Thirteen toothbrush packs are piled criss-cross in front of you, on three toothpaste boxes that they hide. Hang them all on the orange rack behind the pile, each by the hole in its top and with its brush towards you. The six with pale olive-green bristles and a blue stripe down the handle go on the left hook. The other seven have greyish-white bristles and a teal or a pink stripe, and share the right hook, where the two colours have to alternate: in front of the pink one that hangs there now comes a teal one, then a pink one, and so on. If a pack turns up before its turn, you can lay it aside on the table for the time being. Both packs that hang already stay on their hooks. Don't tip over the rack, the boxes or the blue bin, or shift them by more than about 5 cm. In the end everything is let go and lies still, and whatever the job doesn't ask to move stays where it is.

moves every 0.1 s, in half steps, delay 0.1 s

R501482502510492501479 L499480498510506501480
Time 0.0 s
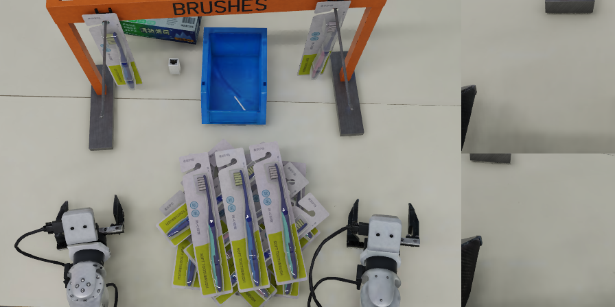C570 R567717304519530593597478488078e550703214 L436722305485537592599505514078e453704217

R503462505520486502479 L499460498520512502480
R506444506528480504489 L497438497529516500489
R506436506532476505500 L494424498535518500500
R507432504535474509500 L493418496537520501500
R509430505536474511500 L494414494540522500500
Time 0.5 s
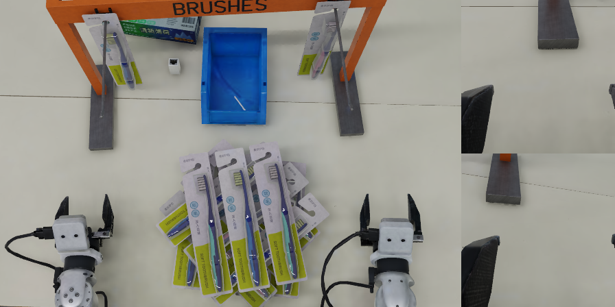C570 R567707306503513599598482499062e553702214 L436712304496519598600504503063e451703215

R511430505536474513500 L492418493539520497500
R511428505536474513500 L490420491539520495500
R511428503533474514500 L488420490537520495500
R513428504533474516500 L488420490537520495500
R514430502532472518500 L488420492538520493500
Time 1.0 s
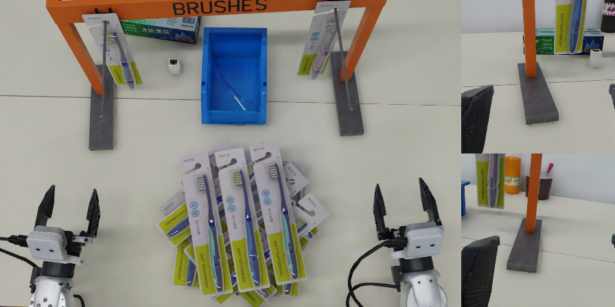C570 R567690308480484597598491519062e558701219 L436693303515487598599501485063e448702216

R514432502532472520500 L488420490538520491500
R515434500530474519500 L488422490536520490500
R515434500527474521500 L489426488535520490500
R515440500525476520500 L488432490531518488500
R515444500523476520500 L486438490527516487500
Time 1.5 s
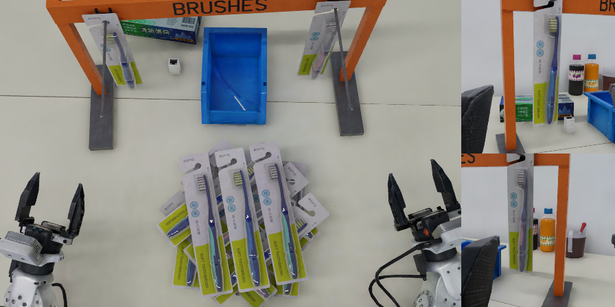C570 R567677309464462585592499539062e561699226 L435678301528461588595500470063e445702220

R513464500515486513500 L488460492517510493500
R513480498506496506500 L491480495509504497500
R509492498 L492492498
R509492498 L494492498
R507492498 L494494498
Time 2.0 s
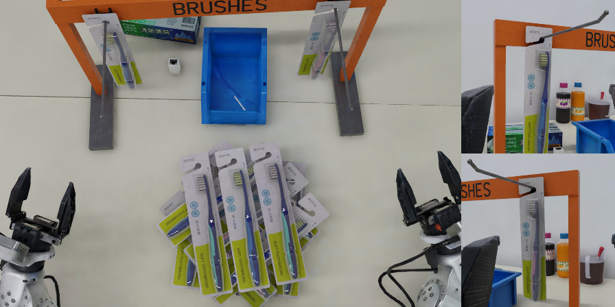C570 R568674309462457582590500543062e562699230 L434675301530456585594499466063e444702223

R507492498 L494494500
R506494500 L496496501
R504496499
hold
hold
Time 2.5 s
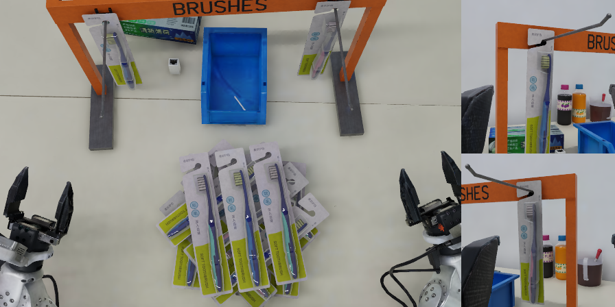C570 R569673309462456582591500542062e562698229 L434674301529456585594499467063e444702223

hold
hold
R488498498494494500515
R476496495486490498515
R459496490476482495509
R447498488471478493500
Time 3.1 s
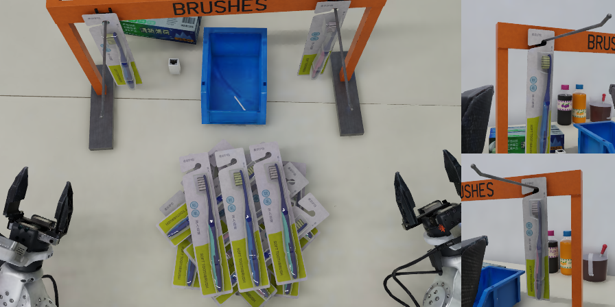C570 R566673308458463583589502546077e565697227 L434674301529456585594499467063e444702223

R441496480464476493500
R442496472462478493500
R441498459462480493500
R446496452465482491500
R443498453466482490500
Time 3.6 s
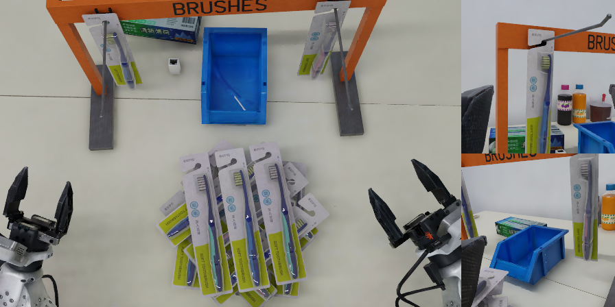C570 R553673300441492580579511560077e573689219 L434674301529456585594499467063e444702223

R444500458464482489500
R440510471464482487500
R437516481464482487500
R433524494465482485500
R429532499465482485500
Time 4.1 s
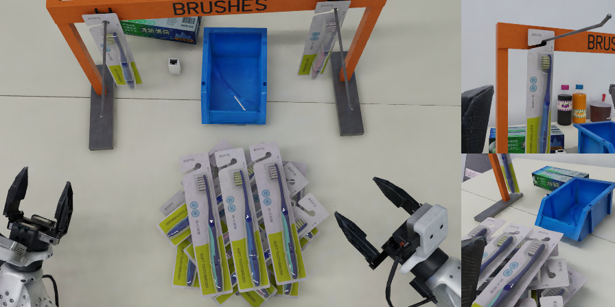C570 R540674295431516571572517567077e579680221 L434674301529456585594499467063e444702223

R429538508463482483500
R432540511465484483500
R458534508472490489500
R467536507476494491500
R470530510478496489500
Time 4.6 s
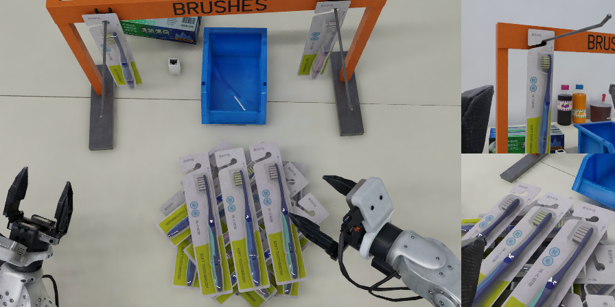C570 R525679296426538556565522572077e581673235 L434674301529456585594499467063e444702223

R467522511483494488500
R474526509482496490500
R488520507487498494500
R489514507490500497500
R491510510493500496500
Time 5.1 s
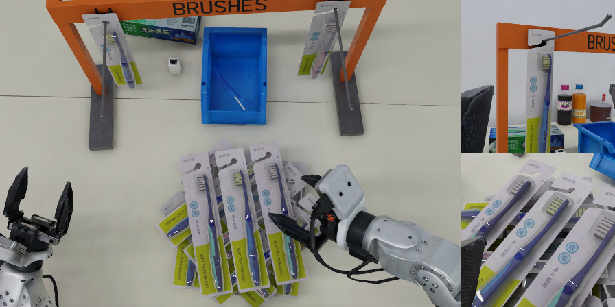C570 R519683297426549547563524574077e580670244 L434674301529456585594499467063e444702223

R486506510493500496500
R489506509493500496500
R489508507492500498500
R489506509494498498500e484508524
R491502508e485510521
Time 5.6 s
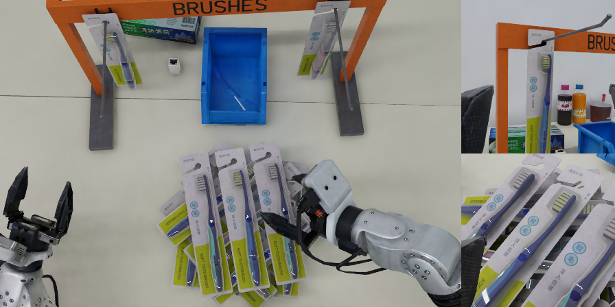C570 R515685298426553542561526575077e578670248 L434674301529456585594499467063e444702223

R500500508
R507498511
R505492512
R503492511
R503494511
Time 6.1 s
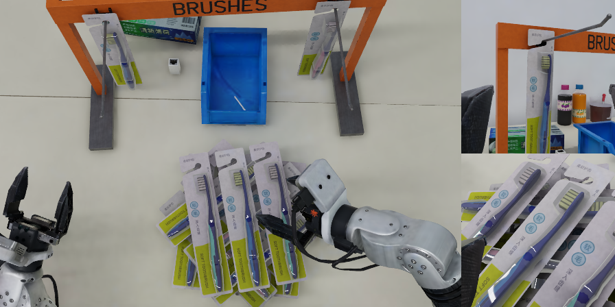C570 R515685298427554541561526575077e577671250 L434674301529456585594499467063e444702223

R503494509
R502496507
R501496502
hold
hold
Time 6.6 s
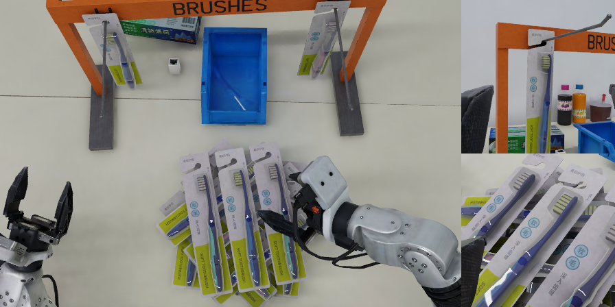C570 R515685299427553543562526574077e576672250 L434674301529456585594499467063e444702223

hold
hold
R493514510499510498462
R487526521499518498462
R476544532496528499476
R472556537496534499494
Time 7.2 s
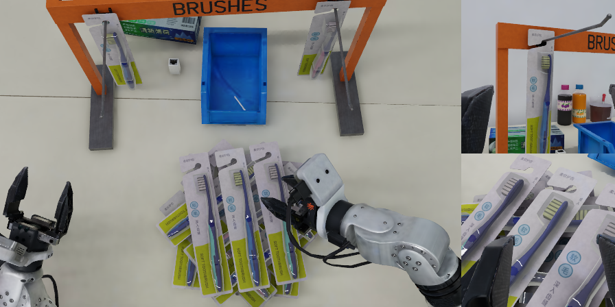C570 R513689304433554552571525566040e572676252 L434674301529456585594499467063e444702223

R469558539494540498500
R474552538495544496500
R476538532494544494500
R475526526492542493500
R473512519490540493500e429530528
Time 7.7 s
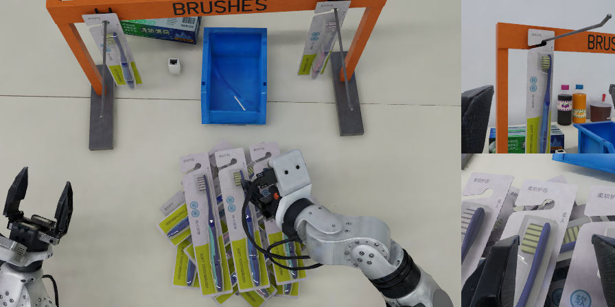C570 R507697311454557568589525539040e562684256 L434674301529456585594499467063e444702223

R474506511487536494500e427526526
R484502504491524495500
R494506505493520496495
R489510501494516498495
R484510499496512499500
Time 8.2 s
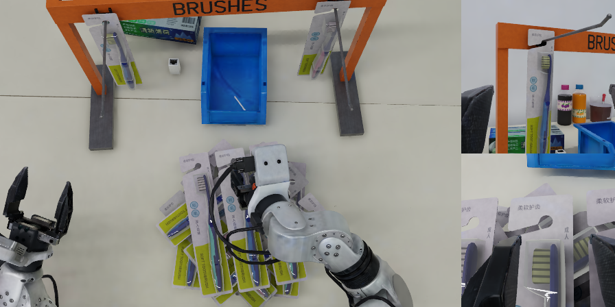C570 R503698313468563571595526520036e553688260 L434674301529456585594499467063e444702223

R492512500499506498500
R494514498
R493518496e486516490
R493518496e487518488
R495510496501498498493
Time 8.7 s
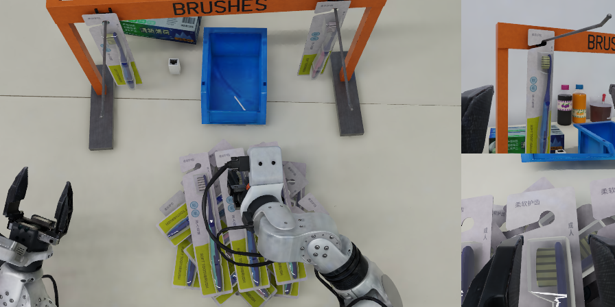C570 R502701313470564571595526518035e550690259 L434674301529456585594499467063e444702223

R499502498503498497493
R494502494
R494500494
R492500493
R492500493
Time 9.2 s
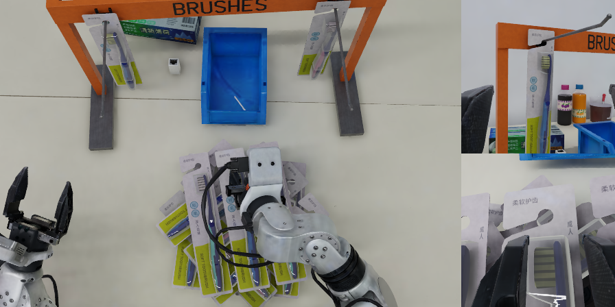C570 R503701313471563572595525517029e549691258 L434674301529456585594499467063e444702223

R493500496500498500480
R495502496500498500480
R497502497500498500489
R498500499500500500489
R500500500500500500489
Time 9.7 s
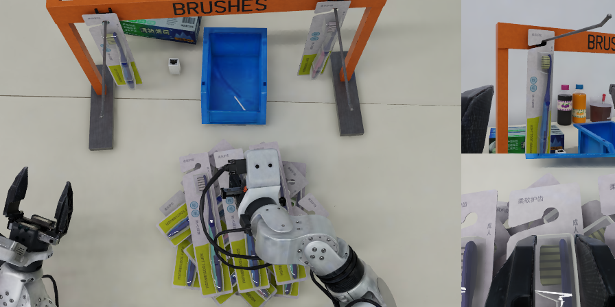C570 R502701313470563571595525519021e548690259 L434674301529456585594499467063e444702223

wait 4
R499480498
R497458497502500501490
R477432480511500505490
R462418466519500512490
R449410453527502514490
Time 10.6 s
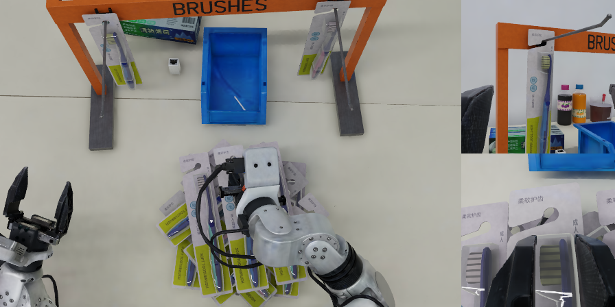C570 R500692310470559575595525519021e547688262 L434674301529456585594499467063e444702223

R444406450533500516490
R442410457535500517490
R442416464537500517490e519406560
R437432479532494520490e499430544
R443446495528492523490
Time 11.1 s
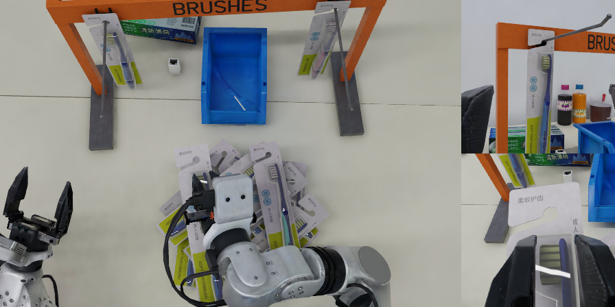C570 R485671302461530587590530530021e544680268 L434674301529456585594499467063e444702223

R451456523527488523490
R465450548532488520490
R478462544523490515490
R488474532515494511490
R495480524510496507490
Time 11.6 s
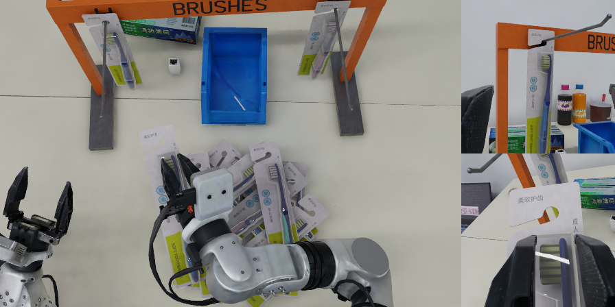C570 R478665308450512586583534544021e543677270 L434674301529456585594499467063e444702223

R497480522508498507490
R500482521506498506490
R501482517506500506490
R502484513505502506490
R503486509503502505490
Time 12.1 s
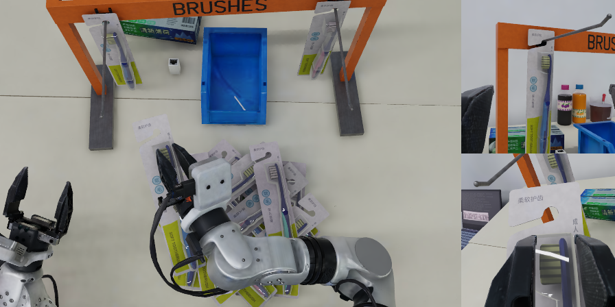C570 R477664310448509585582534546021e544677270 L434674301529456585594499467063e444702223

R504488507
R505486506
R505488506
R503490505
R501494502
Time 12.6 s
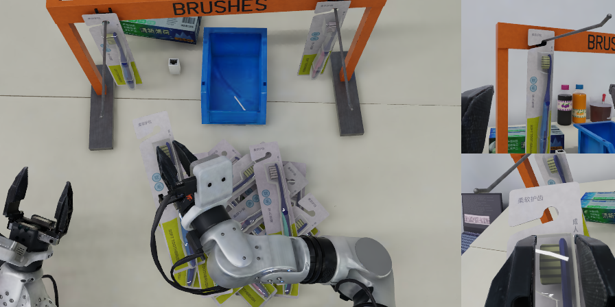C570 R477663311448508585581535546021e544677270 L434674301529456585594499467063e444702223

R500494500
R500496500
hold
hold
hold
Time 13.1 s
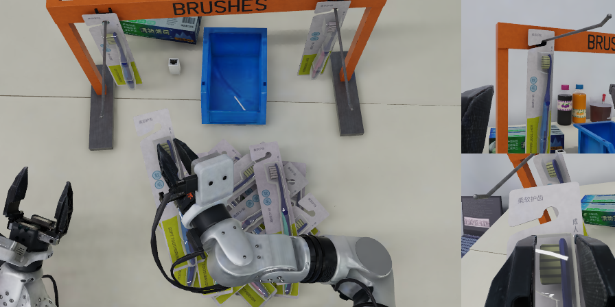C570 R477662311449507585581536546021e543677270 L434674301529456585594499467063e444702223

R487498496510502503490
R473496492517504505490
R458496487527508508490
R453498488529508509490
R467500492523508507490
R473500494522506504490
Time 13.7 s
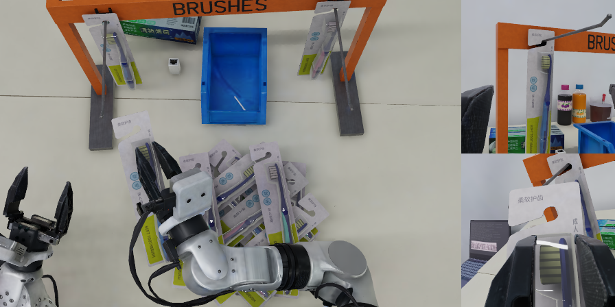C570 R469660309452489587581533549021e535680269 L434674301529456585594499467063e444702223

R471502493520506504490
R471502493518506503490
R476504497514504502490
R486506498508502500490
R487506500506502500490
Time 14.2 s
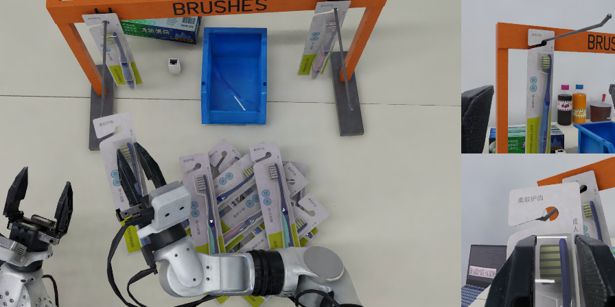C570 R464658308456476587582529549021e529682267 L434674301529456585594499467063e444702223

R486506504
R485506508504500501490
R485504508506500502490
R486502506506500502490
R491502503
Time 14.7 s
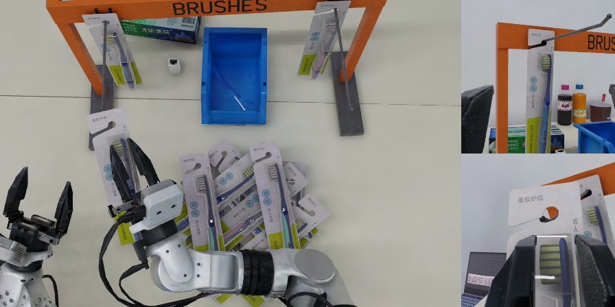C570 R462659310458473587582529549021e527682266 L434674301529456585594499467063e444702223

R494502498
R495502496
R495502494
R495502494
R495502494
R495502494
R497500497
hold
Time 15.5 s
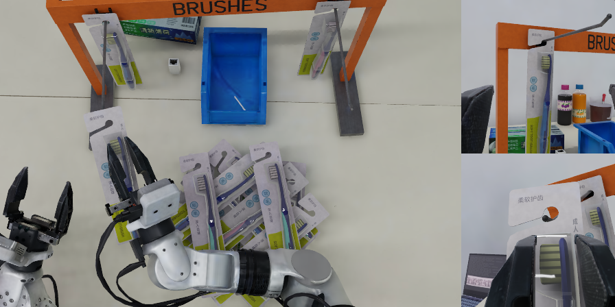C570 R461659310457473586582528549021e525682266 L434674301529456585594499467063e444702223

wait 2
R495502503
R491504508
R492504512
R493504515500500500490
R495504517
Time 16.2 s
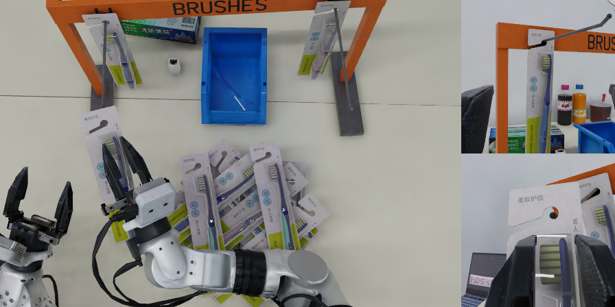C570 R459659311456472586581528551021e524682266 L434674301529456585594499467063e444702223

R495504515498498501490
R497504518
R497506518
R499506518
R501508519
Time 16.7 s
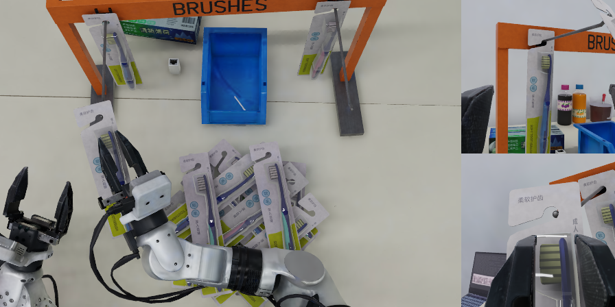C570 R457660314455472585581528552021e523682265 L434674301529456585594499467063e444702223

R502508520
R503508518
R503506518
R502508520
R501506517
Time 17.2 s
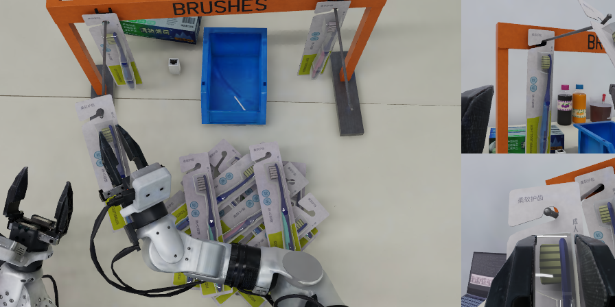C570 R457661316455472585581528552021e522682265 L434674301529456585594499467063e444702223

R502506520
R502504520502502501490
R502506520
R502504520503502503490
R502504520504502501490
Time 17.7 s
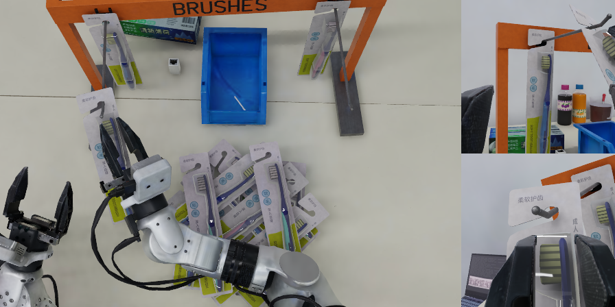C570 R457662320455471585580528552021e521681265 L434674301529456585594499467063e444702223

R503504518504502501490
R501504517506502502490
R502504520506504502490
R503504518506504502490
R503504511
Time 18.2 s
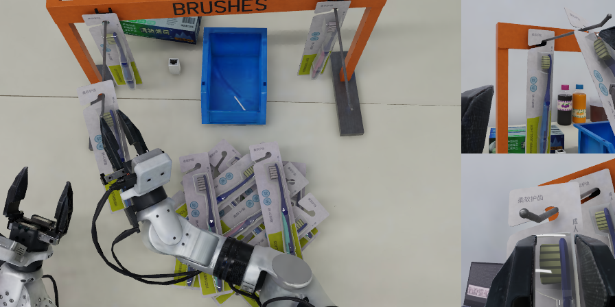C570 R457662323457467584580528553021e518681264 L434674301529456585594499467063e444702223

R504504507
R503502505
R501502502
hold
hold
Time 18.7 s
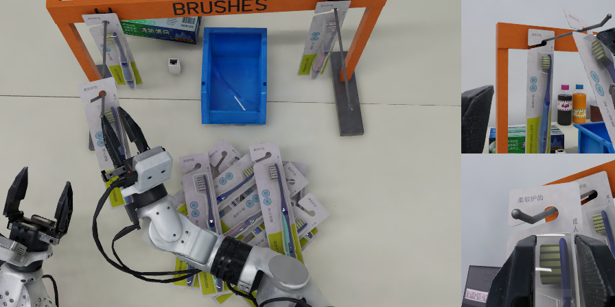C570 R457663323457466584581528552021e518681264 L434674301529456585594499467063e444702223

R501502502499500498518
R501502502499500498518
R500500500500500500512
hold
hold
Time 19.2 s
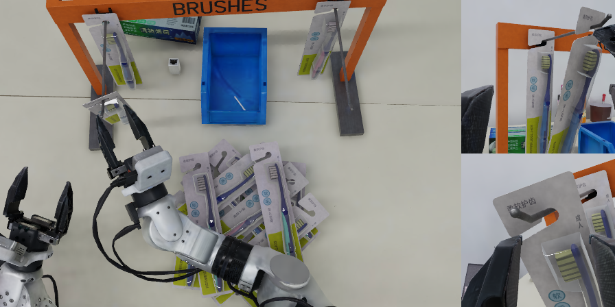C570 R457663323457466584581527552037e518681264 L434674301529456585594499467063e444702223

hold
hold
R513504483498492499508
R527508466498484499508
R540506464488478492537
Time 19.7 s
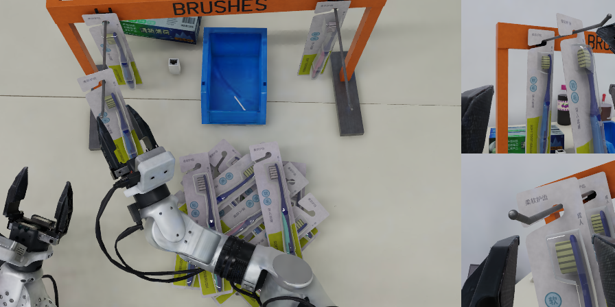C570 R462664322454467582579527555050e525681265 L434674301529456585594499467063e444702223

R545502470477476487534
R551498482468480482520
R553502489462482480500
R561498485464484481500
R569498479467486479500
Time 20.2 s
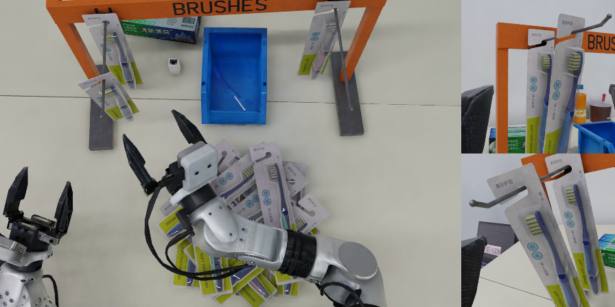C570 R473665319442492581577528558077e544679268 L434674301529456585594499467063e444702223

R548496479477490487500
R547496475481490488500e552482489
R561496472481492486500e558482480
R571498473482492484500
R566502468482490482500
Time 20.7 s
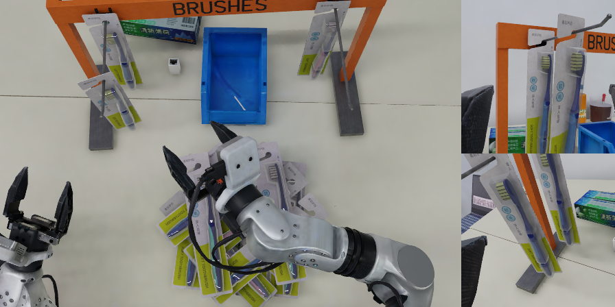C570 R489666313437515576577526559077e561671265 L434674301529456585594499467063e444702223

R569508467482488482500
R568510468484490483500
R566516468487488481500
R566520468487486479500
R563520473489488480500e542480452
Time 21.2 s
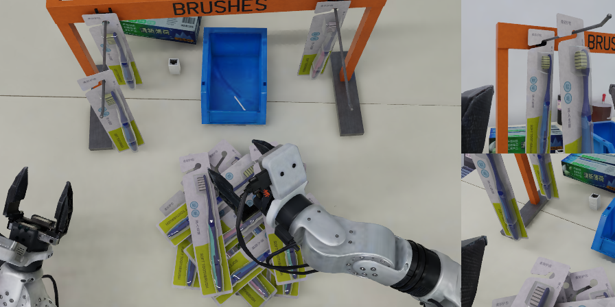C570 R504671306435534568575519563077e574663256 L434674301529456585594499467063e444702223

R560524474492486479500e534484452
R563530477495484475500
R561524485499488477500
R555524490500490479500
R550522492501490484500
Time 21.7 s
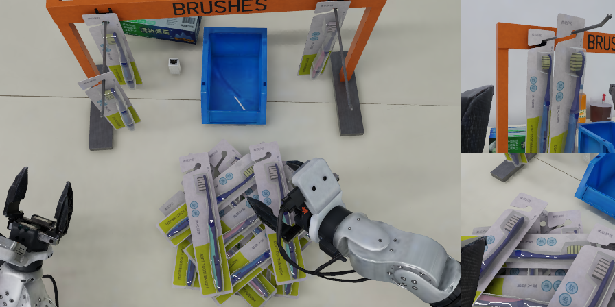C570 R515678300433548557569511571077e581658246 L434674301529456585594499467063e444702223

R550522494501492484500
R542516498502494486500
R531508501503498490500
R529506502502498492500
R526504504502498492500
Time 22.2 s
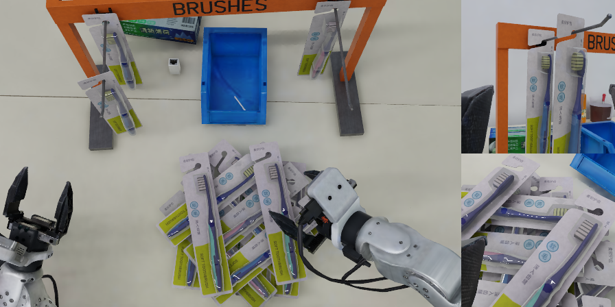C570 R521682298434553553565506576077e583656241 L434674301529456585594499467063e444702223

R526504504502500492500
R525504506502502494500
R526506504502502494500e503502489
R524504505502500494500e503502490
R524502505502500494500
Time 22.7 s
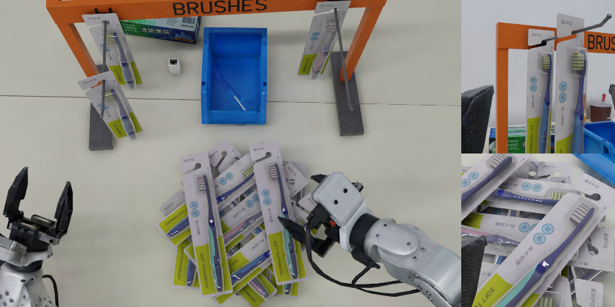C570 R524684297434556550563504578077e583655239 L434674301529456585594499467063e444702223

R520498508
R516498509
R514496510
R512496508
R512496508
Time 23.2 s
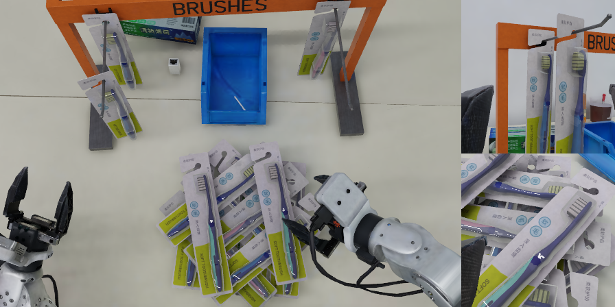C570 R525684297435557550562503578077e583655238 L434674301529456585594499467063e444702223

R512496508
R508496507
R505498504
hold
hold
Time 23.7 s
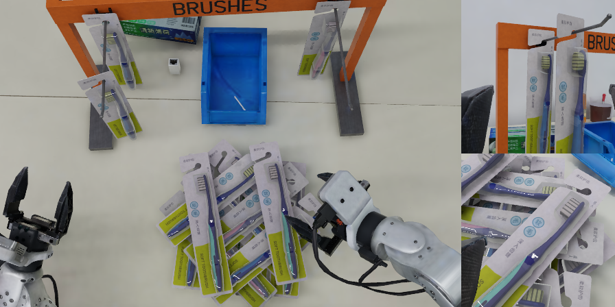C570 R526684298436557551563502577077e583655238 L434674301529456585594499467063e444702223

hold
hold
R498510512500510500467
R495520524502518501467
R490536534500530500479
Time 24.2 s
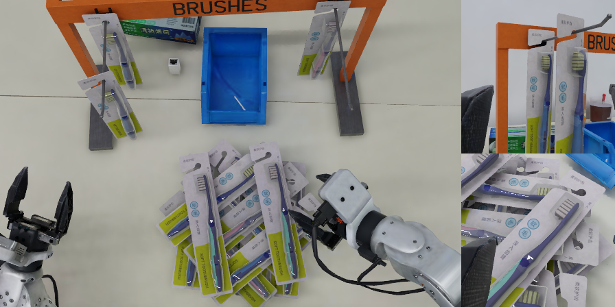C570 R526684300438556556567500574048e582657240 L434674301529456585594499467063e444702223

R486548540498538499500
R483548541498542499500
R484546539498542499500
R483536537498544499500
R479526533498544499500
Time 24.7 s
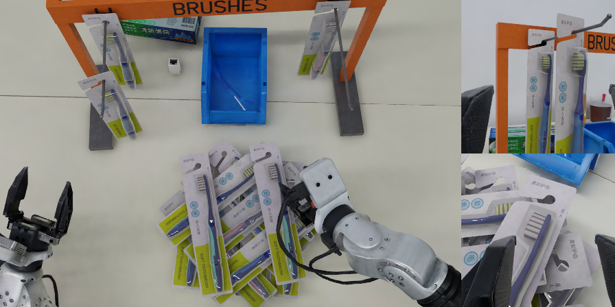C570 R522694311461555574589501546044e576670250 L434674301529456585594499467063e444702223

R477520528497542497500
R478518525497540497500
R483512514497526497500e455536530
R487514509499520498500e463532518
R489512507499514498500
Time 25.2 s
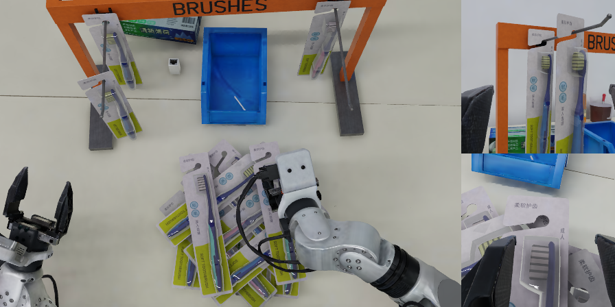C570 R518698315479558579597501525044e567677257 L434674301529456585594499467063e444702223

R489510509501514498500
R490506505501508498500
R489504503
R491506502
R488510498
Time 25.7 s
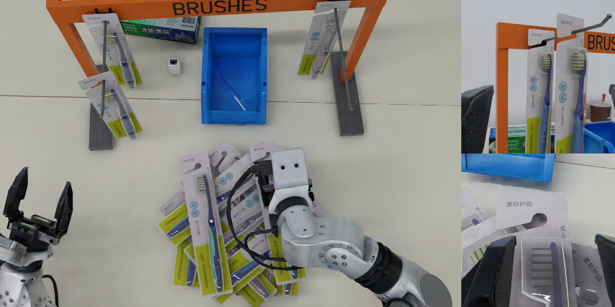C570 R519700316487558580599500516044e564681258 L434674301529456585594499467063e444702223

R489512497e492518493
R487506496502494501485e491516495
R490498499504494501485
R491490502504496499492
R488492498
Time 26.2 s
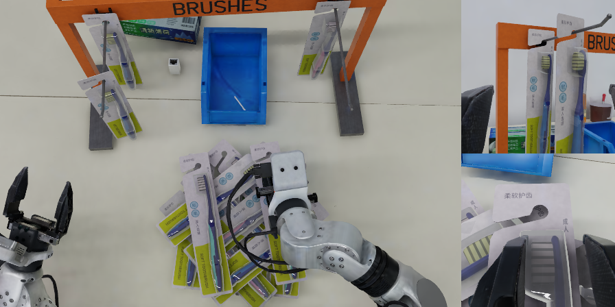C570 R519703316486558580599500517029e563683257 L434674301529456585594499467063e444702223

R489494497
R488492498
R490492499504496501479
R492496498502496501479
R494498498502498501489
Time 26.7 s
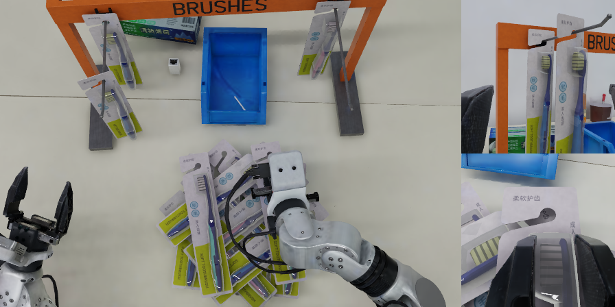C570 R518702316485557581598500518021e563683258 L434674301529456585594499467063e444702223

R496500499500500500489
R498500499500500500489
hold
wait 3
R504478495502500501490
R505456491504500499490
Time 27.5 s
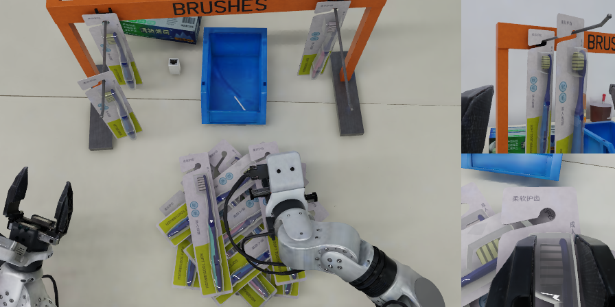C570 R517701316485557581598500518021e563683257 L434674301529456585594499467063e444702223

R512442468518502501490
R516440446531502501490
R522442436541502502490
R525436439546504499490
R530436450546504499490
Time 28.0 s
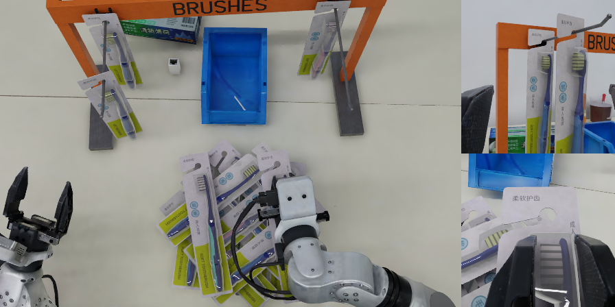C570 R521690306486539591598496517021e569683250 L434674301529456585594499467063e444702223

R533434462547502497490
R539434481547500497490
R542432492549498498490
R548428508549498498490
R546422514549496498490e537456446
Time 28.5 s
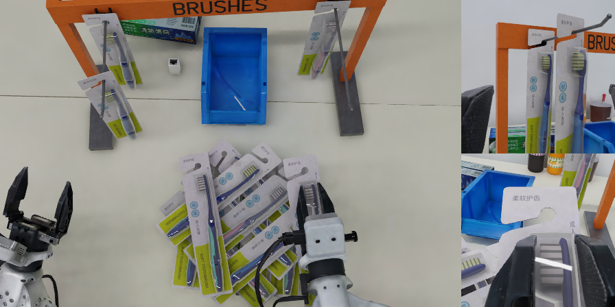C570 R531677301488509599598488513021e577682238 L434674301529456585594499467063e444702223

R544428522549496498490e524468455
R547438525549498498490
R541450523548498500490
R538458520547498497490
R527472514546498499490
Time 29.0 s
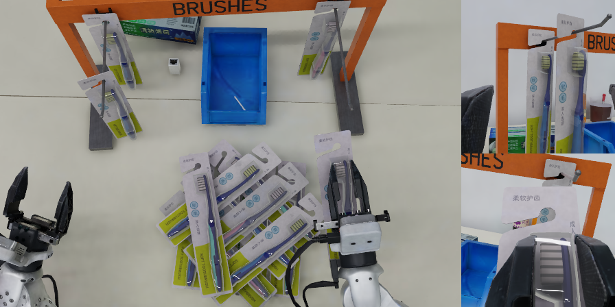C570 R539664307485474595598484511020e579679230 L434674301529456585594499467063e444702223

R521484513544498499490
R514494515540498500490
R509500519536498498490
R504504514523498499490
R503506511511498497490
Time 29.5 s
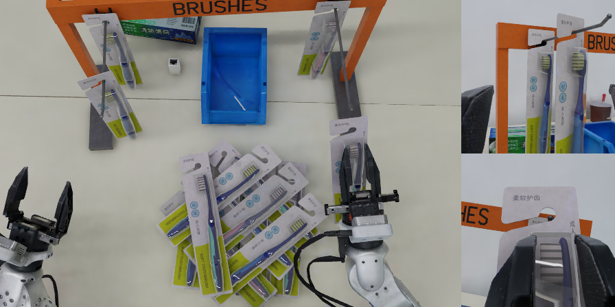C570 R542661311484446583598483507020e574687233 L434674301529456585594499467063e444702223

R501506511
R500504515502500499490
R499504516
R499504516502500499490
R500504513
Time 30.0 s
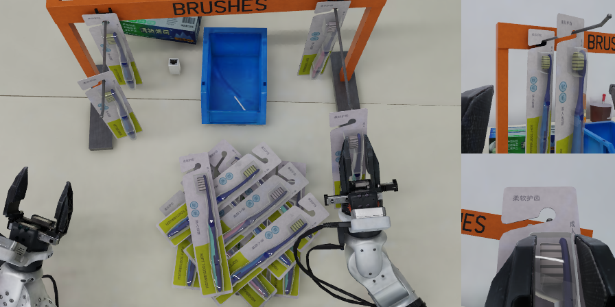C570 R542660314483444581598482507020e572689235 L434674301529456585594499467063e444702223

R500506506
R499506502
R500504500
R500504500
R500504500
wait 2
R503502505
R503502511
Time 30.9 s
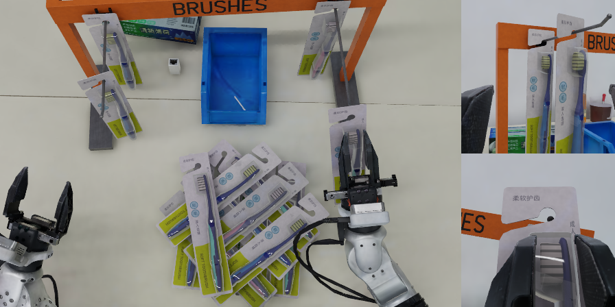C570 R542661315483444581598481508020e571689237 L434674301529456585594499467063e444702223

R504500514
R502500513
R504504516
R502504515
R502504515
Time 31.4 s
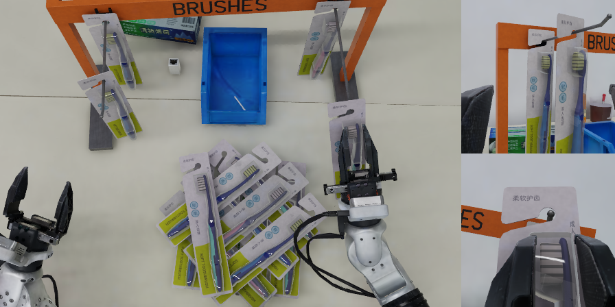C570 R542662318482444581598480507020e570690239 L434674301529456585594499467063e444702223

R502504515
R502504513
R502504515
R502504515
R500502515
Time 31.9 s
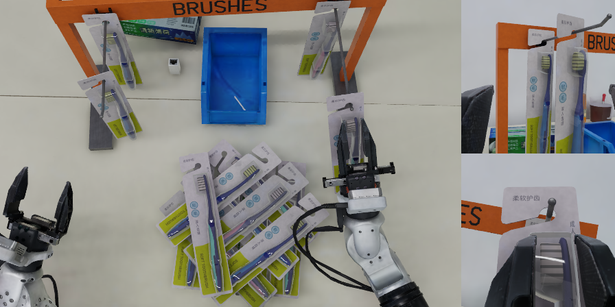C570 R542663320482444581598480508020e568690241 L434674301529456585594499467063e444702223

R500502515501500504490
R499500516502500509490
R500500515502500509490
R500500515501500511490
R499500516501500511490
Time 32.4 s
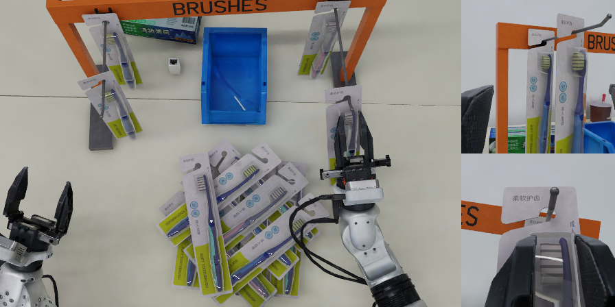C570 R542663324485443581599485507020e565692244 L434674301529456585594499467063e444702223

R500500515501500511490
R500500515501500511490
R499500516501500511490
R499500516501500511490
R499500516501500511490
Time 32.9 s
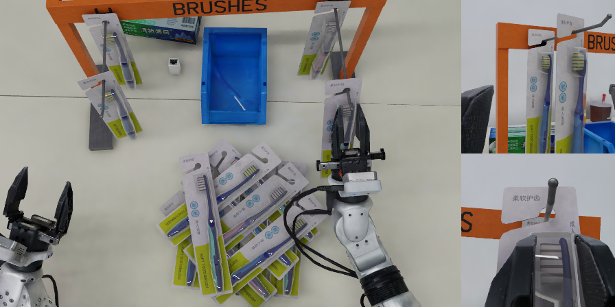C570 R542663327490441580600493507020e561693247 L434674301529456585594499467063e444702223

R499500516502500513490
R500500515501500511490
R502500509500500506490
R503500505
R501500504
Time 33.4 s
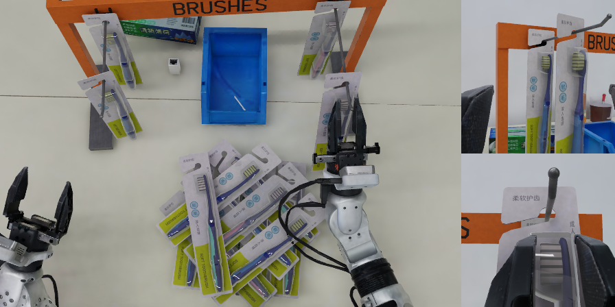C570 R541663328493439579600497507021e559693250 L434674301529456585594499467063e444702223

R501500504
R501500504
hold
hold
hold
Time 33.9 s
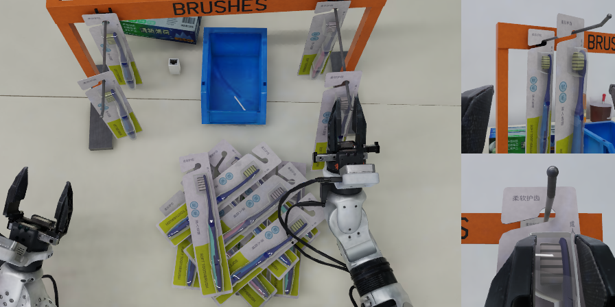C570 R541663329493440579600498507021e559693250 L434674301529456585594499467063e444702223

hold
R500500500500500500518
R500500500500500500518
R501498498502500501512
R499496498
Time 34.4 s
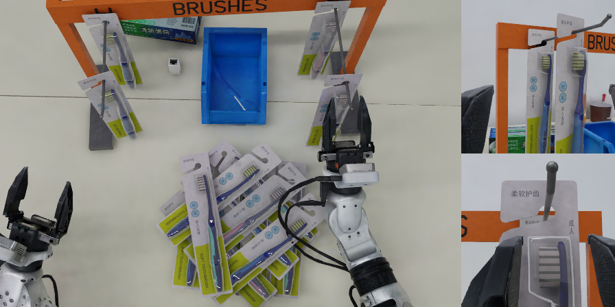C570 R541664329494440580600498507037e558693250 L434674301529456585594499467063e444702223

R499496498
R499496498
R498496499
R501502477500498500508
R503506455500500500508
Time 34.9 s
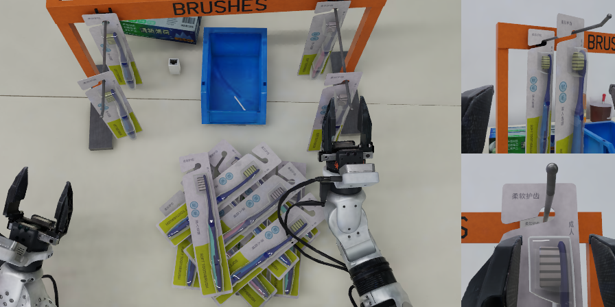C570 R542664327494440580600499507042e561693247 L434674301529456585594499467063e444702223

R491512439491494502521
R477512437483488501518
R463510455472482502510
R457510476467478505500
R452514492461478505500
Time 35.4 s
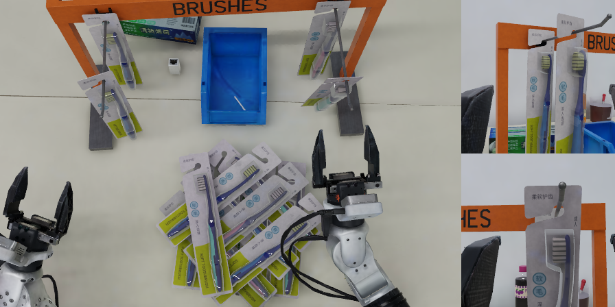C570 R537665317486452587599501517061e567692239 L434674301529456585594499467063e444702223

R453522496459480504500
R449528495456480501500
R447530494456482499500
R441534488455482497500
R438538483455484497500
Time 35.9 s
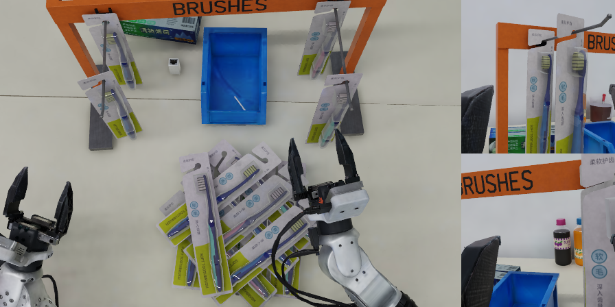C570 R525669316473479594595509529061e571688241 L434674301529456585594499467063e444702223

R432544475456486495500e489500524
R432550471455488490500e481504530
R454538478469494491500
R454540478470494489500
R449546476467494490500
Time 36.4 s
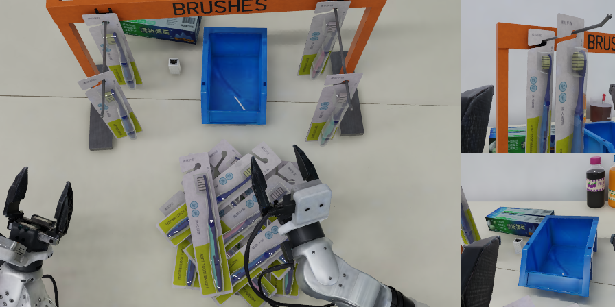C570 R513676311467504594594514533061e567688248 L434674301529456585594499467063e444702223

R453538477471492491500
R453546475470494489500
R450548472468494488500
R453542475472494489500
R465544479472496487500
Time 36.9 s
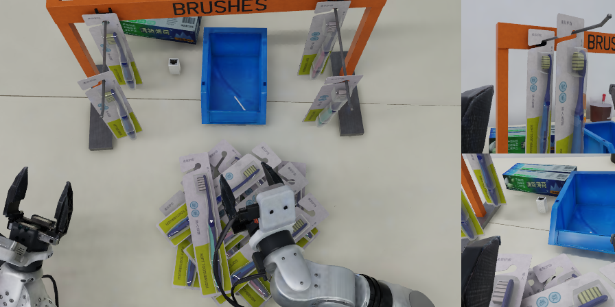C570 R501682306461523589592516536061e560688254 L434674301529456585594499467063e444702223

R466542481476498489500
R464538481478496489500
R473534486480498490500
R482526490486498492500
R486522492487500494500
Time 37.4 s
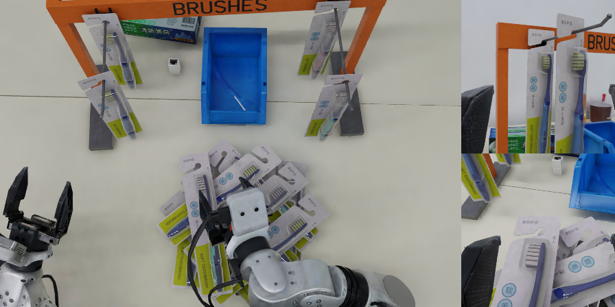C570 R495687303461537584592515536061e554689259 L434674301529456585594499467063e444702223

R488520492489500495500
R487518494491500495500
R487516494491498495500
R489516495492498493500
R488516492492498493500
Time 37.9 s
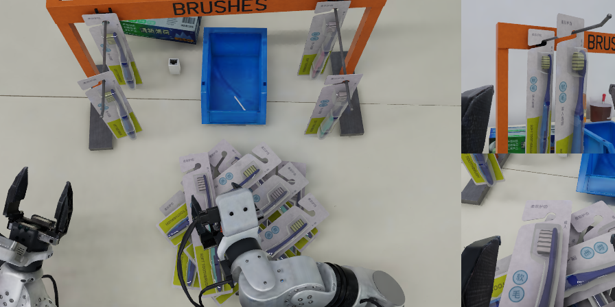C570 R492690301462543582592514535061e550689260 L434674301529456585594499467063e444702223

R490514493493500496500
R495510496
R500508500
R500506500
R500506500
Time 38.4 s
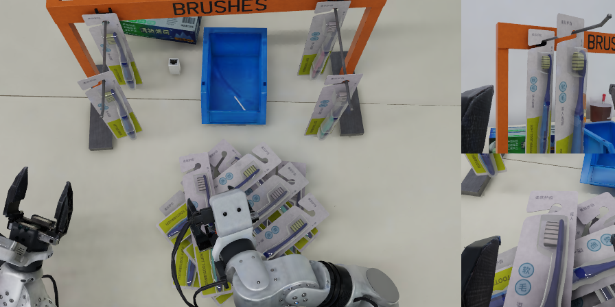C570 R491691301462545581593514535061e549689261 L434674301529456585594499467063e444702223

R500506500
hold
hold
hold
hold
R496512513496504499480
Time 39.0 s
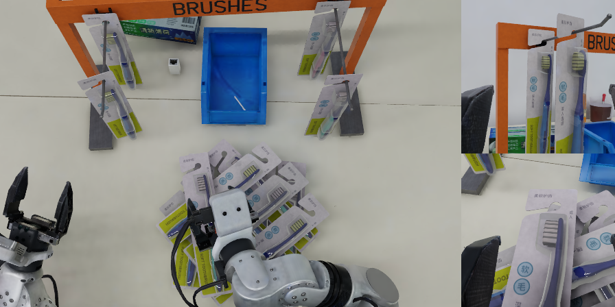C570 R491692301463546580593514535057e547688261 L434674301529456585594499467063e444702223

R491522529492510498480
R487524542489516497488
R488516547489520495500
R492512541489518495500
R498508527492512498500
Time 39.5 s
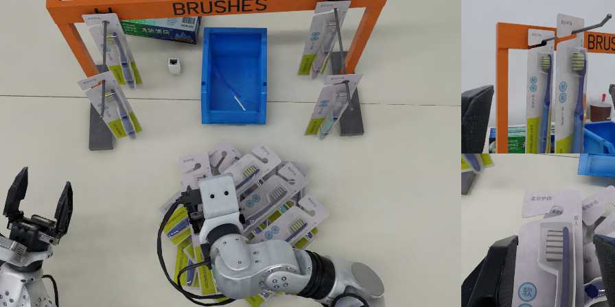C570 R488697308472554579596513525041e543688263 L434674301529456585594499467063e444702223

R501510517496510501493
R498510514498508501493
R496510513498506501500
R498510512
R498508508
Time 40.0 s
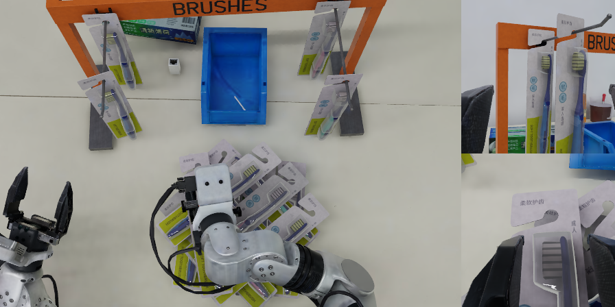C570 R488700310476557578597514520035e540688263 L434674301529456585594499467063e444702223

R498508506
R499512504
R499508502
R501502502502502501494
R499496502502502501494
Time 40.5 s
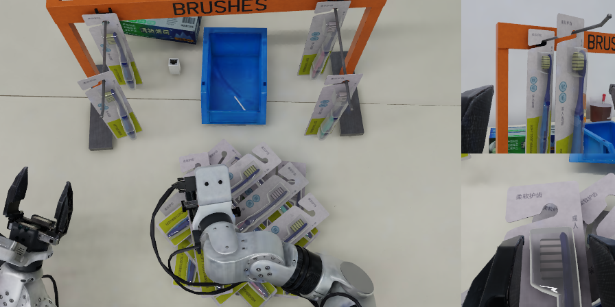C570 R487702310476557578597514520032e540688263 L434674301529456585594499467063e444702223

R499496502
R499496502
R501496504
R501496502
R499496502502500501479
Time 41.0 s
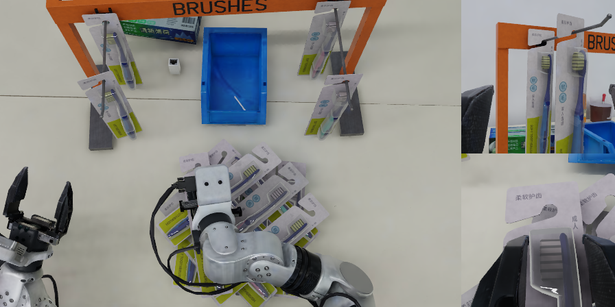C570 R487702310477557579597514519029e540689263 L434674301529456585594499467063e444702223

R499496502502500501479
R499498502500500500488
R498498499500500500488
R498498499500500500488
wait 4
R509480498500498500490
R517460499502496501490
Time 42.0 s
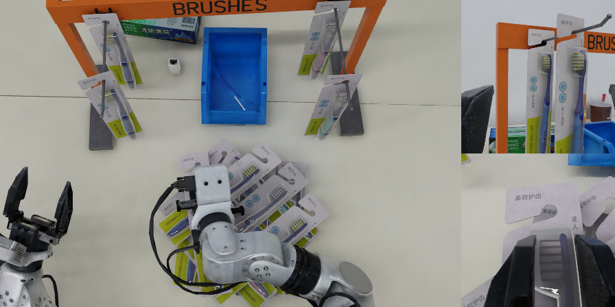C570 R487701311477556579597513519021e542688262 L434674301529456585594499467063e444702223

R541458496505490504490
R564472494506486506490
R569482492508482507490
R563482479508482509490
R563482471506482508490
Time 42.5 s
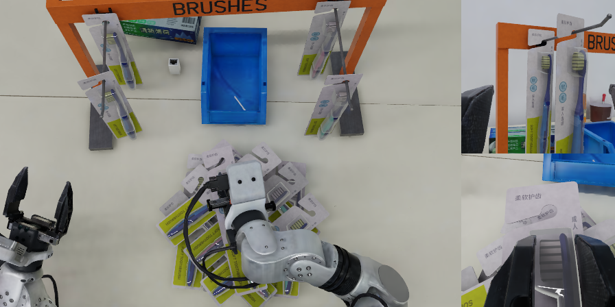C570 R501695310469552580595514527021e555686259 L434674301529456585594499467063e444702223

R566482468506484508490
R563480458506486506490e572492436
R557480450505488506490e565490430
R556478446505488504490
R537482467506492502490
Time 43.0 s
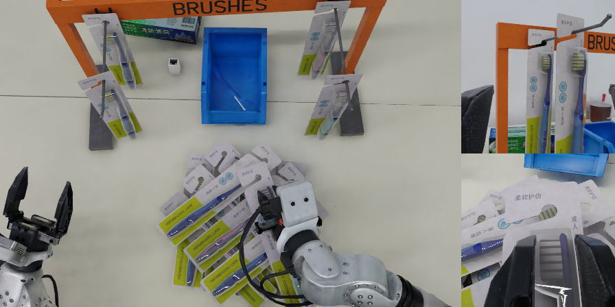C570 R516693301461549578592516536021e571683246 L434674301529456585594499467063e444702223

R532482464505494504490
R539484453503494503490
R555484442
R532480464504496501490
R537482474506496502490
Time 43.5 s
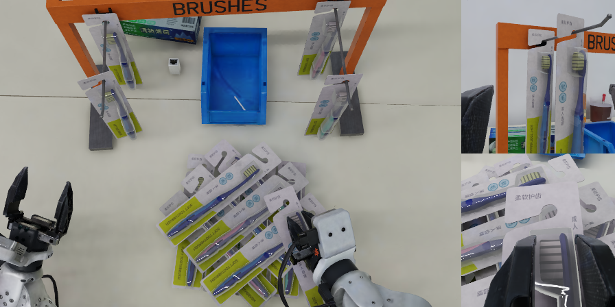C570 R525691291458548577591516539021e580677229 L434674301529456585594499467063e444702223

R554492473
R574498468
R572498503506504494490
R567510533504506493490
R567530548498508493490
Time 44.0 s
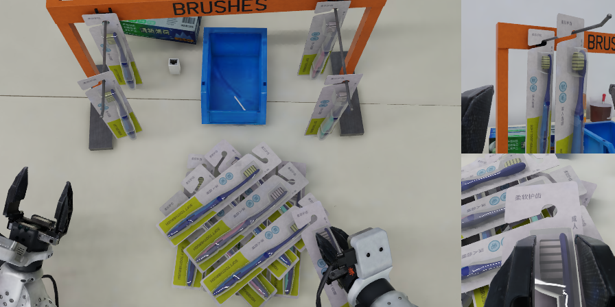C570 R538691289458546578590516539021e582673217 L434674301529456585594499467063e444702223

R559544553492510493490
R549552559489512495490e504500541
R542554561489512495490
R540558560487514496490
R540558562489512495490
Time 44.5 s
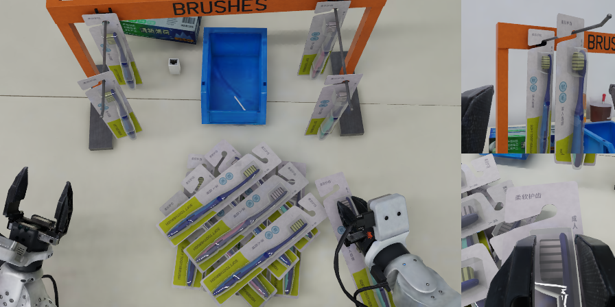C570 R546698302464549579593515533021e581675224 L434674301529456585594499467063e444702223

R537556557489512495490
R538560553487512494490
R538562553487512494490
R536554546489510495490
R535560538491508495490
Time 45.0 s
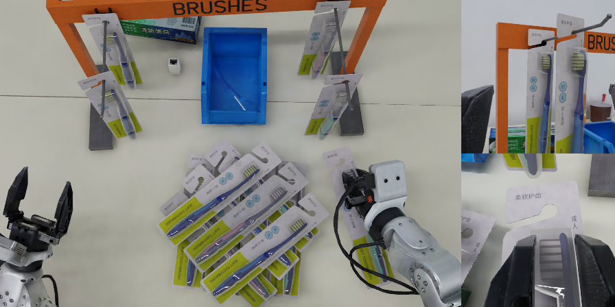C570 R551708316470554579595516526021e578680236 L434674301529456585594499467063e444702223

R530558532493508496490
R527552529495508494490
R523544515497506495490
R517540505
R513532500
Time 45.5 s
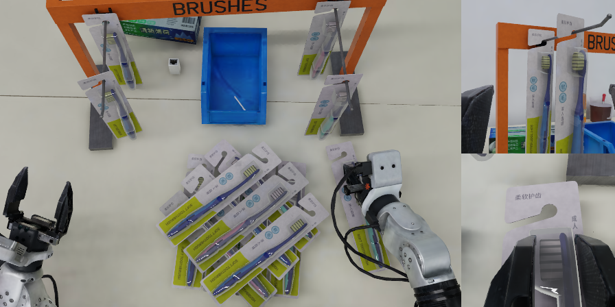C570 R553718321473556578596516522021e575683241 L434674301529456585594499467063e444702223

R513528498
R513522498
R511518497
R509518497
R509520497
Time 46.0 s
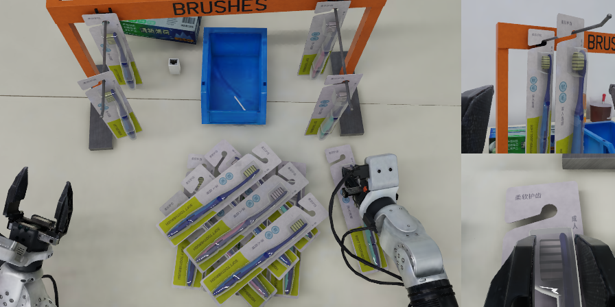C570 R554723322473556578596516522021e573685241 L434674301529456585594499467063e444702223

R509522497
R512516495
R510510495
R510508495
R510508495
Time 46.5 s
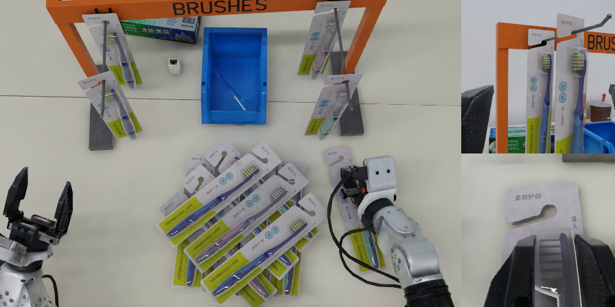C570 R554725322473556578596515522021e572686241 L434674301529456585594499467063e444702223

R510508495
R510508495
R508506494
R506504495
R506504495
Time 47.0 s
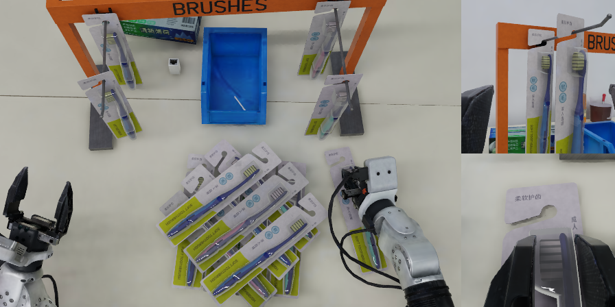C570 R554725322473556578596515522021e573686240 L434674301529456585594499467063e444702223

R503504497
R503504497
R503504497
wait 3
R501502498500500500519 L515498500492508500500
R501502498500500500519 L531496501483514501500
R499474502502500501519 L554490502474522503500
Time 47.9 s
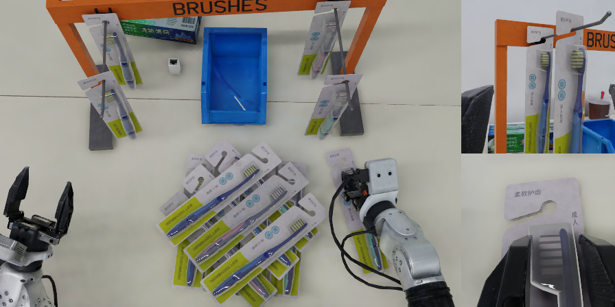C570 R555726320474558577597515522039e574685239 L436674301534462586593498463063e441700222

R499448504502500501508 L568488504470528501500
R499420504517496505520 L574488504468530503500
R499404504534492510517 L576492504468530503500
R504406501545490511510 L575496502465528504500
R505406506551488511500 L575498502465528506500
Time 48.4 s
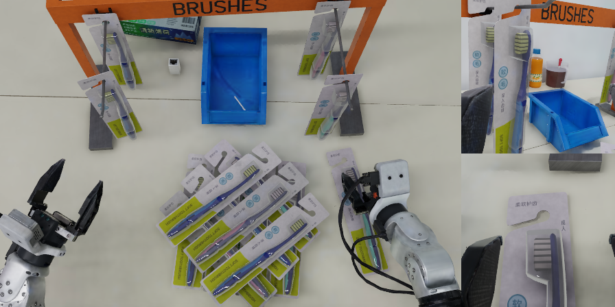C570 R557716318472550582596514525061e576683235 L450672302551482584584491447063e434694221

R507408504553490510500 L577500502464528508500
R512408502553490510500 L577504502465528510500
R512404495553492510500 L575512502465526510500
R515402492553492510500 L575518502465526512500
R517404486551494509500 L576524504464524514500
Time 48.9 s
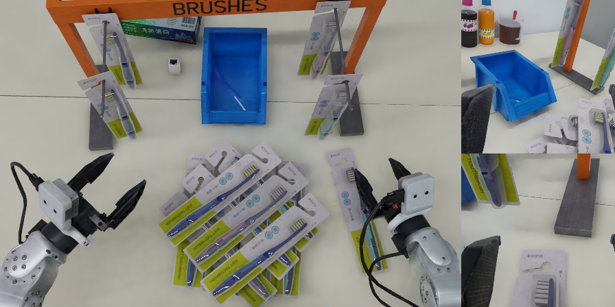C570 R561699316463515592593511536061e577685227 L468672303569509571572484432063e427685232

R517402484551494509500 L576528504464524516500
R518404481551494509500 L572536505463522518500
R519406479551494509500 L567542508463520520500
R520410475549496511500 L567546508464520522500
R521416473549496511500 L567548508463518524500
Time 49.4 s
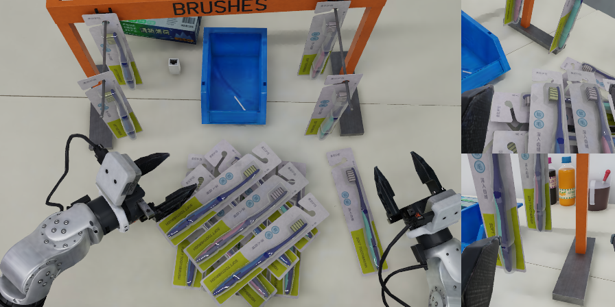C570 R564683312459483590591504542061e575687224 L486677304578536552560479423063e428677249

R520426475543498511500 L567550508465516527500
R519438479535498509500 L567552506465518527500
R510454486524500505500 L538538505476510518500
R504470493515500505500 L536538507479508521500
R501480496510500503500 L544536507480510523500
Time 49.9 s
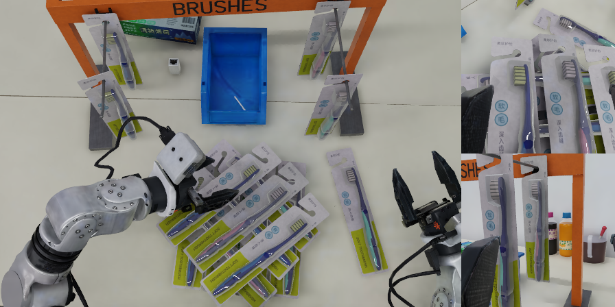C570 R567675309460468585590501543061e573689224 L499685304575558533555475420063e437671264

R501482498508500502500 L541522508484510518500
R501484498508500502500 L530528511484506518500e532468531
R501484498508500502500 L528524513488504517500e532466526
R501486498506500502500 L534518512492506514500
R501494498 L532514505491506510500
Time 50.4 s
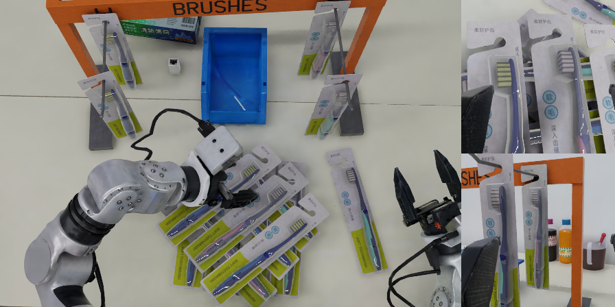C570 R567674309460465585590501543061e573689224 L507692304568571520551474418063e445666271

R499496498 L517506512496500507500
L513502512496500507500
L514498510498500506500e515474511
L515496511498500506500e515472511
L516498509497500503500
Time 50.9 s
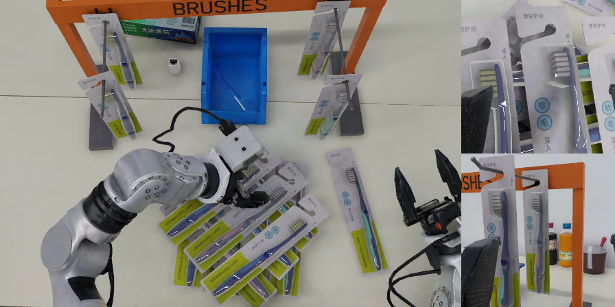C570 R566673309460464584590500543061e573689224 L510694304563576516551475418063e451664274

L519498508497502503500
L518496510497502503500
L513492512
L507490512
L503488509
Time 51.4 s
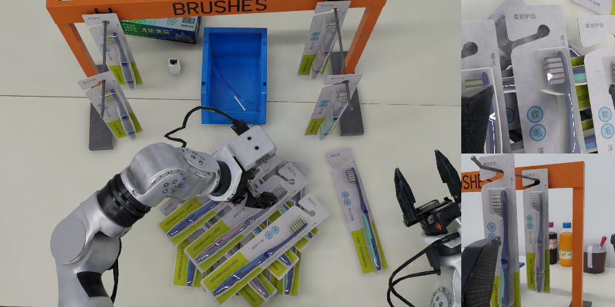C570 R566673309460464584590500543061e573689224 L513696304561578513550474418063e453662275

L503486509
L505484510
L505484510
L504488507
L503492503
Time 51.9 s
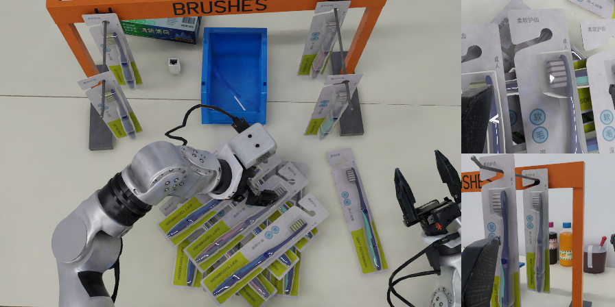C570 R566673309460464584590500543061e573689224 L513695305561578513551474418063e454661275

L501494502
L501496502
hold
hold
hold
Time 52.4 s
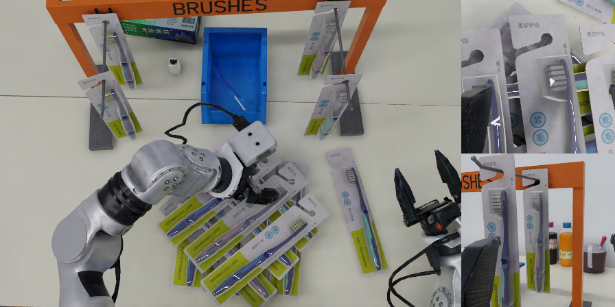C570 R566673309460464584590500543061e573689224 L513694306562578514551474418063e454662275

hold
L515516498502492501477
L528528498502486499477
L530528492499486498488
L525522493501488498500
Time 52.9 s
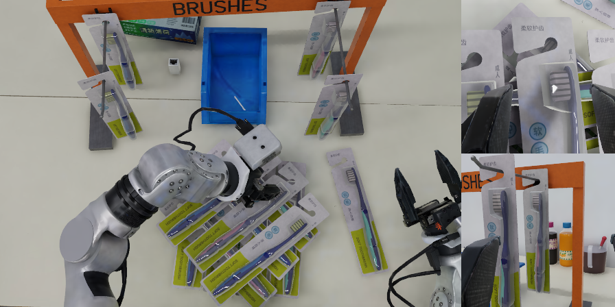C570 R566673309460464584590500543061e573689224 L516698306560578519557476421041e456665275

L524518491501490498500
L522518490499490498500
L519512491499492498500
L515508492
L509510492
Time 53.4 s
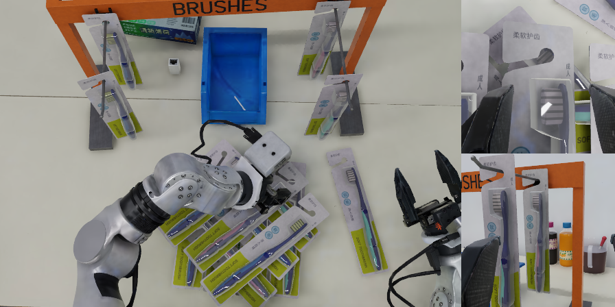C570 R566673309460464584590500543061e573689224 L520702306558577524563476426041e459670274

L505514491
L504520493e506524494
L504522493e506524494
L502512494
L498504499502500501489
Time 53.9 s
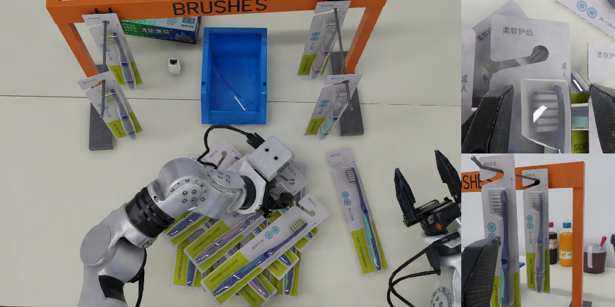C570 R566673309460464584590500543061e573689224 L521705305559577524563475427039e459673274

L502502494502502501489
L502504494502502501494
L502502492
L502502492
L502502494
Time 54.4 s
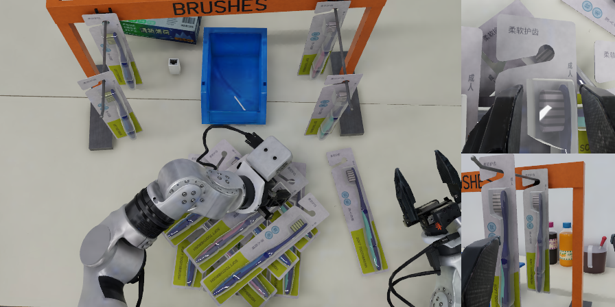C570 R566673309460464584590500543061e573689224 L521705305559577524563476426030e459673274

L501502496500500500479
L501500498500500500479
L501500498498500499488
L501500498498502499489
L501500498498502499489
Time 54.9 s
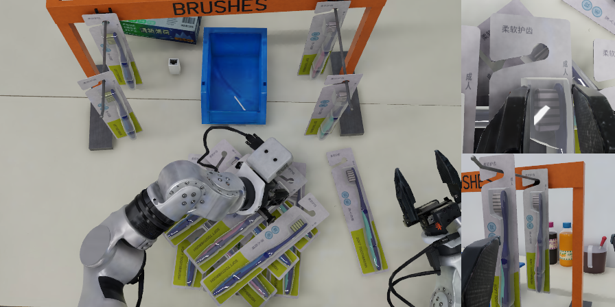C570 R566673309460464584590500543061e573689224 L521705304559577524562475426021e459673274

hold
L497502503
L497500503
L497500503
hold
hold
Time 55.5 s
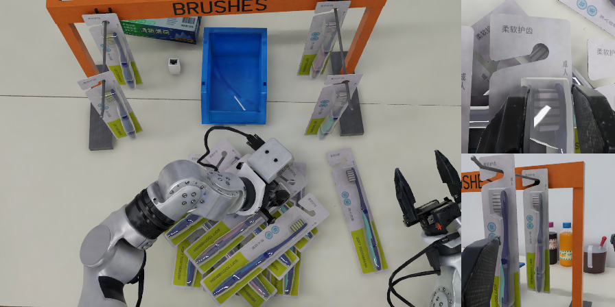C570 R566673309460464584590500543061e573689224 L521705304559577523562475426021e460673274

hold
L507478498502494501490
L514456494502490499490
L540442479502478492490
L558442467506468487490
L573446459507462485490
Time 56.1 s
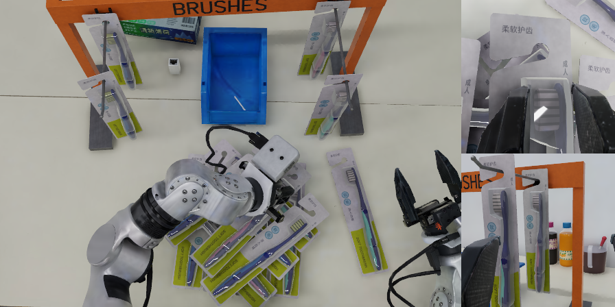C570 R566673309460464584590500543061e573689224 L526699302555576533571478433021e465675273

L562448467510458486490
L525462495510466495490e542516479
L525470493512464495490e531508482
L544470478512464493490
L562462469517462486490
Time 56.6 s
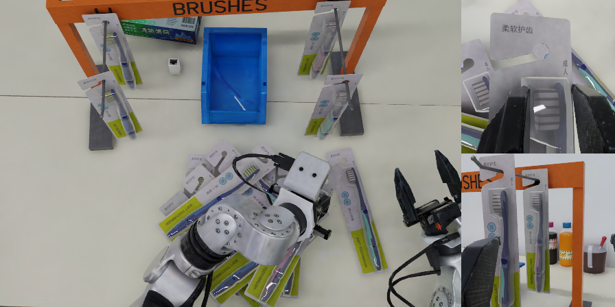C570 R566673309460464584590500543061e573689224 L539690297550570551584474452021e480681268

L550464480521458487490
L542468486524464482490
L532476491525468480490
L516482503526476477490
L504476516532480472490
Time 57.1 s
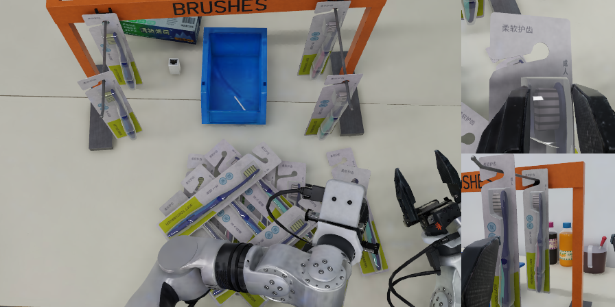C570 R566673309460464584590500543061e573689224 L547682296539552576592472472021e484675269

L491478524534486471490
L484472526538490470490
L481468521540494470490
L483464516542496471490
L484460504542496473490
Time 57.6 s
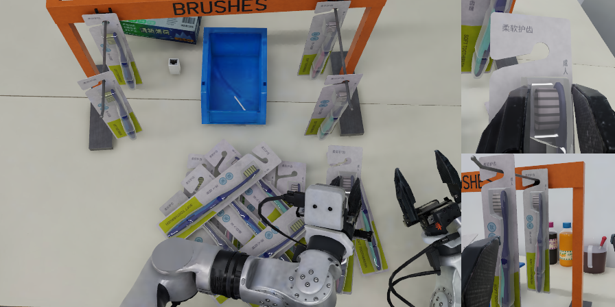C570 R566673309460464584590500543061e573689224 L542678303538522590588462472021e480679269

L483458495542494473490
L481454486543494475490e493542475
L481452482545492476490e496542472
L481454480539492481490
L487454481534494483490
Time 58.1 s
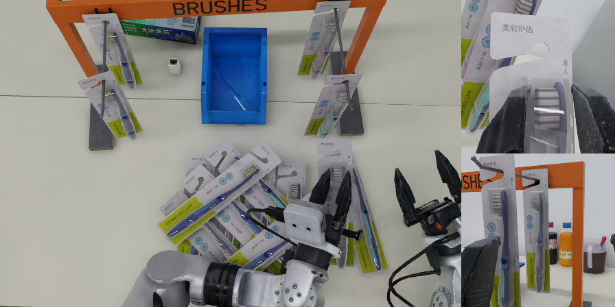C570 R566673309460464584590500543061e573689224 L538669302533485593583458464021e478686265

L494480486519496491490
L497494491508498494490e502516486
L500502494e502516486
L499500496
L502496494
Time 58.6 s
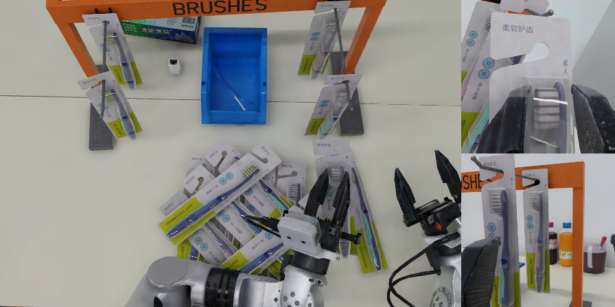C570 R566673309460464584590500543061e573689224 L537667301531479593583458463021e478688264

L502498494
L501500496
hold
hold
hold
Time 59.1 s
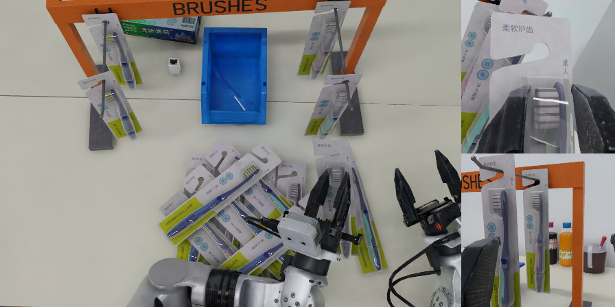C570 R566673309460464584590500543061e573689224 L537667301531479593583458463021e478688264

hold
L505488512502500501490
L509478526506498500490
L512474541508496500490
L511476552508492500490
L508484542506494500490e520494498
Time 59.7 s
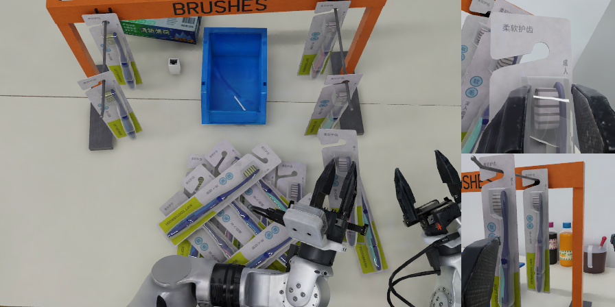C570 R566673309460464584590500543061e573689224 L539663306530474592583459461021e480686264

L505492531e514500494
L503496524
L506496521504496501490
L505498518
L503498511
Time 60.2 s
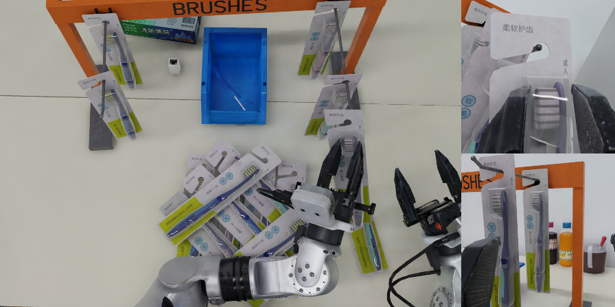C570 R566673309460464584590500543061e573689224 L541662311528472592583459462021e483685264

L500498506
L501496502
L502496501
hold
hold
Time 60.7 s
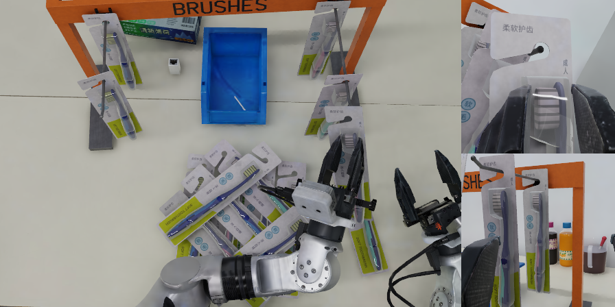C570 R566673309460464584590500543061e573689224 L541661312527472592583459463021e483685264

hold
hold
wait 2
L503500505
L505502510
L507502512
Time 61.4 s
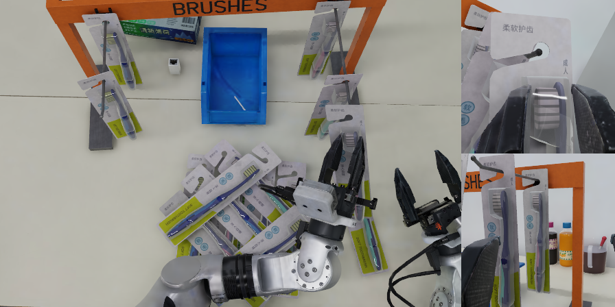C570 R566673309460464584590500543061e573689224 L542661312528471592584460462021e484684264

L504504516
L503504518
L501506517
L499506516
L499506518
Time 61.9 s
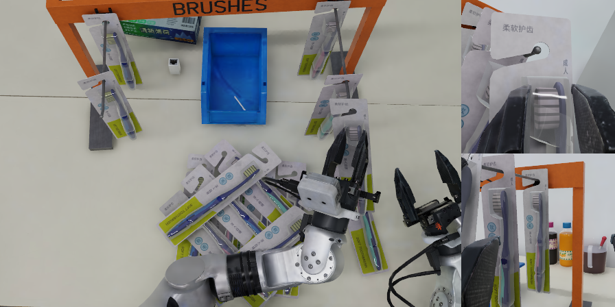C570 R566673309460464584590500543061e573689224 L542662315528471592584460462021e485684264

L499506516
L497506516
L497508516
L497506516
L497506518499500502490
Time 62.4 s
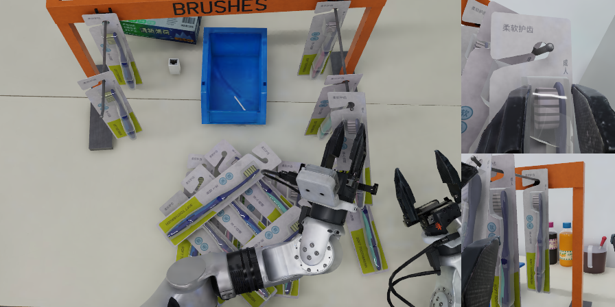C570 R566673309460464584590500543061e573689224 L542663318528471592584460462021e486683264

L497504518502500507490
L497504516502500507490
L495504517503498511490
L496506520504498514490
L495504517504498514490
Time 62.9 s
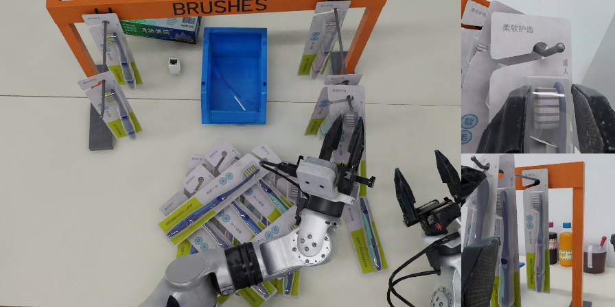C570 R566673309460464584590500543061e573689224 L542663321529470591586467461021e485683265

L497506518504498514490
L497506518505500516490
L498506514504500514490
L498504508502500509490
L499504502
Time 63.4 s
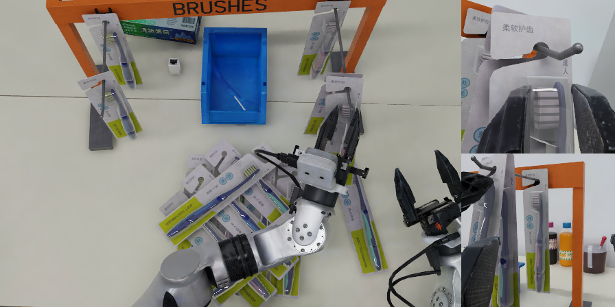C570 R566673309460464584590500543061e573689224 L541664324531470590589476461021e484682266

hold
hold
hold
hold
hold
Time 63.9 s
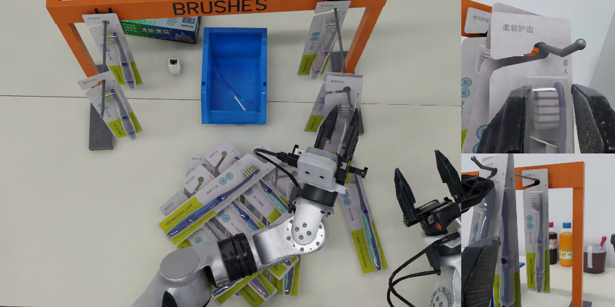C570 R566673309460464584590500543061e573689224 L541665324531470590589477461021e484682266

hold
hold
L500500500500500500518
L502500501500500500518
L500498500500500500513
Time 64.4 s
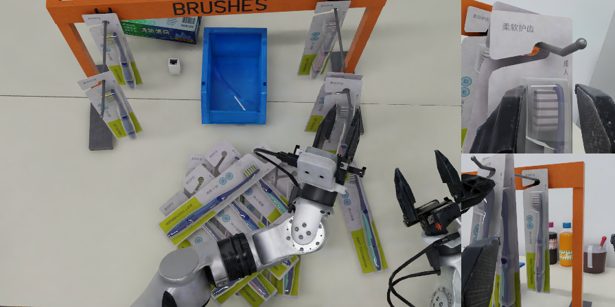C570 R566673309460464584590500543061e573689224 L541665324532470590589477461037e484682266

hold
hold
hold
hold
L489504482498508499507
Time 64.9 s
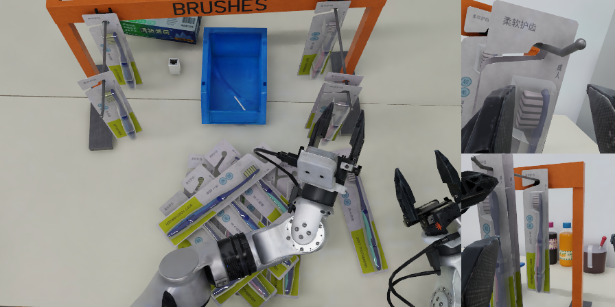C570 R566673309460464584590500543061e573689224 L541665324532470590589477461038e482682267

L479512466498516501507
L482524471484520510521
L494532486474520517518
L500540506466516523509
L501542519463514524500
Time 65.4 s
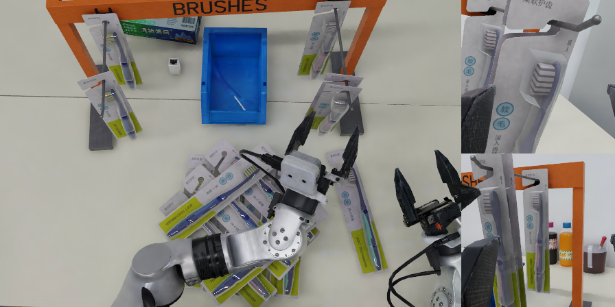C570 R566673309460464584590500543061e573689224 L537670321544485589586480454062e472683269

L493538523463514526500
L487540521463514526500
L479540514465514527500
L472538508465516527500
L462534501467518527500
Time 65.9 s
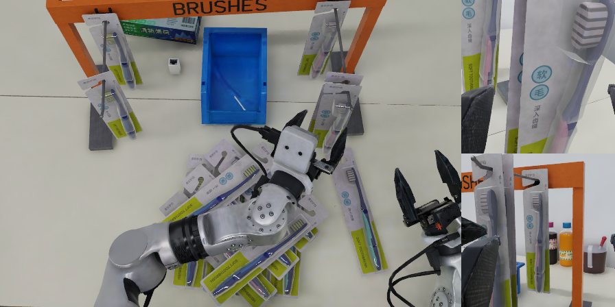C570 R566673309460464584590500543061e573689224 L533680325553522582585487449062e464676273

L459534492467520526500
L453532484469520526500
L449530480469520526500
L449526476471522527500
L447526474470522529500e471476500
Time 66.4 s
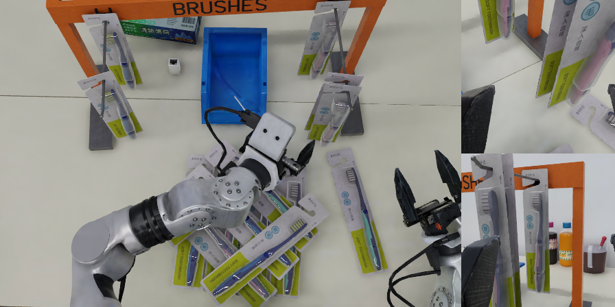C570 R566673309460464584590500543061e573689224 L521687322556551566578494438062e455668274

L445524469472522529500e476478497
L442520472475520528500
L452512487482510518500
L464510487485508514500
L466510488486508512500
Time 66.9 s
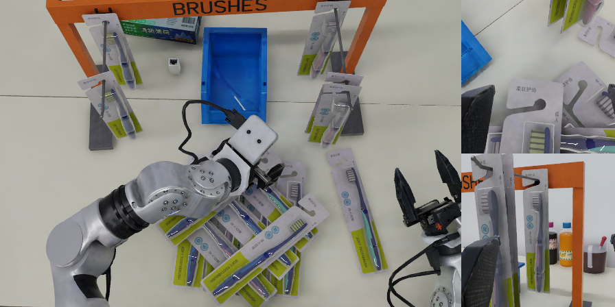C570 R566673309460464584590500543061e573689224 L513691316554568550569498428062e451664274

L464508489488506513500e494496498
L467510492488504511500e498502499
L477502499492500506500
L478500504494500505500
L479498502494500505500
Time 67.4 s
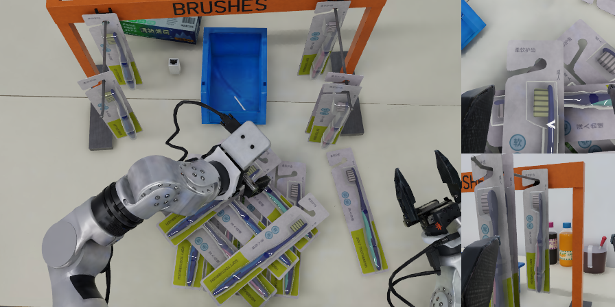C570 R566673309460464584590500543061e573689224 L508694312550576541564499423062e450662274

L479498502494500505500
L477502501494500506500
L477504501494500506500
L480502504494498505500
L486498506
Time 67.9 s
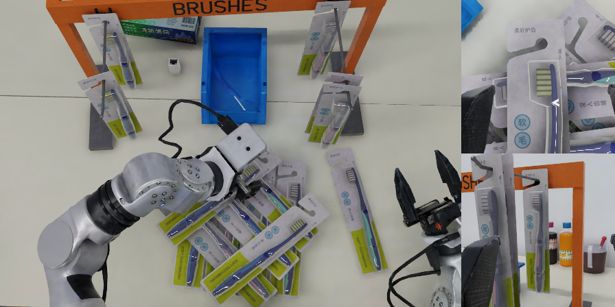C570 R566673309460464584590500543061e573689224 L505694310547580536561500421062e449661274

L489496509498494499500
L491496510501494498500
L493496510501494498500
L493496508499494498500
L496496507
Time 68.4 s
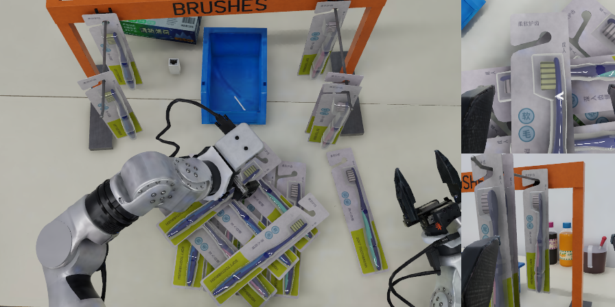C570 R566673309460464584590500543061e573689224 L504694311546580537562500422062e449660274

L498496506
hold
hold
hold
hold
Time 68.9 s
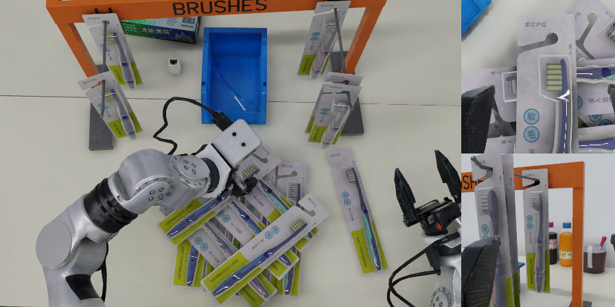C570 R566673309460464584590500543061e573689224 L504694312547580537563499423062e450661274

L513516504500500500483
L525530508500500500483
L524532511502500501490
L514536510
L508534507
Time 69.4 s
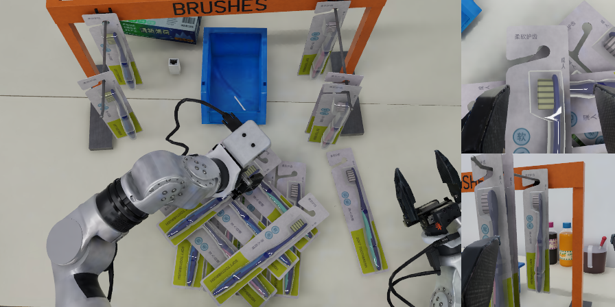C570 R566673309460464584590500543061e573689224 L508698313547580538563499422045e452663275

L509532505
L507528504
L506522502
L500522500
L501522498
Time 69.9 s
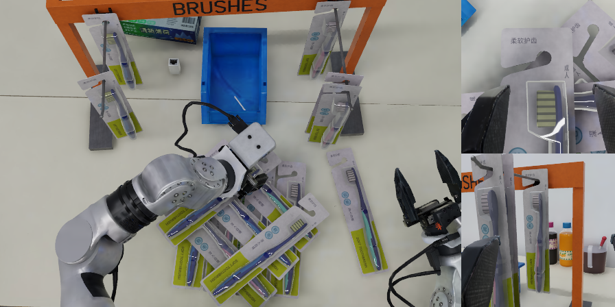C570 R566673309460464584590500543061e573689224 L509702314547580538563499423045e454665275

L501524498
L501522498
L501516496500502500485
L501512496500502500485
L501508496499500502491
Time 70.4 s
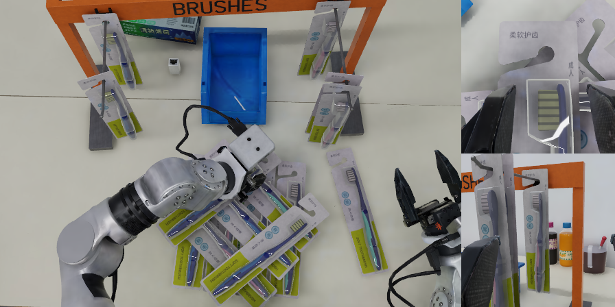C570 R566673309460464584590500543061e573689224 L509705314547579538564499423031e454666274

L499508498
L499508496
L499506496
L499506496
L501504498498502499480
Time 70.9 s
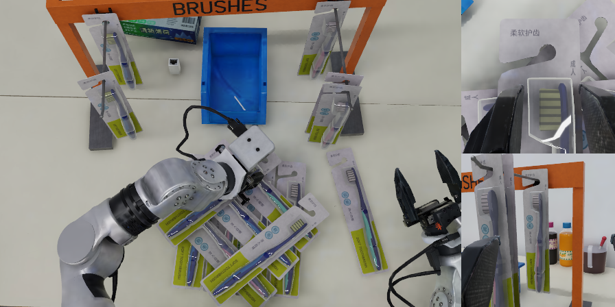C570 R566673309460464584590500543061e573689224 L509705314546580538564500423030e454667274

L501502498498502499480
L501500498500500500489
L498500501502500501490
L499500502500500500490
hold
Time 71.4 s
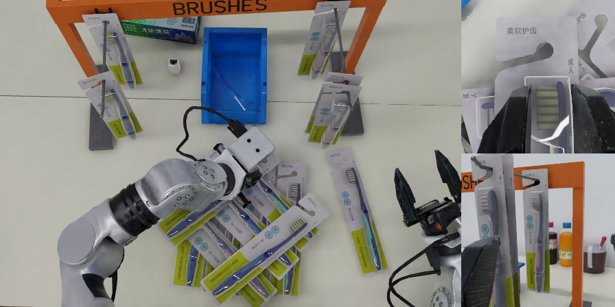C570 R566673309460464584590500543061e573689224 L509706314547580538563499423020e454667274

hold
hold
hold
L496476501502498499490
L491454502506496495490
L475434505513490485490
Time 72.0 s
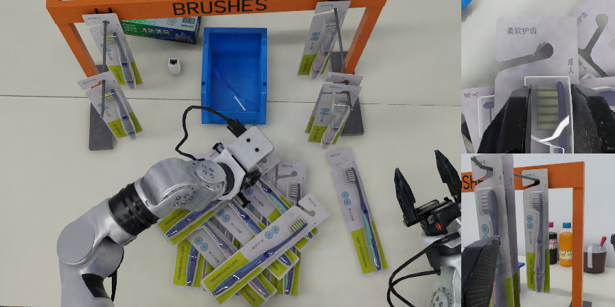C570 R566673309460464584590500543061e573689224 L508704315546580539565500424020e451667273

L465426504522486477490
L459430504527482473490
L461430503532482472490
L463428504533482473490
L461428503535482473490
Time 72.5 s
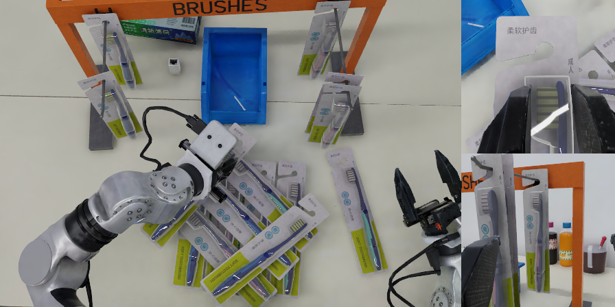C570 R566673309460464584590500543061e573689224 L496692317549563560576502435020e440669267

L462428501537482476490e462528459
L461426499538480478490e469530459
L459422498539478481490
L458420494541476481490
L459424490541476483490
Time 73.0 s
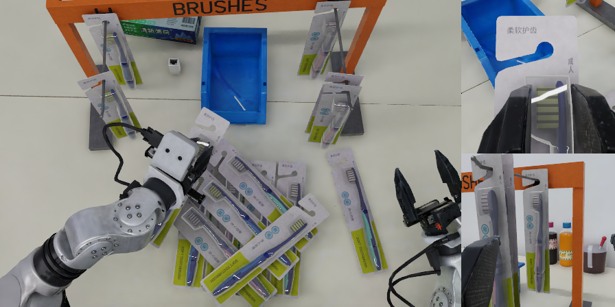C570 R566673309460464584590500543061e573689224 L487680316545539580586504449020e432674257

L460426486541476483490
L457430483540476485490
L456436478540474487490
L451446477539472489490
L449452474539470489490
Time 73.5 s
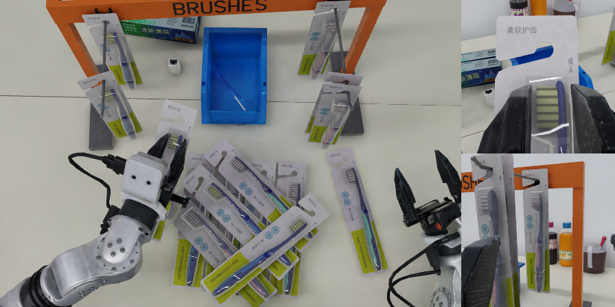C570 R566673309460464584590500543061e573689224 L477668313528509595596505471020e428680247

L446462471536470490490
L445466469538470491490
L442474465536468492490
L445478467535470494490
L462480474526480495490
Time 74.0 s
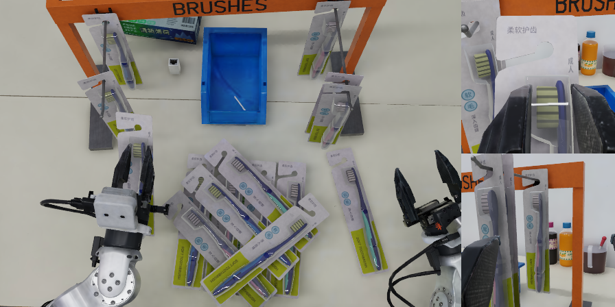C570 R566673309460464584590500543061e573689224 L464664308504486599600502496020e428686236

L468484482523484499490
L475492486521488498490
L474498488519486499490
L479502494513488500490e496496484
L489502501506494502490e492490498
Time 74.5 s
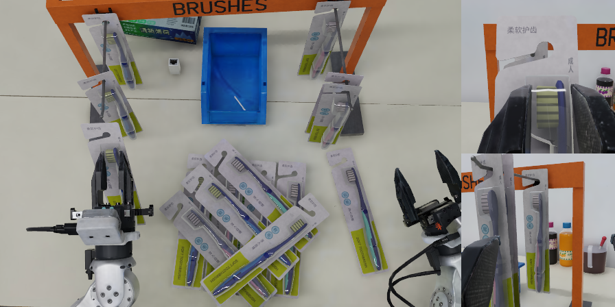C570 R566673309460464584590500543061e573689224 L459662306495472596600500506020e429690231

L495508509502498501490
L496508513502498501490
L498508514504498501490
L498508514
L500508508
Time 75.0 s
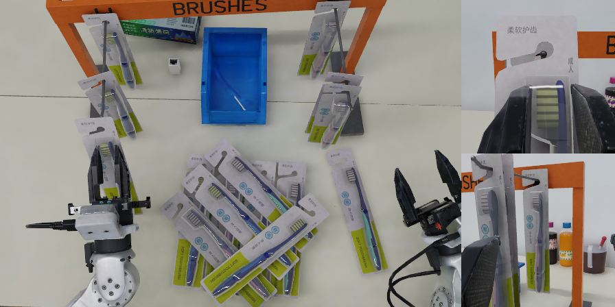C570 R566673309460464584590500543061e573689224 L457662309493469595600500508020e429690232

L501506502
L502504499
L502504499
L502506499
L502506499
L502506499
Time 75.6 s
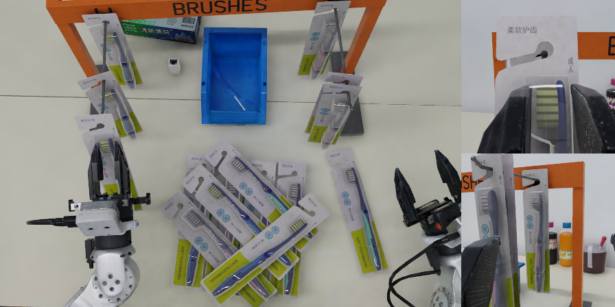C570 R566673309460464584590500543061e573689224 L458662309493469595600501508020e430690233

L501504498
hold
hold
hold
hold
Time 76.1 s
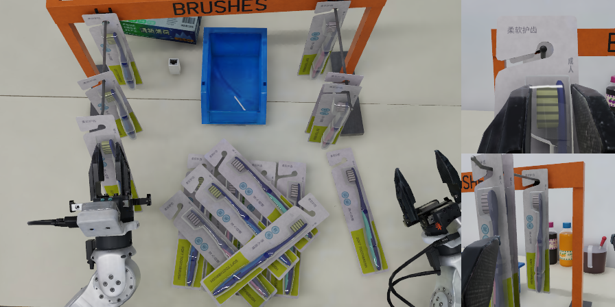C570 R566673309460464584590500543061e573689224 L458663309493469595600501508020e430690233

L500500506502500499490
L498500512
L497500516504500499490
L497502516
L497502516
L497502516
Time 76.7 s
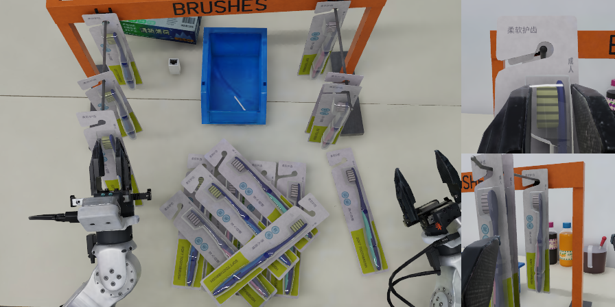C570 R566673309460464584590500543061e573689224 L457663312493468594600500507020e431691234

L497504516
L499506516
L499506516
L499504516
L497504516
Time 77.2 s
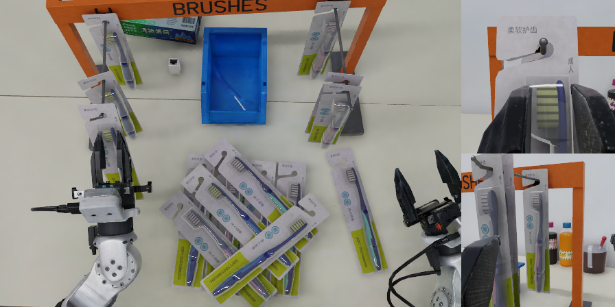C570 R566673309460464584590500543061e573689224 L457665315493468594600500507020e432692236

L497504516
L497502516506498500490
L499500516510498501490
L499500516510500501490
L499500516512500502490
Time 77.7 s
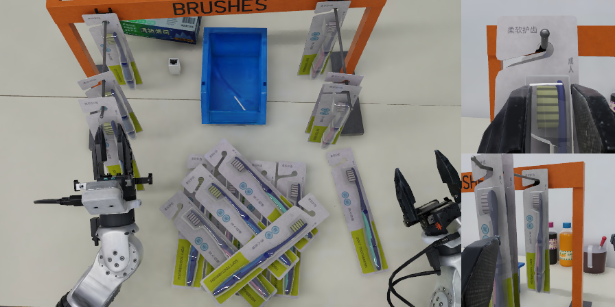C570 R566673309460464584590500543061e573689224 L457666318492464593600500508020e434693238

L499500516515500500490
L499500516515500500490
L499500516516500503490
L499500516516500503490
L500498515516500501490
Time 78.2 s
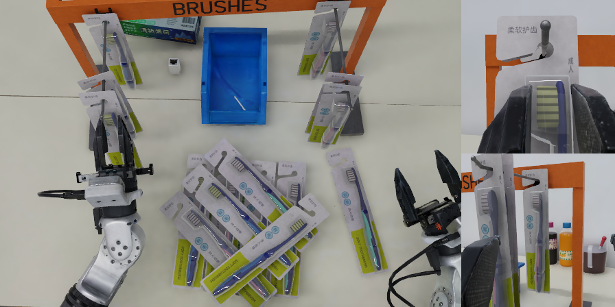C570 R566673309460464584590500543061e573689224 L457666321492454589600500508020e438695241

L500498515516500501490
L499498516516500501490
L500500515516500501490
L500500515516502501490
L502498515516502501490
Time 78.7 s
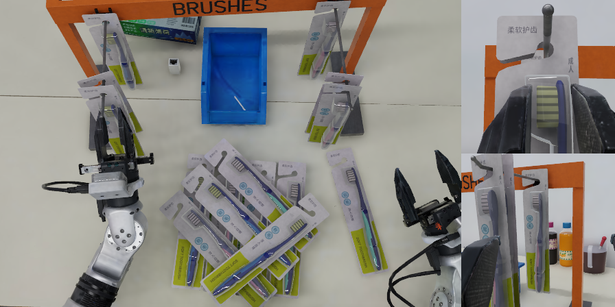C570 R566673309460464584590500543061e573689224 L456666324492444583600499509020e442697244

L500498515514500502490
L500498508508500500490
L501498504
hold
L501498502
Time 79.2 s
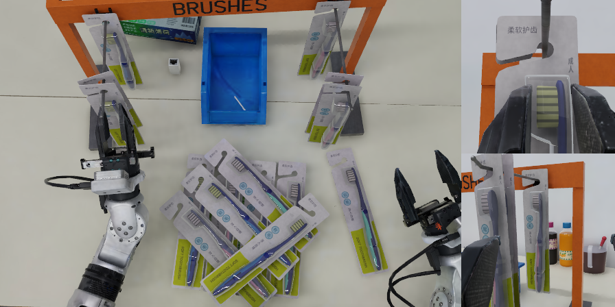C570 R566673309460464584590500543061e573689224 L456667326493440579600500508020e445697247

L501498502
L501496502
L501498502
hold
hold
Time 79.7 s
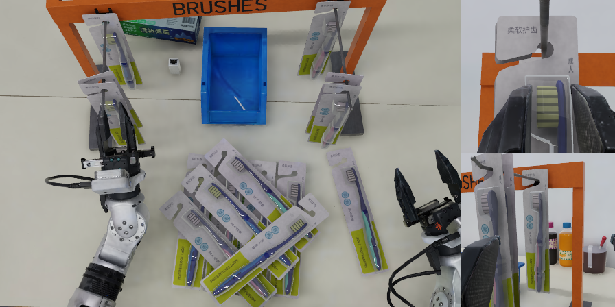C570 R566673309460464584590500543061e573689224 L456667326493440579600500509020e445697248

hold
hold
hold
L500498500500500500519
L500498500500500500519
L500498500500500500513
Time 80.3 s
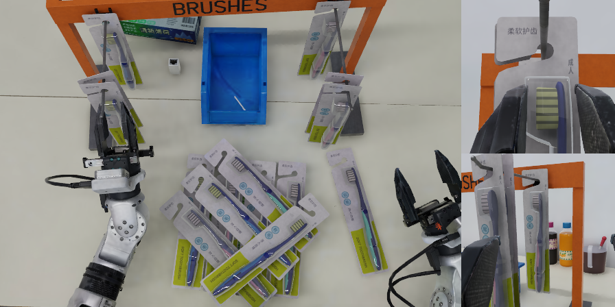C570 R566673309460464584590500543061e573689224 L456666326493440579600499509037e445697248

hold
hold
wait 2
L503502476502502501507
L504506453502502501507
L519514437494508500521
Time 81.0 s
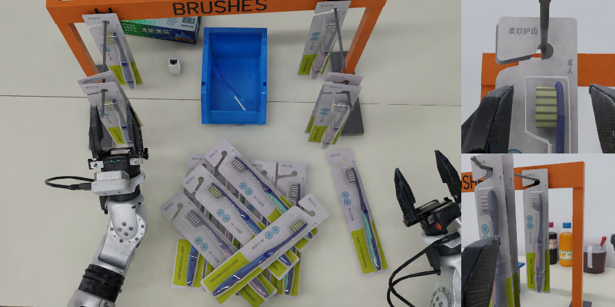C570 R566673309460464584590500543061e573689224 L456668323493440580600499508044e444697245

L537516434487514500518
L552518451480522498510
L559518470473528498500
L561522485469530499500
L561528491466530500500
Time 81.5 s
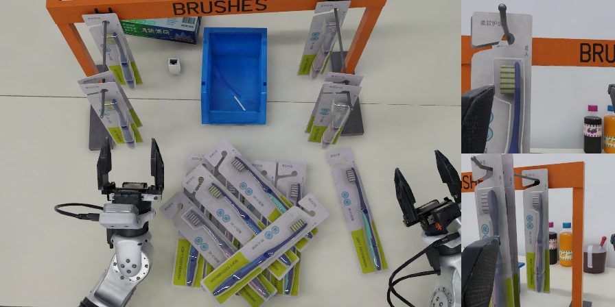C570 R566673309460464584590500543061e573689224 L467672313508455589600499490062e438697235

L563530492466530500500
L562532489464530502500
L563534484465530506500
L565532480465528506500
L568530477466528508500e496494507
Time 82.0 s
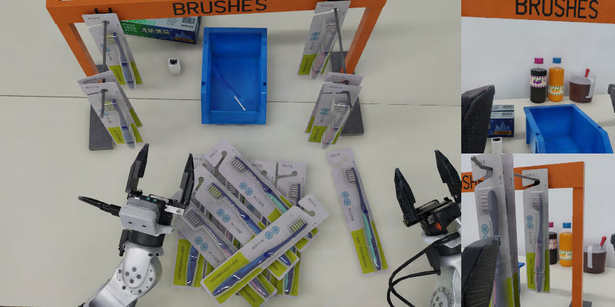C570 R566673309460464584590500543061e573689224 L481677310530479593595498469062e435694236

L569530473465528510500
L568532468467528513500
L567530466468526515500
L566536462468526517500
L565538459467526519500
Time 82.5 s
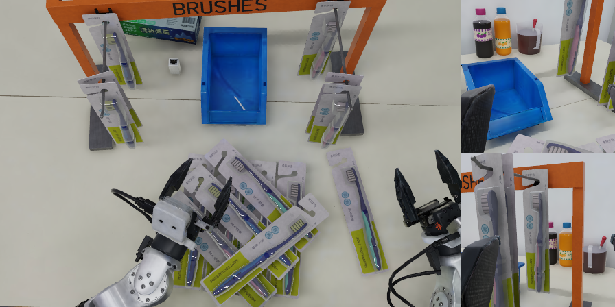C570 R566673309460464584590500543061e573689224 L497682303550503586586498450062e435692242

L564542455469528520500
L563544452468528522500
L561546452470528522500
L556544452473526521500
L538536465481516515500
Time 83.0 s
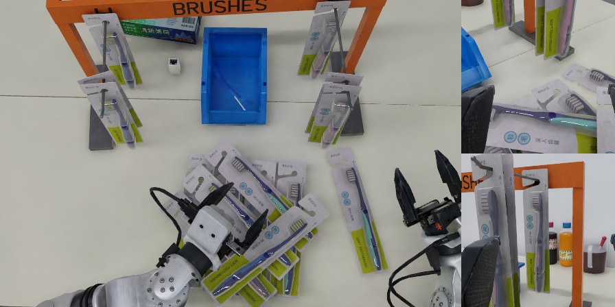C570 R566673309460464584590500543061e573689224 L510689293565528571574499433062e439690251

L530530471483514514500
L526526477485512514500
L525526478485512514500
L517528484486508512500
L511522493489504507500
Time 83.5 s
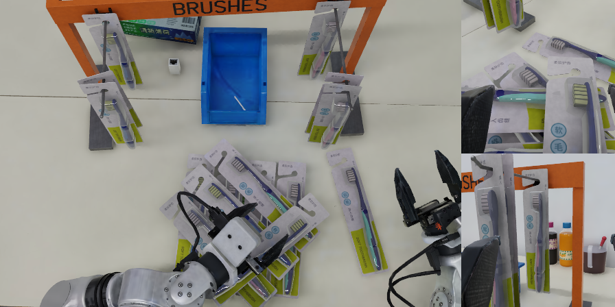C570 R566673309460464584590500543061e573689224 L515692288569538562567500425062e443689256

L509516497492502506500
L509514498492502506500
L509514497492502506500
L509516497492502506500
L510514495494502506500
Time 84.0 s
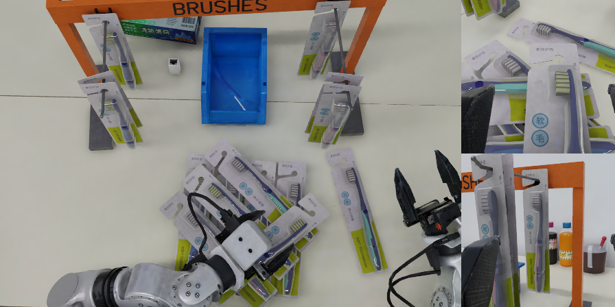C570 R566673309460464584590500543061e573689224 L518694285570543557563500423062e445689259

L509514497494502506500
L504510501495500503500
L501508504
L498506506
L498506508
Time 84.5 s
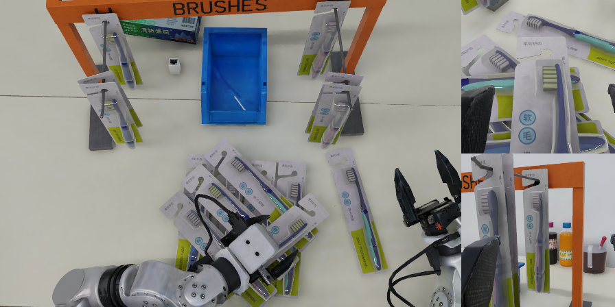C570 R566673309460464584590500543061e573689224 L519695284570546555562501421062e446689260

L498506508
L498504508
L498504508
L498500506
hold
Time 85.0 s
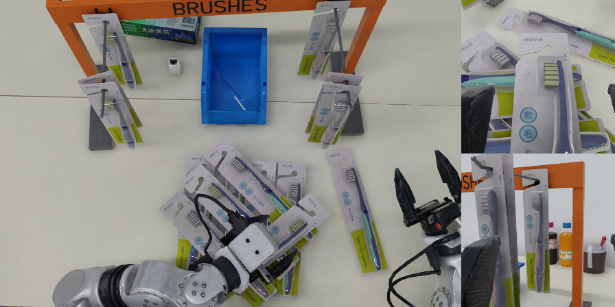C570 R566673309460464584590500543061e573689224 L519696285569547555562500422062e446689260

hold
hold
hold
hold
L516506509496500505482
L532514518493500508482
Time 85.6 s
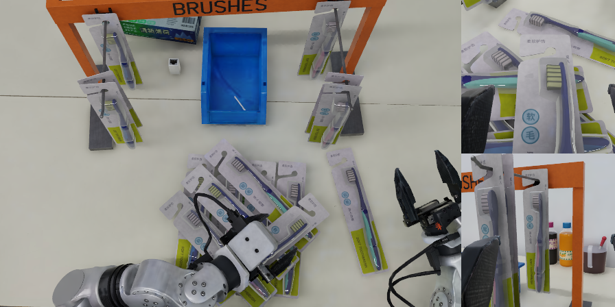C570 R566673309460464584590500543061e573689224 L521696287569547556563500422050e449688261

L540524520490502514490
L534530519489502515500
L528528517492500514500
L517520512493500508500
L510520507496500507500
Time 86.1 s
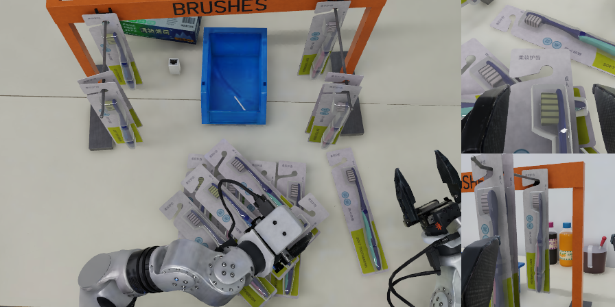C570 R566673309460464584590500543061e573689224 L527700290565555552563499422045e456687265

L509518505
L509516505
L509512505501502502500
L506512502
L502514499
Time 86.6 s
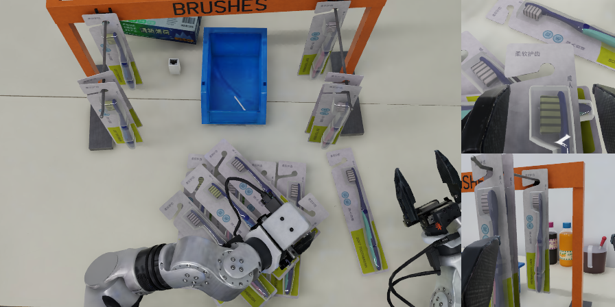C570 R566673309460464584590500543061e573689224 L529703291564557551563499422045e457687265

L502516501
L500512500
L500506500499500502485
L500502500499500502485
L498502499499500502492
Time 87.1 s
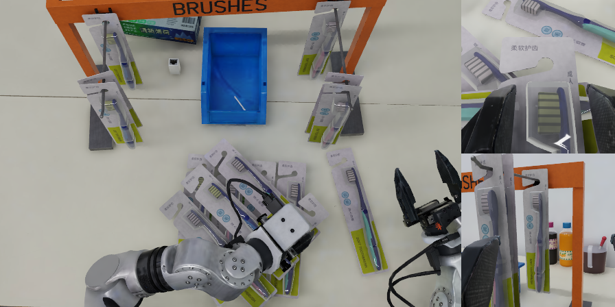C570 R566673309460464584590500543061e573689224 L529705291564557552563500422031e457688265

hold
hold
hold
L501498498500502500479
L502498499502502501479
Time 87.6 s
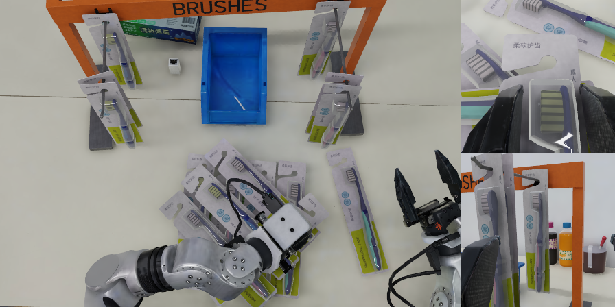C570 R566673309460464584590501543061e573689224 L529705291564558551563500422021e457688265

L502498499501502498489
L500498500501500498490
L501498498501500498490
hold
hold
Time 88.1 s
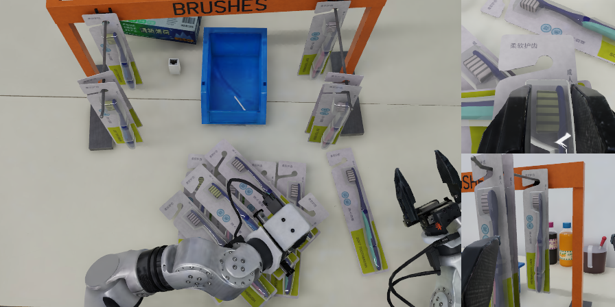C570 R566673309460464584590501543061e573689224 L529705291564557551562499422021e457688265

hold
hold
L495478503502498499490
L488456505503496497490
L467440511510488488490
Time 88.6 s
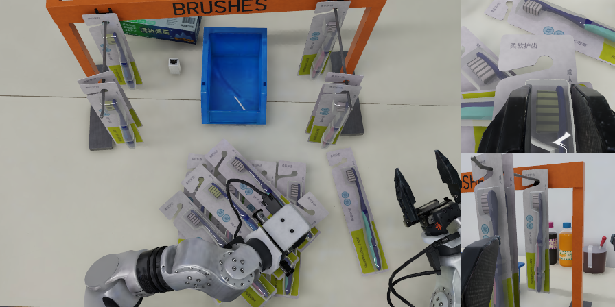C570 R566673309460464584590501543061e573689224 L527701292564555554564501423021e455688264

L449438518516478482490
L435440520522472475490
L435440522525472474490
L430442525528472477490
L430442523528474477490
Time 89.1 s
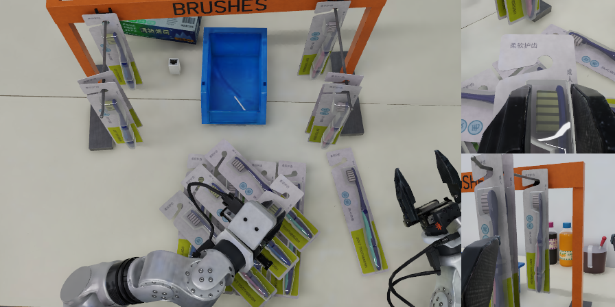C570 R566673309460464584590501543061e573689224 L513691296557537573579500438021e446689258

L451456516522482484490
L452456515521482486490
L442456514523480486490
L442462512521482487490
L443456510524484489490
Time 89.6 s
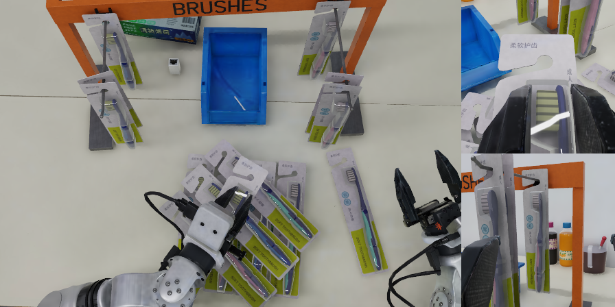C570 R566673309460464584590501543061e573689224 L501684299549521584586500449021e438690250

L436454510526482489490
L437458508524482491490
L437454508526482489490
L433452509528480490490
L437458508526482491490
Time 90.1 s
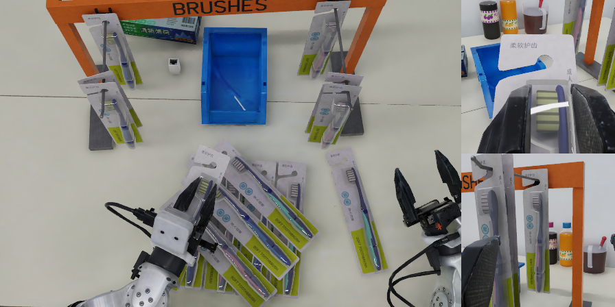C570 R566673309460464584590501543061e573689224 L488677300538504592592500462021e431689240

L436456506530480492490
L429456506532478491490
L446468507525482495490
L447474509526480497490
L443476508528476496490
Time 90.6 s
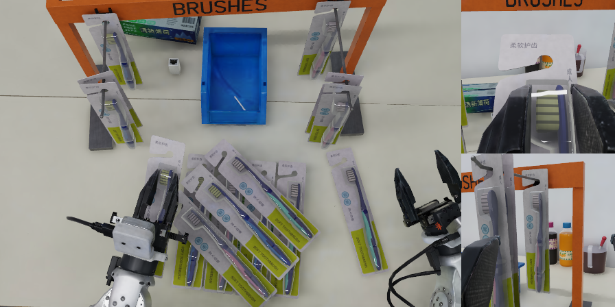C570 R566673309460464584590501543061e573689224 L476669301525483595597500475021e429689230

L433482507533472495490e507510471
L438482506537472496490e513514479
L444488504536472498490
L449494503534474498490
L468500503521482500490
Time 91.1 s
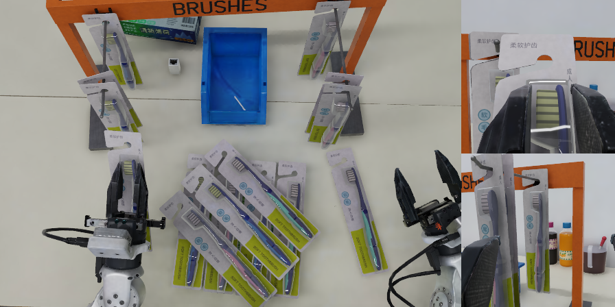C570 R566673309460464584590501543061e573689224 L462664303502455590600499497021e432693227

L475502507518486503490
L476498511518486503490
L473500513518486503490
L481502515511490503490
L489502515506494502490
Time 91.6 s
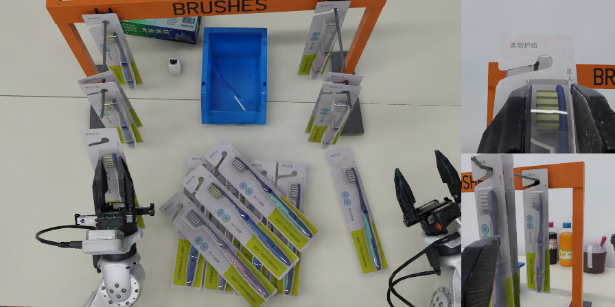C570 R566673309460464584590501543061e573689224 L458663305495445583600499505021e436696228

L494504519504496501490
L496504520
L496506520501498502490
L497506516
L497508510
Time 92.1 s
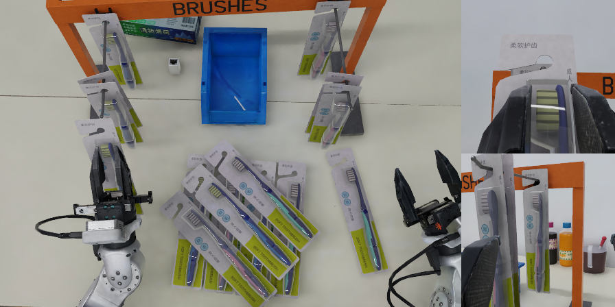C570 R566673309460464584590501543062e573689224 L457662308494442581600499506021e437697232

L498506506
L499506504
L499506504
L499506504
L499506504
L499506504
L499504502
hold
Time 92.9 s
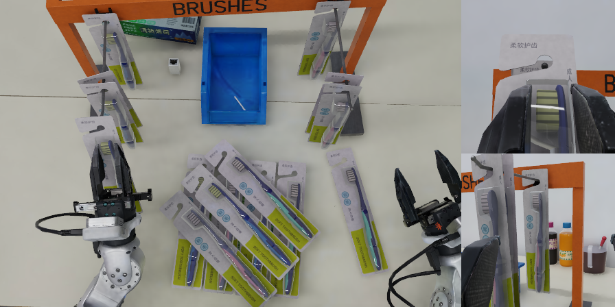C570 R566673309460464584590501543062e573689224 L457663309494442581600499507021e437697232

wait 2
L500500506
L498500512
L500500515
L498504514
L500504515
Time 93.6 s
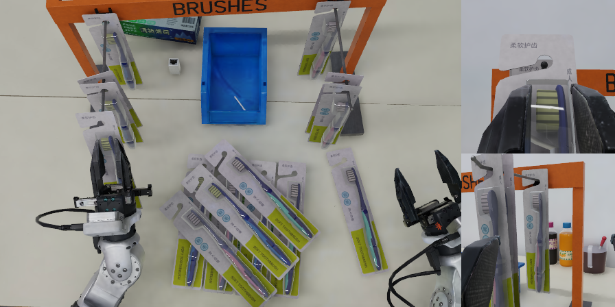C570 R566673309460464584590501543062e573689224 L457663311494442581600500507021e438697234

L498504512
L500504513
L500506515
L500506513
L500506513
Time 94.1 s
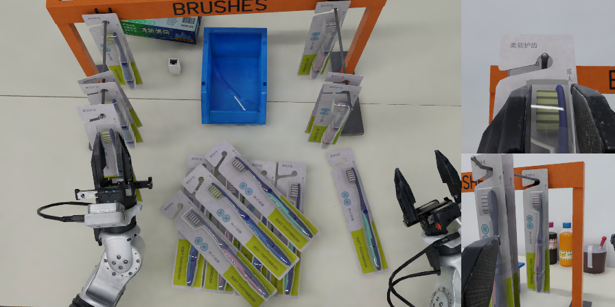C570 R566673309460464584590501543062e573689224 L457664314494442582600500507021e439697237

L500506513
L500504513
L498504514
L500502515
L500502513502500501490
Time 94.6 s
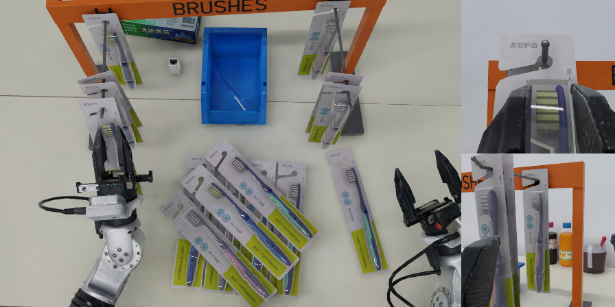C570 R566673309460464584590501543062e573689224 L457665317494442582600500507021e440697239

L500500513
L500500515
L500500515502500499490
L500500515
L500500515504500499490
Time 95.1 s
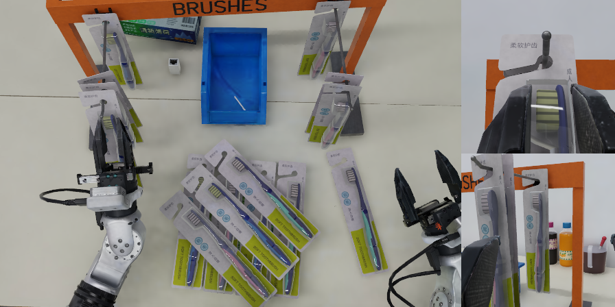C570 R566673309460464584590501543062e573689224 L456665320494441581600500507021e441697242

L500500513
L500500513
L502502515502502501490
L502502515
L502500509
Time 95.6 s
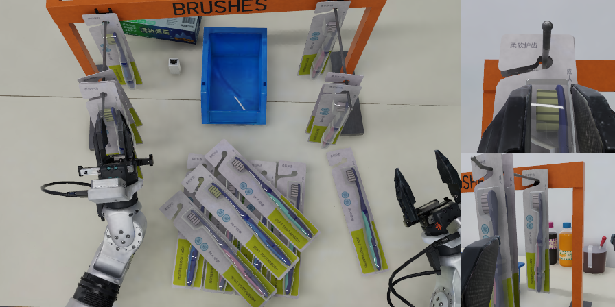C570 R566673309460464584590501543062e573689224 L456665323494440580600500507021e443697244

hold
hold
hold
hold
hold
R481500507493494496516 L502500501500500500519
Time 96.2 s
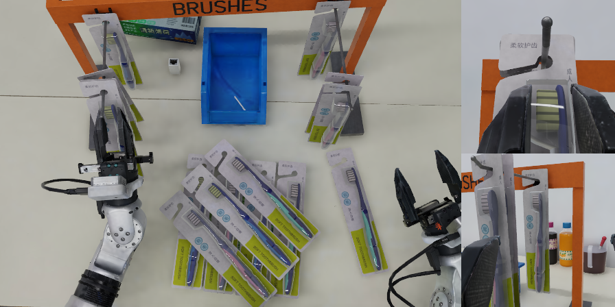C570 R566673309460464584590501543062e574688224 L456665323495440580600500507021e443697244

R465500512483490493516 L500500500500500500519
R438500517472486487509 L500504479502500501520
R425502519467482486500 L503506457502500501508
R419504519465480485500 L492502437498506499521
R419506519465482485500 L486494431498512501518
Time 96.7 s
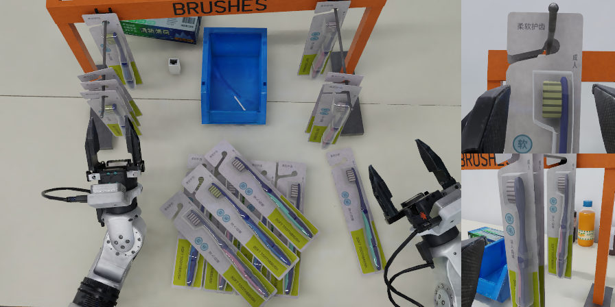C570 R555673312448484584585500553077e578682226 L456668318495442581600500507052e440697240

R423508514463482483500 L456490458490520499510
R424512508464484481500 L436484485485526495500
R453512504475490486500 L447484496490520493500
R456514499477490487500 L447496482490520493500
R454516499474490484500 L441504467489524497500
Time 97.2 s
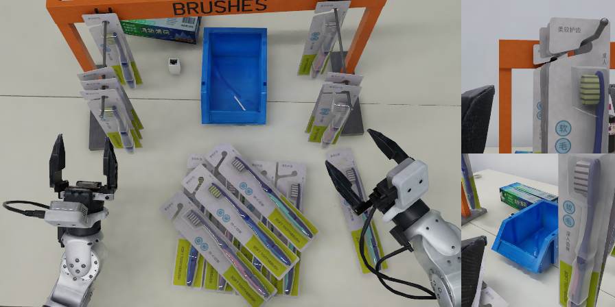C570 R539674314438511577578501563077e582673233 L445669312511453588599500488062e429689229

R458510500479492485500 L445504469490518499500
R459518496477492485500 L446502463492518500500
R458520494474492482500 L446510452489520501500
R464516493478492483500 L450508458491516503500
R463524491475492480500 L457502462495512503500
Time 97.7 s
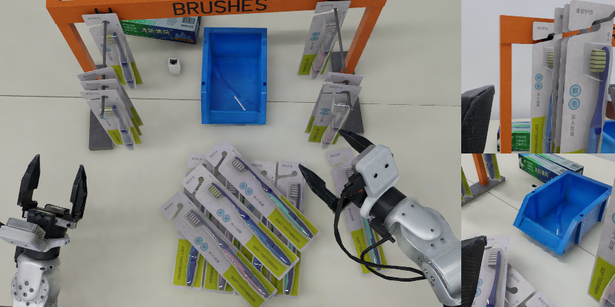C570 R530676313435529570573501568077e581668241 L436673304524462589596498473062e424682221

R457528491472490475500 L463502464496512505500e496482472
R449528491469488470500 L470502474497506503500e498490479
R453540490466490469500 L481494488
R461548490464492468500 L489494497
R467544492468492469500 L489498497
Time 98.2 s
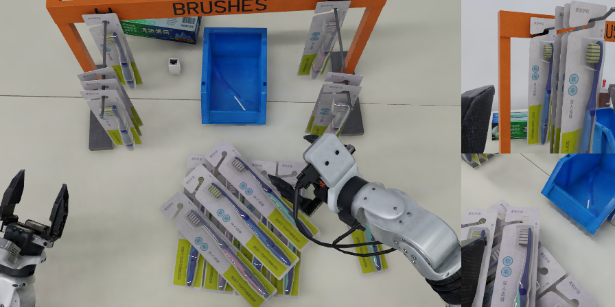C570 R517681311438557553565500576077e575662254 L433673300530464588594498467062e423679217

R481534494477496478500 L490498497
R486526498481498480500 L490498497
R485520500484498483500 L492498498
R483514501486496483500 L494498500
R489514501488498486500
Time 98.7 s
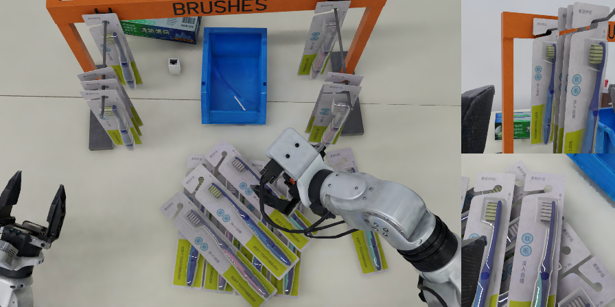C570 R513687309445571543562501578077e569660263 L431673299529464589595499468062e423679217

R493506502492498491500
R493504504494498492500
R489504503494498492500
R486502504495498490500
R489504503495500490500e481474513
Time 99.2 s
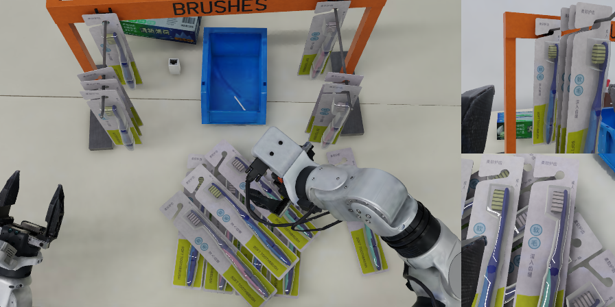C570 R510689309450579536560501580077e564658266 L431673299529464589595499469062e423679217

R494500505496500493500e489478507
R495498503
R498496506
R496492505
R496490505
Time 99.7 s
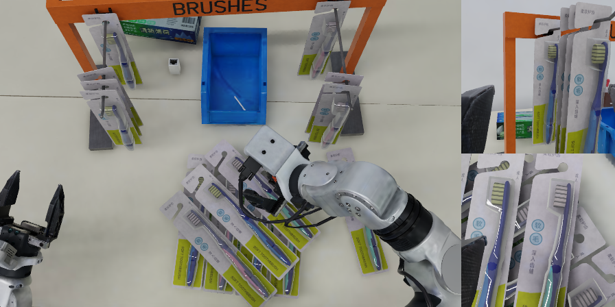C570 R510691308452581534560502580077e563656268 L431673299529464589595499469062e423679217

R496490505
R498492506
R499494504
R499496502
hold
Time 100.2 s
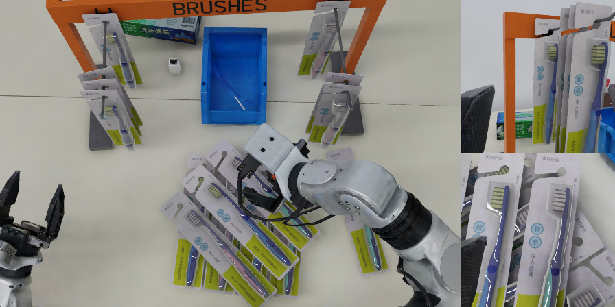C570 R510689309452580535560501580077e562656268 L431673299529464589595499469062e423679217

hold
R490516514501506502466
R480534525501510502466
R473552540502516501479
R478560546501518498500
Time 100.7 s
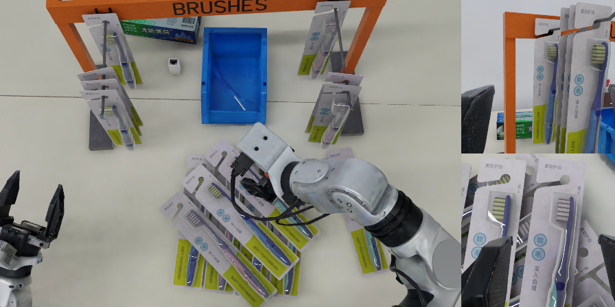C570 R506694312452580537563502578044e560658269 L431673299529464589595499469062e423679217

R487546536501514498500
R493542531501512498500
R491540524501510498500
R489538524501510498500
R494534519501508498500
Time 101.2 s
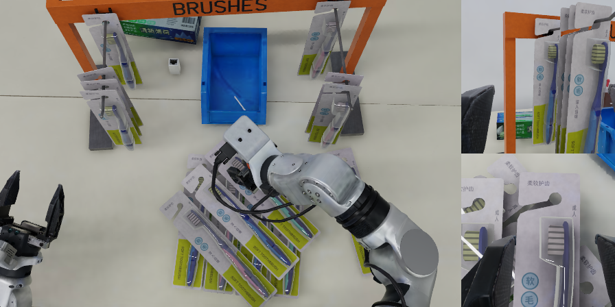C570 R501704319455580541569502572044e553663272 L431673299529464589595499469062e423679217

R498530514501506498500
R499526510501504498500
R498520508
R499520504
R500522500
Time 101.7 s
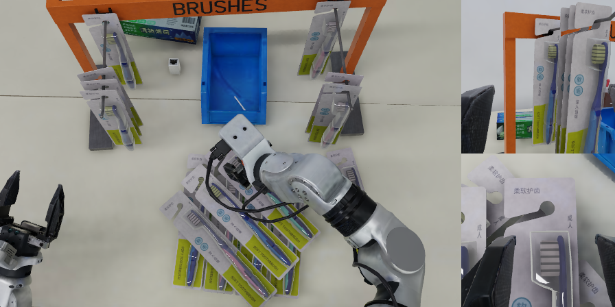C570 R501708321457580542572501570044e551666272 L431673299529464589595499469062e423679217

R501522498
R501518498
R501512498500500500485
R501508498500500500485
R499506498500500500491
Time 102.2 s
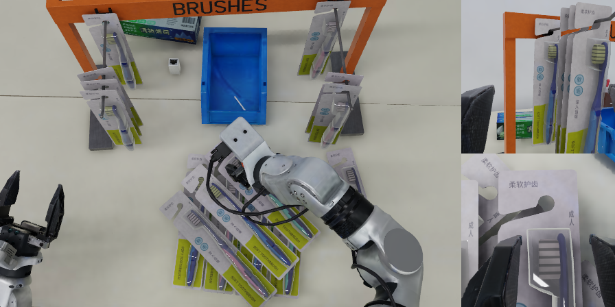C570 R501710321457580542572501570030e551667272 L431673299529464589595499469062e423679217

R499504498
R499504498
R499502498
hold
R499502498500500500480
R498502499500500500480
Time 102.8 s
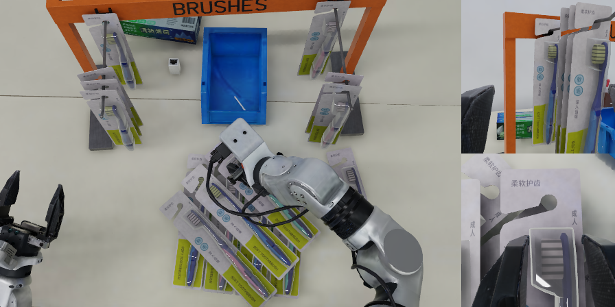C570 R501711320457580542572502570020e551667272 L431673299529464589595499469062e423679217

R500500500500500500489
R500500500500500500489
R500500500500500500489
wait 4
R504476499504502501490
R508454500505502504490
R521434498515506513490
R534426500525510522490
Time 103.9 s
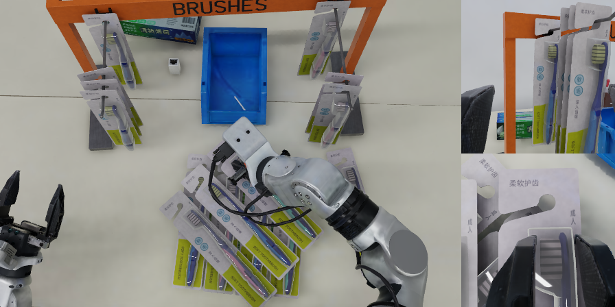C570 R504706321458578546573500568020e555667270 L431673299529464589595499469062e423679217

R539426497532514526490
R535424496536514528490
R533422495537514528490
R535422494540514527490
R535422490541516525490
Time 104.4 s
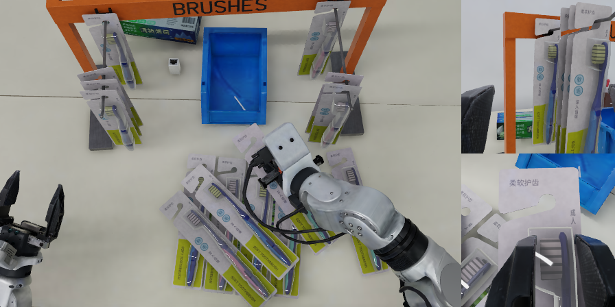C570 R516692320453554570583498556020e570670258 L431673299529464589595499469062e423679217

R535422488541518523490
R535420481542518521490
R536420479542520519490
R537422476543522517490e521524446
R537426476543522517490e514526448
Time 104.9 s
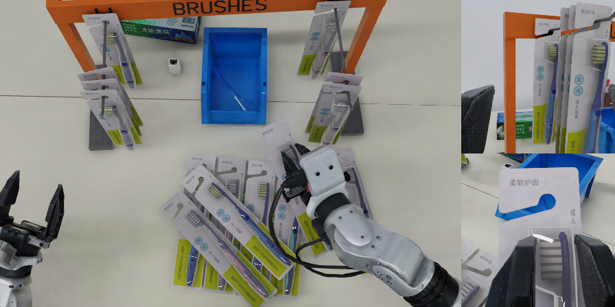C570 R524679315460527587590498543020e577674246 L431673299529464589595499469062e423679217

R542430477543524515490
R544434480544526513490
R547442483542526513490
R547446483542526513490
R548452485540526512490
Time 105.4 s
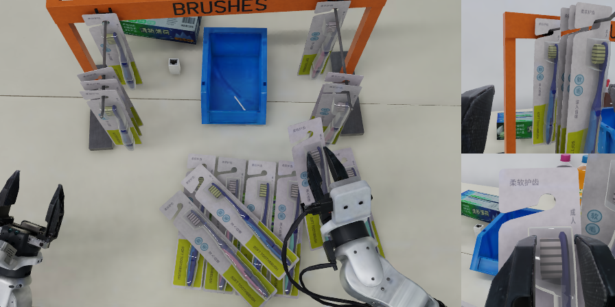C570 R532670311474500597597499526020e578680237 L431673299529464589595499469062e423679217

R546456485539526510490
R533470489528518504490
R527474494526516504490
R525480499524514503490
R527488502520514502490
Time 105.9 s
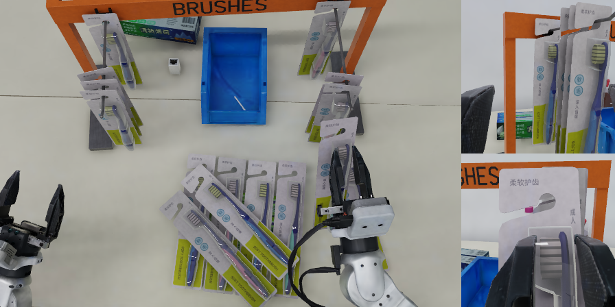C570 R540662310490477597599501511020e576685232 L431673299529464589595499469062e423679217

R517496507513508500490
R505500510507504498490
R500504513504502499490
R498504512
R500504515504500499490
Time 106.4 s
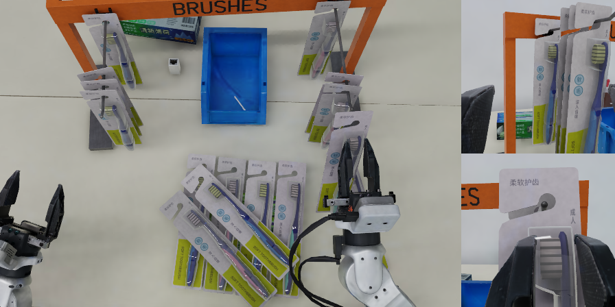C570 R543661313495470595600502506020e573688233 L431673299529464589595499469062e423679217

R499502510
R499504504
hold
R497502497
R497502497
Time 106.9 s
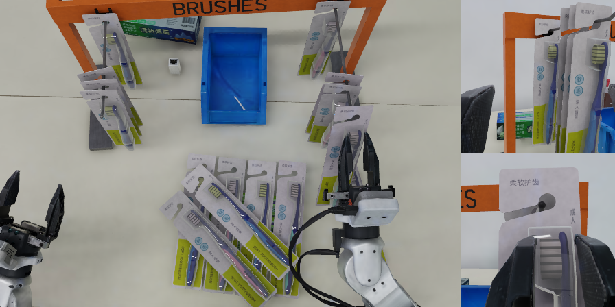C570 R543661314495469595600501506020e573689234 L431673299529464589595499469062e423679217

R497502497
R497502497
hold
hold
hold
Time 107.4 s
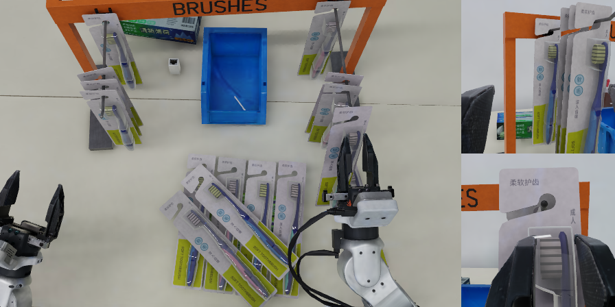C570 R543662314494469595600501506020e573689234 L431673299529464589595499469062e423679217

hold
R500502506
R498502512502500501490
R500502515
R499502516
R501504517
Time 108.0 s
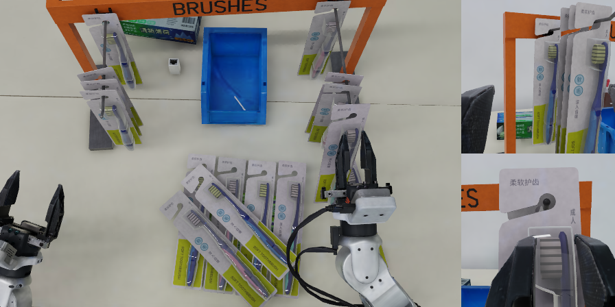C570 R542662316494468595600501507020e572690235 L431673299529464589595499469062e423679217

R501504517502500499490
R502504515
R499504516
R500504515
R499504516
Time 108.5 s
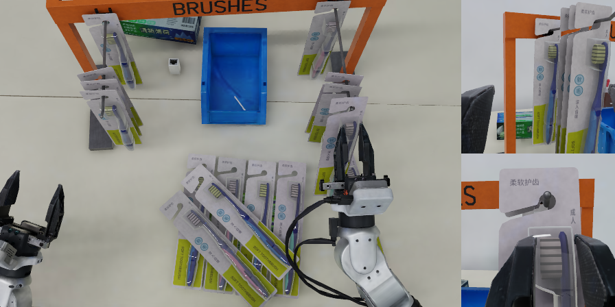C570 R542664319494468594600501507020e570690237 L431673299529464589595499469062e423679217

R499504516
R500502515
R500502515504500499490
R499500516508500500490
R499500516510500501490
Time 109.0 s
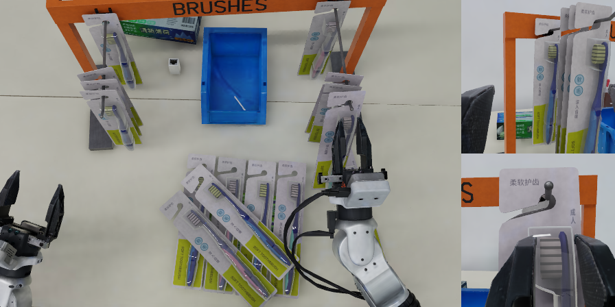C570 R542665322494466594600501507020e568691239 L431673299529464589595499469062e423679217

R501500517513500500490
R501500517515500500490
R500500515513500500490
R500500515515500500490
R499500516515500500490
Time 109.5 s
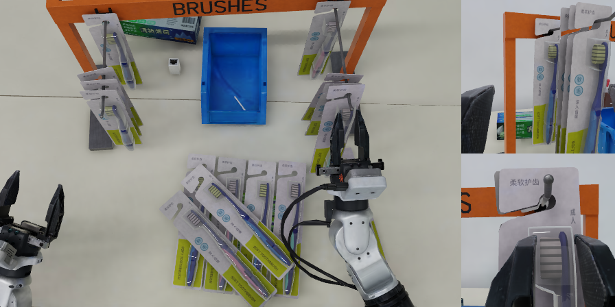C570 R542665325494456589600501507020e563694242 L431673299529464589595499469062e423679217

R499500516515500500490
R499500516515500500490
R499500516516500501490
R497500516515500500490
R500500515515500498490
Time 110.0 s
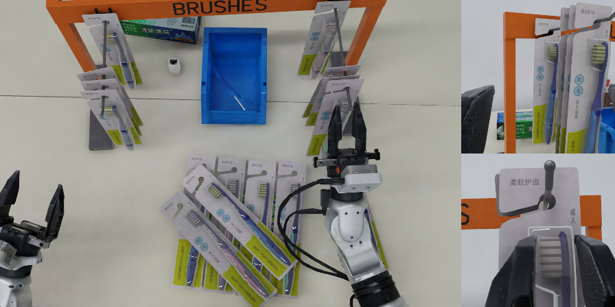C570 R541665328494447584600501508020e559695246 L431673299529464589595499469062e423679217

R499500516517500499490
R502500515515502500490
R502500509508502500490
R503498503
hold
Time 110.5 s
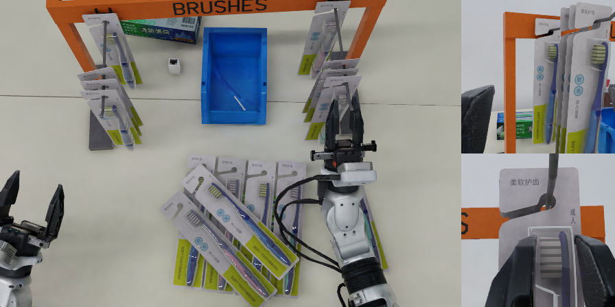C570 R541665330494440579600500507020e554695250 L431673299529464589595499469062e423679217

hold
hold
hold
hold
hold
hold
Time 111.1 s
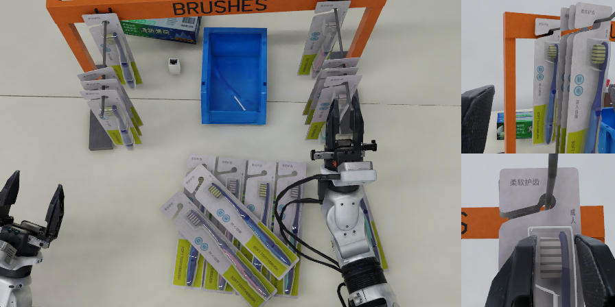C570 R541665330494440580600499507020e554695250 L431673299529464589595499469062e423679217

hold
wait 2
R498500499500500500518
R500500500500500500518
R498500499500500500513
hold
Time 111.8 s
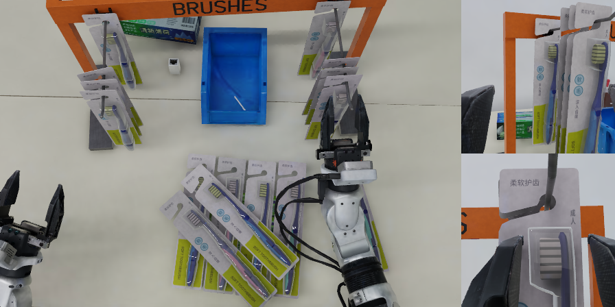C570 R541665331494440580600500507037e555695250 L431673299529464589595499469062e423679217

hold
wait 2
R501504477500498500507
R502508452500500500507
R491516439491492502537
R479518439485482502534
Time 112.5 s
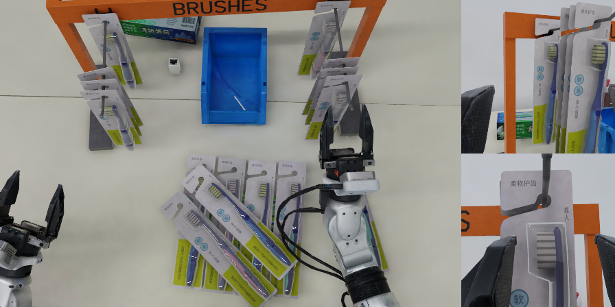C570 R541667324493442581600500508057e558696245 L431673299529464589595499469062e423679217

R467520459477474501520
R463524478470470503500
R459528492466468502500
R461532497464470502500
R463532499465470500500
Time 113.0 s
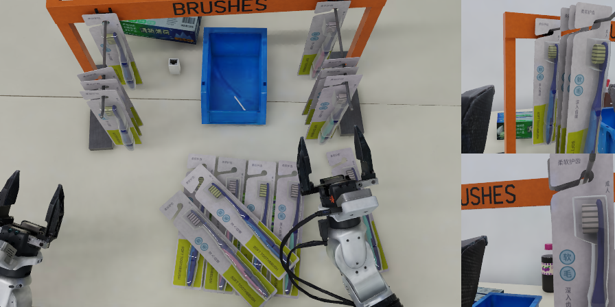C570 R532672319473461588595504531076e566694237 L431673299529464589595499469062e423679217

R463532499463470497500
R465532498463470497500
R463528497464470495500
R466526496466472494500
R466526494464472493500e517476512
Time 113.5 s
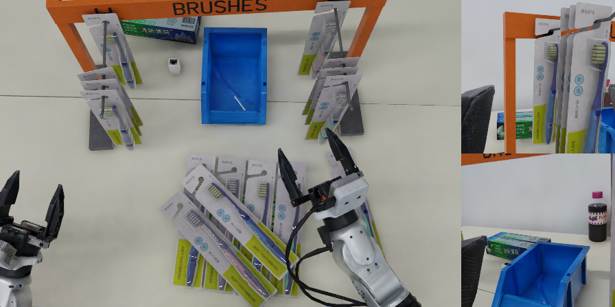C570 R525678318453484587587509549076e572688238 L431673299529464589595499469062e423679217

R469524491465472491500
R471520491466474490500
R474516490468474488500
R474518488468474488500
R475520486467474486500
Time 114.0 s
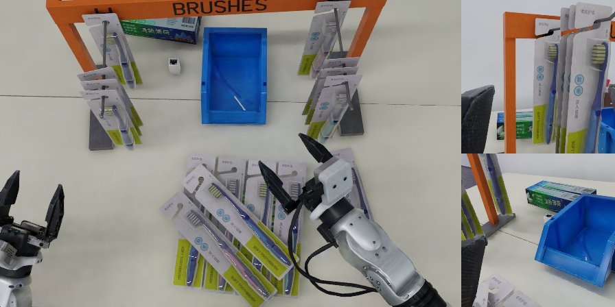C570 R515683315433512573574515565076e575680244 L431673299529464589595499469062e423679217

R476520484465474485500
R479522485465476483500
R481522486466476481500
R486520485467478479500
R488518486467478477500
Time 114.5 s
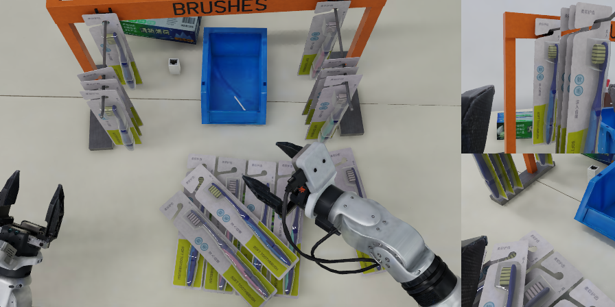C570 R509686312424535554563520575076e575672252 L431673299529464589595499469062e423679217

R490516484468480476500
R490514484470480474500
R489514480470480474500
R493514481472482475500
R499510489478490483500
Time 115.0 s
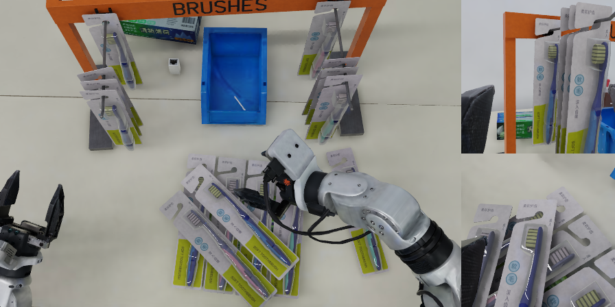C570 R505689306427561529552523582076e569663262 L431673299529464589595499469062e423679217

R500506492484494485500
R496502493486492485500
R492498491486490483500
R499498498489494488500
R501500498490496486500
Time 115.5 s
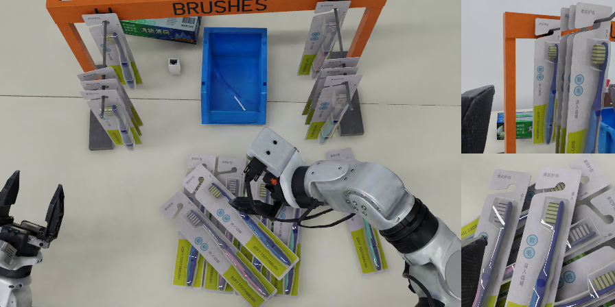C570 R504690303433572517548525584076e564658266 L431673299529464589595499469062e423679217

R497500497490494484500
R496496501493496489500
R503498505
R504496507
R500492508
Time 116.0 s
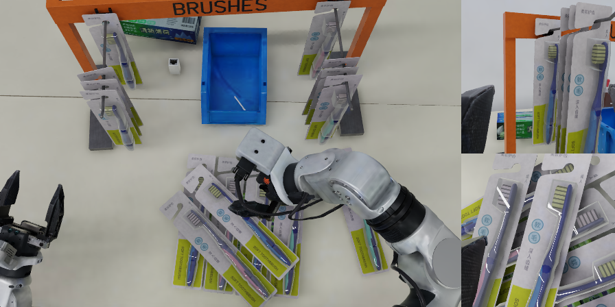C570 R503691302438578511547525585076e561655269 L431673299529464589595499469062e423679217

R500492508
R500492508
R498492506
R498492506
R499496504
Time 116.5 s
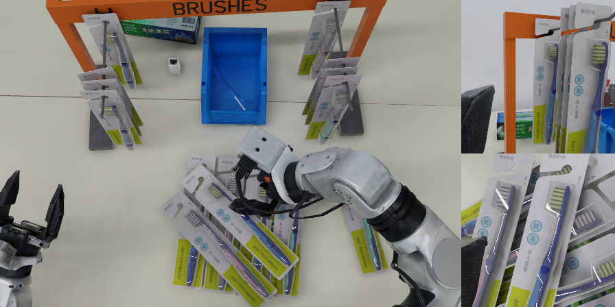C570 R503690303438577512548526584076e561655269 L431673299529464589595499469062e423679217

hold
hold
hold
hold
R486514506500508500463
R471532512500516500463
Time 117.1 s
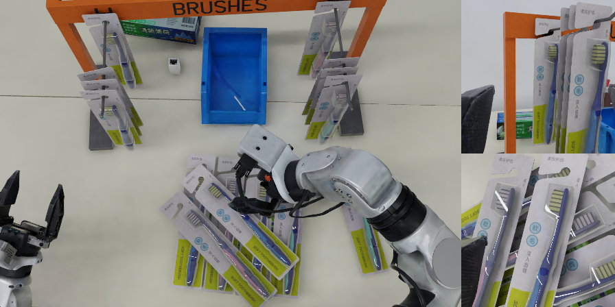C570 R503690304438578514549524584063e560657269 L431673299529464589595499469062e423679217

R460550515499524502476
R459554519499528502494
R471538514499522502500
R475532513499518502500
R480532511500516500500
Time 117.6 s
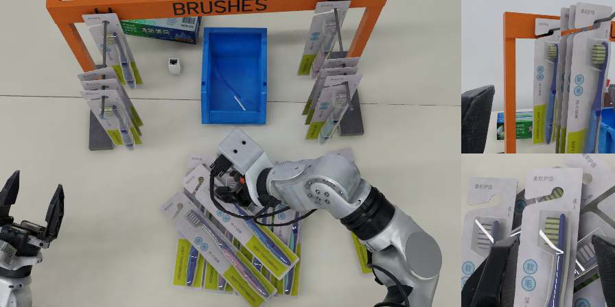C570 R495700307441577524562524575040e555664271 L431673299529464589595499469062e423679217

R477534508498514499500
R486532506498512499495
R491530503498508499495e484532497
R494528500498506499500e487532496
R497520503
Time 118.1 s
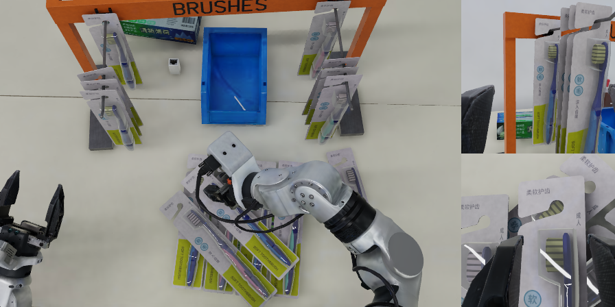C570 R490707308442577527567526570035e551670271 L431673299529464589595499469062e423679217

R503516505
R502518499
R499520496
R500520494
R500516494499500498493
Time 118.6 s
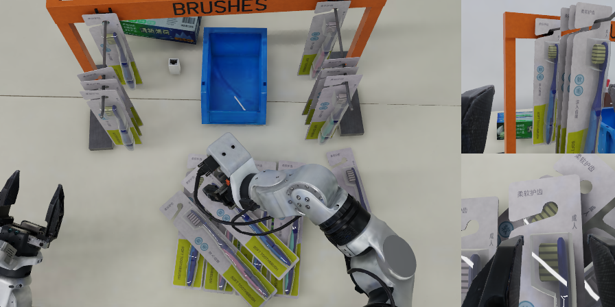C570 R491709309443577529568525569034e550672270 L431673299529464589595499469062e423679217

R500510494499498498493
R500508494
R500508494
R499506496
R499506496
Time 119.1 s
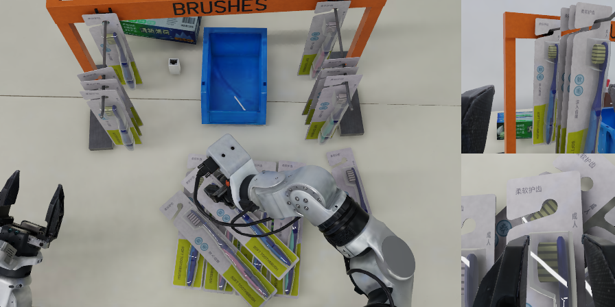C570 R491710309443577528568525569029e550673270 L431673299529464589595499469062e423679217

R499504496500500500480
R499502498500500500480
R499500498500500500488
R501502498500500500488
R501502498500500500488
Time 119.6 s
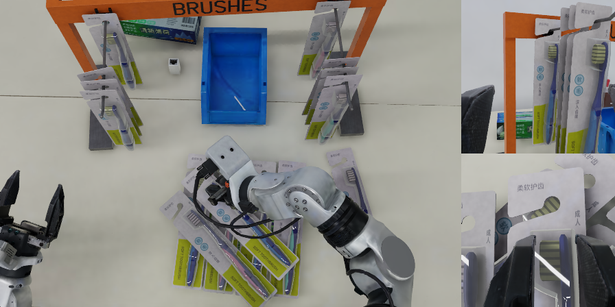C570 R491710309443577529568524569021e550673270 L431673299529464589595499469062e423679217

hold
hold
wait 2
R499476504499504502490
R498452506501506502490
R487426515505518512490
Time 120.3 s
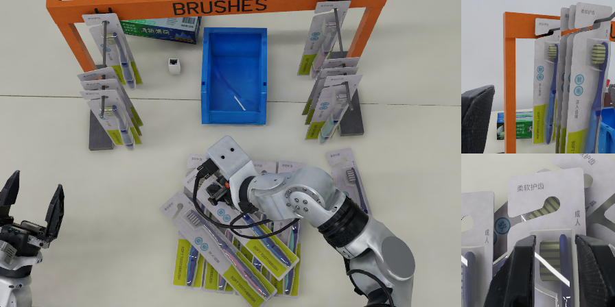C570 R491707310445577531571524567021e549673270 L431673299529464589595499469062e423679217

R478416523509528517490
R471414527513534521490e470520501
R468416528514536521490e458526500
R463418524519538518490
R462418522523540515490
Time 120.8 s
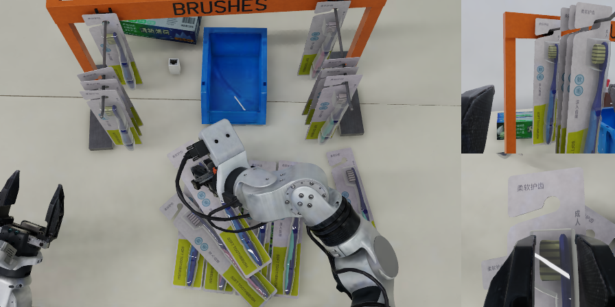C570 R485692315446567551582526552021e542675271 L431673299529464589595499469062e423679217

R432422496524534509490
R416424481529532502490e395500495
R419438471528524496490e395496487
R433452473528520492490
R448460480526520491490
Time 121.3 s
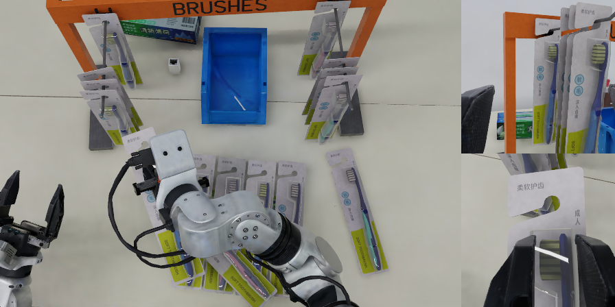C570 R469677311456554572590521539021e525676269 L431673299529464589595499469062e423679217

R447462475533516495490
R451460477540514500490
R467458484546510506490
R479456487547506510490
R488460490548502515490
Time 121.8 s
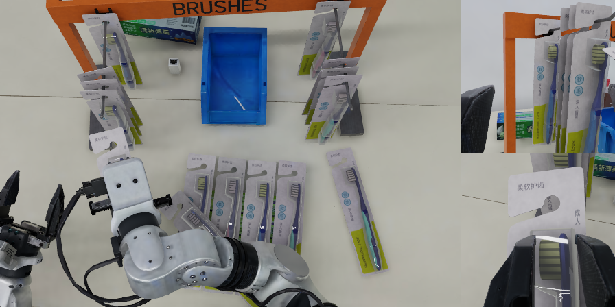C570 R459668306463529588593513535021e517676266 L431673299529464589595499469062e423679217

R498464493547500516490
R500464494547498516490
R499464496547498518490e516534488
R495466496547496518490e512530487
R495468503545498516490
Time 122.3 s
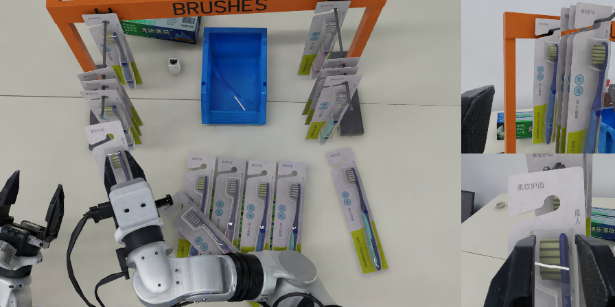C570 R460663308462500593592513537021e520680265 L431673299529464589595499469062e423679217

R491474503534498510490
R489488507519498506490
R489496509511498503490
R489498509510498503490
R489498509508498502490
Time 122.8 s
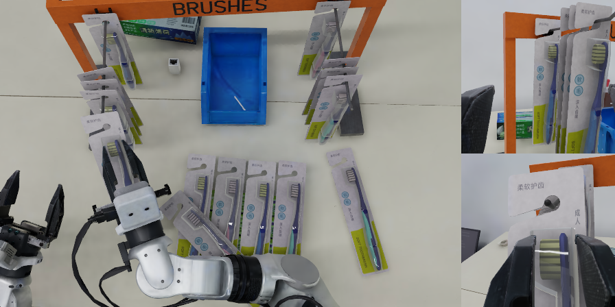C570 R460661311463484591591511539021e521682264 L431673299529464589595499469062e423679217

R489496503506496502490
R492496498
R494492494
R494494494
R494494494
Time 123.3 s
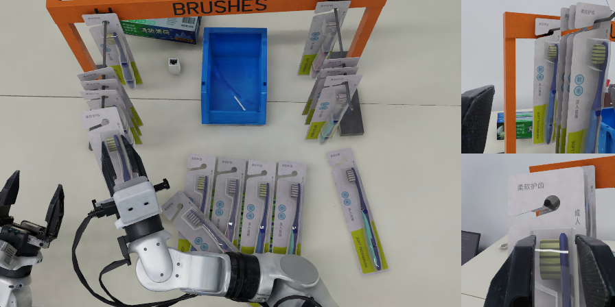C570 R459661312462483591591511540021e521682264 L431673299529464589595499469062e423679217

R495494494
R495496494
R495496494
R497496497
R499498498
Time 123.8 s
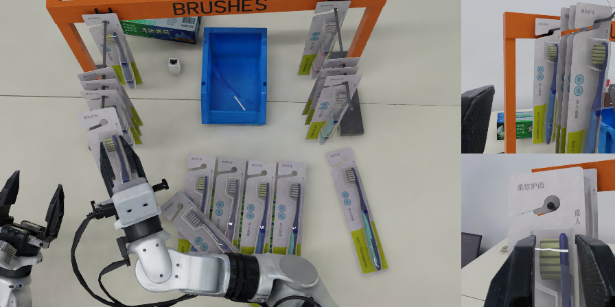C570 R458661311462482591591511541021e521682264 L431673299529464589595499469062e423679217

hold
R497500503
R495504509500496500490
R497506511
R498506514
R501508519498500501490
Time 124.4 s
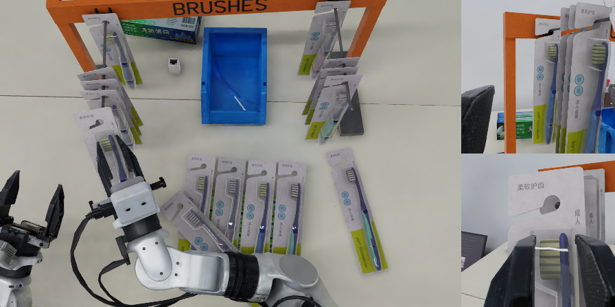C570 R457661312459481589589511543021e521682264 L431673299529464589595499469062e423679217

R501506517
R501504517
R501504517
R503504518
R501504517
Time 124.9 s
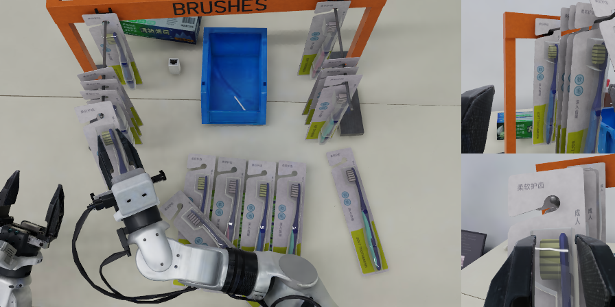C570 R457663315459482589589511543021e520682264 L431673299529464589595499469062e423679217

R501504517
R504504516
R504502516
R501500517
R501500517
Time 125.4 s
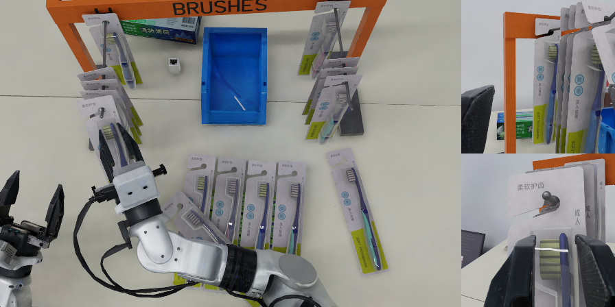C570 R457664318459482589589511543021e520682264 L431673299529464589595499469062e423679217

R501500517501500502490
R502502520
R503500518
R503500518
R501500517502502501490
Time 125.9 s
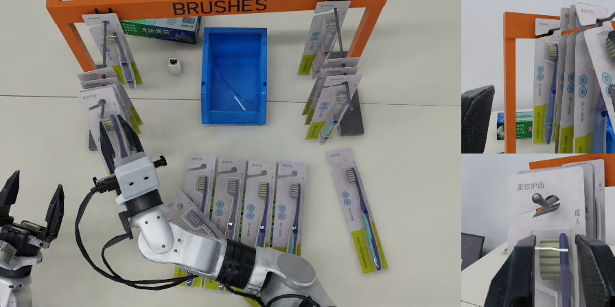C570 R457664321459481589589512544021e519681264 L431673299529464589595499469062e423679217

R502500515
R503500511
R504500507
R503500505
hold
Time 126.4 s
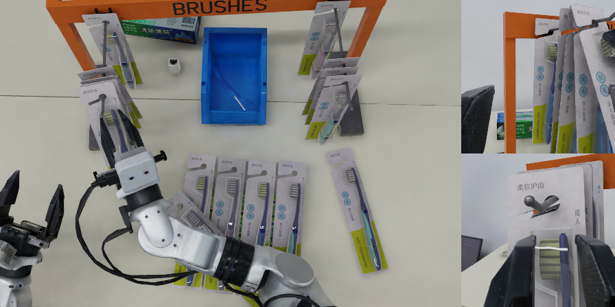C570 R456664323459480589589511544021e519680264 L431673299529464589595499469062e423679217

hold
hold
hold
hold
R500500500500500500517
R500500500500500500517
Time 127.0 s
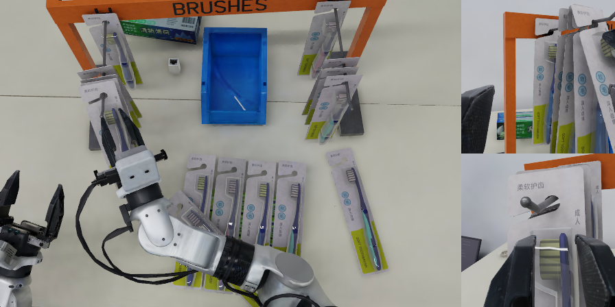C570 R457664323459480589589511543030e519680265 L431673299529464589595499469062e423679217

R500500500500500500512
hold
hold
hold
hold
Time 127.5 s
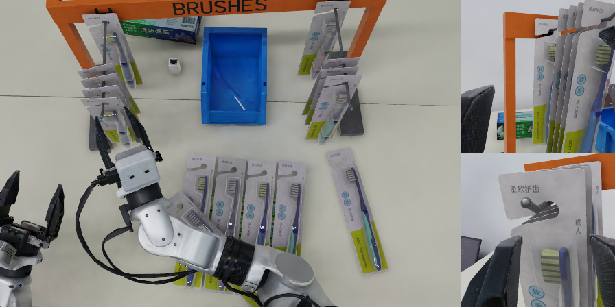C570 R457664323459480589589511543037e520681265 L431673299529464589595499469062e423679217

R512504483498492499508
R526508464498484499508
R529514446488478492537
R526518437477476485534
R521520439471476479520
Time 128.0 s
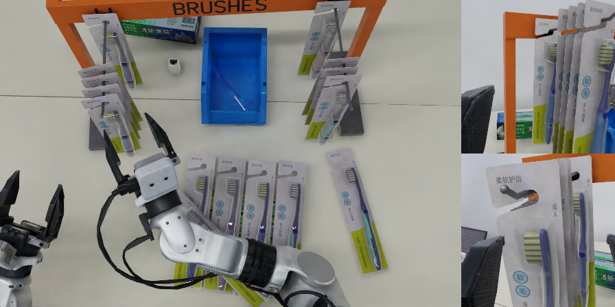C570 R463666316449489585585509552075e530683266 L431673299529464589595499469062e423679217

R525524447467478477500
R532526451468480476500
R540526450468480476500
R548528446472476477500
R554528445475476478500
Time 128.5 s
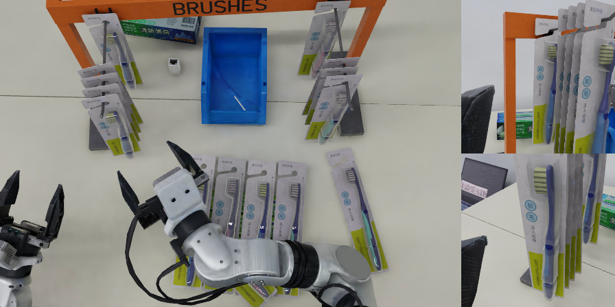C570 R472672305437518576578507562077e542681267 L431673299529464589595499469062e423679217

R542522458482482484500
R542526456484480485500
R551532457484480485500
R552532459486480485500e557502478
R544534453486478485500e552502474
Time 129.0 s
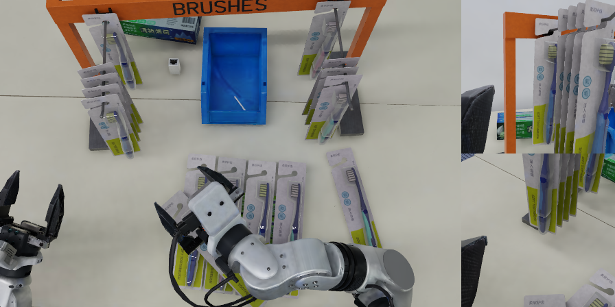C570 R482677297432533566570505571077e554679265 L431673299529464589595499469062e423679217

R549538454486478483500
R548536460491480483500
R539536460490480484500
R534534464491482487500
R532534470493484489500
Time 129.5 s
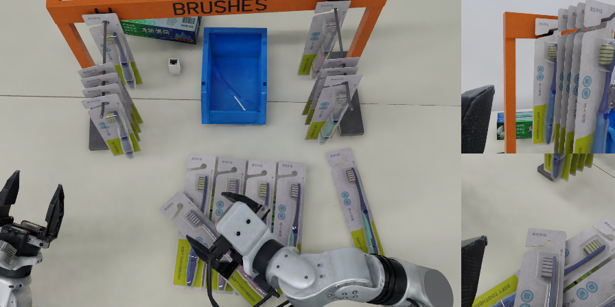C570 R492686288427546551558502581077e565678259 L431673299529464589595499469062e423679217

R526528477494488492500
R521518487498492493500
R517514491498494493500
R517516493496496493500
R517518493495498494500
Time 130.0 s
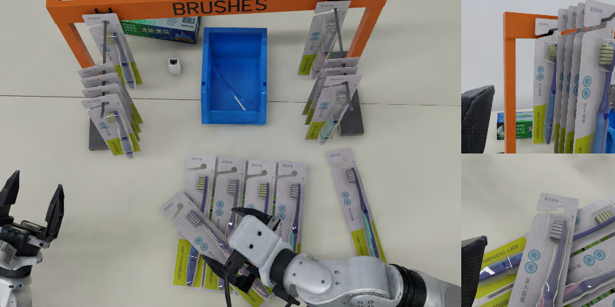C570 R495689284426550544552501585077e569677256 L431673299529464589595499469062e423679217

R517516493497498495500
R516516495497498495500
R516514495497498495500
R516514496497498495500
R513510498
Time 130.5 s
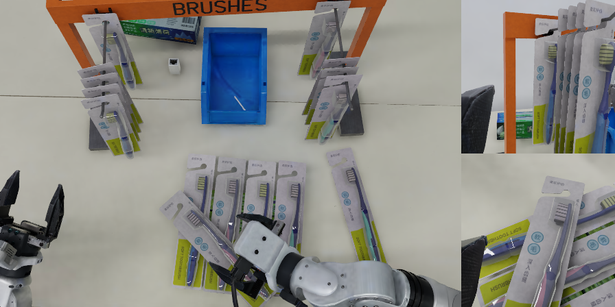C570 R497691282426553541549501587077e571677254 L431673299529464589595499469062e423679217

R508508500
R506506502
R507506504
R506506502
R507506504
R505506504
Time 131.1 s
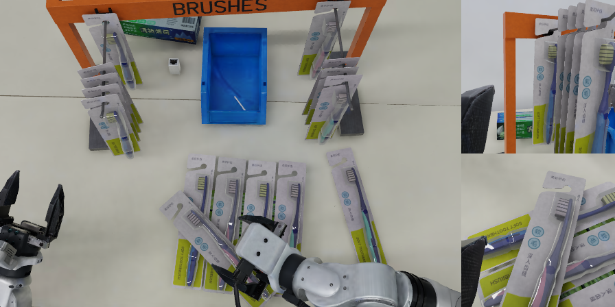C570 R497692282426553541549500587077e572676253 L431673299529464589595499469062e423679217

R503504503
hold
hold
hold
R490516514497506495467
R479532529494512492467
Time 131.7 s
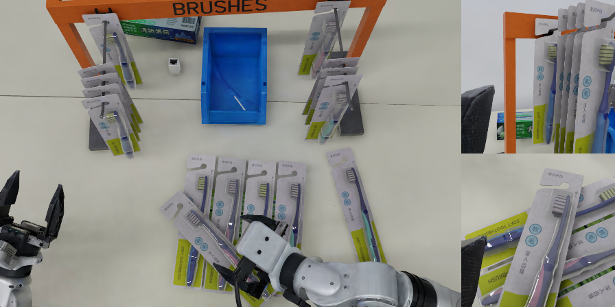C570 R497693284427554542551501586056e569678255 L431673299529464589595499469062e423679217

R467546540490518486480
R463554547489524482500
R467548538489520482500
R465542531486520483500
R467532527486518483500
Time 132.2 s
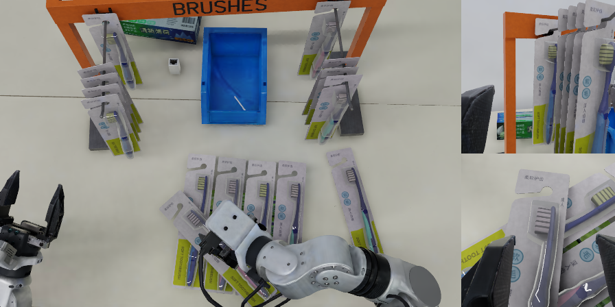C570 R489702293441565548564500577045e557680263 L431673299529464589595499469062e423679217

R462524522487516488500
R478516516490512491500
R483516509494510494500
R483514507495506494500e468512503
R481514507497504497500e466514500
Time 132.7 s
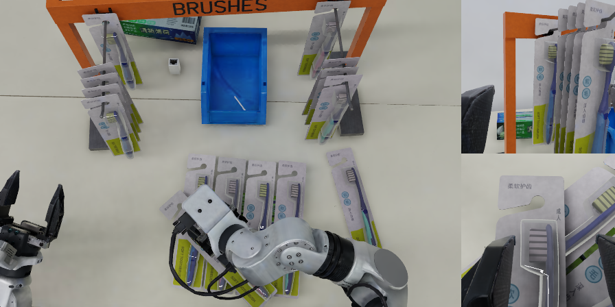C570 R484706296450572548570501571045e549681267 L431673299529464589595499469062e423679217

R487510509497504497500
R495502511
R495504503501502498495
R494504500504498501495
R492508498
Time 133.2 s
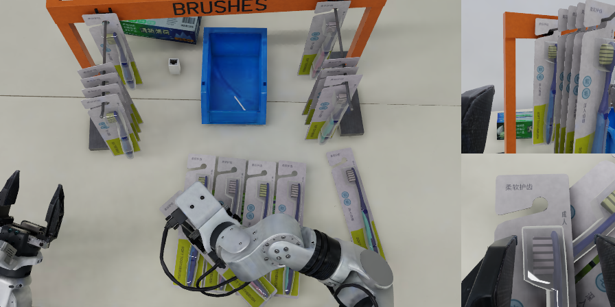C570 R483710297453574549572501569040e545683266 L431673299529464589595499469062e423679217

R490508497e490516491
R490502497502498501488e490514493
R494496498502498501488
R496492501502498501494
R496494499
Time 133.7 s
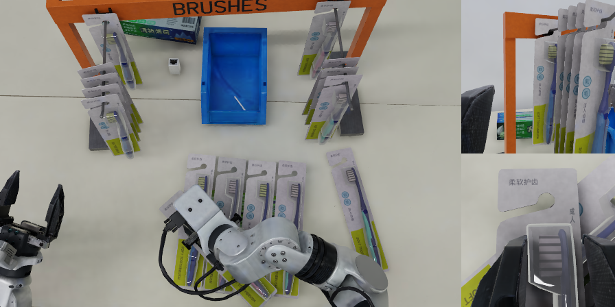C570 R483711297452574548572501570029e544685265 L431673299529464589595499469062e423679217

R494494498
R494492498
R494494498501498502480
R494494498501498502480
R496496499502498501489
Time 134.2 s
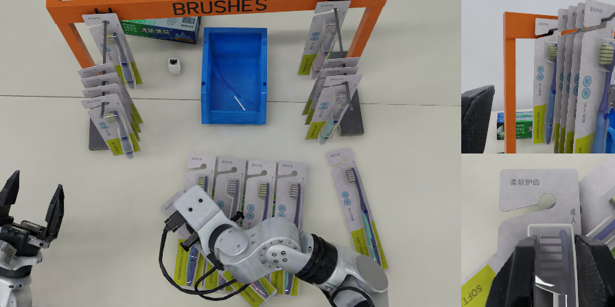C570 R483711297452573548572501570020e544685265 L431673299529464589595499469062e423679217

R499496502502500501489
R499498502502500501489
hold
hold
hold
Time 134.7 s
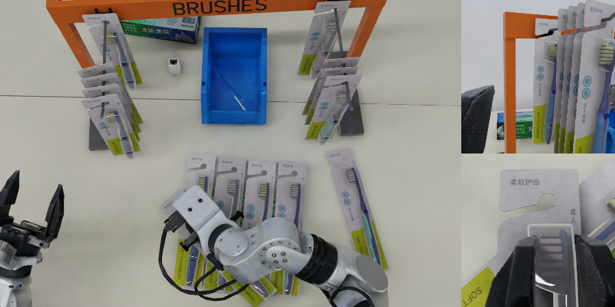C570 R483710297452573549572500570020e544685265 L431673299529464589595499469062e423679217

hold
R504478501501502502490
R507454504503504503490
R519436514511510512490
R530434524519518518490
R538438533527522523490
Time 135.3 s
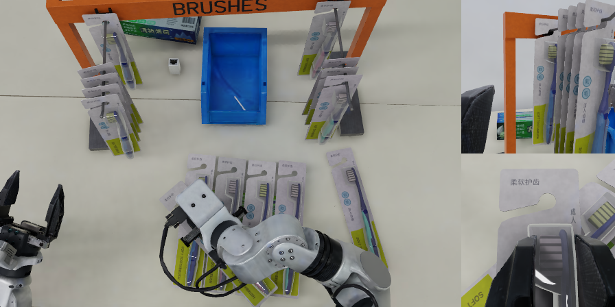C570 R485701300451566556575500566020e546684265 L431673299529464589595499469062e423679217

R540438535528524523490
R545440539531526522490e520524475
R546440535533526523490e517526472
R551442532535526521490
R554440529537526517490
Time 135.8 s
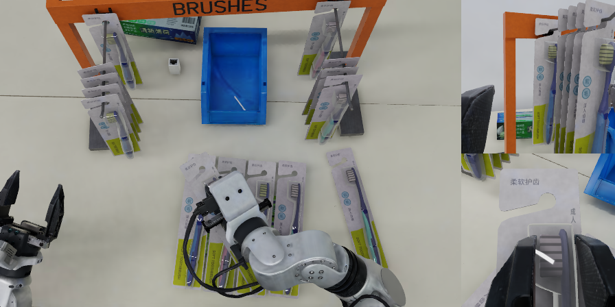C570 R496688307455540579587501549020e553688259 L431673299529464589595499469062e423679217

R558440524537526517490
R561442519537524515490
R565444513538524514490
R568444510538524514490
R572448505538524512490
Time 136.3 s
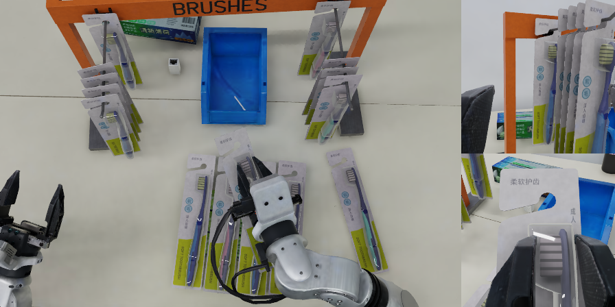C570 R508677311466516593594500534020e559691252 L431673299529464589595499469062e423679217

R577452502538522512490
R554464500529516507490
R555466498527514506490
R562468494530514505490
R561476493526514504490
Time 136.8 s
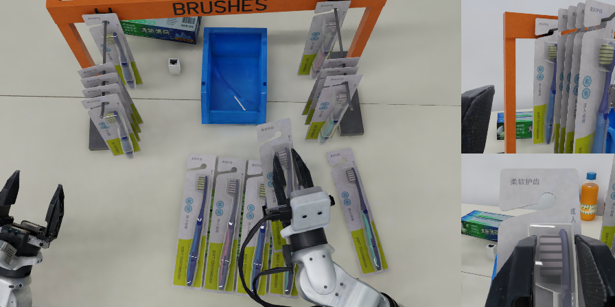C570 R522670311479493597598500521020e565693242 L431673299529464589595499469062e423679217

R561470491530514505490
R565472493530514505490
R564480494527514502490
R553480497525512501490
R546484501521510500490
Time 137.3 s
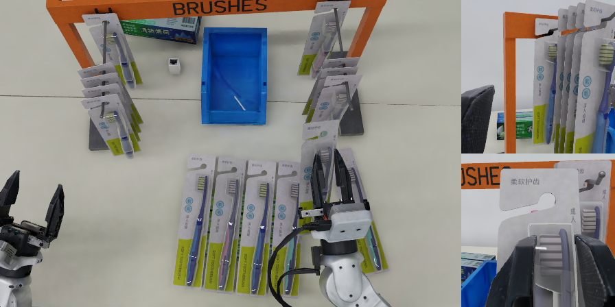C570 R535665310489473596599500512020e568693232 L431673299529464589595499469062e423679217

R541488502517510499490e507496483
R533492502513508500490
R523498501509504498490
R513502506
R507504511502502499490
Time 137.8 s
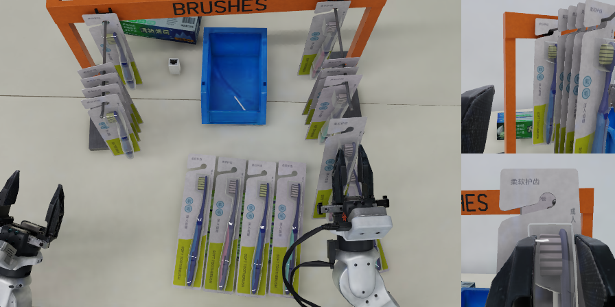C570 R541662310493463593600500508020e569693230 L431673299529464589595499469062e423679217

R506504514
R505504516502502499490
R504504516502502499490
R503504511
R500506506
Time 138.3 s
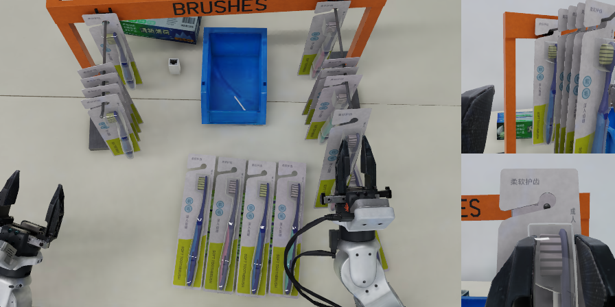C570 R542662314495461592600500506020e568694232 L431673299529464589595499469062e423679217

R499508502
R498506499
R498506499
R498506499
R498506499
R498504499
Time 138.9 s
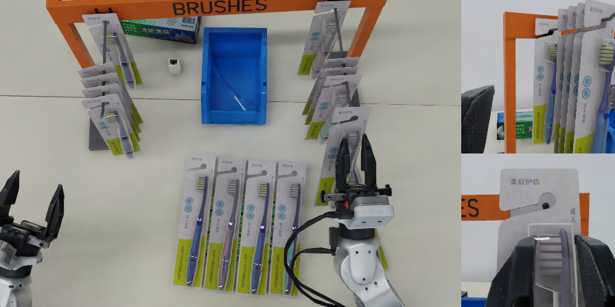C570 R542662314494461592600500506020e568694233 L431673299529464589595499469062e423679217

hold
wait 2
R500502506502500499490
R500502513
R500500515
R498498514
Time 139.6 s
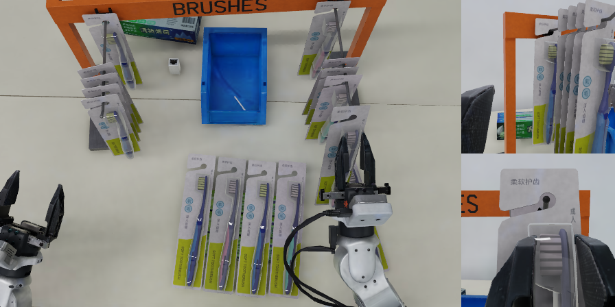C570 R542663316494461592600499506020e567694233 L431673299529464589595499469062e423679217

R500500515
R500500515
R500502515
R498504514
R498502514
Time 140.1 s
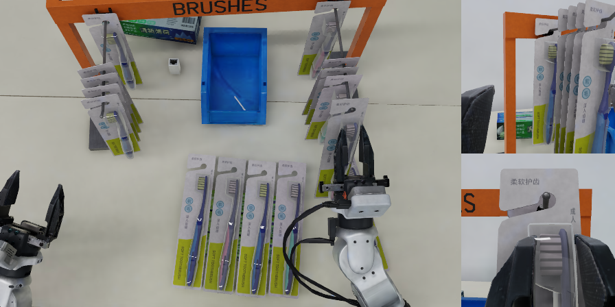C570 R542664318494461592600499506020e566694236 L431673299529464589595499469062e423679217

R498502514
R498502514
R498500514
R498498514504498501490
R497500516508498500490
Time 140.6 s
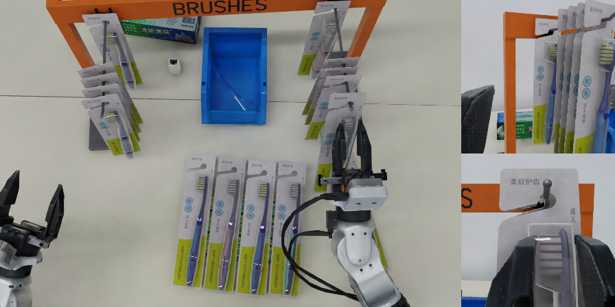C570 R542665321494461592600499506020e564695238 L431673299529464589595499469062e423679217

R498500514508500500490
R498500514510500501490
R497500516510500501490
R497500516510500501490
R497500516512500502490
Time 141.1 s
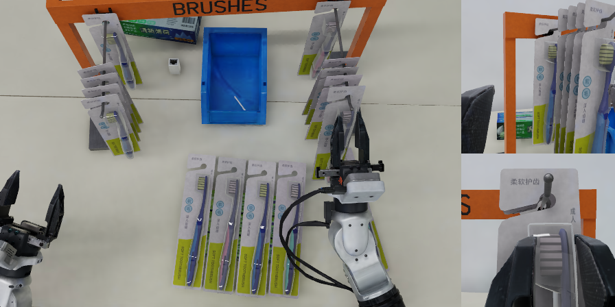C570 R542665325494454588600499506020e561696241 L431673299529464589595499469062e423679217

R497500516513498500490
R498500514513498500490
R498500514513500500490
R497500516512500502490
R497500516510500501490
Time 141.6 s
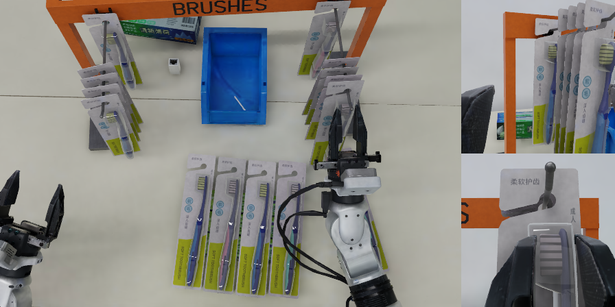C570 R541665327494446584600499506020e557697245 L431673299529464589595499469062e423679217

R500500515512500502490
R499500516512500502490
R500500515512500502490
R500500508506500500490
R501500504
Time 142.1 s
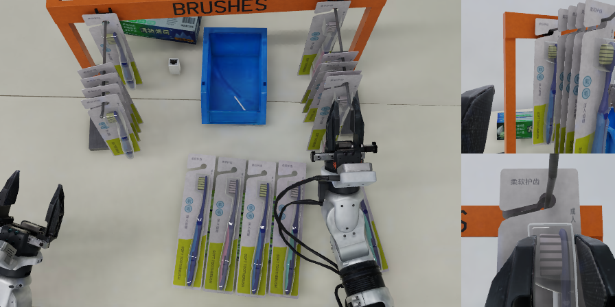C570 R541665330494439579600498506020e553696249 L431673299529464589595499469062e423679217

hold
R499498504
R499498504
hold
hold
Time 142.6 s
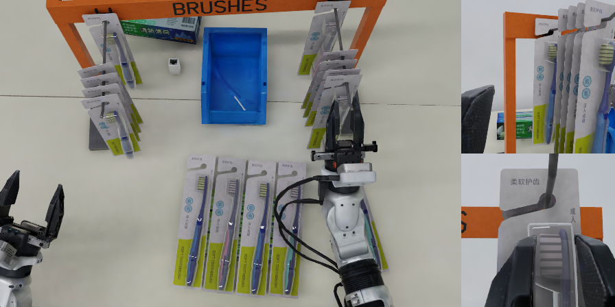C570 R541665330494440579600498506020e553696250 L431673299529464589595499469062e423679217

hold
hold
hold
hold
R498500499502500501518 L519508508491504503516
R498500499502500501518 L535514515482506505516
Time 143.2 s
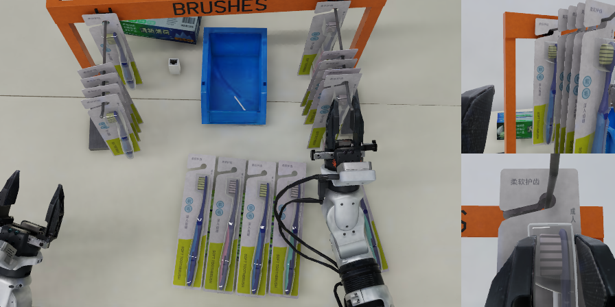C570 R541666331494440580600498506030e553696249 L432674300530466589595499468073e422677217

R500502479502500501520 L563524521470512508509
R502502459502500501509 L576530525465514510500
R499502462 L559526518472510508500
R508502459498494499518 L560528516472510508500
R520506449494490498517 L566530516469510512500
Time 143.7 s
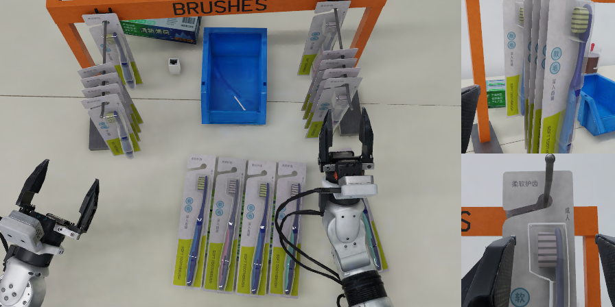C570 R543667323493441580600497507056e557697243 L444678305538489592592498462078e420670221

R520506456494490500509 L560524514474510511500
R532502478491484502500 L562528510472508510500
R549504496485478502500 L568532510469508512500
R554506500485482502500 L561528506472508508500
R560508487484480504500 L557534497469508512500
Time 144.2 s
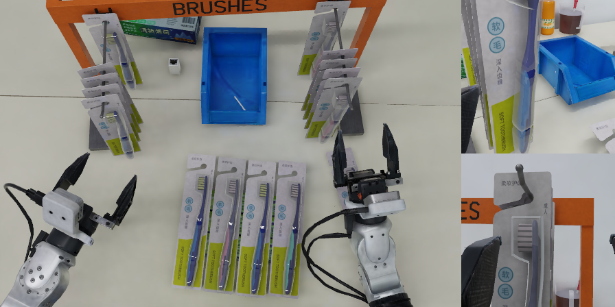C570 R550669319480448583598497522061e566694235 L458683308544511589590499455078e418664227

R568514475481476501500 L562540489464508514500
R557510478485484502500 L550530488473508513500
R555506471487482502500 L545536476471508514500
R555508464487480500500 L541538469470510516500
R554506468488486498500 L540526472475510513500
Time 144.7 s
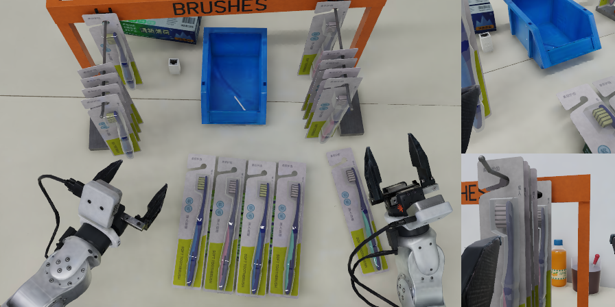C570 R559672314465459585593499537061e574688230 L468688305547531582587499450078e418661231

R542500477493492502500 L530526469476508511500
R532500483496494501500 L526526468478506512500
R532500485496496499500 L524522468479508513500
R529500486496498499500 L521520471484506512500
R526500489 L513516479487504509500
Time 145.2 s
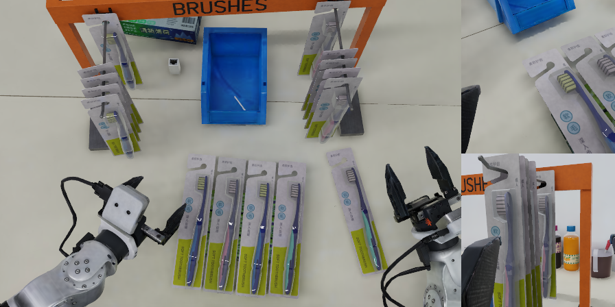C570 R564673310459463583589501545061e577684226 L474693298548548573584500446078e419658234

R521498494 L512512483490504505500
R518498497 L510512486491504503500
R515498498 L510510486492504506500
R515498498 L511510485492502506500
R515498498 L511510485490502505500
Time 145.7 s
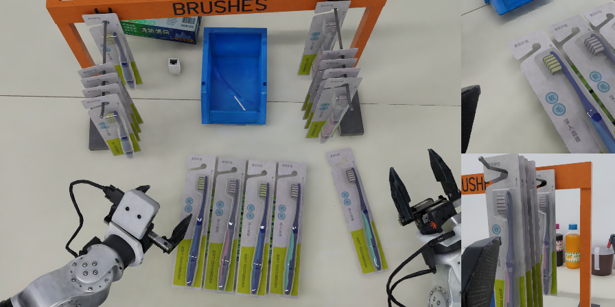C570 R565673309459463583589501545061e577684225 L476694296547554569583500444078e419658236

R513498500 L510510486493502504500
R508500500 L507508492495502503500
R504500499 L504506495
hold
hold
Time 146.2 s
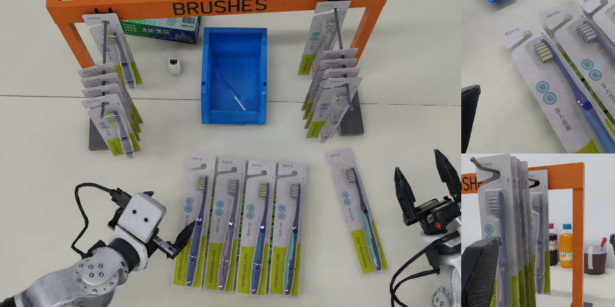C570 R567673309460464584590501543061e577684225 L476695294547557567582500443078e419659237

hold
hold
hold
hold
hold
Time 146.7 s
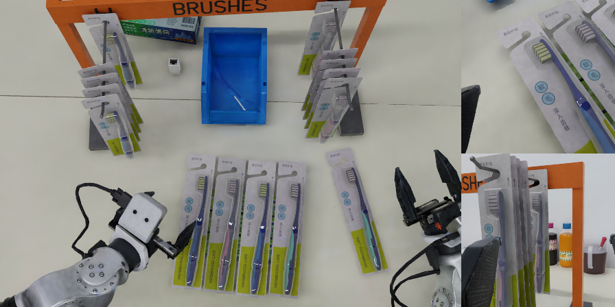C570 R566673309460464584590501543061e578684225 L477695294547557567582500443078e419660238

L503512511501492498466
L504524522501484498466
L505540539502472501479
L498554554503462505500
L505554558501456504500
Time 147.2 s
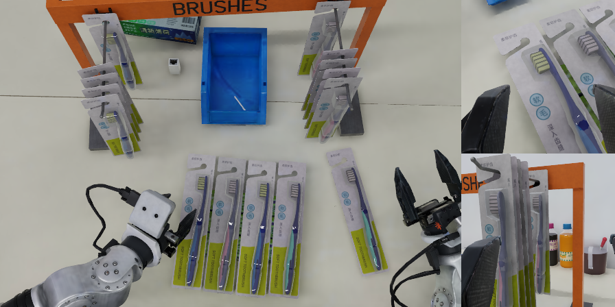C570 R566673309460463584590501543061e578684225 L481700299541554573588497453045e423670243

L508550557498454506500
L501532538500470508500
L503524532498472508500
L507518531498472508500
L521514534499474504500
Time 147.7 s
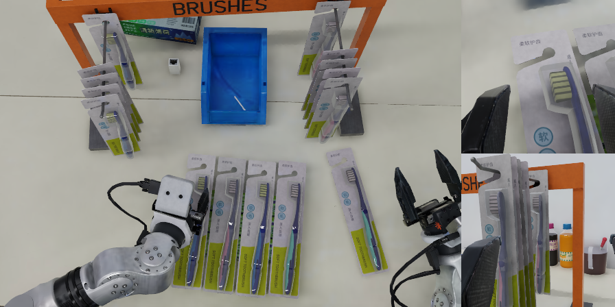C570 R566673309460463584590501543061e578684225 L486707308521556580597497476045e433683252

L509520526498478506500
L504518522501482504500
L501514517501486502500
L502510515501490502500
L501510511503494503500
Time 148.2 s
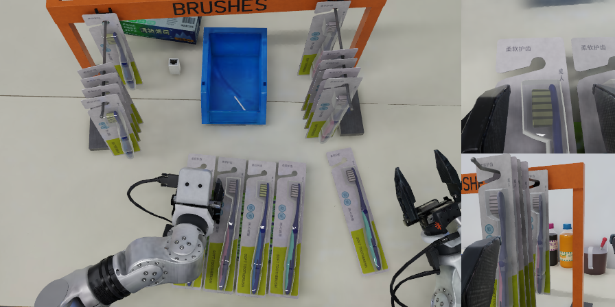C570 R566673309460463584590501543061e578684225 L488711312510559580599499488045e441688256

L500510508
L498512506
L499512504
L501508502502500501485
L501502502502500499485
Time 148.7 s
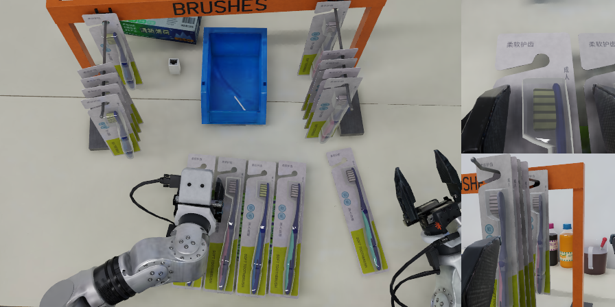C570 R566673309460463584590501543061e578684225 L488713312509558581599500489035e442689256

L501500502502500499492
hold
hold
hold
L499500502500500500479
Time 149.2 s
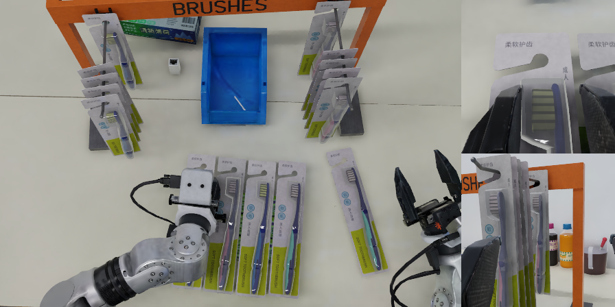C570 R566673309460463584590501543061e578684225 L488713312509557582599500489030e442690256

L500500500500500500479
L500500500500500500489
L500500500500500500490
L500500500500500500490
hold
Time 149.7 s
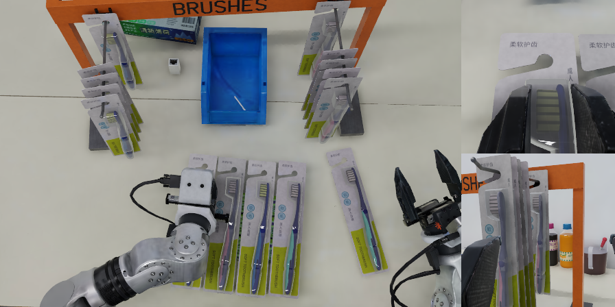C570 R566673309460463584590501543061e578684225 L488713313509557582599500489021e442689256

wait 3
L498476499502500501490
L496452499506500500490
L487428494520498498490
L480418492533498493490
L471418491542496494490
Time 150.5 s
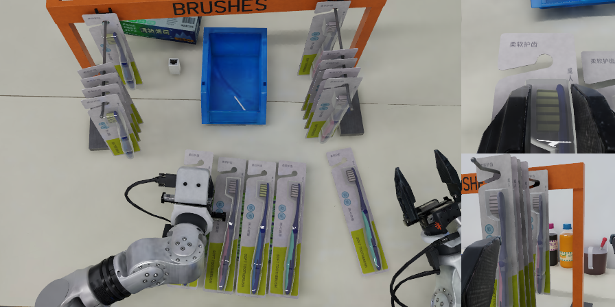C570 R566673309460463584590501543061e578684225 L485706312508551586600501491021e439688255

L471418493546494493490
L471418491548494494490
L469420491550496494490
L467418490549496496490
L466418490549496496490
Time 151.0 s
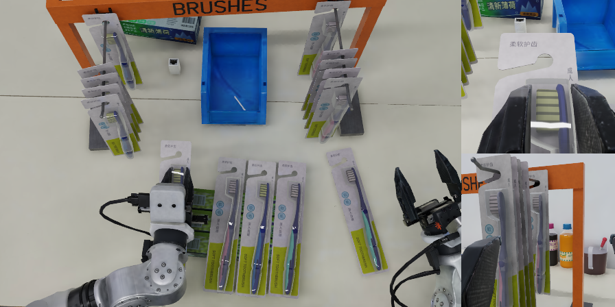C570 R566673309460463584590501543061e578684225 L477692310503521598600501496021e433688247

L466420488549496496490e481502459
L464422487549496496490e483502459
L465424485551494499490
L465424485551494499490
L463434483550494501490
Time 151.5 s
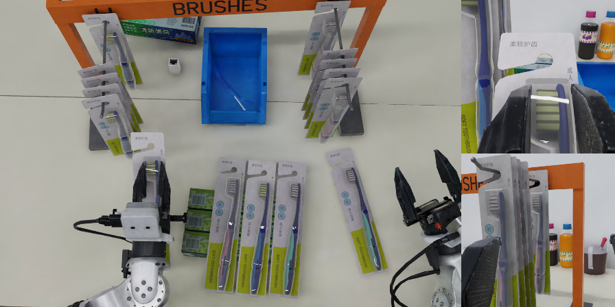C570 R566673309460463584590501543061e578684225 L468677307498484599600499501021e429687238

L458442485548492502490
L459446483547494504490
L459448483547494504490
L462454488544494505490
L466458496543494505490
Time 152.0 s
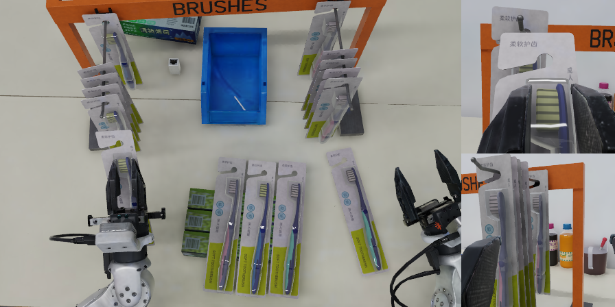C570 R566673309460463584590501543061e578684225 L460667305494455589600499506021e428688234

L477472506529496502490
L486484510516498503490
L493492515506498502490
L495494515504498501490
L495494517
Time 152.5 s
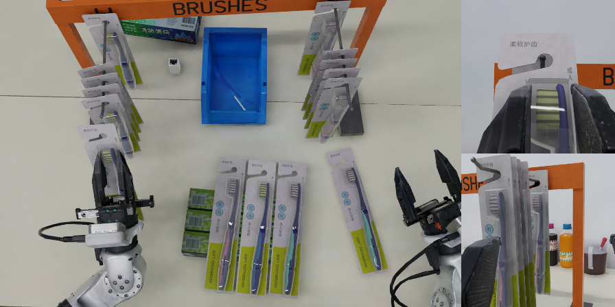C570 R566673309460463584590501543061e578684225 L458664308494443582600500508021e430689236

L494496513502498499490
L495498509
L494498505
L496498501
L496498501
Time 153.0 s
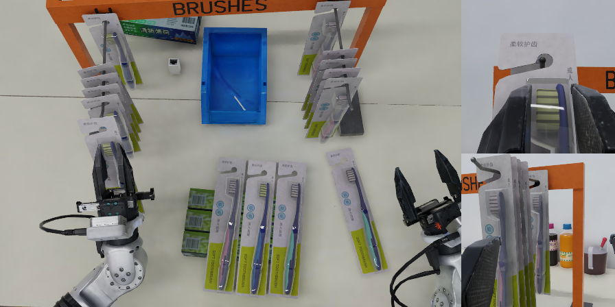C570 R566673309460463584590501543061e578684225 L458664309493443582600500508021e430689238

L496498501
hold
hold
hold
hold
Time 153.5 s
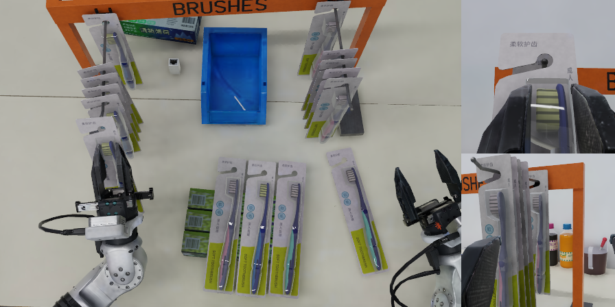C570 R566673309460463584590501543061e578684225 L457663309493442581600499508021e430689238

hold
L500498506
L501498511
L500498513500498500490
L500500515
L501502517500496500490
L502504515
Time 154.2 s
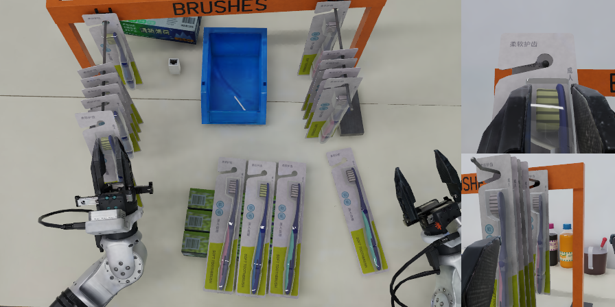C570 R566673309460463584590501543061e578684225 L457663312491442581600499510021e431690240

L502508515
L502508515
L502508513
L502508513
L504508516
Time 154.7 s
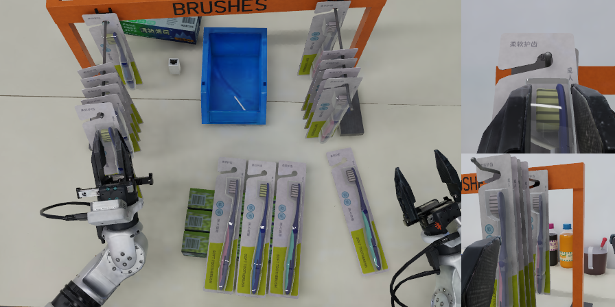C570 R566673309460463584590501543061e578684225 L456664315491442581599500511021e433690242

L504506516
L504506516
L504506516
L504504514
L504504514
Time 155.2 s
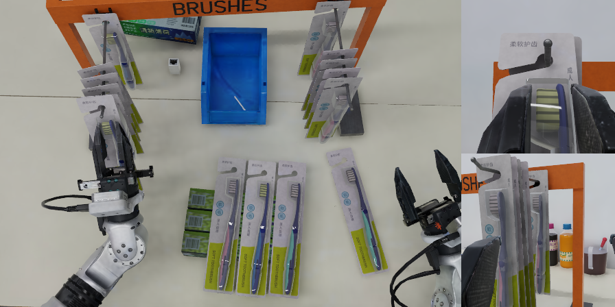C570 R566673309460463584590501543061e578684225 L456664318491442581599500511021e434691244

L504504516502502499490
L504504516
L504504516
L504502516
L504502516502502501490
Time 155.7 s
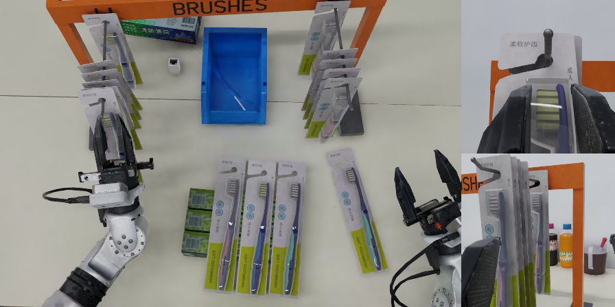C570 R566673309460463584590501543061e578684225 L456665321491441580599499511021e436691246

L504502516
L504502516
L506502514
L505502510
L505502506
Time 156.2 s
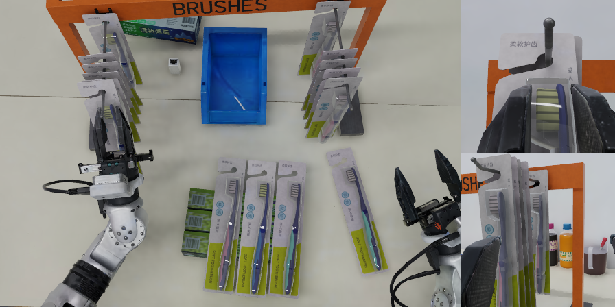C570 R566673309460463584590501543061e578684225 L456665324491440579599500511021e438691249

L506502502
L506500502
L506500502
L508500502
L506500502
hold
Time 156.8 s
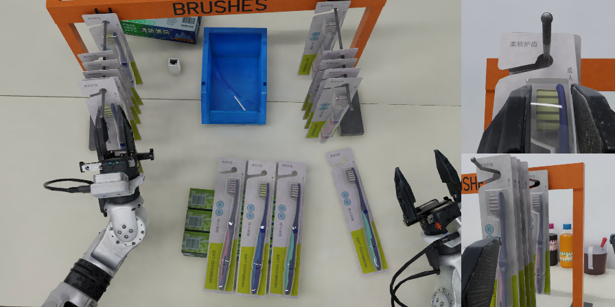C570 R566673309460463584590501543061e578683224 L456665324492440580600500510021e438692249

hold
hold
R486496490491496495517 L500500500502500501519
R475492480482492490517 L500500500502500501519
R455486468471488487509 L503502476502500501520
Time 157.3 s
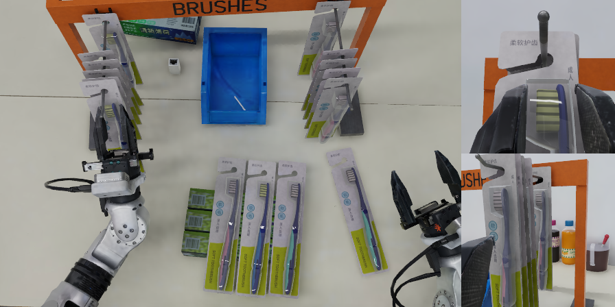C570 R565673307456470585589500546076e579679222 L456665325492440579599499510037e437691248

R445478462468486488500 L506506454500500500508
R433484467465484485500 L493502441496508499521
R430488477467486486500 L475496446490514497518
R430500491469488484500 L449492474485520495510
R432510502470490482500 L435488501481526492500
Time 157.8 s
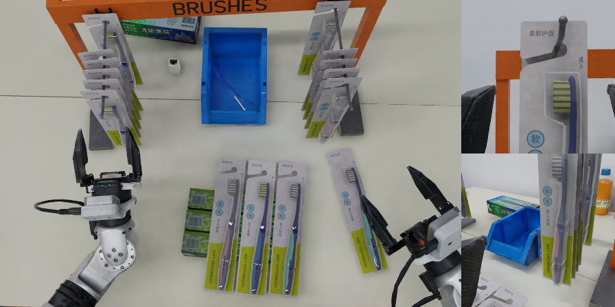C570 R549673300444504583583501556077e584659218 L451667316499447585600502502062e430687239

R452510506479494487500 L442488512486520492500
R457524510477496487500 L438502492485520493500
R455534516473496486500 L431516473486522498500
R458538514475496486500 L437512468490520499500
R472554504471498485500 L446506457494520498500
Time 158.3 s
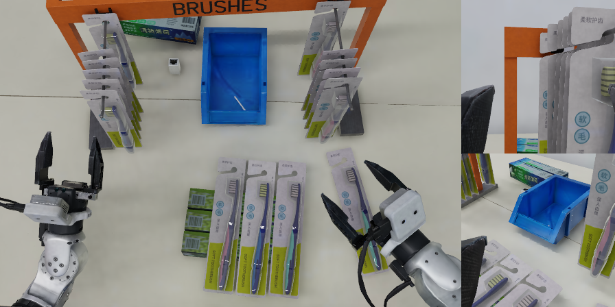C570 R536675303439522576578499562077e585652226 L439670312515458590598498483062e422677232

R476568495465498483500 L452510444493522502500
R478566491468496482500 L458510445493518502500
R491570476470496481500 L468502455498512501500e494482465
R502566467474496482500 L478500464499510502500e498490472
R504552468481494482500 L480500469501508504500
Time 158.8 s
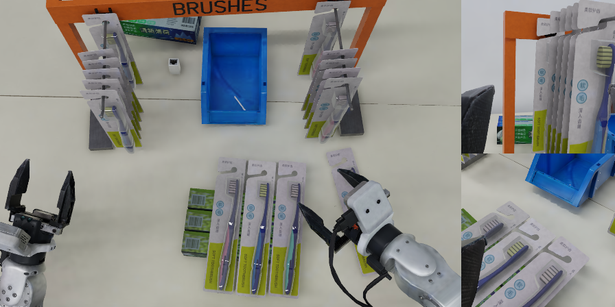C570 R532688299440544567575503566077e584652230 L433673302527463589595497470062e420672225

R503536476486496485500 L484498476501506504500
R504522487490498491500 L486498485
R505518489494498494500 L489498495
R507516490495498494500 L490498499
R507516490496498493500 L492500500
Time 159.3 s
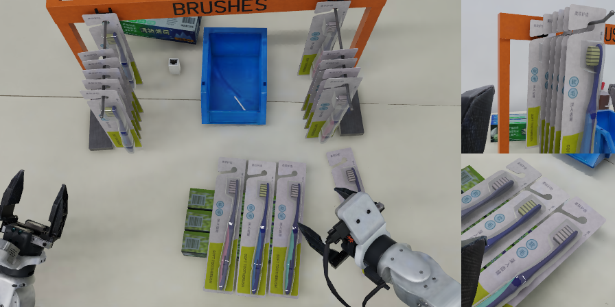C570 R533693295441552562574503567077e584650229 L433673300530463588594498467062e420671222

R505514491498498493500 L492500500
R505512491495498494500 L492500498
R505516489495500494500 L494500498
R507514490495500494500
R504510495
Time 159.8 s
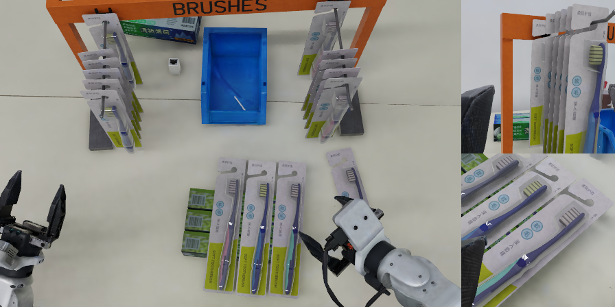C570 R533695292442556559572502569077e584649229 L432673299530463588595499468062e420671222

R504504501
R503502503
R506504502
R506502502
R505502504
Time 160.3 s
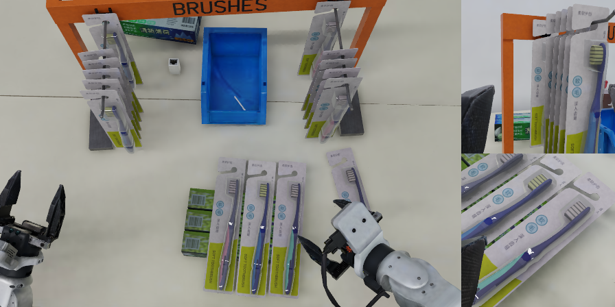C570 R533696291442557558572502569077e584648229 L432673299530463588595499468062e420671222

R505500504
R503502503
R504502501
hold
hold
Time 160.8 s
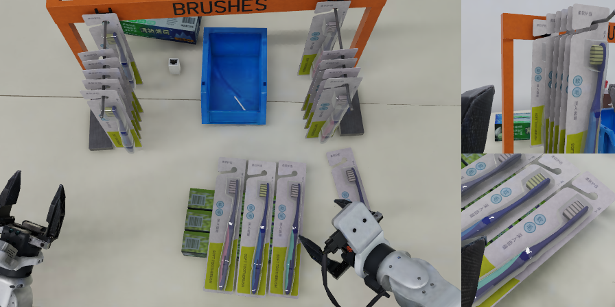C570 R533696292443557559572502569077e584650229 L432673299530463588595499468062e420671222

hold
hold
R500510508500510500467
R501518517501520502467
R503532524502530501479
R505542526501536498500
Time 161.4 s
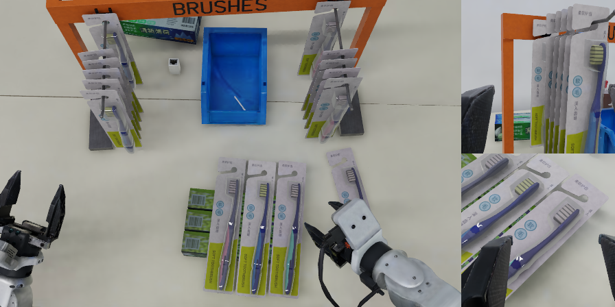C570 R534698295448555566580502561044e584656230 L432673299530463588595499468062e420671222

R501542530501540498500
R501542530499542498500
R498536529499544498500
R495532530497544497500
R489524530497544497500
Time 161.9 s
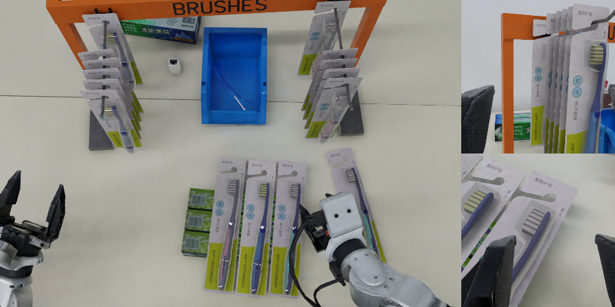C570 R533706304476554580596502528044e579675238 L432673299530463588595499468062e420671222

R487520529495542496500
R483514528495542496500
R484512526495540496500
R487508517497528497500
R492510512499520498500
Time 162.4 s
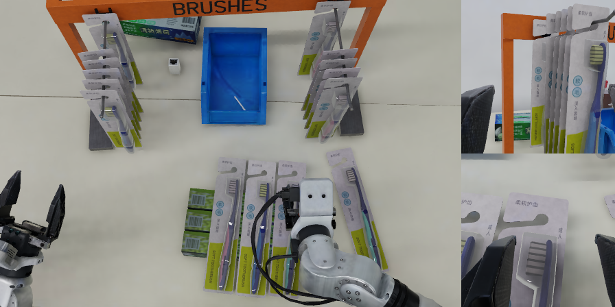C570 R530709309500557582600501499044e569686247 L432673299530463588595499468062e420671222

R490508512500516500500
R485506514502514501500
R490500512502510499500
R492500506
R493502504
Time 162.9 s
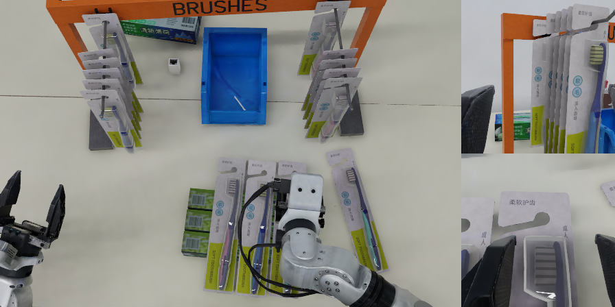C570 R530712311509559581599499490044e564689249 L432673299530463588595499468062e420671222

R489504503506498502500
R489508503
R487502502503496503485
R489496503504496501485
R487494500503496503492
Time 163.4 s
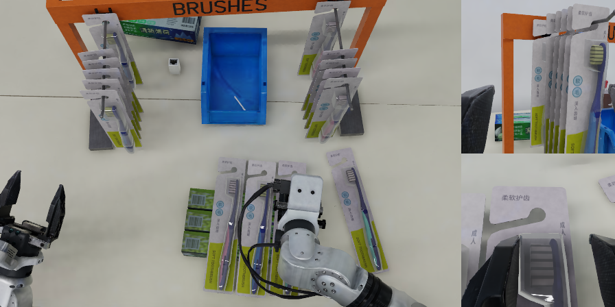C570 R530714311509558581599499489030e564690249 L432673299530463588595499468062e420671222

R487494500
R487492500
R487492500
R489492501502496501479
R493494502502496501479
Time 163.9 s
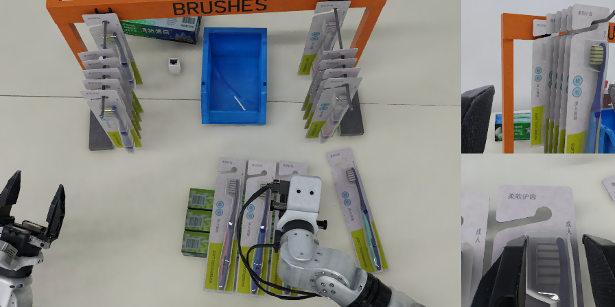C570 R529714311508558581599500490021e563690249 L432673299530463588595499468062e420671222

R496496501500498500489
R498498499500498500489
R500500500500500500489
hold
hold
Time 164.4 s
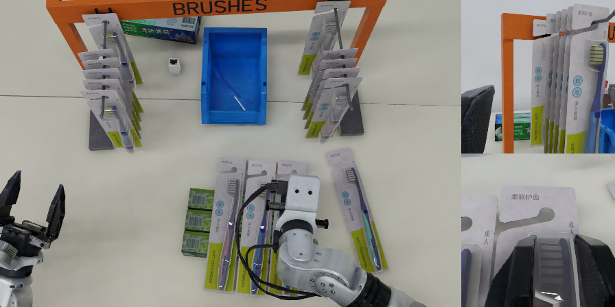C570 R528713311507557582600500491021e564690249 L432673299530463588595499468062e420671222

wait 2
R502478501502500499490
R502454499504500499490
R507432498520498498490
R511426497532496497490
R517426499541494496490
R516426501545494497490
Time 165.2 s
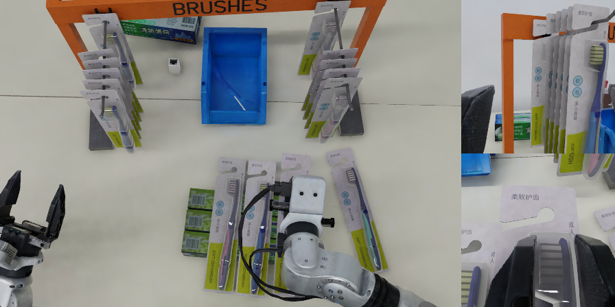C570 R530702311507544589600499493021e567688248 L432673299530463588595499468062e420671222

R516428501547494497490
R516428501547496497490
R519426499549496498490
R517426499548494500490
R517428499549494498490
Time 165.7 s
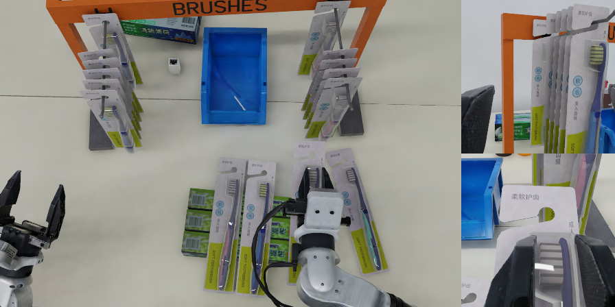C570 R534688311503514599600499497021e572687242 L432673299530463588595499468062e420671222

R517428499549494498490
R520432496547496497490
R523436494547496497490
R521438494547496497490
R521442492547496497490
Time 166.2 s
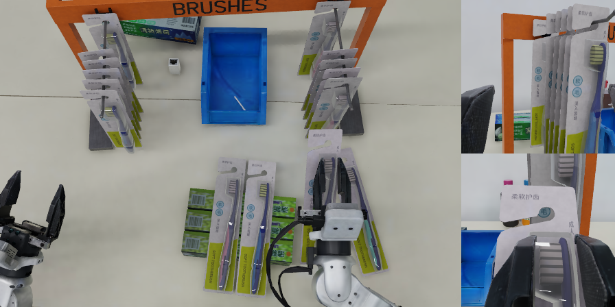C570 R538674310498477597600499501021e574687236 L432673299530463588595499468062e420671222

R520446489547496497490e494516479
R521450487546496499490e488520484
R518454495544498499490
R518456501542498498490
R512472510528498498490
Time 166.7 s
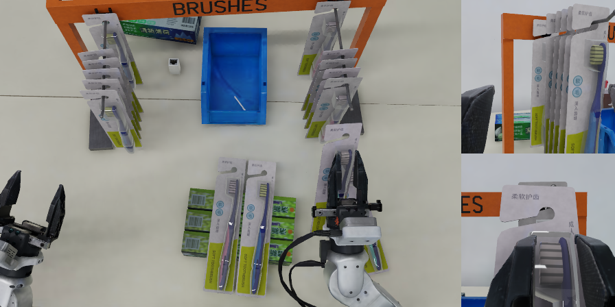C570 R541664310496450587600499503021e572689234 L432673299530463588595499468062e420671222

R509484511515500498490
R504492514507500498490
R502494513506500500490
R504496516
R505498512
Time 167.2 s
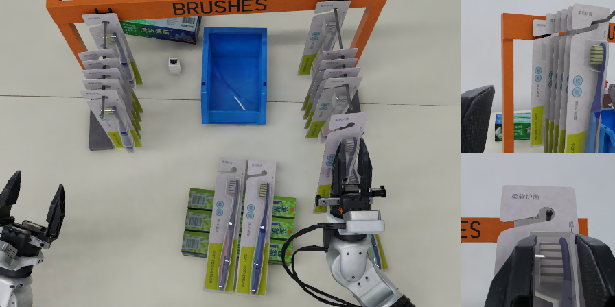C570 R542662313496443582600498504021e570690237 L432673299530463588595499468062e420671222

R504498507
R503498503
R502498501
hold
hold
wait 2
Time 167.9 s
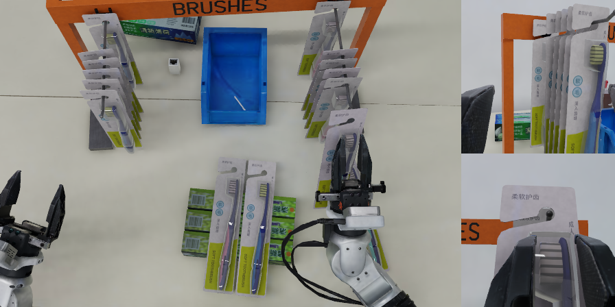C570 R542662314495443582600498504021e569691239 L432673299530463588595499468062e420671222

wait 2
R503498505502502499490
R503498511
R500496513502504499490
R500498515
R499500516501504498490
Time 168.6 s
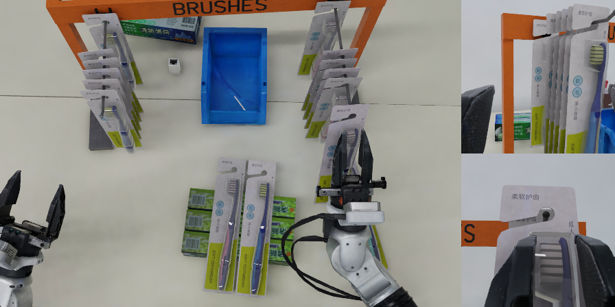C570 R542661316497442581600498503021e568691240 L432673299530463588595499468062e420671222

R500504515
R498504514
R498506514
R497504511
R497506511
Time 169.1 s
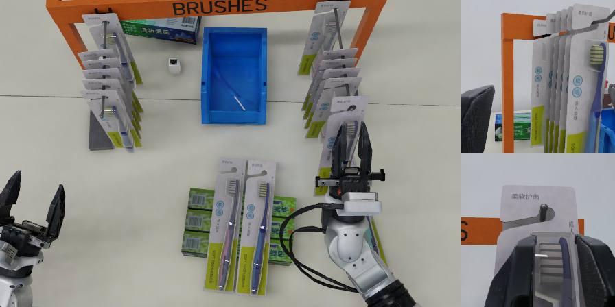C570 R543662319498442582600497501021e567691242 L432673299530463588595499468062e420671222

R496504513
R494504513
R493504515
R493504515
R496504513502500499490
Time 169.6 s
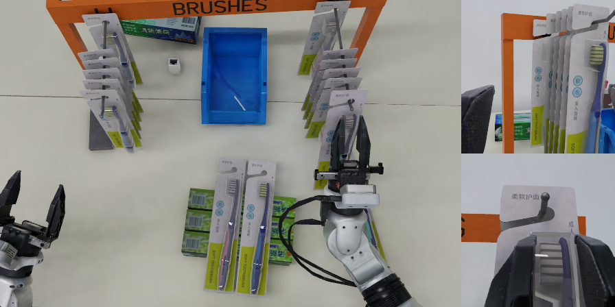C570 R542663322498442581600497500021e565692245 L432673299530463588595499468062e420671222

R496502513
R495502515
R493500515
R493500515502498499490
R493500515
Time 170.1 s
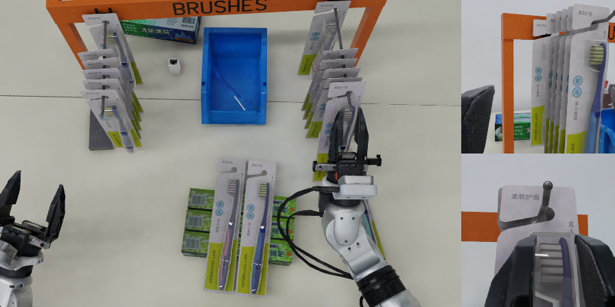C570 R542663326498441580600497500021e562692248 L432673299530463588595499468062e420671222

R496500513504498499490
R496500513
R495500515
R497500516
R497500510
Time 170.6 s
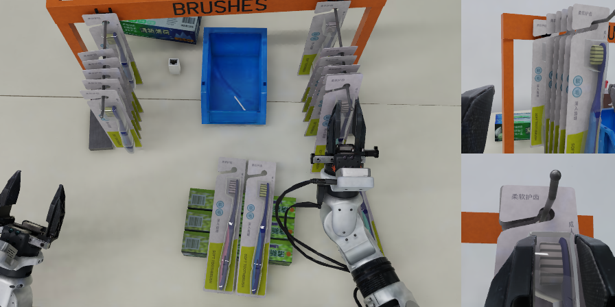C570 R541663328497439579600496501021e560692250 L432673299530463588595499468062e420671222

R498500506
hold
hold
hold
hold
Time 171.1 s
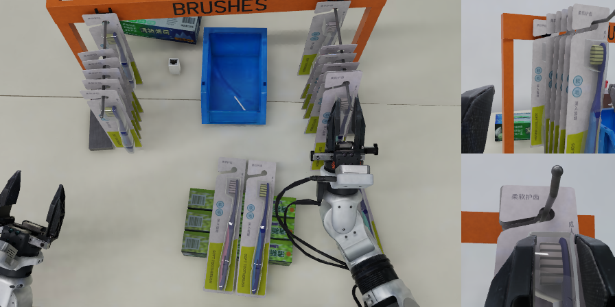C570 R541663329497439579600496501021e559692251 L432673299530463588595499468062e420671222

R498500501500500500518 L522512504491502502500
R498500501502500501518 L545524510485502502500
R498502485502500501519 L569538513479506502500
R500504466502500499509 L582542512477508499500
R499504456 L580540512477508501500
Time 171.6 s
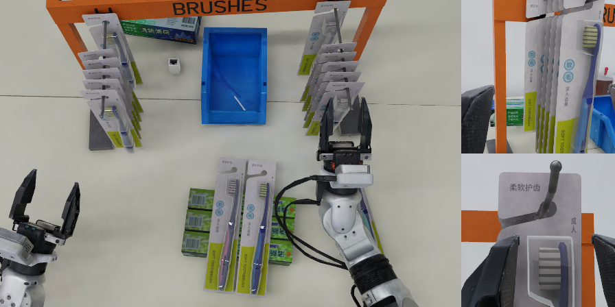C570 R542664327498439579600498500044e561692249 L439678302529473592595497469062e419670223

R506504460496494499518 L583542510477508501500
R515502463494490498517 L583542509477506501500
R523504465491488502509 L584542507477506501500
R534504485487482502500 L585542503475504501500
R545500503484480504500 L588542500477504501500
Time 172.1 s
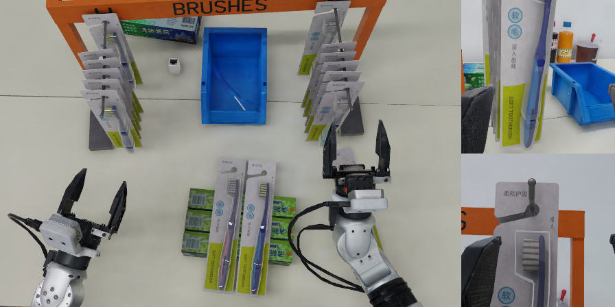C570 R546666320490445583599495509061e569689241 L456687305531491595594492468062e420674227

R554498514484480504500 L589540498477504501500
R557508498484478504500 L589538496478504504500
R562518483483478501500 L588536493476502503500
R560518474485478502500 L586534491478502504500
R556514467487478502500 L588532487476502503500e531550528
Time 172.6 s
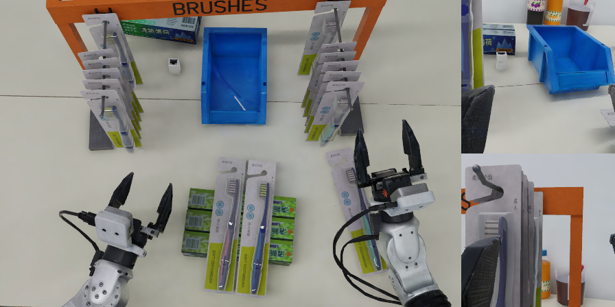C570 R556669319475456586596497526061e576683236 L471695305530506595595489470062e424681232

R554516460489478501500 L590530486475504505500e538552533
R548514458492480500500 L584524486477504506500
R541508462494484500500 L584520484477504506500
R537506467494488498500 L588520479475504505500
R531504474494490498500 L582516479478506504500
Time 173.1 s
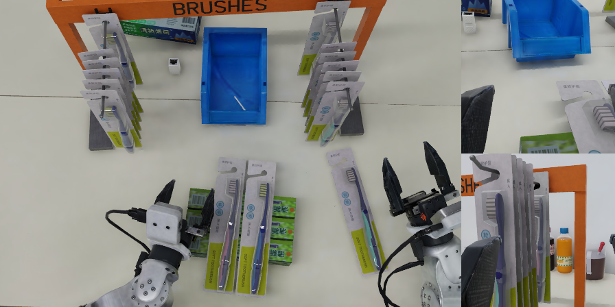C570 R564673311461463584591501542061e580678229 L488700304528523593596488474062e432690240

R521502486 L574514477478506504500
R514500494e500502492 L568510477478504504500
R511500497 L565506478480506502500
R511500499 L554506481484504504500
R507500498 L535506488491504503500
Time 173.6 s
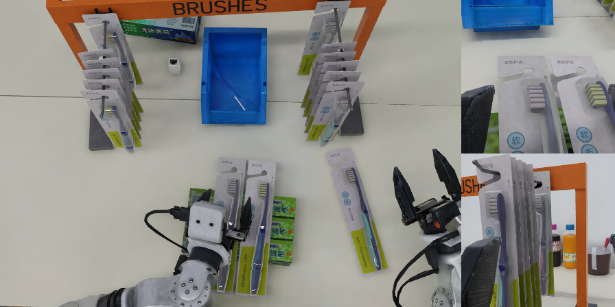C570 R566673309459463584590502545061e581678227 L501702301528539588596486476062e444695249

R507502498 L531504488493504504500
R505502497 L530502490493504502500
L535500490494506500500
L530500490494504500500
L530498490496504501500e530510503
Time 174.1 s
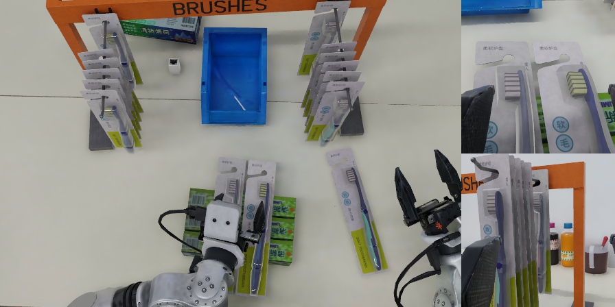C570 R567673309460464584590501544061e581677227 L505704300526544586596487477062e449697252

L530496490496506501500e533512502
L527496494
L520496496498504499500
L516494495
L514492494
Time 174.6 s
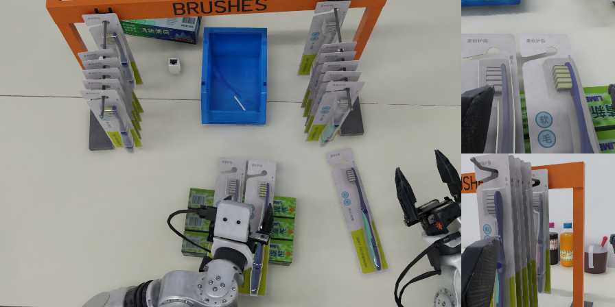C570 R567673309460464584590501544061e581677227 L507704300526547584596487477062e453698252

L514490494
L514490496
L516490495
L512492495
L507496496
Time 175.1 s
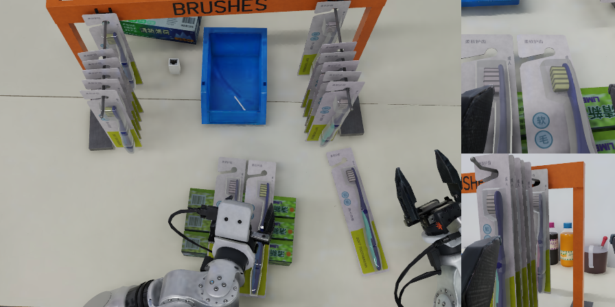C570 R567673309460464584590501544061e581677227 L508704299527547584596486476062e453698252

L506496495
L505496497
L502496499
hold
hold
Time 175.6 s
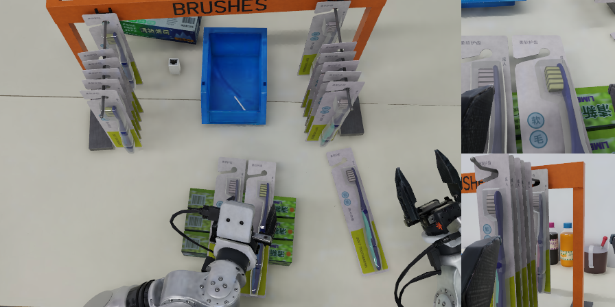C570 R567673309460464584590501544061e581677227 L509703299528546584596486475062e454698253

hold
hold
L508510515496496501480
L517518528491490502480
L518528543486484504489
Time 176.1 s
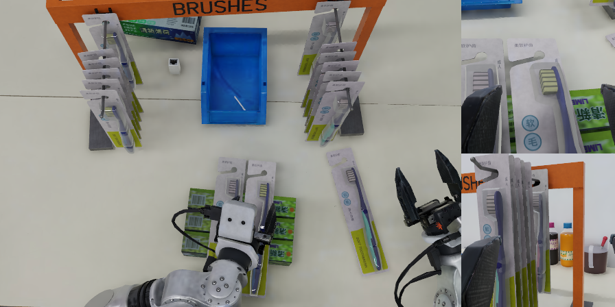C570 R567673309460464584590501544061e581677227 L512704301528548584596485477044e457697254

L511528547486482506500
L506526544486484506500
L501522532488488505500
L499522523491490503500e523502499
L499522518493492502500e521506494
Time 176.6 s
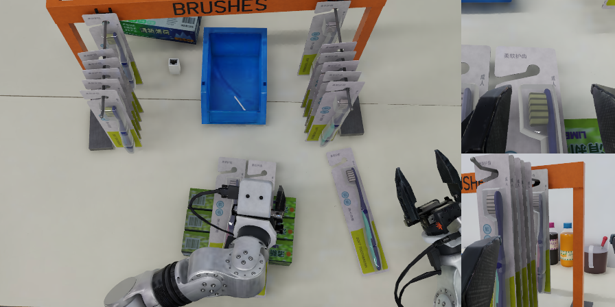C570 R567673309460464584590501544061e581677227 L515707308521555581598485485043e464696257

L499522516495494503500
L493522517497494503500
L495522509497496503500
L496520507
L495522503
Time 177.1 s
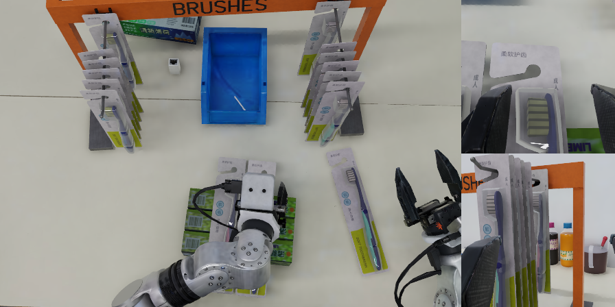C570 R567673309460464584590501544061e581677227 L515711310519556580598486487043e466697256

L498520501
L498514501499498502486
L495510503499498502486
L498508501499498502493
L496508501
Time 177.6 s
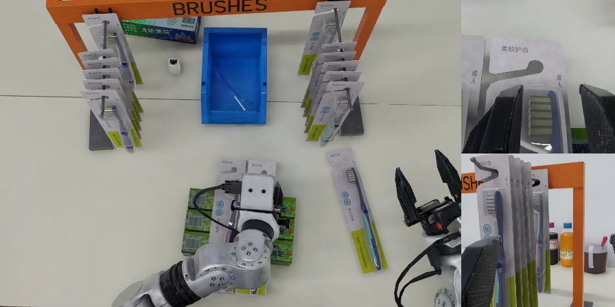C570 R567673309460464584590501544061e581677227 L515712310518556581598486487030e466697256

L496508501
L498506499
L498504501500498500480
L500502500500500500480
L500500500500500500489
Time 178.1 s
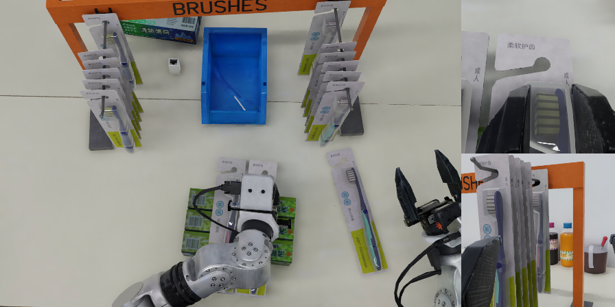C570 R567673309460464584590501544061e581677227 L515713310517557581598486489021e465697256

L500500500500500500489
L500500500500500500489
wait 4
L496476499502500501490
L492452500504500499490
L471424498518500495490
L451408498532498491490
L435402495541498489490
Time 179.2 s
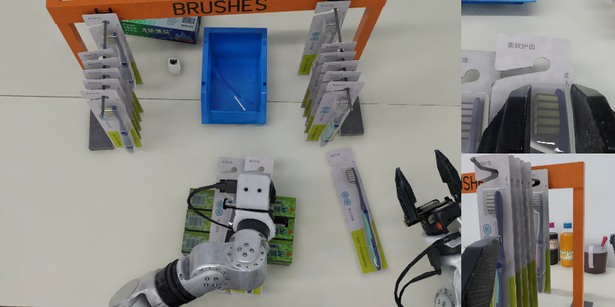C570 R567673309460464584590501544061e581677227 L509704310516550585599488489021e462697256

L433400494545498491490e447508475
L429404493547496491490e447508467
L428406495548496492490
L425408494550494492490
L430412491548494492490
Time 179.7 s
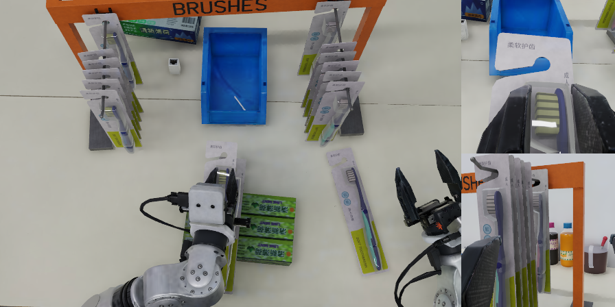C570 R567673309460464584590501544061e581677227 L494687309515521597598488487021e449697249

L431416487548494492490
L431420487550494494490
L427426486550494494490
L427428486552494495490
L426434484553492497490
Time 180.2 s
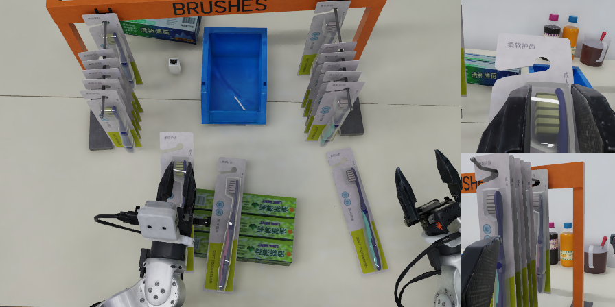C570 R567673309460464584590501544061e581677227 L478675306511489599599488488021e437695238

L423440485552490499490
L422452487549490502490
L428456489545490503490
L446466492534492504490
L455472497530492505490
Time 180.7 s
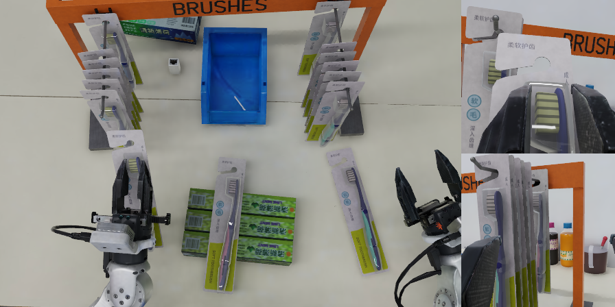C570 R567673309460464584590501544061e581677227 L464667305504458591599491491021e433694228

L461478499526494504490
L462484501522494503490
L468484501518494503490
L479486506512496502490
L486488510510498503490
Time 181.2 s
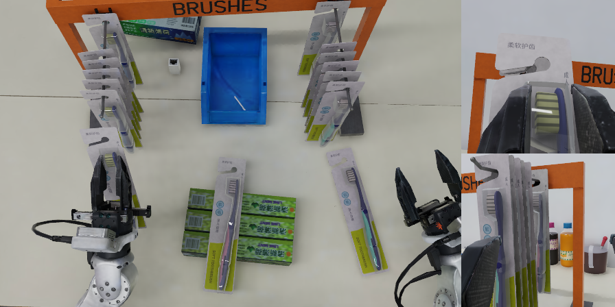C570 R567673309460464584590501544061e581677227 L458664305502446584600494493021e433694228

L492492514508498502490
L492494514
L492492514504498499490
L493494510
L494496506
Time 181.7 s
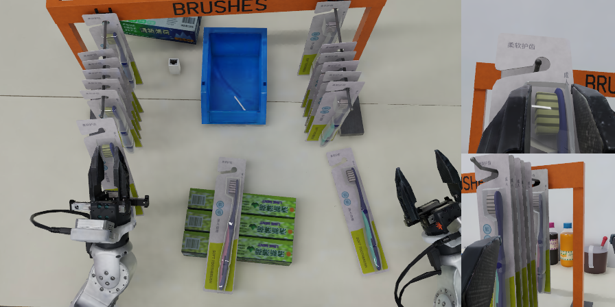C570 R567673309460464584590501544061e581677227 L458663308502443582600495493021e434695231

L493498502
L494496500
L494496500
L494496500
L496496501
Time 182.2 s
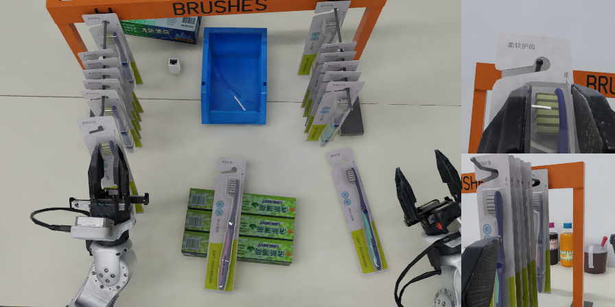C570 R567673309460464584590501544061e581677227 L457663309502443582600494494021e435695232

L496496501
hold
hold
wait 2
L501498504
L503498511
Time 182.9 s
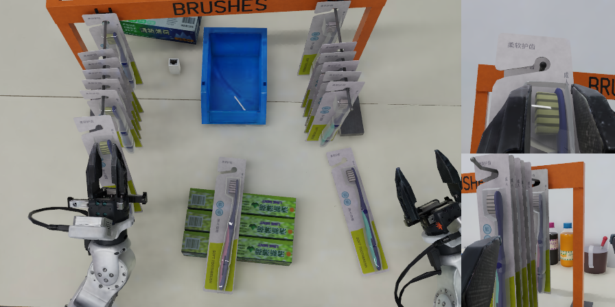C570 R567673309460464584590501544061e581677227 L457662309502442582600494494021e434695232

L502498513
L502504515498500501490
L502508515
L502510515
L502510515
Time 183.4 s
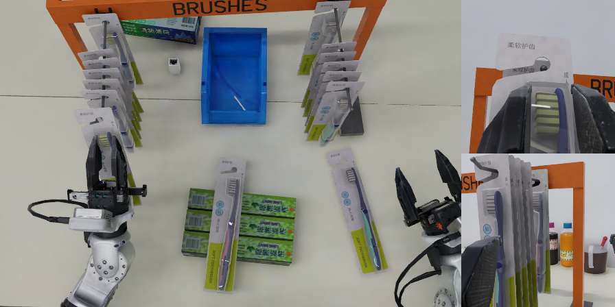C570 R567673309460464584590501544061e581677227 L457662312502442581600496494021e435695235

L502510515
L502510513
L502510513
L504510514
L504508514
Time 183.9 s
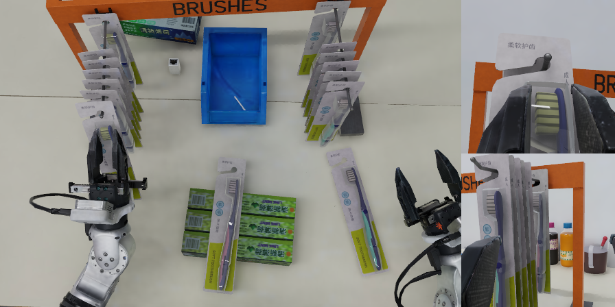C570 R567673309460464584590501544061e581677227 L456663315502442582600496494021e436695237

L502508513
L502506515
L502506513500500500490
L504506514
L504504516502500501490
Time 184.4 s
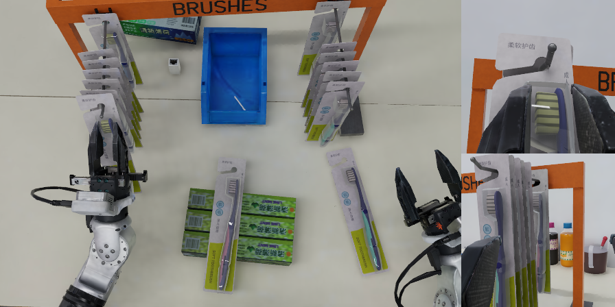C570 R567673309460464584590501544061e581677227 L456664318502442582600495495021e438696240

L504502514
L504504514
L504504516502502499490
L505504516
L504506516
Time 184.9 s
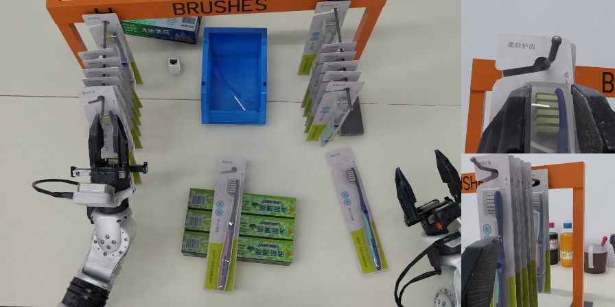C570 R567673309460464584590501544061e581677227 L456664321502440580600496495021e439696243

L504506516
L504504514
L505504510
L507504504
L506504502
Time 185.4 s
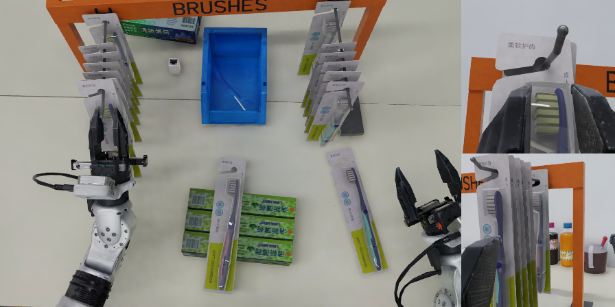C570 R567673309460464584590501544061e581677227 L456664323502440580600496495021e441696245

L506502502
L506502502
L506502502
L504502501
hold
hold
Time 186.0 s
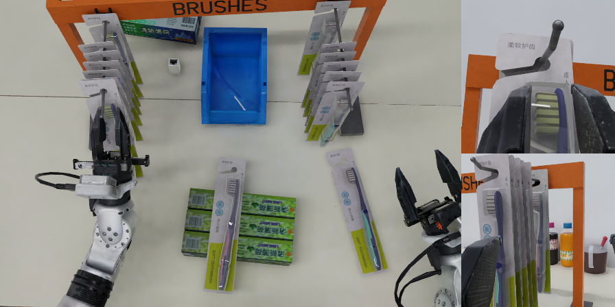C570 R567673309460464584590501544061e581677227 L456665324502440580600495494021e441696245

hold
R478512504492502500500 L500500500502500501518
R456526508484504499500 L500500500502500501518
R432538511475502499500 L501502482502500501520
R424546510473502498500 L502504465502500501509
R424546508473502498500 L506502454
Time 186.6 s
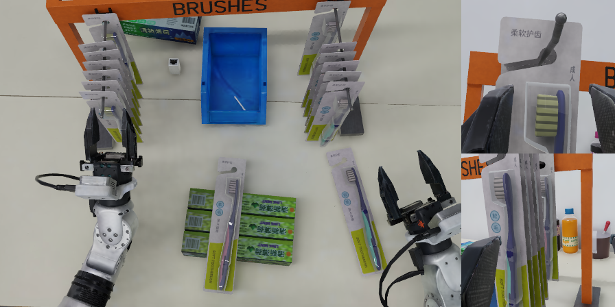C570 R557679311462476590591506540061e581677227 L456667321501441581600495495045e439696241

R423544506473504498500 L494496452499506502518
R422544503471504500500 L479498452495510503518
R420542501471504500500 L468498453492512500509
R419544498471506500500 L452498466490514499500
R418544494473506500500 L438496477487518500500
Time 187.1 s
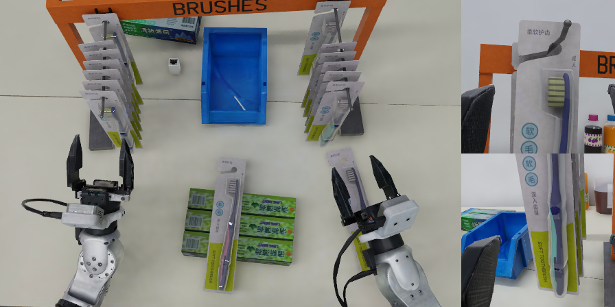C570 R541688312468495595593514533061e580679230 L450669312510448585599498487062e431691231

R419544490473506498500 L429498485485520500500
R419540486471508498500 L430506470485518500500
R417538483471508500500 L427514457485516502500
R420536480473506500500e462546528 L433514452486514504500
R422534476471506498500e455546532 L443504460492512506500
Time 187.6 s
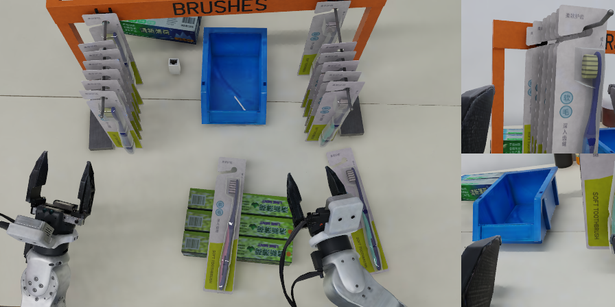C570 R526696310476515596596521521061e573686237 L437673304525461588596498471062e424682222

R420530474471508498500 L452500465494508506500
R428522476474506496500 L459500471494506506500
R433522473473504498500 L472498481e499490481
R441520474475504499500 L481494492e503502490
R443514474479502500500 L488494498
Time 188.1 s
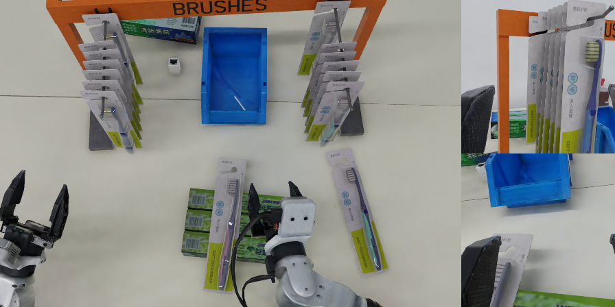C570 R512700306482533593597523510061e563693244 L432673300530463588594498467062e422677218

R454512478484502499500 L492498500
R465508483490500499500 L492500498
R469508486492498500500 L492500498
R471504487492498500500 L494500498
R470502489494498500500
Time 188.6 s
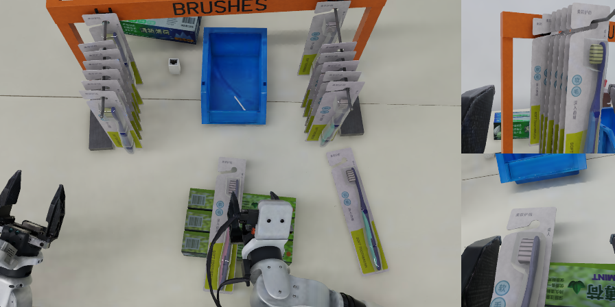C570 R508702304486540590597523505061e556696247 L431673299530464588595499468062e422677217

R472502487494498500500e469514499
R472504487494498500500e468516496
R474500490496498501500
R479498494498500499500
R483496495
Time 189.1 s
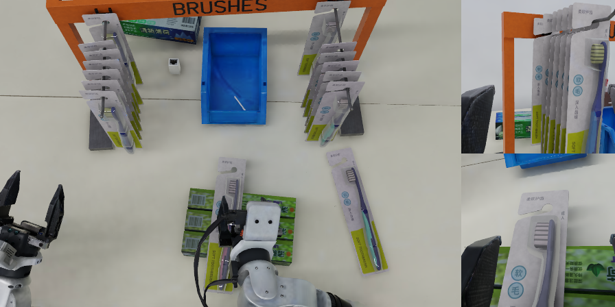C570 R504704302487546588597523502061e551698247 L431673299530464588595499468062e422677217

R487494496
R487492496
R487492496
R487492496
R489494497
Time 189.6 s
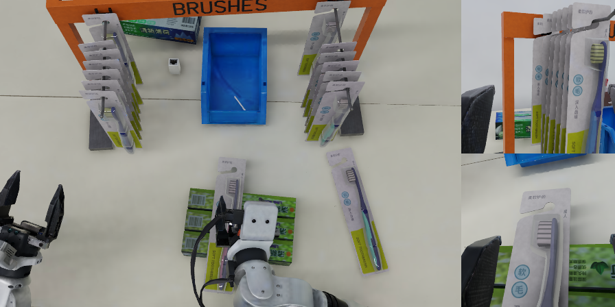C570 R503704302487545588597523503061e550698247 L431673299530464588595499468062e422677217

R492496498
R496498499
hold
hold
R496508513496502501479
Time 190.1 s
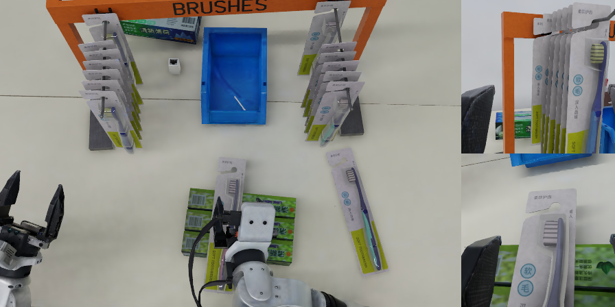C570 R502703302486545588597523504056e549698248 L431673299530464588595499468062e422677217

R493518529491506502479
R495526544485512502488
R499526546483514501500
R502522542485512502500
R503518530487510500500e475500507
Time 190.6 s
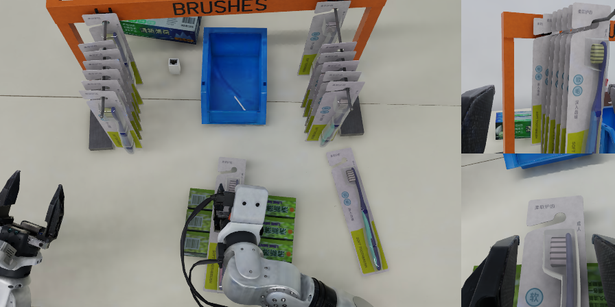C570 R501707310492551585597523495040e544697251 L431673299530464588595499468062e422677217

R504520522491508502494e480504498
R502520515494506500494
R506520514496504499500
R503516509
R504516507
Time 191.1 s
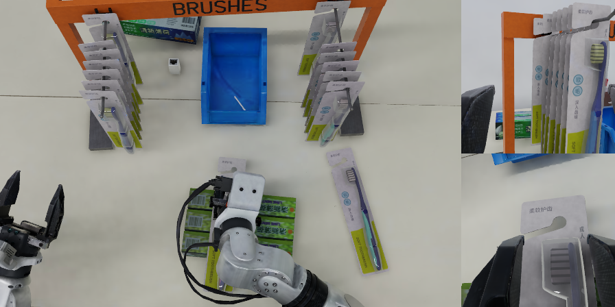C570 R500710312493555584597523493035e542698252 L431673299530464588595499468062e422677217

R505516504
R504520501
R502514501
R502510501498502499494
R500504500498502499494e494504494
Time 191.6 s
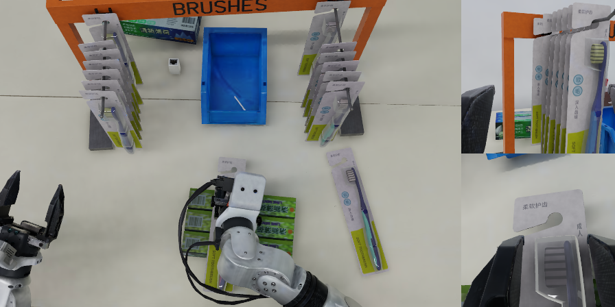C570 R501713313494555583597524492031e542698251 L431673299530464588595499468062e422677217

hold
R504502501
R506502502
hold
R502502501499500502479
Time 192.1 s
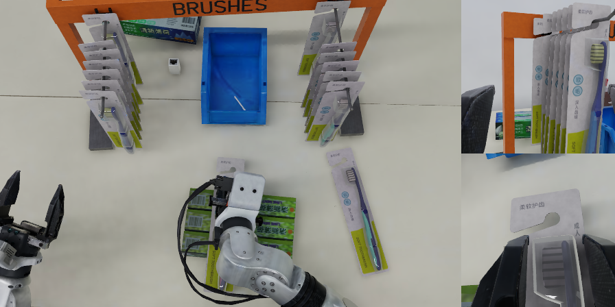C570 R501713313494555583597523491025e541698250 L431673299530464588595499468062e422677217

R500502500499500502479
R500502500500500500489
R500500500500500500489
R500500500500500500489
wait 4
R502478499502500499490
R504454499506498500490
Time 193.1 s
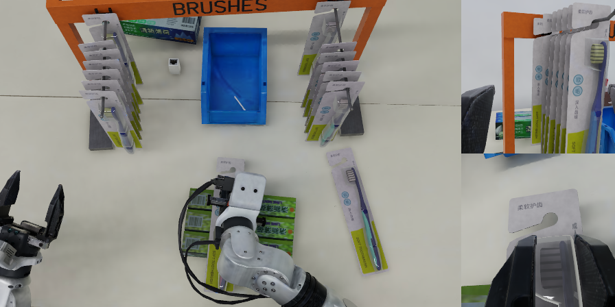C570 R502711313495554584597523491020e543698250 L431673299530464588595499468062e422677217

R518430501518494501490
R531422501531492501490
R539422501540490500490
R540426500544490501490
R542426500546490501490e553498470
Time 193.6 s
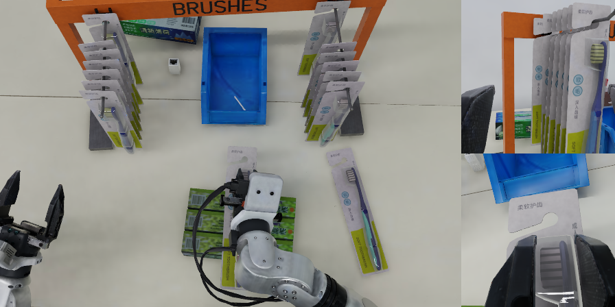C570 R508698313490536593597523501020e550697249 L431673299530464588595499468062e422677217

R544426499545490503490
R549424498546492501490
R556422496548492502490
R557424492548492502490
R559426491548494502490
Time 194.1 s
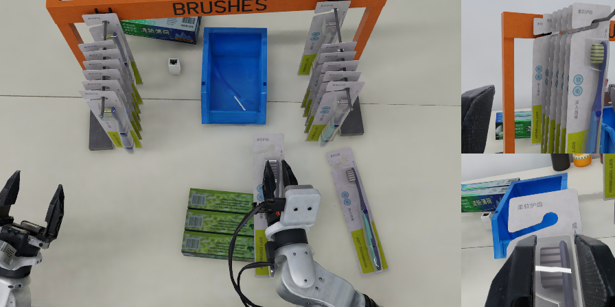C570 R520685312484506598597520515020e562695240 L431673299530464588595499468062e422677217

R558426488549496502490
R560430489549496502490
R562434488549496502490
R565438486549498502490
R565440486549498502490
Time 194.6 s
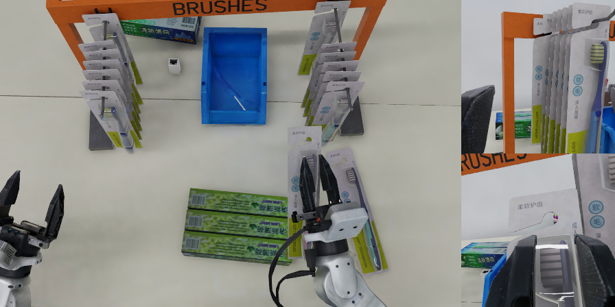C570 R532673310480473594596516524020e569693231 L431673299530464588595499468062e422677217

R565444486550498501490
R559450491546500501490
R556454496541500502490
R536468505529502500490
R521480513516502501490e487510517
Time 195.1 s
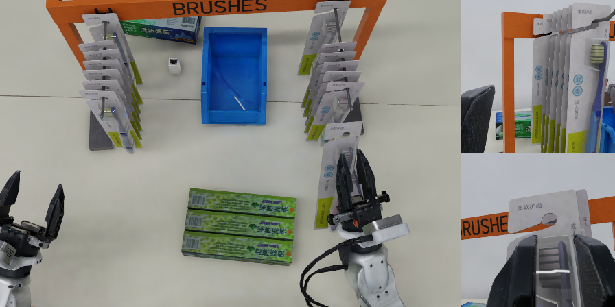C570 R542662309479444581595508530009e569694229 L431673299530464588595499468062e422677217

R510490516508502502500
R505494516
R500500500500500500500
R500500500
hold
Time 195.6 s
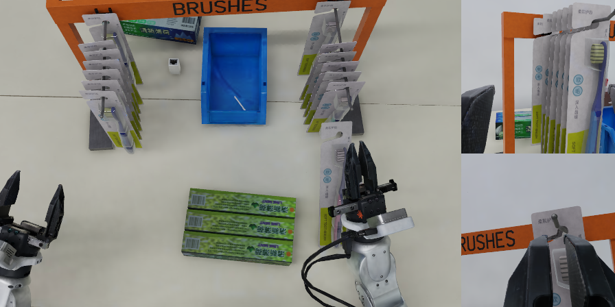C570 R542662310480443579595509530008e567695231 L431673299530464588595499468062e422677217

R501496502
hold
hold
hold
hold
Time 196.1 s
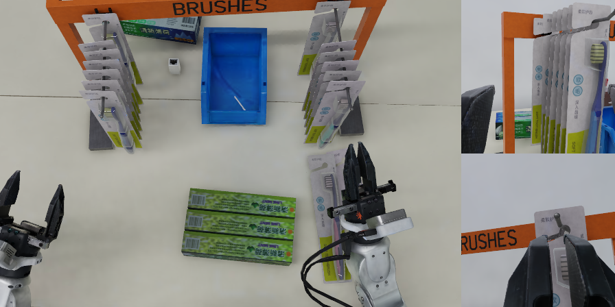C570 R542662311480443579595509531008e567695231 L431673299530464588595499468062e422677217

hold
hold
hold
hold
R494516500493504496540
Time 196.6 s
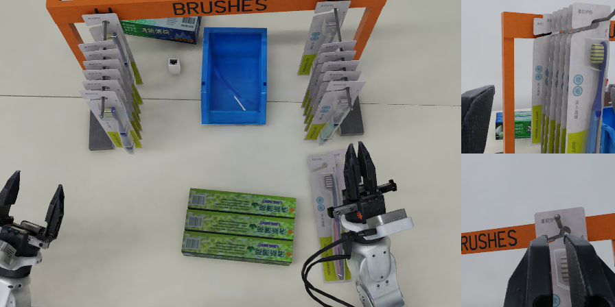C570 R542662311479443579595508531008e567695231 L431673299530464588595499468062e422677217

R485530500483508493540
R475552501471510487540
R466562500463512485536
R466568500459512483524
R467570498458512485510
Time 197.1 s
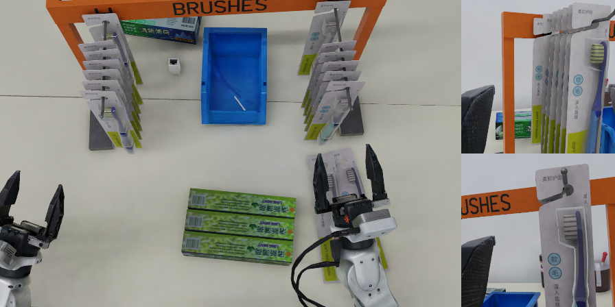C570 R538673311483465592598507520077e568694229 L431673299530464588595499468062e422677217

R473570498456512487500
R478568496454510486500
R485566495453508488500
R489564495453506490500
R496560493452506492500
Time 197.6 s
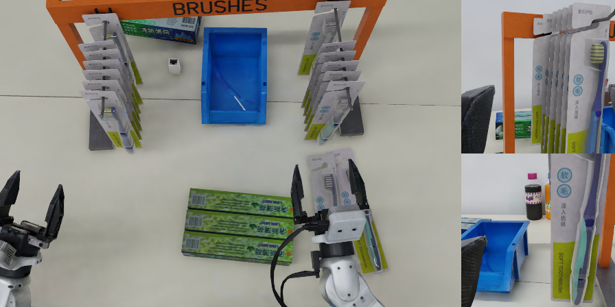C570 R534685311488494599599503512077e570692229 L431673299530464588595499468062e422677217

R499560489452506492500
R507556483452506494500
R513552477452504494500
R520548468451504496500
R523544467453502496500e516482503
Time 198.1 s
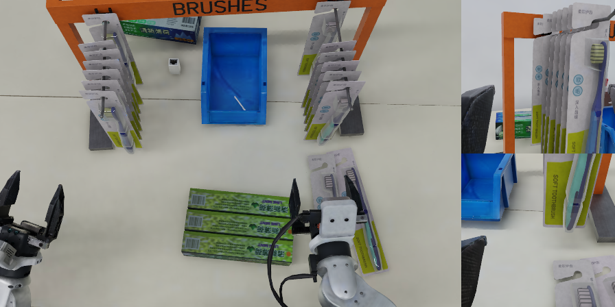C570 R536697307493530595600500508077e573689232 L431673299530464588595499468062e422677217

R516530476469502499500
R517522480475502499500
R518520481477502499500
R517522478475502499500
R514518481479502500500
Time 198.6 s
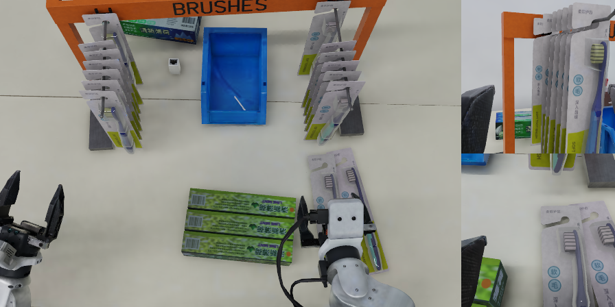C570 R540703301494551586600500507077e575686232 L431673299530464588595499468062e422677217

R510512486485502500500
R511510491489502501500
R511510491489502501500
R514512490487502500500
R516514488485502500500
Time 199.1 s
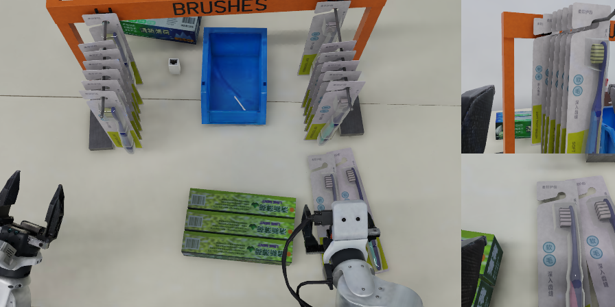C570 R541704299493558581600501508077e577683232 L431673299530464588595499468062e422677217

R514514490488504498500
R510510495492504500500
R507508498
R506506500
R506504502
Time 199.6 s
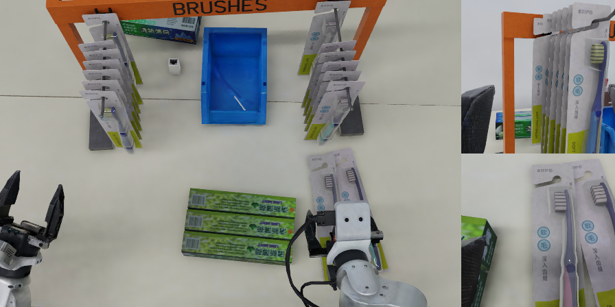C570 R542705297494561579600500507077e578682232 L431673299530464588595499468062e422677217

R506504502
R506504500
R504502501
hold
hold
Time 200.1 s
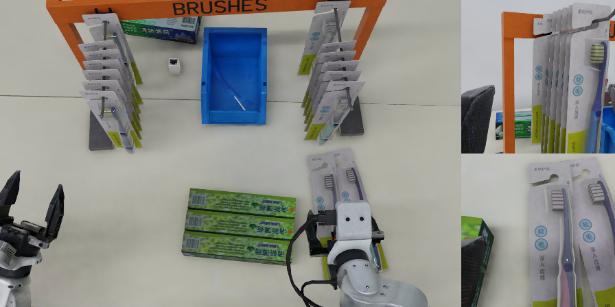C570 R543706298495562578600500506077e578682232 L431673299530464588595499468062e422677217

hold
hold
R501514517494498500462
R504528535488498498462
R505544552482498499476
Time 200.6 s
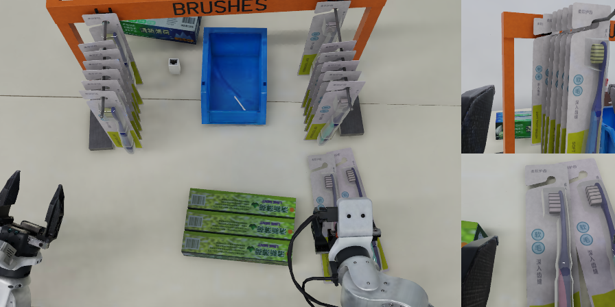C570 R543707301495563577600500506045e577682235 L431673299530464588595499468062e422677217

R508556557475498499494
R509550547478498497500
R510546543478500496500
R509538540480500496500
R507530540482500497500
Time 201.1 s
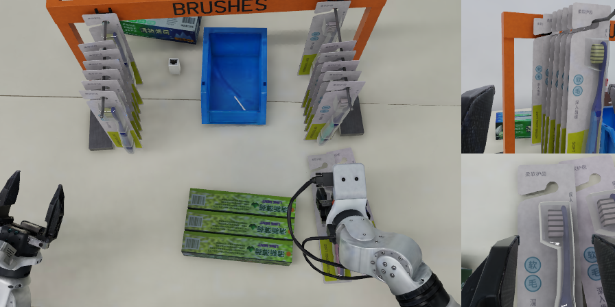C570 R544716312494574567600501507040e573682246 L431673299530464588595499468062e422677217

R509524526489500497500
R505522518492500498500
R504520516494500498500
R501516517
R502512515496500499500
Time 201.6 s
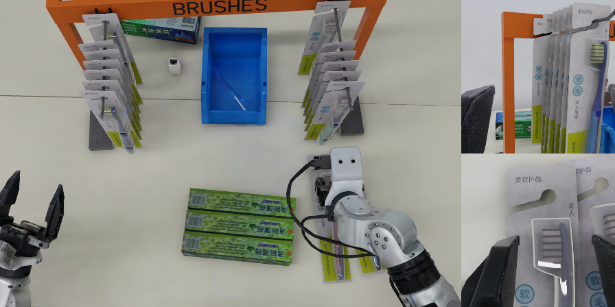C570 R545722316495580560600501507040e570681251 L431673299530464588595499468062e422677217

R500504513
R499504510
R498508506
R498510506
R498508506
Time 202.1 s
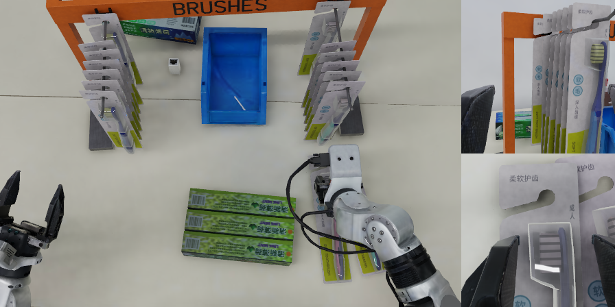C570 R545725317495581559600501506040e569682252 L431673299530464588595499468062e422677217

R499504504502498499489
R498500506502498499489
R499498504502498499494
R501496504
R499496504
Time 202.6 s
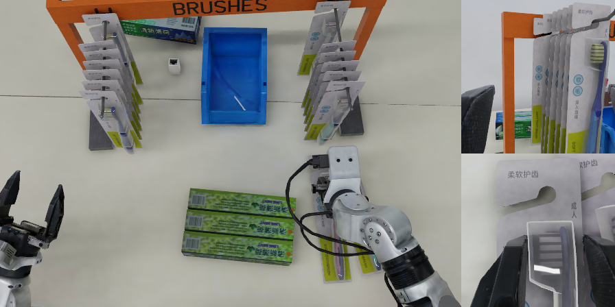C570 R545726317495581559600501507030e569682252 L431673299530464588595499468062e422677217

R499496504
R499494504502500499479
R499496504502500499479
R499496504502500501489
R499496504502500501489
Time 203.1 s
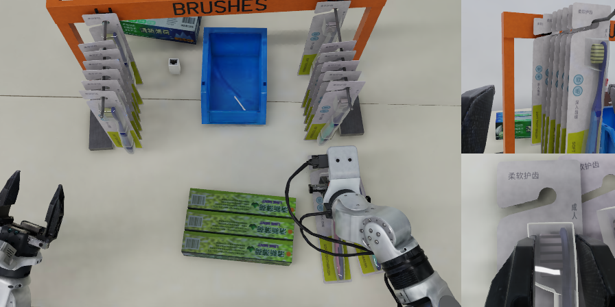C570 R545725317495580560600501507021e569682252 L431673299530464588595499468062e422677217

R499498502500500500489
hold
hold
hold
hold
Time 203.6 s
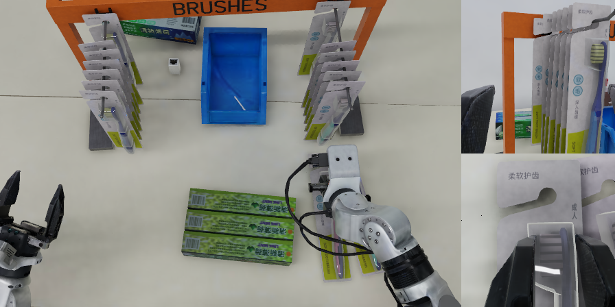C570 R545725317495580560600501507021e569682252 L431673299530464588595499468062e422677217

R499478498502500501490
R499454496504500499490
R497426482518498501490
R498412472532498504490
R495410463540496506490
R491406468546496508490
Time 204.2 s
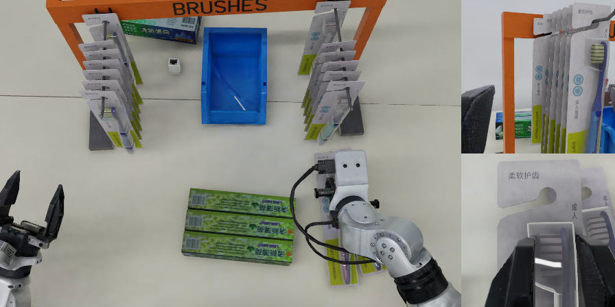C570 R546711312495569572600499508021e574681245 L431673299530464588595499468062e422677217

R493406475546498506490
R495408482549498504490
R497408495549500504490e506512460
R498412501549502504490e499516468
R497414510547502504490
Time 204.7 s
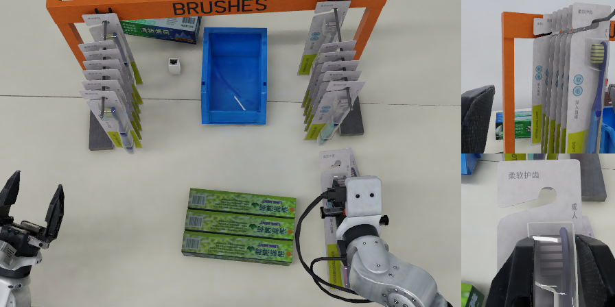C570 R544693309492541591600500509021e577682235 L431673299530464588595499468062e422677217

R498420514545504503490
R496426513545504503490
R498430508545504503490
R500432500545502503490
R498434493543500503490
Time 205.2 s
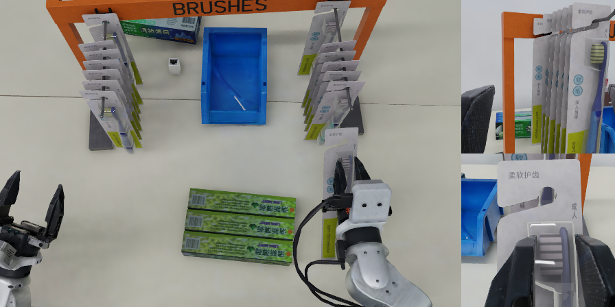C570 R543678312493512599600501507021e575686233 L431673299530464588595499468062e422677217

R497436489543500503490
R496436484544500501490
R497446489541500502490
R495450494539500501490
R499472504527500500490
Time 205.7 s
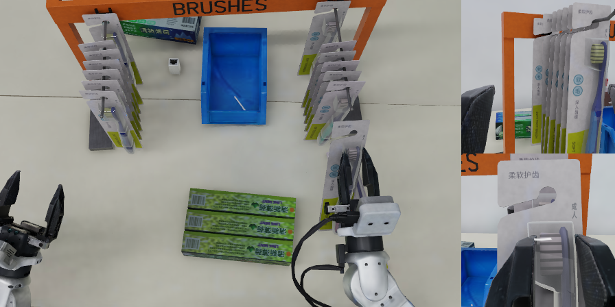C570 R543663311493478597600502508021e572690231 L431673299530464588595499468062e422677217

R499490510513500498490
R498500514506500500490
R498504514
R498506514502500499490
R499506510
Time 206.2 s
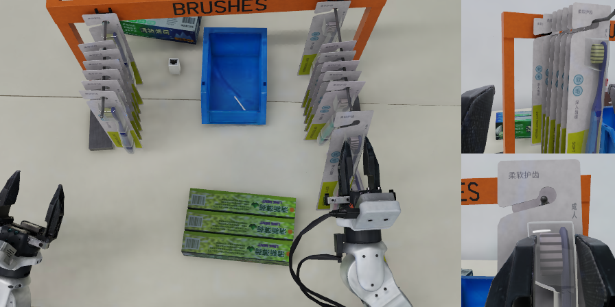C570 R543662314493473596600501507021e570691232 L431673299530464588595499468062e422677217

R499506504
R498504499
R496504499
R496504499
R499504498
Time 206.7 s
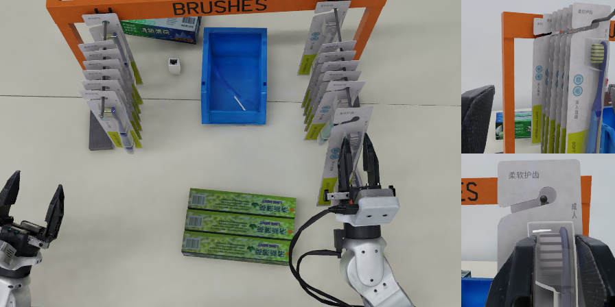C570 R543662314493472596600500507020e570692233 L431673299530464588595499468062e422677217

hold
hold
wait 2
R498500506
R497500511501502502490
R498502514
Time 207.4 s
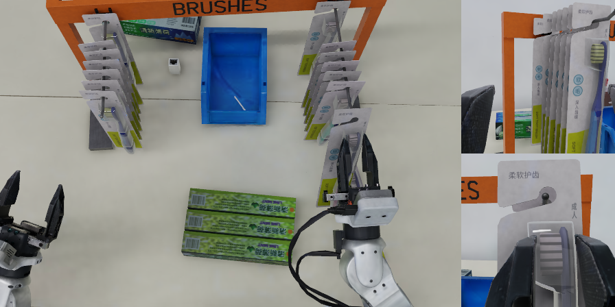C570 R542662315493472596600500508020e570692233 L431673299530464588595499468062e422677217

R500504515
R499504516
R500504515
R500506515
R500506515
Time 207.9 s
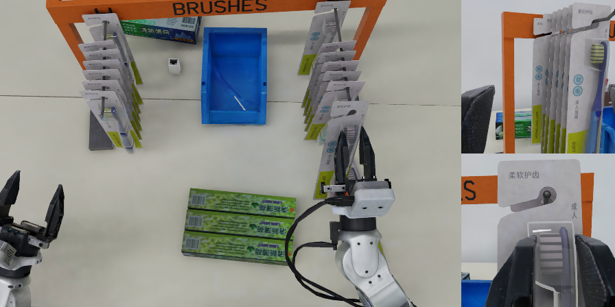C570 R542664318494472596600501507020e568693236 L431673299530464588595499468062e422677217

R498504514
R498504514
R499504516
R500504515
R500502515502500501490
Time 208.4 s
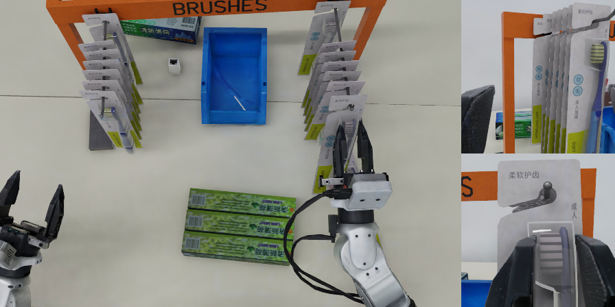C570 R542665321494472596600501507020e567693237 L431673299530464588595499468062e422677217

R497502516504500501490
R498502514
R498502514508500500490
R497500516513500500490
R498500514513500500490
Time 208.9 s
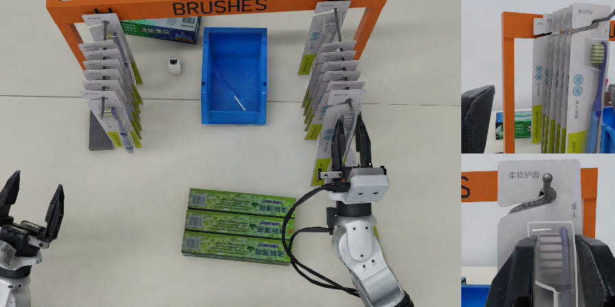C570 R542666324494467594600501506020e564694239 L431673299530464588595499468062e422677217

R498500514513500500490
R497500516513500500490
R498500514512500502490
R498500514513500500490
R497500516515498500490
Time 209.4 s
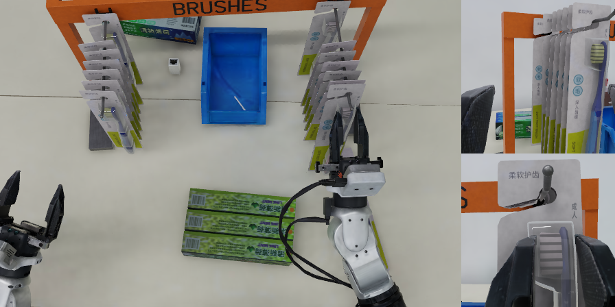C570 R542666327495458591600501506020e560696242 L431673299530464588595499468062e422677217

R497498516513498500490
R496500513515500500490
R495500515515500500490
R496500513514500502490
R496500513515498500490
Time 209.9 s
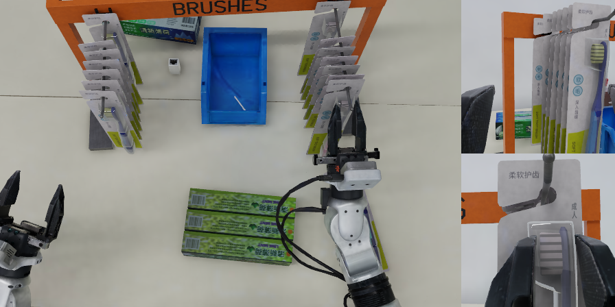C570 R541666329495449586600501506020e557697245 L431673299530464588595499468062e422677217

R497500516515498500490
R498500514512500502490
R500500508
hold
hold
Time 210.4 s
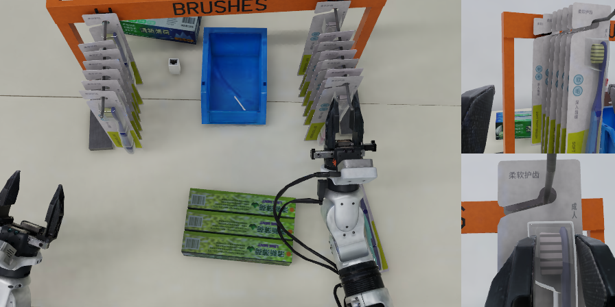C570 R541666331495443582600501507020e553696249 L431673299530464588595499468062e422677217

R499498504
R499498504
hold
hold
hold
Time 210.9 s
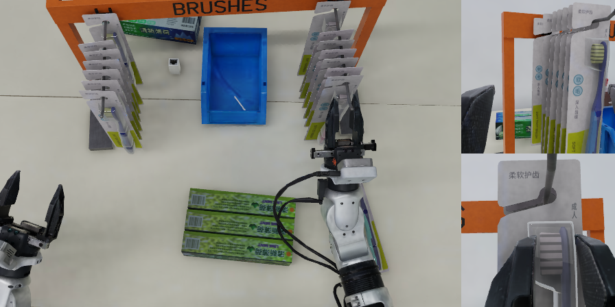C570 R541666331495443582600501507020e553696249 L431673299530464588595499468062e422677217

hold
hold
hold
R498498499500498500518
R498500499500500500518
R498500499500500500512
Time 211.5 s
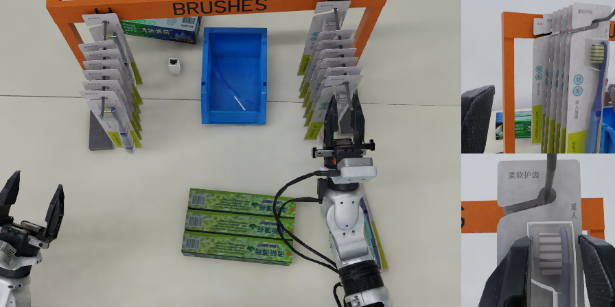C570 R541666331495443582600501507036e553696249 L431673299530464588595499468062e422677217

hold
hold
hold
hold
R501504475500500500508
R502508452500500500508
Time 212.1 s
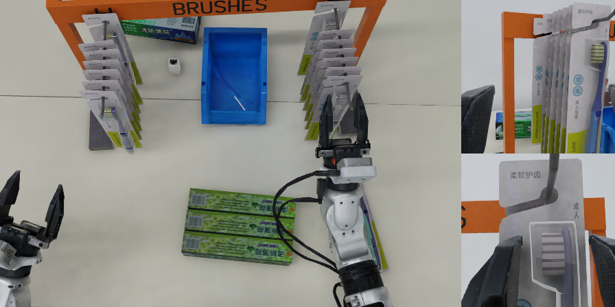C570 R541666330495443582600501507040e554697247 L431673299530464588595499468062e422677217

R509522442488498498521
R512530447480496498518
R515540471467494498510
R518546495463494499500
R520550510456494499500
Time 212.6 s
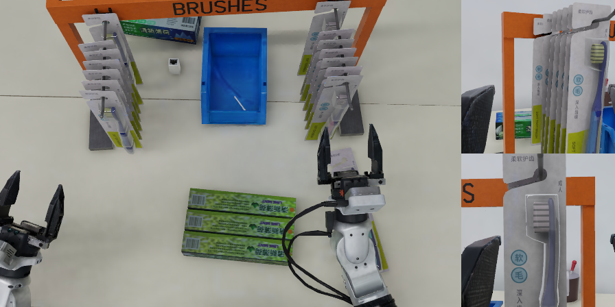C570 R544674322491461591599500510061e562697236 L431673299530464588595499468062e422677217

R523556515454494499500
R523556513454494499500
R526556512454496499500
R525554508453498496500
R524554503453498496500
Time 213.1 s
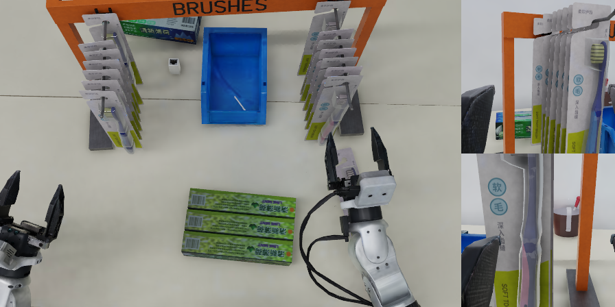C570 R547685324485490598599501515061e569692234 L431673299530464588595499468062e422677217

R523550499456500495500e521478498
R522546496456500495500
R521542494456500493500
R521542492456500493500
R521544487456500495500
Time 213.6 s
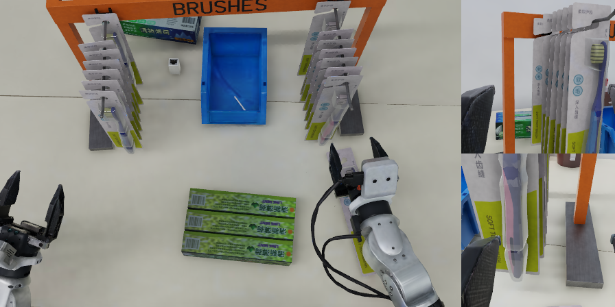C570 R549696323482527594598501518061e575685236 L431673299530464588595499468062e422677217

R521544486456502495500
R522544484456502493500
R524544484454502492500
R524546482455502490500
R521546479456500493500
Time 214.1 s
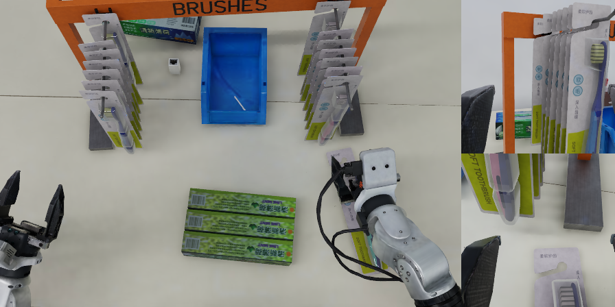C570 R551705320483557581598501521061e577679241 L431673299530464588595499468062e422677217

R518536482468502495500
R519528485472502496500
R518524489476504495500
R518522489478504496500
R518520489480504496500
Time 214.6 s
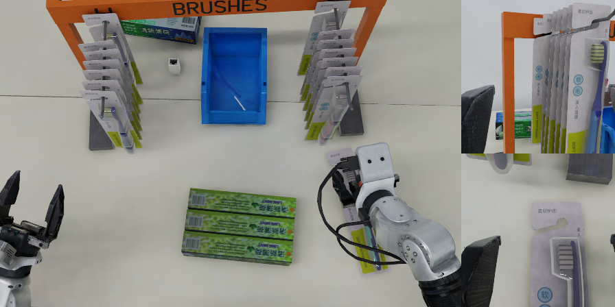C570 R552711317485572568598500522061e576676246 L431673299530464588595499468062e422677217

R514518490480502498500
R515516492482504499500
R515518492482504497500
R512512493486504498500
R511506497492504500500
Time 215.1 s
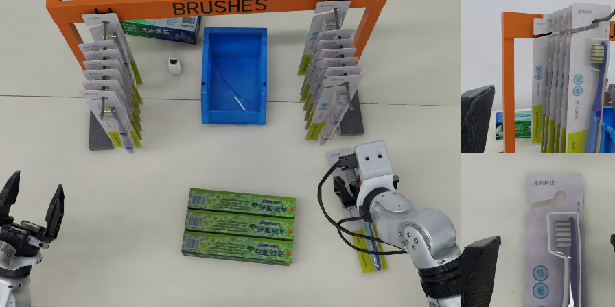C570 R553714315486579559597500522061e576675248 L431673299530464588595499468062e422677217

R509502498
R508498500
R508498502
R508496502
R508496502
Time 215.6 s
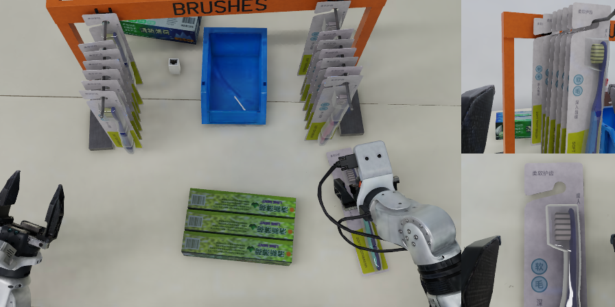C570 R554715314487581558598500522061e575675249 L431673299530464588595499468062e422677217

R505496504
R504498501
hold
hold
hold
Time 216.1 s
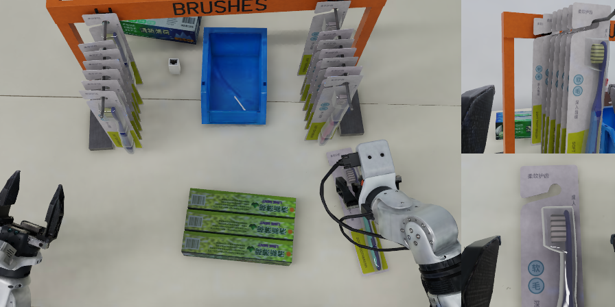C570 R554714315487580558598501521061e575675249 L431673299530464588595499468062e422677217

hold
R502516515500500500482
R505528526500500500482
R508530530501502498490
R506530521
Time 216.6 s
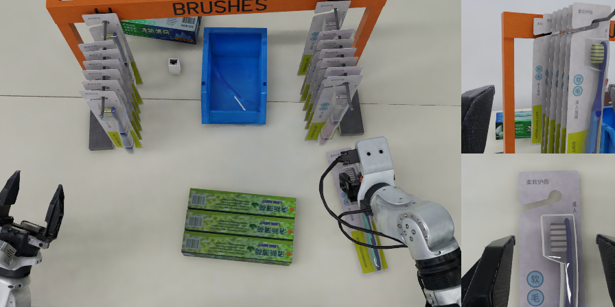C570 R554717318487580558598502520044e574675251 L431673299530464588595499468062e422677217

R504528516
R502524515
R502520513
R501514511
R500512506
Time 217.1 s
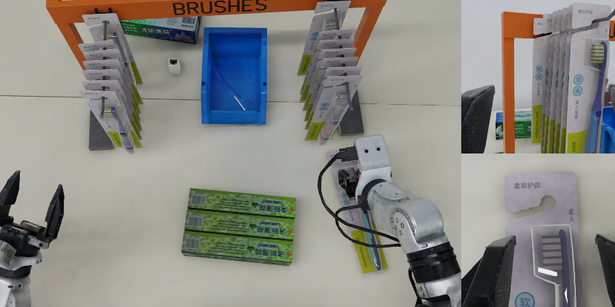C570 R555723320487580558598502519044e572677252 L431673299530464588595499468062e422677217

R499514504501498498495
R497516503502498499495
R498518501
R498512501501498498489
R498508501499498498489
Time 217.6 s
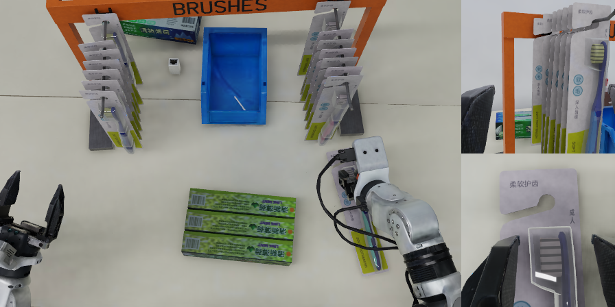C570 R555725321487579559598501519035e572678252 L431673299530464588595499468062e422677217

R498506499499498498494
hold
hold
hold
R498500501500498500479
R498498501500500500479
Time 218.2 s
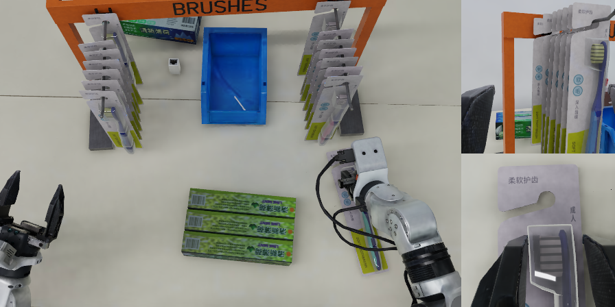C570 R555726321487580559598501520021e571678252 L431673299530464588595499468062e422677217

R499500502500500500489
R500500500500500500489
R500500500500500500489
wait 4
R501476498504500501490
R502454499506502502490
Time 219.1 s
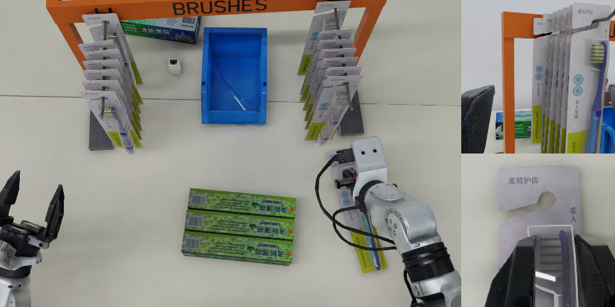C570 R555725321487580559598500521021e572678251 L431673299530464588595499468062e422677217

R509436492519504506490
R513434485531506509490
R513430485541506510490
R509422492547506512490
R509418492548508513490
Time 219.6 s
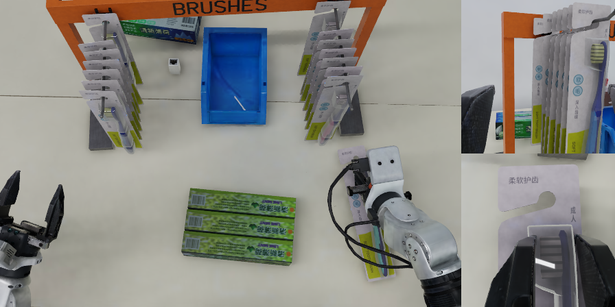C570 R558713317487566574599501517020e577678241 L431673299530464588595499468062e422677217

R507418492549508511490
R500412492550506509490
R498410491548506506490
R493408489549508504490
R485408487549508504490
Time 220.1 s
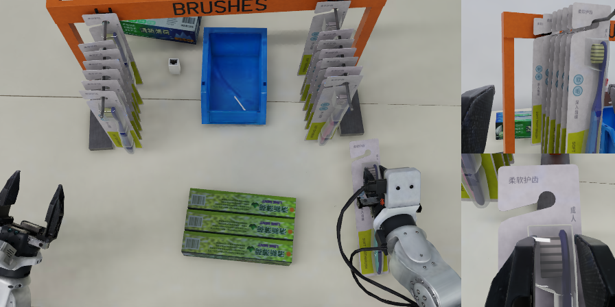C570 R558698314488538592599503512020e579680229 L431673299530464588595499468062e422677217

R477408485549506504490
R474410482547506504490
R468412480545506503490
R465414479546504501490e478534491
R460418480544504501490e475536501
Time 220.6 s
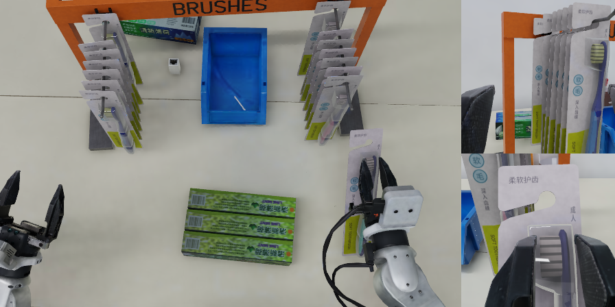C570 R551678311491503600599504509020e576685225 L431673299530464588595499468062e422677217

R456422480542504500490
R455428489540502500490
R458440494538502499490
R474468503523502499490
R487492509511500499490
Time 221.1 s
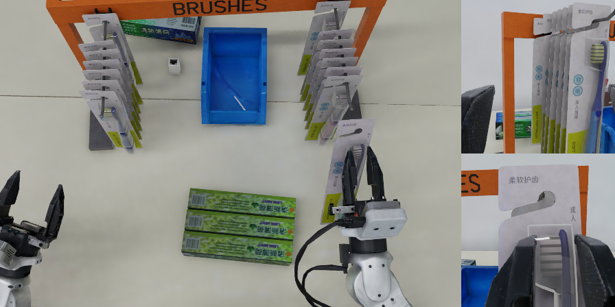C570 R542661310493472596600502508020e571691229 L431673299530464588595499468062e422677217

R495508515502500499490
R497508516
R497506516502500499490
R497508511
R496508505
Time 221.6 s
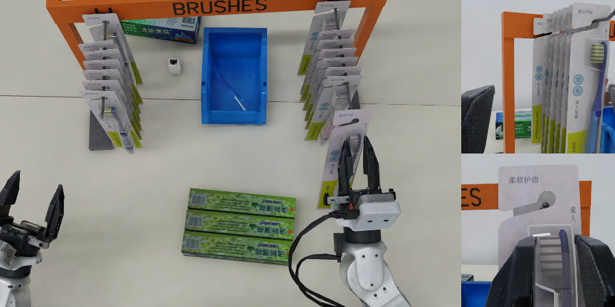C570 R542661314493470595600501507020e570692232 L431673299530464588595499468062e422677217

R498506499
R498506499
R498506499
R499506498
R499504498
R498504499
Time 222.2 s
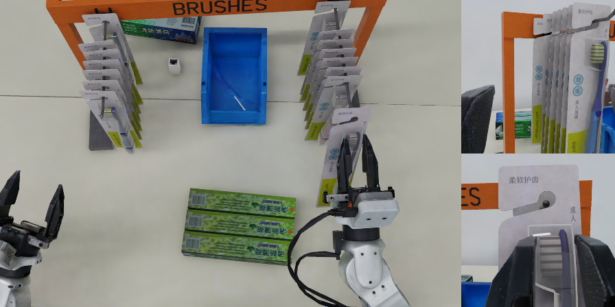C570 R542662314493470595600501508020e569693233 L431673299530464588595499468062e422677217

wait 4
R501500504
R499502510502500501490
R500502513
R500502515
R501502517
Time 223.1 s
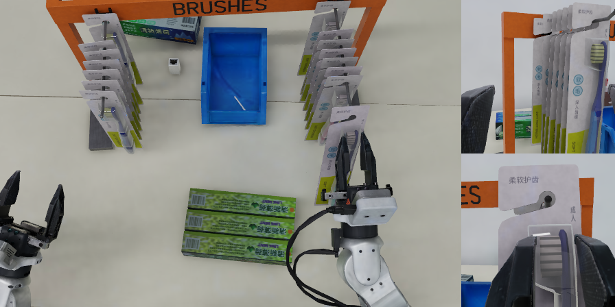C570 R542662315493470595600501508020e568693234 L431673299530464588595499468062e422677217

R500502515
R502504515
R500504515
R500504515
R500504515
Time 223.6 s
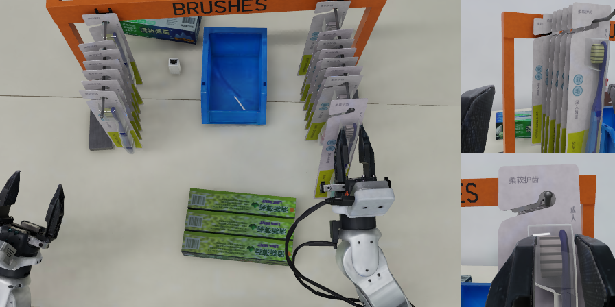C570 R542664318493470595600501508020e567694236 L431673299530464588595499468062e422677217

R500504515
R500502513
R500502515504498501490
R500502515
R500500515
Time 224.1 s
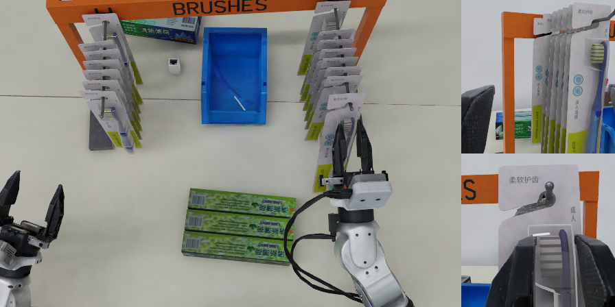C570 R542665321492469595600502509020e565694237 L431673299530464588595499468062e422677217

R500498515508500500490
R499500516513500500490
R500500513513502500490
R500500513513502500490
R500500515515500500490
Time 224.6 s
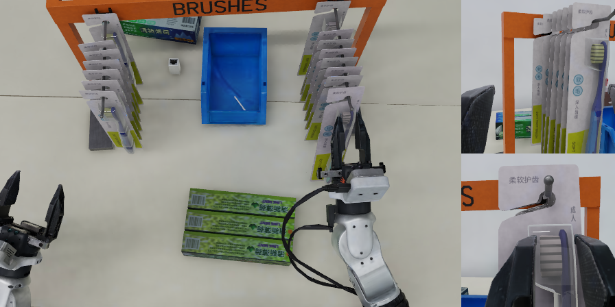C570 R542665324493463592600502508020e563696239 L431673299530464588595499468062e422677217

R500500515513500500490
R500500515515500500490
R497500516515500500490
R498500514513500500490
R498500514513500498490
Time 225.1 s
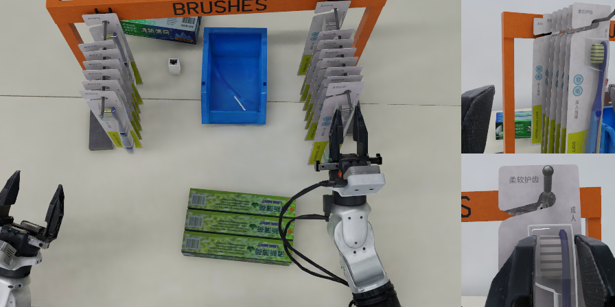C570 R542665327493452588600501508020e558697243 L431673299530464588595499468062e422677217

R498500514515498500490
R496500513515498500490
R498500514515500500490
R500500515515500500490
R502500513512500502490
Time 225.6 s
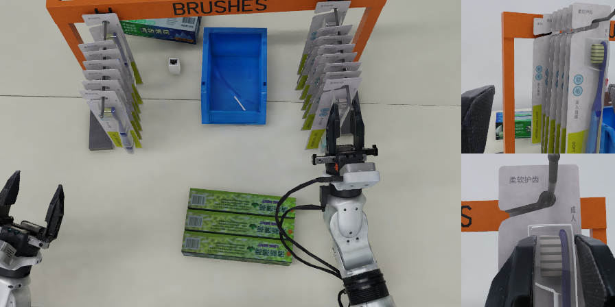C570 R541666330493444582600501509020e554697246 L431673299530464588595499468062e422677217

R502500507506500500490
R501498504
R501498502
hold
hold
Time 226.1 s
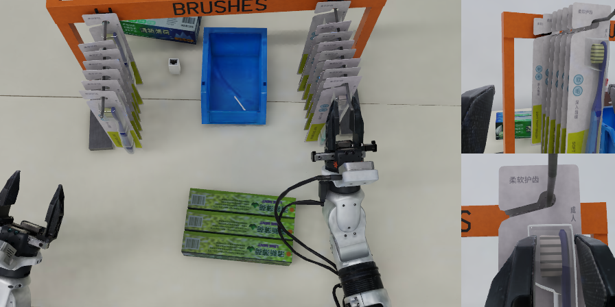C570 R541666330493441581600500509020e553697249 L431673299530464588595499468062e422677217

hold
hold
hold
hold
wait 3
R498498499502500501518
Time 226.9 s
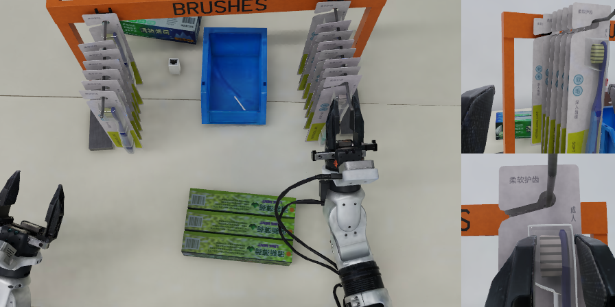C570 R541666330492442581600500509020e553697249 L431673299530464588595499468062e422677217

R498500499502500501518
R498500499502500501513
hold
hold
hold
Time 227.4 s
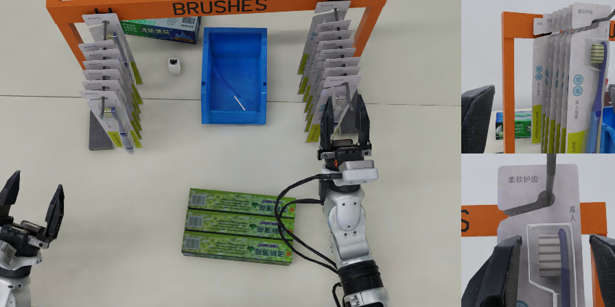C570 R541666331493441581600500509037e553697247 L431673299530464588595499468062e422677217

hold
R501504475500500500507
R503508449500500500507
R521510437494492498521
R537508440490484497518
R531504461492486500510
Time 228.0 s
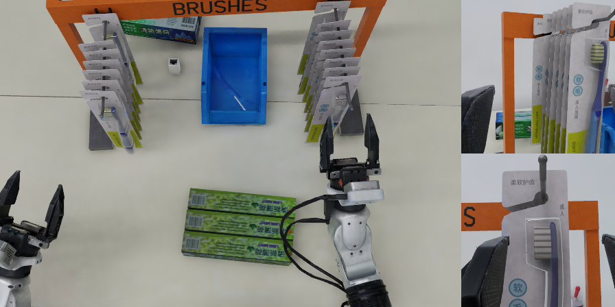C570 R545668320488445582599498514060e559697239 L431673299530464588595499468062e422677217

R545504476489482503500
R563508486484476499500
R568512489482478499500
R560510481485480502500
R556512475485484502500
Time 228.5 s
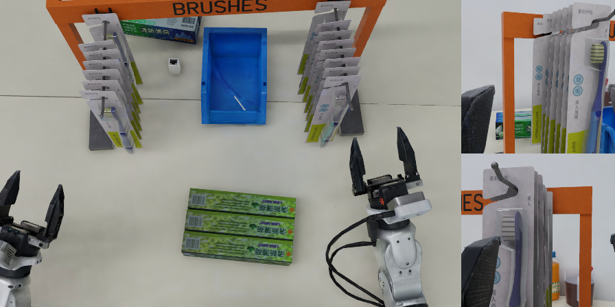C570 R554670317473453584596498529061e569693232 L431673299530464588595499468062e422677217

R554512473485486500500
R545506476490488499500
R536502479494490500500
R534504483494494500500
R531504487494496498500
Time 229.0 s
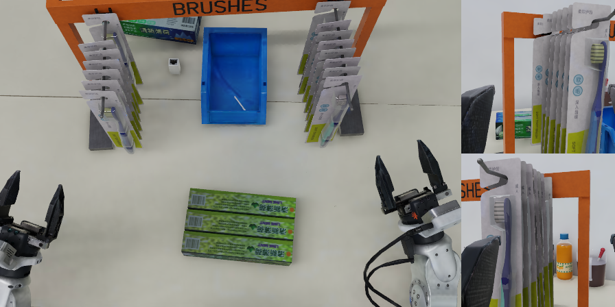C570 R561672312464460584592500540061e574688227 L431673299530464588595499468062e422677217

R529504488494498498500
R527502487494498498500
R527502487494498498500
R526502489494498498500
R526502491
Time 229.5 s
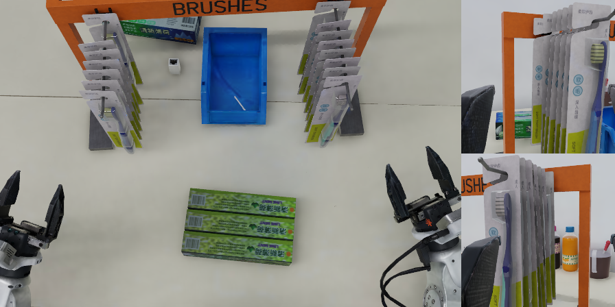C570 R564673310459463583590500544061e576686225 L431673299530464588595499468062e422677217

R521502494
R516500496
R515500498
R513500498
R515500498
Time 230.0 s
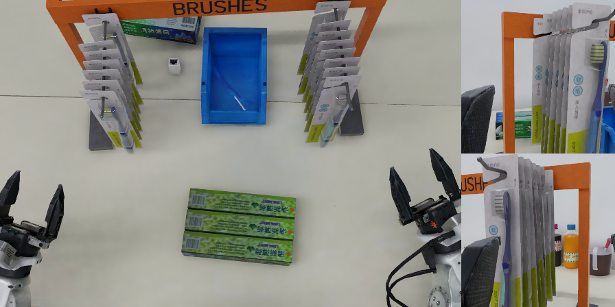C570 R565673309459464584590501544061e576685225 L431673299530464588595499468062e422677217

R511500499
R506500500
hold
hold
hold
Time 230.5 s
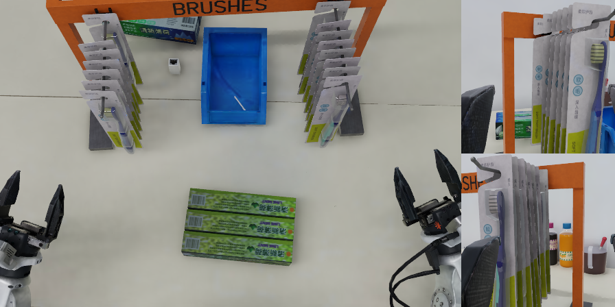C570 R566673309460464584590501543061e577685224 L431673299530464588595499468062e422677217

hold
hold
hold
hold
hold
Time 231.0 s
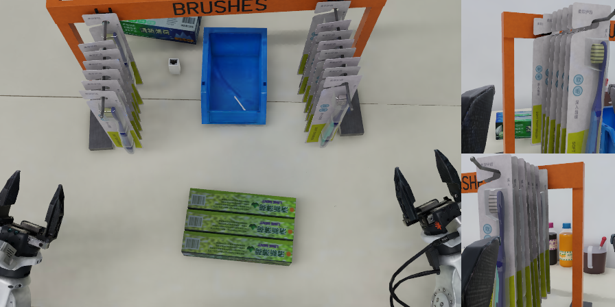C570 R566673309460464584590501543061e577685224 L431673299530464588595499468062e422677217

hold
hold
hold
hold
hold
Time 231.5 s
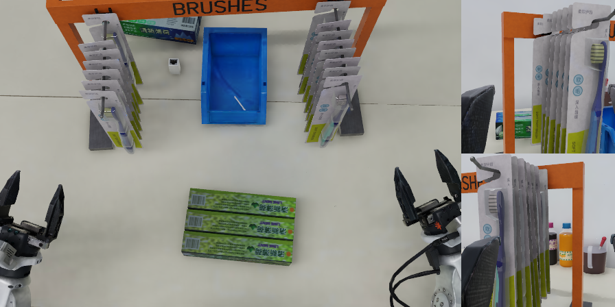C570 R566673309460464584590501543061e577685224 L431673299530464588595499468062e422677217

done
